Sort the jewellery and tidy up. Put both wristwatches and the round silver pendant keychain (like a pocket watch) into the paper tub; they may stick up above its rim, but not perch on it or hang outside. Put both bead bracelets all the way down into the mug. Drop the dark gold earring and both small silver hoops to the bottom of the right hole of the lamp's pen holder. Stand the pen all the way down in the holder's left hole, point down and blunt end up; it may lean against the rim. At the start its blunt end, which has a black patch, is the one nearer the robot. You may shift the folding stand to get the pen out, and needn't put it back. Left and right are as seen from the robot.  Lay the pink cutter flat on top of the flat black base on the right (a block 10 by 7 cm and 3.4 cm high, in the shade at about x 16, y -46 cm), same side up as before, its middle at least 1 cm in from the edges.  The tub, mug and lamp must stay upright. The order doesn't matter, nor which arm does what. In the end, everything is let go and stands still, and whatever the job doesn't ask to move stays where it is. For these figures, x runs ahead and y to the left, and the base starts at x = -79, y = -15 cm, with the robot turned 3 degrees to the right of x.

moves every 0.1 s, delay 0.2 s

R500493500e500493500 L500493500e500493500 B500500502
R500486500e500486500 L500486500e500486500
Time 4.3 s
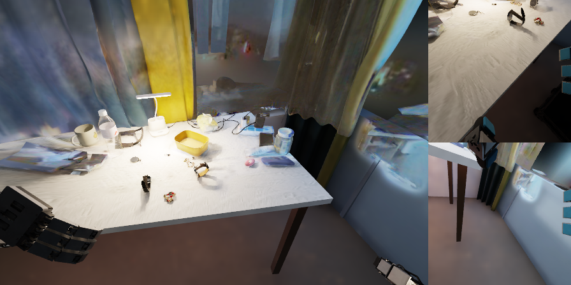C536 R622646306500564577411465528142e603638222 L380644332498582557600501502145e344603284 E500536

R500482500e500482500 L500482500e500482500
R500482500e500482500 L500482500e500482500
R500482500e500482500 L500482500e500482500
R500482500e500482500 L500482500e500482500
R500482500e500482500 L500482500e500482500
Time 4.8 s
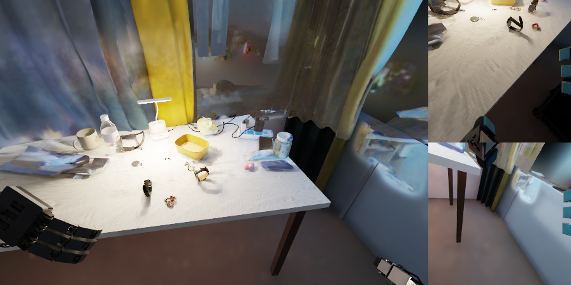C536 R620644306499564577411465528142e602637223 L378642332498582557600501502144e342603284 E500536

R500482500e500482500 L500482500e500482500
R500482500e500482500 L500482500e500482500
R500482500e500482500 L500482500e500482500
R500482500e500482500 L500482500e500482500
R500482500e500482500 L500482500e500482500
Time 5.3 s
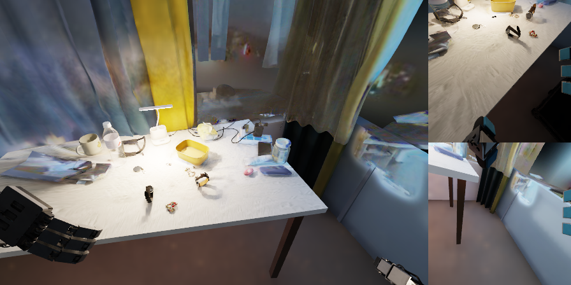C536 R625644301500564577411465529142e605637218 L383642330499582557600501501144e346602282 E500536

R500482500e500482500 L500482500e500482500
R500485500e500485500 L500485500e500485500
R500492500e500492500 L500492500e500492500
Re501496500 Le501497500
Re501496500 Le502498500
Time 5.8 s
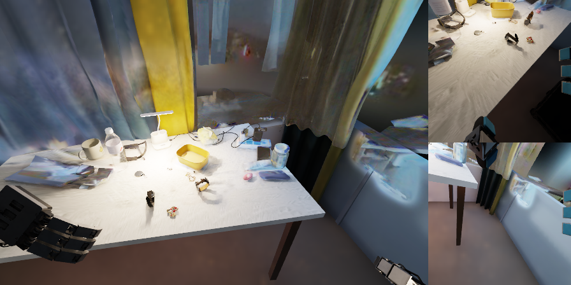C537 R620645304500564577411465529142e601639221 L379643332499582557600501501144e342604284 E500536

Re501496500 Le502498500
Re501496500 Le502498500
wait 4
R495500503498494499500 L505501500506502501500
R490501507496488499500 L509503500512503503500
R485501510495483497492 L515506498519508504490
R480501512494479496492 L520508498524513505490e483506475
R477501512493478495500 L522507497527521506495e485500481
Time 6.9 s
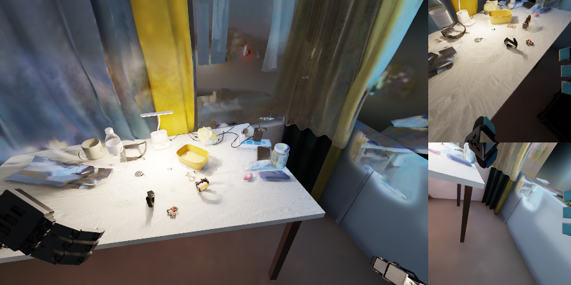C537 R616646307489568573406468516131e606639218 L383644333501570571600505495130e340607280 E500536

R475501512492479495500 L522507496528528506493
R474501513492479494492 L522505499527531506491
R473501513493479494491 L522503499525532506494
R472501513494479493500 L522501500523533507491
R471501513494479493500 L521501501522534508495
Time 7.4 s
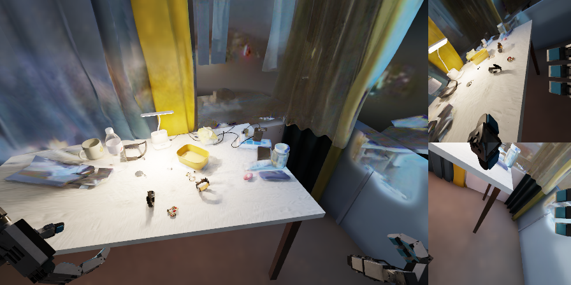C537 R602647315471580553404478480119e618638215 L395647333540528587584528453111e336608275 E500536

R470501513493479493496 L522500502521535509492e504486515
R470501513493479492500 L523499501520535510494e505483517
R470501513494478492492 L524497502520535511492
R470501514495478493500 L524497503520535512495
R470501514495479492495 L526496502520535514493
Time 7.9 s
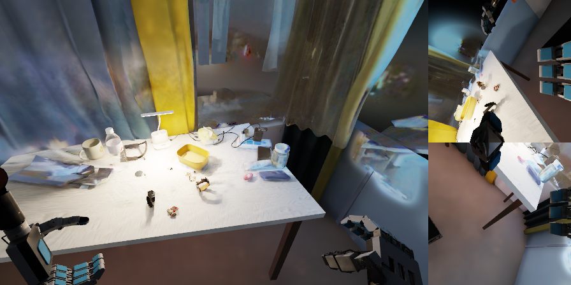C537 R585648322466590528417486445112e628637220 L408647333586510550534563430094e340602283 E500536

R470500513496479492495 L527496502519534515500
R470500513496479493492 L529496502519534516500e520478525
R470502513496479493494 L529497502520534517500e521476525
R469502513497478493487 L529498502520534518500
R470501513498478493489e507497526 L531500502520533517500
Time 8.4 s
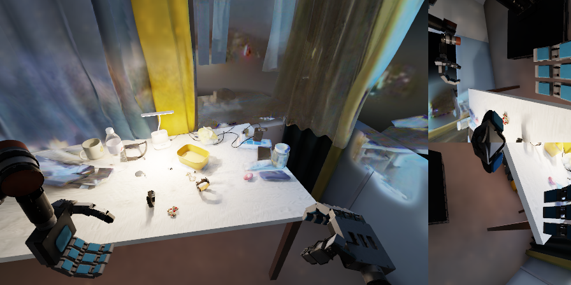C537 R568650328473596507444490418094e636636232 L422646334595530494470586458082e351595294 E500536

R470501513499478494500e506496528 L533501501521532518500
R470502514499478494500 L532502500521532519500
R470504514500477494500 L533503499522532519500
R470503513501477495500 L533504499523531518500
R471504513501478495500 L534503497523531518500
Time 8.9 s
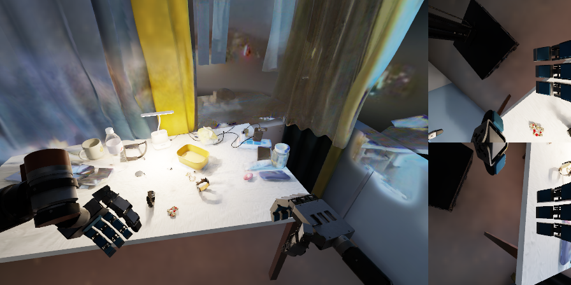C537 R551652335485599494484492402082e639633249 L439648335563569463434572522082e369589304 E500536

R471504514501478495500 L532503495524531518500
R471504514502477496500 L531502493525530517500
R470504514502477496500 L529501491525529517500
R471505514503478497500 L524499490521525514500e523504499
R470504513503478498500 L519498491518521511500e513508497
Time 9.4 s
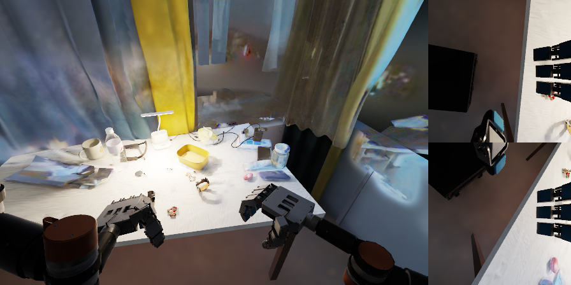C537 R535656341497600492527493404082e635628268 L455649332516597481447525581083e386587307 E500536

R469505511503478500500 L513500493513515508500
R470505512504477500500 L509500495508510505500
R475503508502483501500 L504500498504505502500
R481500507502488501500 Le492510497
R490500503501494500500 Le492510497
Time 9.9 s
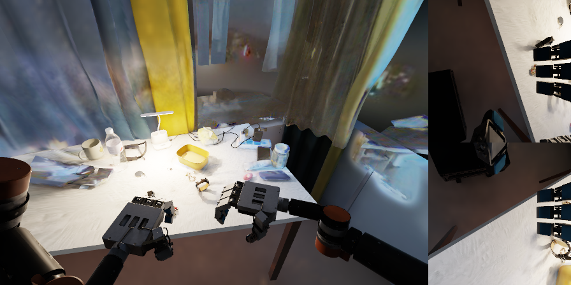C537 R520659347501600499562499422082e617625281 L462649329500600500468500595083e393588306 E500536

R497499501
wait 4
B505498500
B509496500
B514494500
B517493500
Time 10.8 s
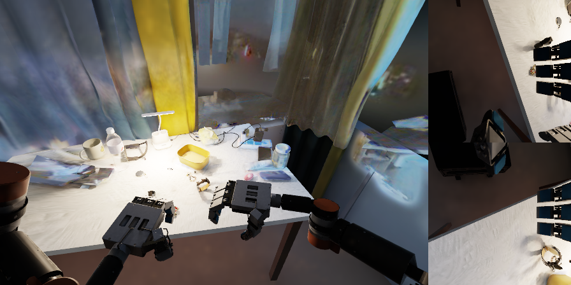C537 R518659348501600499566499425083e611622285 L462649330500600500468500595083e392590307 E500536

B519492500
B520492500
B520492500
B520492500
B520492500
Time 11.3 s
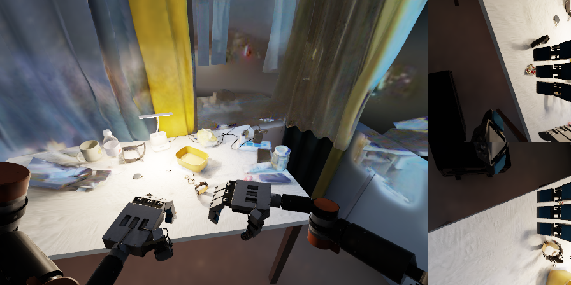C537 R520657346501600499567499426083e614620284 L464647328500600500467500594083e394588304 E500536

B520492500
B520492500
B520492500
B520492500
B520492500
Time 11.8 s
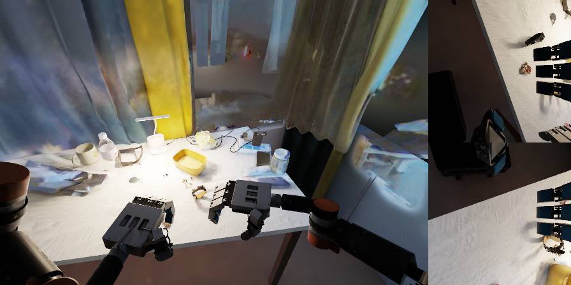C536 R517661349501600499567499425083e611624287 L461651331500600500468500595083e391592307 E500536

B519492500
B519492500
B519492500
B520493500
B520493500
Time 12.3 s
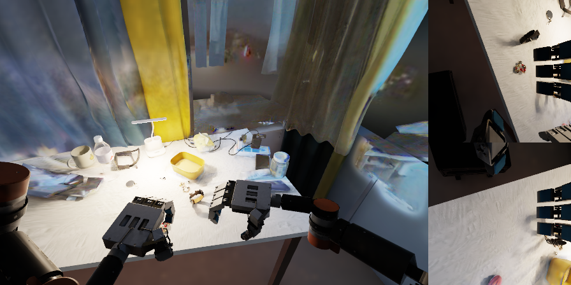C536 R519660354501600499567499426083e613622292 L463649336500600500467500594083e393591312 E500536

B520492500
B520492500
B520492500
B520492500
B520492500
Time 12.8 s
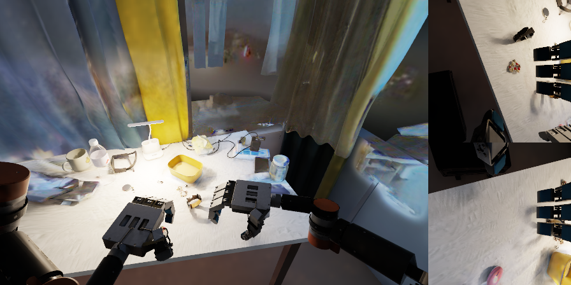C536 R517662348501600499566499425083e610624285 L461651330500600500468500595083e390593306 E500536

B520492500
B520492500
B520492500
B520492500
B519492500
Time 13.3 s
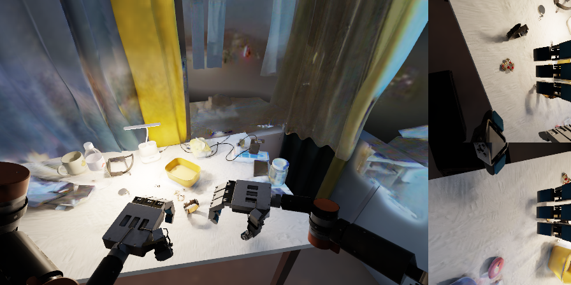C536 R518661348501600499567499426083e612623286 L462650329500600500467500594083e392592305 E500536

B519492500
B519492500
B520492500
B520492500
B520492500
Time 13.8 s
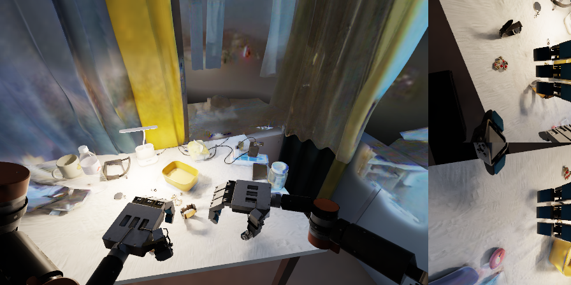C536 R519653349501600499567499426083e613616287 L463643330500600500467500594083e393584306 E500536

B520492499
B520492500
B520492500
B520492500
B520492500
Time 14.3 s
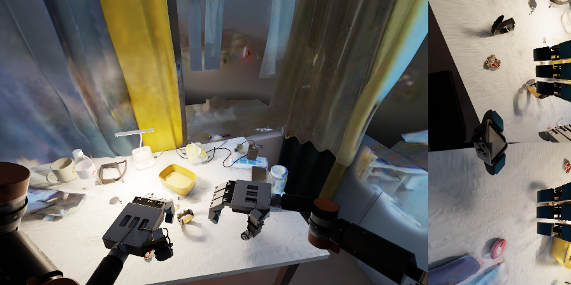C536 R517660347501600499567499425083e611623285 L462650329500600500468500595083e391591305 E500536

B520492500
B520492500
B519492500
B519493500
B519493500
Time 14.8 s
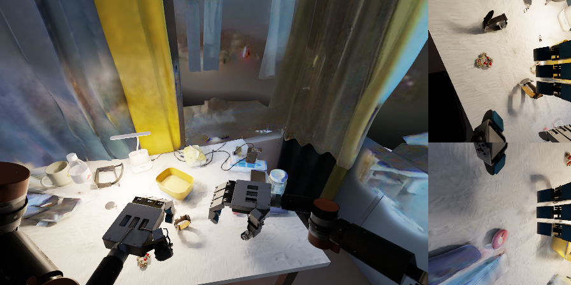C536 R518658349501600499567499426083e613620287 L463647331500600500467500594083e393589306 E500536

B520493500
B520492500
B520492500
B520492500
B520492500
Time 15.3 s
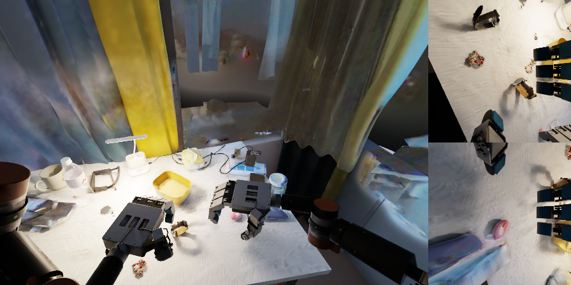C536 R517660350501600499566499425083e611622287 L462649332500600500468500595083e391591308 E500536

B520492500
B520492500
B520492500
B520492500
B520492500
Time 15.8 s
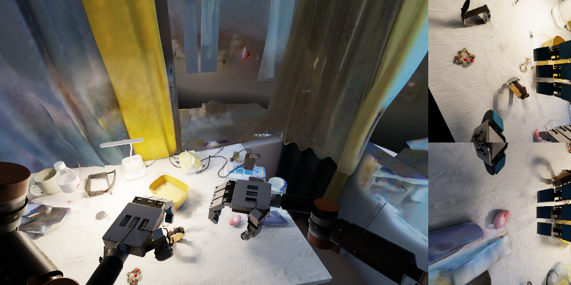C536 R516659347501600499566499425083e610622284 L461649329500600500468500595083e390590305 E500536

B520492500
B519492500
B519492500
B519492500
B520492500
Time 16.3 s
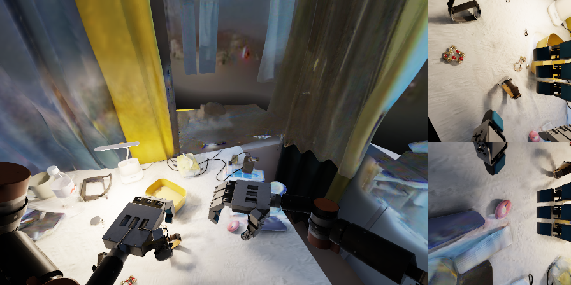C535 R520658352501600499567499426083e614621290 L464648333500600500467500594083e394589309 E500536

B520492500
B520492500
B520492500
B520492500
B520492500
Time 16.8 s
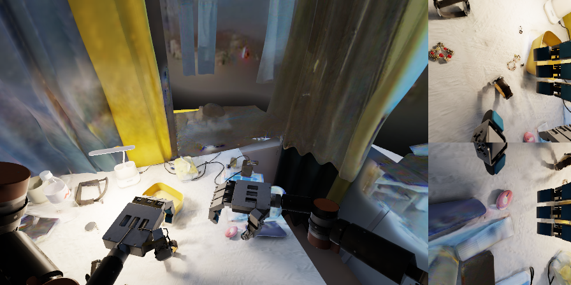C535 R519656348501600499567499426083e614619286 L464645329500600500467500594083e394587304 E500536

B520492500
B520492500
B520492500
B515494500
B510496500
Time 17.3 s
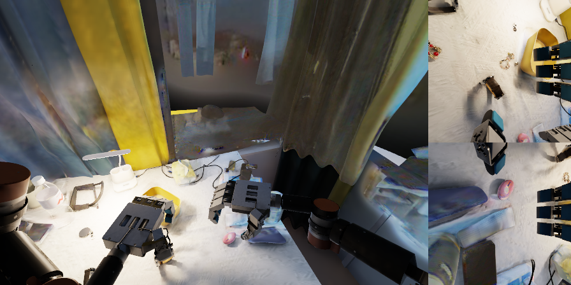C535 R519657350501600499566499425083e612620287 L463647333500600500468500595083e393588309 E500536

B506498500
hold
hold
hold
hold
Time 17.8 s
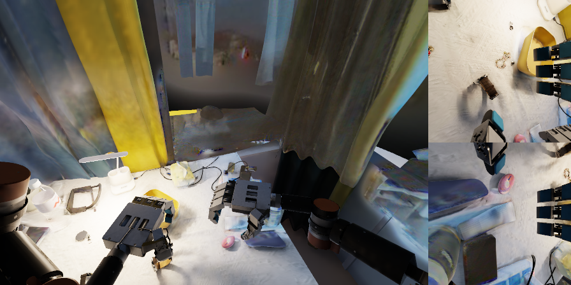C536 R515658348501600499567499426083e609621285 L459648329500600500467500594083e389589305 E503539

E586580
E586580
E544539
E508506
hold
hold
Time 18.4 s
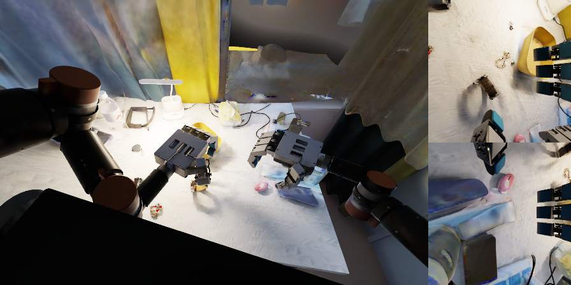C552 R552655336500600499542499409083e624618249 L494644334500600500496500600083e419586332 E517551

R496503499503501495489
R492506498505503489489
R488515495507505484480
R485523495508506480483
R490525496504504489500
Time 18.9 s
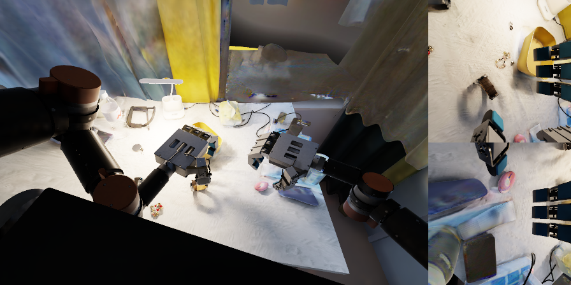C552 R550657336512599505539500408062e624618247 L494644334500600500496500600083e420586332 E517552

R498523498502500497500
R497516500499500501491
R495508502499500501491
R495505503500500500488
R496504502500500500493
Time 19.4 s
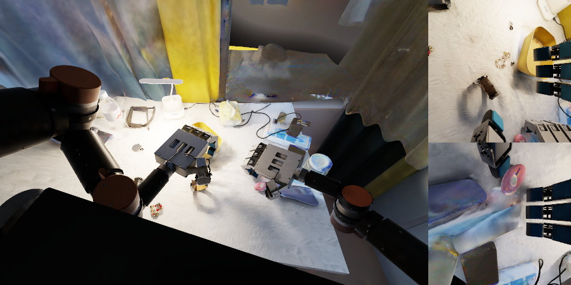C552 R547668335526596509535500406039e620622244 L494644334500600500496500600083e420586332 E517552

R497502501
hold
hold
hold
hold
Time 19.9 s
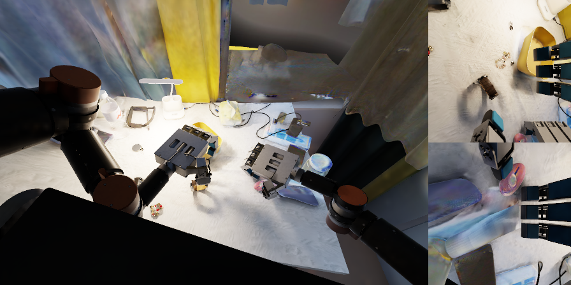C552 R545669336526596509535500406030e617622244 L494644334500600500496500600083e420586332 E517552

R500502500
R500505500
R500503500
hold
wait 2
R500501500
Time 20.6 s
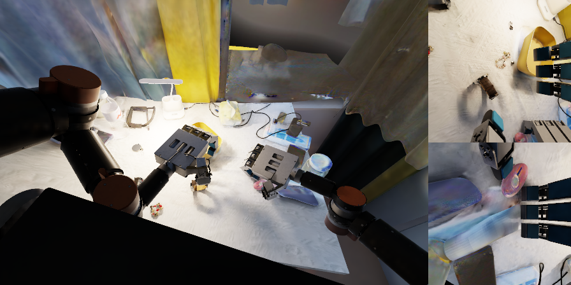C552 R546670336526596509535500406030e616622244 L494644334500600500496500600083e420586332 E517552

hold
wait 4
R500501499
R500502499
hold
hold
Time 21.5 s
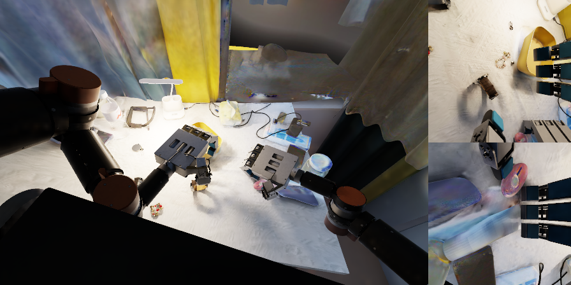C552 R545671336526596510535500406030e616622244 L494644334500600500496500600083e419586332 E517552

hold
hold
hold
B501499494
B501499493
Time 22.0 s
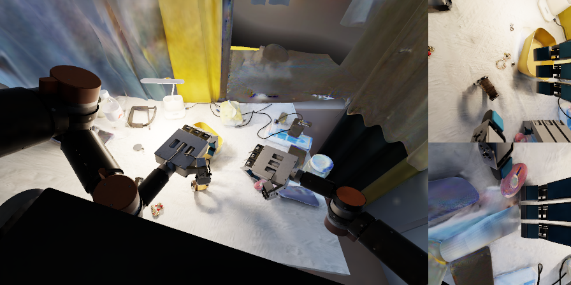C552 R545671336526596510535500406030e616622244 L494644334500600500496500600083e420586332 E517552

B500499492
B501499493
hold
hold
hold
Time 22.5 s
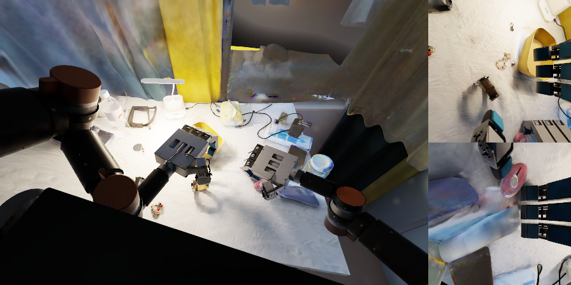C552 R545671336526596510535500406031e616622244 L494644334500600500496500600083e420586332 E517552

hold
hold
hold
R501501500
R501502500
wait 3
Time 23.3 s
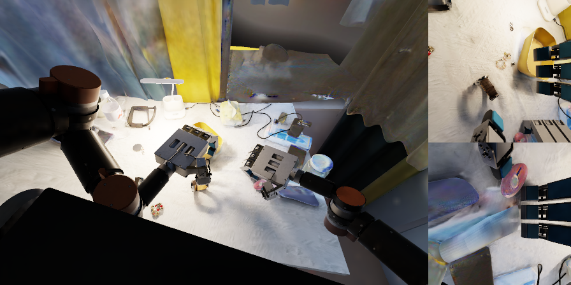C552 R545671336525596510535500406031e615622244 L494644334500600500496500600083e420586332 E517552

hold
R500500500
R500499500
R501499500500500500479
R501500500500500500479
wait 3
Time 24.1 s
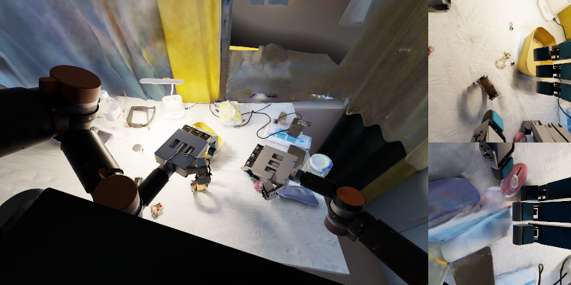C552 R545671336525596509535500406014e616622244 L494644334500600500496500600083e420586332 E517552

hold
R501492500
R501483500
R501482500
R501484501
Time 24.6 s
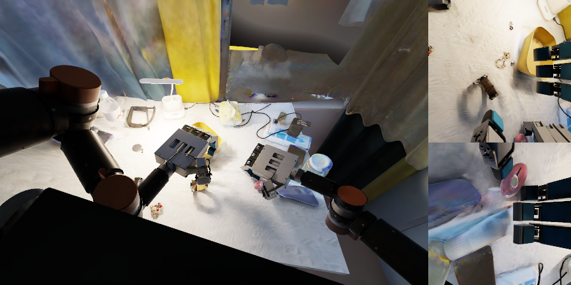C552 R545667335525596509535499406012e618621245 L494644334500600500496500600083e420586332 E517552

R501491501
R501497501
hold
hold
R505494507501506500500
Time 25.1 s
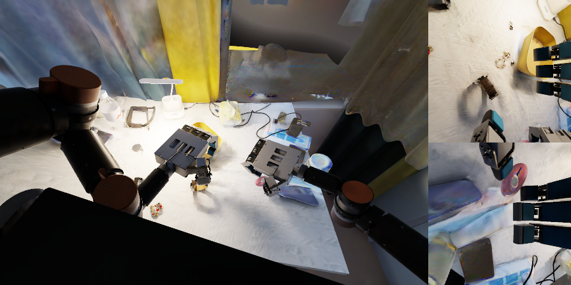C552 R545663336525596509535500406012e622619247 L494644334500600500496500600083e420586332 E517552

R510488513502512500500
R520483522504519501500
R527480530505525502500
R535485531505530501500
R541491531504532499500
R542502523500532499500
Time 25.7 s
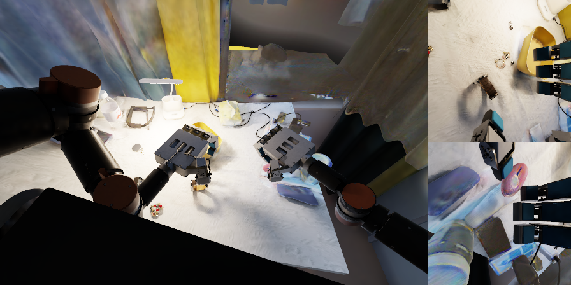C552 R558655349525597505493507400012e625616249 L494644334500600500496500600083e420586332 E517552

R539507517497532501500
R532512510496526502500
R526514505496520502500
R520513503496515501500
R514510502497511501500
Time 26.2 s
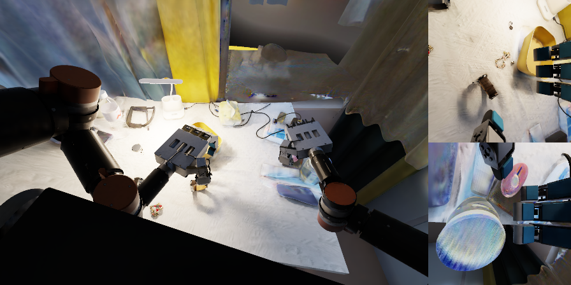C552 R578659357523596487443503418013e620614253 L494644334500600500496500600083e420586332 E517552

R507505501498505501500e498495505
Re503495504
hold
hold
hold
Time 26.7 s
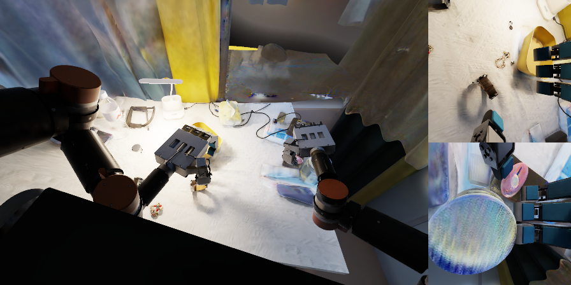C552 R582662358521596482436499423013e616613254 L494644334500600500496500600083e420586332 E517552

R500500500500500500538
R500500500500500500538
R500499500500500500516
R500499500500500500505
hold
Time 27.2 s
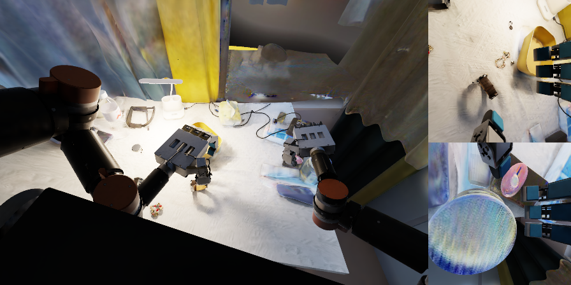C552 R582662358521596482436499423040e617613254 L494644334500600500496500600083e418585332 E517552

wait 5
R495490496502496501500 L494503508500504497500
R489479493504492502500 L488506517500509494500
R485467485508485503500 L473509529502514490493
R480458478511480504500 L462511536502518486492
R484464466514481506500 L448512538503520488500
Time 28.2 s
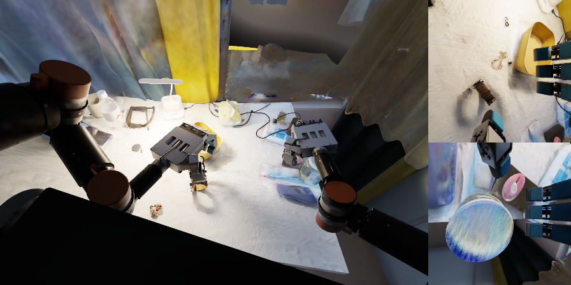C552 R576653354519598492448503415045e625614250 L490646341512599499511499599078e405583335 E517552

R486469457516482507500 L441510537505520490500
R493484448513487506500 L438514534505517494494e442494491
R496496443510492507500 L438517530505515498493e456502489
R498506442506496506500 L438520527507510503500
R500511442502500504500 L439522525509506507500
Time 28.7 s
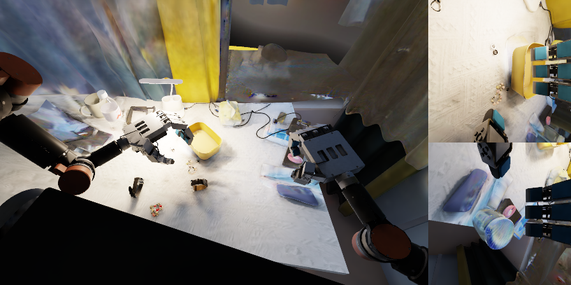C552 R569639330504598521472521406046e643620231 L461651358531595497544489589066e373576336 E517552

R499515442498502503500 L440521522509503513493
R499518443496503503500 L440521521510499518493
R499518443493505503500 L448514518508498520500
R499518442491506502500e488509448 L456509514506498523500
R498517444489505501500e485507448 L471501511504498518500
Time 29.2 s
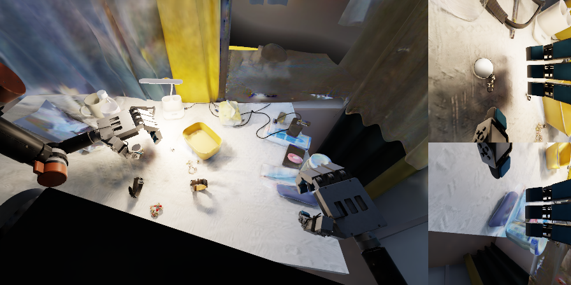C552 R569646300500598518466517407046e647626206 L429663369504599512551488585057e362572333 E517552

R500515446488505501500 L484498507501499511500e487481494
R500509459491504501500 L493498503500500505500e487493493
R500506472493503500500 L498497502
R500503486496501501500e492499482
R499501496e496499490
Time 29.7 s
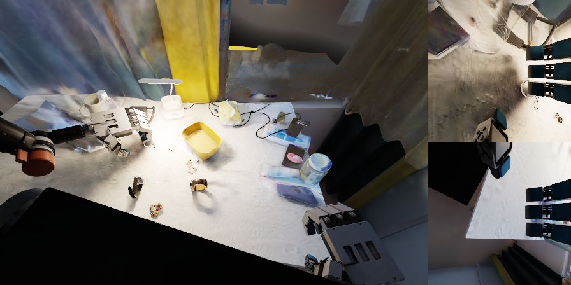C552 R570653276500600501458501409046e642628186 L421663373485598515551495586057e357563331 E517552

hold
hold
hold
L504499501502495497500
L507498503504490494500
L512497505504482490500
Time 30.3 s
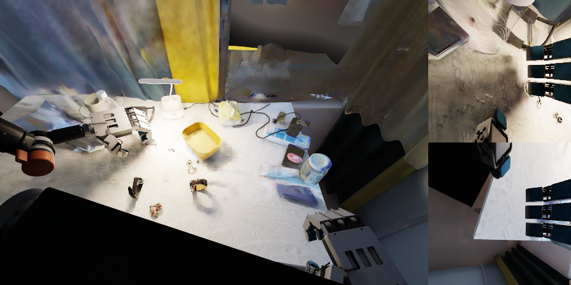C552 R569653275499600500459500409046e641627183 L421663373485598515550494586057e356564331 E517552

L516496507505476488500e494532490
L518499508501471489500e501535492
L517501512497467490500
L514505510494471492500
L510508508493474494500
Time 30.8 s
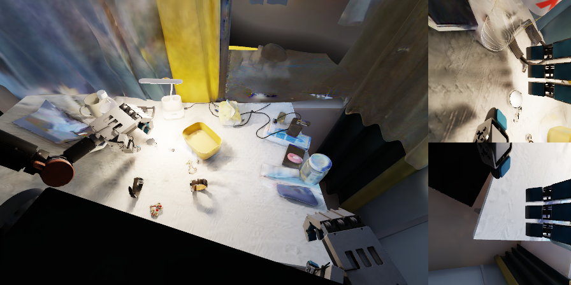C552 R569653275499600500459500409046e641627183 L428661379495598518500482598058e357578328 E517552

L506506506494481496500
L505505502495488497500
L502503502498494499500
hold
hold
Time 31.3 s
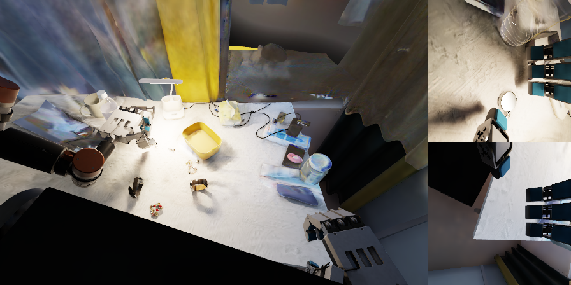C552 R569653275499600500459500409046e641627183 L431664382497600507469492595058e366587329 E517552

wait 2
L500509499
L501518499
L502514501500500500488
L502505504500500500488
L501502505500500500494
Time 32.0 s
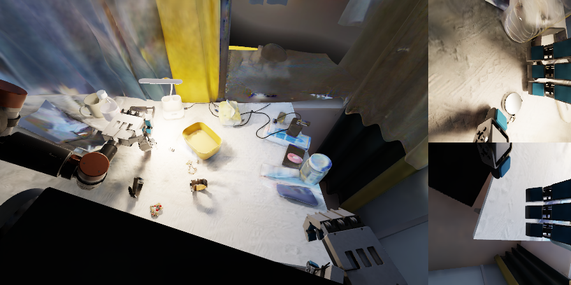C552 R569653275499600500459500409046e641627183 L432669382497600508469492595047e368590329 E517552

L501502505500500500494
L501501503
hold
hold
hold
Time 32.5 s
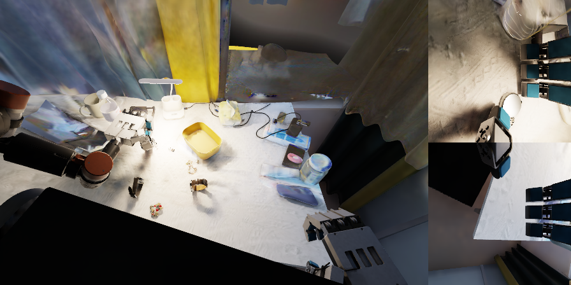C552 R569653275499600500459500409046e641627183 L432670384497600508469492595036e369591329 E517552

L500502500
L500505500
L500503500
hold
L499500500
hold
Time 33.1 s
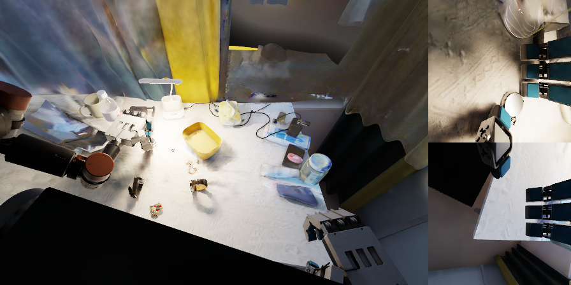C552 R569653275499600500459500409046e641627183 L433671384498600507469492595035e369592329 E517552

hold
hold
hold
hold
hold
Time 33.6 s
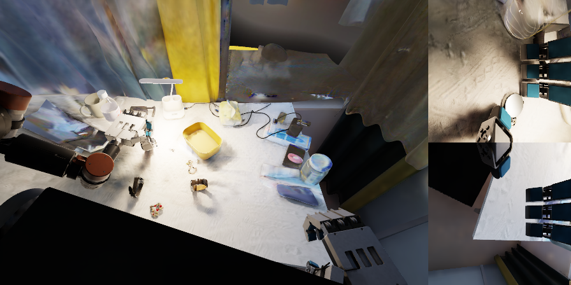C552 R569653275499600500459500409046e641627183 L432671384498600508469492595035e369592329 E517552

L500501500
hold
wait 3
L499500500500500501483
L499500500500500501483
hold
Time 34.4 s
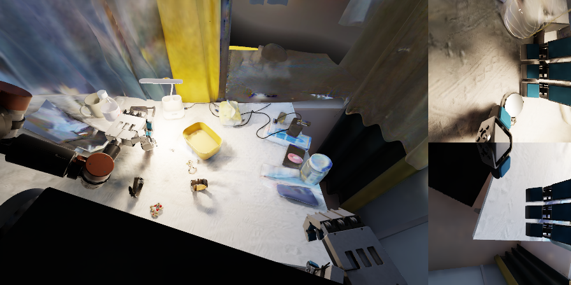C552 R569653275499600500459500409046e641627183 L433671384498600508469492595024e369592329 E517552

hold
hold
hold
L499491500
L500482500
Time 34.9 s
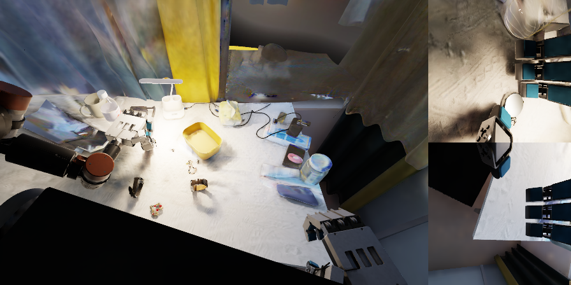C552 R569653275499600500459500409046e641627183 L433671384498600507469492595021e369591329 E517552

L500479501
L500481501
L500489501
L500497501
hold
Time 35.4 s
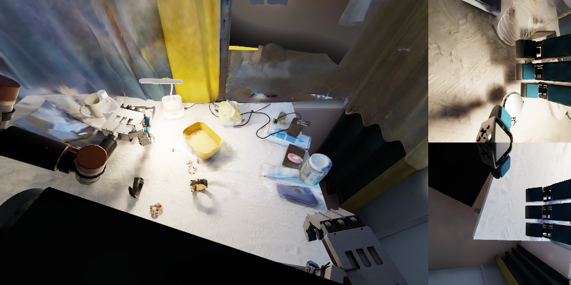C552 R569653275499600500459500409046e641627183 L432663384497600507469492595021e367587330 E517552

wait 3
L510494499501499500500
L520488498501498501500
L536481497502497503500
L547475496503496504500
L558474495503495504500
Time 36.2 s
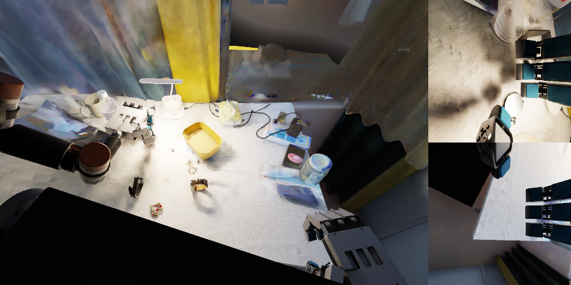C552 R569653275499600500459500409046e641627183 L438660384494599509467490594021e373587331 E517552

L563475495503494506500
L567488495501496511500
L568501497499498516500
L554516499496500518500
L539527500494502519500
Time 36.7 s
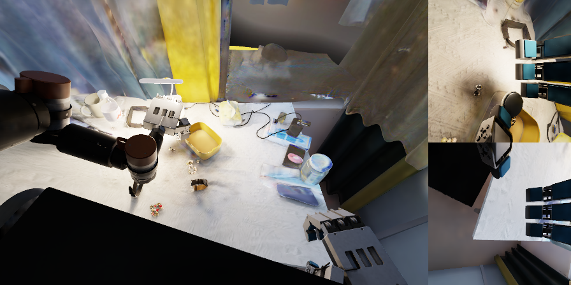C552 R569653275499600500458500409046e641627183 L472651383471595511462478590021e406592332 E517552

L524524500495502515500
L514518499496502510500
L506509499498501505500e508508491
L502502499e500507496
hold
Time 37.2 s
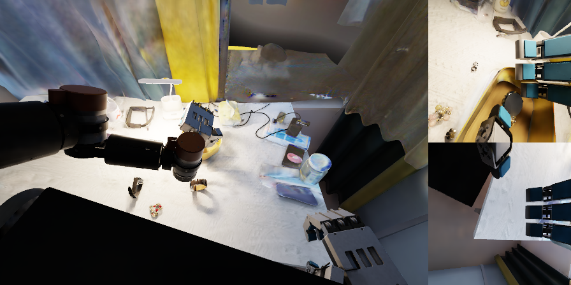C552 R569653275499600500458500409046e641627183 L484661383450586506471477593021e426594325 E517552

hold
hold
L500500500500500500530
L500500500500500500530
L500499500500500500512
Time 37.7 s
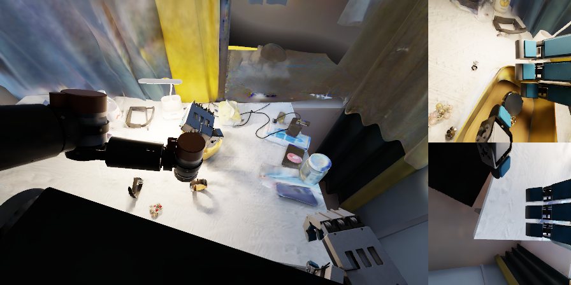C552 R569653275499600500458500409046e641627183 L484661383450586506471477593033e426596324 E517552

hold
hold
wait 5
L500489499
L500478499
L491470487502506489500
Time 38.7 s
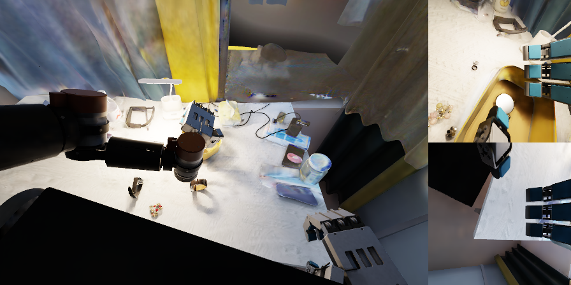C552 R569653275499600500458500409046e641627183 L484660382450586505471477593044e422595326 E517552

L482466474505511479500
L469479461507513477515e432507514
L463493451509515476514e435516502
L458506447508513480514
L458511447508511484509
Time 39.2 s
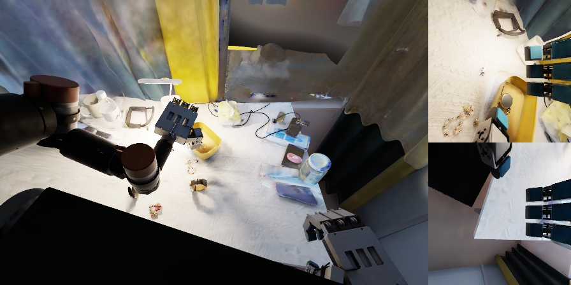C552 R569653275499600500459500409046e641627183 L476647369481596520479476595054e403594332 E517552

L458512447506509487512
L457512447504508490509e478521484
L456509449502506494511e480518484
L455507450501505497509
L455508461501504499513
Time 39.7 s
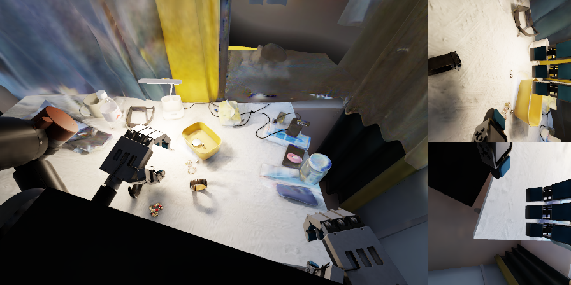C552 R569653275499600500458500409046e641627183 L451650339514593533489468594074e381606324 E517552

L456509470501503502510
L466508482501502503505e464502482
L477507491e467498484
L486504498
L496501499
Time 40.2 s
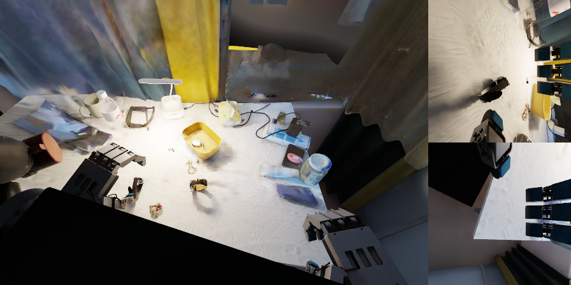C552 R569653275499600500459500409046e641627183 L432654325514593534493466594086e368611316 E517552

hold
hold
L499513501495504503500
L498526501491507506500
L497527503491507507500
L498525502492506506500
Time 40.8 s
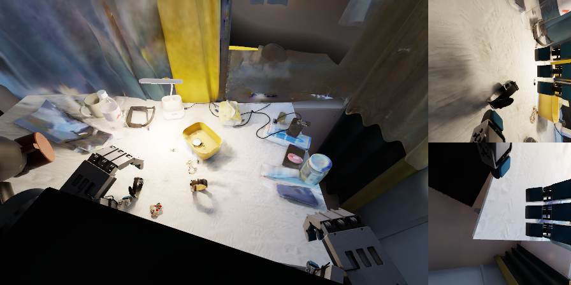C552 R569653275499600500459500409046e641627183 L430660325512596526500473596086e365608316 E517552

L501512505496503503495
L503501507499501501495
L504500507500500500492
L505502507500500500492
L503502504500500500492
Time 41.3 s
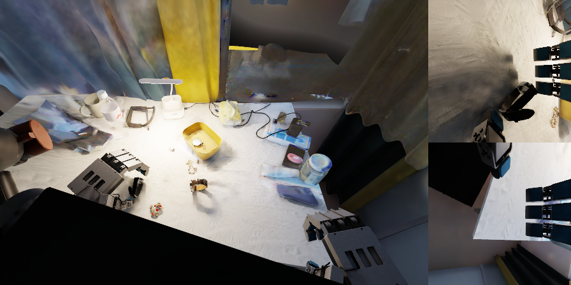C552 R569653275499600500459500409046e641627183 L431667327508598518506481598079e365604320 E517552

L501500501500500500492
L500500500500500500492
L500500500500500500492
L500499500500500500492
L500499500500500500493
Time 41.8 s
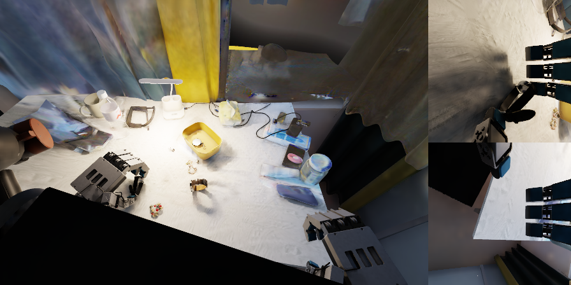C552 R569653275499600500459500409046e641627183 L432667328508598518506481598054e365603321 E517552

hold
hold
hold
hold
L500489500504500497500
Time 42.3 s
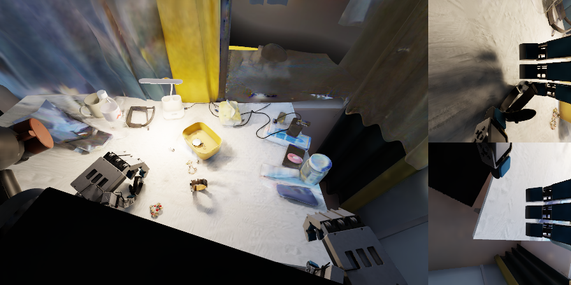C552 R569653275499600500459500409046e641627183 L432667328508598518506481598043e365604320 E517552

L500478500507500495500
L500478499507500495500
L500480499507500495500
L500490499504500498500
L500498499
hold
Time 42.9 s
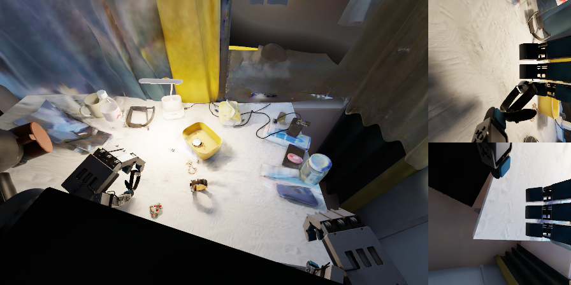C552 R569653275499600500459500409046e641627183 L432657329515594530504469595043e364604319 E517552

hold
hold
L507498507501498501500
L514496514503495503500
L526491525505490505500
L534489533506487507500
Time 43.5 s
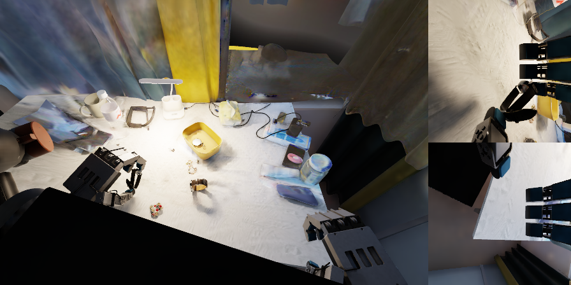C552 R569653275499600500459500409046e641627183 L434657331511594533502467594043e368605320 E517552

L541485538506486508500
L545482542505485509500
L545481544503486510500
L545482544502486511500e557486514
L545485546500486512500e560482512
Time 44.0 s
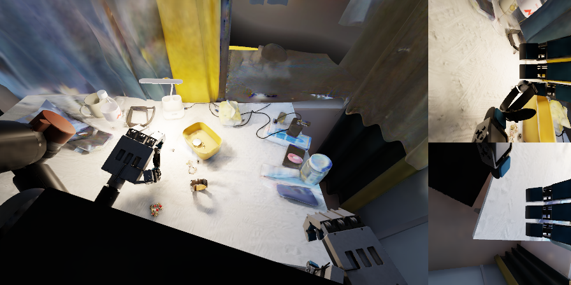C552 R569653275499600500458500409046e641627183 L452651350486590541486457589042e385607324 E517552

L546486546498487513500
L542498546497487514500
L539509545495488514500
L529518534495491512500
L520524525495493510500
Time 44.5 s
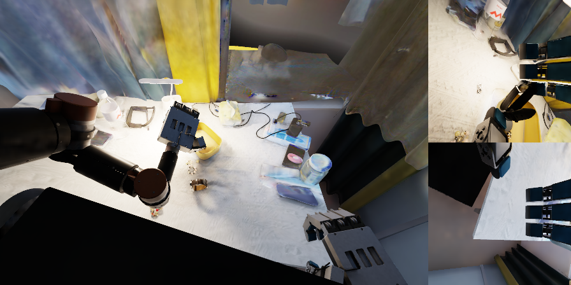C552 R569653275499600500458500409046e641627183 L475648375453583531476454586043e414601326 E517552

L512522516496495508500
L508515510497497505500
L505508504498499502500
L502502500
hold
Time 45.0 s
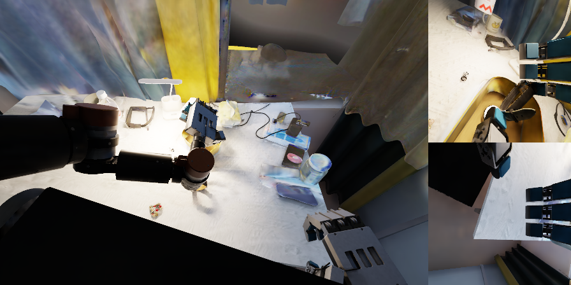C552 R569653275499600500458500409046e641627183 L483657386438576520475457587042e432600318 E517552

hold
L500500500500500500535
L500500500500500500535
L500499500500500500514
hold
hold
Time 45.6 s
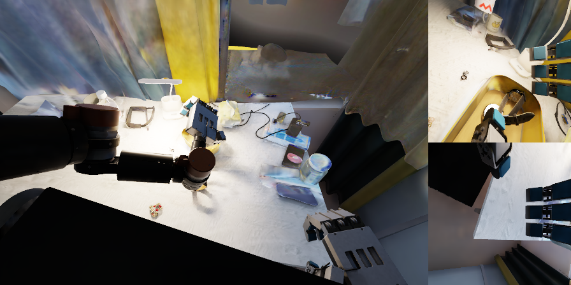C552 R569653275499600500458500409046e641627183 L484657386439576520475457587070e432600317 E517552

hold
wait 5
L500488499
L500476498
L503474476499503490500
L505476454498506482500
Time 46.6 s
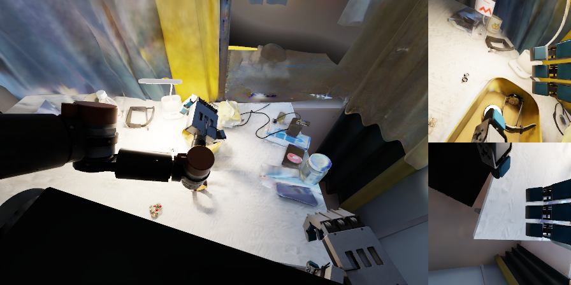C552 R569653275499600500458500409046e641627183 L483652386438576520475457587071e429600320 E517552

L502484440497508480493
L499491434497510479493
L497499431497511479500
L495504430496511479500
L494511437497510482500
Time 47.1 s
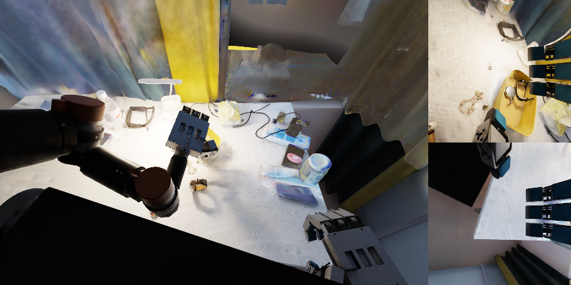C552 R569653275499600500458500409046e641627183 L484645354475594523474471592063e418603323 E517552

L493517444498510484500
L495516459499507489500
L496513474499504494500e495514488
L498507487499502497500
L499502497
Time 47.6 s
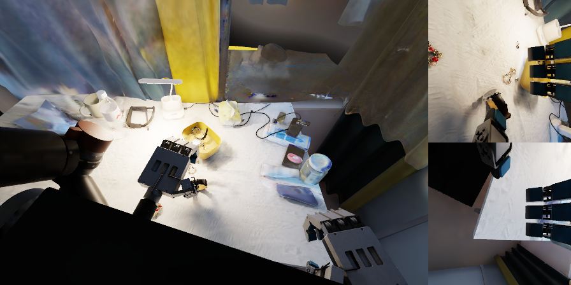C552 R569653275499600500458500409046e641627183 L482650330503598521481480596064e412613317 E517552

hold
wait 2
L500512499495499502500
L500525499490498504500
L500526499490498504500
L499524500490498503500
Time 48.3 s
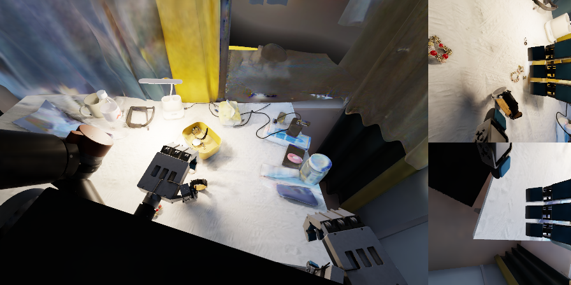C552 R569653275499600500458500409046e641627183 L482657328502599513481487597064e411615315 E517552

L500514503494498502495
L501505506499499501495
L503504506500500500492
L502504507500500500492e503495504
L501502504500500500492e503495504
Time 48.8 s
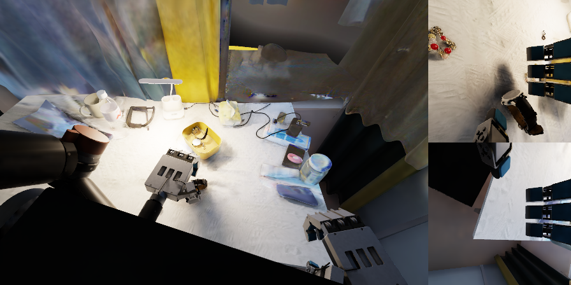C552 R569653275499600500458500409046e641627183 L483664329498600504479495598057e410615315 E517552

L501500501501500500492
L500500500500500500492
L500500500500500500492
L500500500500500500492
L500500499500500500492
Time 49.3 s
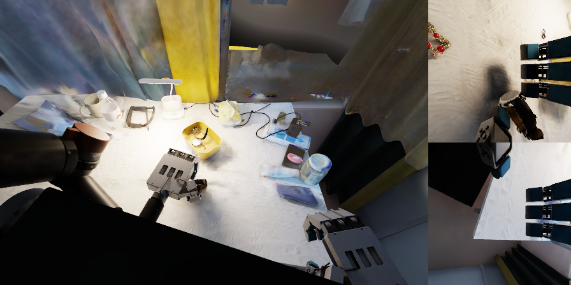C552 R569653275499600500458500409046e641627183 L483665331498600505479495598030e411614316 E517552

hold
hold
hold
hold
hold
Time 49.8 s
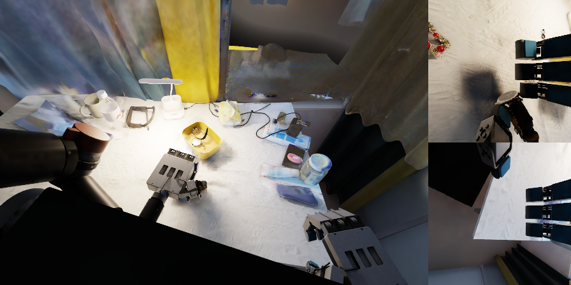C552 R569653275499600500458500409046e641627183 L483665330499600505479495598020e411614316 E517552

hold
L500489500502500499500
L500478500504500499500
L501476500504501498500
L501478500504501498500
L500488501
L501497500
hold
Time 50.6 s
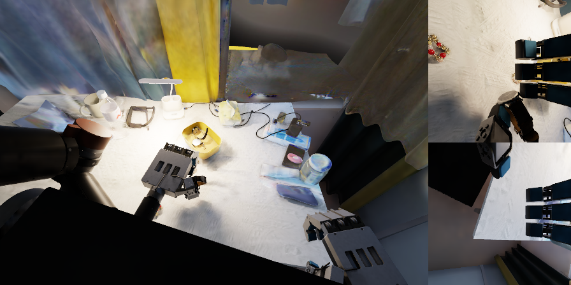C552 R569653275499600500458500409046e641627183 L483655330500599511480489597020e412612318 E517552

hold
L500495510
L500490520500499501500
L500483535499498502500
L501478546
L502477557499498503500e491456531
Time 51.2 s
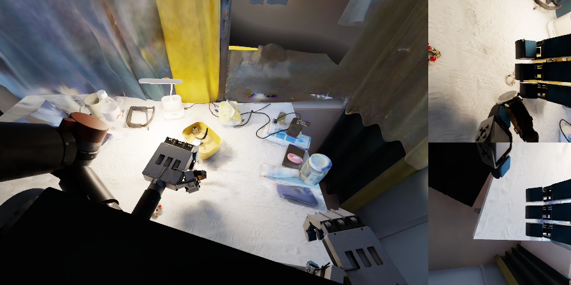C552 R569653275499600500458500409046e641627183 L483651338499600510479490597020e410606323 E517552

L502480562499498504500e492453528
L506496561499500506500
L507515557498500508500
L507523541497500507500
L507527526497501507500
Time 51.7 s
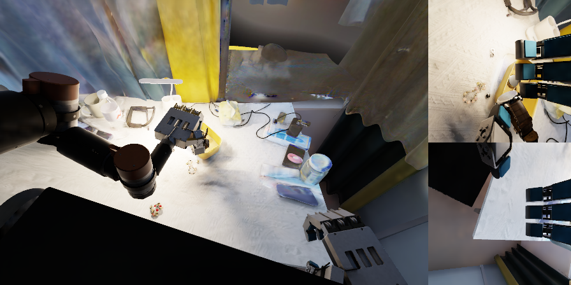C552 R569653275499600500458500409046e641627183 L486649369489599506479491597020e407592333 E517552

L505523515498501505500
L504518510498501503500e503511494
L503509504e500509496
L500502501
L500500500
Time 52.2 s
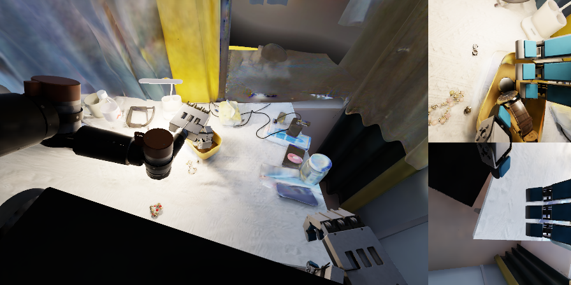C552 R569653275499600500458500409046e641627183 L488659377481598503482494598020e408593332 E517552

hold
L500500500500500500535
L500500500500500500535
L500500500500500500515
hold
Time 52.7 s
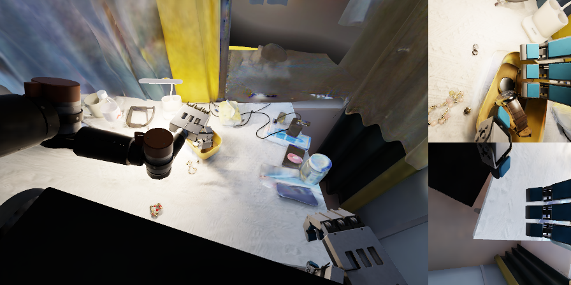C552 R569653275499600500458500409046e641627183 L488659377481598503482494598048e408593332 E517552

hold
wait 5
L499489500
L499478499
L487479487503505490500
L474484473505510480500
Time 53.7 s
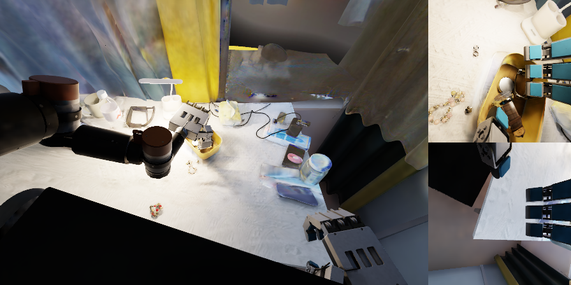C552 R569653275499600500458500409046e641627183 L488656377481598503482494598048e406593332 E517552

L464498459506509479500e442519491
L462506449506506479500
L467514442504501486500
L471518441503497492500
L477516440501493496500e512538472
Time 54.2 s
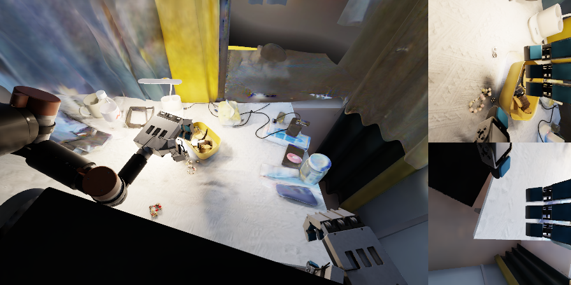C552 R569653275499600500459500409046e641627183 L472652355518597515489487599049e386602326 E517552

L478516439499489500500e524538468
L480513438497487504500
L478514438494485508500
L479513446493486509500
L481512454493488509500
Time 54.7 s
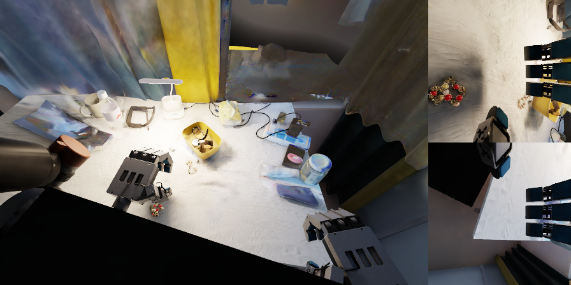C552 R569653275499600500458500409046e641627183 L459660323510598517468487594049e391622308 E517552

L486510468495491507500e496520457
L491508478496494505500e487515462
L492506489498497503500
L498501497
hold
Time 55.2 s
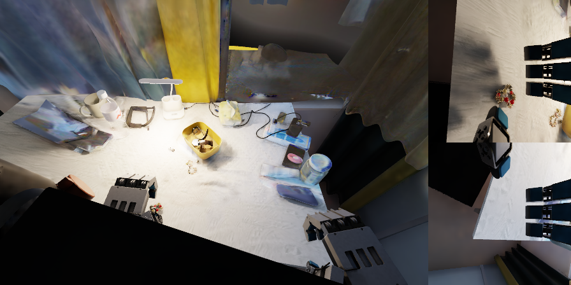C552 R569653275499600500459500409046e641627183 L452664308497599510456490589050e394632289 E517552

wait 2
L500511500498499500500
L500522501496498501500
L499514503497498501494
L500504505499499500494e489502492
L500502506500500500491e487502491
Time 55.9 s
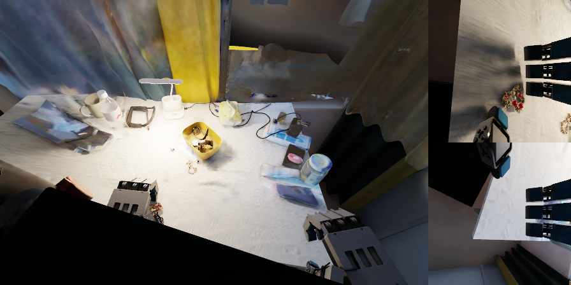C552 R569653275499600500458500409046e641627183 L452670308496600506455493589049e393633288 E517552

L498504506500500500493
L500502504
hold
hold
hold
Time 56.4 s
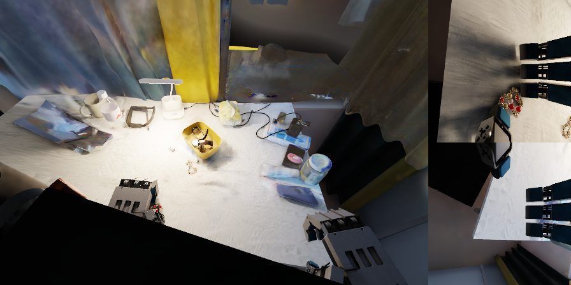C552 R569653275499600500458500409046e641627183 L452671311497600506455493589033e390633287 E517552

L500501500
L500502500
L500501500500500501495
L499500500500500501495
L499500500500500500493
L499500500500500500493
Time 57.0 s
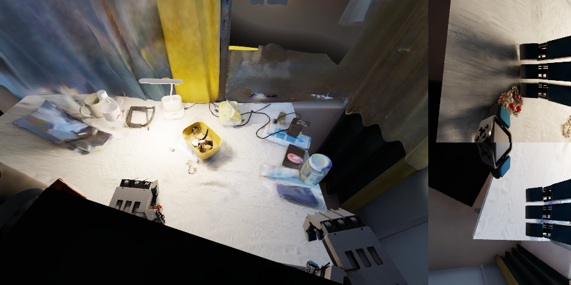C552 R569653275499600500458500409046e641627183 L452671311497600506455493589029e390633286 E517552

L499500500500500501495
hold
hold
hold
hold
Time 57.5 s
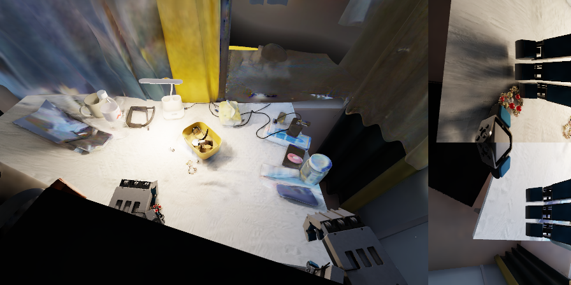C552 R569653275499600500458500409046e641627183 L452671311496600506455492589019e390633286 E517552

L500491500502500500500
L500482500504500499500
L501482499504500499500e497502492
L501483499504500499500e496502490
L500491499
hold
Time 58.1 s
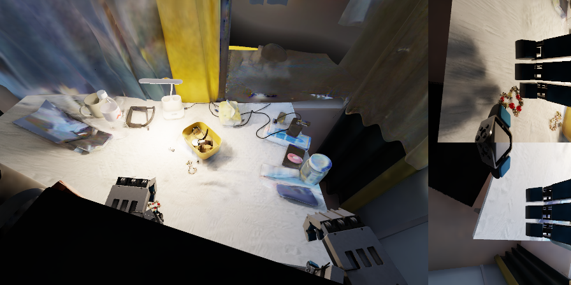C552 R569653275499600500458500409046e641627183 L452664311497599512455488589019e390633285 E517552

hold
hold
L492499509502499500500
L484498517503497499500
L471497530505495497500
L462496540507494496500
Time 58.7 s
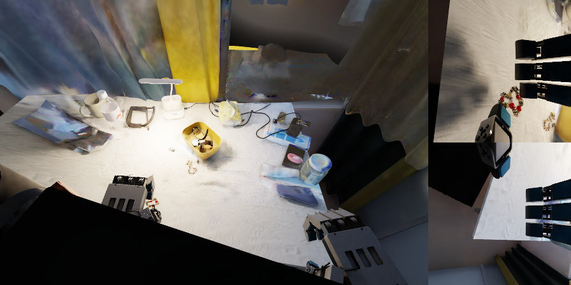C552 R569653275499600500458500409046e641627183 L450663313497599514454486588019e387632286 E517552

L456495547508493497500
L453494550509493497500e462481519
L451493551508493497500e462478517
L450493550507492497500
L451490550506492496500
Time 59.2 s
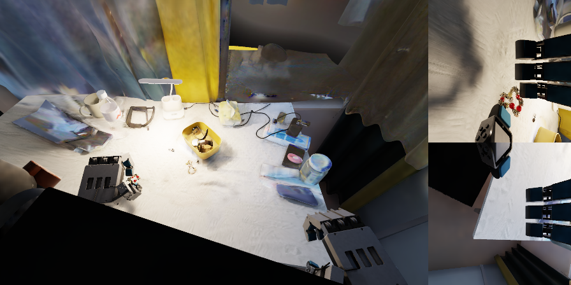C552 R569653275499600500459500409046e641627183 L426660338503596529441479578019e370623297 E517552

L450489549505492496500
L450487549504492497500
L451486549503492497500
L451484549502492496500
L451483549501492496500
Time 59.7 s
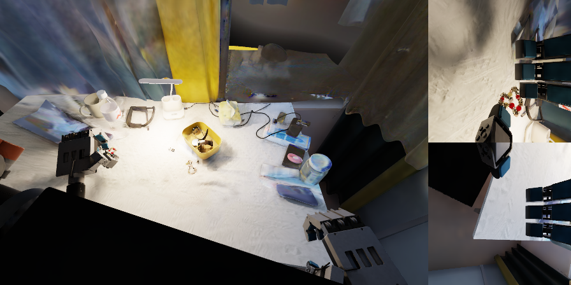C552 R569653275499600500458500409046e641627183 L400655364506593537429478567019e355608306 E517552

L452482550500491496500e485463517
L452482550500490496500e489464516
L456481552500490496500
L458482554499489496500
L468485559498487497500
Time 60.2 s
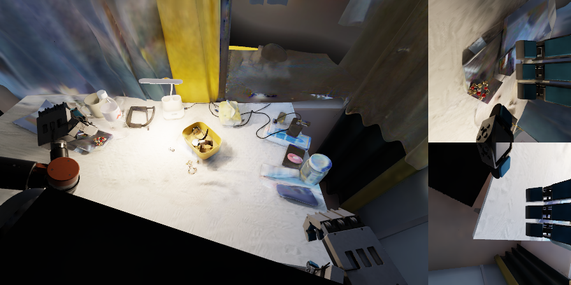C552 R569653275499600500458500409046e641627183 L374647390508593537417485554018e348593314 E517552

L477488564497484498500
L492497557497484499500
L503505550497486500500
L506510535497490500500
L506510522498492500500e538508515
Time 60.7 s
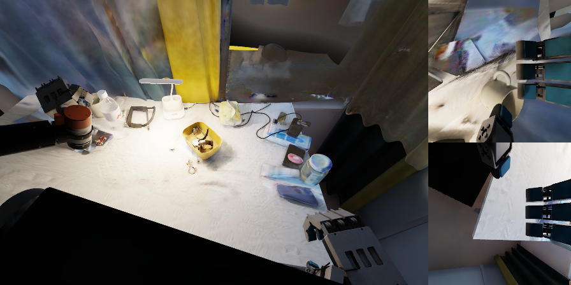C552 R569653275499600500458500409046e641627183 L364645421499595532405489531018e357591322 E517552

L504505510499496500500e521502509
L503500503
hold
hold
hold
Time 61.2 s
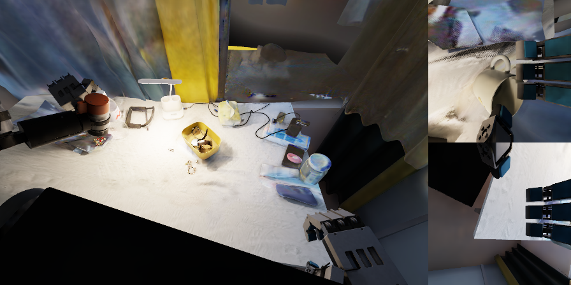C552 R569653275499600500459500409046e641627183 L366648426498595530404490525018e366593326 E517552

L498498490500502500500
L497497480499503500500
L494499464497505500510
L493500453497507499510
L497505445495508501515
L505510440493508502512
L519514443492505504516
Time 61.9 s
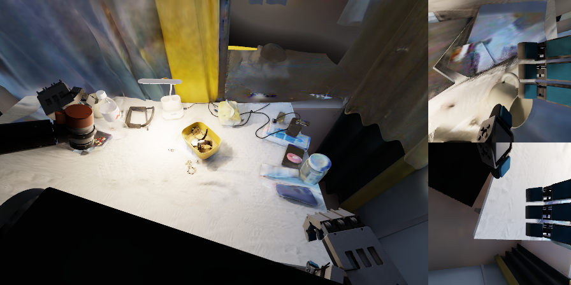C552 R569653275499600500459500409046e641627183 L365648405501597526407492535031e354589321 E517552

L529517448492503507512
L535516458493503506516e523511512
L534515466493502506513e528511515
L527509478495502505507
L519507485497501502500
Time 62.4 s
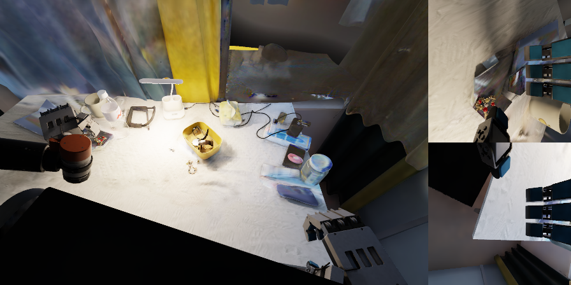C552 R569653275499600500458500409046e641627183 L378656380491599511410487542055e355591321 E517552

L509503493
L503501498
hold
hold
L498508502497504501492
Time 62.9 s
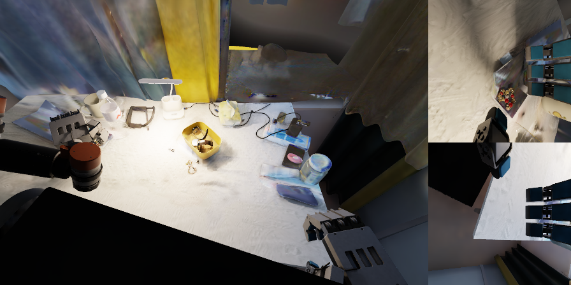C552 R569653275499600500458500409046e641627183 L383657376489599509411487543056e360594323 E517552

L497516505494508503492
L496517505494509503500
L497516505495508502500
L496510504497504502495e501493505
L497504503499501501495e505494507
L499502504500500500491
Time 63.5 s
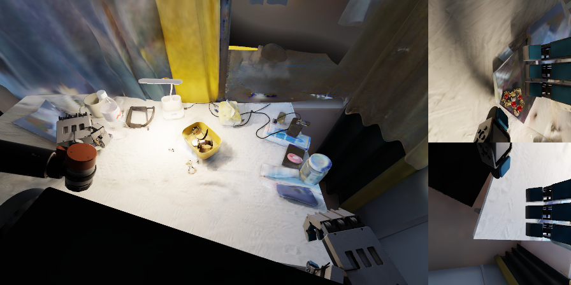C552 R569653275499600500459500409046e641627183 L382666379486599501418488556046e357592322 E517552

L498503503
L499501502
hold
hold
hold
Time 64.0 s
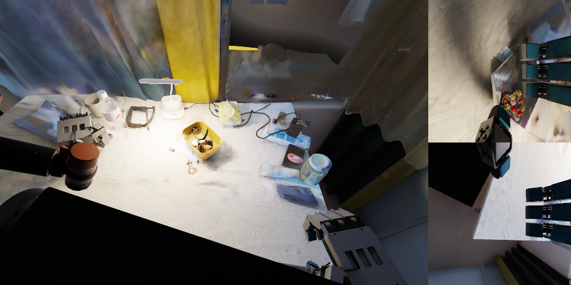C552 R569653275499600500458500409046e641627183 L381666380486599501418488556033e358591323 E517552

hold
L500501500
L500501500500500500495
L500500500500500500495
L500500500500500500492
L500500500500500500492
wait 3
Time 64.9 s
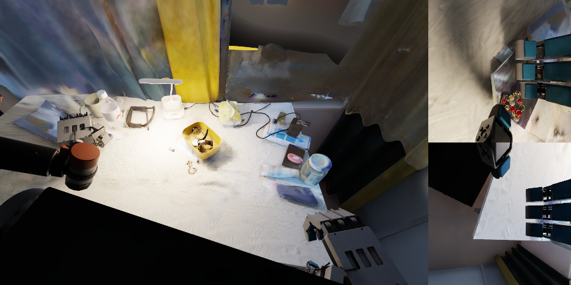C552 R569653275499600500458500409046e641627183 L381666380486599501418488556020e358591323 E517552

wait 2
L500491500
L500483500
L500481501
L500483501e501483508
L500490500e503488507
L501496501
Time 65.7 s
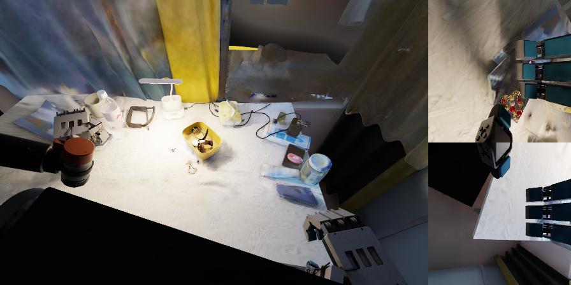C552 R569653275499600500459500409046e641627183 L381660380486599501418488555020e356587324 E517552

hold
hold
L492495506501498497500
L484491512501496494500
L477487518501493492500
L474485522502491491500
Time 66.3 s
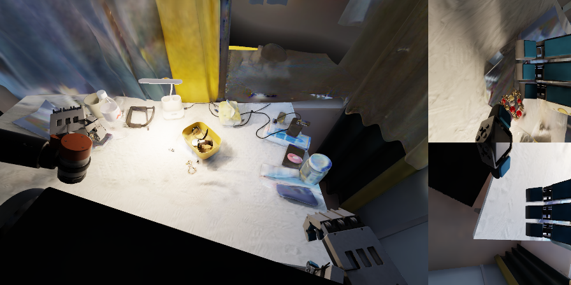C552 R569653275499600500458500409046e641627183 L378657382491600502416491553020e354582325 E517552

L475483525502490491500
L477483526502490491500
L482483529502490492500
L487484532501489493500
L492485534501488493500
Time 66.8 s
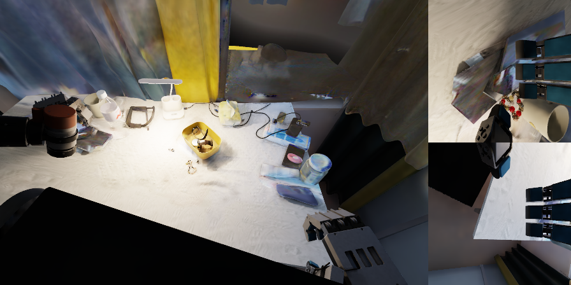C552 R569653275499600500459500409046e641627183 L366649395507600504407505537020e349575323 E517552

L496486535501487493500
L500489536500487493500
L502492537499488493500e524514513
L503496536499488494500e528518513
L503502533499488493500
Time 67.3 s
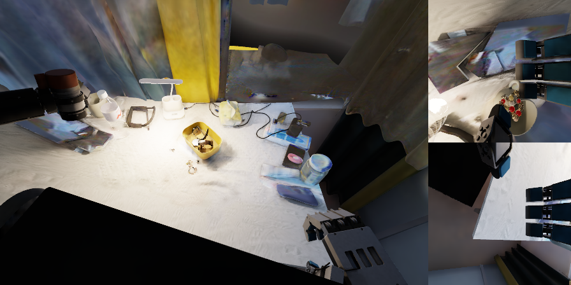C552 R569653275499600500458500409046e641627183 L364643415518598507403517515020e357575328 E517552

L505504526500491494500
L505504520500493496500
L503503510499496498500
L502500503
L500499501
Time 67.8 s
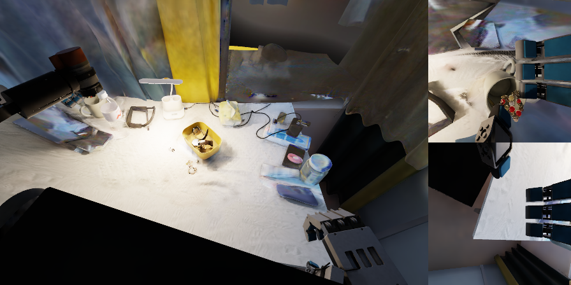C552 R570653275499600500458500409046e641627183 L365645427525596509403525500020e371581334 E517552

Le498504498
Le498504498
hold
hold
hold
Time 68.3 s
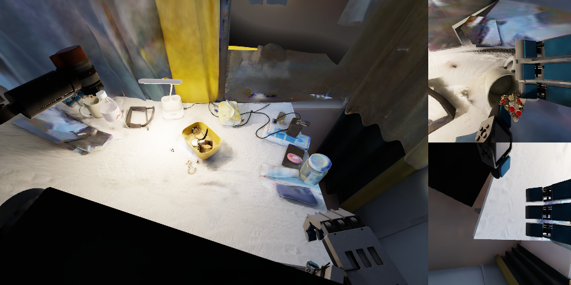C552 R569653275499600500458500409046e641627183 L365645427525596509403525500020e371582334 E517552

L496497496504503502500
L492495493508507503500
L490498491509507506500
L491500492510506508500
L494504496510505510500
L495507498510504511500
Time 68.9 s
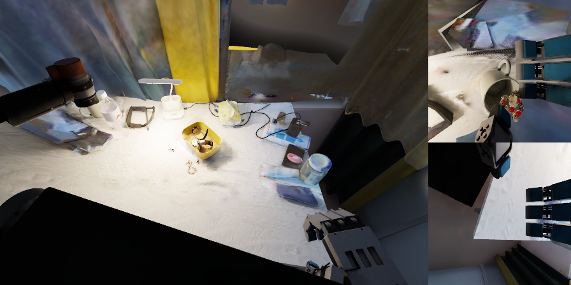C552 R569653275499600500459500409046e641627183 L362643425519596521402517512020e364584330 E517552

L500509502509503511500
L501510505508502512500
L503510507506500511500
L503510507504499509500
L504508507504499508500
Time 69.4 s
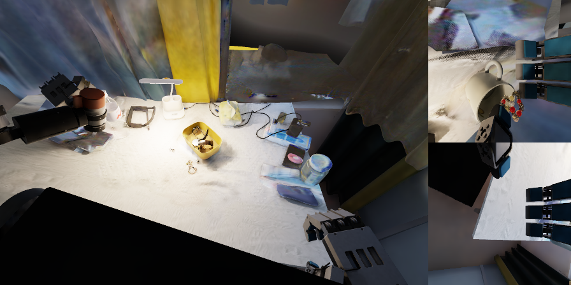C552 R569653275499600500458500409046e641627183 L361646427499593537402493517020e370593329 E517552

L504507506503499507500
L503505503501500504500
L502502501
hold
hold
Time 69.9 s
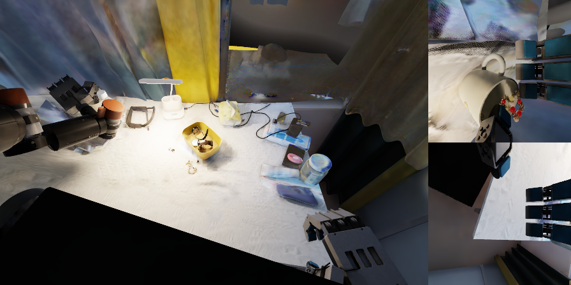C552 R570653275499600500458500409046e641627183 L362649429490591541403482516020e383599329 E517552

hold
L500500500500500499527
L500500500500500499528
L500499500500500500512
hold
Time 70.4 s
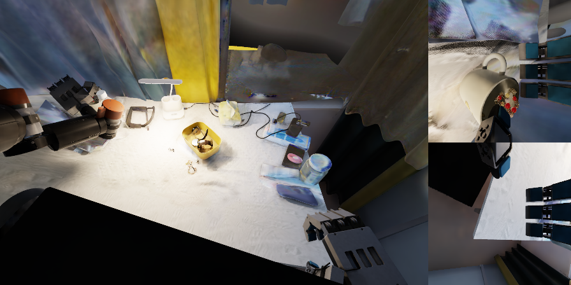C552 R569653275499600500458500409046e641627183 L362649429491591541403483516036e383599329 E517552

hold
hold
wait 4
L500489497
L500479495501502500500
L502464487504506501508
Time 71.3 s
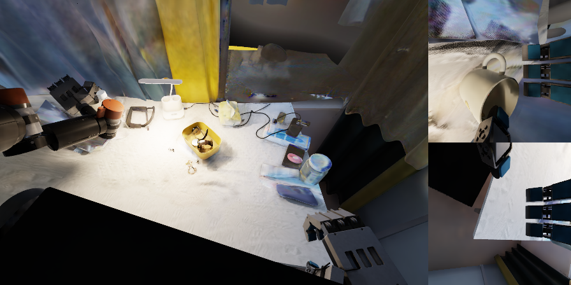C552 R570653275499600500458500409046e641627183 L363647429491591540403483515042e378596329 E517552

L505454477505509502507
L510448472505512503500
L513444471505513503500
L523446472506513505500
L531449474507512508500
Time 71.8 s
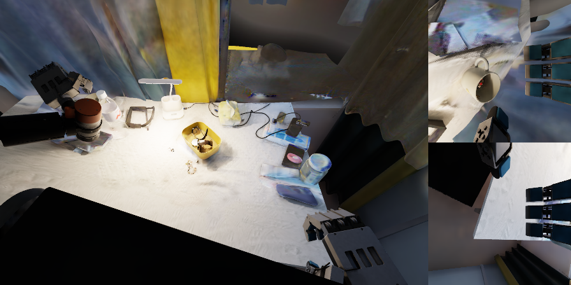C552 R569653275499600500458500409046e641627183 L367623417495587549407478531049e359585326 E517552

L543460476507511511509
L551468476507511513509
L558483475506510514505
L561494474505508514500
L561507472502508513500
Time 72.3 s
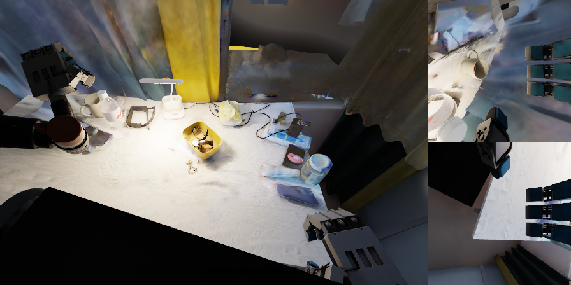C552 R569653275499600500458500409046e641627183 L390603403487578561423453543055e357579327 E517552

L559515470499507512500
L556524469496505511508
L553530469493505509507
L550535469491504506500e535532495
L548538470490502504500e537535490
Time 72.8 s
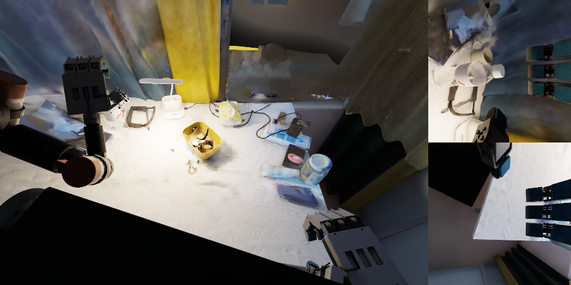C552 R569653275499600500458500409046e641627183 L421612388476576560440440553061e376591331 E517552

L544543472488500501500
L543545473486498498500
L541547474485495495509
L540548474485492493508
L538548471485489491505
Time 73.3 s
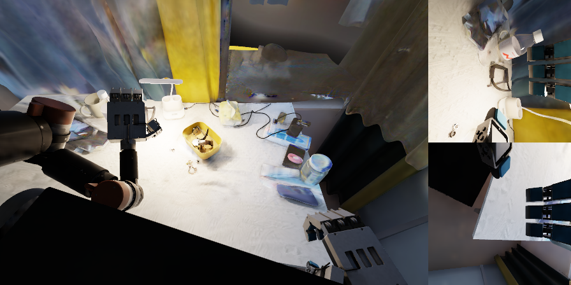C552 R569653275499600500458500409046e641627183 L442633375474587543440451564063e395605325 E517552

L537547469485487489500e548528457
L531543470486486489500e544522456
L525539470487486490500
L519527477491490493500
L513517484493493495500
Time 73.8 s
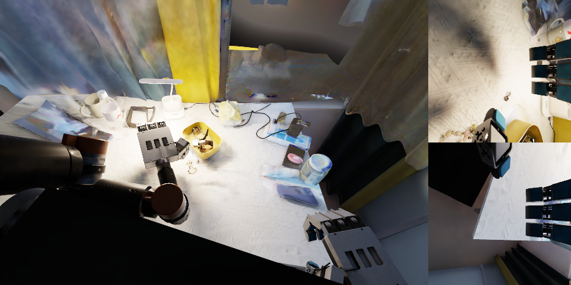C552 R569653275499600500458500409046e641627183 L461657360486598514420480557068e419618307 E517552

L506508493496496497500
L501502498
hold
hold
B499495500
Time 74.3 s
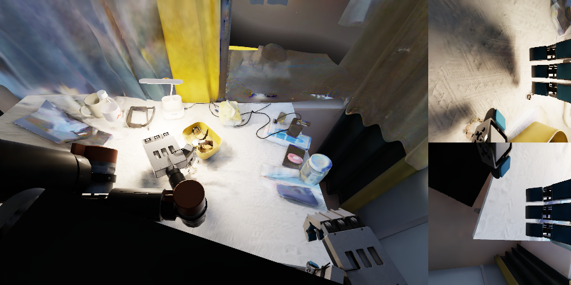C552 R569653275499600500458500409046e641627183 L465663355491600505414490551069e428619300 E517552

B499490501
B499485501
B498482501
B498481501
B498481501
B498481501
B498480501
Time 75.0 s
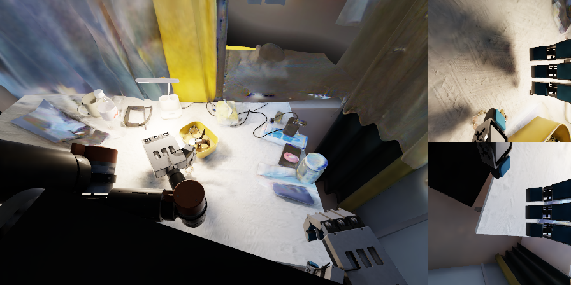C552 R567651278499600500458500409046e639626186 L463662358491600504414490551069e426617304 E517552

B498480501
B498480501
B497480501
B497480501
B497481501
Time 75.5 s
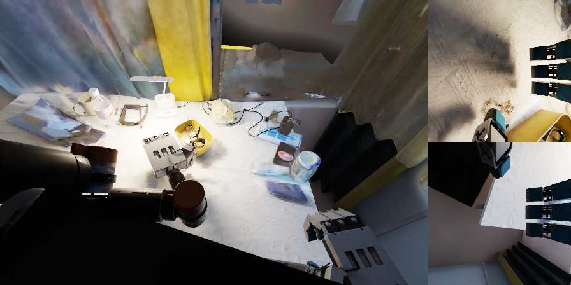C552 R567654276499600500458500409046e638628183 L463664356491600505415490551069e425620302 E517552

B498485501
B498490501
B499495501
hold
hold
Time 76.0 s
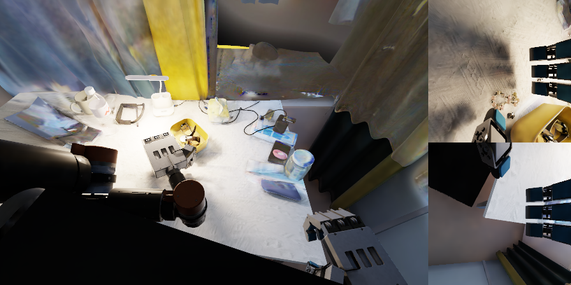C552 R568653275499600500458500409046e639627182 L464663355491600505415490551069e427619300 E517552

hold
L502506499501501500500
L503512498
L503513497500502501500
L503512497
L500508501500501500490
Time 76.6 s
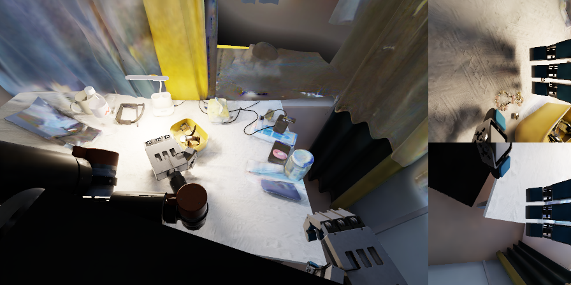C552 R568653275499600500458500409046e639627182 L465667354491599506416490553069e427620299 E517552

L498503504500500500490
L497502505500500500490
L497502506500500500494e496503498
L498501504e498503497
hold
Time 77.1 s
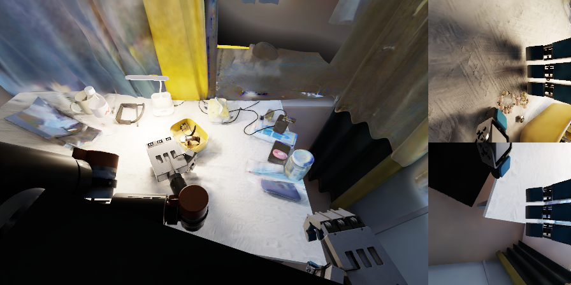C552 R568653275499600500458500409046e639627182 L465670356491599506416490553052e427620298 E517552

hold
hold
L500501500
L500503500
L500502499500500500495
L499501499499500501495
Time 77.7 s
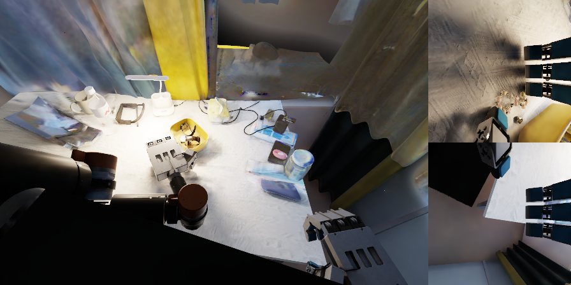C552 R568653275499600500458500409046e639627182 L465670356492599506416490553049e427621297 E517552

L500500499500500500495
L500499499500500500495
L500500500500500500495
hold
hold
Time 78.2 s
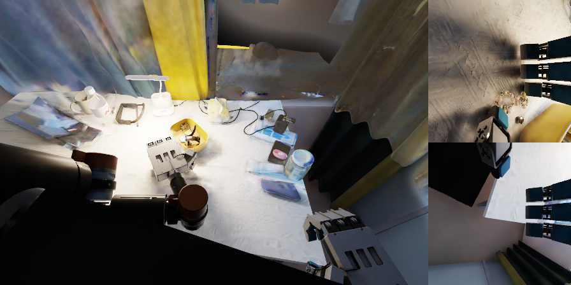C552 R568653275499600500458500409046e639627182 L465670356491599506416490553038e427621297 E517552

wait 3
L500490500
L500481500
L500480501
L500482500
L501490500
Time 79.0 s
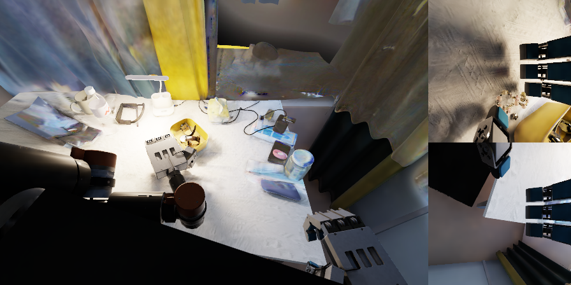C552 R568653275499600500458500409046e639627182 L464665356491599506416489553037e426620299 E517552

L501497501
hold
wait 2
L493493506501500501500
L485486512502499501500
L479481518503499501500
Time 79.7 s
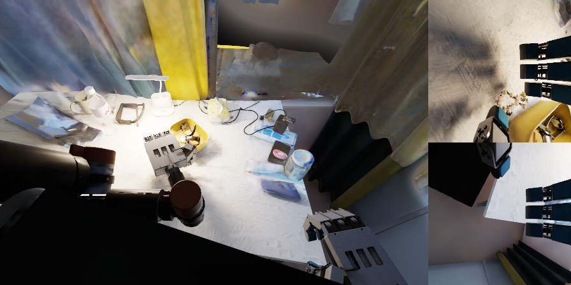C552 R568653275499600500458500409046e639627182 L463661357491599506416489553037e423619302 E517552

L475477522504499502500
L474476523504498501500
L474476522504498501500e477498514
L474475521504499502500e476499512
L473476521504499501500
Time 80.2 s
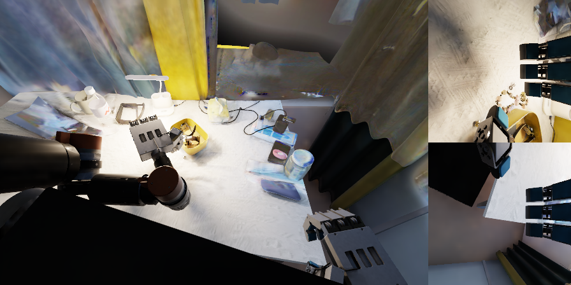C552 R568653275499600500458500409046e639627182 L452651366488599512415484550037e414617311 E517552

L473476521505498501500
L473476521504498502500
L474475520504498501500
L473474520505497501500
L472475519504497501500
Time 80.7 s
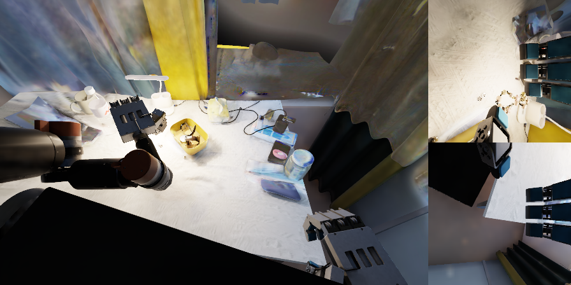C552 R568653275499600500458500409046e639627182 L436636378485597519414477546037e401613319 E517552

L472475518504497501500
L472474518505496501500
L471474517505495500500
L471475517504495499500
L471475517504495500500
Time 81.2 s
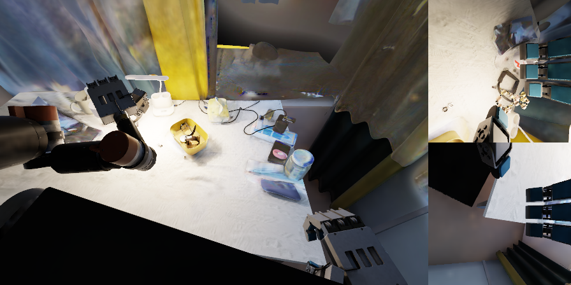C552 R568653275499600500458500409046e639627182 L421623388482595526412472538037e390606326 E517552

L470476516504495499500
L469478516504494498500
L467480517504494498500
L466482517504494498500
L465485518504495497500
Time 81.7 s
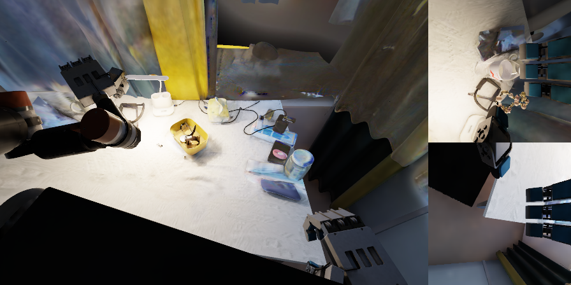C552 R568653275499600500458500409046e639627182 L405611397481593531408473527037e379599329 E517552

L465488518503496496500e476479504
L463492518502496495500e474477503
L462493518503497495500
L462498517503498495500
L461503517502499495500
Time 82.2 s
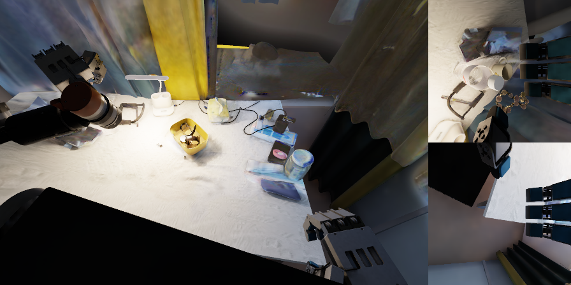C552 R568653275499600500458500409046e639627182 L388606406486593535404478519037e368591330 E517552

L461507517502499495500e474483493
L462510516502499494500e476482493
L465514515501501495500
L466520514501501496500
L469525513502501496500
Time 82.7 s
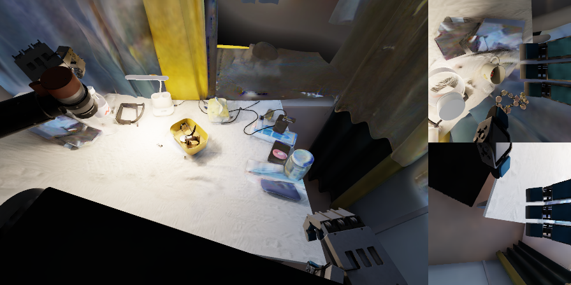C552 R568653275499600500458500409046e639627182 L367610416498592539402490518037e354585325 E517552

L472529512502502496500
L476533511501503498500
L480535511501503499500e499507496
L486538511500503499500e505511499
L491538512500504500500
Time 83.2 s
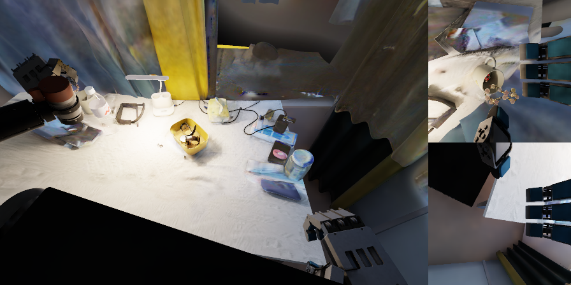C552 R568653275499600500458500409046e639627182 L353626423505590543403495523036e350588321 E517552

L494536512500505501500
L496534512499504501500
L498527511498503501500
L499521509499503501500
L500510504
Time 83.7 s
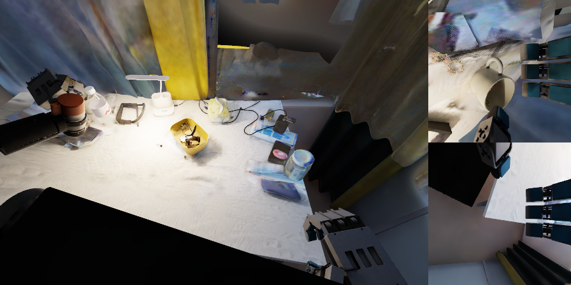C552 R568653275499600500458500409046e639627182 L350644430508591542405494531037e355595321 E517552

L500503500
hold
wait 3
L501495491498505499500
L503491482497509499500
L503487468496514499517
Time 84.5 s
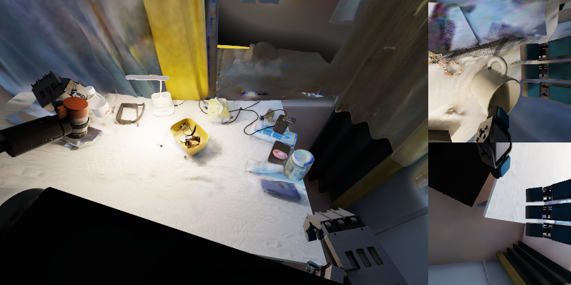C552 R568653275499600500458500409046e639627182 L352645430511591540407496535037e353594319 E517552

L507485458494519497517
L510488453492520496532
L513492451491520495525
L517496452490520494537
L520500454489519493527
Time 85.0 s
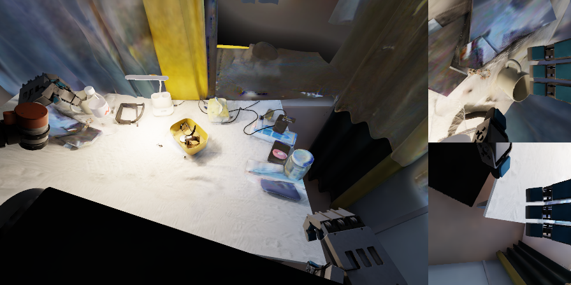C552 R568653275499600500458500409046e639627182 L357639411527593526421506561067e334576308 E517552

L522505458488520492540
L522509462487520491529
L518513471486518492528
L514516478486517493517
L509512487489512495508
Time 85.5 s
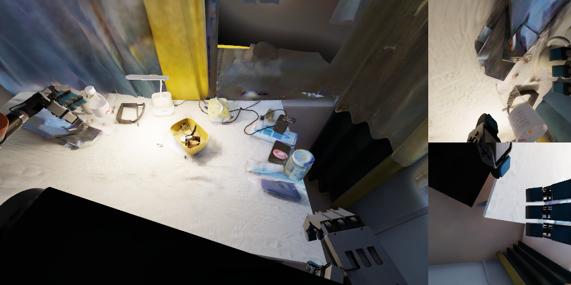C552 R568653275499600500458500409046e639627182 L370643387547587486456536582132e325559297 E517552

L505510492492508498500
L503504497497504499500
hold
hold
hold
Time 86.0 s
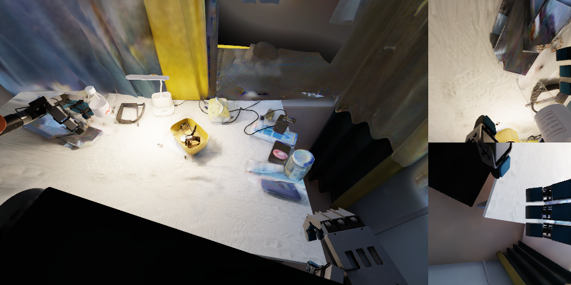C552 R568653275499600500458500409046e639627182 L373647383548582470469548582139e325558297 E517552

hold
L498510500
L496519500
L498519499
L499514499
L502509502501499498500
L505507504503498497500
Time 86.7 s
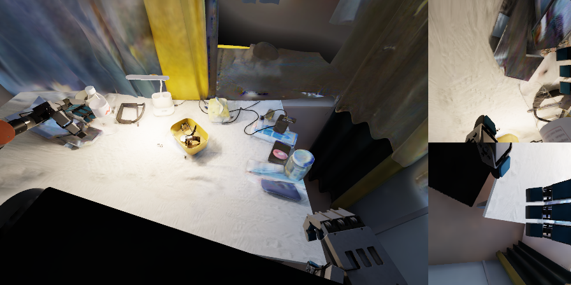C552 R568653275499600500458500409046e639627182 L372653384548582470469548582139e326563299 E517552

L508507504504498497500
L500500500500500500500
L500500500500500500500
L499496503
hold
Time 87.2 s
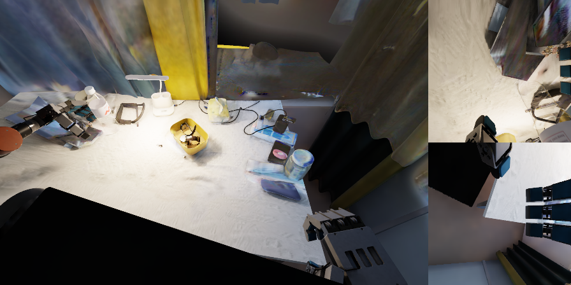C552 R568653275499600500458500409046e639627182 L374654386552582475469545584141e327566300 E517552

hold
hold
L500499501499500500500
L500498503497501501500
L500496504497501501500
L500496504497501500500
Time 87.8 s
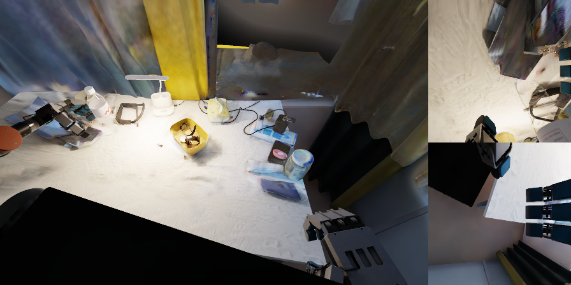C552 R568653275499600500458500409047e639627182 L374654386551582473469547583141e327566300 E517552

L502498504499500499500
L504500506502498498500
L505502505504498497500
L506502505504498496500
L506503504504498497500
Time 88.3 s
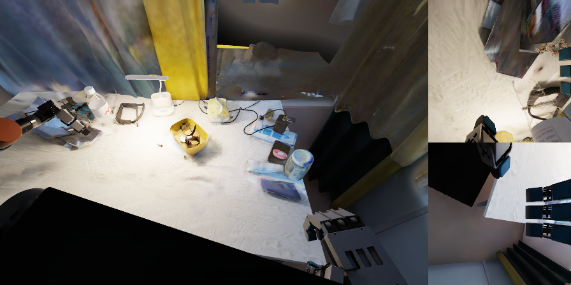C552 R568653275499600500458500409047e639627182 L375653388554580474469547583141e328567301 E517552

L506503505504498497500
L506503505503498496500
L506503504504498496500
L505504504504499497500
L505504505504500497500
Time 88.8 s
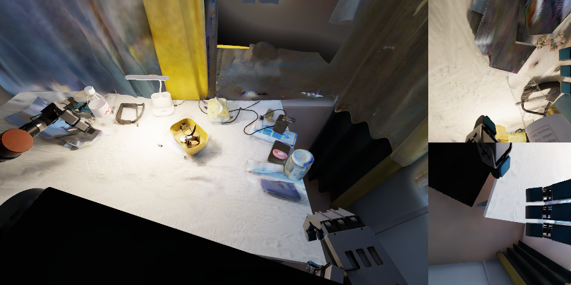C552 R568653275499600500458500409046e639627182 L378654391559578482469543585141e329572302 E517552

L505503505505501497500
L505504504504502497500
L504505504504503497500
L504505504504503498500
L503505503504503499500
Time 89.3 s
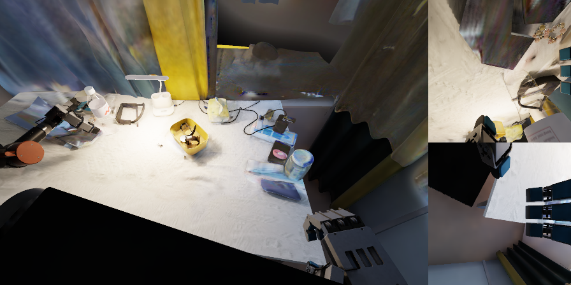C552 R568653275499600500458500409047e639627182 L381656394565575487474537589142e332581304 E517552

L503503504504503498500
L502503502
hold
hold
hold
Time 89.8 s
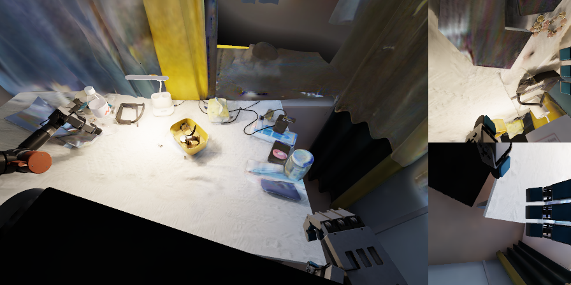C552 R568653275499600500458500409047e639627182 L382657395566574488478533592142e333584304 E517552

L493493494496500504500
L485486487491499507500
L479483484489497508500
L476486483488497508500
L485495490492498504500
L494503498
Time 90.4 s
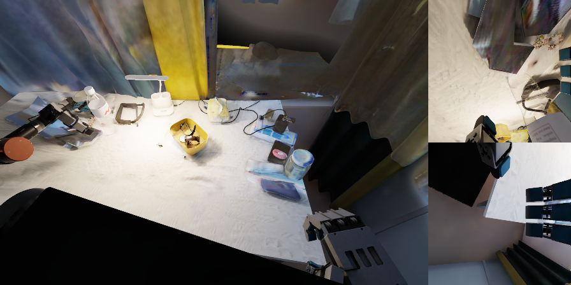C552 R568653275499600500458500409047e639627182 L374653388557579477471545584141e329572302 E517552

L499504499
hold
hold
hold
hold
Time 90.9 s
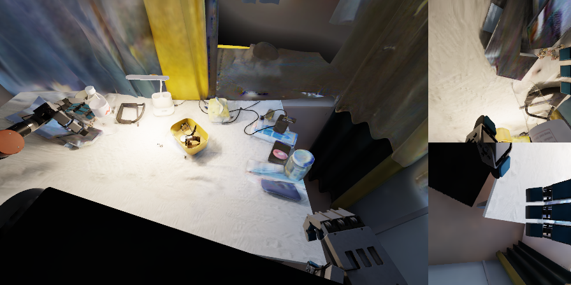C552 R568653275499600500458500409047e639627182 L373653387557579476470546583142e327568301 E517552

L500501499
L501502499
L502503498
L502502498
L504502501501500499500
L506502505502499498500
L507502506502498498500
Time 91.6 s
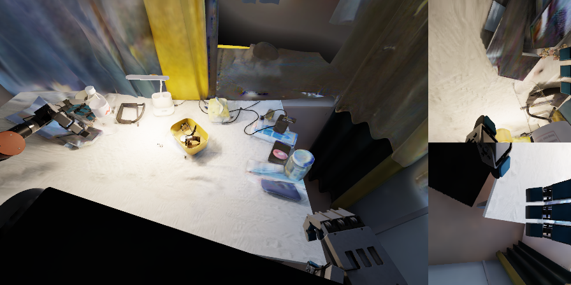C552 R568653275499600500458500409047e639627182 L374655387557579477470546584142e328569301 E517552

L507501506502498498500
L508501506503499498500
L508501506503499498500
L507502505502498498500
L507501505502498498500
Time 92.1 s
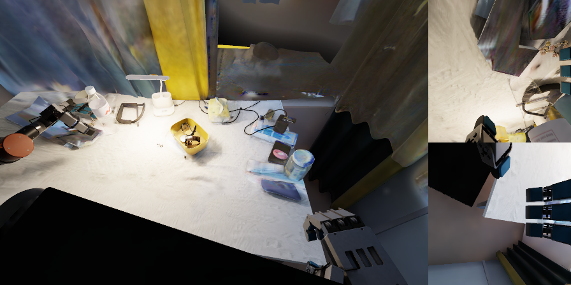C552 R568653275499600500458500409047e639627182 L377655390560578482469543585142e329573302 E517552

L504501503
hold
hold
hold
hold
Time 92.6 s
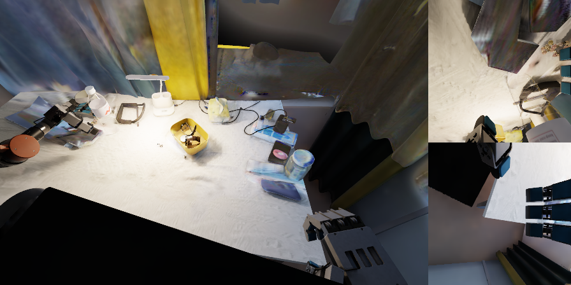C552 R568653275499600500458500409047e639627182 L379656392562577485469542585142e330576303 E517552

L502501502502502499500
L504503503504503498500
L504505502504503499500
L504505502504503499500
L504504503504503498500
L505504503504503498500
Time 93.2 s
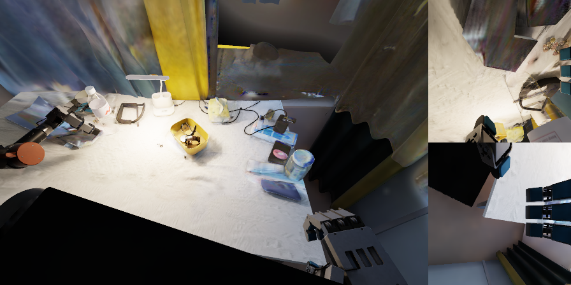C552 R568653275499600500458500409047e639627182 L381657393563576486473538588142e332580303 E517552

L505502501502504498500
L505499500500504497500
L504497499498503498500
L504495498496503498500
L503494498496503498500
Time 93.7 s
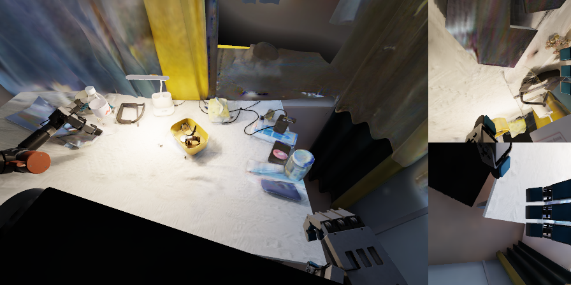C552 R568653275499600500458500409047e639627182 L383657393566573485481536591142e334586304 E517552

L501495497496503500500
L500495496496503501500
L499494496496503501500
L499495496496503501500
L499495496497504502500
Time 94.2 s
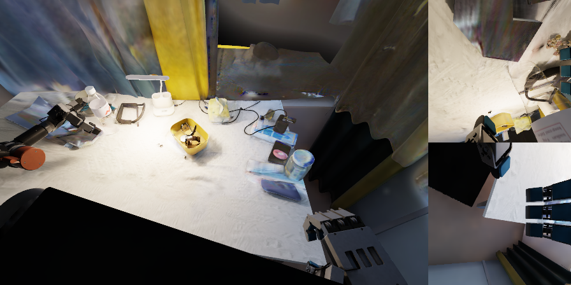C552 R568653275499600500458500409047e639627182 L384655391566571474487545589142e332582304 E517552

L499497498498502501500
hold
hold
hold
hold
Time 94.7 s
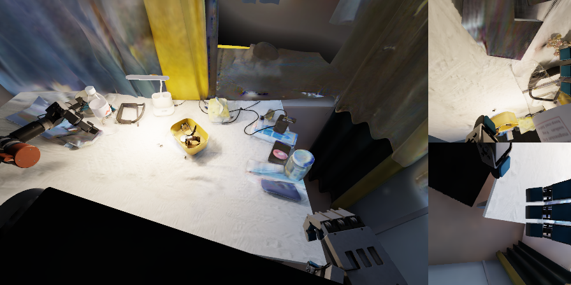C552 R568653275499600500458500409047e639627182 L384653390564571470489547587142e331579304 E517552

L501501503501500500500
L501502506502500500500
L500493503
L498484500499499500500
L499476502495496500500
L501470503492493500500
L503471503493493499500
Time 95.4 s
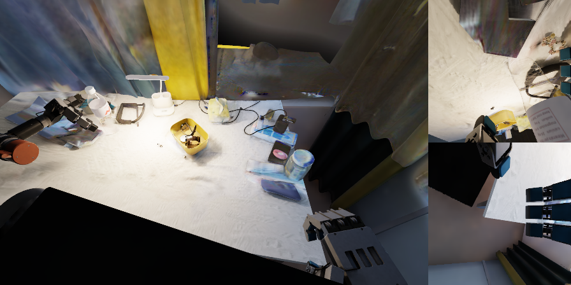C552 R568653275499600500458500409047e639627182 L384649392564571470486549586142e330574303 E517552

L503474504494494499500
L502485503497497499500
L502492502
hold
hold
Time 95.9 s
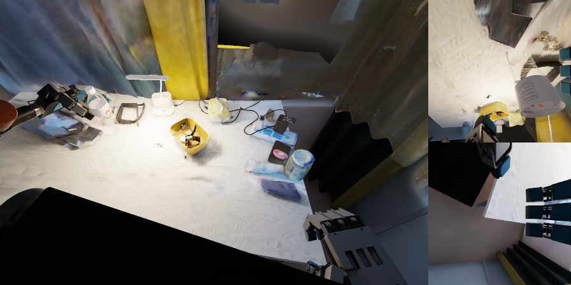C552 R568653275499600500458500409047e639627182 L385639393567568469480556580142e327564301 E517552

hold
L494497501505501504493
L488494502510502507493
L479495503516505511486
L471495504521507515486
L467504502521510517481
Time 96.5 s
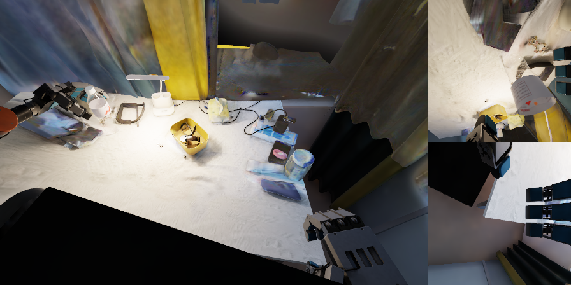C552 R568653275499600500458500409047e639627182 L379636394559578479478541589121e327565301 E517552

L465511501521512517484
L470521498518515517480
L475528495515516516486
L483525496511512512488
L489520497507508508500
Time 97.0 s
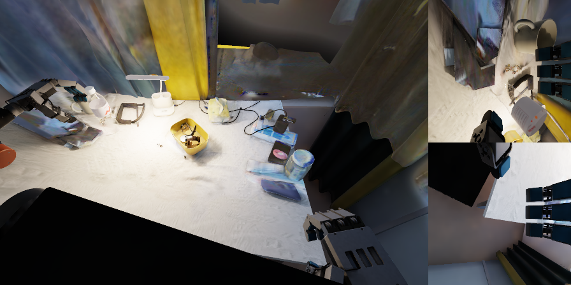C552 R568653275499600500458500409047e639627182 L363642395530595502496499600073e329575302 E517552

L495509499503504503500
L499503500
hold
hold
L502500496 B500505497
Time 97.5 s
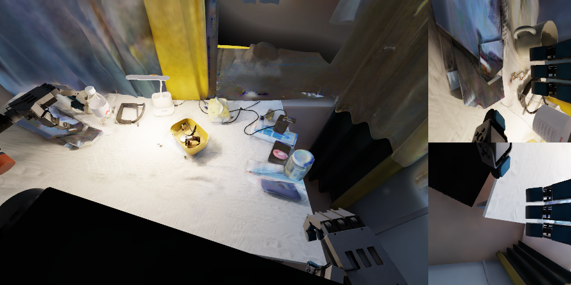C552 R568653275499600500458500409047e639627182 L360647394524597505504494600069e333585304 E517552

L504500493 B500510495
L504500492500499500500 B499515494
L504500492 B499518492
L505500491499499500500 B499520492
L505500491 B499520491
L504500491500499500500 B499520491
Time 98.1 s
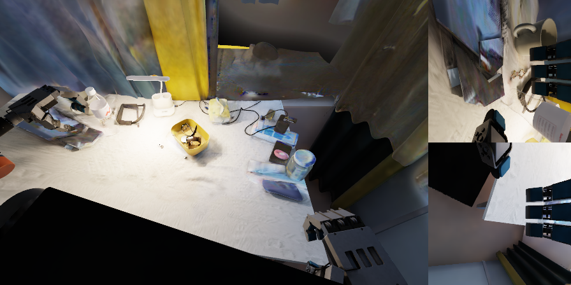C551 R565651277499600500457500410047e635625184 L361645394524597506503494600070e328579306 E517552

L504500492 B498520491
L505500492499499500500 B498520491
L505500492 B498521491
L505500492500499500500 B498521491
L505500492 B498521491
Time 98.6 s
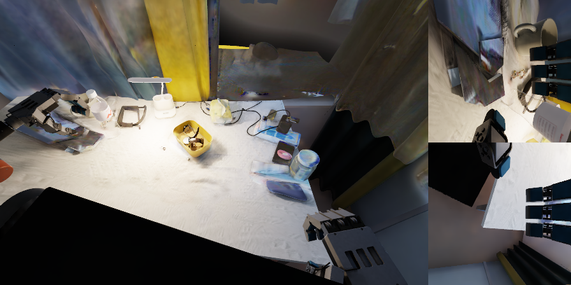C552 R567654278499600500459500409047e639628186 L364648388523597506499494600070e328576302 E517552

L505500491500499500500 B498520490
L504500492 B498520490
L505500492499499499500 B498520491
L505500492 B498520491
L505500492500499500500 B498520491
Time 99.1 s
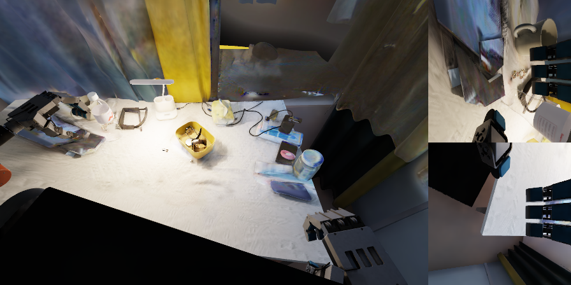C552 R563653268499600500456500410047e632627174 L365647379524597506500494600070e323572298 E517552

L505500492 B498520491
L505500492500499500500 B498520490
L505500492 B498520490
L505500492499499500500 B498520490
L505500492 B498520490
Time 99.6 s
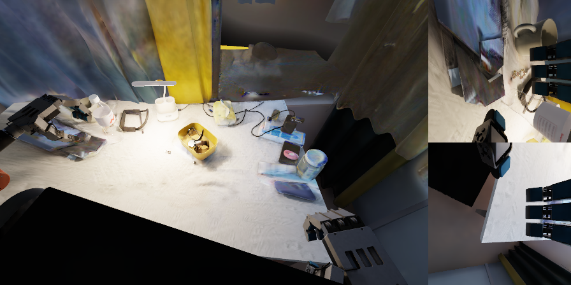C552 R566650275499600500458500409047e637625183 L369644378523597507497493600070e325567299 E517552

L506500492500499500500 B498520491
L505500492 B498520491
L505500492500498499500 B498520491
L505500493 B499520491
L506500492 B499521491
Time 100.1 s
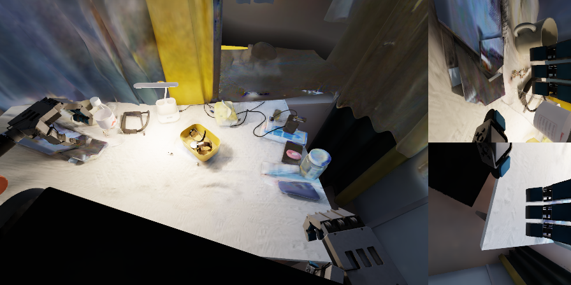C552 R565654275499600500458500409047e637628183 L371648374523597508494493600070e324568298 E517552

L506500492 B499521491
L505500492500499500500 B499521491
L505500493 B499521490
L506500493499499500500 B500520490
L505500492 B500520491
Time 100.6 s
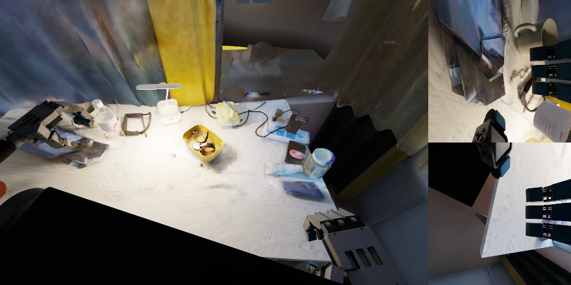C552 R565653275499600500458500409047e637627183 L373647369523597508492493599070e323567297 E517552

L505500492500499500500 B500520491
L506501493 B500520491
L506500492500498500500 B500520491
L506500492 B500520490
L506500492 B500520490
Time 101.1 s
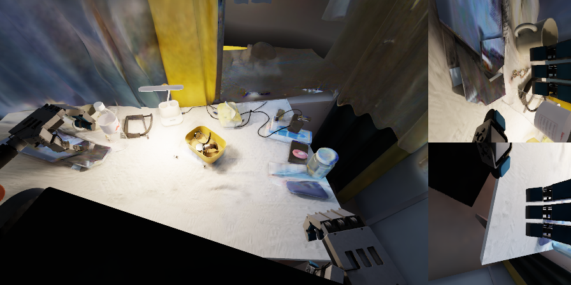C552 R567653277499600500458500409047e638627184 L378647368522597509490493599070e325566300 E517552

L503500496 B501516493
B501511495
B501506497
hold
hold
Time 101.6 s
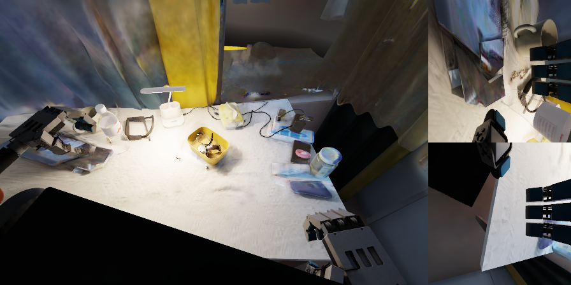C551 R566651279499600500458500409047e638626187 L379645368523597509489494599070e324564302 E517552

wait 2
L501496509503504501500
L503492518507508503500
L507493529509513505500
L510496537510517506500
L512510536507515508500
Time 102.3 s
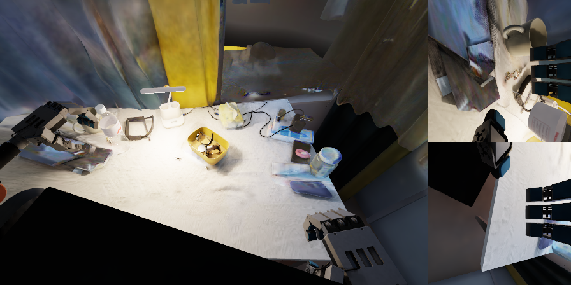C551 R567651279499600500458500409047e638626187 L381644375520597513502486599070e326568303 E517552

L514524531503513509500
L511527525499507507500
L506528520497502507500
L504523514497501506500
L501520512498499504500
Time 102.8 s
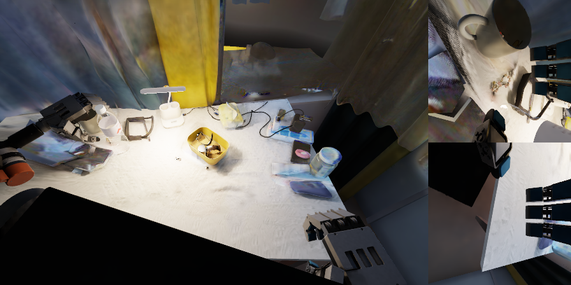C551 R567651279499600500458500409047e638626187 L386655390509599513524485596070e331582308 E517552

L500517510498498503500
L501516509498498504500
L501508505
hold
hold
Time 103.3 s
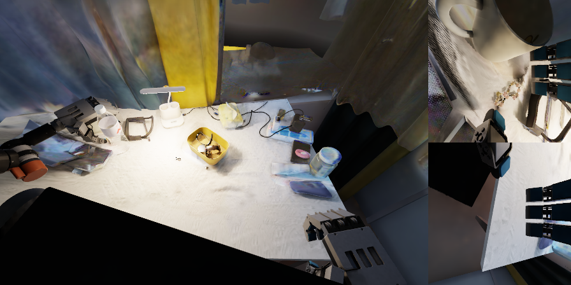C551 R567651279499600500458500409047e638626187 L387663394502600509522490597070e336589310 E517552

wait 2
L500508500500501500500
L499517501
L501512501500501500488
L503504501500501500488
L502501502
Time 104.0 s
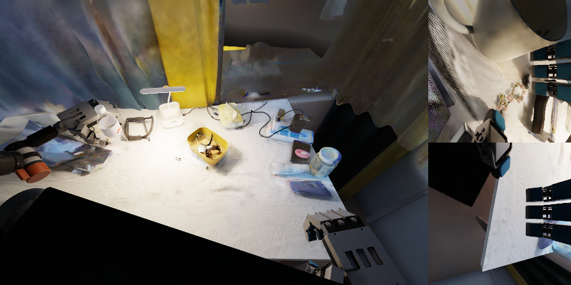C551 R567651279499600500458500409047e638626187 L387668395502600509523490597057e338592311 E517552

L502501502
hold
hold
hold
hold
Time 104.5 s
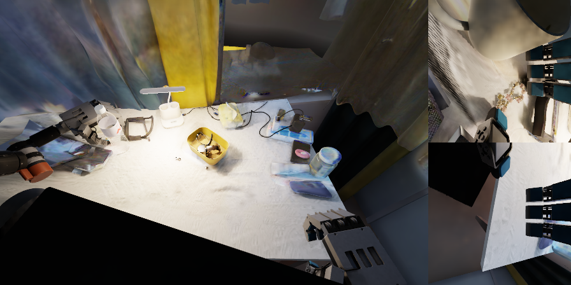C551 R567651279499600500458500409047e638626187 L387668395502600510524490597055e340593312 E517552

L500502500
L500503500
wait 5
L500501500
L500501500500500500495
L499501500500500500495
L499501500500500500495
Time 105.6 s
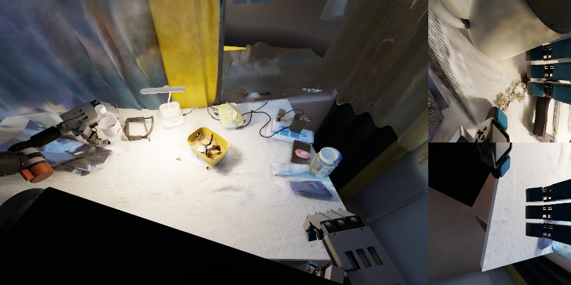C551 R567651279499600500458500409047e638626187 L387669395503600509523490597054e340594312 E517552

L500501500500500500495
L500499499
hold
hold
hold
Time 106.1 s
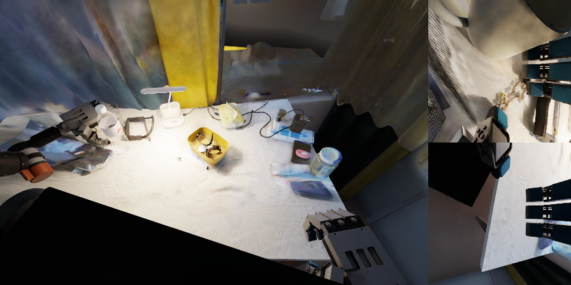C551 R567651279499600500458500409047e638626187 L387668395503600509524490597044e340594312 E517552

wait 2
L500495501
L501489501
L501487501
L501488501
L501493501
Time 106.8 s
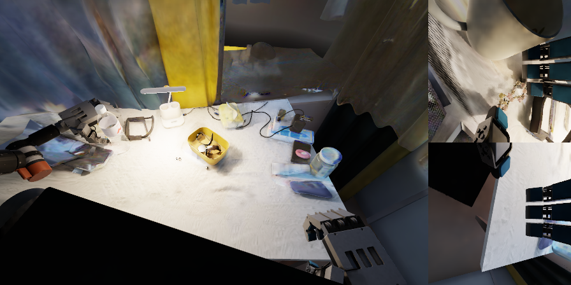C551 R567651279499600500458500409047e638626187 L388665395503600509524490597044e339591312 E517552

L500498501
hold
hold
hold
L500494498503501499500
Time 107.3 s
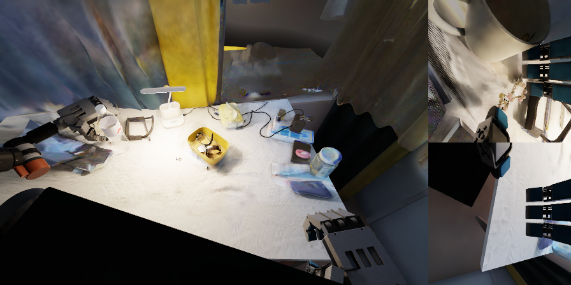C551 R567651279499600500458500409047e638626187 L388664396503600509523490597044e337589312 E517552

L500489496505503499500
L499489496505503499500
L499488496506503498500
L499488496506503498500
L498488496506503498500
L497488496506502498500
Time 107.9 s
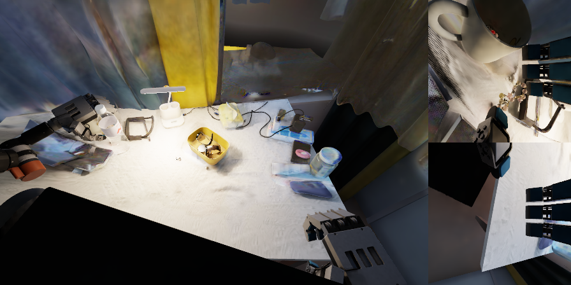C551 R567651279499600500458500409047e638626187 L388657394507598520528479594044e336588310 E517552

L496488496506502498500
L496488496505502498500
L495488496505501499500
L495488496506500498500
L495489496506500498500
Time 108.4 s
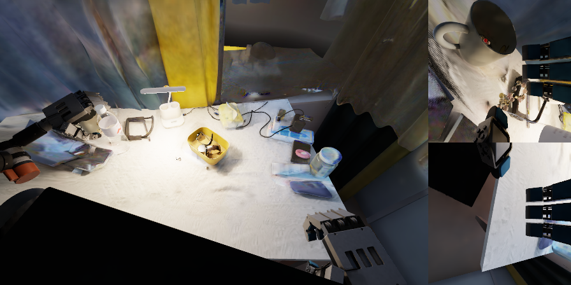C551 R567651279499600500458500409047e638626187 L386650391511595530531468590044e335588309 E517552

L494489495506500498500
L493489495506500498500
L492490496505500498500
L492490497505499497500
L491491497506498497500
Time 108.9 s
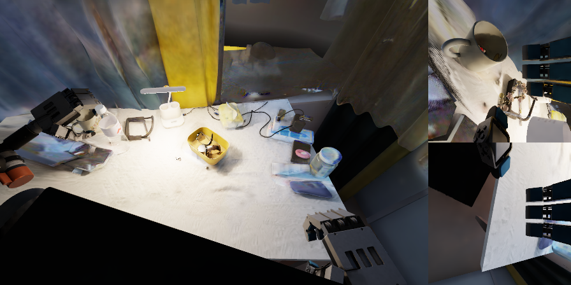C551 R567651279499600500458500409047e638626187 L383644389515590540529457585044e333587307 E517552

L491492496506497497500
L492494497505497496500
L492495497504497496500
L492496498504496496500
L493496499504496496500
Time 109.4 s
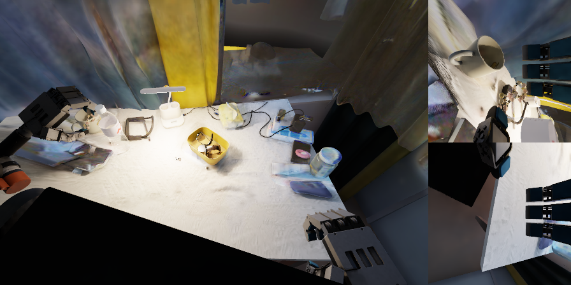C551 R567651279499600500458500409047e638626187 L378640388518584551522446582044e333589305 E517552

L494497499503495496500
L494498499502495496500
L495499499502495496500
L495499500502495496500
L495499500502495495500
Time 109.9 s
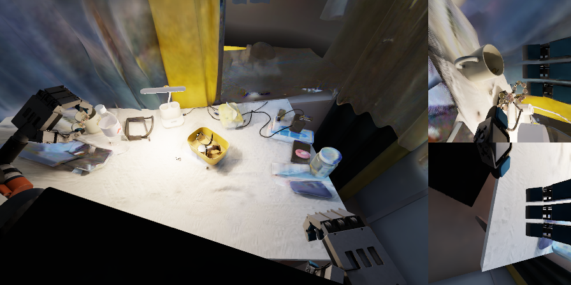C551 R567651279499600500458500409047e638626187 L374638387519580557510440580044e333591304 E517552

L496499501502494496500
L497499501501494496500
L497499501500495495500
L497500501500495496500
L497500501501494496500
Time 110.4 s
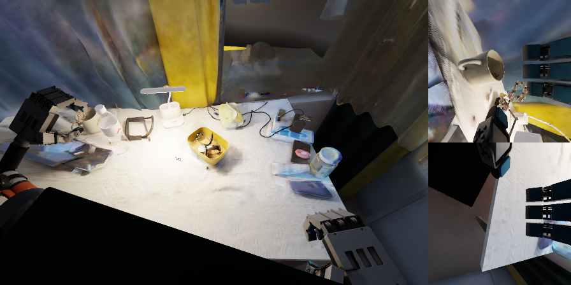C551 R567651279499600500458500409047e638626187 L372638388520577561497438578044e333593302 E517552

L497500502501495496500
L497500502500495496500
L498500501500497498500
hold
hold
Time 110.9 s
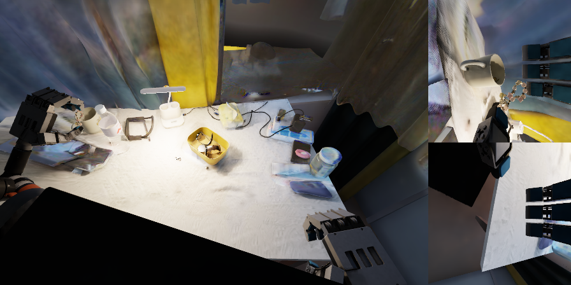C551 R567651279499600500458500409047e638626187 L371638389519575564486438577044e334595302 E517552

hold
L499499501500497498500
L499499502500495496500
L499500502500495496500
L498500503500494496500
L498500503500494496500
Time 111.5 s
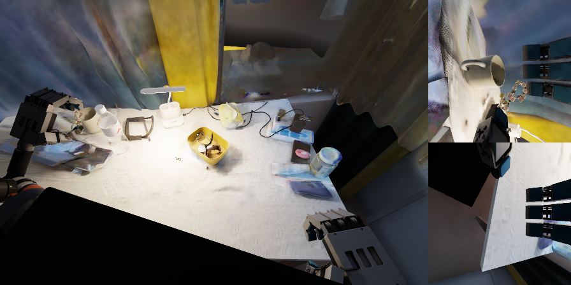C551 R567651279499600500458500409047e638626187 L370637390518574565479438576044e334596301 E517552

L499500503500494496500
L499500503500494495500
L499500503500495495500
L499500503499495496500
L499500503499494496500
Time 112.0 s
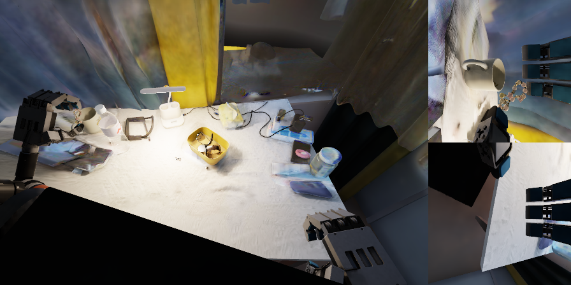C551 R567651279499600500458500409047e638626187 L369638391517573567466441573044e336598301 E517552

L499500503500494496500
L499500503500495496500
L499500503500495496500
L499500503500494496500
L500500503499494496500
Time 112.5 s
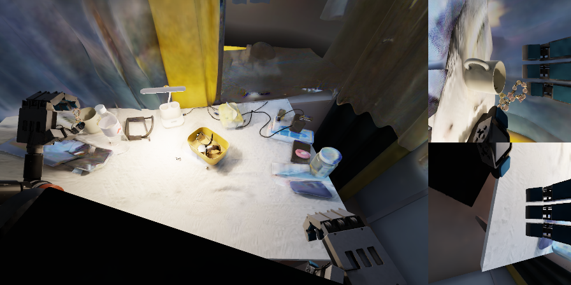C551 R567651279499600500458500409047e638626187 L368638393514572568454444569044e337600301 E517552

L500500504499494495500
L499499504500494495500
L500499503500495496500
L500500503500495496500
L499501503499494496500
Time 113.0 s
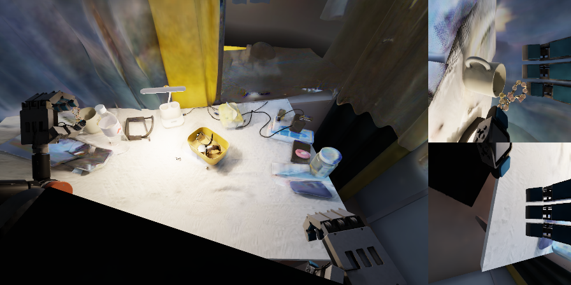C551 R567651279499600500458500409047e638626187 L368638395513572569443448564044e339602301 E517552

L500501504499494496500
L500500504500494496500
L500500503500494496500
L500500503500495496500
L500500503499495496500
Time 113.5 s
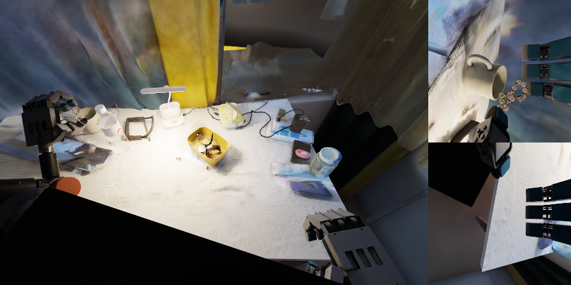C551 R567651279499600500458500409047e638626187 L367638396510571569432454557044e342605302 E517552

L499500504499494496500
L500500504500494496500
L500501503500494496500
L500501503499494495500
L500501504499494496500
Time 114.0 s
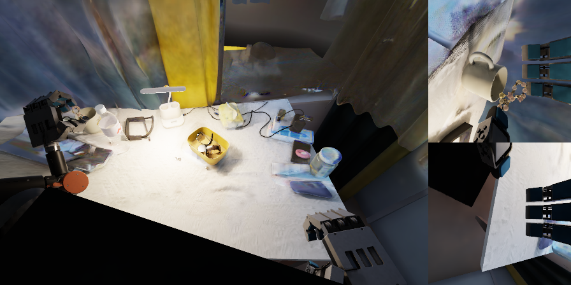C551 R567651279499600500458500409047e638626187 L367639398507571570423460549044e345608303 E517552

L500501504500494496500
L500501503500494496500
L500501503499494496500
L500501504499495496500
L500501504500495496500
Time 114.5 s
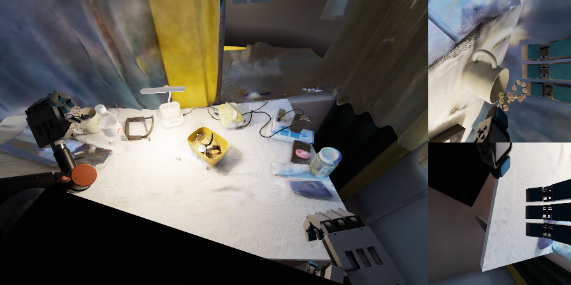C551 R567651279499600500458500409047e638626187 L367640400505572569416466541044e349611304 E517552

L499502504499494496500
L500502504499494496500
L500501504500494496500
L500502504499494496500
L500502505499494496500
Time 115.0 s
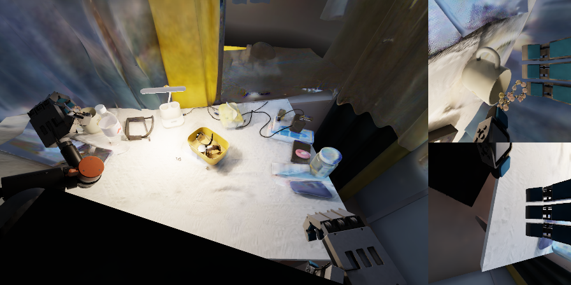C551 R567651279499600500458500409047e638626187 L366641402503573569409473532044e354614306 E517552

L500502505499495496500
L499502504499495496500
L499502504499494497500
L500502505499495497500
L500502505499495496500
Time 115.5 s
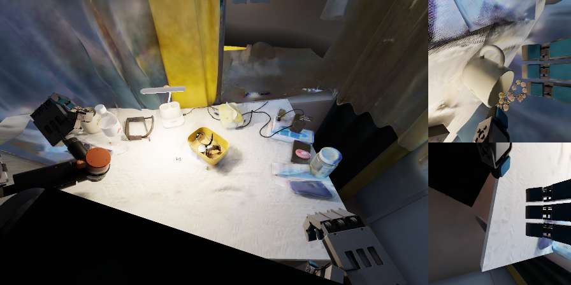C551 R567651279499600500458500409047e638626187 L366642404500574567404480522044e360616308 E517552

L499502504499495497500
L500502504499495497500
L500502505499495497500
L500501505499495497500
L499502505499495497500
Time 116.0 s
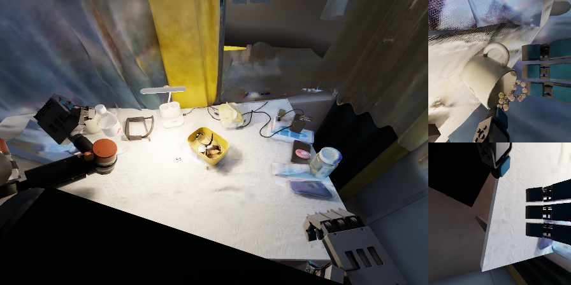C551 R567651279499600500458500409047e638626187 L365643406498576566402486514044e365617311 E517552

L500501503500498498500
hold
hold
hold
hold
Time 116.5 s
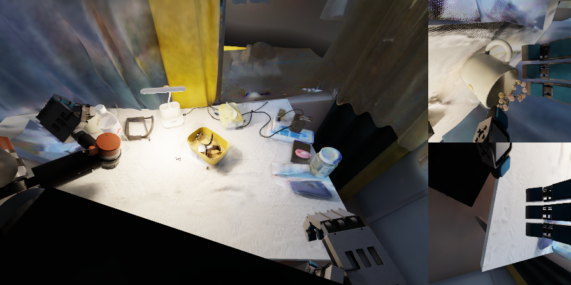C551 R567651279499600500458500409047e638626187 L365644408498576565401489509044e368618312 E517552

L500500500500500500524
L500500500500500500524
L500500500500500500511
hold
hold
hold
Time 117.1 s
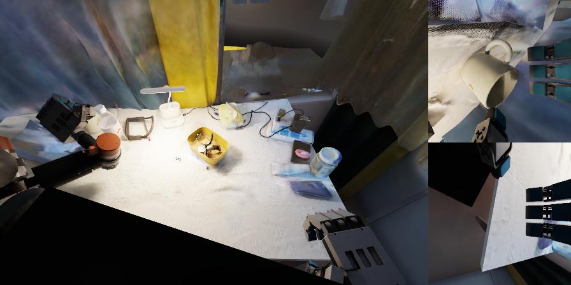C551 R567651279499600500458500409047e638626187 L365644408498576565401489509062e368618312 E517552

hold
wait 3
L500495492500501500507
L501491484499503500507
L503498465499508501500
L505505449499511502500
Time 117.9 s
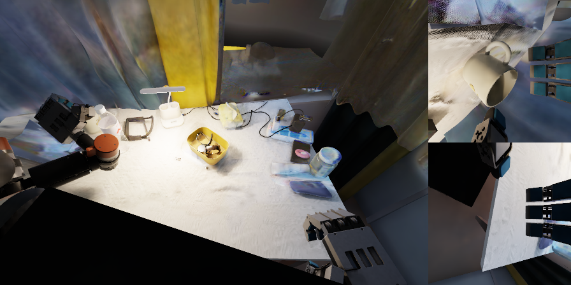C551 R567651279499600500458500409047e638626187 L366642405499576564401489511067e364617309 E517552

L513510441496511504508
L521512439495511505508
L534513444495510505511
L543514448494508505508e510513485
L550513454493507504510e520518486
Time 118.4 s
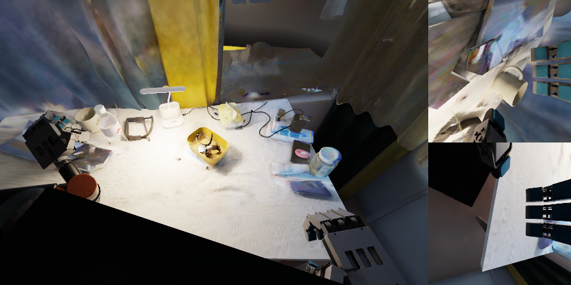C551 R566651279499600500458500409047e638626187 L375646375505580559406483531077e354618298 E517552

L554511459493506504507
L556510462493504503510
L558509464492503502507
L562508472491504501511
L565507479491505501509e547517478
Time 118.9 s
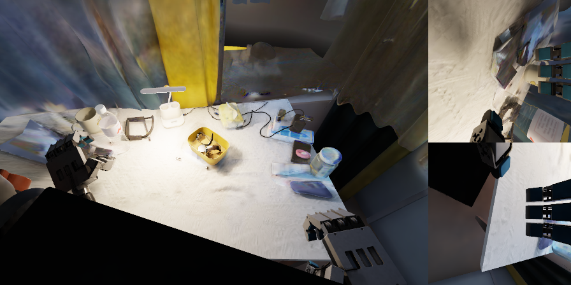C551 R567651279499600500458500409047e638626187 L404652353503588547411481542091e368627289 E517552

L567505492490506502517e547511488
L567506502488507502514
L564503518485508501522
L561502528482508501517
L534498540481504499508
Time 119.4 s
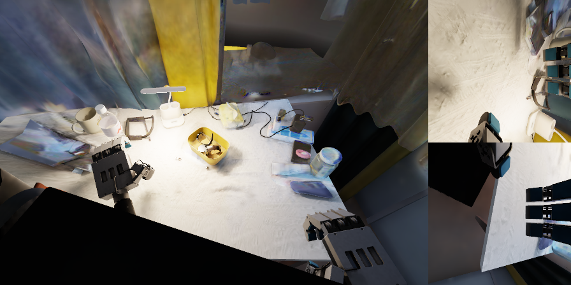C551 R567651279499600500458500409047e638626187 L439656351503597524418489557118e389632288 E517552

L509497549479501497500e505480556
L495495540484499497500e495479551
L490492528491498498500
L493497513496498499500
L498498504
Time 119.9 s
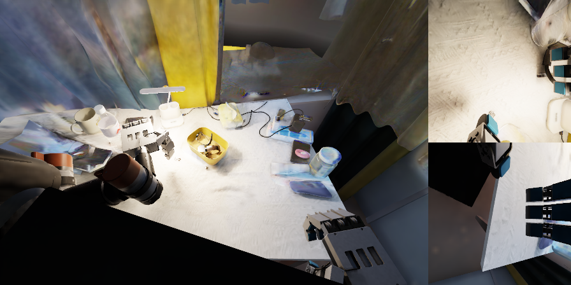C551 R567651279499600500458500409047e638626187 L446656368506600494420509560126e396626305 E517552

Le499497504
Le498497504
hold
hold
hold
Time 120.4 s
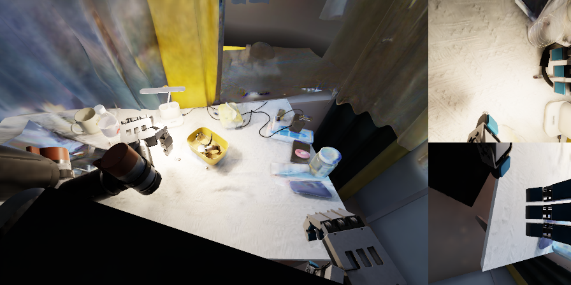C551 R567651279499600500458500409047e638626187 L445656371507599492420510558126e395624309 E517552

L501500505500501500500 B499496505
L503500509500502500500 B497492511
L504500511500503500500 B495487515
L504500512 B493484518
L503499512500502500500 B492483519
L504499511 B492482520
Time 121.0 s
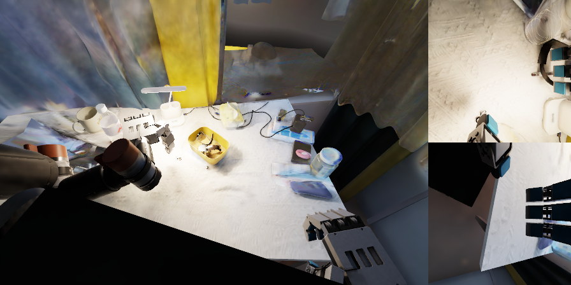C551 R567651279499600500459500409047e638626187 L447656374507599492421511561126e395623310 E517552

L504500511500502500500 B492482520
L505500511500503500500 B492482520
L504499512500503500500 B491482521
L504499512 B491482521
L504499511500502500500 B491482521
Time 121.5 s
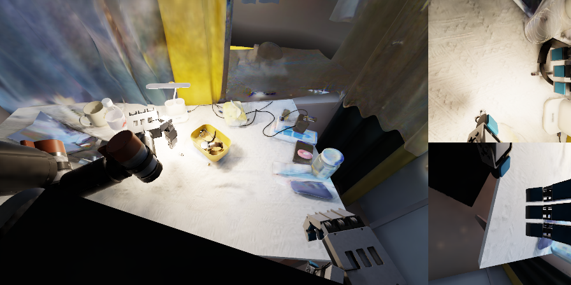C552 R568652278499600500459500409047e639626186 L450656379506599491424511564126e396622312 E517552

L505500511 B491481521
L505500511500502500500 B492481521
L506499511500503500500e499493509 B492481521
L505499511e499493509 B492482521
L505499511501502500500 B491482521
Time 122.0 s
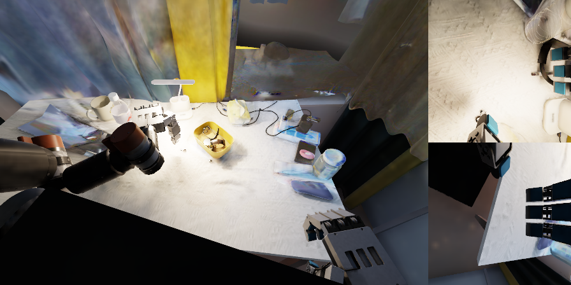C552 R566653275499600500459500409047e638627183 L451657381506599491427511567126e395621310 E517552

L505499511500503500500 B491482521
L505500511500502500500 B491482521
L505499511500502500500 B491482521
L506499510500503500500 B491482521
L506499511 B492482521
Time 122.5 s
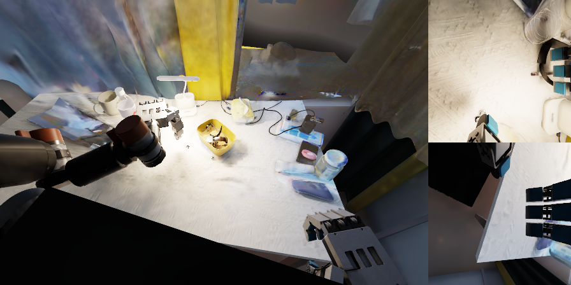C552 R570652275499600500460500408047e643626184 L457656386506599491429511570126e399617312 E517552

L505500511500502500500 B492482521
L503500506 B494486515
B495491510
B496495506
hold
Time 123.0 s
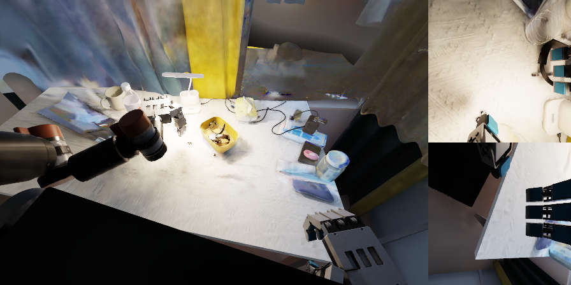C552 R568652274499600500458500409047e639626181 L459656391505599490433511573126e399616315 E517552

hold
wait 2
L503509494500498500500
L505518488501496500500
L504521491
L501521498
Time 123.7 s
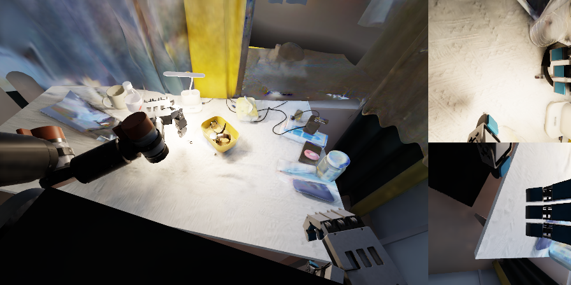C552 R568652274499600500458500409047e639626181 L460659389506599492431510571126e400617314 E517552

L499515501
L500508500
L500506500
L500506500
L500503500
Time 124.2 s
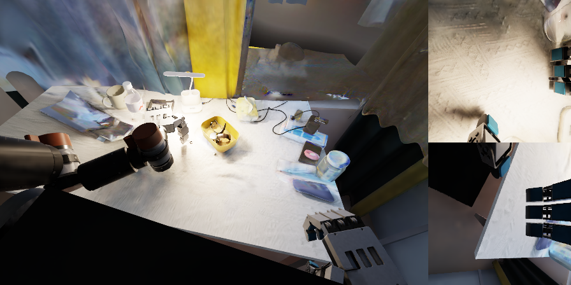C552 R567653277499600500458500409047e638628185 L458668392506599492430510571126e401621314 E517552

hold
L501499496
L501497492
L504497482
L507499474
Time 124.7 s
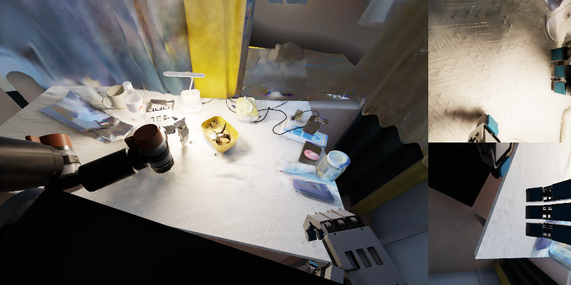C552 R567653277499600500458500409047e638628185 L458668390506599492430510571127e401622312 E517552

L508500471
L508500470e504503494
L508501469e505502494
L508499470
L508500470
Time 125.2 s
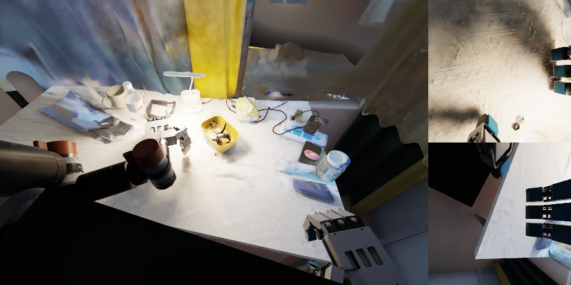C552 R567653277499600500458500409047e638628185 L462668377506599492430510570127e402624309 E517552

L508500469
L507496474
L506493479
L504496489e505498502
L501499497e502497505
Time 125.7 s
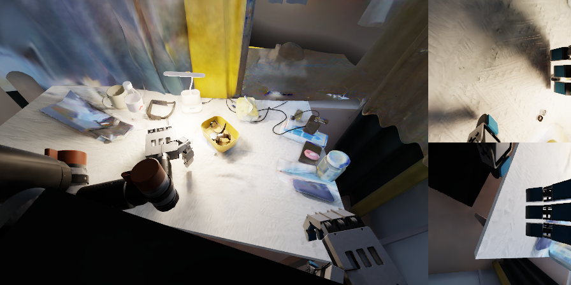C552 R567653277499600500458500409047e638628185 L465666361506599492430510571127e405626304 E517552

hold
hold
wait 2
R491501502501499500500 L499500489502503499500
R482502504501498501500 L498500478504506499500
R477503506500497502500 L495502464505510498500
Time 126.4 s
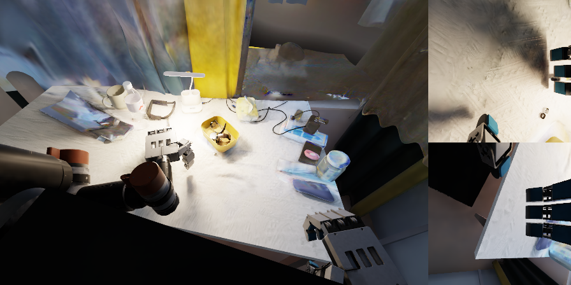C552 R565654277499600500459500409047e637629185 L466666358507600493431510572127e403627303 E517552

R476503506501497502500e482507502 L494502455507513497500
R477503506501497502500e481507500 L493502451507515498500e474502499
R477504505500497502500 L493502451507516497500e477499503
R477503505501497501500 L495500453508519497500
R477503505501497501500 L495502451507520498500
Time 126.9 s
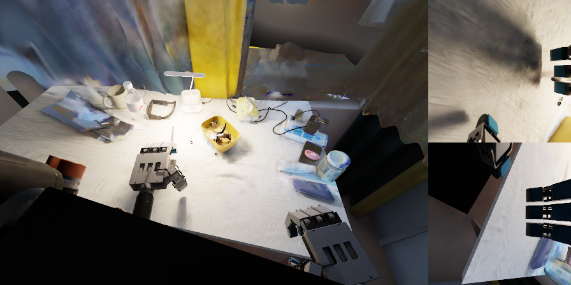C552 R553656280496600501464500407047e629632189 L463666336512599504451502587127e391629300 E517552

R474503506501496502500 L499502456506522498500
R472503507501496502500 L502503462505524498500e482491515
R473503507500497501500e481505508 L504503471504525499500e487485526
R475503506500497502500e482504507 L508502479504525501500
R486502503 L509502484503524502500
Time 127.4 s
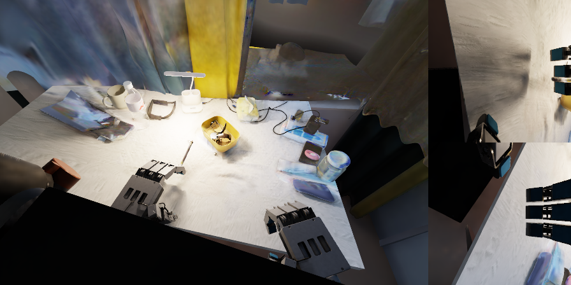C552 R539658283493600502470500404047e622635194 L464667314519598508492494599127e380626304 E517552

R497500501 L510503487502524502500
L512502490502525502500
L512501491502525503500e507468537
L512500492502524504500e513465537
L513499492502524505500
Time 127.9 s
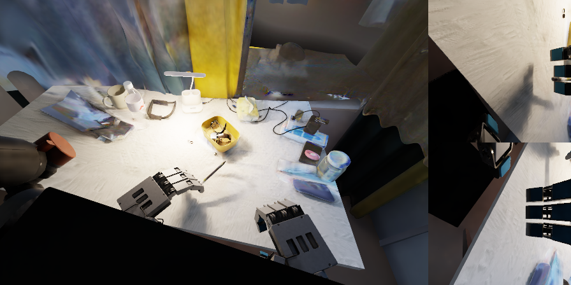C552 R536658284492600502472500404047e619635195 L470668306519598502534492594127e377615318 E517552

L513498493501524506500
L513496493501524506500
L513495493501523507500
L514495493501523508500
L514494493502522509500e532457517
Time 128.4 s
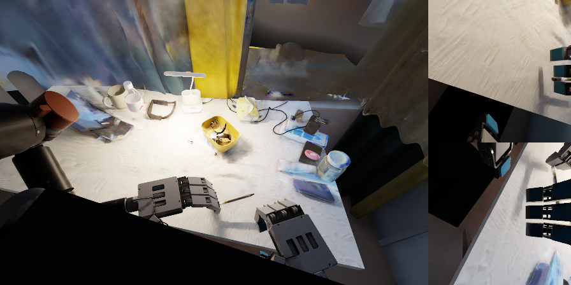C552 R536658284492600502472500404047e619635195 L477668300506600496576498565127e386593336 E517552

L513494493502522509500
L511494494502517507500
L508496498502511505500
Re497500495 L504498498500505502500e502494501
Re497500495 Le496501500
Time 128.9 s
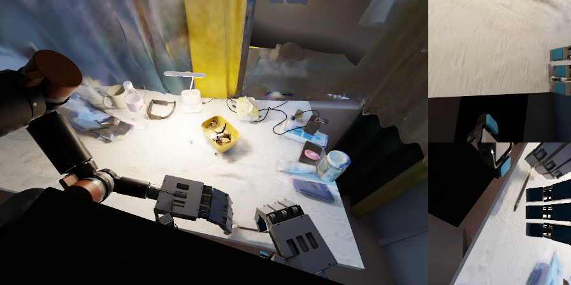C552 R536658284492600502472500404047e619635195 L483665296490599497593510536127e398576342 E517552

hold
hold
hold
R493505501 L500507499
R486510502 L500514498
R479515504501499499500 L499509498
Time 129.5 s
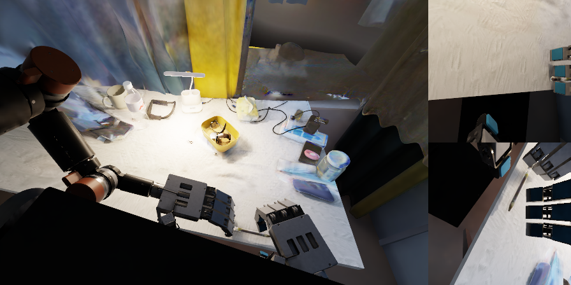C552 R534659284491600502472499404047e617636195 L483666296490599498593510535127e399576342 E517552

R475518504 L499502499
R484516503 Le490506499
R493514501500499500500 Le488507499
R498508501
hold
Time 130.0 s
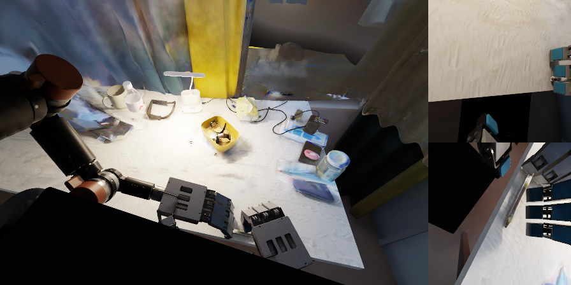C552 R526668285492600502473500404047e611636199 L483669295490599498593510535127e397579341 E517552

L500495499500499500507
L500490499500499500507
L500488500500500500505
L501488501
L501492501e490499500
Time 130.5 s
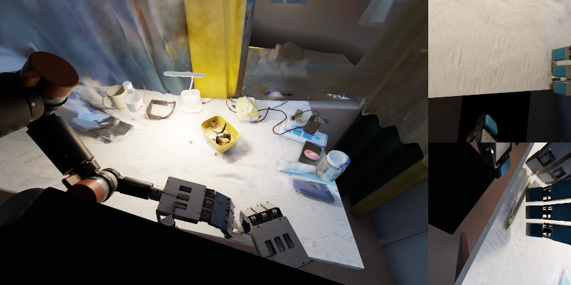C552 R525668286492600503473500404046e611636200 L483666295490599498593510535129e395578341 E517552

L500498501e490504499
R500493499
R500486499
R500486500
R500487500 Le491506498
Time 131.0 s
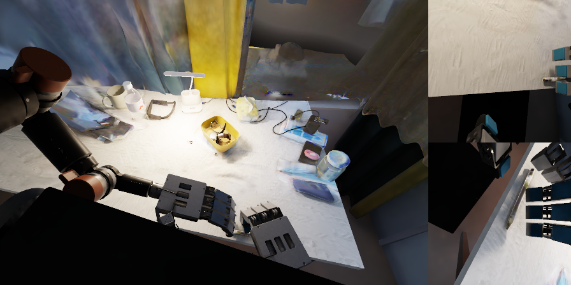C552 R526665285493600503473501404046e611636200 L483664295490599498593510536131e393577341 E517552

R500492500 Le491506498
R499498500
hold
hold
hold
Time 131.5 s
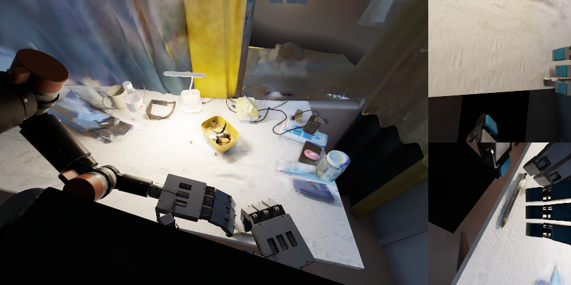C552 R526662285492600502473500404047e612636197 L483664295490599498593510536131e389579341 E517552

R512497498499501500500 L499499509501495499494
R523494495499503499500 L498499519501489498494
R535492492499504498500 L496499532500481496500
R542490490498505497500 L494499543501475495500e471517492
R544490489498505497500 L491500550501471495495e472520490
R544490488499505498500 L491499555501468495495
R544491488499505498500 L491498555502468496494
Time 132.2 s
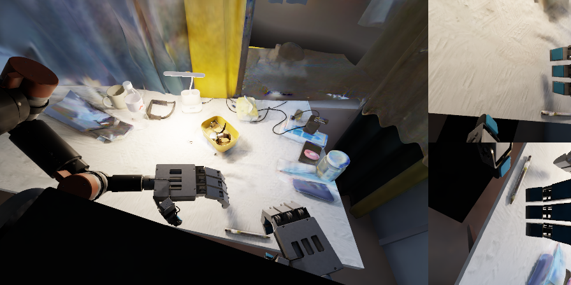C552 R544657281496600501466499406046e620634189 L481663315498600499573502568125e382585338 E517552

R544491489499505498500 L491498554501468496500
R535492491500504498500 L491499554501467497495
R525495493500503498500e507491478 L491499554501467497500
R513498497e497495483 L492501552500468497495e524518494
R504500499 L492504552499467498500e531515495
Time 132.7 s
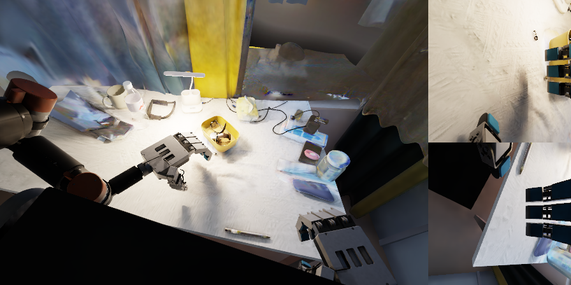C552 R564653277500600500459500409047e630629179 L475662346504600504519495598108e381596333 E517552

L493506545498471499494
L493509539497475500500
Re493499493 L495508528497482500500
Re491499491 L498507518498488500500
L499504509499494500500
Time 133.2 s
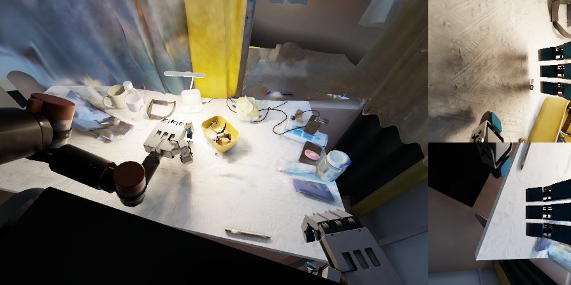C552 R565653276500600500459500409047e629628175 L471665369503600503469499595095e393603330 E517552

hold
hold
hold
L500505501499500500500
L500510501497500501500
L500509500
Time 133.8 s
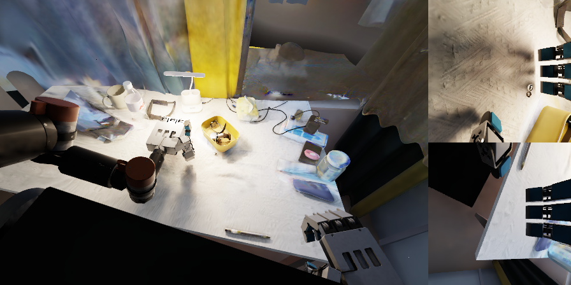C552 R565653276500600500458500409047e627628173 L471667372503600501464500593096e396605329 E517552

L500505501
L499502495
L498500490
L497500487500501500500
L497501485
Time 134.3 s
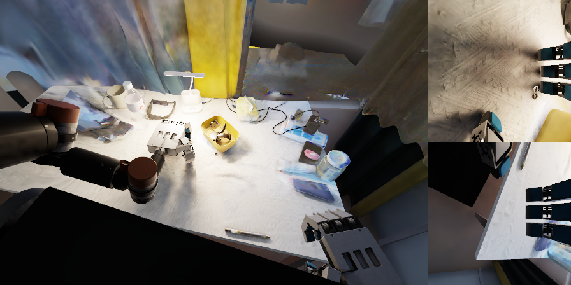C552 R565653276500600500458500409047e627628173 L470670370502600499464502593097e396606328 E517552

L498501483
L499500482
L499500481
L498501481
L499501481
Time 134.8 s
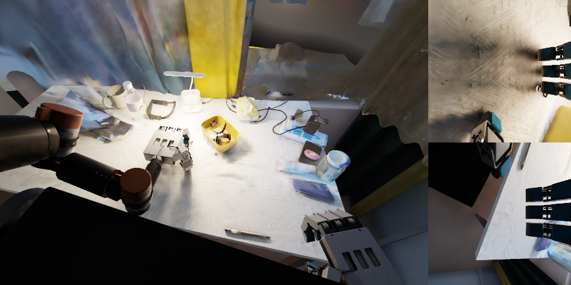C552 R565653276500600500458500409047e627628173 L469670361503600500465501594098e396608326 E517552

L499500481500499500500
L499500481e510502497
L500501481e511501498
L501500481
L500500481
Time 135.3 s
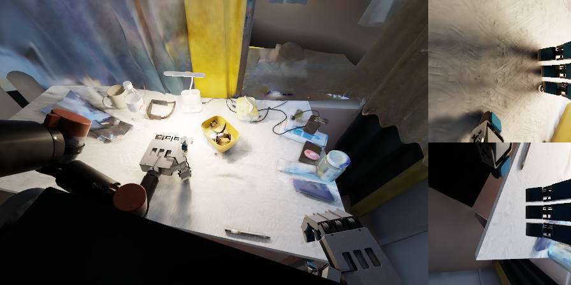C552 R565653276500600500458500409047e627628173 L469670351503600500464501593098e399611324 E517552

L500501481500499500500
L500501481
L500501481
L500500481499499500500e512503495
L501500481e513503494
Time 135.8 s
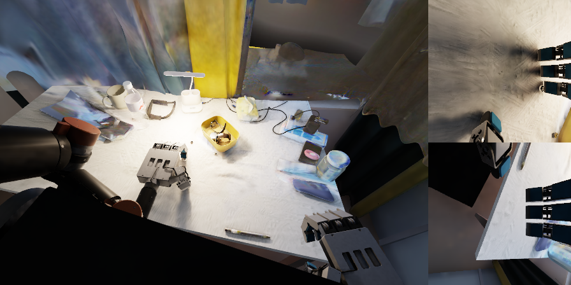C552 R565653276500600500458500409047e627628173 L468670341503600500463501593099e403614320 E517552

L501500482
L500501483
L500500484500499500500
L500500486
L500500487
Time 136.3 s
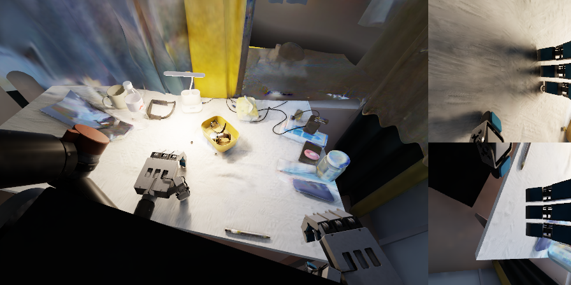C552 R565653276500600500458500409047e627628173 L468669332503600500461502592099e407617316 E517552

L500500487e498510488
L500500488e496512486
L499501493
L500501498
L500494504
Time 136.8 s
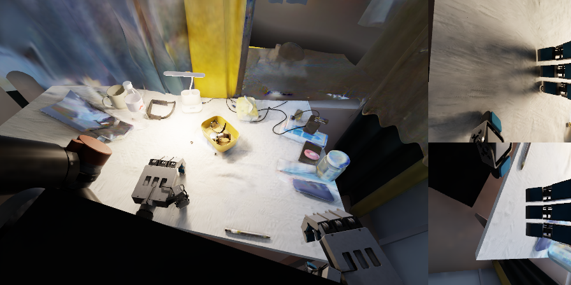C552 R565653276500600500458500409047e627628173 L469669327503600500461502592098e407620312 E517552

L500488508
L501492506
L501498502e498502498
Le498503497
hold
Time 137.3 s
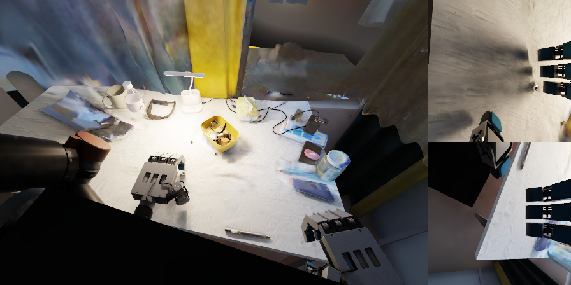C552 R565653276500600500458500409047e627628173 L469667329503600499461502592098e407619314 E517552

hold
hold
L503498510501496500500
L506496520502493500500
L512493534503490500500
L516492545504487500500
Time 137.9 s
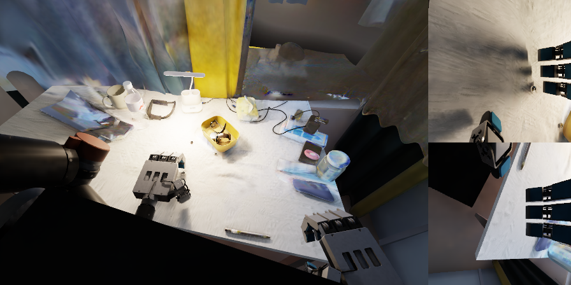C552 R565653276500600500458500409047e627628173 L470666333503600501456500590098e409619313 E517552

L519494554503484499500
L520497560501483499500
L517501554499485500500
L514505547499487500500
L511505533499491500500
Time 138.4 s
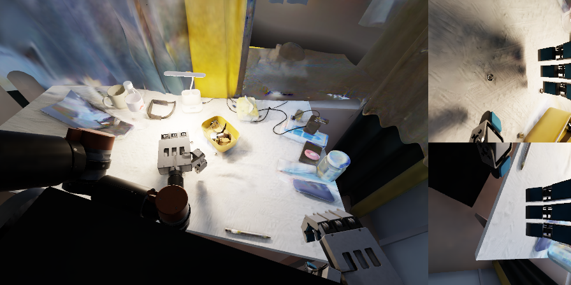C552 R565653276500600500458500409047e627628173 L479665361502600505433498574098e421614312 E517552

L507504521498494500500
L504502510499497499500
L501500502
hold
hold
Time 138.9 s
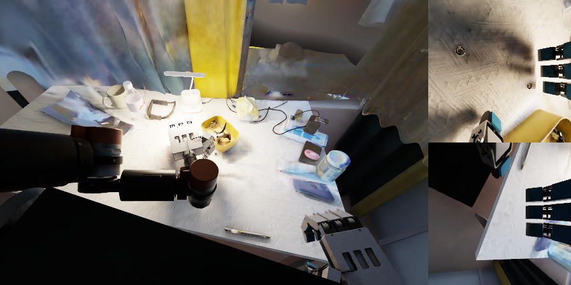C552 R565653276500600500458500409047e627628173 L483666371502600503426499568097e431610310 E517552

hold
L501505501498500500500
L503511502497500500500
L502509501
L500505499
L500502495500502500500
L500501490500505500500
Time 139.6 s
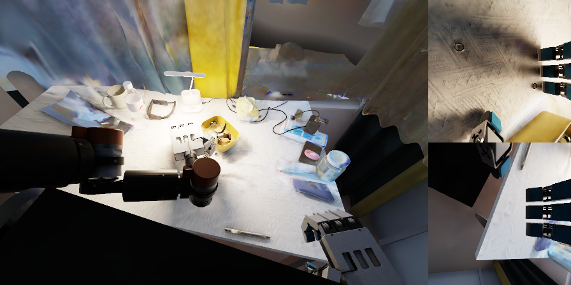C552 R565653276500600500458500409047e627628173 L483670372502600501426501568098e431611309 E517552

L499501487500506500500e480513501
L499500485500507500500e480513500
L499501483499507499500
L499501483500507500500
L499501483500507500500
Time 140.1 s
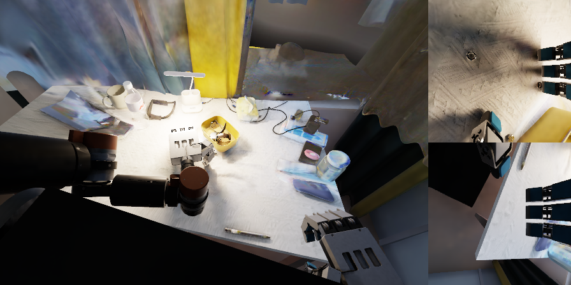C552 R565653276500600500458500409047e627628173 L483670365503600500434502575099e424615310 E517552

L500500483500507500500
L499500483500507500500
L499501482500507500500
L498501482500507500500
L498500482500508500500
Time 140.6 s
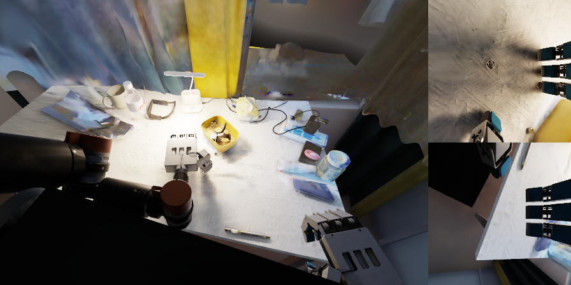C552 R565653276500600500458500409047e627628173 L483670355503600500445502583099e417617311 E517552

L498500483500507501500
L497501483500507501500
L497500484500507500500e486505499
L496500485500506500500
L496501485500506500500
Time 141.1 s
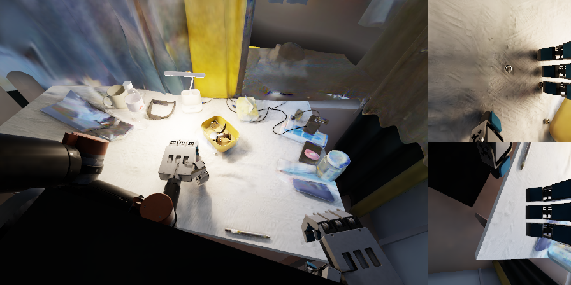C552 R565653276500600500458500409047e627628173 L482670347503600500456501590098e411619312 E517552

L496500486500506500500
L496500487500505500500
L496500488500505500500
L496501489500505500500
L495501490500504500500
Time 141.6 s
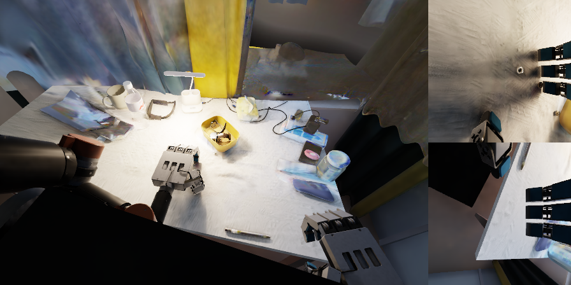C552 R565653276500600500458500409047e627628173 L480670339503600500466501594098e406620312 E517552

L497500494
Le502497504
L501494504e504493508
L502488508
L501492506
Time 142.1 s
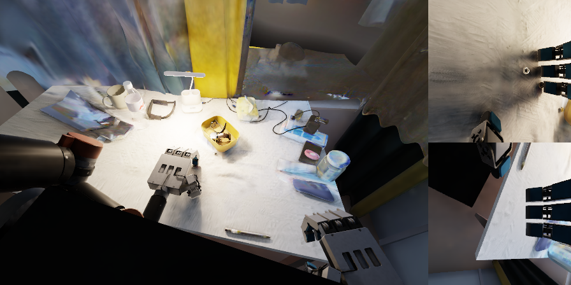C552 R565653276500600500458500409047e627628173 L479669336503600499470502595098e404620314 E517552

L500498502
hold
hold
L512498500499499500511
L522496500499497501511
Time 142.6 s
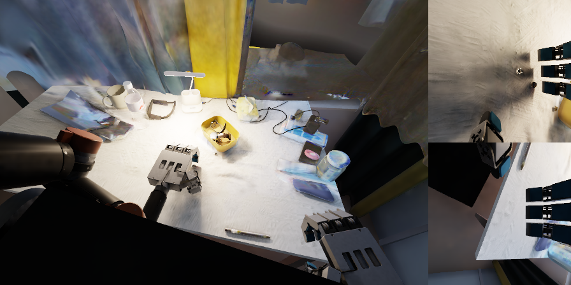C552 R565653276500600500458500409047e627628173 L479667338503600499470501595098e405618315 E517552

L534496500497495501526
L543499500495494500522
L536501499496496500519
L525503498496497500511
L512502499497498500506
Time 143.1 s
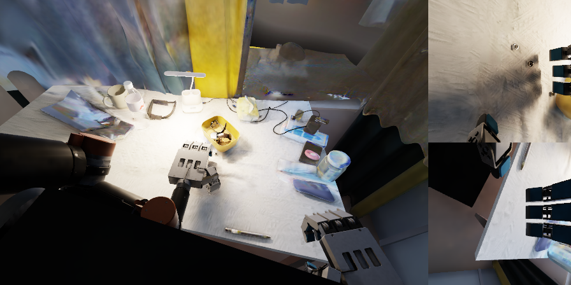C552 R565653276500600500458500409047e627628173 L496666339502600494462506592129e419617310 E517552

L503500499
hold
hold
L500500504
L500500508
L501500510499500500500
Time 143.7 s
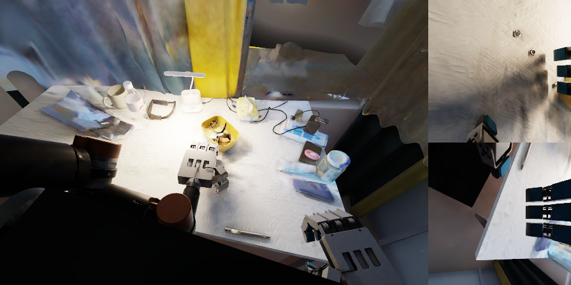C552 R565653276500600500458500409047e627628173 L499667339502600491461509592134e423617308 E517552

L501499510498500500500
L501500509
L501501508e497503498
L500503505e496505496
L499505503
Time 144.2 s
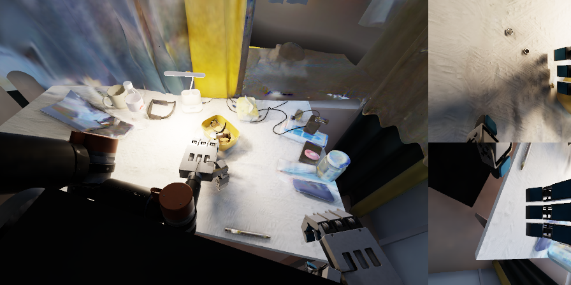C552 R565653276500600500458500409047e627628173 L500667343502599490461510592134e423616310 E517552

L500504502
L500504501
L500505500
L500505500
L498503499500502501500
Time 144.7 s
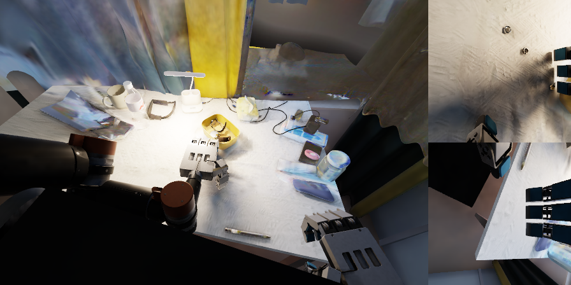C552 R565653276500600500458500409047e627628173 L499669345502599490461510591134e421617309 E517552

L496502497500504500500e487506500
L494502497500505500500e483507501
L493502497500505500500
L494502498500505500500
L494502498500505500500
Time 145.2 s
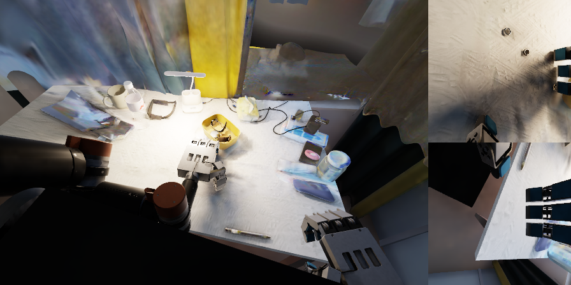C552 R565653276500600500458500409047e627628173 L498670344501600490466509594135e417619309 E517552

L493502497500505500500
L492502496500506500500
L489501494500508500500
L487501494500510500500
L486501494500510501500
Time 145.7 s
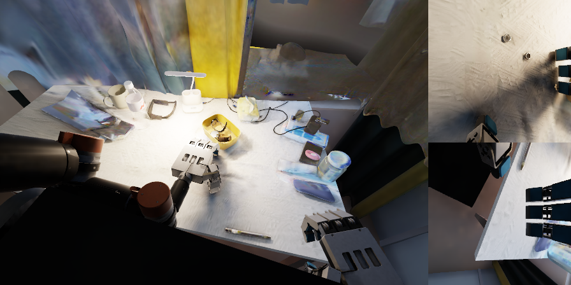C552 R565653276500600500458500409047e627628173 L494670342500600491477509597137e409618313 E517552

L486501495500509501500
L487501495500509500500
L487500495500509500500
L487500495500509500500e483483517
L487500496500509500500e485481518
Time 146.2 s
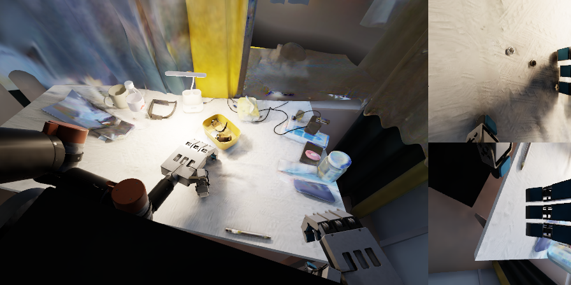C552 R566651273500600500458500409047e628626169 L489669335498600491497509600139e397612319 E517552

L487500497501509501500
L488500498501508501500
L489500498500508500500
L489500498500508500500e489481513
L488500499500507500500e492480513
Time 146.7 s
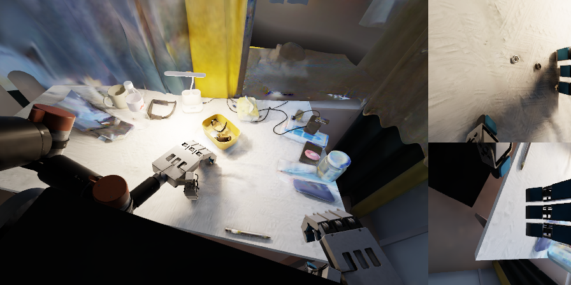C552 R565653276500600500458500409047e627628173 L481670336497600491513509599138e387606327 E517552

L489500500500507501500
L490500500501507501500
L490500500501506500500
L490500500500506500500
L491500500500506500500e496483509
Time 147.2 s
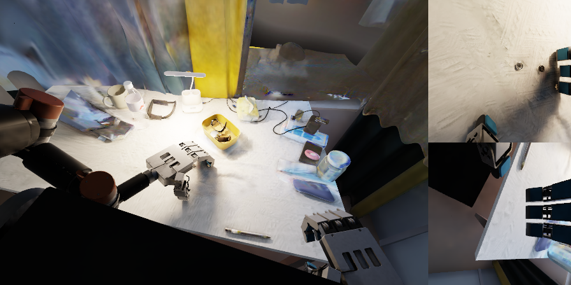C552 R565653276500600500458500409047e627628173 L476670335496600492526509596138e381599332 E517552

L494500500500503500500e502488507
hold
L503494503
L506488506
L505491504
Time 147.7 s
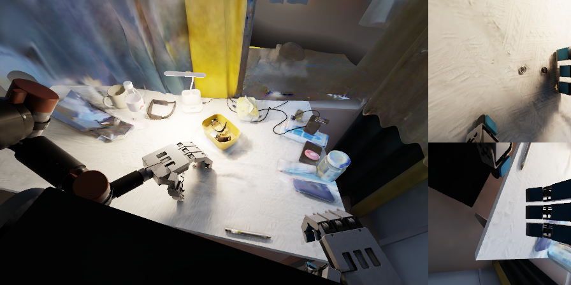C552 R565653276500600500458500409047e627628173 L474670336495600492530509595138e379594334 E517552

L502498501
hold
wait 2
R499500500 L497493499499501497500
L494487499498502493500
L486492499495505484500
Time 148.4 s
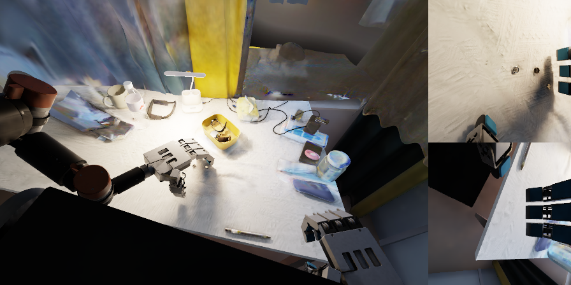C552 R565653276500600500458500409047e627628173 L475666336497600491531509595138e377593334 E517552

Re493499493 L479499497492508476500
Re491499491 L467501493489507473490
L462498488487505472489e475516480
L455491477483498474492e478515480
L451484467479493478491
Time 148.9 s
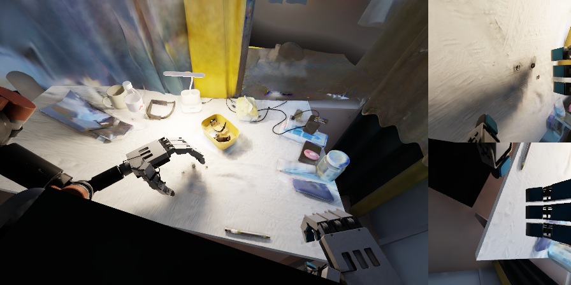C552 R565653276500600500458500409047e625628171 L463661334541587472545507589123e360595326 E517552

L451482460479488485489
Re492499493 L452482455480484491492
Re491498492 L454486451483484493492
L455491448487486495500
L457495444492487500500
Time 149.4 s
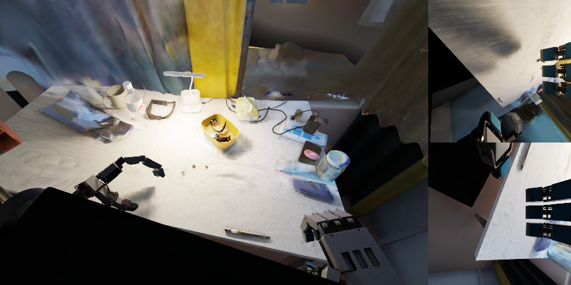C552 R565653276500600500458500409047e623627170 L438651312571558461528528592102e347602311 E517552

L459498443496487504500
L461505441498489512500e492521455
Re493498494 L463512440499490520500e491517450
Re491498493 L467512444501492527500
L469513448502493532500
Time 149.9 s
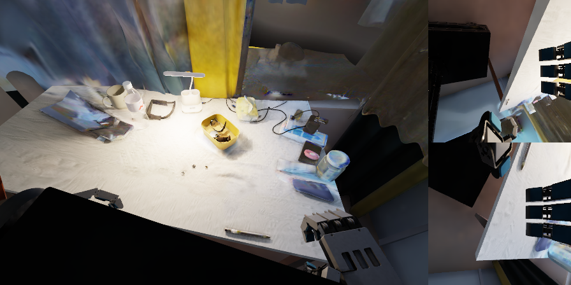C552 R565653276500600500459500409047e622627168 L416652282568569475500534594098e340611288 E517552

L471505455504492532500
L472498459507492532500e492492432
L472494464509490527500e496486428
L472492468510488523500
Re492498494 L479493476508490515500
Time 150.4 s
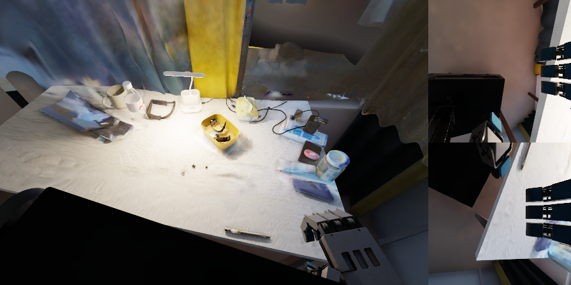C552 R565653276500600500458500409047e620627167 L400654260519598493470513595098e337611258 E517552

Re491498493 L486494484506493508500
L494497493504497504500e500487479
L499500497e497489490
L498500499
hold
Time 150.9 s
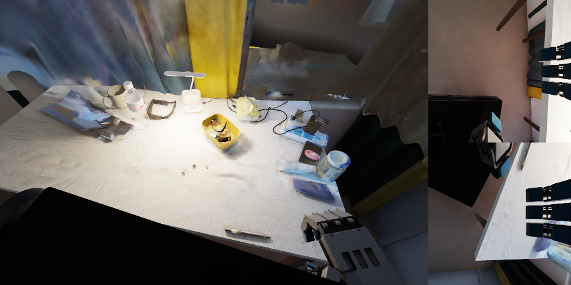C552 R565653276500600500458500409047e618626165 L393652253504600504459498591098e340607240 E517552

hold
B502498494
B504495489
B505493484
B506491480
B507491478
B507491477
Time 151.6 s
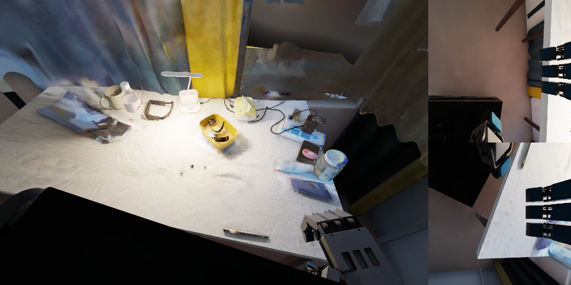C552 R565653276500600500458500409047e618626165 L394652253504600504459497591098e340606240 E517552

B508491477
B508491477
B508490476
B508490476
B508490476
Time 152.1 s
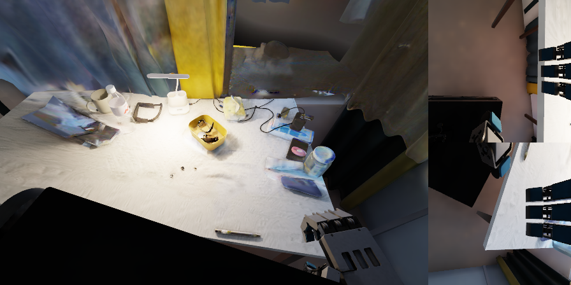C552 R565648274500600500458500409047e618622163 L394648250504600504459497591098e339601237 E517552

B508491476
B507491476
B507491477
B507491477
B508490477
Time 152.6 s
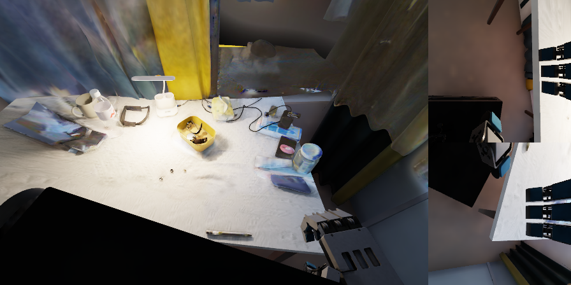C553 R563652274500600500457500410047e615626163 L392652253504600504460497592098e337605240 E517552

B508490477
B508490476
B508490476
B508491476
B508491476
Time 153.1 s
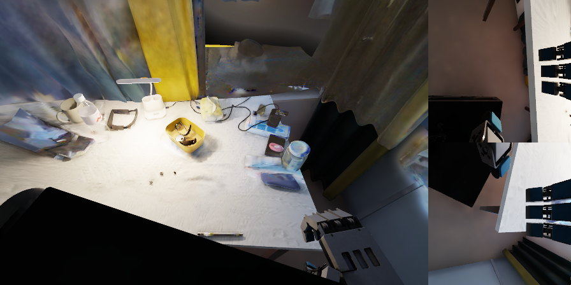C552 R566652273500600500457500410047e618626162 L394652252504600504460497592098e340606240 E517552

B508491477
B508491477
B508491477
B508491476
B507491476
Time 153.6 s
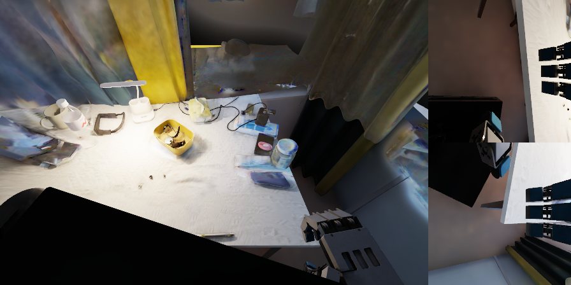C552 R562655275500600500458500409047e615629164 L390654253504600504460497591098e336608239 E517552

B507491476
B508491476
B508490477
B508490476
B508490476
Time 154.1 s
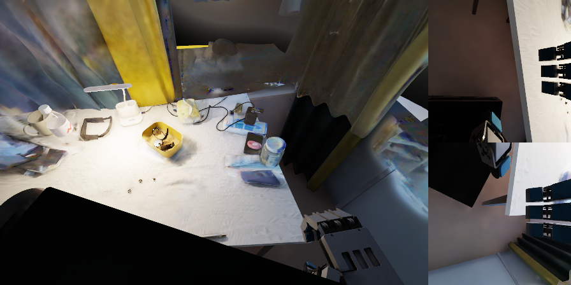C552 R567652274500600500458500409047e619626162 L395652252504600504460497592098e341606239 E517552

B508491476
B508491477
B508491477
B508491477
B508491476
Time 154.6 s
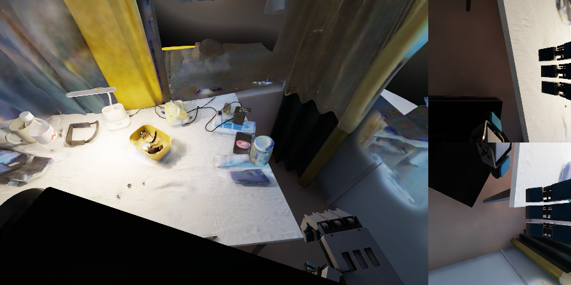C553 R568655275500600500457500410047e620629163 L396655254504600504460497592098e342609241 E517552

B508491476
B508491476
B508491476
B508491477
B508491477
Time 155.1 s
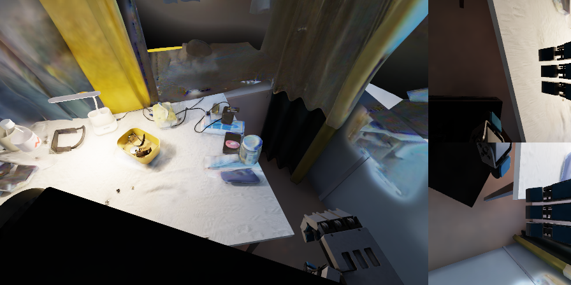C552 R568653275500600500458500409047e621626163 L397652253504600504460497592098e342606239 E517552

B508491477
B507491476
B507491476
B508491476
B508491476
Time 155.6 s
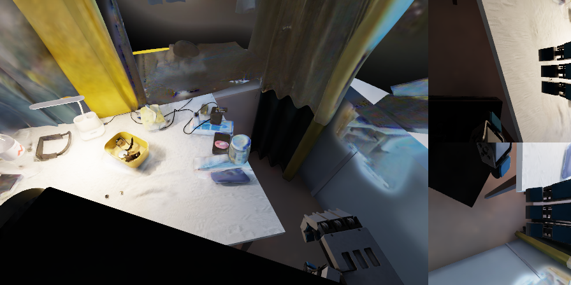C552 R566653275500600500458500409047e619627164 L395652252504600504459497591098e341606239 E517552

B508491476
B508491477
B508491477
B508491477
B508491477
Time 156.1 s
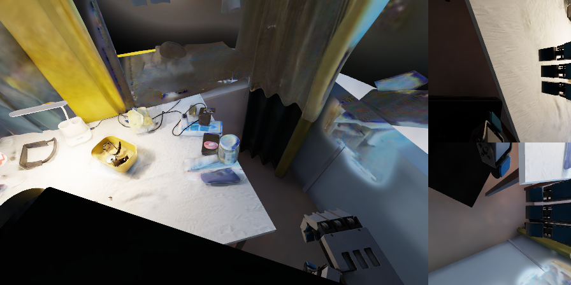C552 R565652271500600500458500409047e617626160 L393652249504600504460497591098e339606235 E517552

B508491476
B508491476
B508491476
B508491476
B508491477
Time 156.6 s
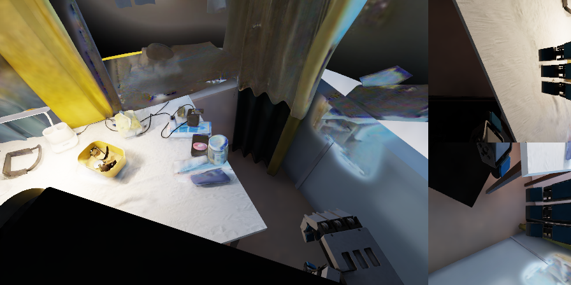C552 R565653275500600500457500410047e617627163 L393653254504600504460497592098e339607241 E517552

B508491477
B508491477
B506494482
B504496488
B503498492
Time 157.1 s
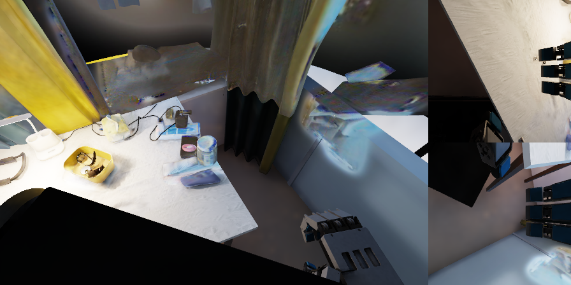C552 R567652276500600500458500409047e619625165 L395651254504600504460497591098e341605240 E517552

hold
hold
hold
hold
E715457
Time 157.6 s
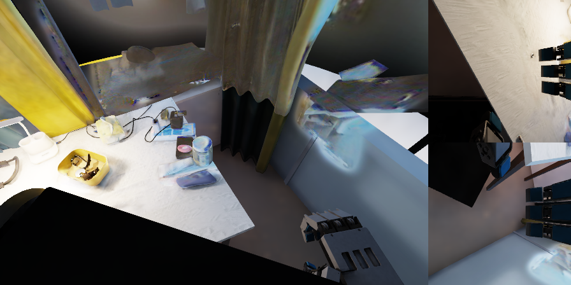C552 R566652277500600500458500409047e619625165 L395651253504600504459497591098e341605240 E524550

E715457
E674481
E603498
E532500
hold
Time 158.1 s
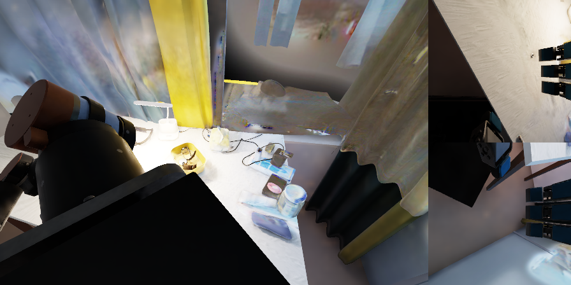C543 R576653224500600500412500453047e551626103 L426652309505600501523497597098e375606332 E554543

hold
L500502502e499498501
L499505506501500502500e497494503
L497509512501499503500e494489505
L496513518501499503500e492484507
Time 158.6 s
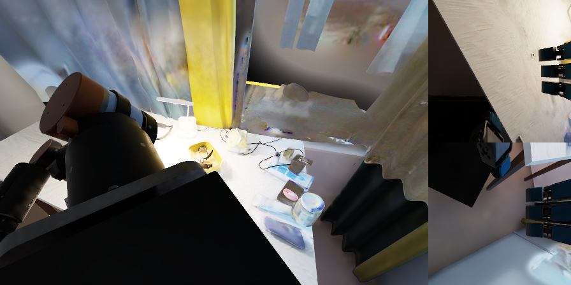C543 R575653216500600500407500463047e537626098 L435653318504600501534497594098e386604346 E560543

L496515524502499504500e491481509
L496516528502499503500e491479511
L497516532e492479512
L500514534e493479514
L503511534500500500500e495481514
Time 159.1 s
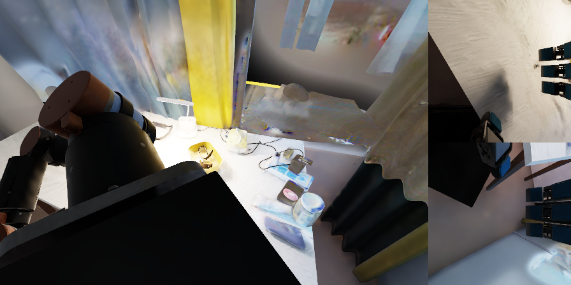C543 R575653216500600500407500463047e537626098 L434661331500600502532498595098e382596350 E560543

L504507531499501499500e497483514
L505505526498501498500e498486512
L505503519498501498500e499491509
L504501511e500495505
L502500504e500498502
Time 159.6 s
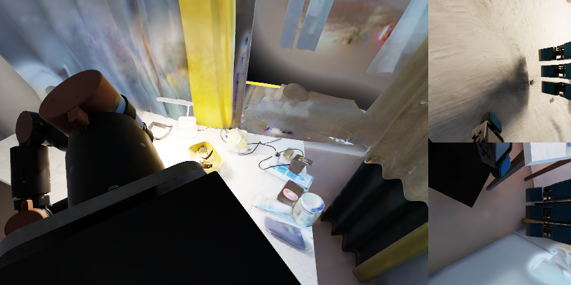C543 R575653216500600500407500463047e537626098 L437665345503600499533500594098e380588356 E560543

hold
hold
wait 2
L499507500499500501500
L498514499498500502500
L499511499
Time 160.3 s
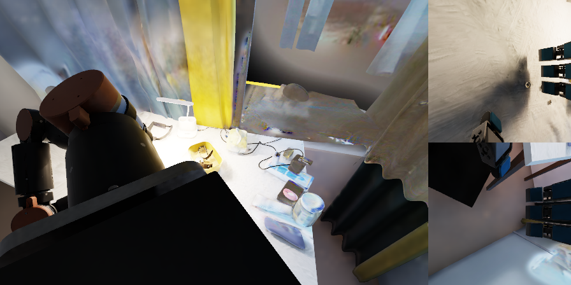C543 R575653216500600500407500463047e537626098 L437667346502600498533501594098e380588357 E560543

L500506500
L497502496e504508500
L494501492500499500500e503508497
L496501490500495500500
L496500488500493500500
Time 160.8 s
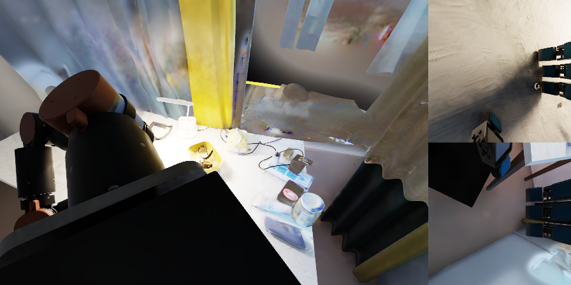C543 R575653216500600500407500463047e537626098 L436670345501600498533502594099e381590356 E560543

L498500488500492500500
L500500489500491500500
L501500489500490500500e501511481
L501500489500490500500e502512482
L503500489499491499500
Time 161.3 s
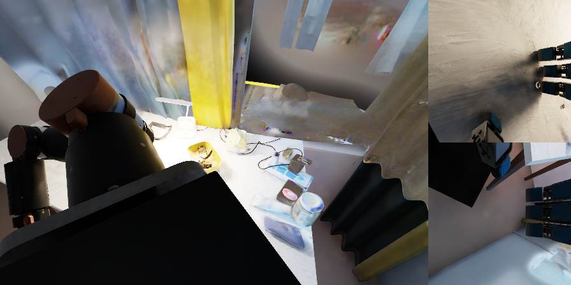C543 R575653216500600500407500463047e537626098 L434670339501600499517501598099e379593344 E560543

L503500489499491500500
L503500488500490500500
L503500488500490500500
L503500487500490500500e505511478
L503500486500490499500e507511478
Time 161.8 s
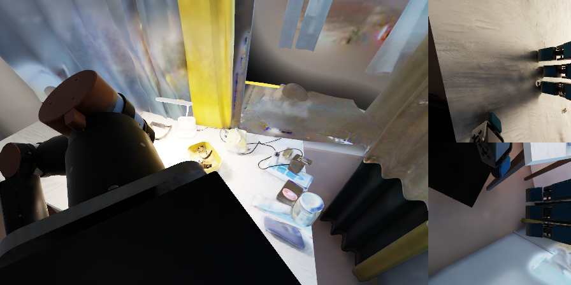C543 R575653216500600500407500463047e537626098 L436670333502600499499501600100e380598332 E560543

L504500484499491499500
L503500483499491500500
L503500482500492500500
L503500482500493500500
L502500481500494500500
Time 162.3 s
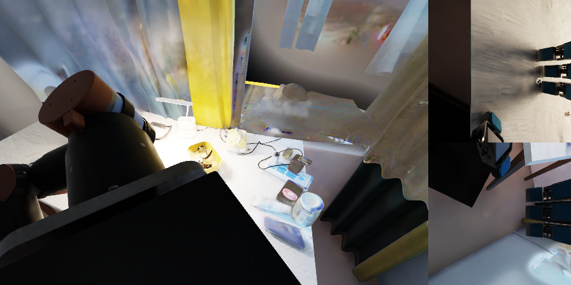C543 R575653216500600500407500463047e537626098 L437670324502600499483501598099e382602318 E560543

L501500481500495500500
L500500481500497500500
L500500481
L499500481e503491477
L498500482e502489478
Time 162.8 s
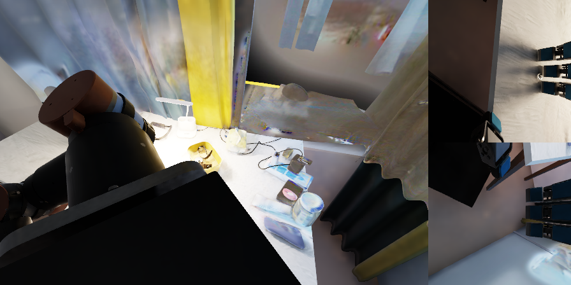C543 R575653216500600500407500463047e537626098 L437670314502600499475501597099e386602305 E560543

L495500482500502501500
L496500482500504500500
L495500483500505500500
L494500484500506500500e499490491
L493499486499507500500e497488492
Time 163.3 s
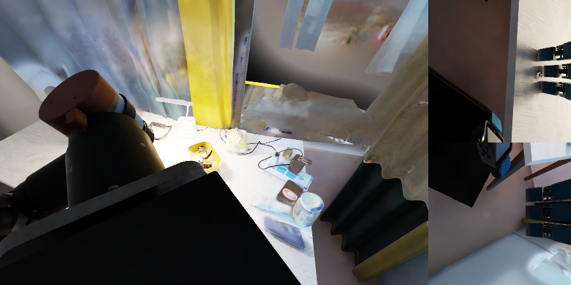C543 R575653216500600500407500463047e537626098 L435670305503600499480501598100e387599297 E560543

L492499487500507501500
L494500488500505501500
L496500488
L497500488
L498500489500499500500
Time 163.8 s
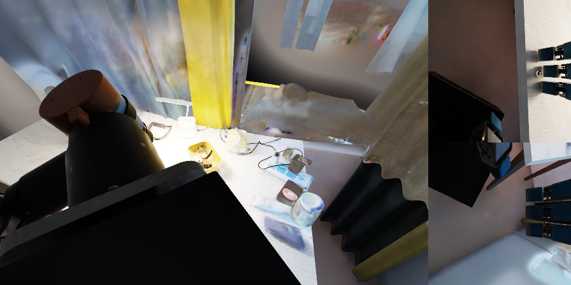C543 R575653216500600500407500463047e537626098 L433670299502600499490502599099e387596294 E560543

L499500494e504493487
Le501493492
L500493503
L503487507
L502492504
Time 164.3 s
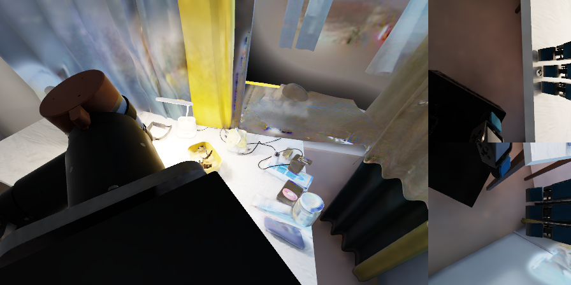C543 R575653216500600500407500463047e537626098 L432669296502600499489502599099e389594290 E560543

hold
hold
hold
L499501507504505499488
L497502515507510499488
L496504525512517499481
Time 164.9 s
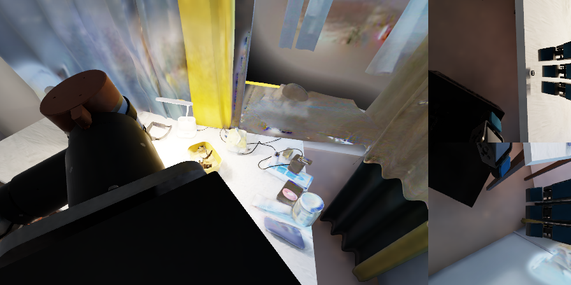C543 R575653216500600500407500463047e537626098 L432667298503600501492499600085e386593294 E560543

L495505532516522499478
L494506533517523499480e493511528
L494506532516523499482e495511528
L496508524511515500491
L499510516507509500500
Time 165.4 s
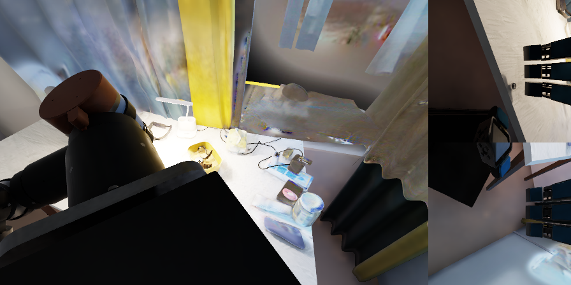C543 R575653216500600500407500463047e537626098 L430669313510596525529473592034e383598305 E560543

L500506507503504500500
L500501502
hold
hold
hold
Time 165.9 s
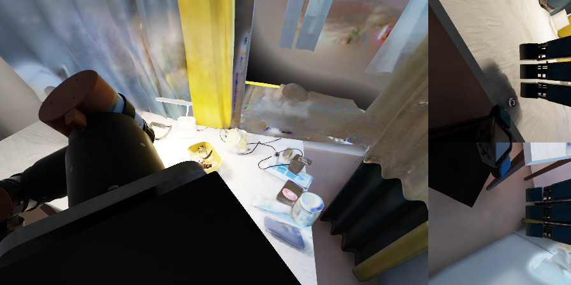C543 R575653216500600500407500463047e537626098 L430672317512595530536468588032e384602310 E560543

L501502501
L501504501
L502503500500500500494
L502502498501500500494
L502501497500500500495
L503501498500500500495
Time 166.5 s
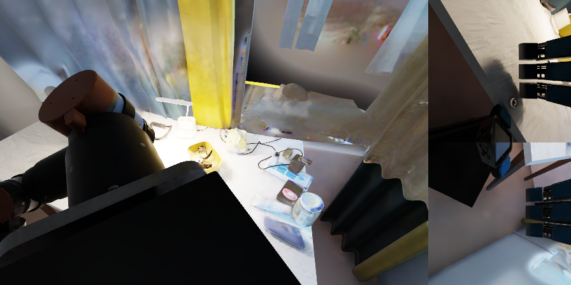C543 R575653216500600500407500463047e537626098 L430673317512595530536468588023e384603309 E560543

L502502497500500499492
L502503497
L502502499
hold
hold
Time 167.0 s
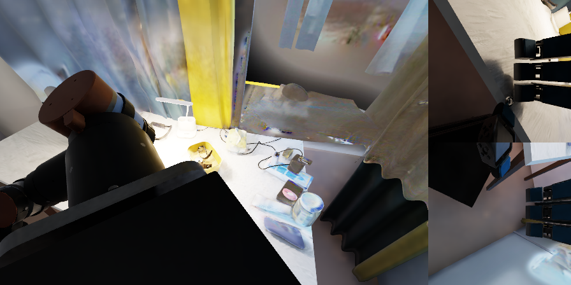C543 R575653216500600500407500463047e537626098 L431674316513595530536468588011e386604308 E560543

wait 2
L499500500
L497500501
L497500501
hold
L500500501500500501496
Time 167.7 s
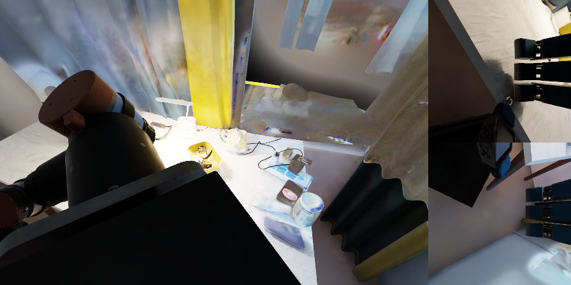C543 R575653216500600500407500463047e537626098 L430674316513595529536468588012e386604308 E560543

L500501501
L499502499
L499503498
L499502498
L499502499
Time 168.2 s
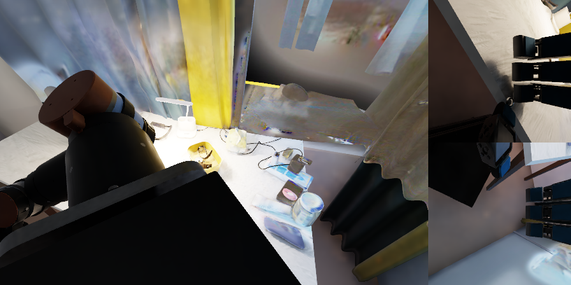C543 R575653216500600500407500463047e537626098 L430674316513595530536468588007e386604308 E560543

L500500500500500500500 B500500500
L500500500
L499504498
hold
L500499500
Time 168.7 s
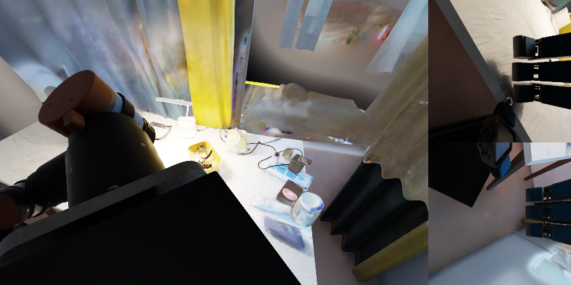C543 R575653216500600500407500463047e537626098 L430674316513595530535467588007e387605307 E560543

L500498500
hold
hold
hold
hold
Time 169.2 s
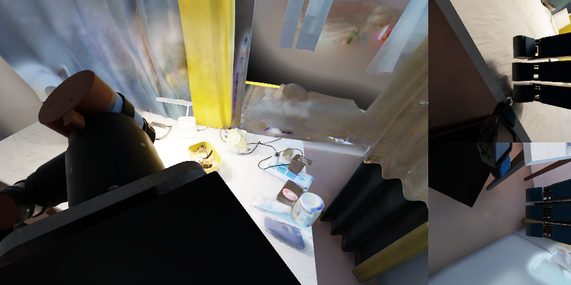C543 R575653216500600500407500463047e537626098 L430674316513594530535467588007e386604308 E560543

L500495500
L500490500
L501491504
L503493508
L504495510
L505498511
L503499507
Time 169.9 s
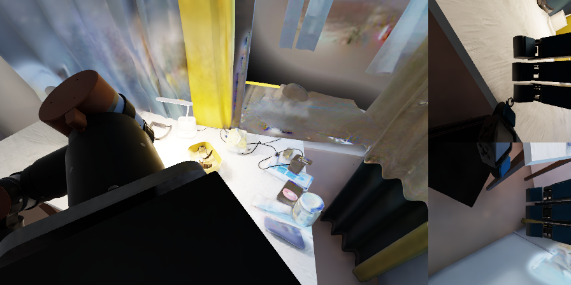C543 R575653216500600500407500463047e537626098 L431670319513594530535467588007e383601311 E560543

L500499502
hold
hold
L500497503499499501500
L499494506
L499493507499498501500
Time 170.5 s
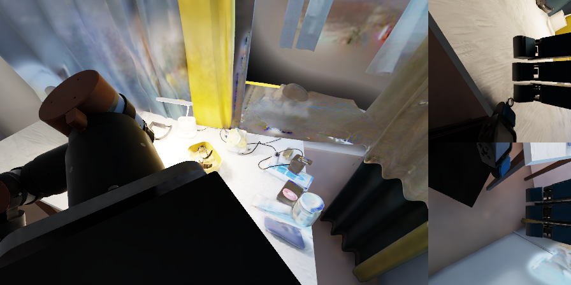C543 R575653216500600500407500463047e537626098 L432670321512595530535468588007e381599314 E560543

L499493507499497501500
L499493507
L499493508499498500500
L499492508499497501500
L499492507499497501500
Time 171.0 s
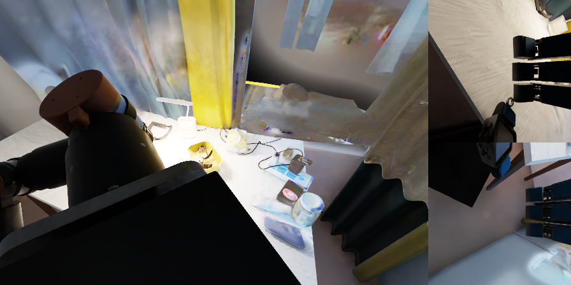C543 R575653216500600500407500463047e537626098 L432666325510595529532470590007e378595318 E560543

L499492507499497500500
L499492508499497500500
L498492509499497501500
L498491509499497501500
L499490508499497500500
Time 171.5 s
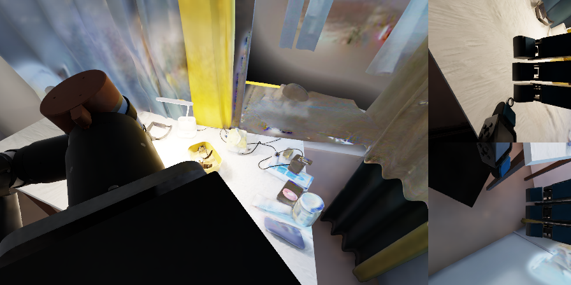C543 R575653216500600500407500463047e537626098 L431662329507596528527472592007e376591322 E560543

L499490509499497500500
L499490510498497501500
L499490510498497501500
L499489510499497500500
L499489510499496500500
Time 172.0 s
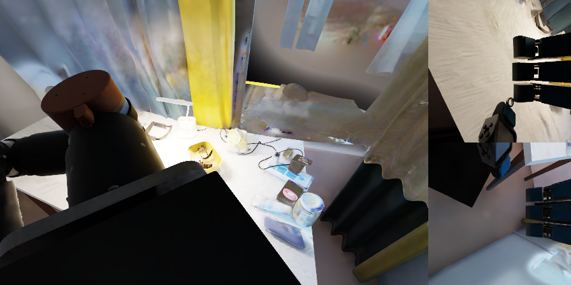C543 R575653216500600500407500463047e537626098 L431656335504597526522474594007e374586327 E560543

L499489511499496501500
L500488511499496501500
L500489511499496501500
L500490512499496501500
L502493513501497500500e502502514
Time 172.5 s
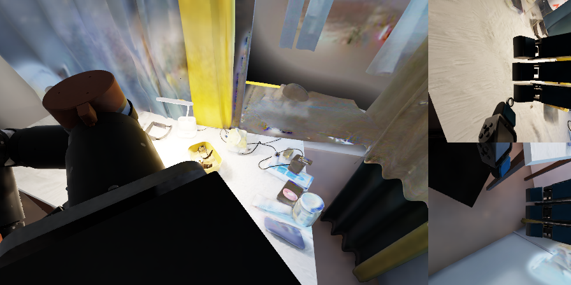C543 R575653216500600500407500463047e537626098 L431651340502597525515476596007e372583332 E560543

L503495513502497499500e503507512
L506500512504496499500
L506503511506496499500
L507506509506497499500
L508508508506498499500
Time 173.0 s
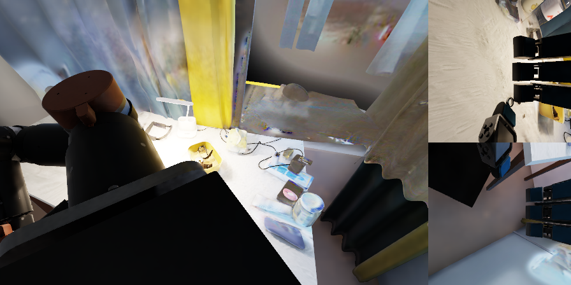C543 R575653216500600500407500463047e537626098 L432649347500595530508470595007e374585335 E560543

L508509508506498499500e507519497
L507509507506498499500e508519498
L508509506505499499500
L508509506505499500500
L508508506504498499500
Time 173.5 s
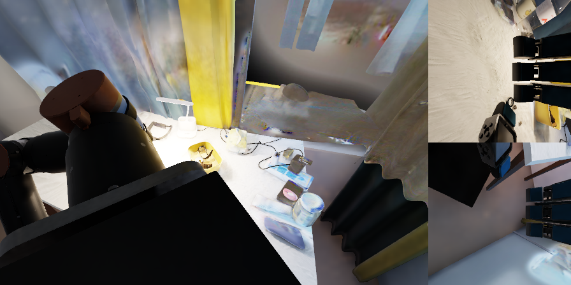C543 R575653216500600500407500463047e537626098 L436653351500592539505461592007e376593332 E560543

L507508507504498499500
L507507507504498500500
L507507506504498500500
L507507506503498499500
L507506506503497499500
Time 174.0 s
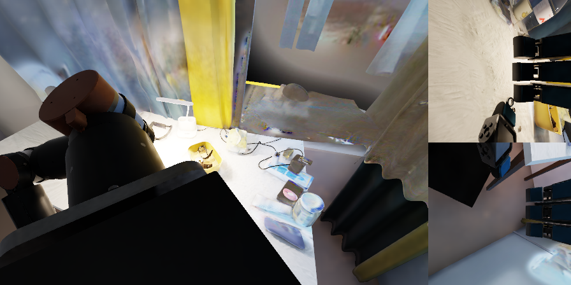C543 R575653216500600500407500463047e537626098 L440658354499588547501453588007e380600328 E560543

L506506506503497500500
L506506506502497500500
L506504506502496499500
L506504507502496499500
L506504507501496499500
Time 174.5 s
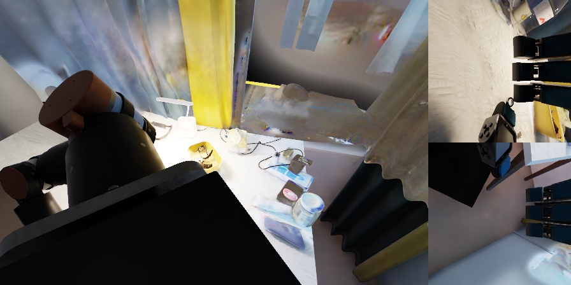C543 R575653216500600500407500463047e537626098 L443661357497586550496449586007e383605325 E560543

L506503506501496498500
L505502505501496498500
L505501506501495499500
L504501506501495499500
L504501505500496498500
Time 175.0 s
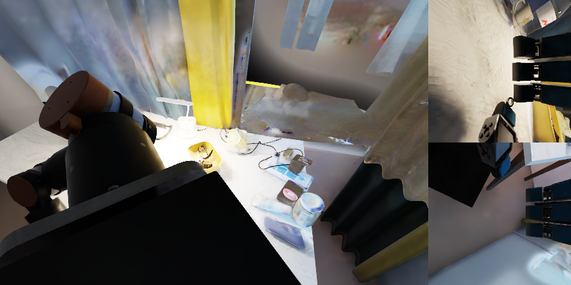C543 R575653216500600500407500463047e537626098 L446663360495585552488448584007e387609323 E560543

L504500504500496498500
L503500504500496499500
L503500504500496499500
L503499504500496498500
L503499504500496498500
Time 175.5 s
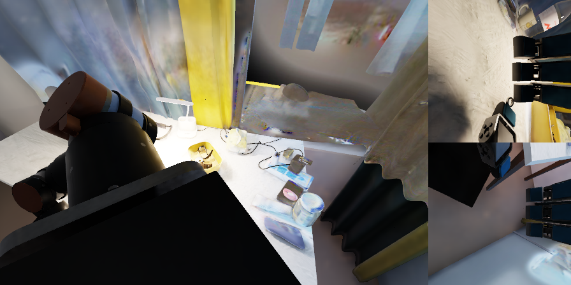C543 R575653216500600500407500463047e537626098 L448663363493586551480448583007e389612321 E560543

L503500504500496498500
L502500502
hold
Le501502505
Le501502505
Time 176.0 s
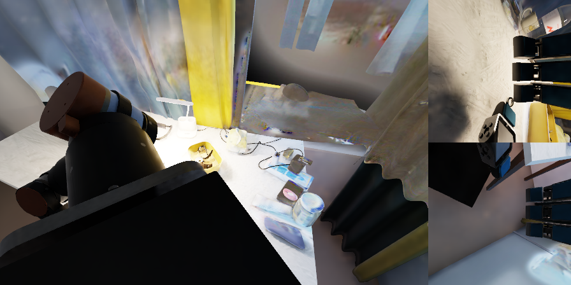C543 R575653216500600500407500463047e537626098 L449663364493586551475449582007e391614320 E560543

hold
hold
hold
L501499502500498499500
L501499503500496499500
L502498504500496499500
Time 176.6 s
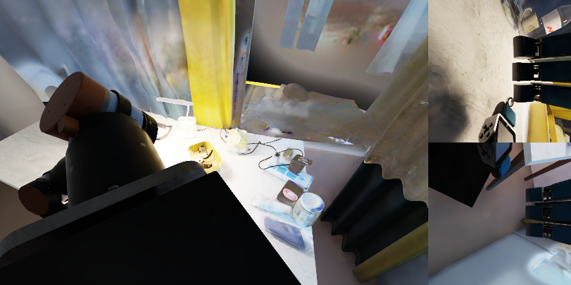C543 R575653216500600500407500463047e537626098 L449663364492586551473449582007e391615320 E560543

L502498504500496498500
L502499503500496498500
L502499503500496498500
L502498503500496498500
L502498503500496498500
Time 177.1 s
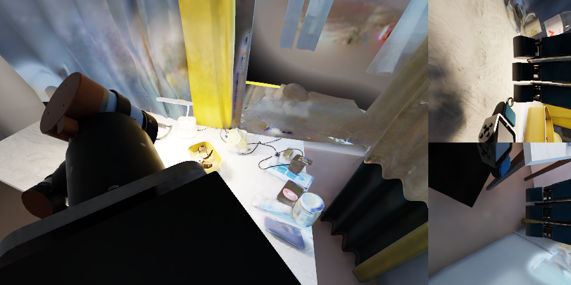C543 R575653216500600500407500463047e537626098 L450662366491586550466450580007e394616319 E560543

L502499504500496498500
L502499504500497498500
L502498503500497498500
L502498503499496498500
L502498504499496498500
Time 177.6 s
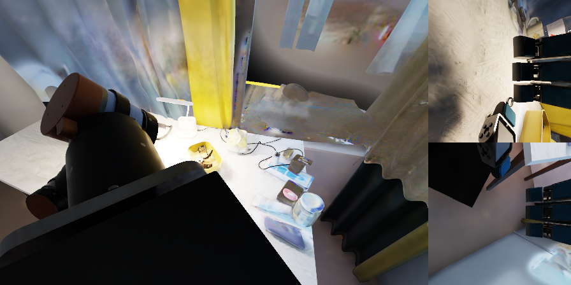C543 R575653216500600500407500463047e537626098 L451662368491587549459452577007e396618317 E560543

L502498504500496498500
L502499503500496498500
L502499503500497498500
L501498503500497498500
L501498503500496498500
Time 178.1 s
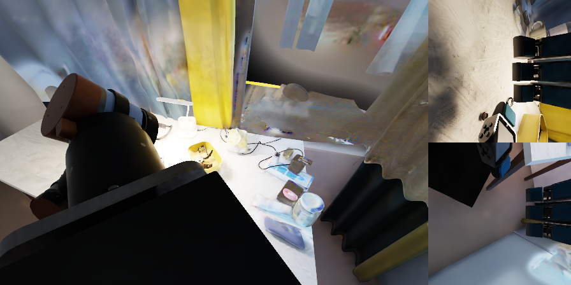C543 R575653216500600500407500463047e537626098 L452661370491587548452454575007e398620316 E560543

L502498504500496498500
L502498504501497498500
L502499503501497498500
L502499503500496499500
L501498504500496499500
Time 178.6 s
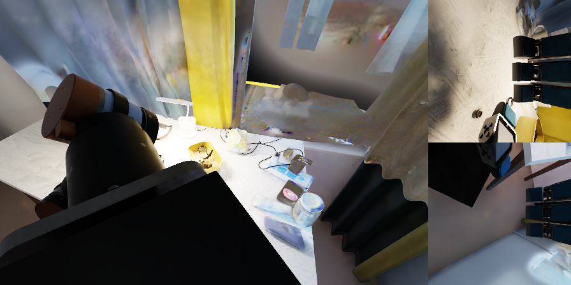C543 R575653216500600500407500463047e537626098 L452660371491587548446455571007e401622315 E560543

L502498504500497498500
L502498504500497498500
L501498504500497498500
L501499504500497498500
L502499504501496498500
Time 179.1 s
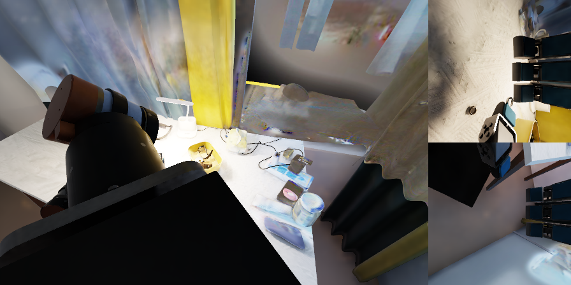C543 R575653216500600500407500463047e537626098 L453659373490588547440457567007e404624315 E560543

L502498504501496498500
L502498504500497498500
L502499504500497498500
L502499504501497498500
L501498504501497498500
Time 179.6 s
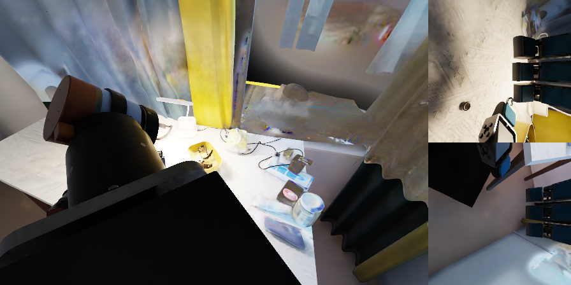C543 R575653216500600500407500463047e537626098 L454659375490588547434459563007e407626314 E560543

L501498504500497498500
L502499505500497498500
L502499505501497498500
L502499504501496499500
L502499504501496499500
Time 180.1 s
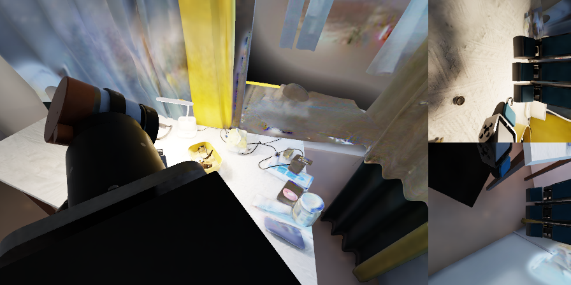C543 R575653216500600500407500463047e537626098 L455658378491588547430461559007e410627314 E560543

L502498505501497498500
L502498505501497498500
L502499505501497498500
L502499505500497498500
L501499506500497498500
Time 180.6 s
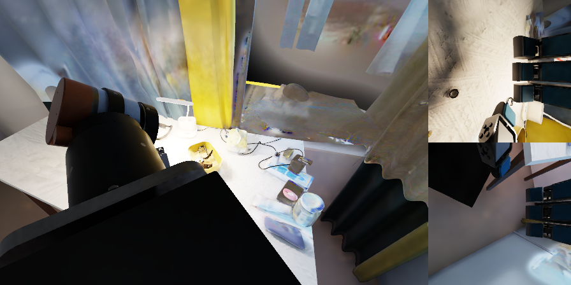C543 R575653216500600500407500463047e537626098 L456658380490587548425462554007e414630314 E560543

L501498506501497498500
L502498505501497498500e507502496
L502499505501497498500e507502495
L501499506501497499500
L502499506501497499500
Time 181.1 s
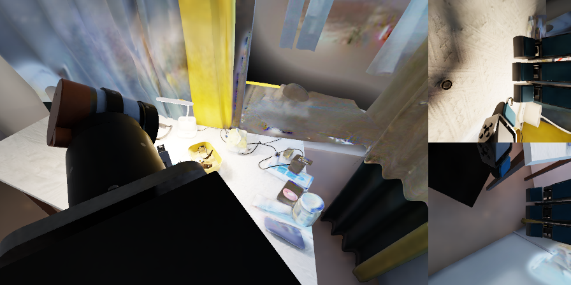C543 R575653216500600500407500463047e537626098 L457657383491587549420464549007e418631314 E560543

L502499506501497498500
L502498506500497498500
L502498506500497498500
L502499507501498498500
L502499507501498498500
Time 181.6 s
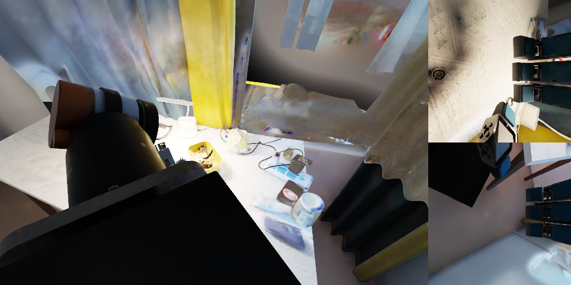C543 R575653216500600500407500463047e537626098 L458656386491587549417466545007e421633315 E560543

L502498506501497498500
L502498506501497498500
L502499507500497498500
L501499507e507502497
L502498506501498499500e507502497
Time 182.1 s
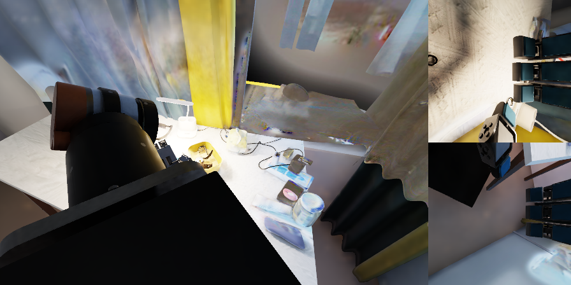C543 R575653216500600500407500463047e537626098 L459656390491587549414469540007e425635317 E560543

L501499505501497498500
L502499506501497498500
L501499504
hold
hold
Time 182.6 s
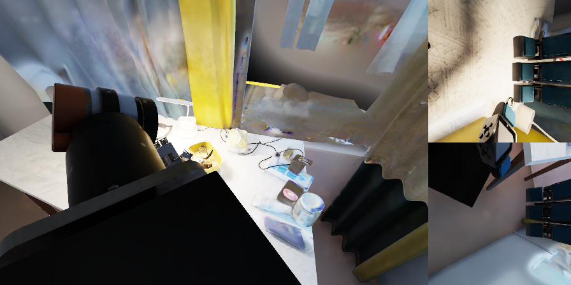C543 R575653216500600500407500463047e537626098 L460655393492586550412470536007e428636317 E560543

hold
L500500503500499499500
L501499505
L502498506500498499500
L502499506500497498500
L502499507501498498500
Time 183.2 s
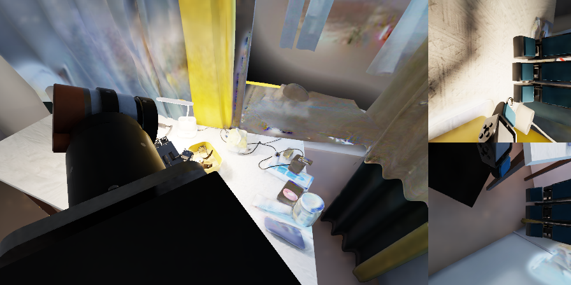C543 R575653216500600500407500463047e537626098 L460655394492586550411471535007e430636318 E560543

L501499507501498498500
L501499506
L502499506500498499500
L502499506500497498500
L502498507501498498500
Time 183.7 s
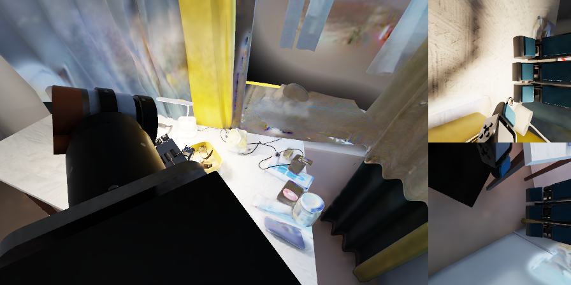C543 R575653216500600500407500463047e537626098 L461655397492586550409474531007e433637320 E560543

L501499507501498499500
L501499506500498499500
L502499506500498498500
L502499507501498498500e509501499
L501499507501498498500e509501499
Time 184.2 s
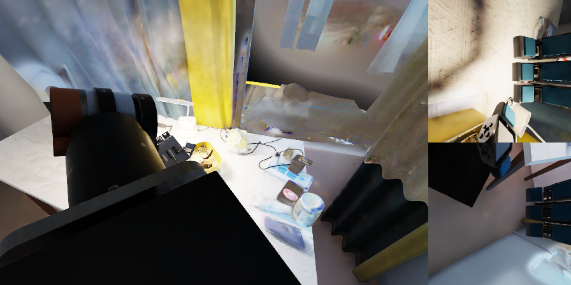C543 R575653216500600500407500463047e537626098 L462654401493586550406477527007e437638322 E560543

L501499506500498499500
L502499506500498499500
L502499506500498498500
L501499506500498498500
L501499506500498498500
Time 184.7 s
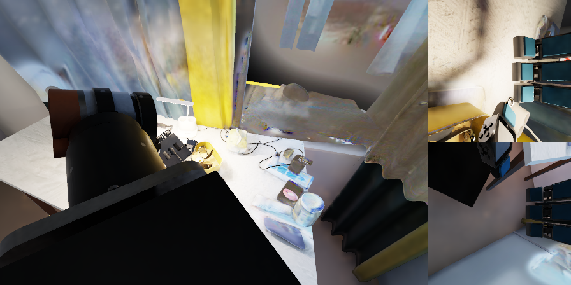C543 R575653216500600500407500463047e537626098 L462654404494586550405480523007e441638323 E560543

L502500507500498498500
L502500507501498499500
L502499506501498499500
L501499506500498498500
L501500506500498498500
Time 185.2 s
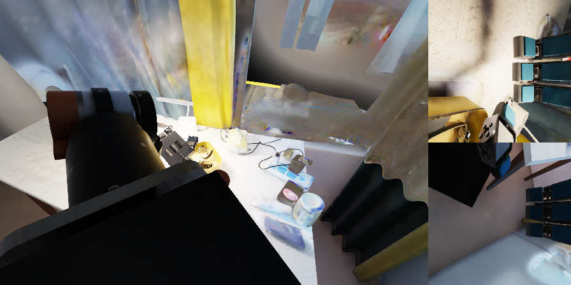C543 R575653216500600500407500463047e537626098 L463654408494586551404482519007e444639326 E560543

L502500506500498498500
L502499507
L501499507500498498500
L501500506500498498500
L502500506500498498500
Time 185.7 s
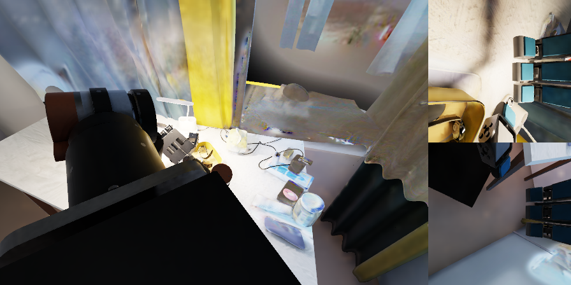C543 R575653216500600500407500463047e537626098 L464654411495586550402485516007e447639328 E560543

L502500506
L502500506501498498500
L501500506500498498500
L501500507500498498500
L502499507
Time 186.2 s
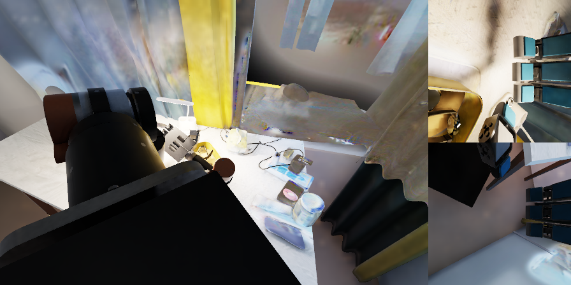C543 R575653216500600500407500463047e537626098 L465654414497586550401489513007e450639331 E560543

L502499506500498498500
L502500506500498498500
L502500506500498498500
L501500506
L501500506500498498500
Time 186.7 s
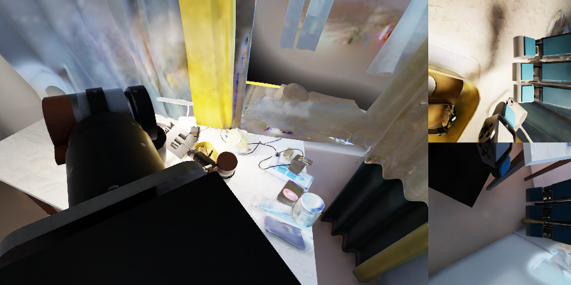C543 R575653216500600500407500463047e537626098 L466654418498587550401492509007e454638334 E560543

L502500506500498498500
L502500506500498498500
L501500506500498498500
L501500506500498498500
L502500506500498497500
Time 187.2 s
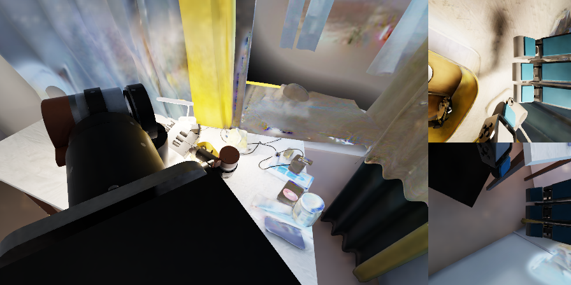C543 R575653216500600500407500463047e537626098 L467655421499587550400496506007e457638337 E560543

L502500506500498497500
L502500506
L501500506500498498500
L501500506500498497500
L502500507500498498500
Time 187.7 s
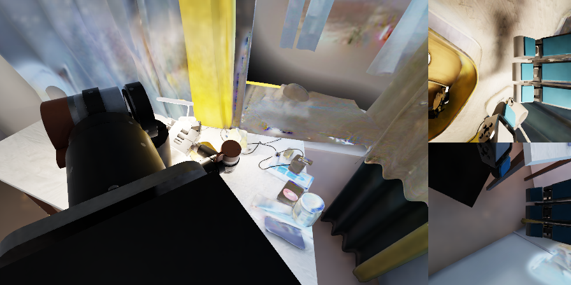C543 R575653216500600500407500463047e537626098 L467655424501587550400500502007e461637340 E560543

L502500506500498498500
L502499506500498497500
L501500506500498497500
L501500506
L502500506500498498500
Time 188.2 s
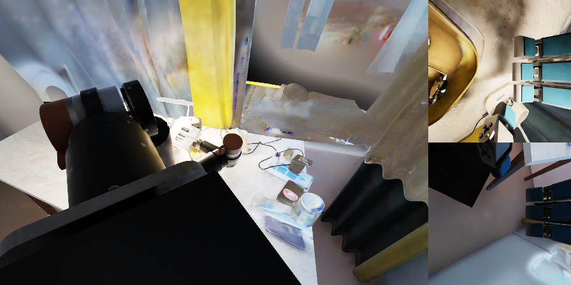C543 R575653216500600500407500463047e537626098 L468655427504587550400505498007e464636342 E560543

L502500506500498497500
L501499506500498497500
L501500506500498498500
L502500506500498498500
L502500506500498497500
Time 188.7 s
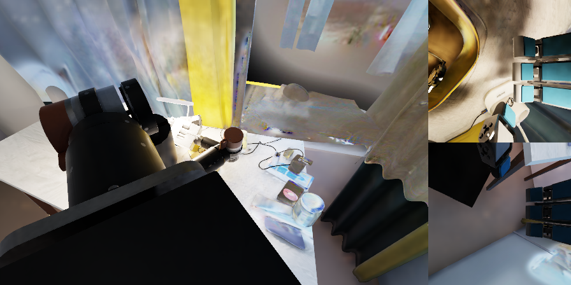C543 R575653216500600500407500463047e537626098 L469655430506587550401510495007e467634345 E560543

L501499503
hold
hold
hold
hold
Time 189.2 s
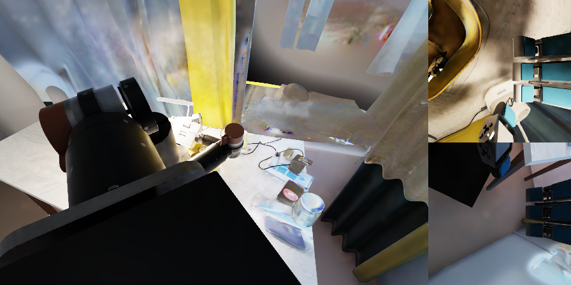C543 R575653216500600500407500463047e537626098 L470655432507586550401512493007e469633347 E560543

L500500502500499499500
L501500504
L502499505500498498500
L502499505500498497500
L501499505500498497500
L501500504500498498500
L501499504500498498500
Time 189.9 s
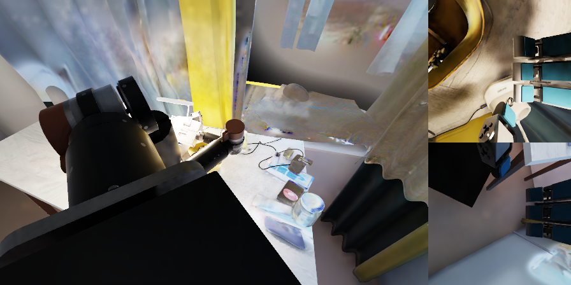C543 R575653216500600500407500463047e537626098 L470655434509586550402516490007e471632349 E560543

L501499505500498497500
L502499505500498497500
L502499504
L501499504500498498500
L501499505501498497500
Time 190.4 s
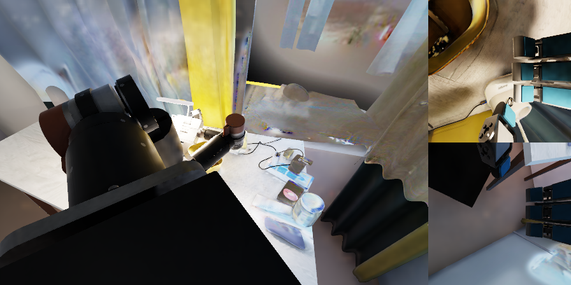C543 R575653216500600500407500463047e537626098 L471655436511586550403520487007e474630352 E560543

L502499505501498497500
L501500504
L501499504500498498500
L501499504500498497500
L502499504500498497500
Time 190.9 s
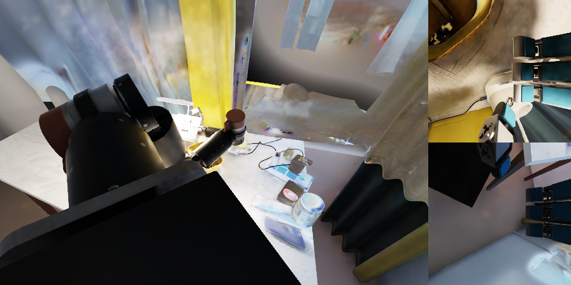C543 R575653216500600500407500463047e537626098 L471655438513585551404524484007e476629354 E560543

L501498504
L501498504500498498500
L501499504500498497500
L502499503500498497500
L501498503
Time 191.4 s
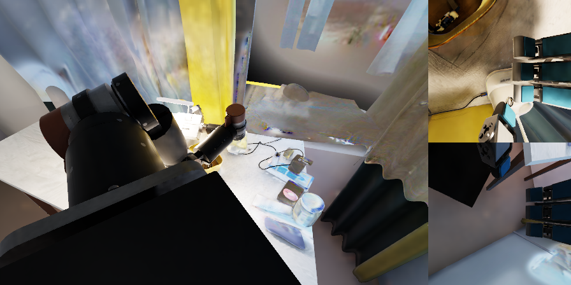C543 R575653216500600500407500463047e537626098 L472654440515584551406529480007e478627356 E560543

L501498504500498498500
L501499504500498497500
L502498503500498497500
L501498503501498498500
L501499504501498498500
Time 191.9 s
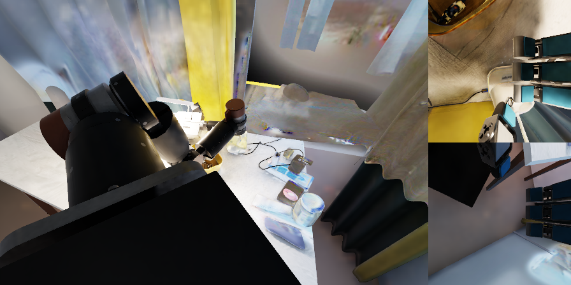C543 R575653216500600500407500463047e537626098 L473653442517584552408533477007e480625358 E560543

L501499503500498498500
L501498503500498498500
L501498504500499497500
L501498504500499497500
L501498503500498498500e507495501
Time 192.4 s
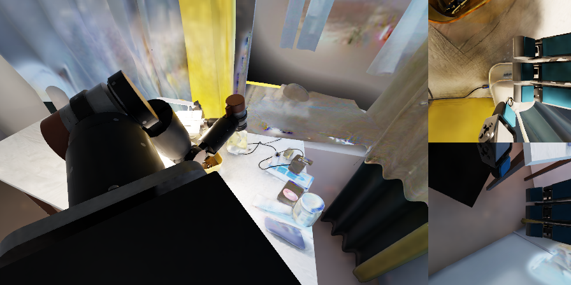C543 R575653216500600500407500463047e537626098 L473653444518583553410536474007e482623360 E560543

L502498503500498498500e508494502
L502499503500498498500
L501499503501498498500
L501498503501498497500
L501498503500498497500
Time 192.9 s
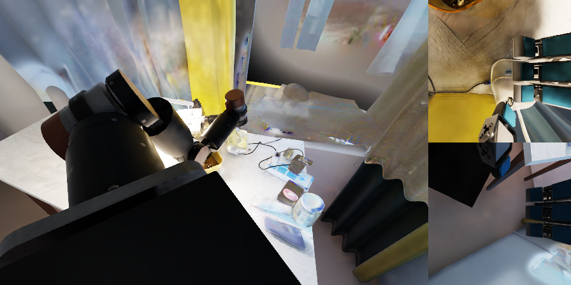C543 R575653216500600500407500463047e537626098 L474652446520581554413541471007e485620362 E560543

L501498503
L501498503500498498500
L501498503500498497500
L501498503500498498500
L501498503501498498500
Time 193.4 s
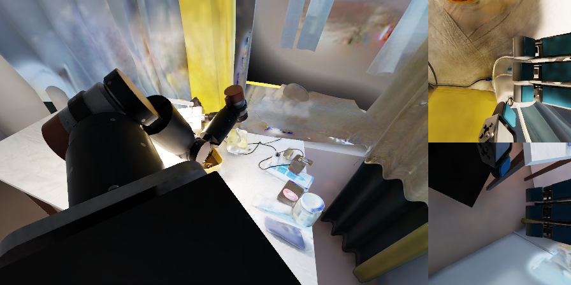C543 R575653216500600500407500463047e537626098 L475651447522581555416545469007e487618364 E560543

L502498503500498498500
L501498503500498498500
L501498503501498497500
L501499503500498497500
L501498503
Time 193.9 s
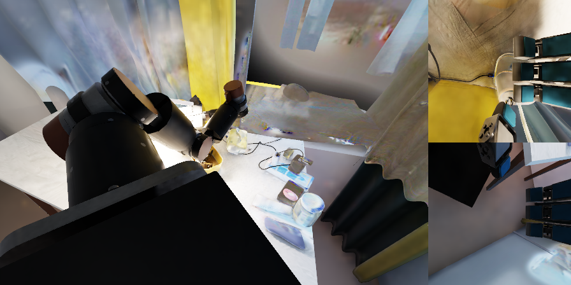C543 R575653216500600500407500463047e537626098 L475650449523579557419548466007e488615366 E560543

L501497503500498498500
L502498503501498497500
L502498503501498498500
hold
hold
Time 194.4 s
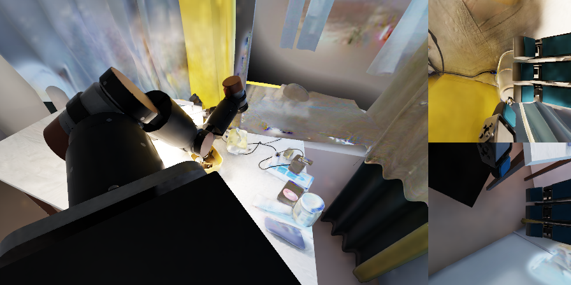C543 R575653216500600500407500463047e537626098 L476650450524578558422552463007e489613368 E560543

hold
hold
L499499504
L498498507
L497497507
L497497507
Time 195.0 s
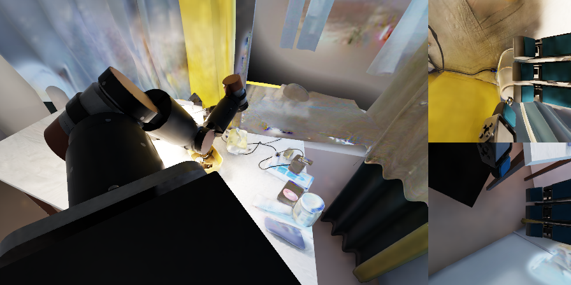C543 R575653216500600500407500463047e537626098 L476649451524578558423552463007e490611370 E560543

L496499507
L494500507
L494500506
L494500505
L496500503
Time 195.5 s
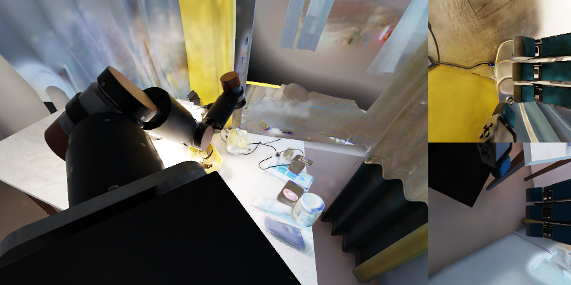C543 R575653216500600500407500463047e537626098 L473649455524578558423552463007e489610372 E560543

hold
hold
hold
L500500500500500500511
L500500500500500500511
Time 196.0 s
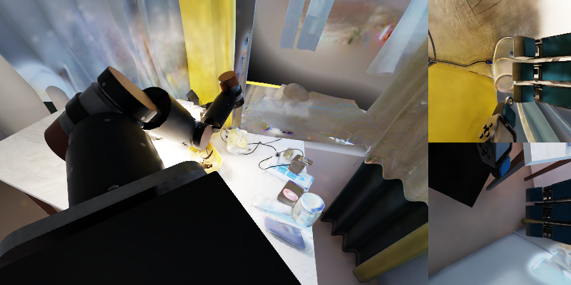C543 R575653216500600500407500463047e537626098 L472649456524578558423552463007e488610373 E560543

L500500500500500500505
hold
hold
hold
hold
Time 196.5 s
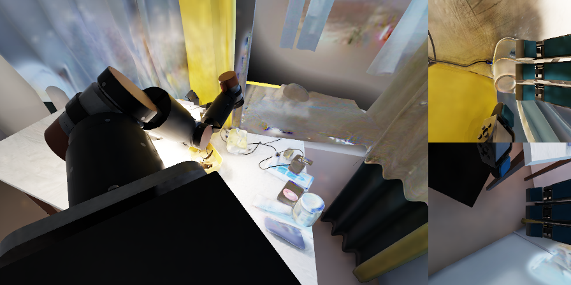C543 R575653216500600500407500463047e537626098 L472649456524578558423552463015e488611372 E560543

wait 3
L506499494
L512498488
L511501483499502501500
L507504480499503503500
L499507482500506507500
L494509485499510511500
L492510484499511513500
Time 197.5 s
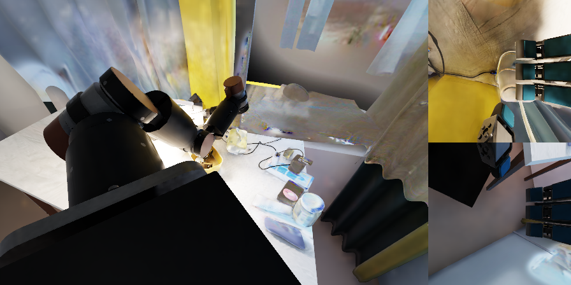C543 R575653215500600500407500463047e537626098 L476650448523579556418547467015e487616365 E560543

L492510483499510514500
L492509480499510514500
L493507477499511514500
L492505474499512515500
L492503471499512515500
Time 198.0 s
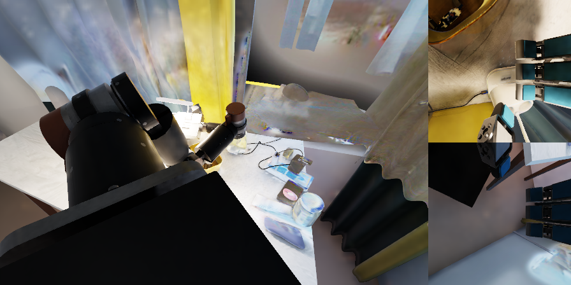C543 R575653216500600500407500463047e537626098 L471654438512585551404524484015e476629352 E560543

L491501466500512515500
L490500463501512516500
L489499460500513515500
L489499458500513514500
L489500456500513513500
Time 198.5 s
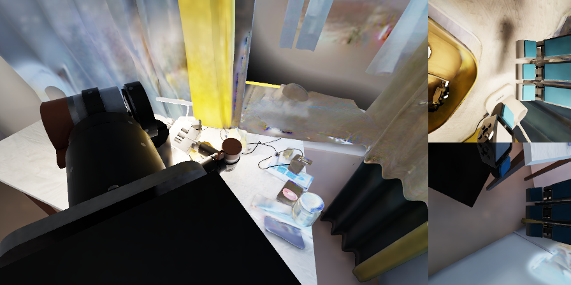C543 R575653216500600500407500463047e537626098 L466654420499587550400495507015e457637335 E560543

L489501455499513512500
L488504454498514512500
L488507452497516512500
L489508448497519512509
L490508446497522511509e444478478
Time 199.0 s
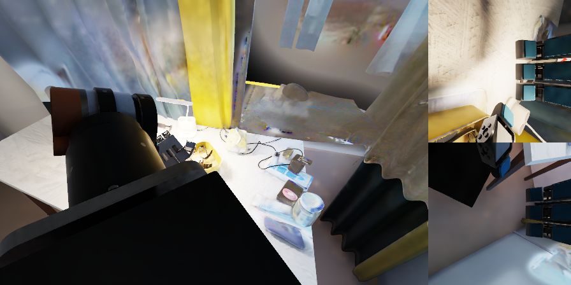C543 R575653216500600500407500463047e537626098 L461654398493586551408475530015e435636318 E560543

L494507446497528507537e438471490
L498505447498533503534
L493505455498534502540
L489506464497534502531
L487506472496534503529
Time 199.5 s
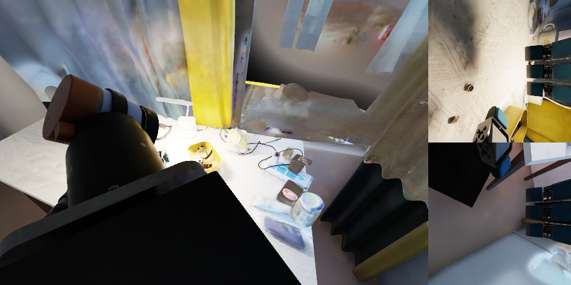C543 R575653216500600500407500463047e537626098 L458657371509587549438466571060e404623312 E560543

L486506477496535504517
L485506482494534506508
L484506485493533508500
L486507489491532512500e491466572
L488509492490530515500e503466577
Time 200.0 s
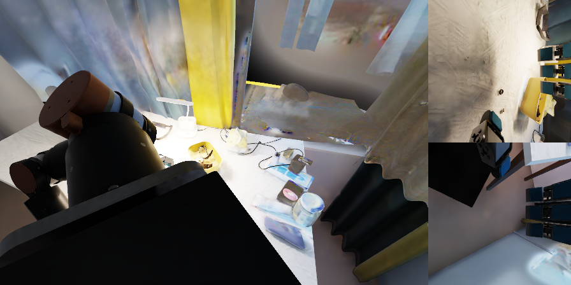C543 R575653216500600500407500463047e537626098 L452660358529592528496472596094e384604334 E560543

L492510495490525516500
L494511498492521517500
L497507499494514513500
L498505499496509509500
L500503499498504504500
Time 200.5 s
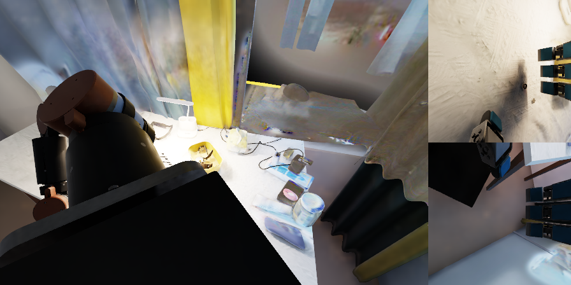C543 R575653215500600500407500463047e537626098 L447665354509600501545495589095e386589367 E560543

hold
hold
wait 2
L499504500499500501500
L498509500498500503500
L499508500
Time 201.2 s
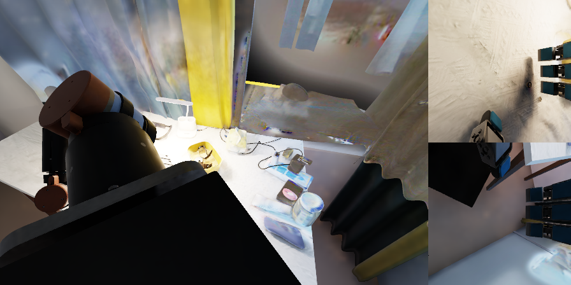C543 R575653216500600500407500463047e537626098 L447667354502600498550501587095e391587374 E560543

L500505500
L497502497e504508499
L493501493500498500500e503509497
L492501490500496500500
L491500489500495500500
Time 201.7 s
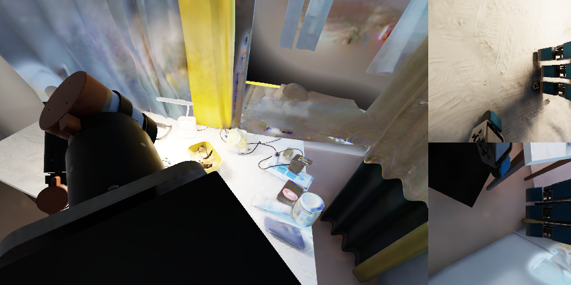C543 R575653216500600500407500463047e537626098 L445669353500600497549502587097e392589374 E560543

L492500487500493500500
L493500485500491500500
L495500484500491500500e496514480
L496500485500491500500e498515481
L499500486499490500500
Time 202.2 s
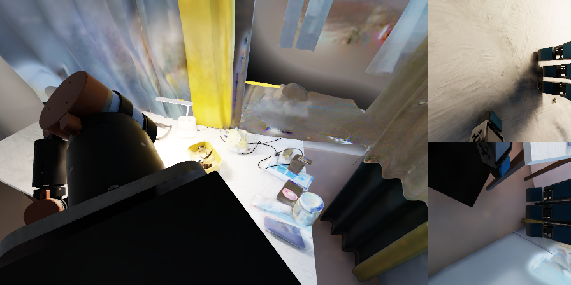C543 R575653216500600500407500463047e537626098 L440670346500600498536502593098e387594364 E560543

L499500486499490500500
L498500485500491500500
L498500484500491500500
L498500483500490500500e499512473
L498500482500490500500e500512472
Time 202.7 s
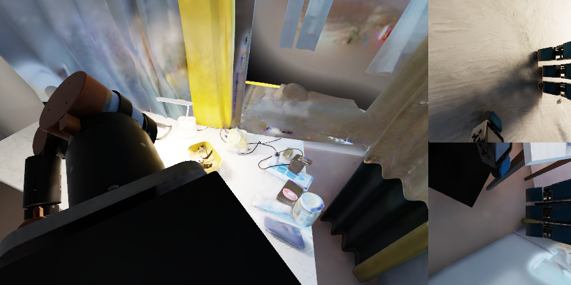C543 R575653216500600500407500463047e537626098 L440670338501600498519502598099e385600351 E560543

L500500480499491499500
L498500481499492500500
L498500481500493500500
L498500481500493500500
L497500481500494500500
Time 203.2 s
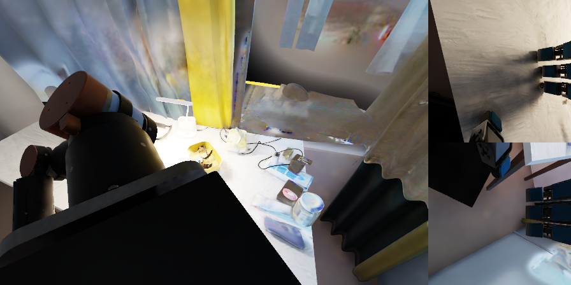C543 R575653216500600500407500463047e537626098 L439669329502600498503502600099e384604336 E560543

L497500481500495500500
L497500481500496501500
L497500481500497500500e497492472
L497500481e497490472
L494500482500498501500
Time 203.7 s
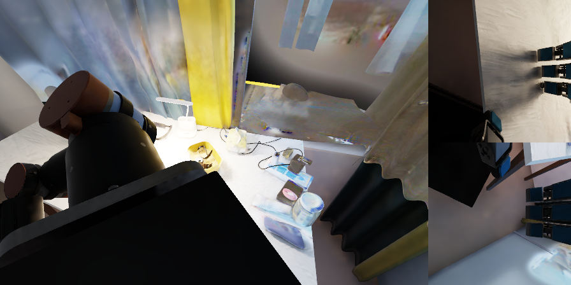C543 R575653216500600500407500463047e537626098 L438669318503600498494502600099e384605322 E560543

L495500482
L496500482
L495499482e500490478
L494499482500501500500e499487478
L493500483
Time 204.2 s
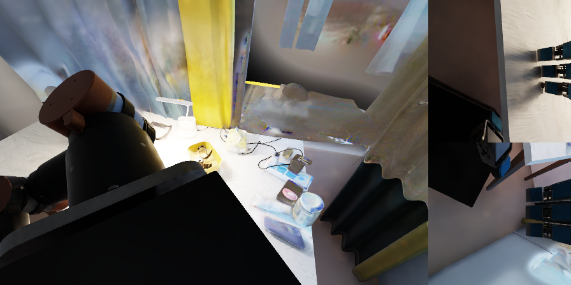C543 R575653216500600500407500463047e537626098 L435669309503600498493502600098e384602310 E560543

L494500484500501501500
L495500485
L496500486
L497499487e503489479
L498499487500498500500e504488477
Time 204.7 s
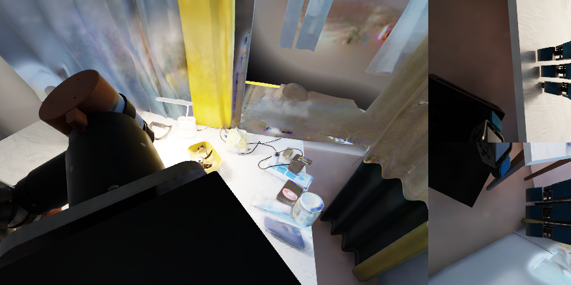C543 R575653216500600500407500463047e537626098 L432669301502600498494502600099e386598301 E560543

L496500488500496501500
L498500489500496500500
L499500494
Le501495494
L502494503e494490499
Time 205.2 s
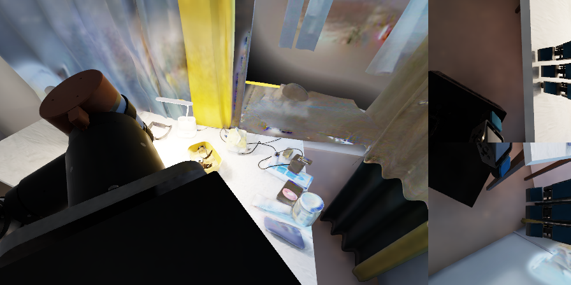C543 R575653216500600500407500463047e537626098 L431669295502600498490502599098e388596293 E560543

L502488507
L501492505
L500498501
hold
hold
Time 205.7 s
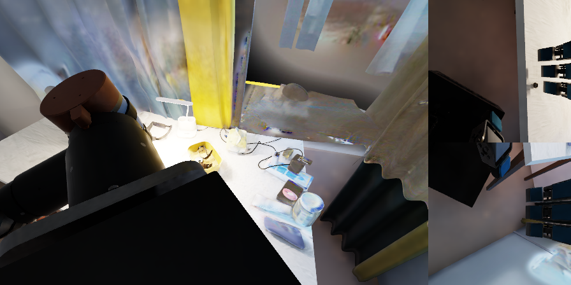C543 R575653216500600500407500463047e537626098 L432666297502600498489502599098e386593293 E560543

L504503505
L508507511
L505508508
L502507502
L499503497e503497492
L497500494e503494490
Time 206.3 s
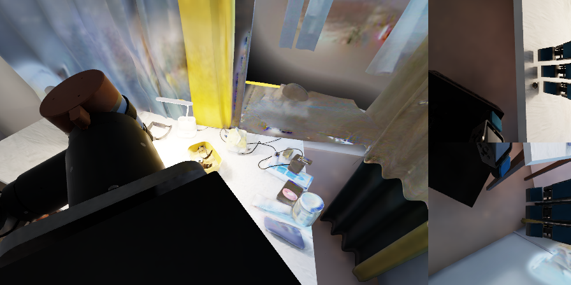C543 R575653216500600500407500463047e537626098 L434669299502600498489502599098e386594294 E560543

L496500493
L497500493
L496500493
L496500493
L498500496e503495492
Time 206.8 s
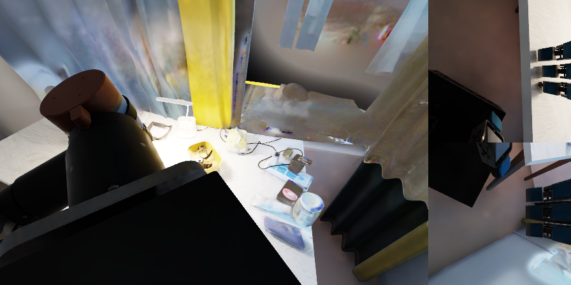C543 R575653216500600500407500463047e537626098 L432669296502600498489502599098e388593291 E560543

Le501495495
L500494500
L501488501
L500492500
L499498500
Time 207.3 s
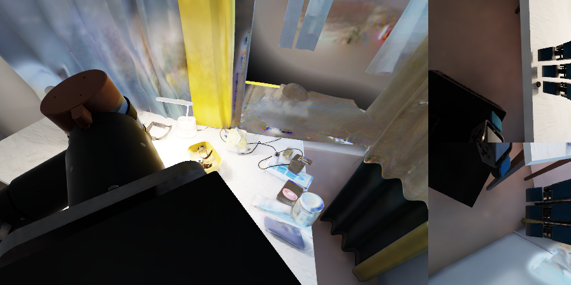C543 R575653216500600500407500463047e537626098 L432667295502600498489502599098e388592289 E560543

hold
hold
L501501507504505500488
L503502514507510500488
L505504523512517499480
L506506530516522499478
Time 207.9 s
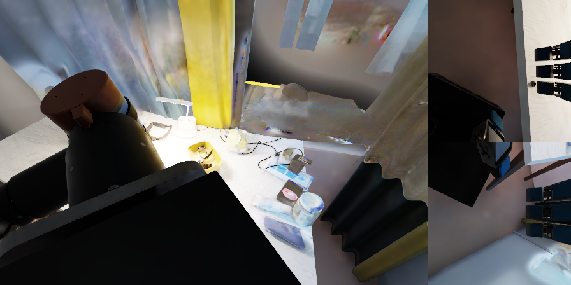C543 R575653216500600500407500463047e537626098 L433667298502600503497497600082e386593293 E560543

L506506533516523499480
L505506532516523498482
L504508523511516499491
L504510515506509500500
L502506507503504500500
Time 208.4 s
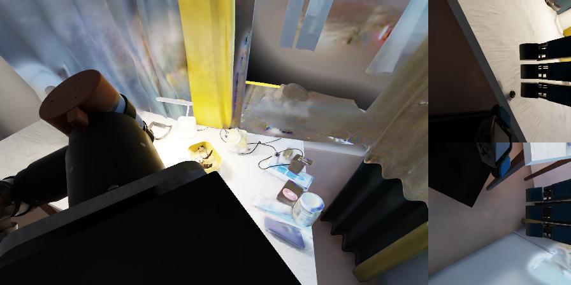C543 R575653215500600500407500463047e537626098 L435670313511596527533471590035e383599307 E560543

L500501502
hold
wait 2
L500502501
L501504502
L502503500500500500495
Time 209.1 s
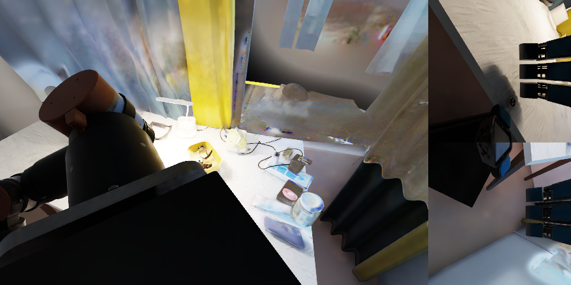C543 R575653216500600500407500463047e537626098 L436672315511595529537469588030e384602310 E560543

L502502498500500500495
L502501497500500499494
L502501497
L502502498500500500494
L503503498
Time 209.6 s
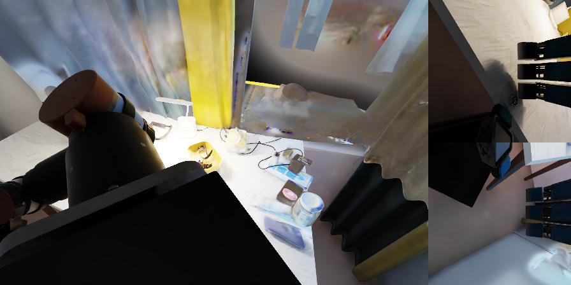C543 R575653216500600500407500463047e537626098 L437673314512595529536468588017e385603309 E560543

L502502498e503505503
L500500499e503505503
hold
hold
hold
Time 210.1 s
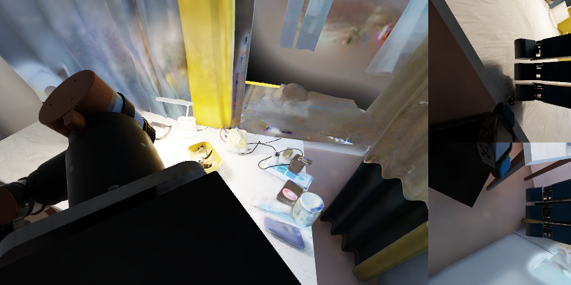C543 R575653216500600500407500463047e537626098 L437674314512595529536468588013e386604309 E560543

hold
L500501500
L499501501
hold
hold
hold
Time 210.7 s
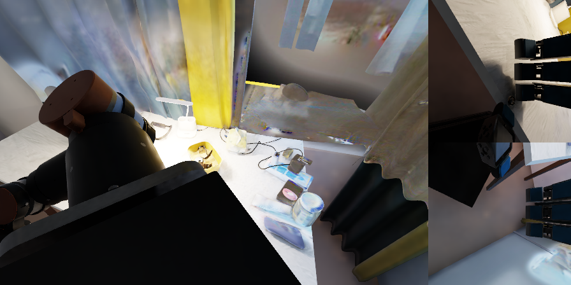C543 R575653216500600500407500463047e537626098 L437674313512595529536468588013e386604309 E560543

hold
L498500501
L497500501
L499500501
hold
L499501501500500500496
hold
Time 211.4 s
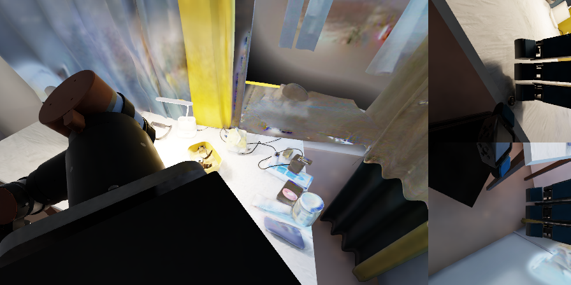C543 R575653216500600500407500463047e537626098 L437674314512595529536468588013e386604309 E560543

L499503499
L499504498
L500503499
L500500500
L500500500500500500500
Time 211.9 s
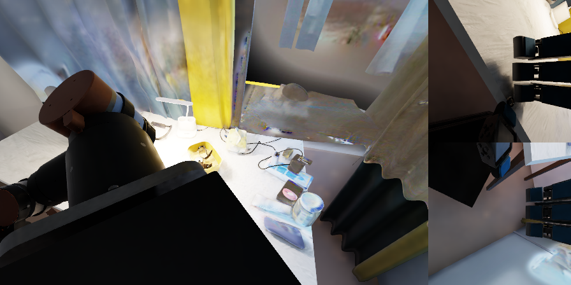C543 R575653216500600500407500463047e537626098 L436673314513595529536468588008e386605309 E560543

L501496502
hold
hold
hold
L500495500
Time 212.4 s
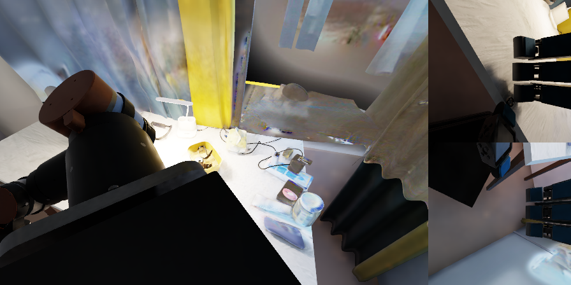C543 R575653216500600500407500463047e537626098 L436673314513595529536468588008e385604310 E560543

L500490500
L501491502
L503494506
L504497509
L505500510
L503501506
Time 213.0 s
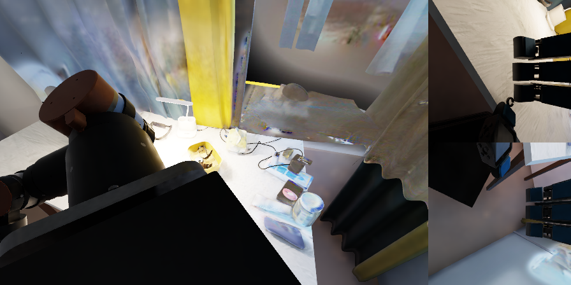C543 R575653216500600500407500463047e537626098 L437670316513595529536468588008e383601313 E560543

L501500502
hold
hold
L499495505500499500500
L498490509500497501500
L498488510500496501500
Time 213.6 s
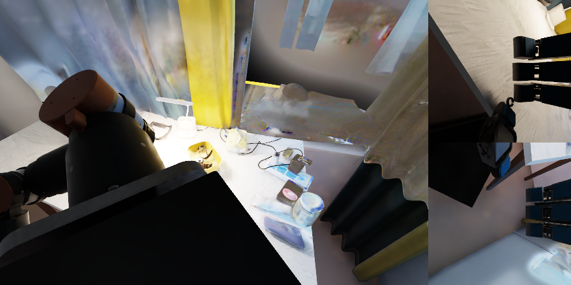C543 R575653216500600500407500463047e537626098 L438669319513595529535468588008e381600316 E560543

L498488510500497501500
L498488510500497501500
L498487510500496500500
L498487511499496500500
L498487512499497501500
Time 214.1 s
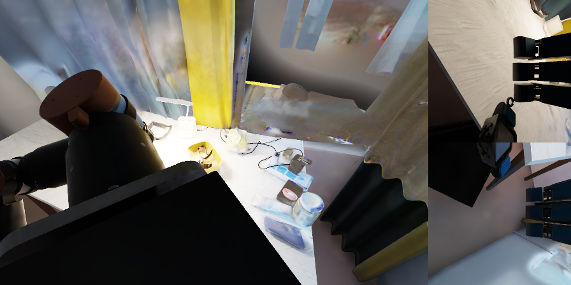C543 R575653216500600500407500463047e537626098 L437663324510595530529468590008e378595320 E560543

L498486511499497501500
L498486511499497500500
L498487511499497500500
L498487512499496501500
L499486512500496501500
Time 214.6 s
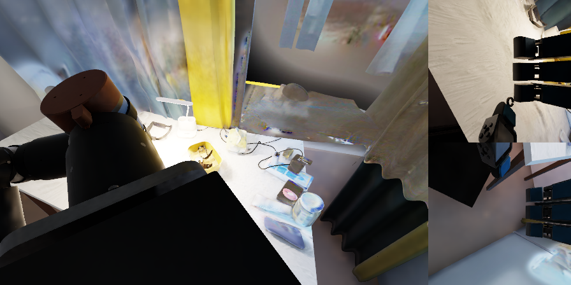C543 R575653216500600500407500463047e537626098 L437655331507595529524470592008e375590326 E560543

L499486512500497501500e498495516
L499487512499497500500e499496518
L500488511499497500500
L500489512500497501500
L500490512500497500500
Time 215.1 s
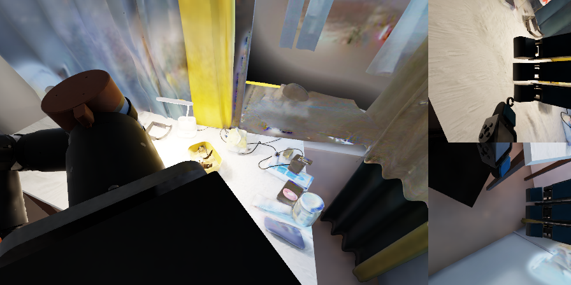C543 R575653216500600500407500463047e537626098 L436648337504596529518471594008e374586333 E560543

L501492512502498500500
L503494512503498500500e503505511
L504497512504498499500e505510508
L506500512505498499500
L507504512507498499500
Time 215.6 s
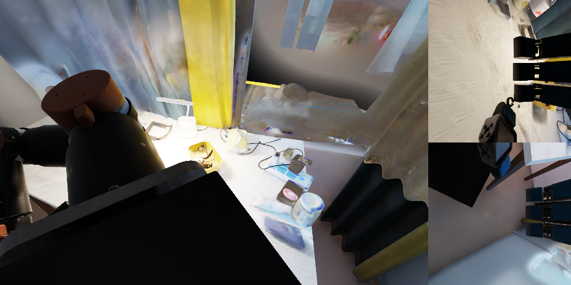C543 R575653216500600500407500463047e537626098 L437645344502594533514467593008e374587336 E560543

L508506511507498498500
L508508510507498499500
L508509509507498499500
L508509508507499499500e509518497
L508509508506499499500e509518498
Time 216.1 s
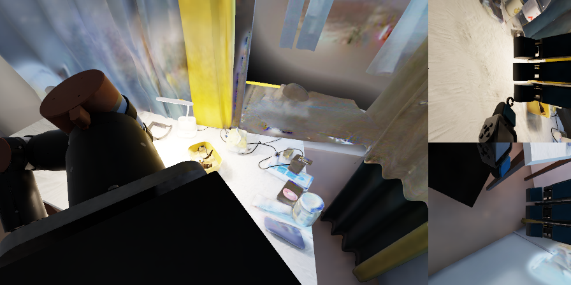C543 R575653216500600500407500463047e537626098 L441648349502589545510455589008e377593334 E560543

L509509508505498499500
L509509508506498499500
L509508508505498499500
L508508508504498499500
L507507507504498499500
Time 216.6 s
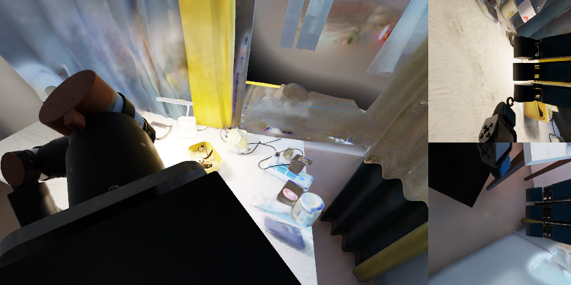C543 R575653216500600500407500463047e537626098 L445653354502584554507446584008e381602331 E560543

L507506507503498500500
L507506507503497500500
L507505508503497499500
L507504508502497498500
L507503507501497498500
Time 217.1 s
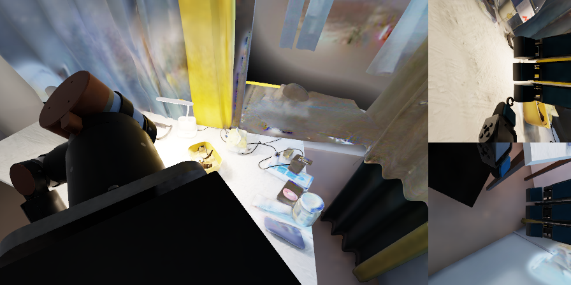C543 R575653216500600500407500463047e537626098 L449656357501581559503441581008e384607329 E560543

L506503507501496499500
L506503507501496499500
L506501507500496498500
L505500507500495498500
L504500506500495498500
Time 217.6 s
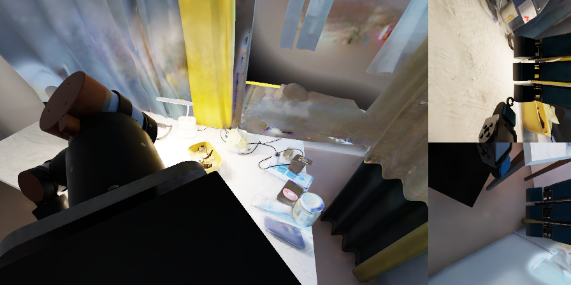C543 R575653216500600500407500463047e537626098 L452658361499580560495440580008e388611327 E560543

L504500505500496498500
L504500505500496498500
L503499505500496497500
L503499504499496497500
L503499504499496498500
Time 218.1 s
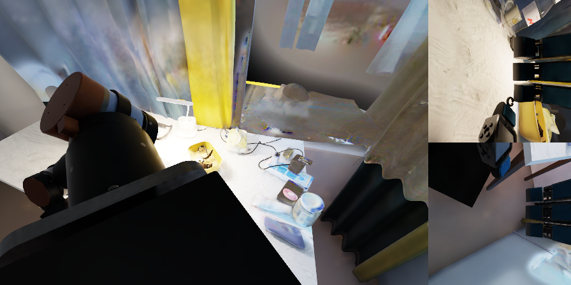C543 R575653216500600500407500463047e537626098 L454658364497580560486441579008e391614325 E560543

L503498504500496498500
L502498504500496498500
L502499505499496498500
L503499505499497498500
L503498504499497498500
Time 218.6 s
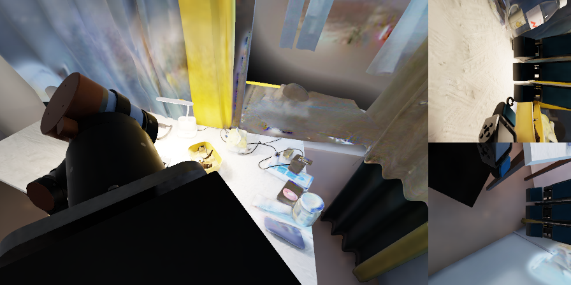C543 R575653216500600500407500463047e537626098 L455658366496581558478442579008e393616324 E560543

L502498503499496498500
L501499502
hold
hold
hold
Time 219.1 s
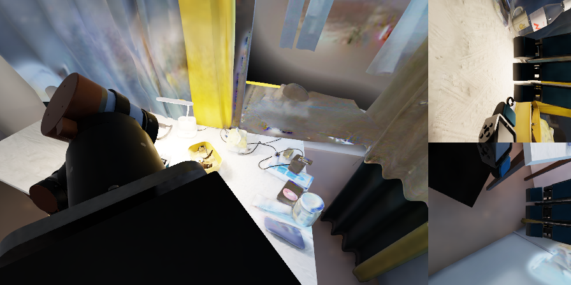C543 R575653216500600500407500463047e537626098 L456657367495582557473444578008e394617323 E560543

L501499502500499499500
L501498503500497498500
L502498504499496497500
L502498504499496497500
L502498503500497498500
L502498503500497498500
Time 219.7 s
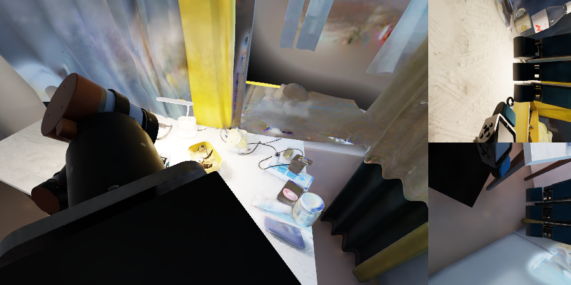C543 R575653216500600500407500463047e537626098 L457657369495583556467446578008e395618323 E560543

L501498504499496498500
L501498504499496498500
L502499504500497498500
L502499504500497498500
L502498504500497497500
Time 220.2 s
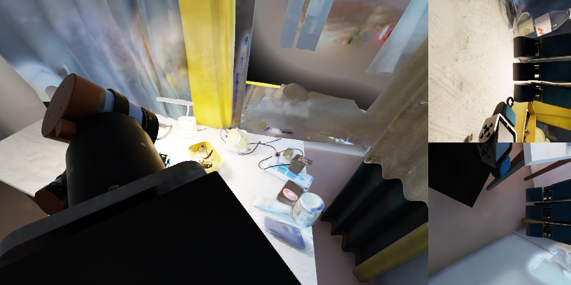C543 R575653216500600500407500463047e537626098 L458656371495583555461448576008e397620322 E560543

L502498504499497497500e506505504
L502498504499496498500e506505504
L503498504500497498500
L502499504500497498500
L501499504500497498500
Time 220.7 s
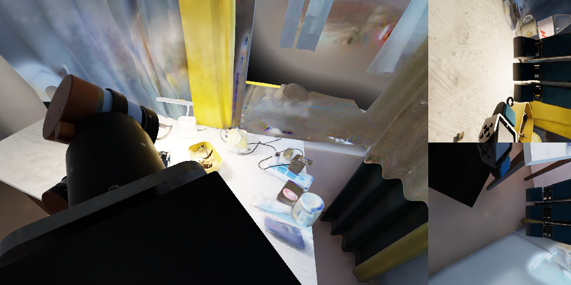C543 R575653216500600500407500463047e537626098 L459655373495584554454450573008e400622322 E560543

L502498504500497497500
L502498504500497497500
L502499504500497498500
L502499504500497498500
L502498504500496498500
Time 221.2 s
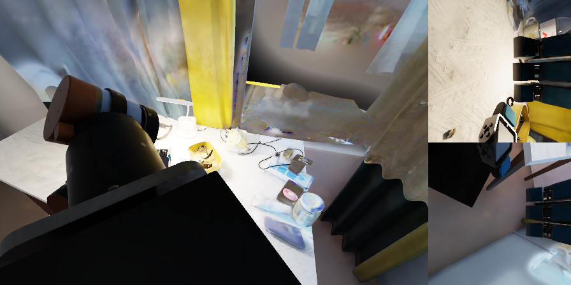C543 R575653216500600500407500463047e537626098 L460654375495584553448452571008e403624322 E560543

L502498505500496498500
L502499505500497498500
L501499505500497498500
L502499504500497498500
L502499504501497498500
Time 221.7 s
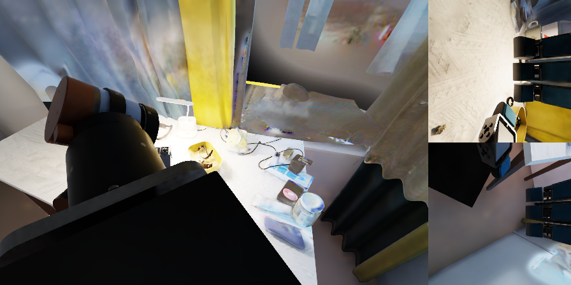C543 R575653216500600500407500463047e537626098 L461654378495585553442454567008e406626322 E560543

L502499505501497498500
L502499505500497498500
L502499505500497497500
L502499505500497497500
L502499506500497498500
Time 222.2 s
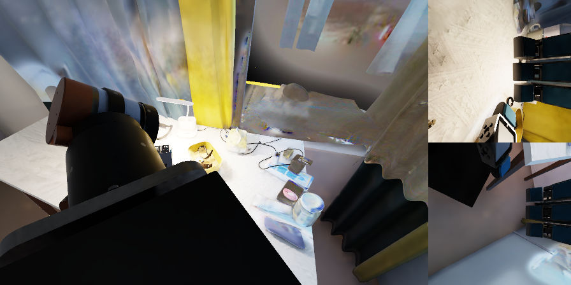C543 R575653216500600500407500463047e537626098 L462653380496584553436457564008e410628322 E560543

L502499506501497498500
L502499505501497498500
L502499505500497498500
L502499506500497498500
L502499506501498498500
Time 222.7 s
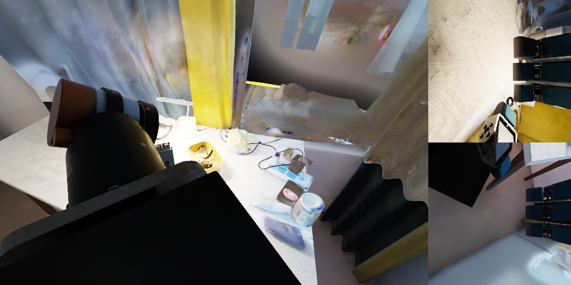C543 R575653216500600500407500463047e537626098 L463653383496584554431459560008e413630322 E560543

L502499506501498498500
L502499506500497498500e507503496
L503499506500497498500e507503495
L502499506500497498500
L502499506500497498500
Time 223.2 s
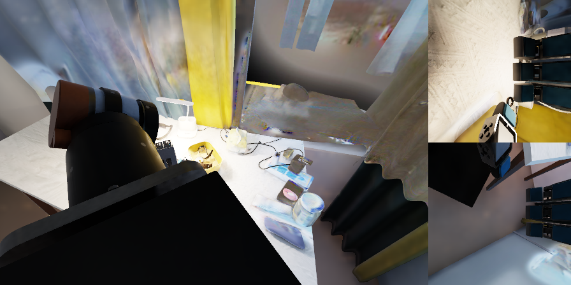C543 R575653216500600500407500463047e537626098 L464653386497584554427461556008e416632322 E560543

L502499506500497498500
L502499506501497498500
L502499506501497498500
L502499507
L502499507500498499500
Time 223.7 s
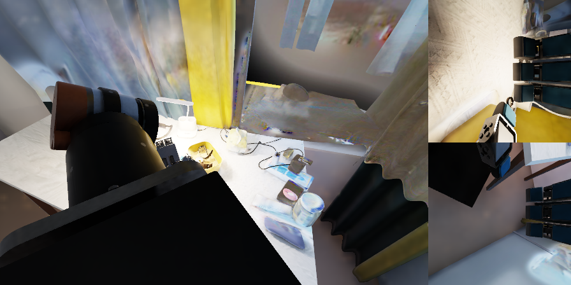C543 R575653216500600500407500463047e537626098 L465652389497584554423463552008e420633323 E560543

L502499506500497498500
L503499506500497498500
L502499506500498498500
L502499506500498498500
L501499504
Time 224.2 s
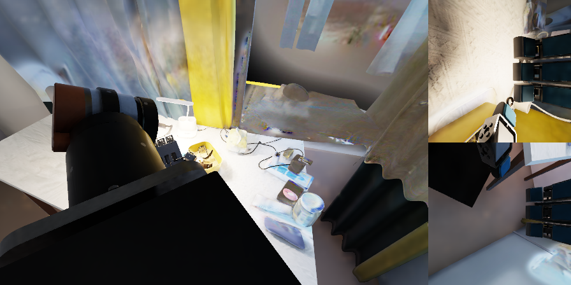C543 R575653216500600500407500463047e537626098 L466652393497584554419466548008e423635324 E560543

hold
Le501500495
Le501500495
hold
hold
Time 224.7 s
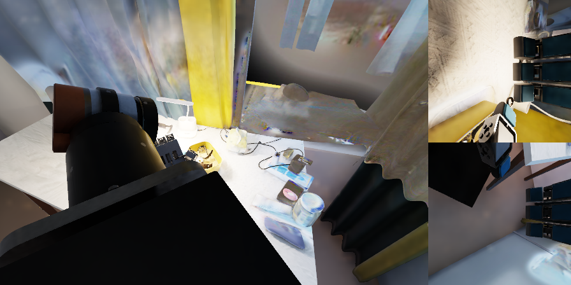C543 R575653216500600500407500463047e537626098 L466652394497584554418467547008e425635324 E560543

hold
L501500502500499499500
L502500505500498499500
L502499506501498499500
L502499506501498498500
L502499506500497498500
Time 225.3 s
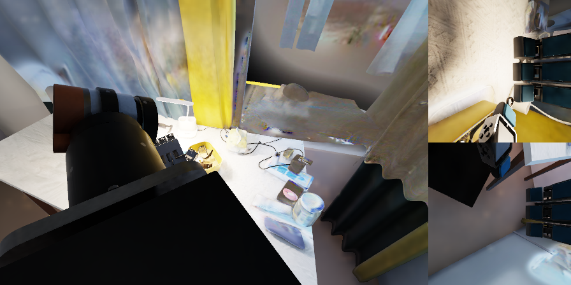C543 R575653216500600500407500463047e537626098 L467652395497584554417467546008e426635324 E560543

L502499507500497498500
L502499507
L502499506500498498500
L502500506500498498500
L502500506500498498500
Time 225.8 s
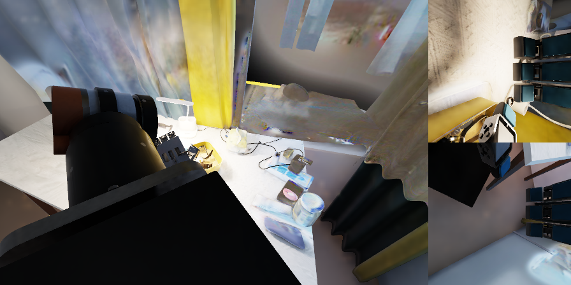C543 R575653216500600500407500463047e537626098 L468651398497584554414470542008e430636326 E560543

L502499506500498499500
L502499507500498499500
L502499507500498498500
L502499506500498498500
L501500506500498498500
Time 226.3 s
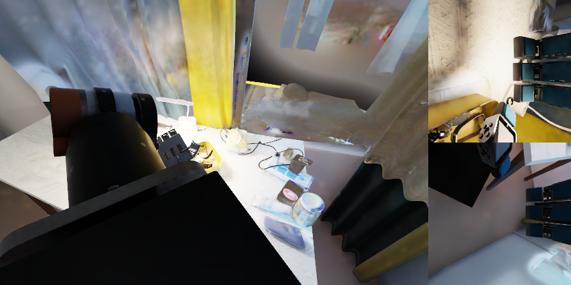C543 R575653216500600500407500463047e537626098 L469651402498584554412473539008e433637328 E560543

L501500506500497498500
L502499506500497498500e509501499
L502499507
L501500506500498499500
L502500506500498498500
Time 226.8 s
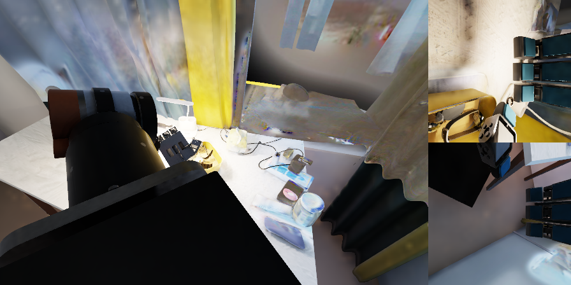C543 R575653216500600500407500463047e537626098 L470651405498584554410476535008e437638329 E560543

L502500506500498498500
L501500506500498498500
L501500507500498498500
L502499507500498498500
L502499506500498498500
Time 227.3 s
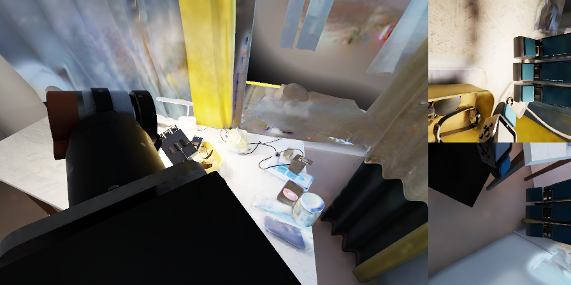C543 R575653216500600500407500463047e537626098 L470652409499584554407479532008e440638331 E560543

L501500506500498498500
L501500506500498498500
L502500506500497498500
L502500507499497498500
L502500507
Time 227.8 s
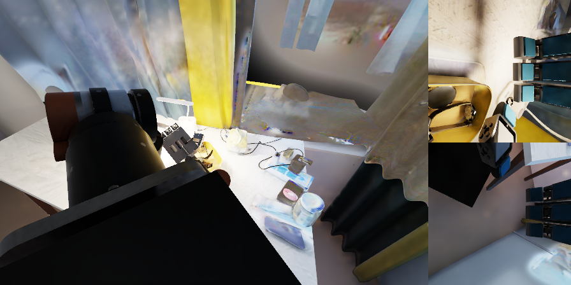C543 R575653216500600500407500463047e537626098 L471652412500585553405483528008e444638333 E560543

L501500506500498498500
L501500506500498498500
L501500506500498498500
L501500506500498498500
L502500506500498498500
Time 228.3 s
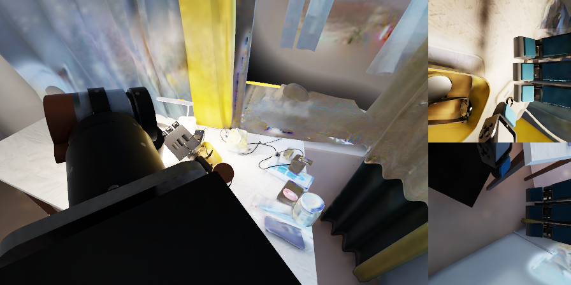C543 R575653216500600500407500463047e537626098 L472652415501585553404486524008e448638335 E560543

L502500506500498497500e509500499
L501500506500497497500e509500499
L501501506499497498500
L501500507499498498500
L501500506500498498500
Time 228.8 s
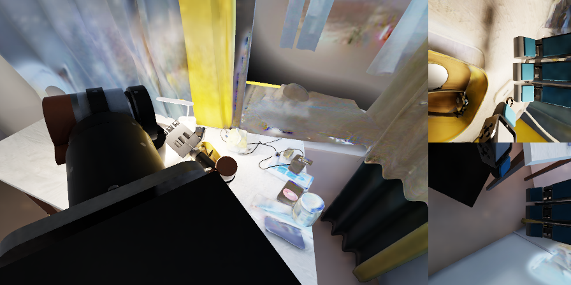C543 R575653216500600500407500463047e537626098 L472652418502585552402491520008e451638336 E560543

L501500506500498498500
L501500506500498497500
L501500506500498497500
L501500506499498498500
L501500506500498498500
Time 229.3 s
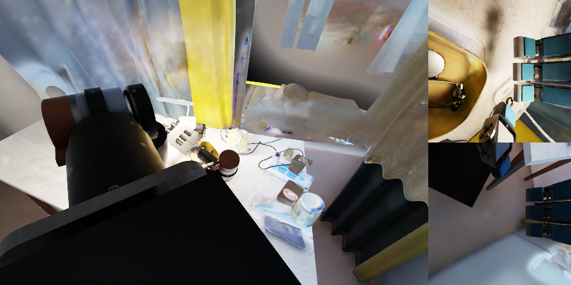C543 R575653216500600500407500463047e537626098 L473653422504585552401495516008e455638339 E560543

L502500506500497498500
L502500506499497498500
L501500506500498497500
L500500503
hold
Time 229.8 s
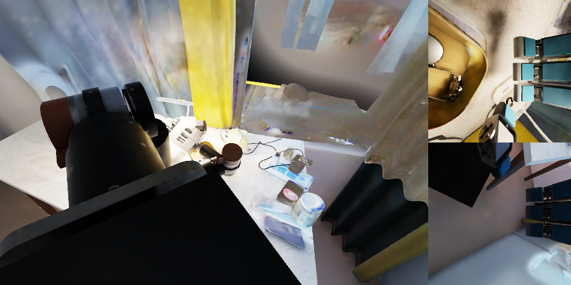C543 R575653216500600500407500463047e537626098 L474653425506585552401499512008e458637341 E560543

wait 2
L501500502500499499500
L501500504499498498500
L501500505
L500500505500498498500
L500500504500498497500
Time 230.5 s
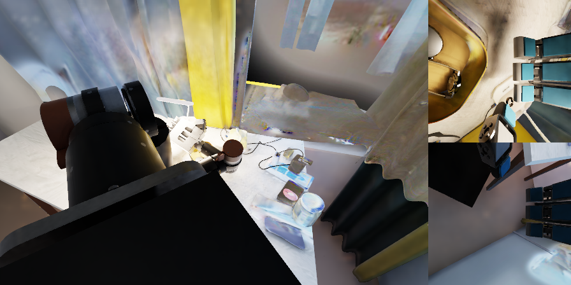C543 R575653216500600500407500463047e537626098 L474653426507586551401502510008e460636342 E560543

L501500504500498498500
L501500505500498498500
L501500505500498497500
L501500505500498498500
L501500505499498498500
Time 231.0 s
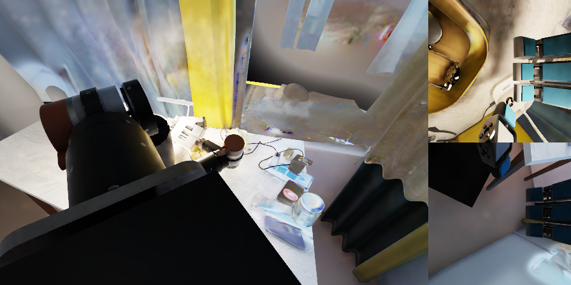C543 R575653216500600500407500463047e537626098 L474653429509585551400506506008e463635344 E560543

L500500504499498498500
L500500504500498498500
L501500505500498497500
L501500504500498497500
L501500504500498498500
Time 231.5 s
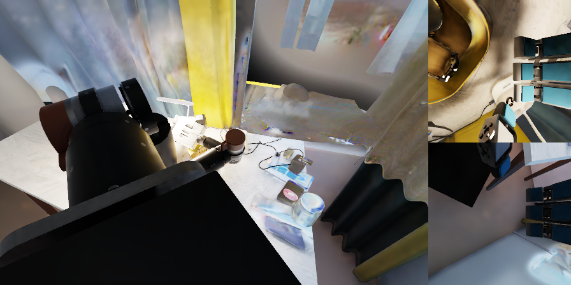C543 R575653216500600500407500463047e537626098 L475653431510585551401511502008e466634346 E560543

L501500504500498498500
L500499504500498498500
L500499504500498498500
L501500504500498498500
L501500504499498498500
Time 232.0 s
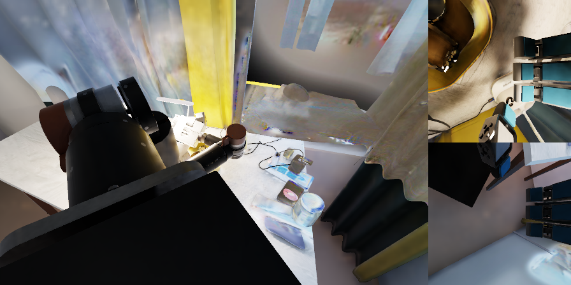C543 R575653216500600500407500463047e537626098 L475653433512585551401515499008e469633348 E560543

L500499504499498498500
L500499504500498497500e508498499
L501499504500498497500e508498499
L501500503500498498500
L500500504500498498500
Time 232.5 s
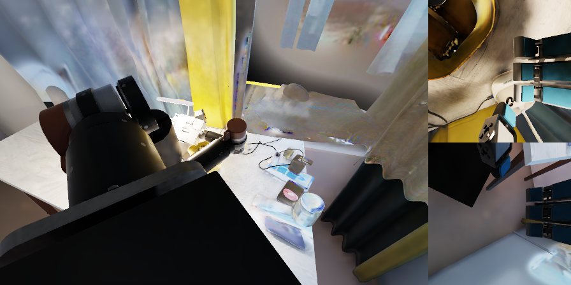C543 R575653216500600500407500463047e537626098 L475653435514585551402519495008e472632350 E560543

L500500504500498498500
L501499503500498498500
L501499503500498498500
L500499504500498498500
L500499504500498498500
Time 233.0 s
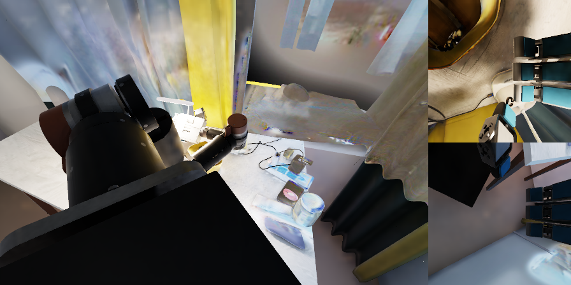C543 R575653216500600500407500463047e537626098 L476653437515584552403522492008e474630351 E560543

L501499503500498497500
L501499503500498497500
L500499503500498498500
L500499503500498498500
L500499503500498498500
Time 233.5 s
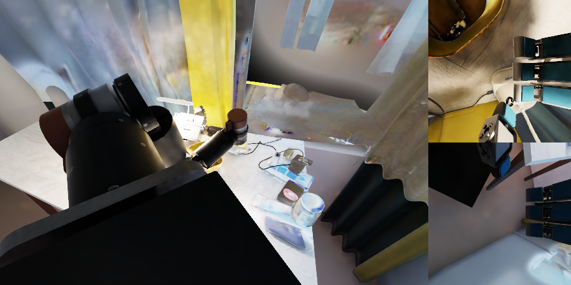C543 R575653216500600500407500463047e537626098 L476653439517584552404527488008e476629353 E560543

L500499503500498498500
L501499503500498498500
L501499503500498498500
L500499503500498498500
L500499503500498498500
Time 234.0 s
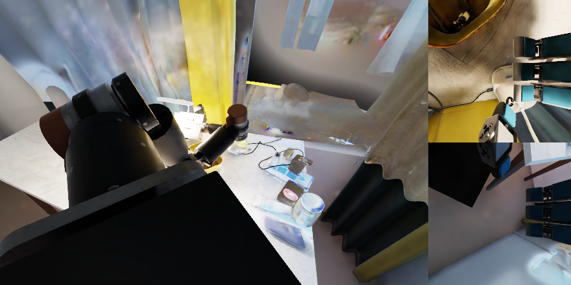C543 R575653216500600500407500463047e537626098 L476652440518583553406530484008e479627355 E560543

L501498503500498498500
L501498503500498498500
L500499503500498498500
L500499503500498498500
L500499503500498498500
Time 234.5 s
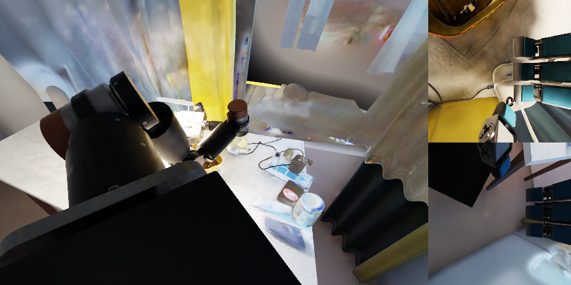C543 R575653216500600500407500463047e537626098 L476652442519582553408534481008e481625357 E560543

L501499503500498497500
L501498503500498497500
L500498502
L500499502500498498500
L500499503500498498500e508495501
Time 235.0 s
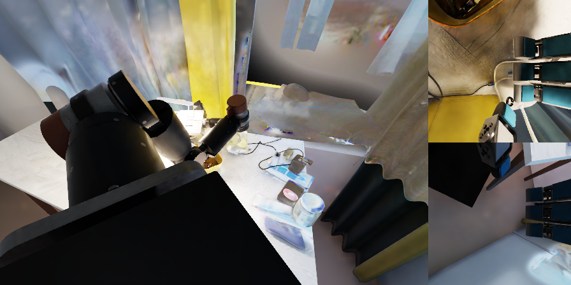C543 R575653216500600500407500463047e537626098 L476651443521581554410538478008e483623359 E560543

L500499502
hold
hold
hold
L500499501500499499500
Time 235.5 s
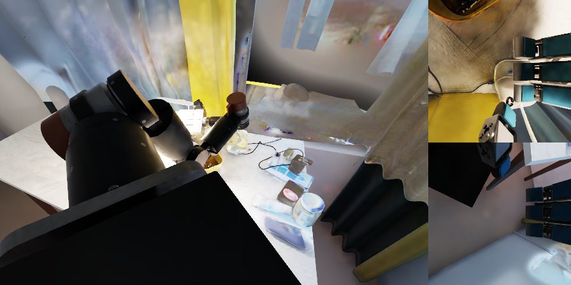C543 R575653216500600500407500463047e537626098 L476651444521581555411539476008e484622359 E560543

L501499502500498498500
L501498503500498498500
L500498503500498498500
L500498502500498498500
L501499502500498498500
L501499503500498498500
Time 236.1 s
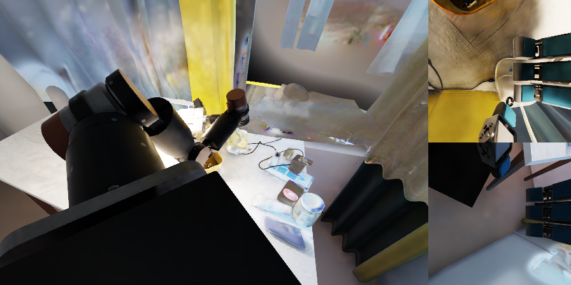C543 R575653216500600500407500463047e537626098 L477651445522580555413542473008e486620361 E560543

L500498502500498498500
L500498502500497498500
L500498503500497498500
L501498503500498497500
L501499502500498497500
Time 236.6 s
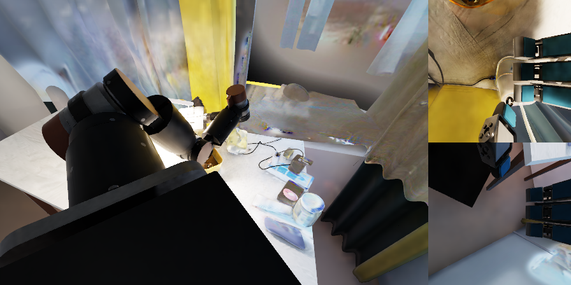C543 R575653216500600500407500463047e537626098 L477650446523580556416545470008e487618363 E560543

L500499502
L500498503500498498500
L500498503500498498500
L501498502500498498500
L501499502500498498500
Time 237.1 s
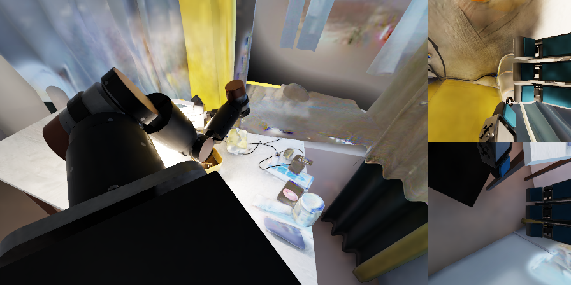C543 R575653216500600500407500463047e537626098 L477649448524579557419549467008e489615365 E560543

L500499502500498498500
L500498502500498498500
L500498503500498498500
L500499502
hold
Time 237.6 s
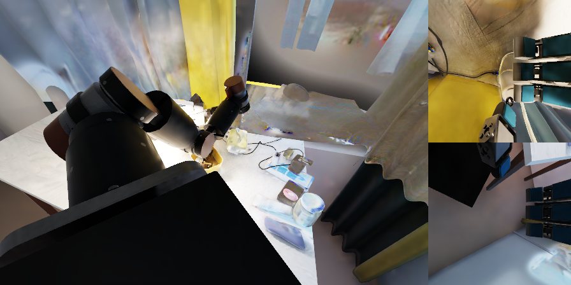C543 R575653216500600500407500463047e537626098 L477649449525578558423552464008e490613367 E560543

hold
hold
L499499503
L498498506
L497498508
L497499508
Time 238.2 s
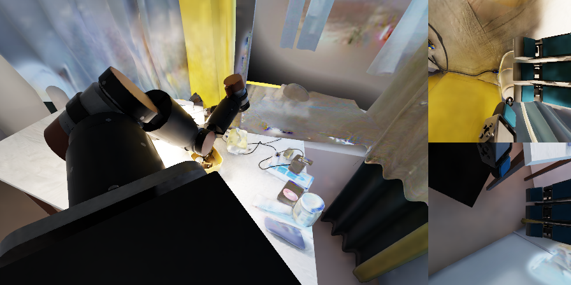C543 R575653216500600500407500463047e537626098 L477648450525578558423552463008e490612368 E560543

L496499507
L495500506
L494501506
L494501506
L494501506
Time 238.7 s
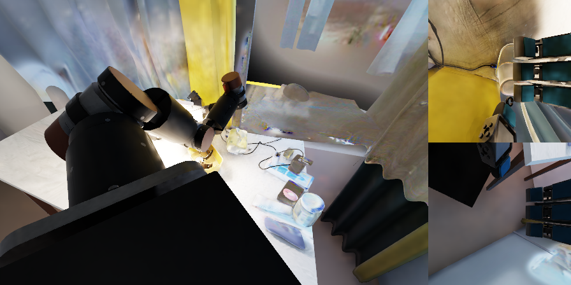C543 R575653216500600500407500463047e537626098 L475648454525577558423552463008e489610371 E560543

L494501505
L496500503
hold
hold
hold
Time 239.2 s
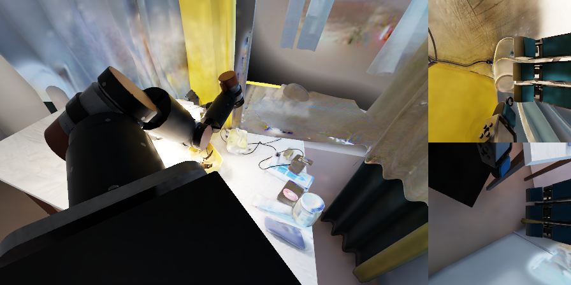C543 R575653216500600500407500463047e537626098 L472648456525577558423552463008e488610373 E560543

L500500500500500500509
L500500500500500500509
L500500500500500500505
hold
hold
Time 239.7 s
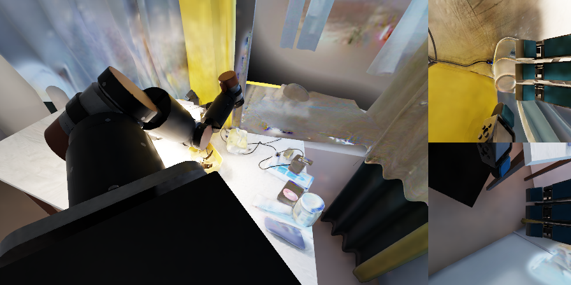C543 R575653216500600500407500463047e537626098 L472648456525577558423552463015e488610373 E560543

hold
hold
hold
hold
hold
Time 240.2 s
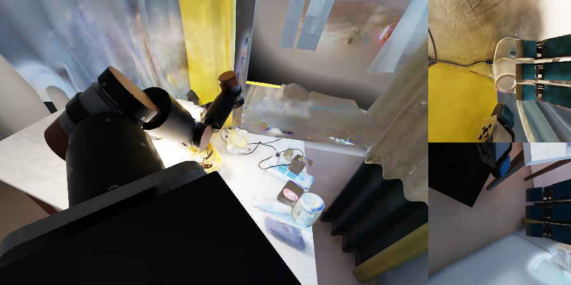C543 R575653216500600500407500463047e537626098 L472649456525577558423552463015e488611372 E560543

L506499494
L513497487
L512500483500501501500
L509504480500503502500
L503506482500507507500
L499507485500510511500
L498508485500512512500
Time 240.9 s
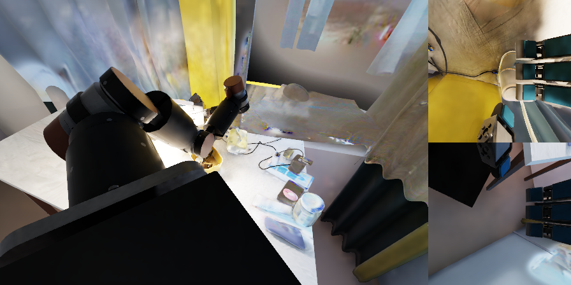C543 R575653215500600500407500463047e537626098 L477649448524579557419548468015e488616365 E560543

L498507484499512512500
L498507483499512513500
L498506482500512513500
L497505479501512513500
L497503477501512514500
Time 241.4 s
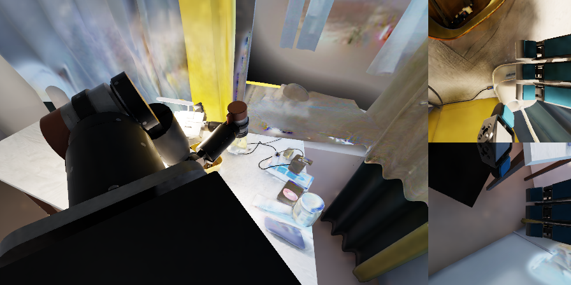C543 R575653216500600500407500463047e537626098 L476652439517584552405527487015e477628352 E560543

L496502474501513515500
L496501472501513515500
L495499468501514515500
L494497465502514515500
L492498460502515515500
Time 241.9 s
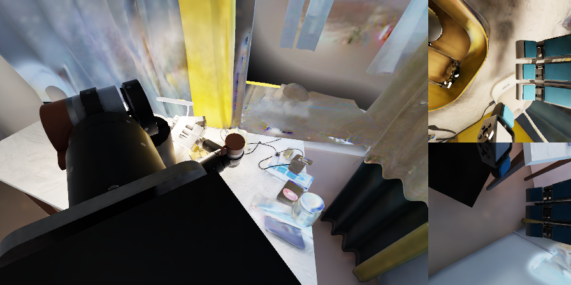C543 R575653215500600500407500463047e537626098 L474652425506585552401500512015e460636338 E560543

L491499457501515515500
L490500455501515514500
L489501454501516513500
L486503452500517514500
L485505451499517514500
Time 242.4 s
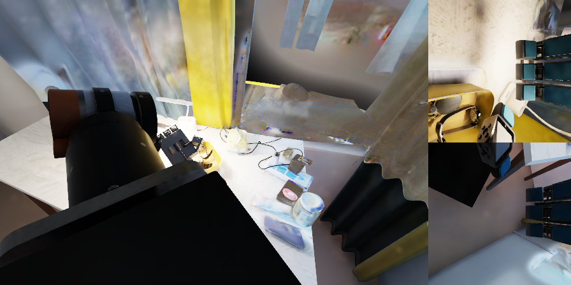C543 R575653216500600500407500463047e537626098 L469651402499584555412473538015e435636322 E560543

L493508446498522508522e447478485
L502509441498526503522e450476491
L502510446498530500540
L500511453498533498532
L495511461499534499540
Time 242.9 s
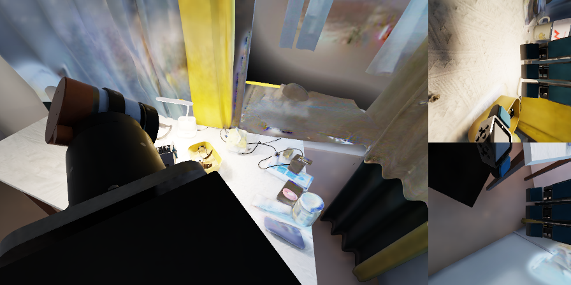C543 R575653216500600500407500463047e537626098 L467654377510584553437465569043e410627315 E560543

L492510467499534500532
L490508474498534502518
L488507479498534504505
L487507484497533508500
L487506488495532512500
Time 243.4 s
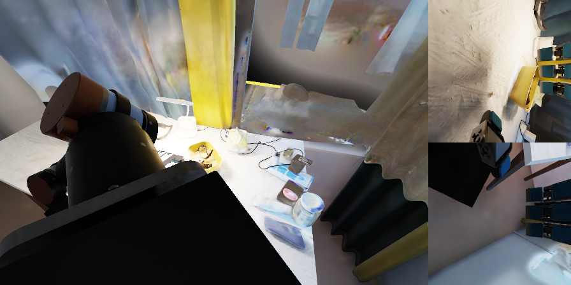C543 R575653216500600500407500463047e537626098 L463659357542586530497468595094e390611335 E560543

L488507491494530517500e499462573
L489509494495528520500e511462575
L493509496495522521500
L495510498496517521500
L497507498497512516500
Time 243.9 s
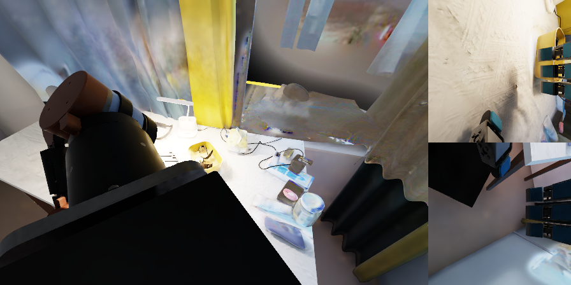C543 R575653216500600500407500463047e537626098 L458664353520598503552487584095e390594367 E560543

L499504500499508511500
L502502501499504504500
hold
hold
hold
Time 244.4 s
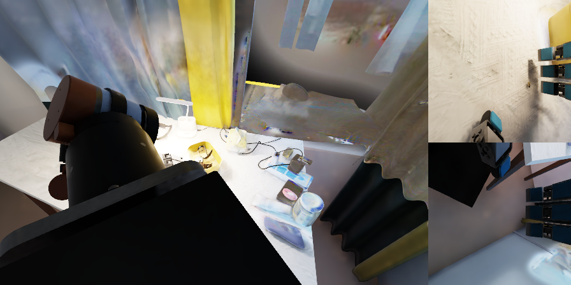C543 R575653215500600500407500463047e537626098 L457666352503600498564499577096e401588383 E560543

hold
L498505499500500502500
L497510499499500503500
L499508500
L500505500
L496502497500498500500
L492501494500497500500e502510496
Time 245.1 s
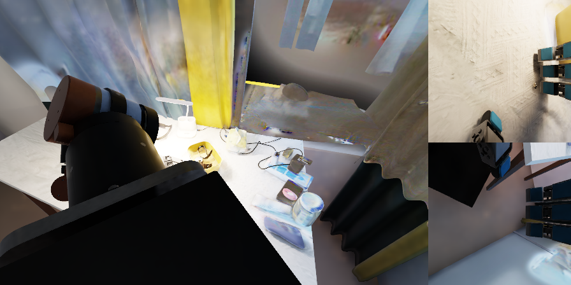C543 R575653216500600500407500463047e537626098 L457670352501600497564501577096e401589382 E560543

L489501492500496500500e502512495
L491500491500496500500
L489500489500495500500
L487500487499494500500
L487500486499494500500
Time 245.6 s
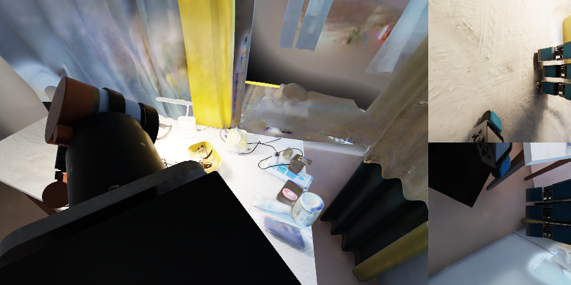C543 R575653216500600500407500463047e537626098 L451670348501600498558501582097e399594378 E560543

L488500485500493500500
L489500484500492500500e495516481
L490500483499492500500e496516480
L493500482499492500500
L492500482500491501500
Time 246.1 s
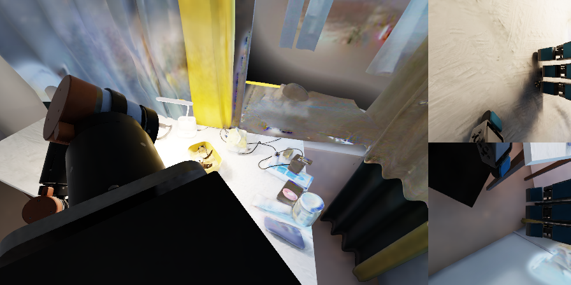C543 R575653216500600500407500463047e537626098 L445670341502600498546501589098e394600368 E560543

L493500482500491500500
L493500482499492500500
L493500482500492500500
L493500482500492500500
L493500482499493500500
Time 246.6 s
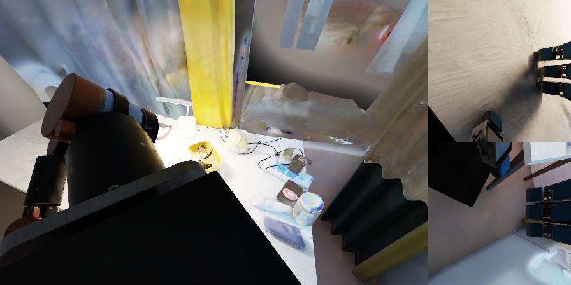C543 R575653216500600500407500463047e537626098 L442670332501600498533501594099e390605355 E560543

L493500482500494500500
L494500482500494500500
L494500482500494500500
L494500482500495500500e490493469
L494500482500495500500e489490469
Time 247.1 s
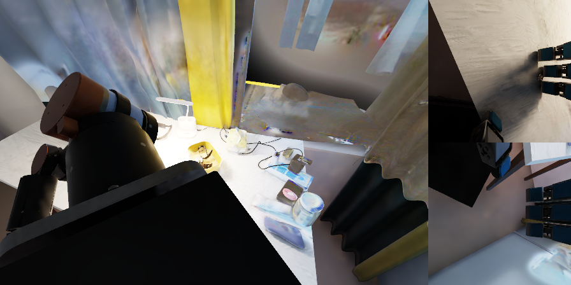C543 R575653216500600500407500463047e537626098 L438670322502600498520501598099e387607339 E560543

L492500482500495501500
L493500482500495501500
L495500482500495500500
L495500481499496500500e497491470
L496500481499495500500e497488467
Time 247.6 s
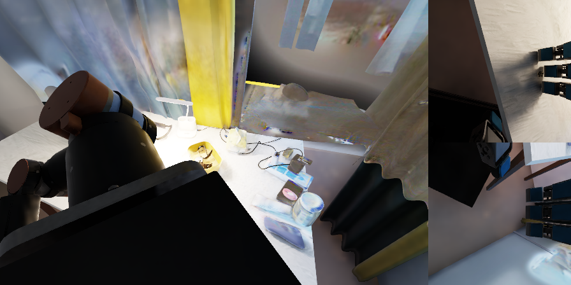C543 R575653216500600500407500463047e537626098 L434670313502600499511501599099e384605324 E560543

L495500482500494501500
L496499483500494501500
L497499484500494500500
L498500484500494500500e505490469
L498500485500495500500e504488469
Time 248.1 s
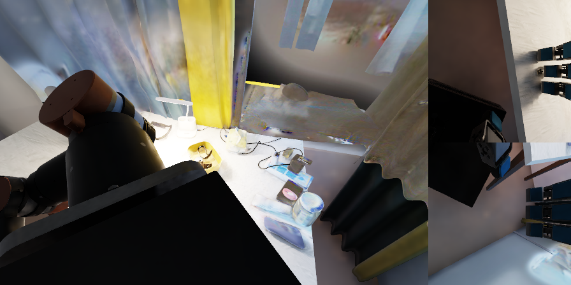C543 R575653216500600500407500463047e537626098 L433670304502600498502502600098e385602310 E560543

L496499487500495501500
L498499488500495501500
L499500488500495500500
L499500489500496500500e508491476
L500500494e504490483
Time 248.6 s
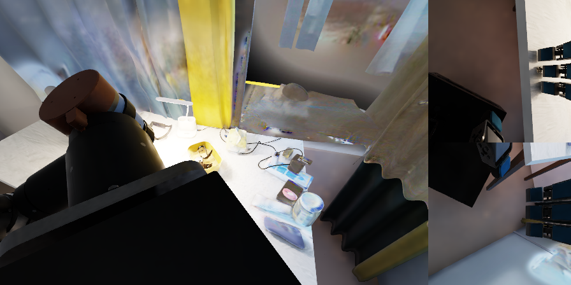C543 R575653216500600500407500463047e537626098 L431670296503600498491502600098e388599297 E560543

L498500498
L501494503
L503488507
L501491505
L500497501
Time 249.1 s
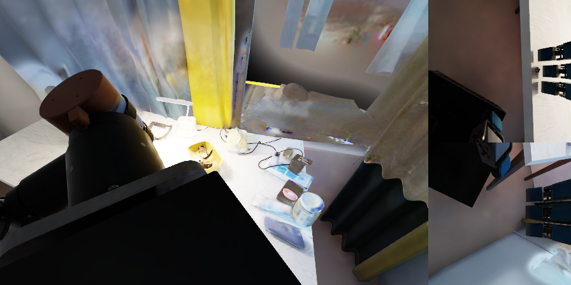C543 R575653216500600500407500463047e537626098 L432667296502600499489502599098e388596293 E560543

Le500497496
hold
hold
hold
hold
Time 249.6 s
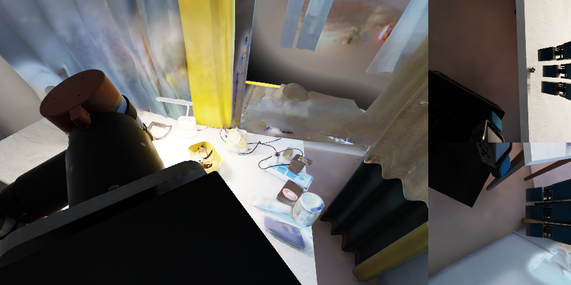C543 R575653216500600500407500463047e537626098 L432667297502600498489502599098e387594294 E560543

L498501507504505500488
L497503515507510500488
L495505526511517499478
L493506533514522499477
L493506535515523499479e490506531
L493506535515523499481e492505530
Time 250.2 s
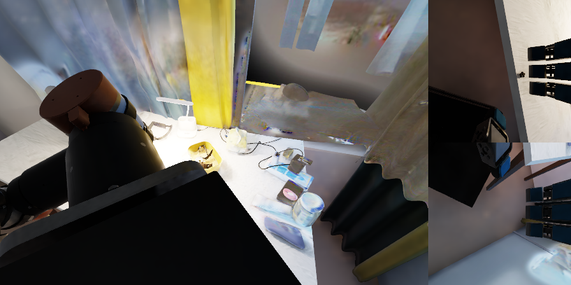C543 R575653216500600500407500463047e537626098 L430668306505599513513486598054e384597302 E560543

L494508525510516500491
L498510516506509500500
L500506507503504500500
L500501502
hold
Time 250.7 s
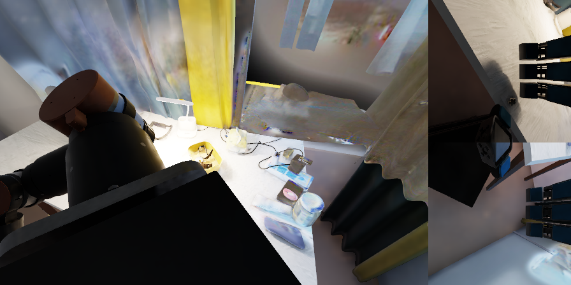C543 R575653216500600500407500463047e537626098 L428672318511596527537471588029e383601313 E560543

hold
L502501501
L503503501
L502503500500500500495
L502502499500500500495
L502501498500500500496
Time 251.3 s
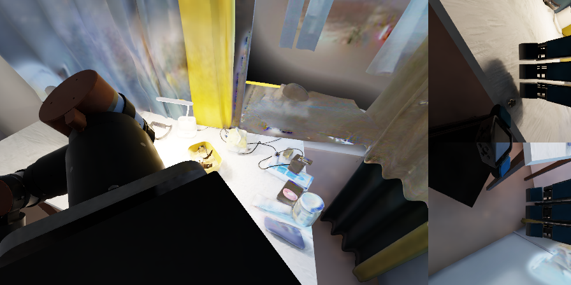C543 R575653216500600500407500463047e537626098 L429673318511596527537471588026e383602313 E560543

L502501497
L502502497500500500493
L502503498
L502502499
Le500498495
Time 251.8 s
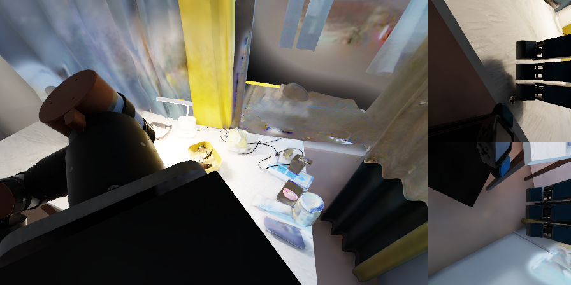C543 R575653216500600500407500463047e537626098 L430674316511596527537471588012e384602312 E560543

Le500498495
hold
hold
hold
L499500500
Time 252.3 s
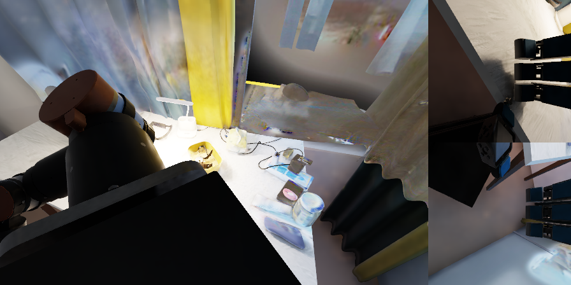C543 R575653216500600500407500463047e537626098 L430674316511596527537471588012e384602310 E560543

L499499501
L499499502
L498500501
L497500501
L498500501
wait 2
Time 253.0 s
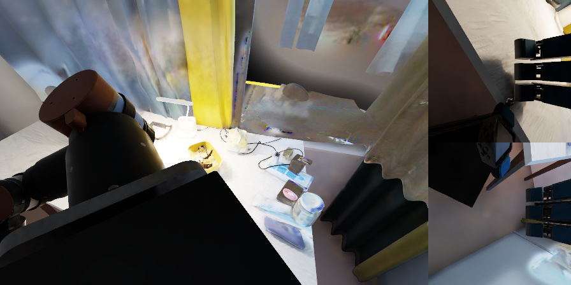C543 R575653216500600500407500463047e537626098 L429674317511596527537471588012e384602311 E560543

hold
hold
L499500501
L498500501
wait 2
L500500500500500500496
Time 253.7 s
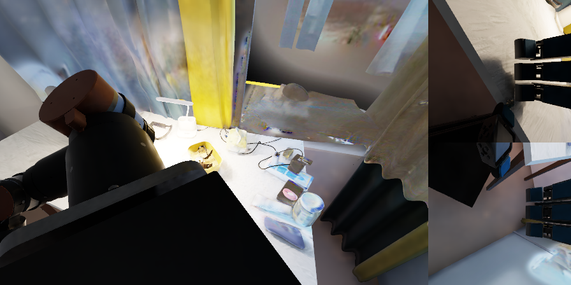C543 R575653216500600500407500463047e537626098 L429674317511596527537471588012e384602311 E560543

hold
L499502499
L499503498
hold
hold
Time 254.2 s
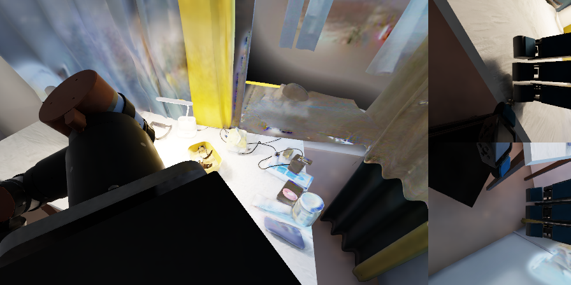C543 R575653216500600500407500463047e537626098 L428674317511596527537471588007e384603310 E560543

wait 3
L500501500500500500495
L500500500500500500495
hold
L500501499e503503497
hold
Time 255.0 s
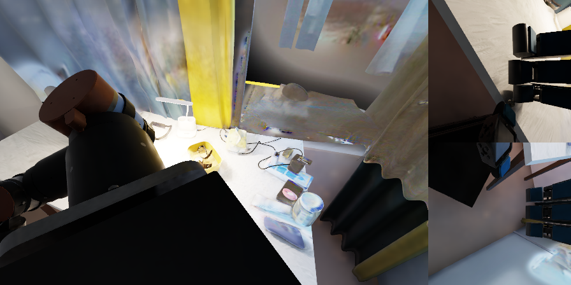C543 R575653216500600500407500463047e537626098 L428674317511596527537471588000e384602310 E560543

Le499499501
Le500500500
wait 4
L500496501
L500492502
L501491503
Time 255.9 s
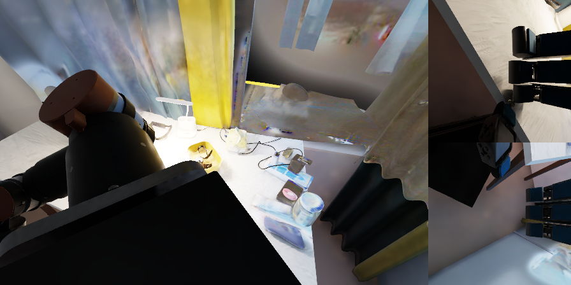C543 R575653216500600500407500463047e537626098 L429674317511596527537471588000e384602311 E560543

L502492505
L503493507
L504493508
L502496505
hold
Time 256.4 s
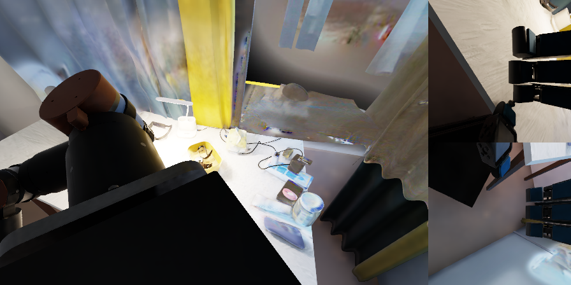C543 R575653216500600500407500463047e537626098 L430669320511596527536471588000e380598315 E560543

hold
hold
L499495504499498500500
L499491509499496500500
L499490511499496500500
L499490511499496500500
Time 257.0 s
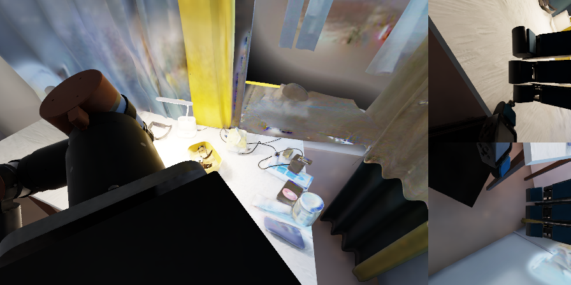C543 R575653216500600500407500463047e537626098 L430667323510596527534471590000e379596318 E560543

L499489511498496500500
L499488512498496500500
L498488512499496501500
L498488512499496501500
L499487512498496500500
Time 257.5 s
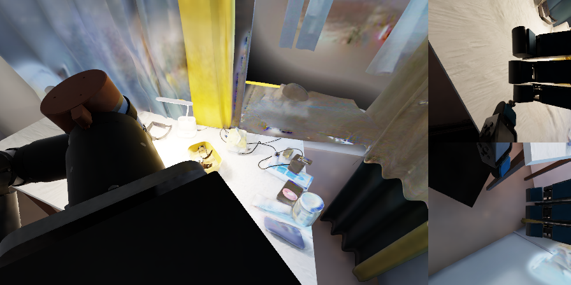C543 R575653216500600500407500463047e537626098 L429661329508596525527474593000e375590323 E560543

L499487512498496500500
L499488512499496500500e495487508
L500488512499496501500e496487509
L499487513498496501500
L500487513498496500500
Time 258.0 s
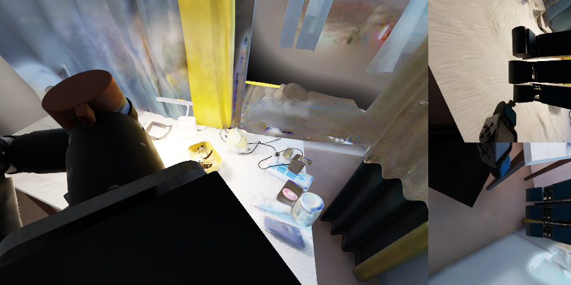C543 R575653216500600500407500463047e537626098 L429655336505597523519476595000e373585329 E560543

L501488514499496501500
L501489514500496501500
L502492515501497500500
L504494516503497499500e502505511
L506500514505497499500
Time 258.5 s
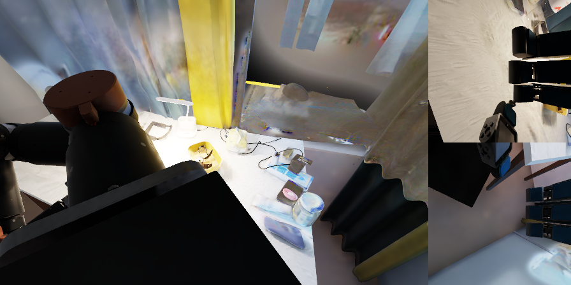C543 R575653216500600500407500463047e537626098 L430649344503597522513477597000e372582334 E560543

L509506512507497498500
L510508511508497498500
L510510509507498499500
L509511508507498499500
L509511508507498499500e509521493
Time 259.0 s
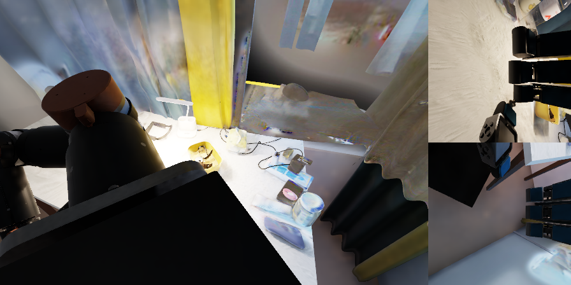C543 R575653216500600500407500463047e537626098 L434652350504594534507466594000e375588333 E560543

L509510508506498499500e509520495
L510510507505498499500
L509509507505497499500
L509508507504497499500
L509508507504497499500
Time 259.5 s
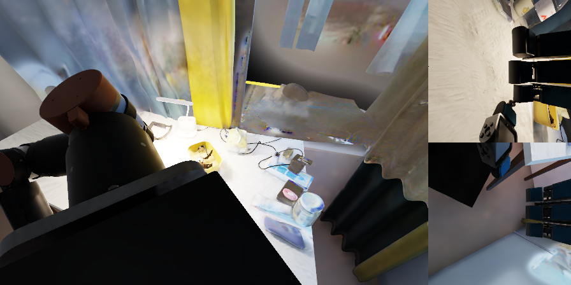C543 R575653216500600500407500463047e537626098 L439657354503590544503456590000e378597329 E560543

L508507507503497499500
L508506507503496499500
L508505507503495499500
L507504507502494498500
L507503507501494498500
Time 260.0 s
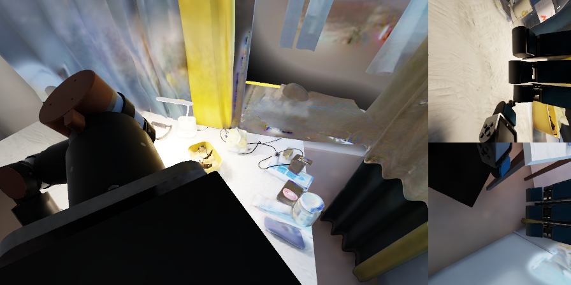C543 R575653216500600500407500463047e537626098 L443661357501587550496450587000e383604324 E560543

L506502507500495498500
L505502506500495498500
L505501505501495498500
L505500505501495498500
L504500505500494498500
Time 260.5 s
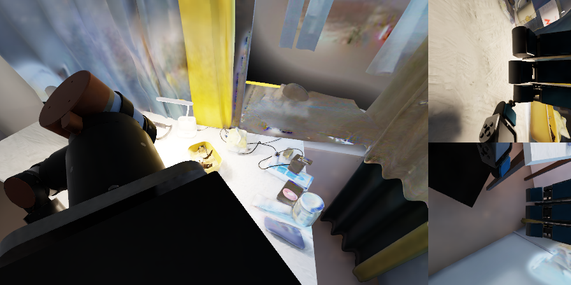C543 R575653216500600500407500463047e537626098 L446662361500586551486450585000e386609321 E560543

L504500505500495498500
L504499505500495498500
L503499505500495498500
L503499504499495498500
L503499504499495498500
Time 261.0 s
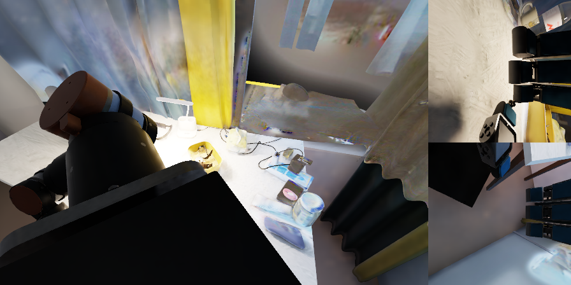C543 R575653216500600500407500463047e537626098 L448662363498586551476450583000e389612319 E560543

L503499504500495498500
L503498504500495498500e507507502
L503498504500495497500e506506503
L503498504500496497500
L502498504500496498500
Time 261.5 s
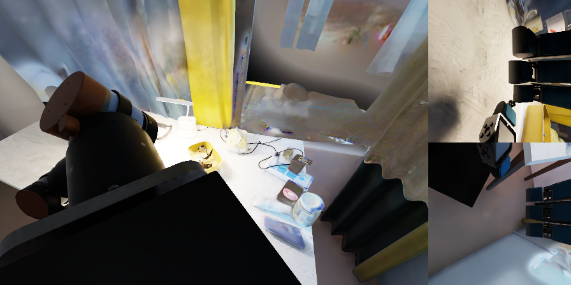C543 R575653216500600500407500463047e537626098 L449662365496587550466452581000e392615318 E560543

L503498504500495498500
L503498504500495497500
L502498504499496497500
L502498504499496498500
L502498504500495498500
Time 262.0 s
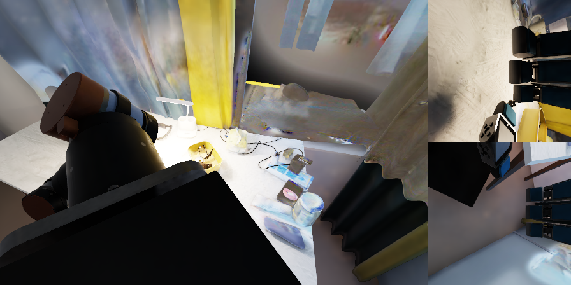C543 R575653216500600500407500463047e537626098 L450661367496587549457455578000e395617316 E560543

L502498504500495498500
L503498504500496497500
L503498504500496497500
L502498504500495498500
L501499502
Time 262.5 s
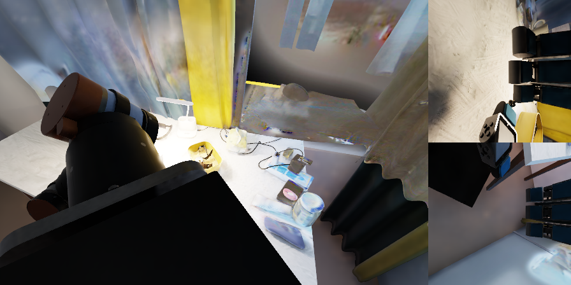C543 R575653216500600500407500463047e537626098 L452660369496588548449457575000e397619315 E560543

hold
hold
hold
L501499502500499499500
L502499504500497498500
L502498505500496498500
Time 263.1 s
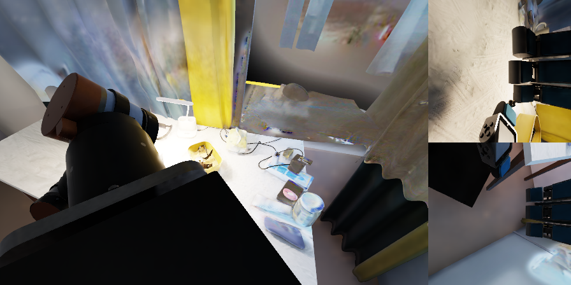C543 R575653216500600500407500463047e537626098 L452660370496588548446458573000e399620314 E560543

L502498505500496497500
L502498504500496497500
L502498504501495498500
L502498505501495498500
L502498505500496498500
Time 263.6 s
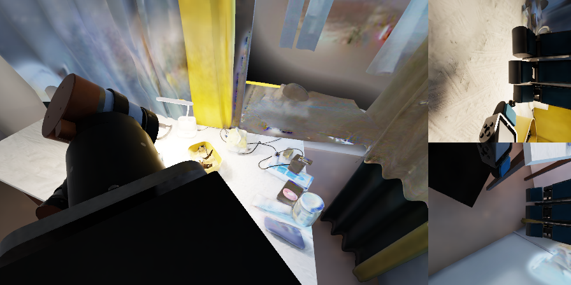C543 R575653216500600500407500463047e537626098 L453659373496588548439460568000e402623314 E560543

L502499505500496498500
L503499505501496497500
L503498505501496497500
L502498505500496498500
L502498505500496498500
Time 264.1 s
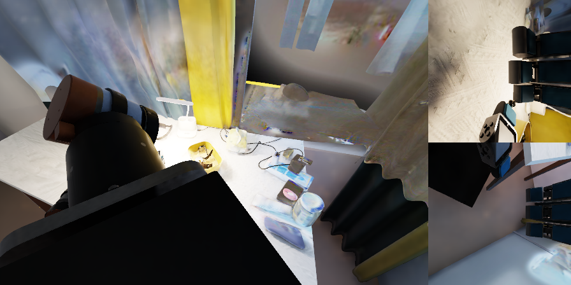C543 R575653216500600500407500463047e537626098 L454658375496587548432462563000e407625313 E560543

L503499505501497498500
L503499506501497498500
L502498506501496498500
L502498506501496497500
L502499506501496497500
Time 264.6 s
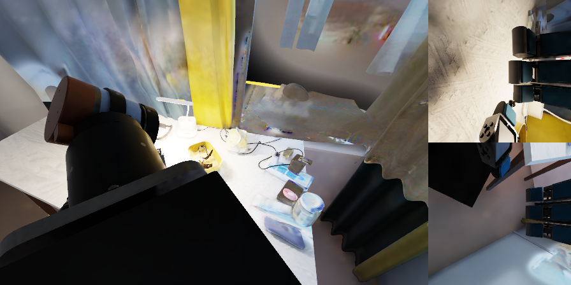C543 R575653216500600500407500463047e537626098 L455657378496587549426464557000e411628313 E560543

L502499506501496498500
L503499507501496498500
L503498507501496498500
L502498507500497498500
L502499507500497498500
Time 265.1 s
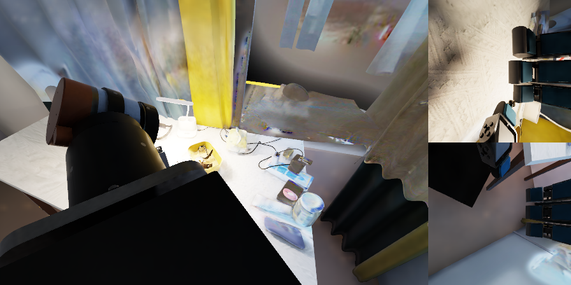C543 R575653216500600500407500463047e537626098 L457657382496586550421466551000e416630313 E560543

L503498507501496498500e510503496
L503498507501496497500e511503496
L502499507501496498500
L502499508501497498500
L502498508501497498500
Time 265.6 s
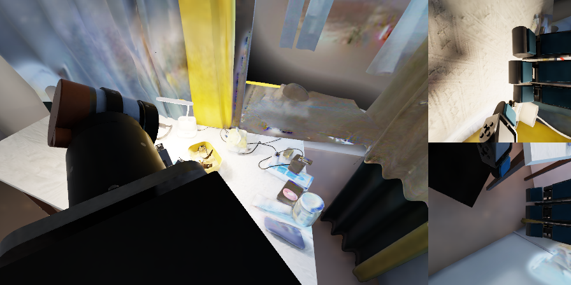C543 R575653216500600500407500463047e537626098 L458656385496586551416469545000e420632314 E560543

L502498508501497498500
L503499508501497498500
L503499508500497498500
L502498508500497498500
L502498508501497498500
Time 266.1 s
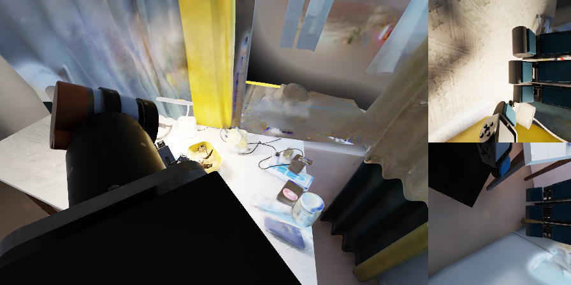C543 R575653216500600500407500463047e537626098 L459656390496586551413472540000e425634315 E560543

L502498508501497498500
L502498508501497498500e510502499
L502499508500497498500e510502498
L502499507500497498500
L502498507501497498500
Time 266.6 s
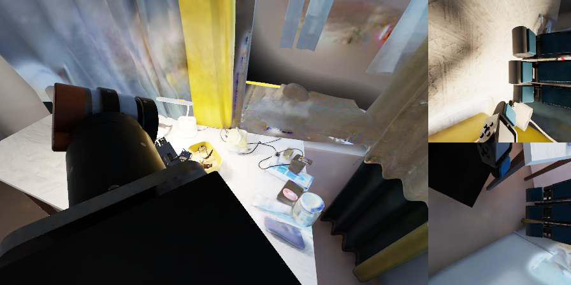C543 R575653216500600500407500463047e537626098 L460655393496585552410475535000e429636317 E560543

L502499508501497498500
L503499508500497498500
L502498508500498498500
L502498508501498498500
L502499508501497498500
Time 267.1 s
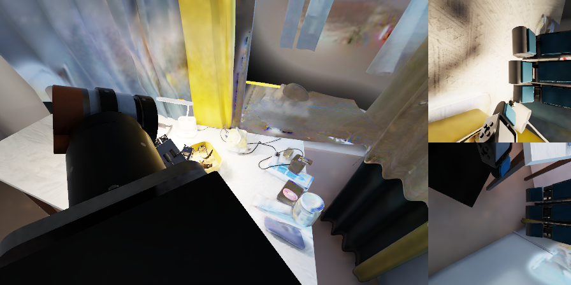C543 R575653216500600500407500463047e537626098 L461654398497585552407478530000e434637319 E560543

L502499508500497498500
L502499508500498498500
L502499508500498498500
L502499508500497498500
L502498508501497498500
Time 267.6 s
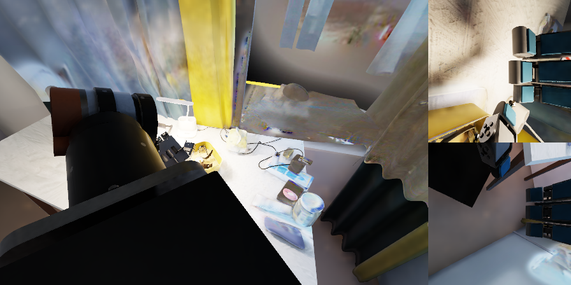C543 R575653216500600500407500463047e537626098 L462654402498585552405482526000e438638322 E560543

L502498508501498498500
L502499507500498498500
L502499507500497498500
L502499508500497498500
L502499505
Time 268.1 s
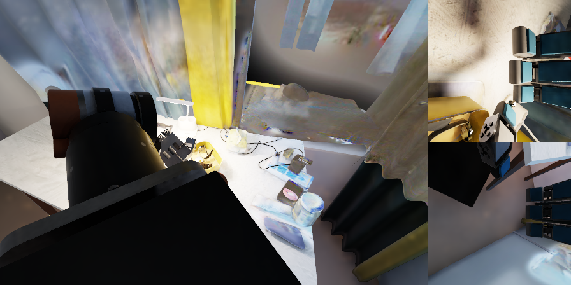C543 R575653216500600500407500463047e537626098 L463654406498585553403485521000e442638324 E560543

hold
hold
hold
L500500503500499499500
L501500506500498498500
L502500508500498498500
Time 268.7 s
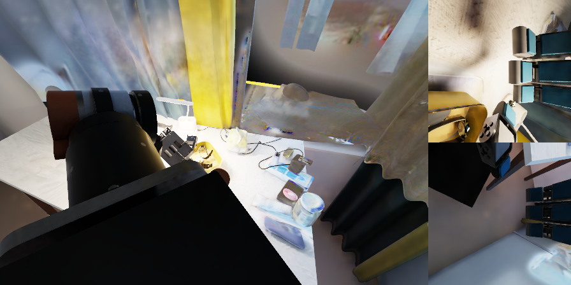C543 R575653216500600500407500463047e537626098 L464654408498585553403487519000e444639326 E560543

L502500508500498498500
L502499508500498498500
L502499508500498498500
L502500507500498498500
L502500507500498498500
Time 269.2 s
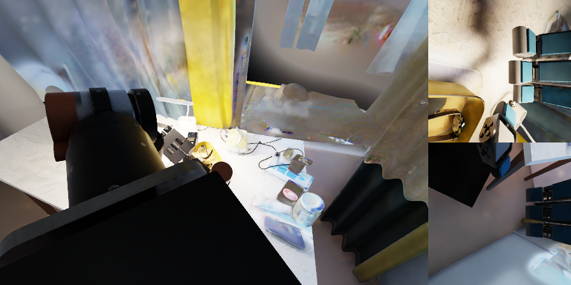C543 R575653216500600500407500463047e537626098 L464654411500585552402490515000e448639329 E560543

L502500508500497498500
L502500508500497497500e511499502
L502499507500498497500e510499501
L502500507500498498500
L502500508500498498500
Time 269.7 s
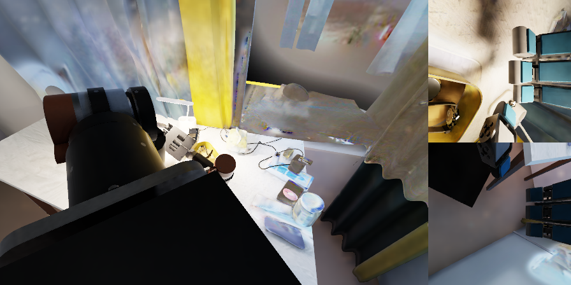C543 R575653216500600500407500463047e537626098 L466654416501585552401495511000e453639332 E560543

L502500507500498498500
L502500507500498498500
L502500507500497497500
L502500508500497497500
L502500508500498498500
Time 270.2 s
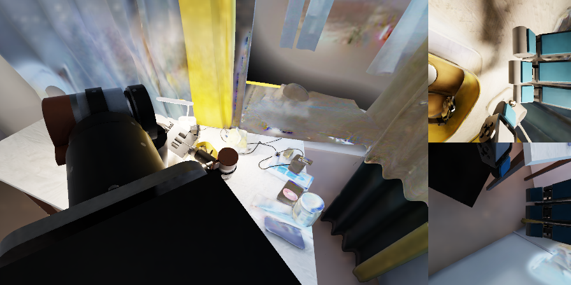C543 R575653216500600500407500463047e537626098 L467654419503585552400499506000e457638335 E560543

L502500507500498498500
L502500507500498497500
L502499507500498497500
L502499507500498497500
L502500507500498497500
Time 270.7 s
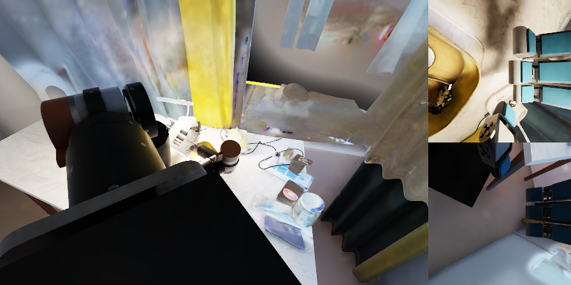C543 R575653216500600500407500463047e537626098 L468654423504585552400503503000e460637338 E560543

L502500507500497497500
L503500508500497497500
L503500508499498497500
L502500507499498498500
L501499506500498497500
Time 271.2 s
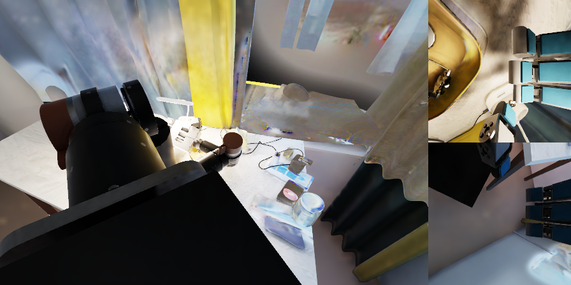C543 R575653216500600500407500463047e537626098 L469654427507585552400509498000e465636341 E560543

L502499506500498497500
L502500507500497497500
L502500507500497497500
L502499506500498497500
L502499506500498497500
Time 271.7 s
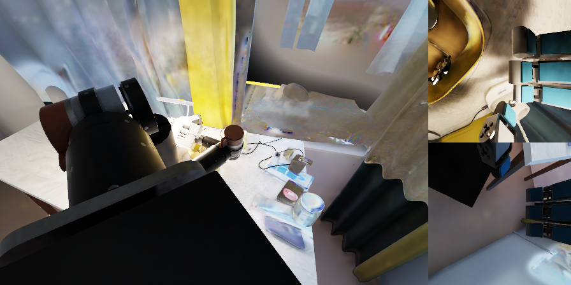C543 R575653216500600500407500463047e537626098 L470655431509585552401515493000e469634345 E560543

L502499506500498497500
L502499506500498497500
L502499506500497497500
L502499506500497498500
L502499505500498498500
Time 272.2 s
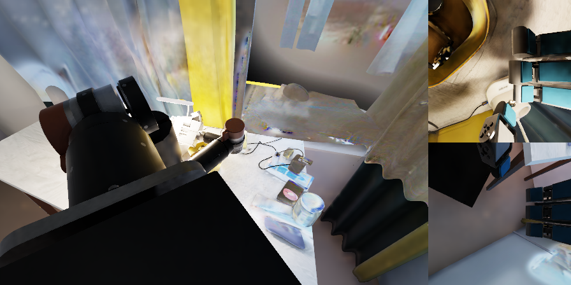C543 R575653216500600500407500463047e537626098 L471654434512585552403520489000e472632348 E560543

L501499505500498497500
L501499505500498497500
L502499505500498497500
L502499505500498497500
L502498505500498497500
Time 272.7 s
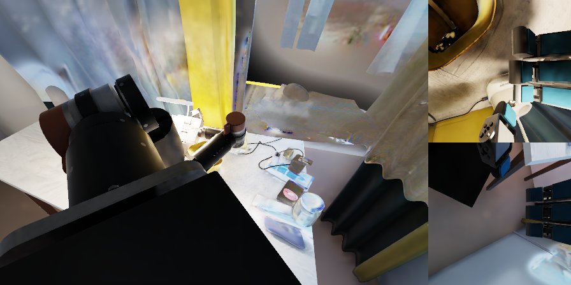C543 R575653216500600500407500463047e537626098 L472654436514584552404525485000e475630351 E560543

L502498505500497497500
L502498505500497497500
L502498505500498497500
L501498504500498497500
L501498504500498497500
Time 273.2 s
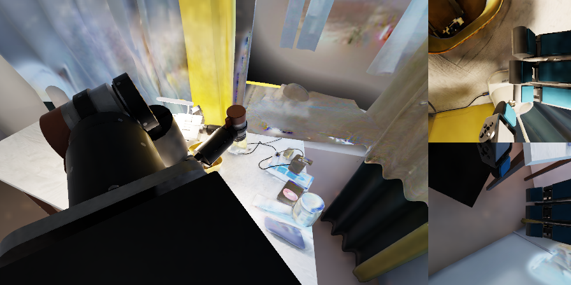C543 R575653216500600500407500463047e537626098 L473653439516583553406530481000e479627354 E560543

L501498505500498497500
L502498505500498498500
L502498504501497498500
L502498504501497497500
L502498504500498497500
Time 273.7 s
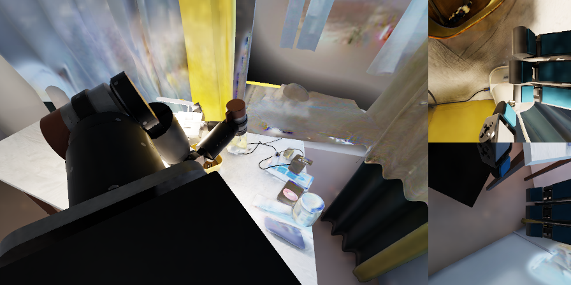C543 R575653216500600500407500463047e537626098 L474653441518582554409535477000e481625357 E560543

L501498504500498497500
L501498504500498497500
L502498504500498497500
L501499502
hold
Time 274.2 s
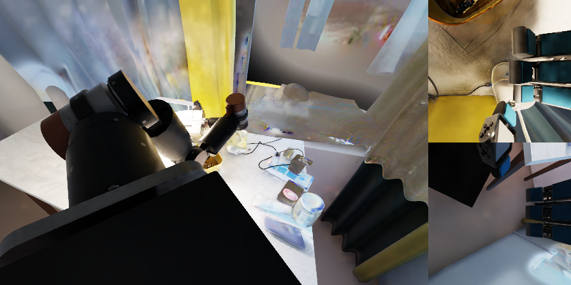C543 R575653216500600500407500463047e537626098 L475652443520581555412540474000e483623359 E560543

hold
hold
L500499502500499499500
L501498503500498498500
L502497504500497497500
L502497504500497497500
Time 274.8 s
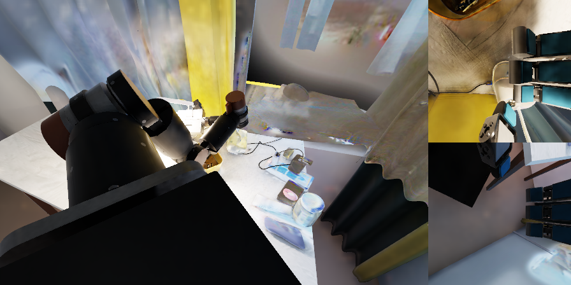C543 R575653216500600500407500463047e537626098 L475651444521581555413541473000e484621361 E560543

L502497504500498497500
L502498504500498497500
L501498504501497497500
L502497503501497497500
L502497503500498497500
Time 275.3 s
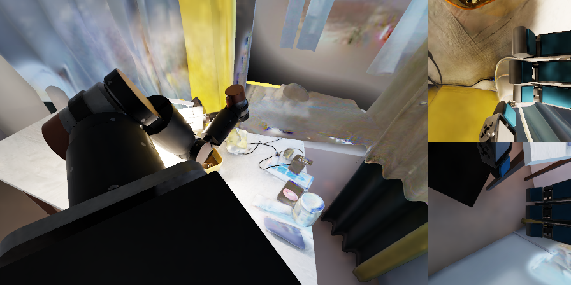C543 R575653216500600500407500463047e537626098 L476650446523579556417546469000e487618363 E560543

L502497504500498497500
L501498504500498498500
L502498504500498498500
L502497504500497497500e508491503
L502497504500497497500
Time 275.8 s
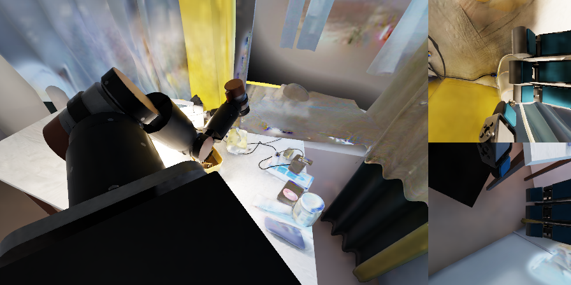C543 R575653216500600500407500463047e537626098 L477649448524578558421550465000e489615366 E560543

L501499502
hold
hold
hold
L499499503
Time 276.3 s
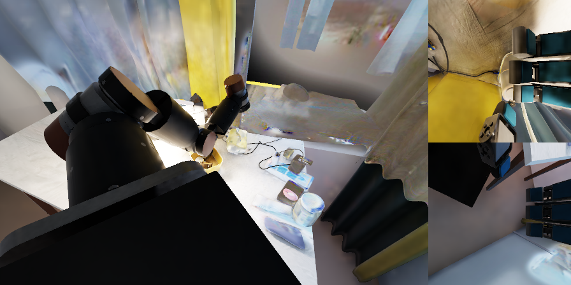C543 R575653216500600500407500463047e537626098 L477649449525577558423552463000e491612368 E560543

L498498506
L498498508
L497498508
L496499507
L495500507
L495500506
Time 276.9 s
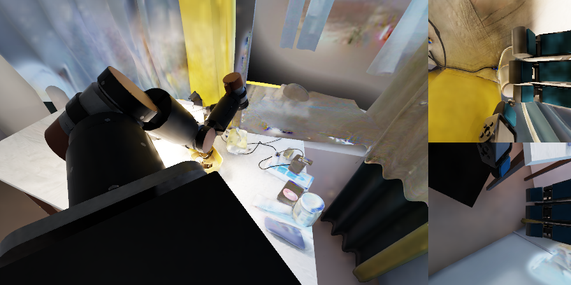C543 R575653216500600500407500463047e537626098 L476648453525577558423552463000e490610370 E560543

L495500506
L494501506
L494501506
L497500503
hold
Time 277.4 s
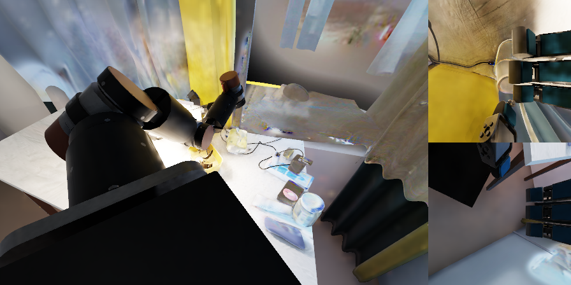C543 R575653215500600500407500463047e537626098 L473649456525577558423552463000e489610372 E560543

hold
hold
L500500500500500500517
L500500500500500500517
L500499500500500500509
hold
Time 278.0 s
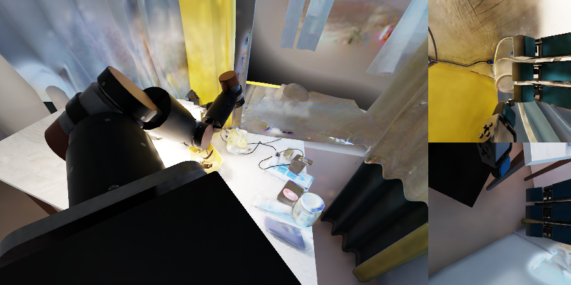C543 R575653215500600500407500463047e537626098 L473649456525577558423552463011e489610373 E560543

hold
hold
hold
hold
hold
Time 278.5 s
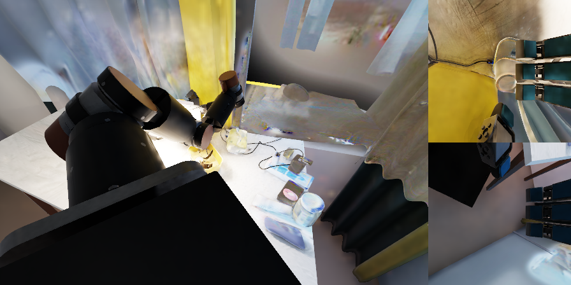C543 R575653215500600500407500463047e537626098 L473648456525577558423552463015e489610373 E560543

hold
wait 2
L506499494
L512498488
L511501482500502501500
L507504479500503503500
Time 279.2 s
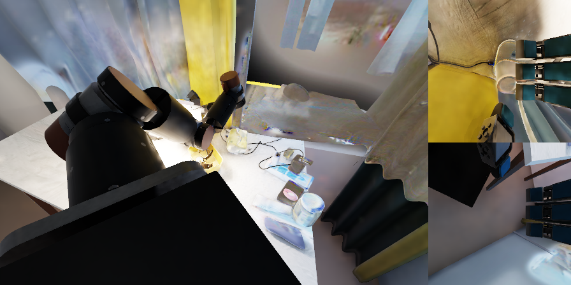C543 R575653216500600500407500463047e537626098 L475648453524577558423552463015e489612370 E560543

L500508480500507508500
L495510482499510512500
L492510480499511513500
L492509480499511513500
L492509478500511514500
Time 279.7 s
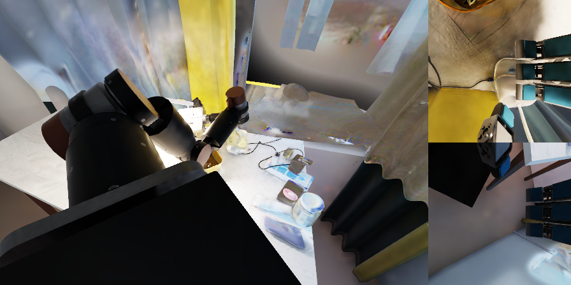C543 R575653215500600500407500463047e537626098 L475651443520581555411539474015e484622358 E560543

L492508476500512515500
L490505472500512515500
L489503469500512515500
L489501464501513516500
L489500460501513516500
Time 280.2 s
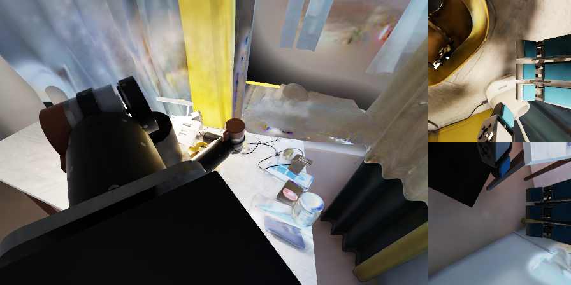C543 R575653216500600500407500463047e537626098 L470654430508585552401513495015e468634342 E560543

L488500458501513514500
L488500457501513513500
L488503455499514513500
L488504453498514512500
L487506451498516512500
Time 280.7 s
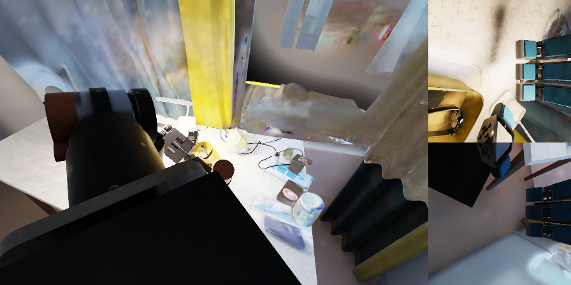C543 R575653216500600500407500463047e537626098 L464653407499585553403486520015e444637323 E560543

L487508450497518513500e445484474
L494507445496520513506e447479476
L501505441496523512506
L509503436495526510514
L515502434494527509512
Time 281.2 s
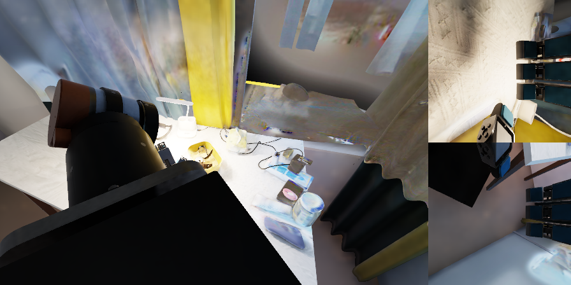C543 R575653216500600500407500463047e537626098 L460656379498586550422467553019e419629307 E560543

L516502433493526509516
L517502433493527508512
L517503433493527508512e475478498
L516504434493527508508e479481502
L518504434494527507500
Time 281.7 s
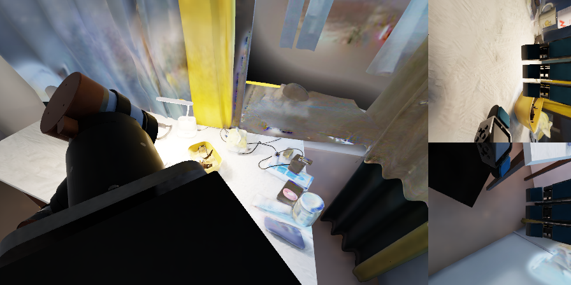C543 R575653216500600500407500463047e537626098 L469657343507592539464466587043e401615299 E560543

L517505434494527508500
L517509434494527508500
L517512435495527508500
L517516444497524507500e500507512
L515519453498521505500e505513514
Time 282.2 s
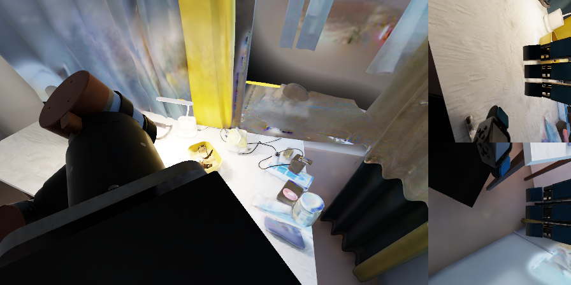C543 R575653216500600500407500463047e537626098 L479661307509597525517474595045e395610300 E560543

L511520475498513502500
L504520495499504501500
L502511501
L501502501
hold
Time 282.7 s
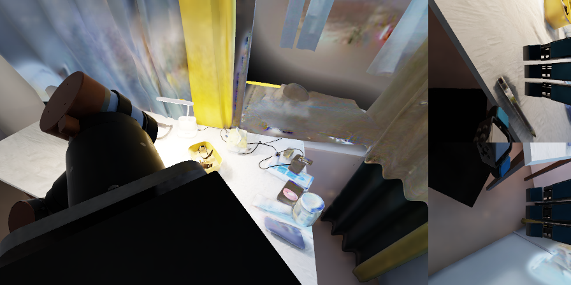C543 R575653216500600500407500463047e537626098 L483670296509598520537478590046e397613304 E560543

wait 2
L502504500
L504508501
L504505500500501500495
L503501498500501500495
L502500497500500500492
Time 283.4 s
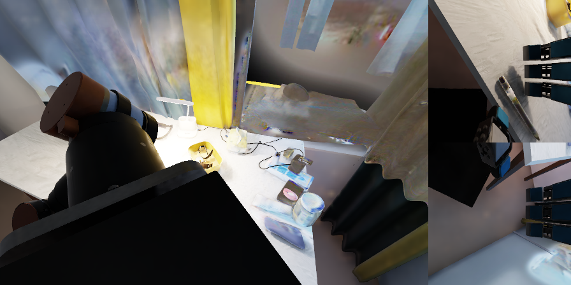C543 R575653216500600500407500463047e537626098 L485672296508597521537478590045e398615303 E560543

L502501496
L502502496500500500496e506505501
L503501497500500500495e506506503
L503501496500500500493
L502502495
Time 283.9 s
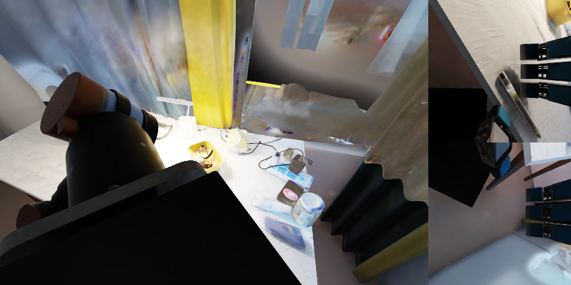C543 R575653216500600500407500463047e537626098 L486672295508597521537477590028e400616303 E560543

L503502497499500500494
L502502497500500500495
L502503496500500500495
L503504497e506505501
L502502498e505504502
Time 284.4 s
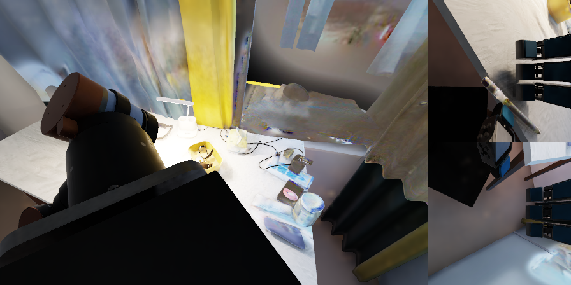C543 R575653216500600500407500463047e537626098 L487674293508597521537477590015e402617302 E560543

hold
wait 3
L500501500
hold
L500500500500500500495
L500500500500500500495
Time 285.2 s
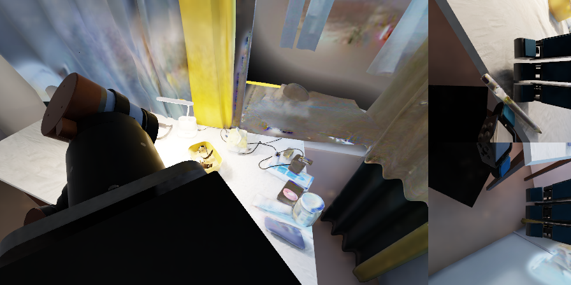C543 R575653216500600500407500463047e537626098 L487674292508597521537478590010e403618302 E560543

L500500500500500500496
L500500500
hold
hold
L500494500500500500507
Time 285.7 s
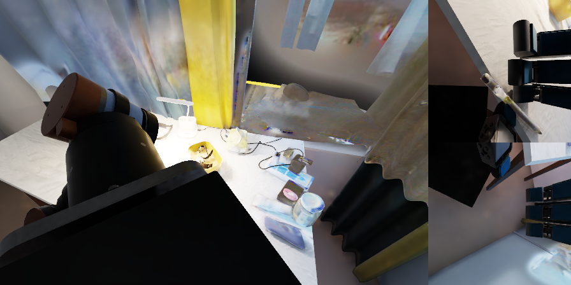C543 R575653216500600500407500463047e537626098 L487675292508598521537478590000e403618302 E560543

L500488500
L502490506
L504493512
L505495513
L505496513
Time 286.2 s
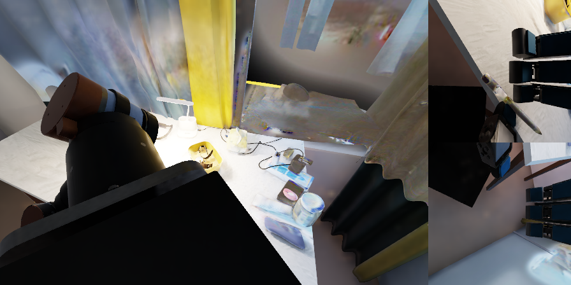C543 R575653216500600500407500463047e537626098 L488671294508598521537478590000e401617303 E560543

L503498508
L501499502
hold
hold
L499497507502504499500
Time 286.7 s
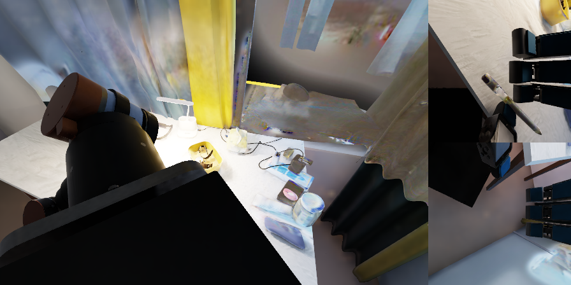C543 R575653216500600500407500463047e537626098 L489670298508598521537478590000e399617308 E560543

L498495515505508497500
L497494518506510497500
L498493518506510497500
L498494519506510497500
L497495520506510498500
L497495520506510498500
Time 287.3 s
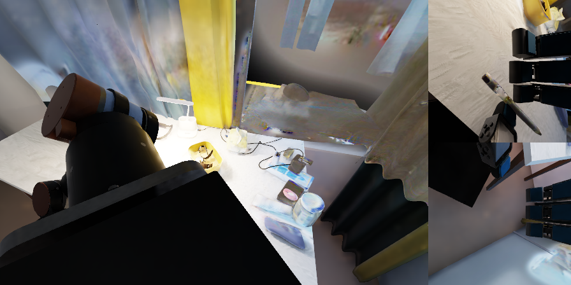C543 R575653216500600500407500463047e537626098 L489667306517595527549468581000e396617322 E560543

L498495519506510498500
L498496520507510498500e505497543
L498497521507510498500e507496544
L498498521506511498500
L498498521506511499500
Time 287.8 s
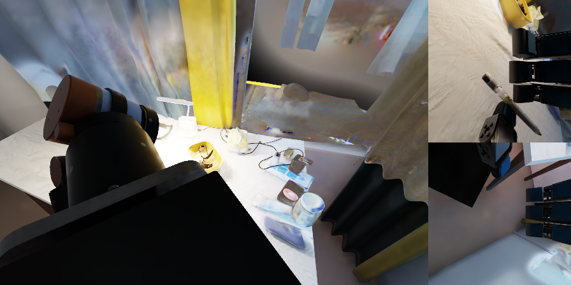C543 R575653215500600500407500463047e537626098 L487664318527590535563456565000e395615345 E560543

L498497521507510500500
L497497522507510500500
L497498522507510500500
L497498523507510500500e514485535
L497498523507509501500e515483535
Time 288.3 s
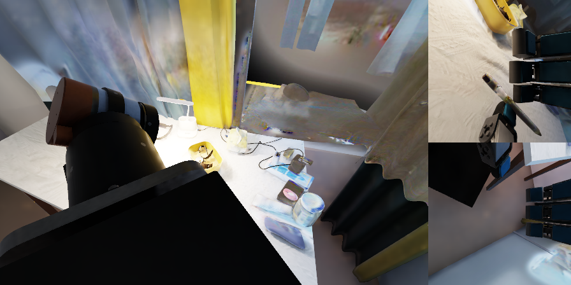C543 R575653216500600500407500463047e537626098 L486663329535585539573449546000e399608364 E560543

L497497523508509501500
L497497523508509501500
L497497523508509502500
L496497523508509502500
L496496523508508502500
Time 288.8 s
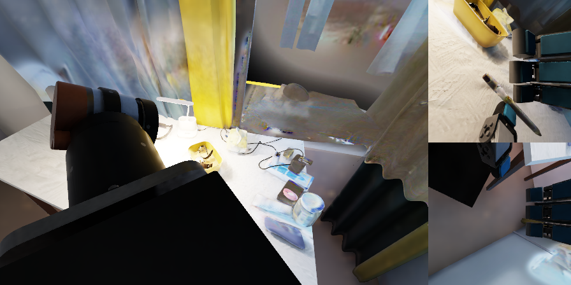C543 R575653216500600500407500463047e537626098 L484662341540580544580446525000e405598380 E560543

L496496523508507503500
L496496523508507503500
L495495523509507503500e513477518
L495495523509506503500e513477516
L496495523509505503500
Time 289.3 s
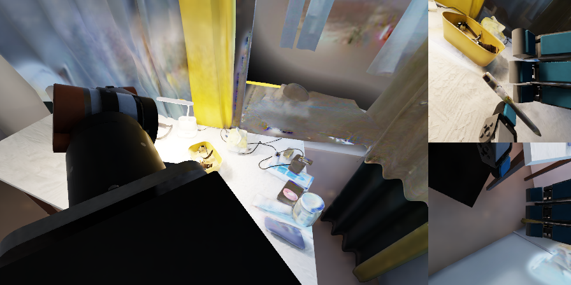C543 R575653216500600500407500463047e537626098 L482660353543575550585448505000e409585390 E560543

L495495522509505503500
L494494522509504503500
L493494522510504504500
L493494521510503504500
L493494522510503503500
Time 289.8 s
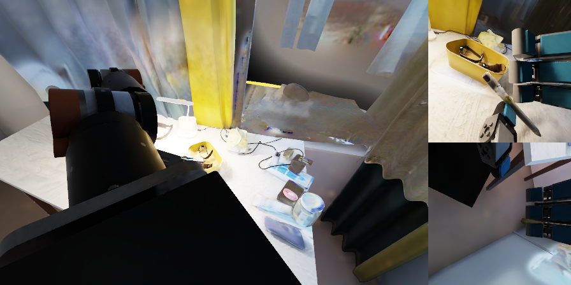C543 R575653216500600500407500463047e537626098 L479657364543569558588453491000e414574395 E560543

L493494521510502503500
L493494521511502503500
L492494521511501504500
L491494521511501504500
L491494520511501503500
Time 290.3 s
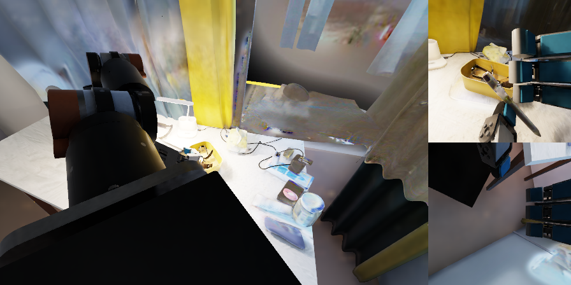C543 R575653216500600500407500463047e537626098 L476654375542559569590461478000e416563398 E560543

L491494521511500503500
L491494520511500503500
L491495520511500503500
L491495520511499502500
L492495519511499502500
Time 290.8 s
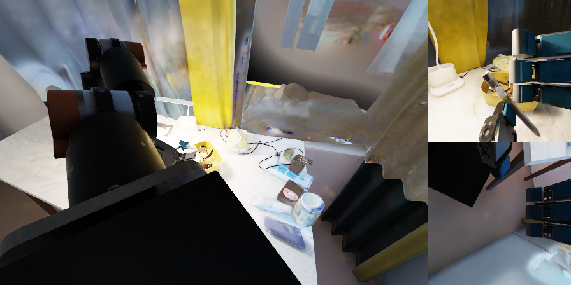C543 R575653215500600500407500463047e537626098 L471651388540544581591473470000e419554398 E560543

L491495518511499502500e496489497
L491495519512499502500e495490497
L494494520512499501500
L493495519511499502500
L493496518510498502500
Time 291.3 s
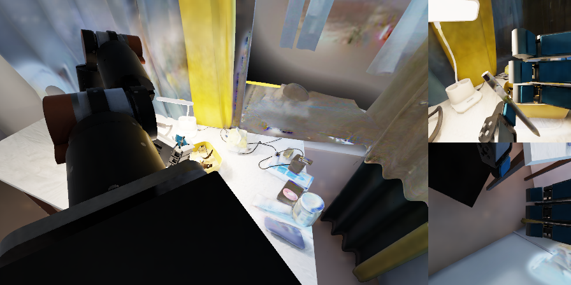C543 R575653215500600500407500463047e537626098 L466648398537525589593483466000e419549398 E560543

L494496516510498501500
L497498508505499500500
L499499502
hold
hold
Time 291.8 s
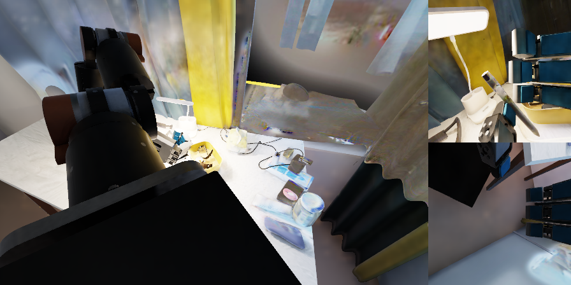C543 R575653215500600500407500463047e537626098 L464647404535515593594489467000e419547397 E560543

hold
L500498508505499501500
L500496516509498502500
L499494519510498501500
L499493520511498501500
L500494520511497502500
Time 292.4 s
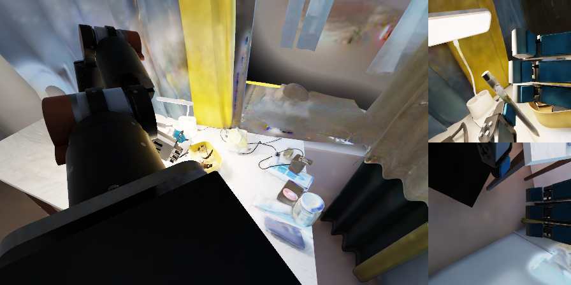C543 R575653215500600500407500463047e537626098 L464645410533504594594494467000e419546397 E560543

L500494520511497501500
L500494520511497501500
L500494520511497502500
L500493520511497502500
L500494520511497501500e492500497
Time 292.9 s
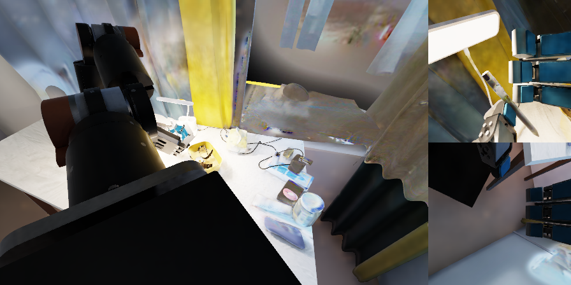C543 R575653215500600500407500463047e537626098 L463642421528485595596503472000e418545396 E560543

L501494520511497501500e491501497
L502492521511497501500
L500493520511497502500
L500494520511497502500
L501494520511497501500
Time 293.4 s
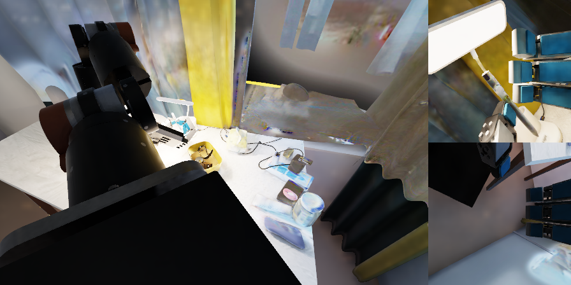C543 R575653215500600500407500463047e537626098 L463638432524465591597512479000e415545395 E560543

L501493520511497501500
L500494518510497502500
L500495517509497502500
L501497509504498501500
L501499502
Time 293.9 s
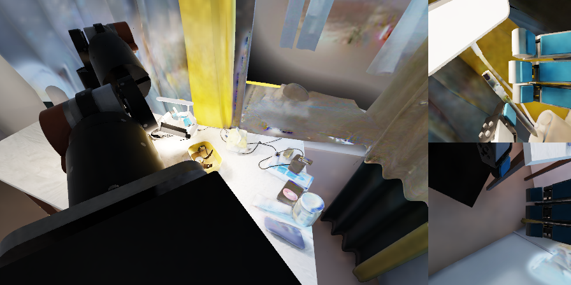C543 R575653215500600500407500463047e537626098 L463635443520448583597519488000e415547396 E560543

hold
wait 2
L503503506
L506506512
L505508512496499500500
L503509509492499501500
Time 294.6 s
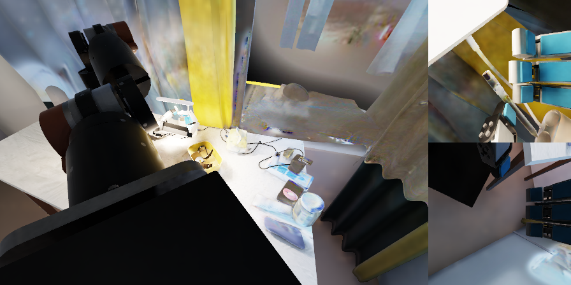C543 R575653215500600500407500463047e537626098 L465636446520448583597519488000e415548396 E560543

L503508508493499502500
L502508508493498502500
L502509507493498501500
L502510507494499501500
L502510507494499502500
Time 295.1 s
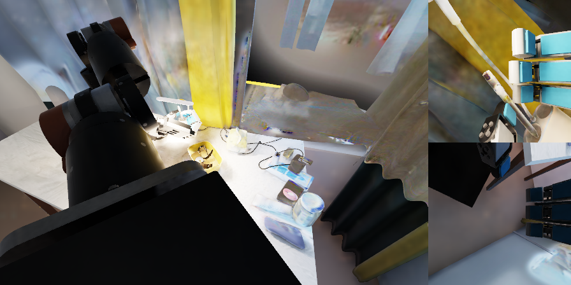C543 R575653215500600500407500463047e537626098 L466641450518462591597520489000e414548396 E560543

L502510506494499502500
L501505503
hold
hold
hold
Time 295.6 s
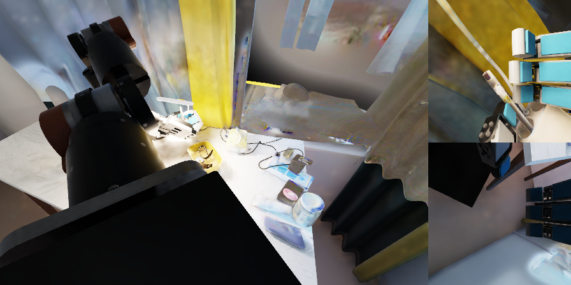C543 R575653215500600500407500463047e537626098 L466645452517470594597521489000e415548396 E560543

L499500500500500500519
L498500500500500500519
L499500500500500500509
hold
L499500492500500500511
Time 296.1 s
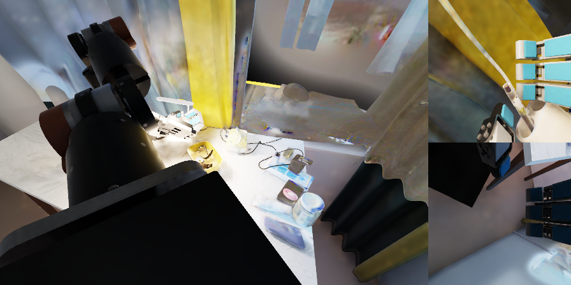C543 R575653215500600500407500463047e537626098 L466645452517469594597521489016e415548396 E560543

L498500484500500500511
L497500476500500500517
L496500471500500500513
L496501474499499500506
L497501479
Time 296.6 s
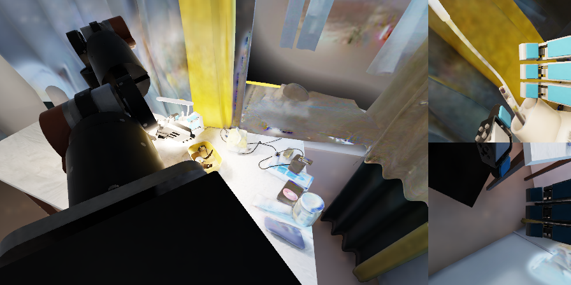C543 R575653215500600500407500463047e537626098 L465645444518469593597521488034e414547395 E560543

L499500489
L500500497
hold
hold
hold
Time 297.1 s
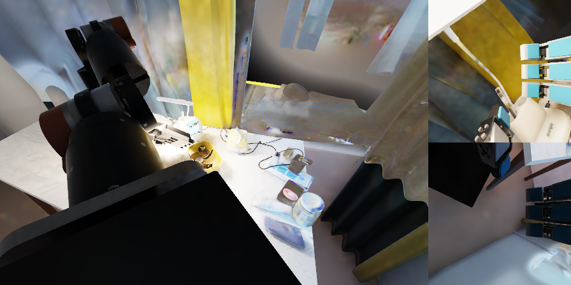C543 R575653215500600500407500463047e537626098 L464645437517469594597521489036e414546395 E560543

hold
hold
hold
hold
hold
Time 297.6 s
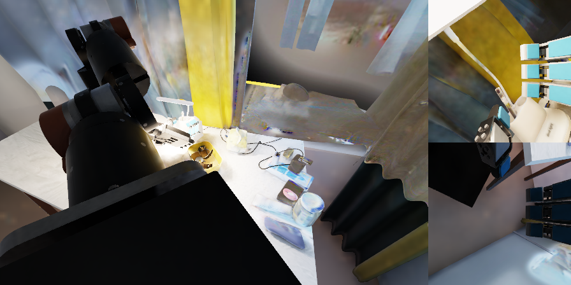C543 R575653215500600500407500463047e537626098 L464645437517469594597521489036e414546395 E560543

hold
hold
hold
hold
hold
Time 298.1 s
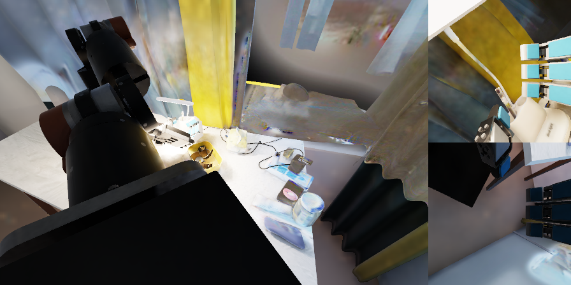C543 R575653215500600500407500463047e537626098 L464645437517469594597521489036e414546395 E560543

done
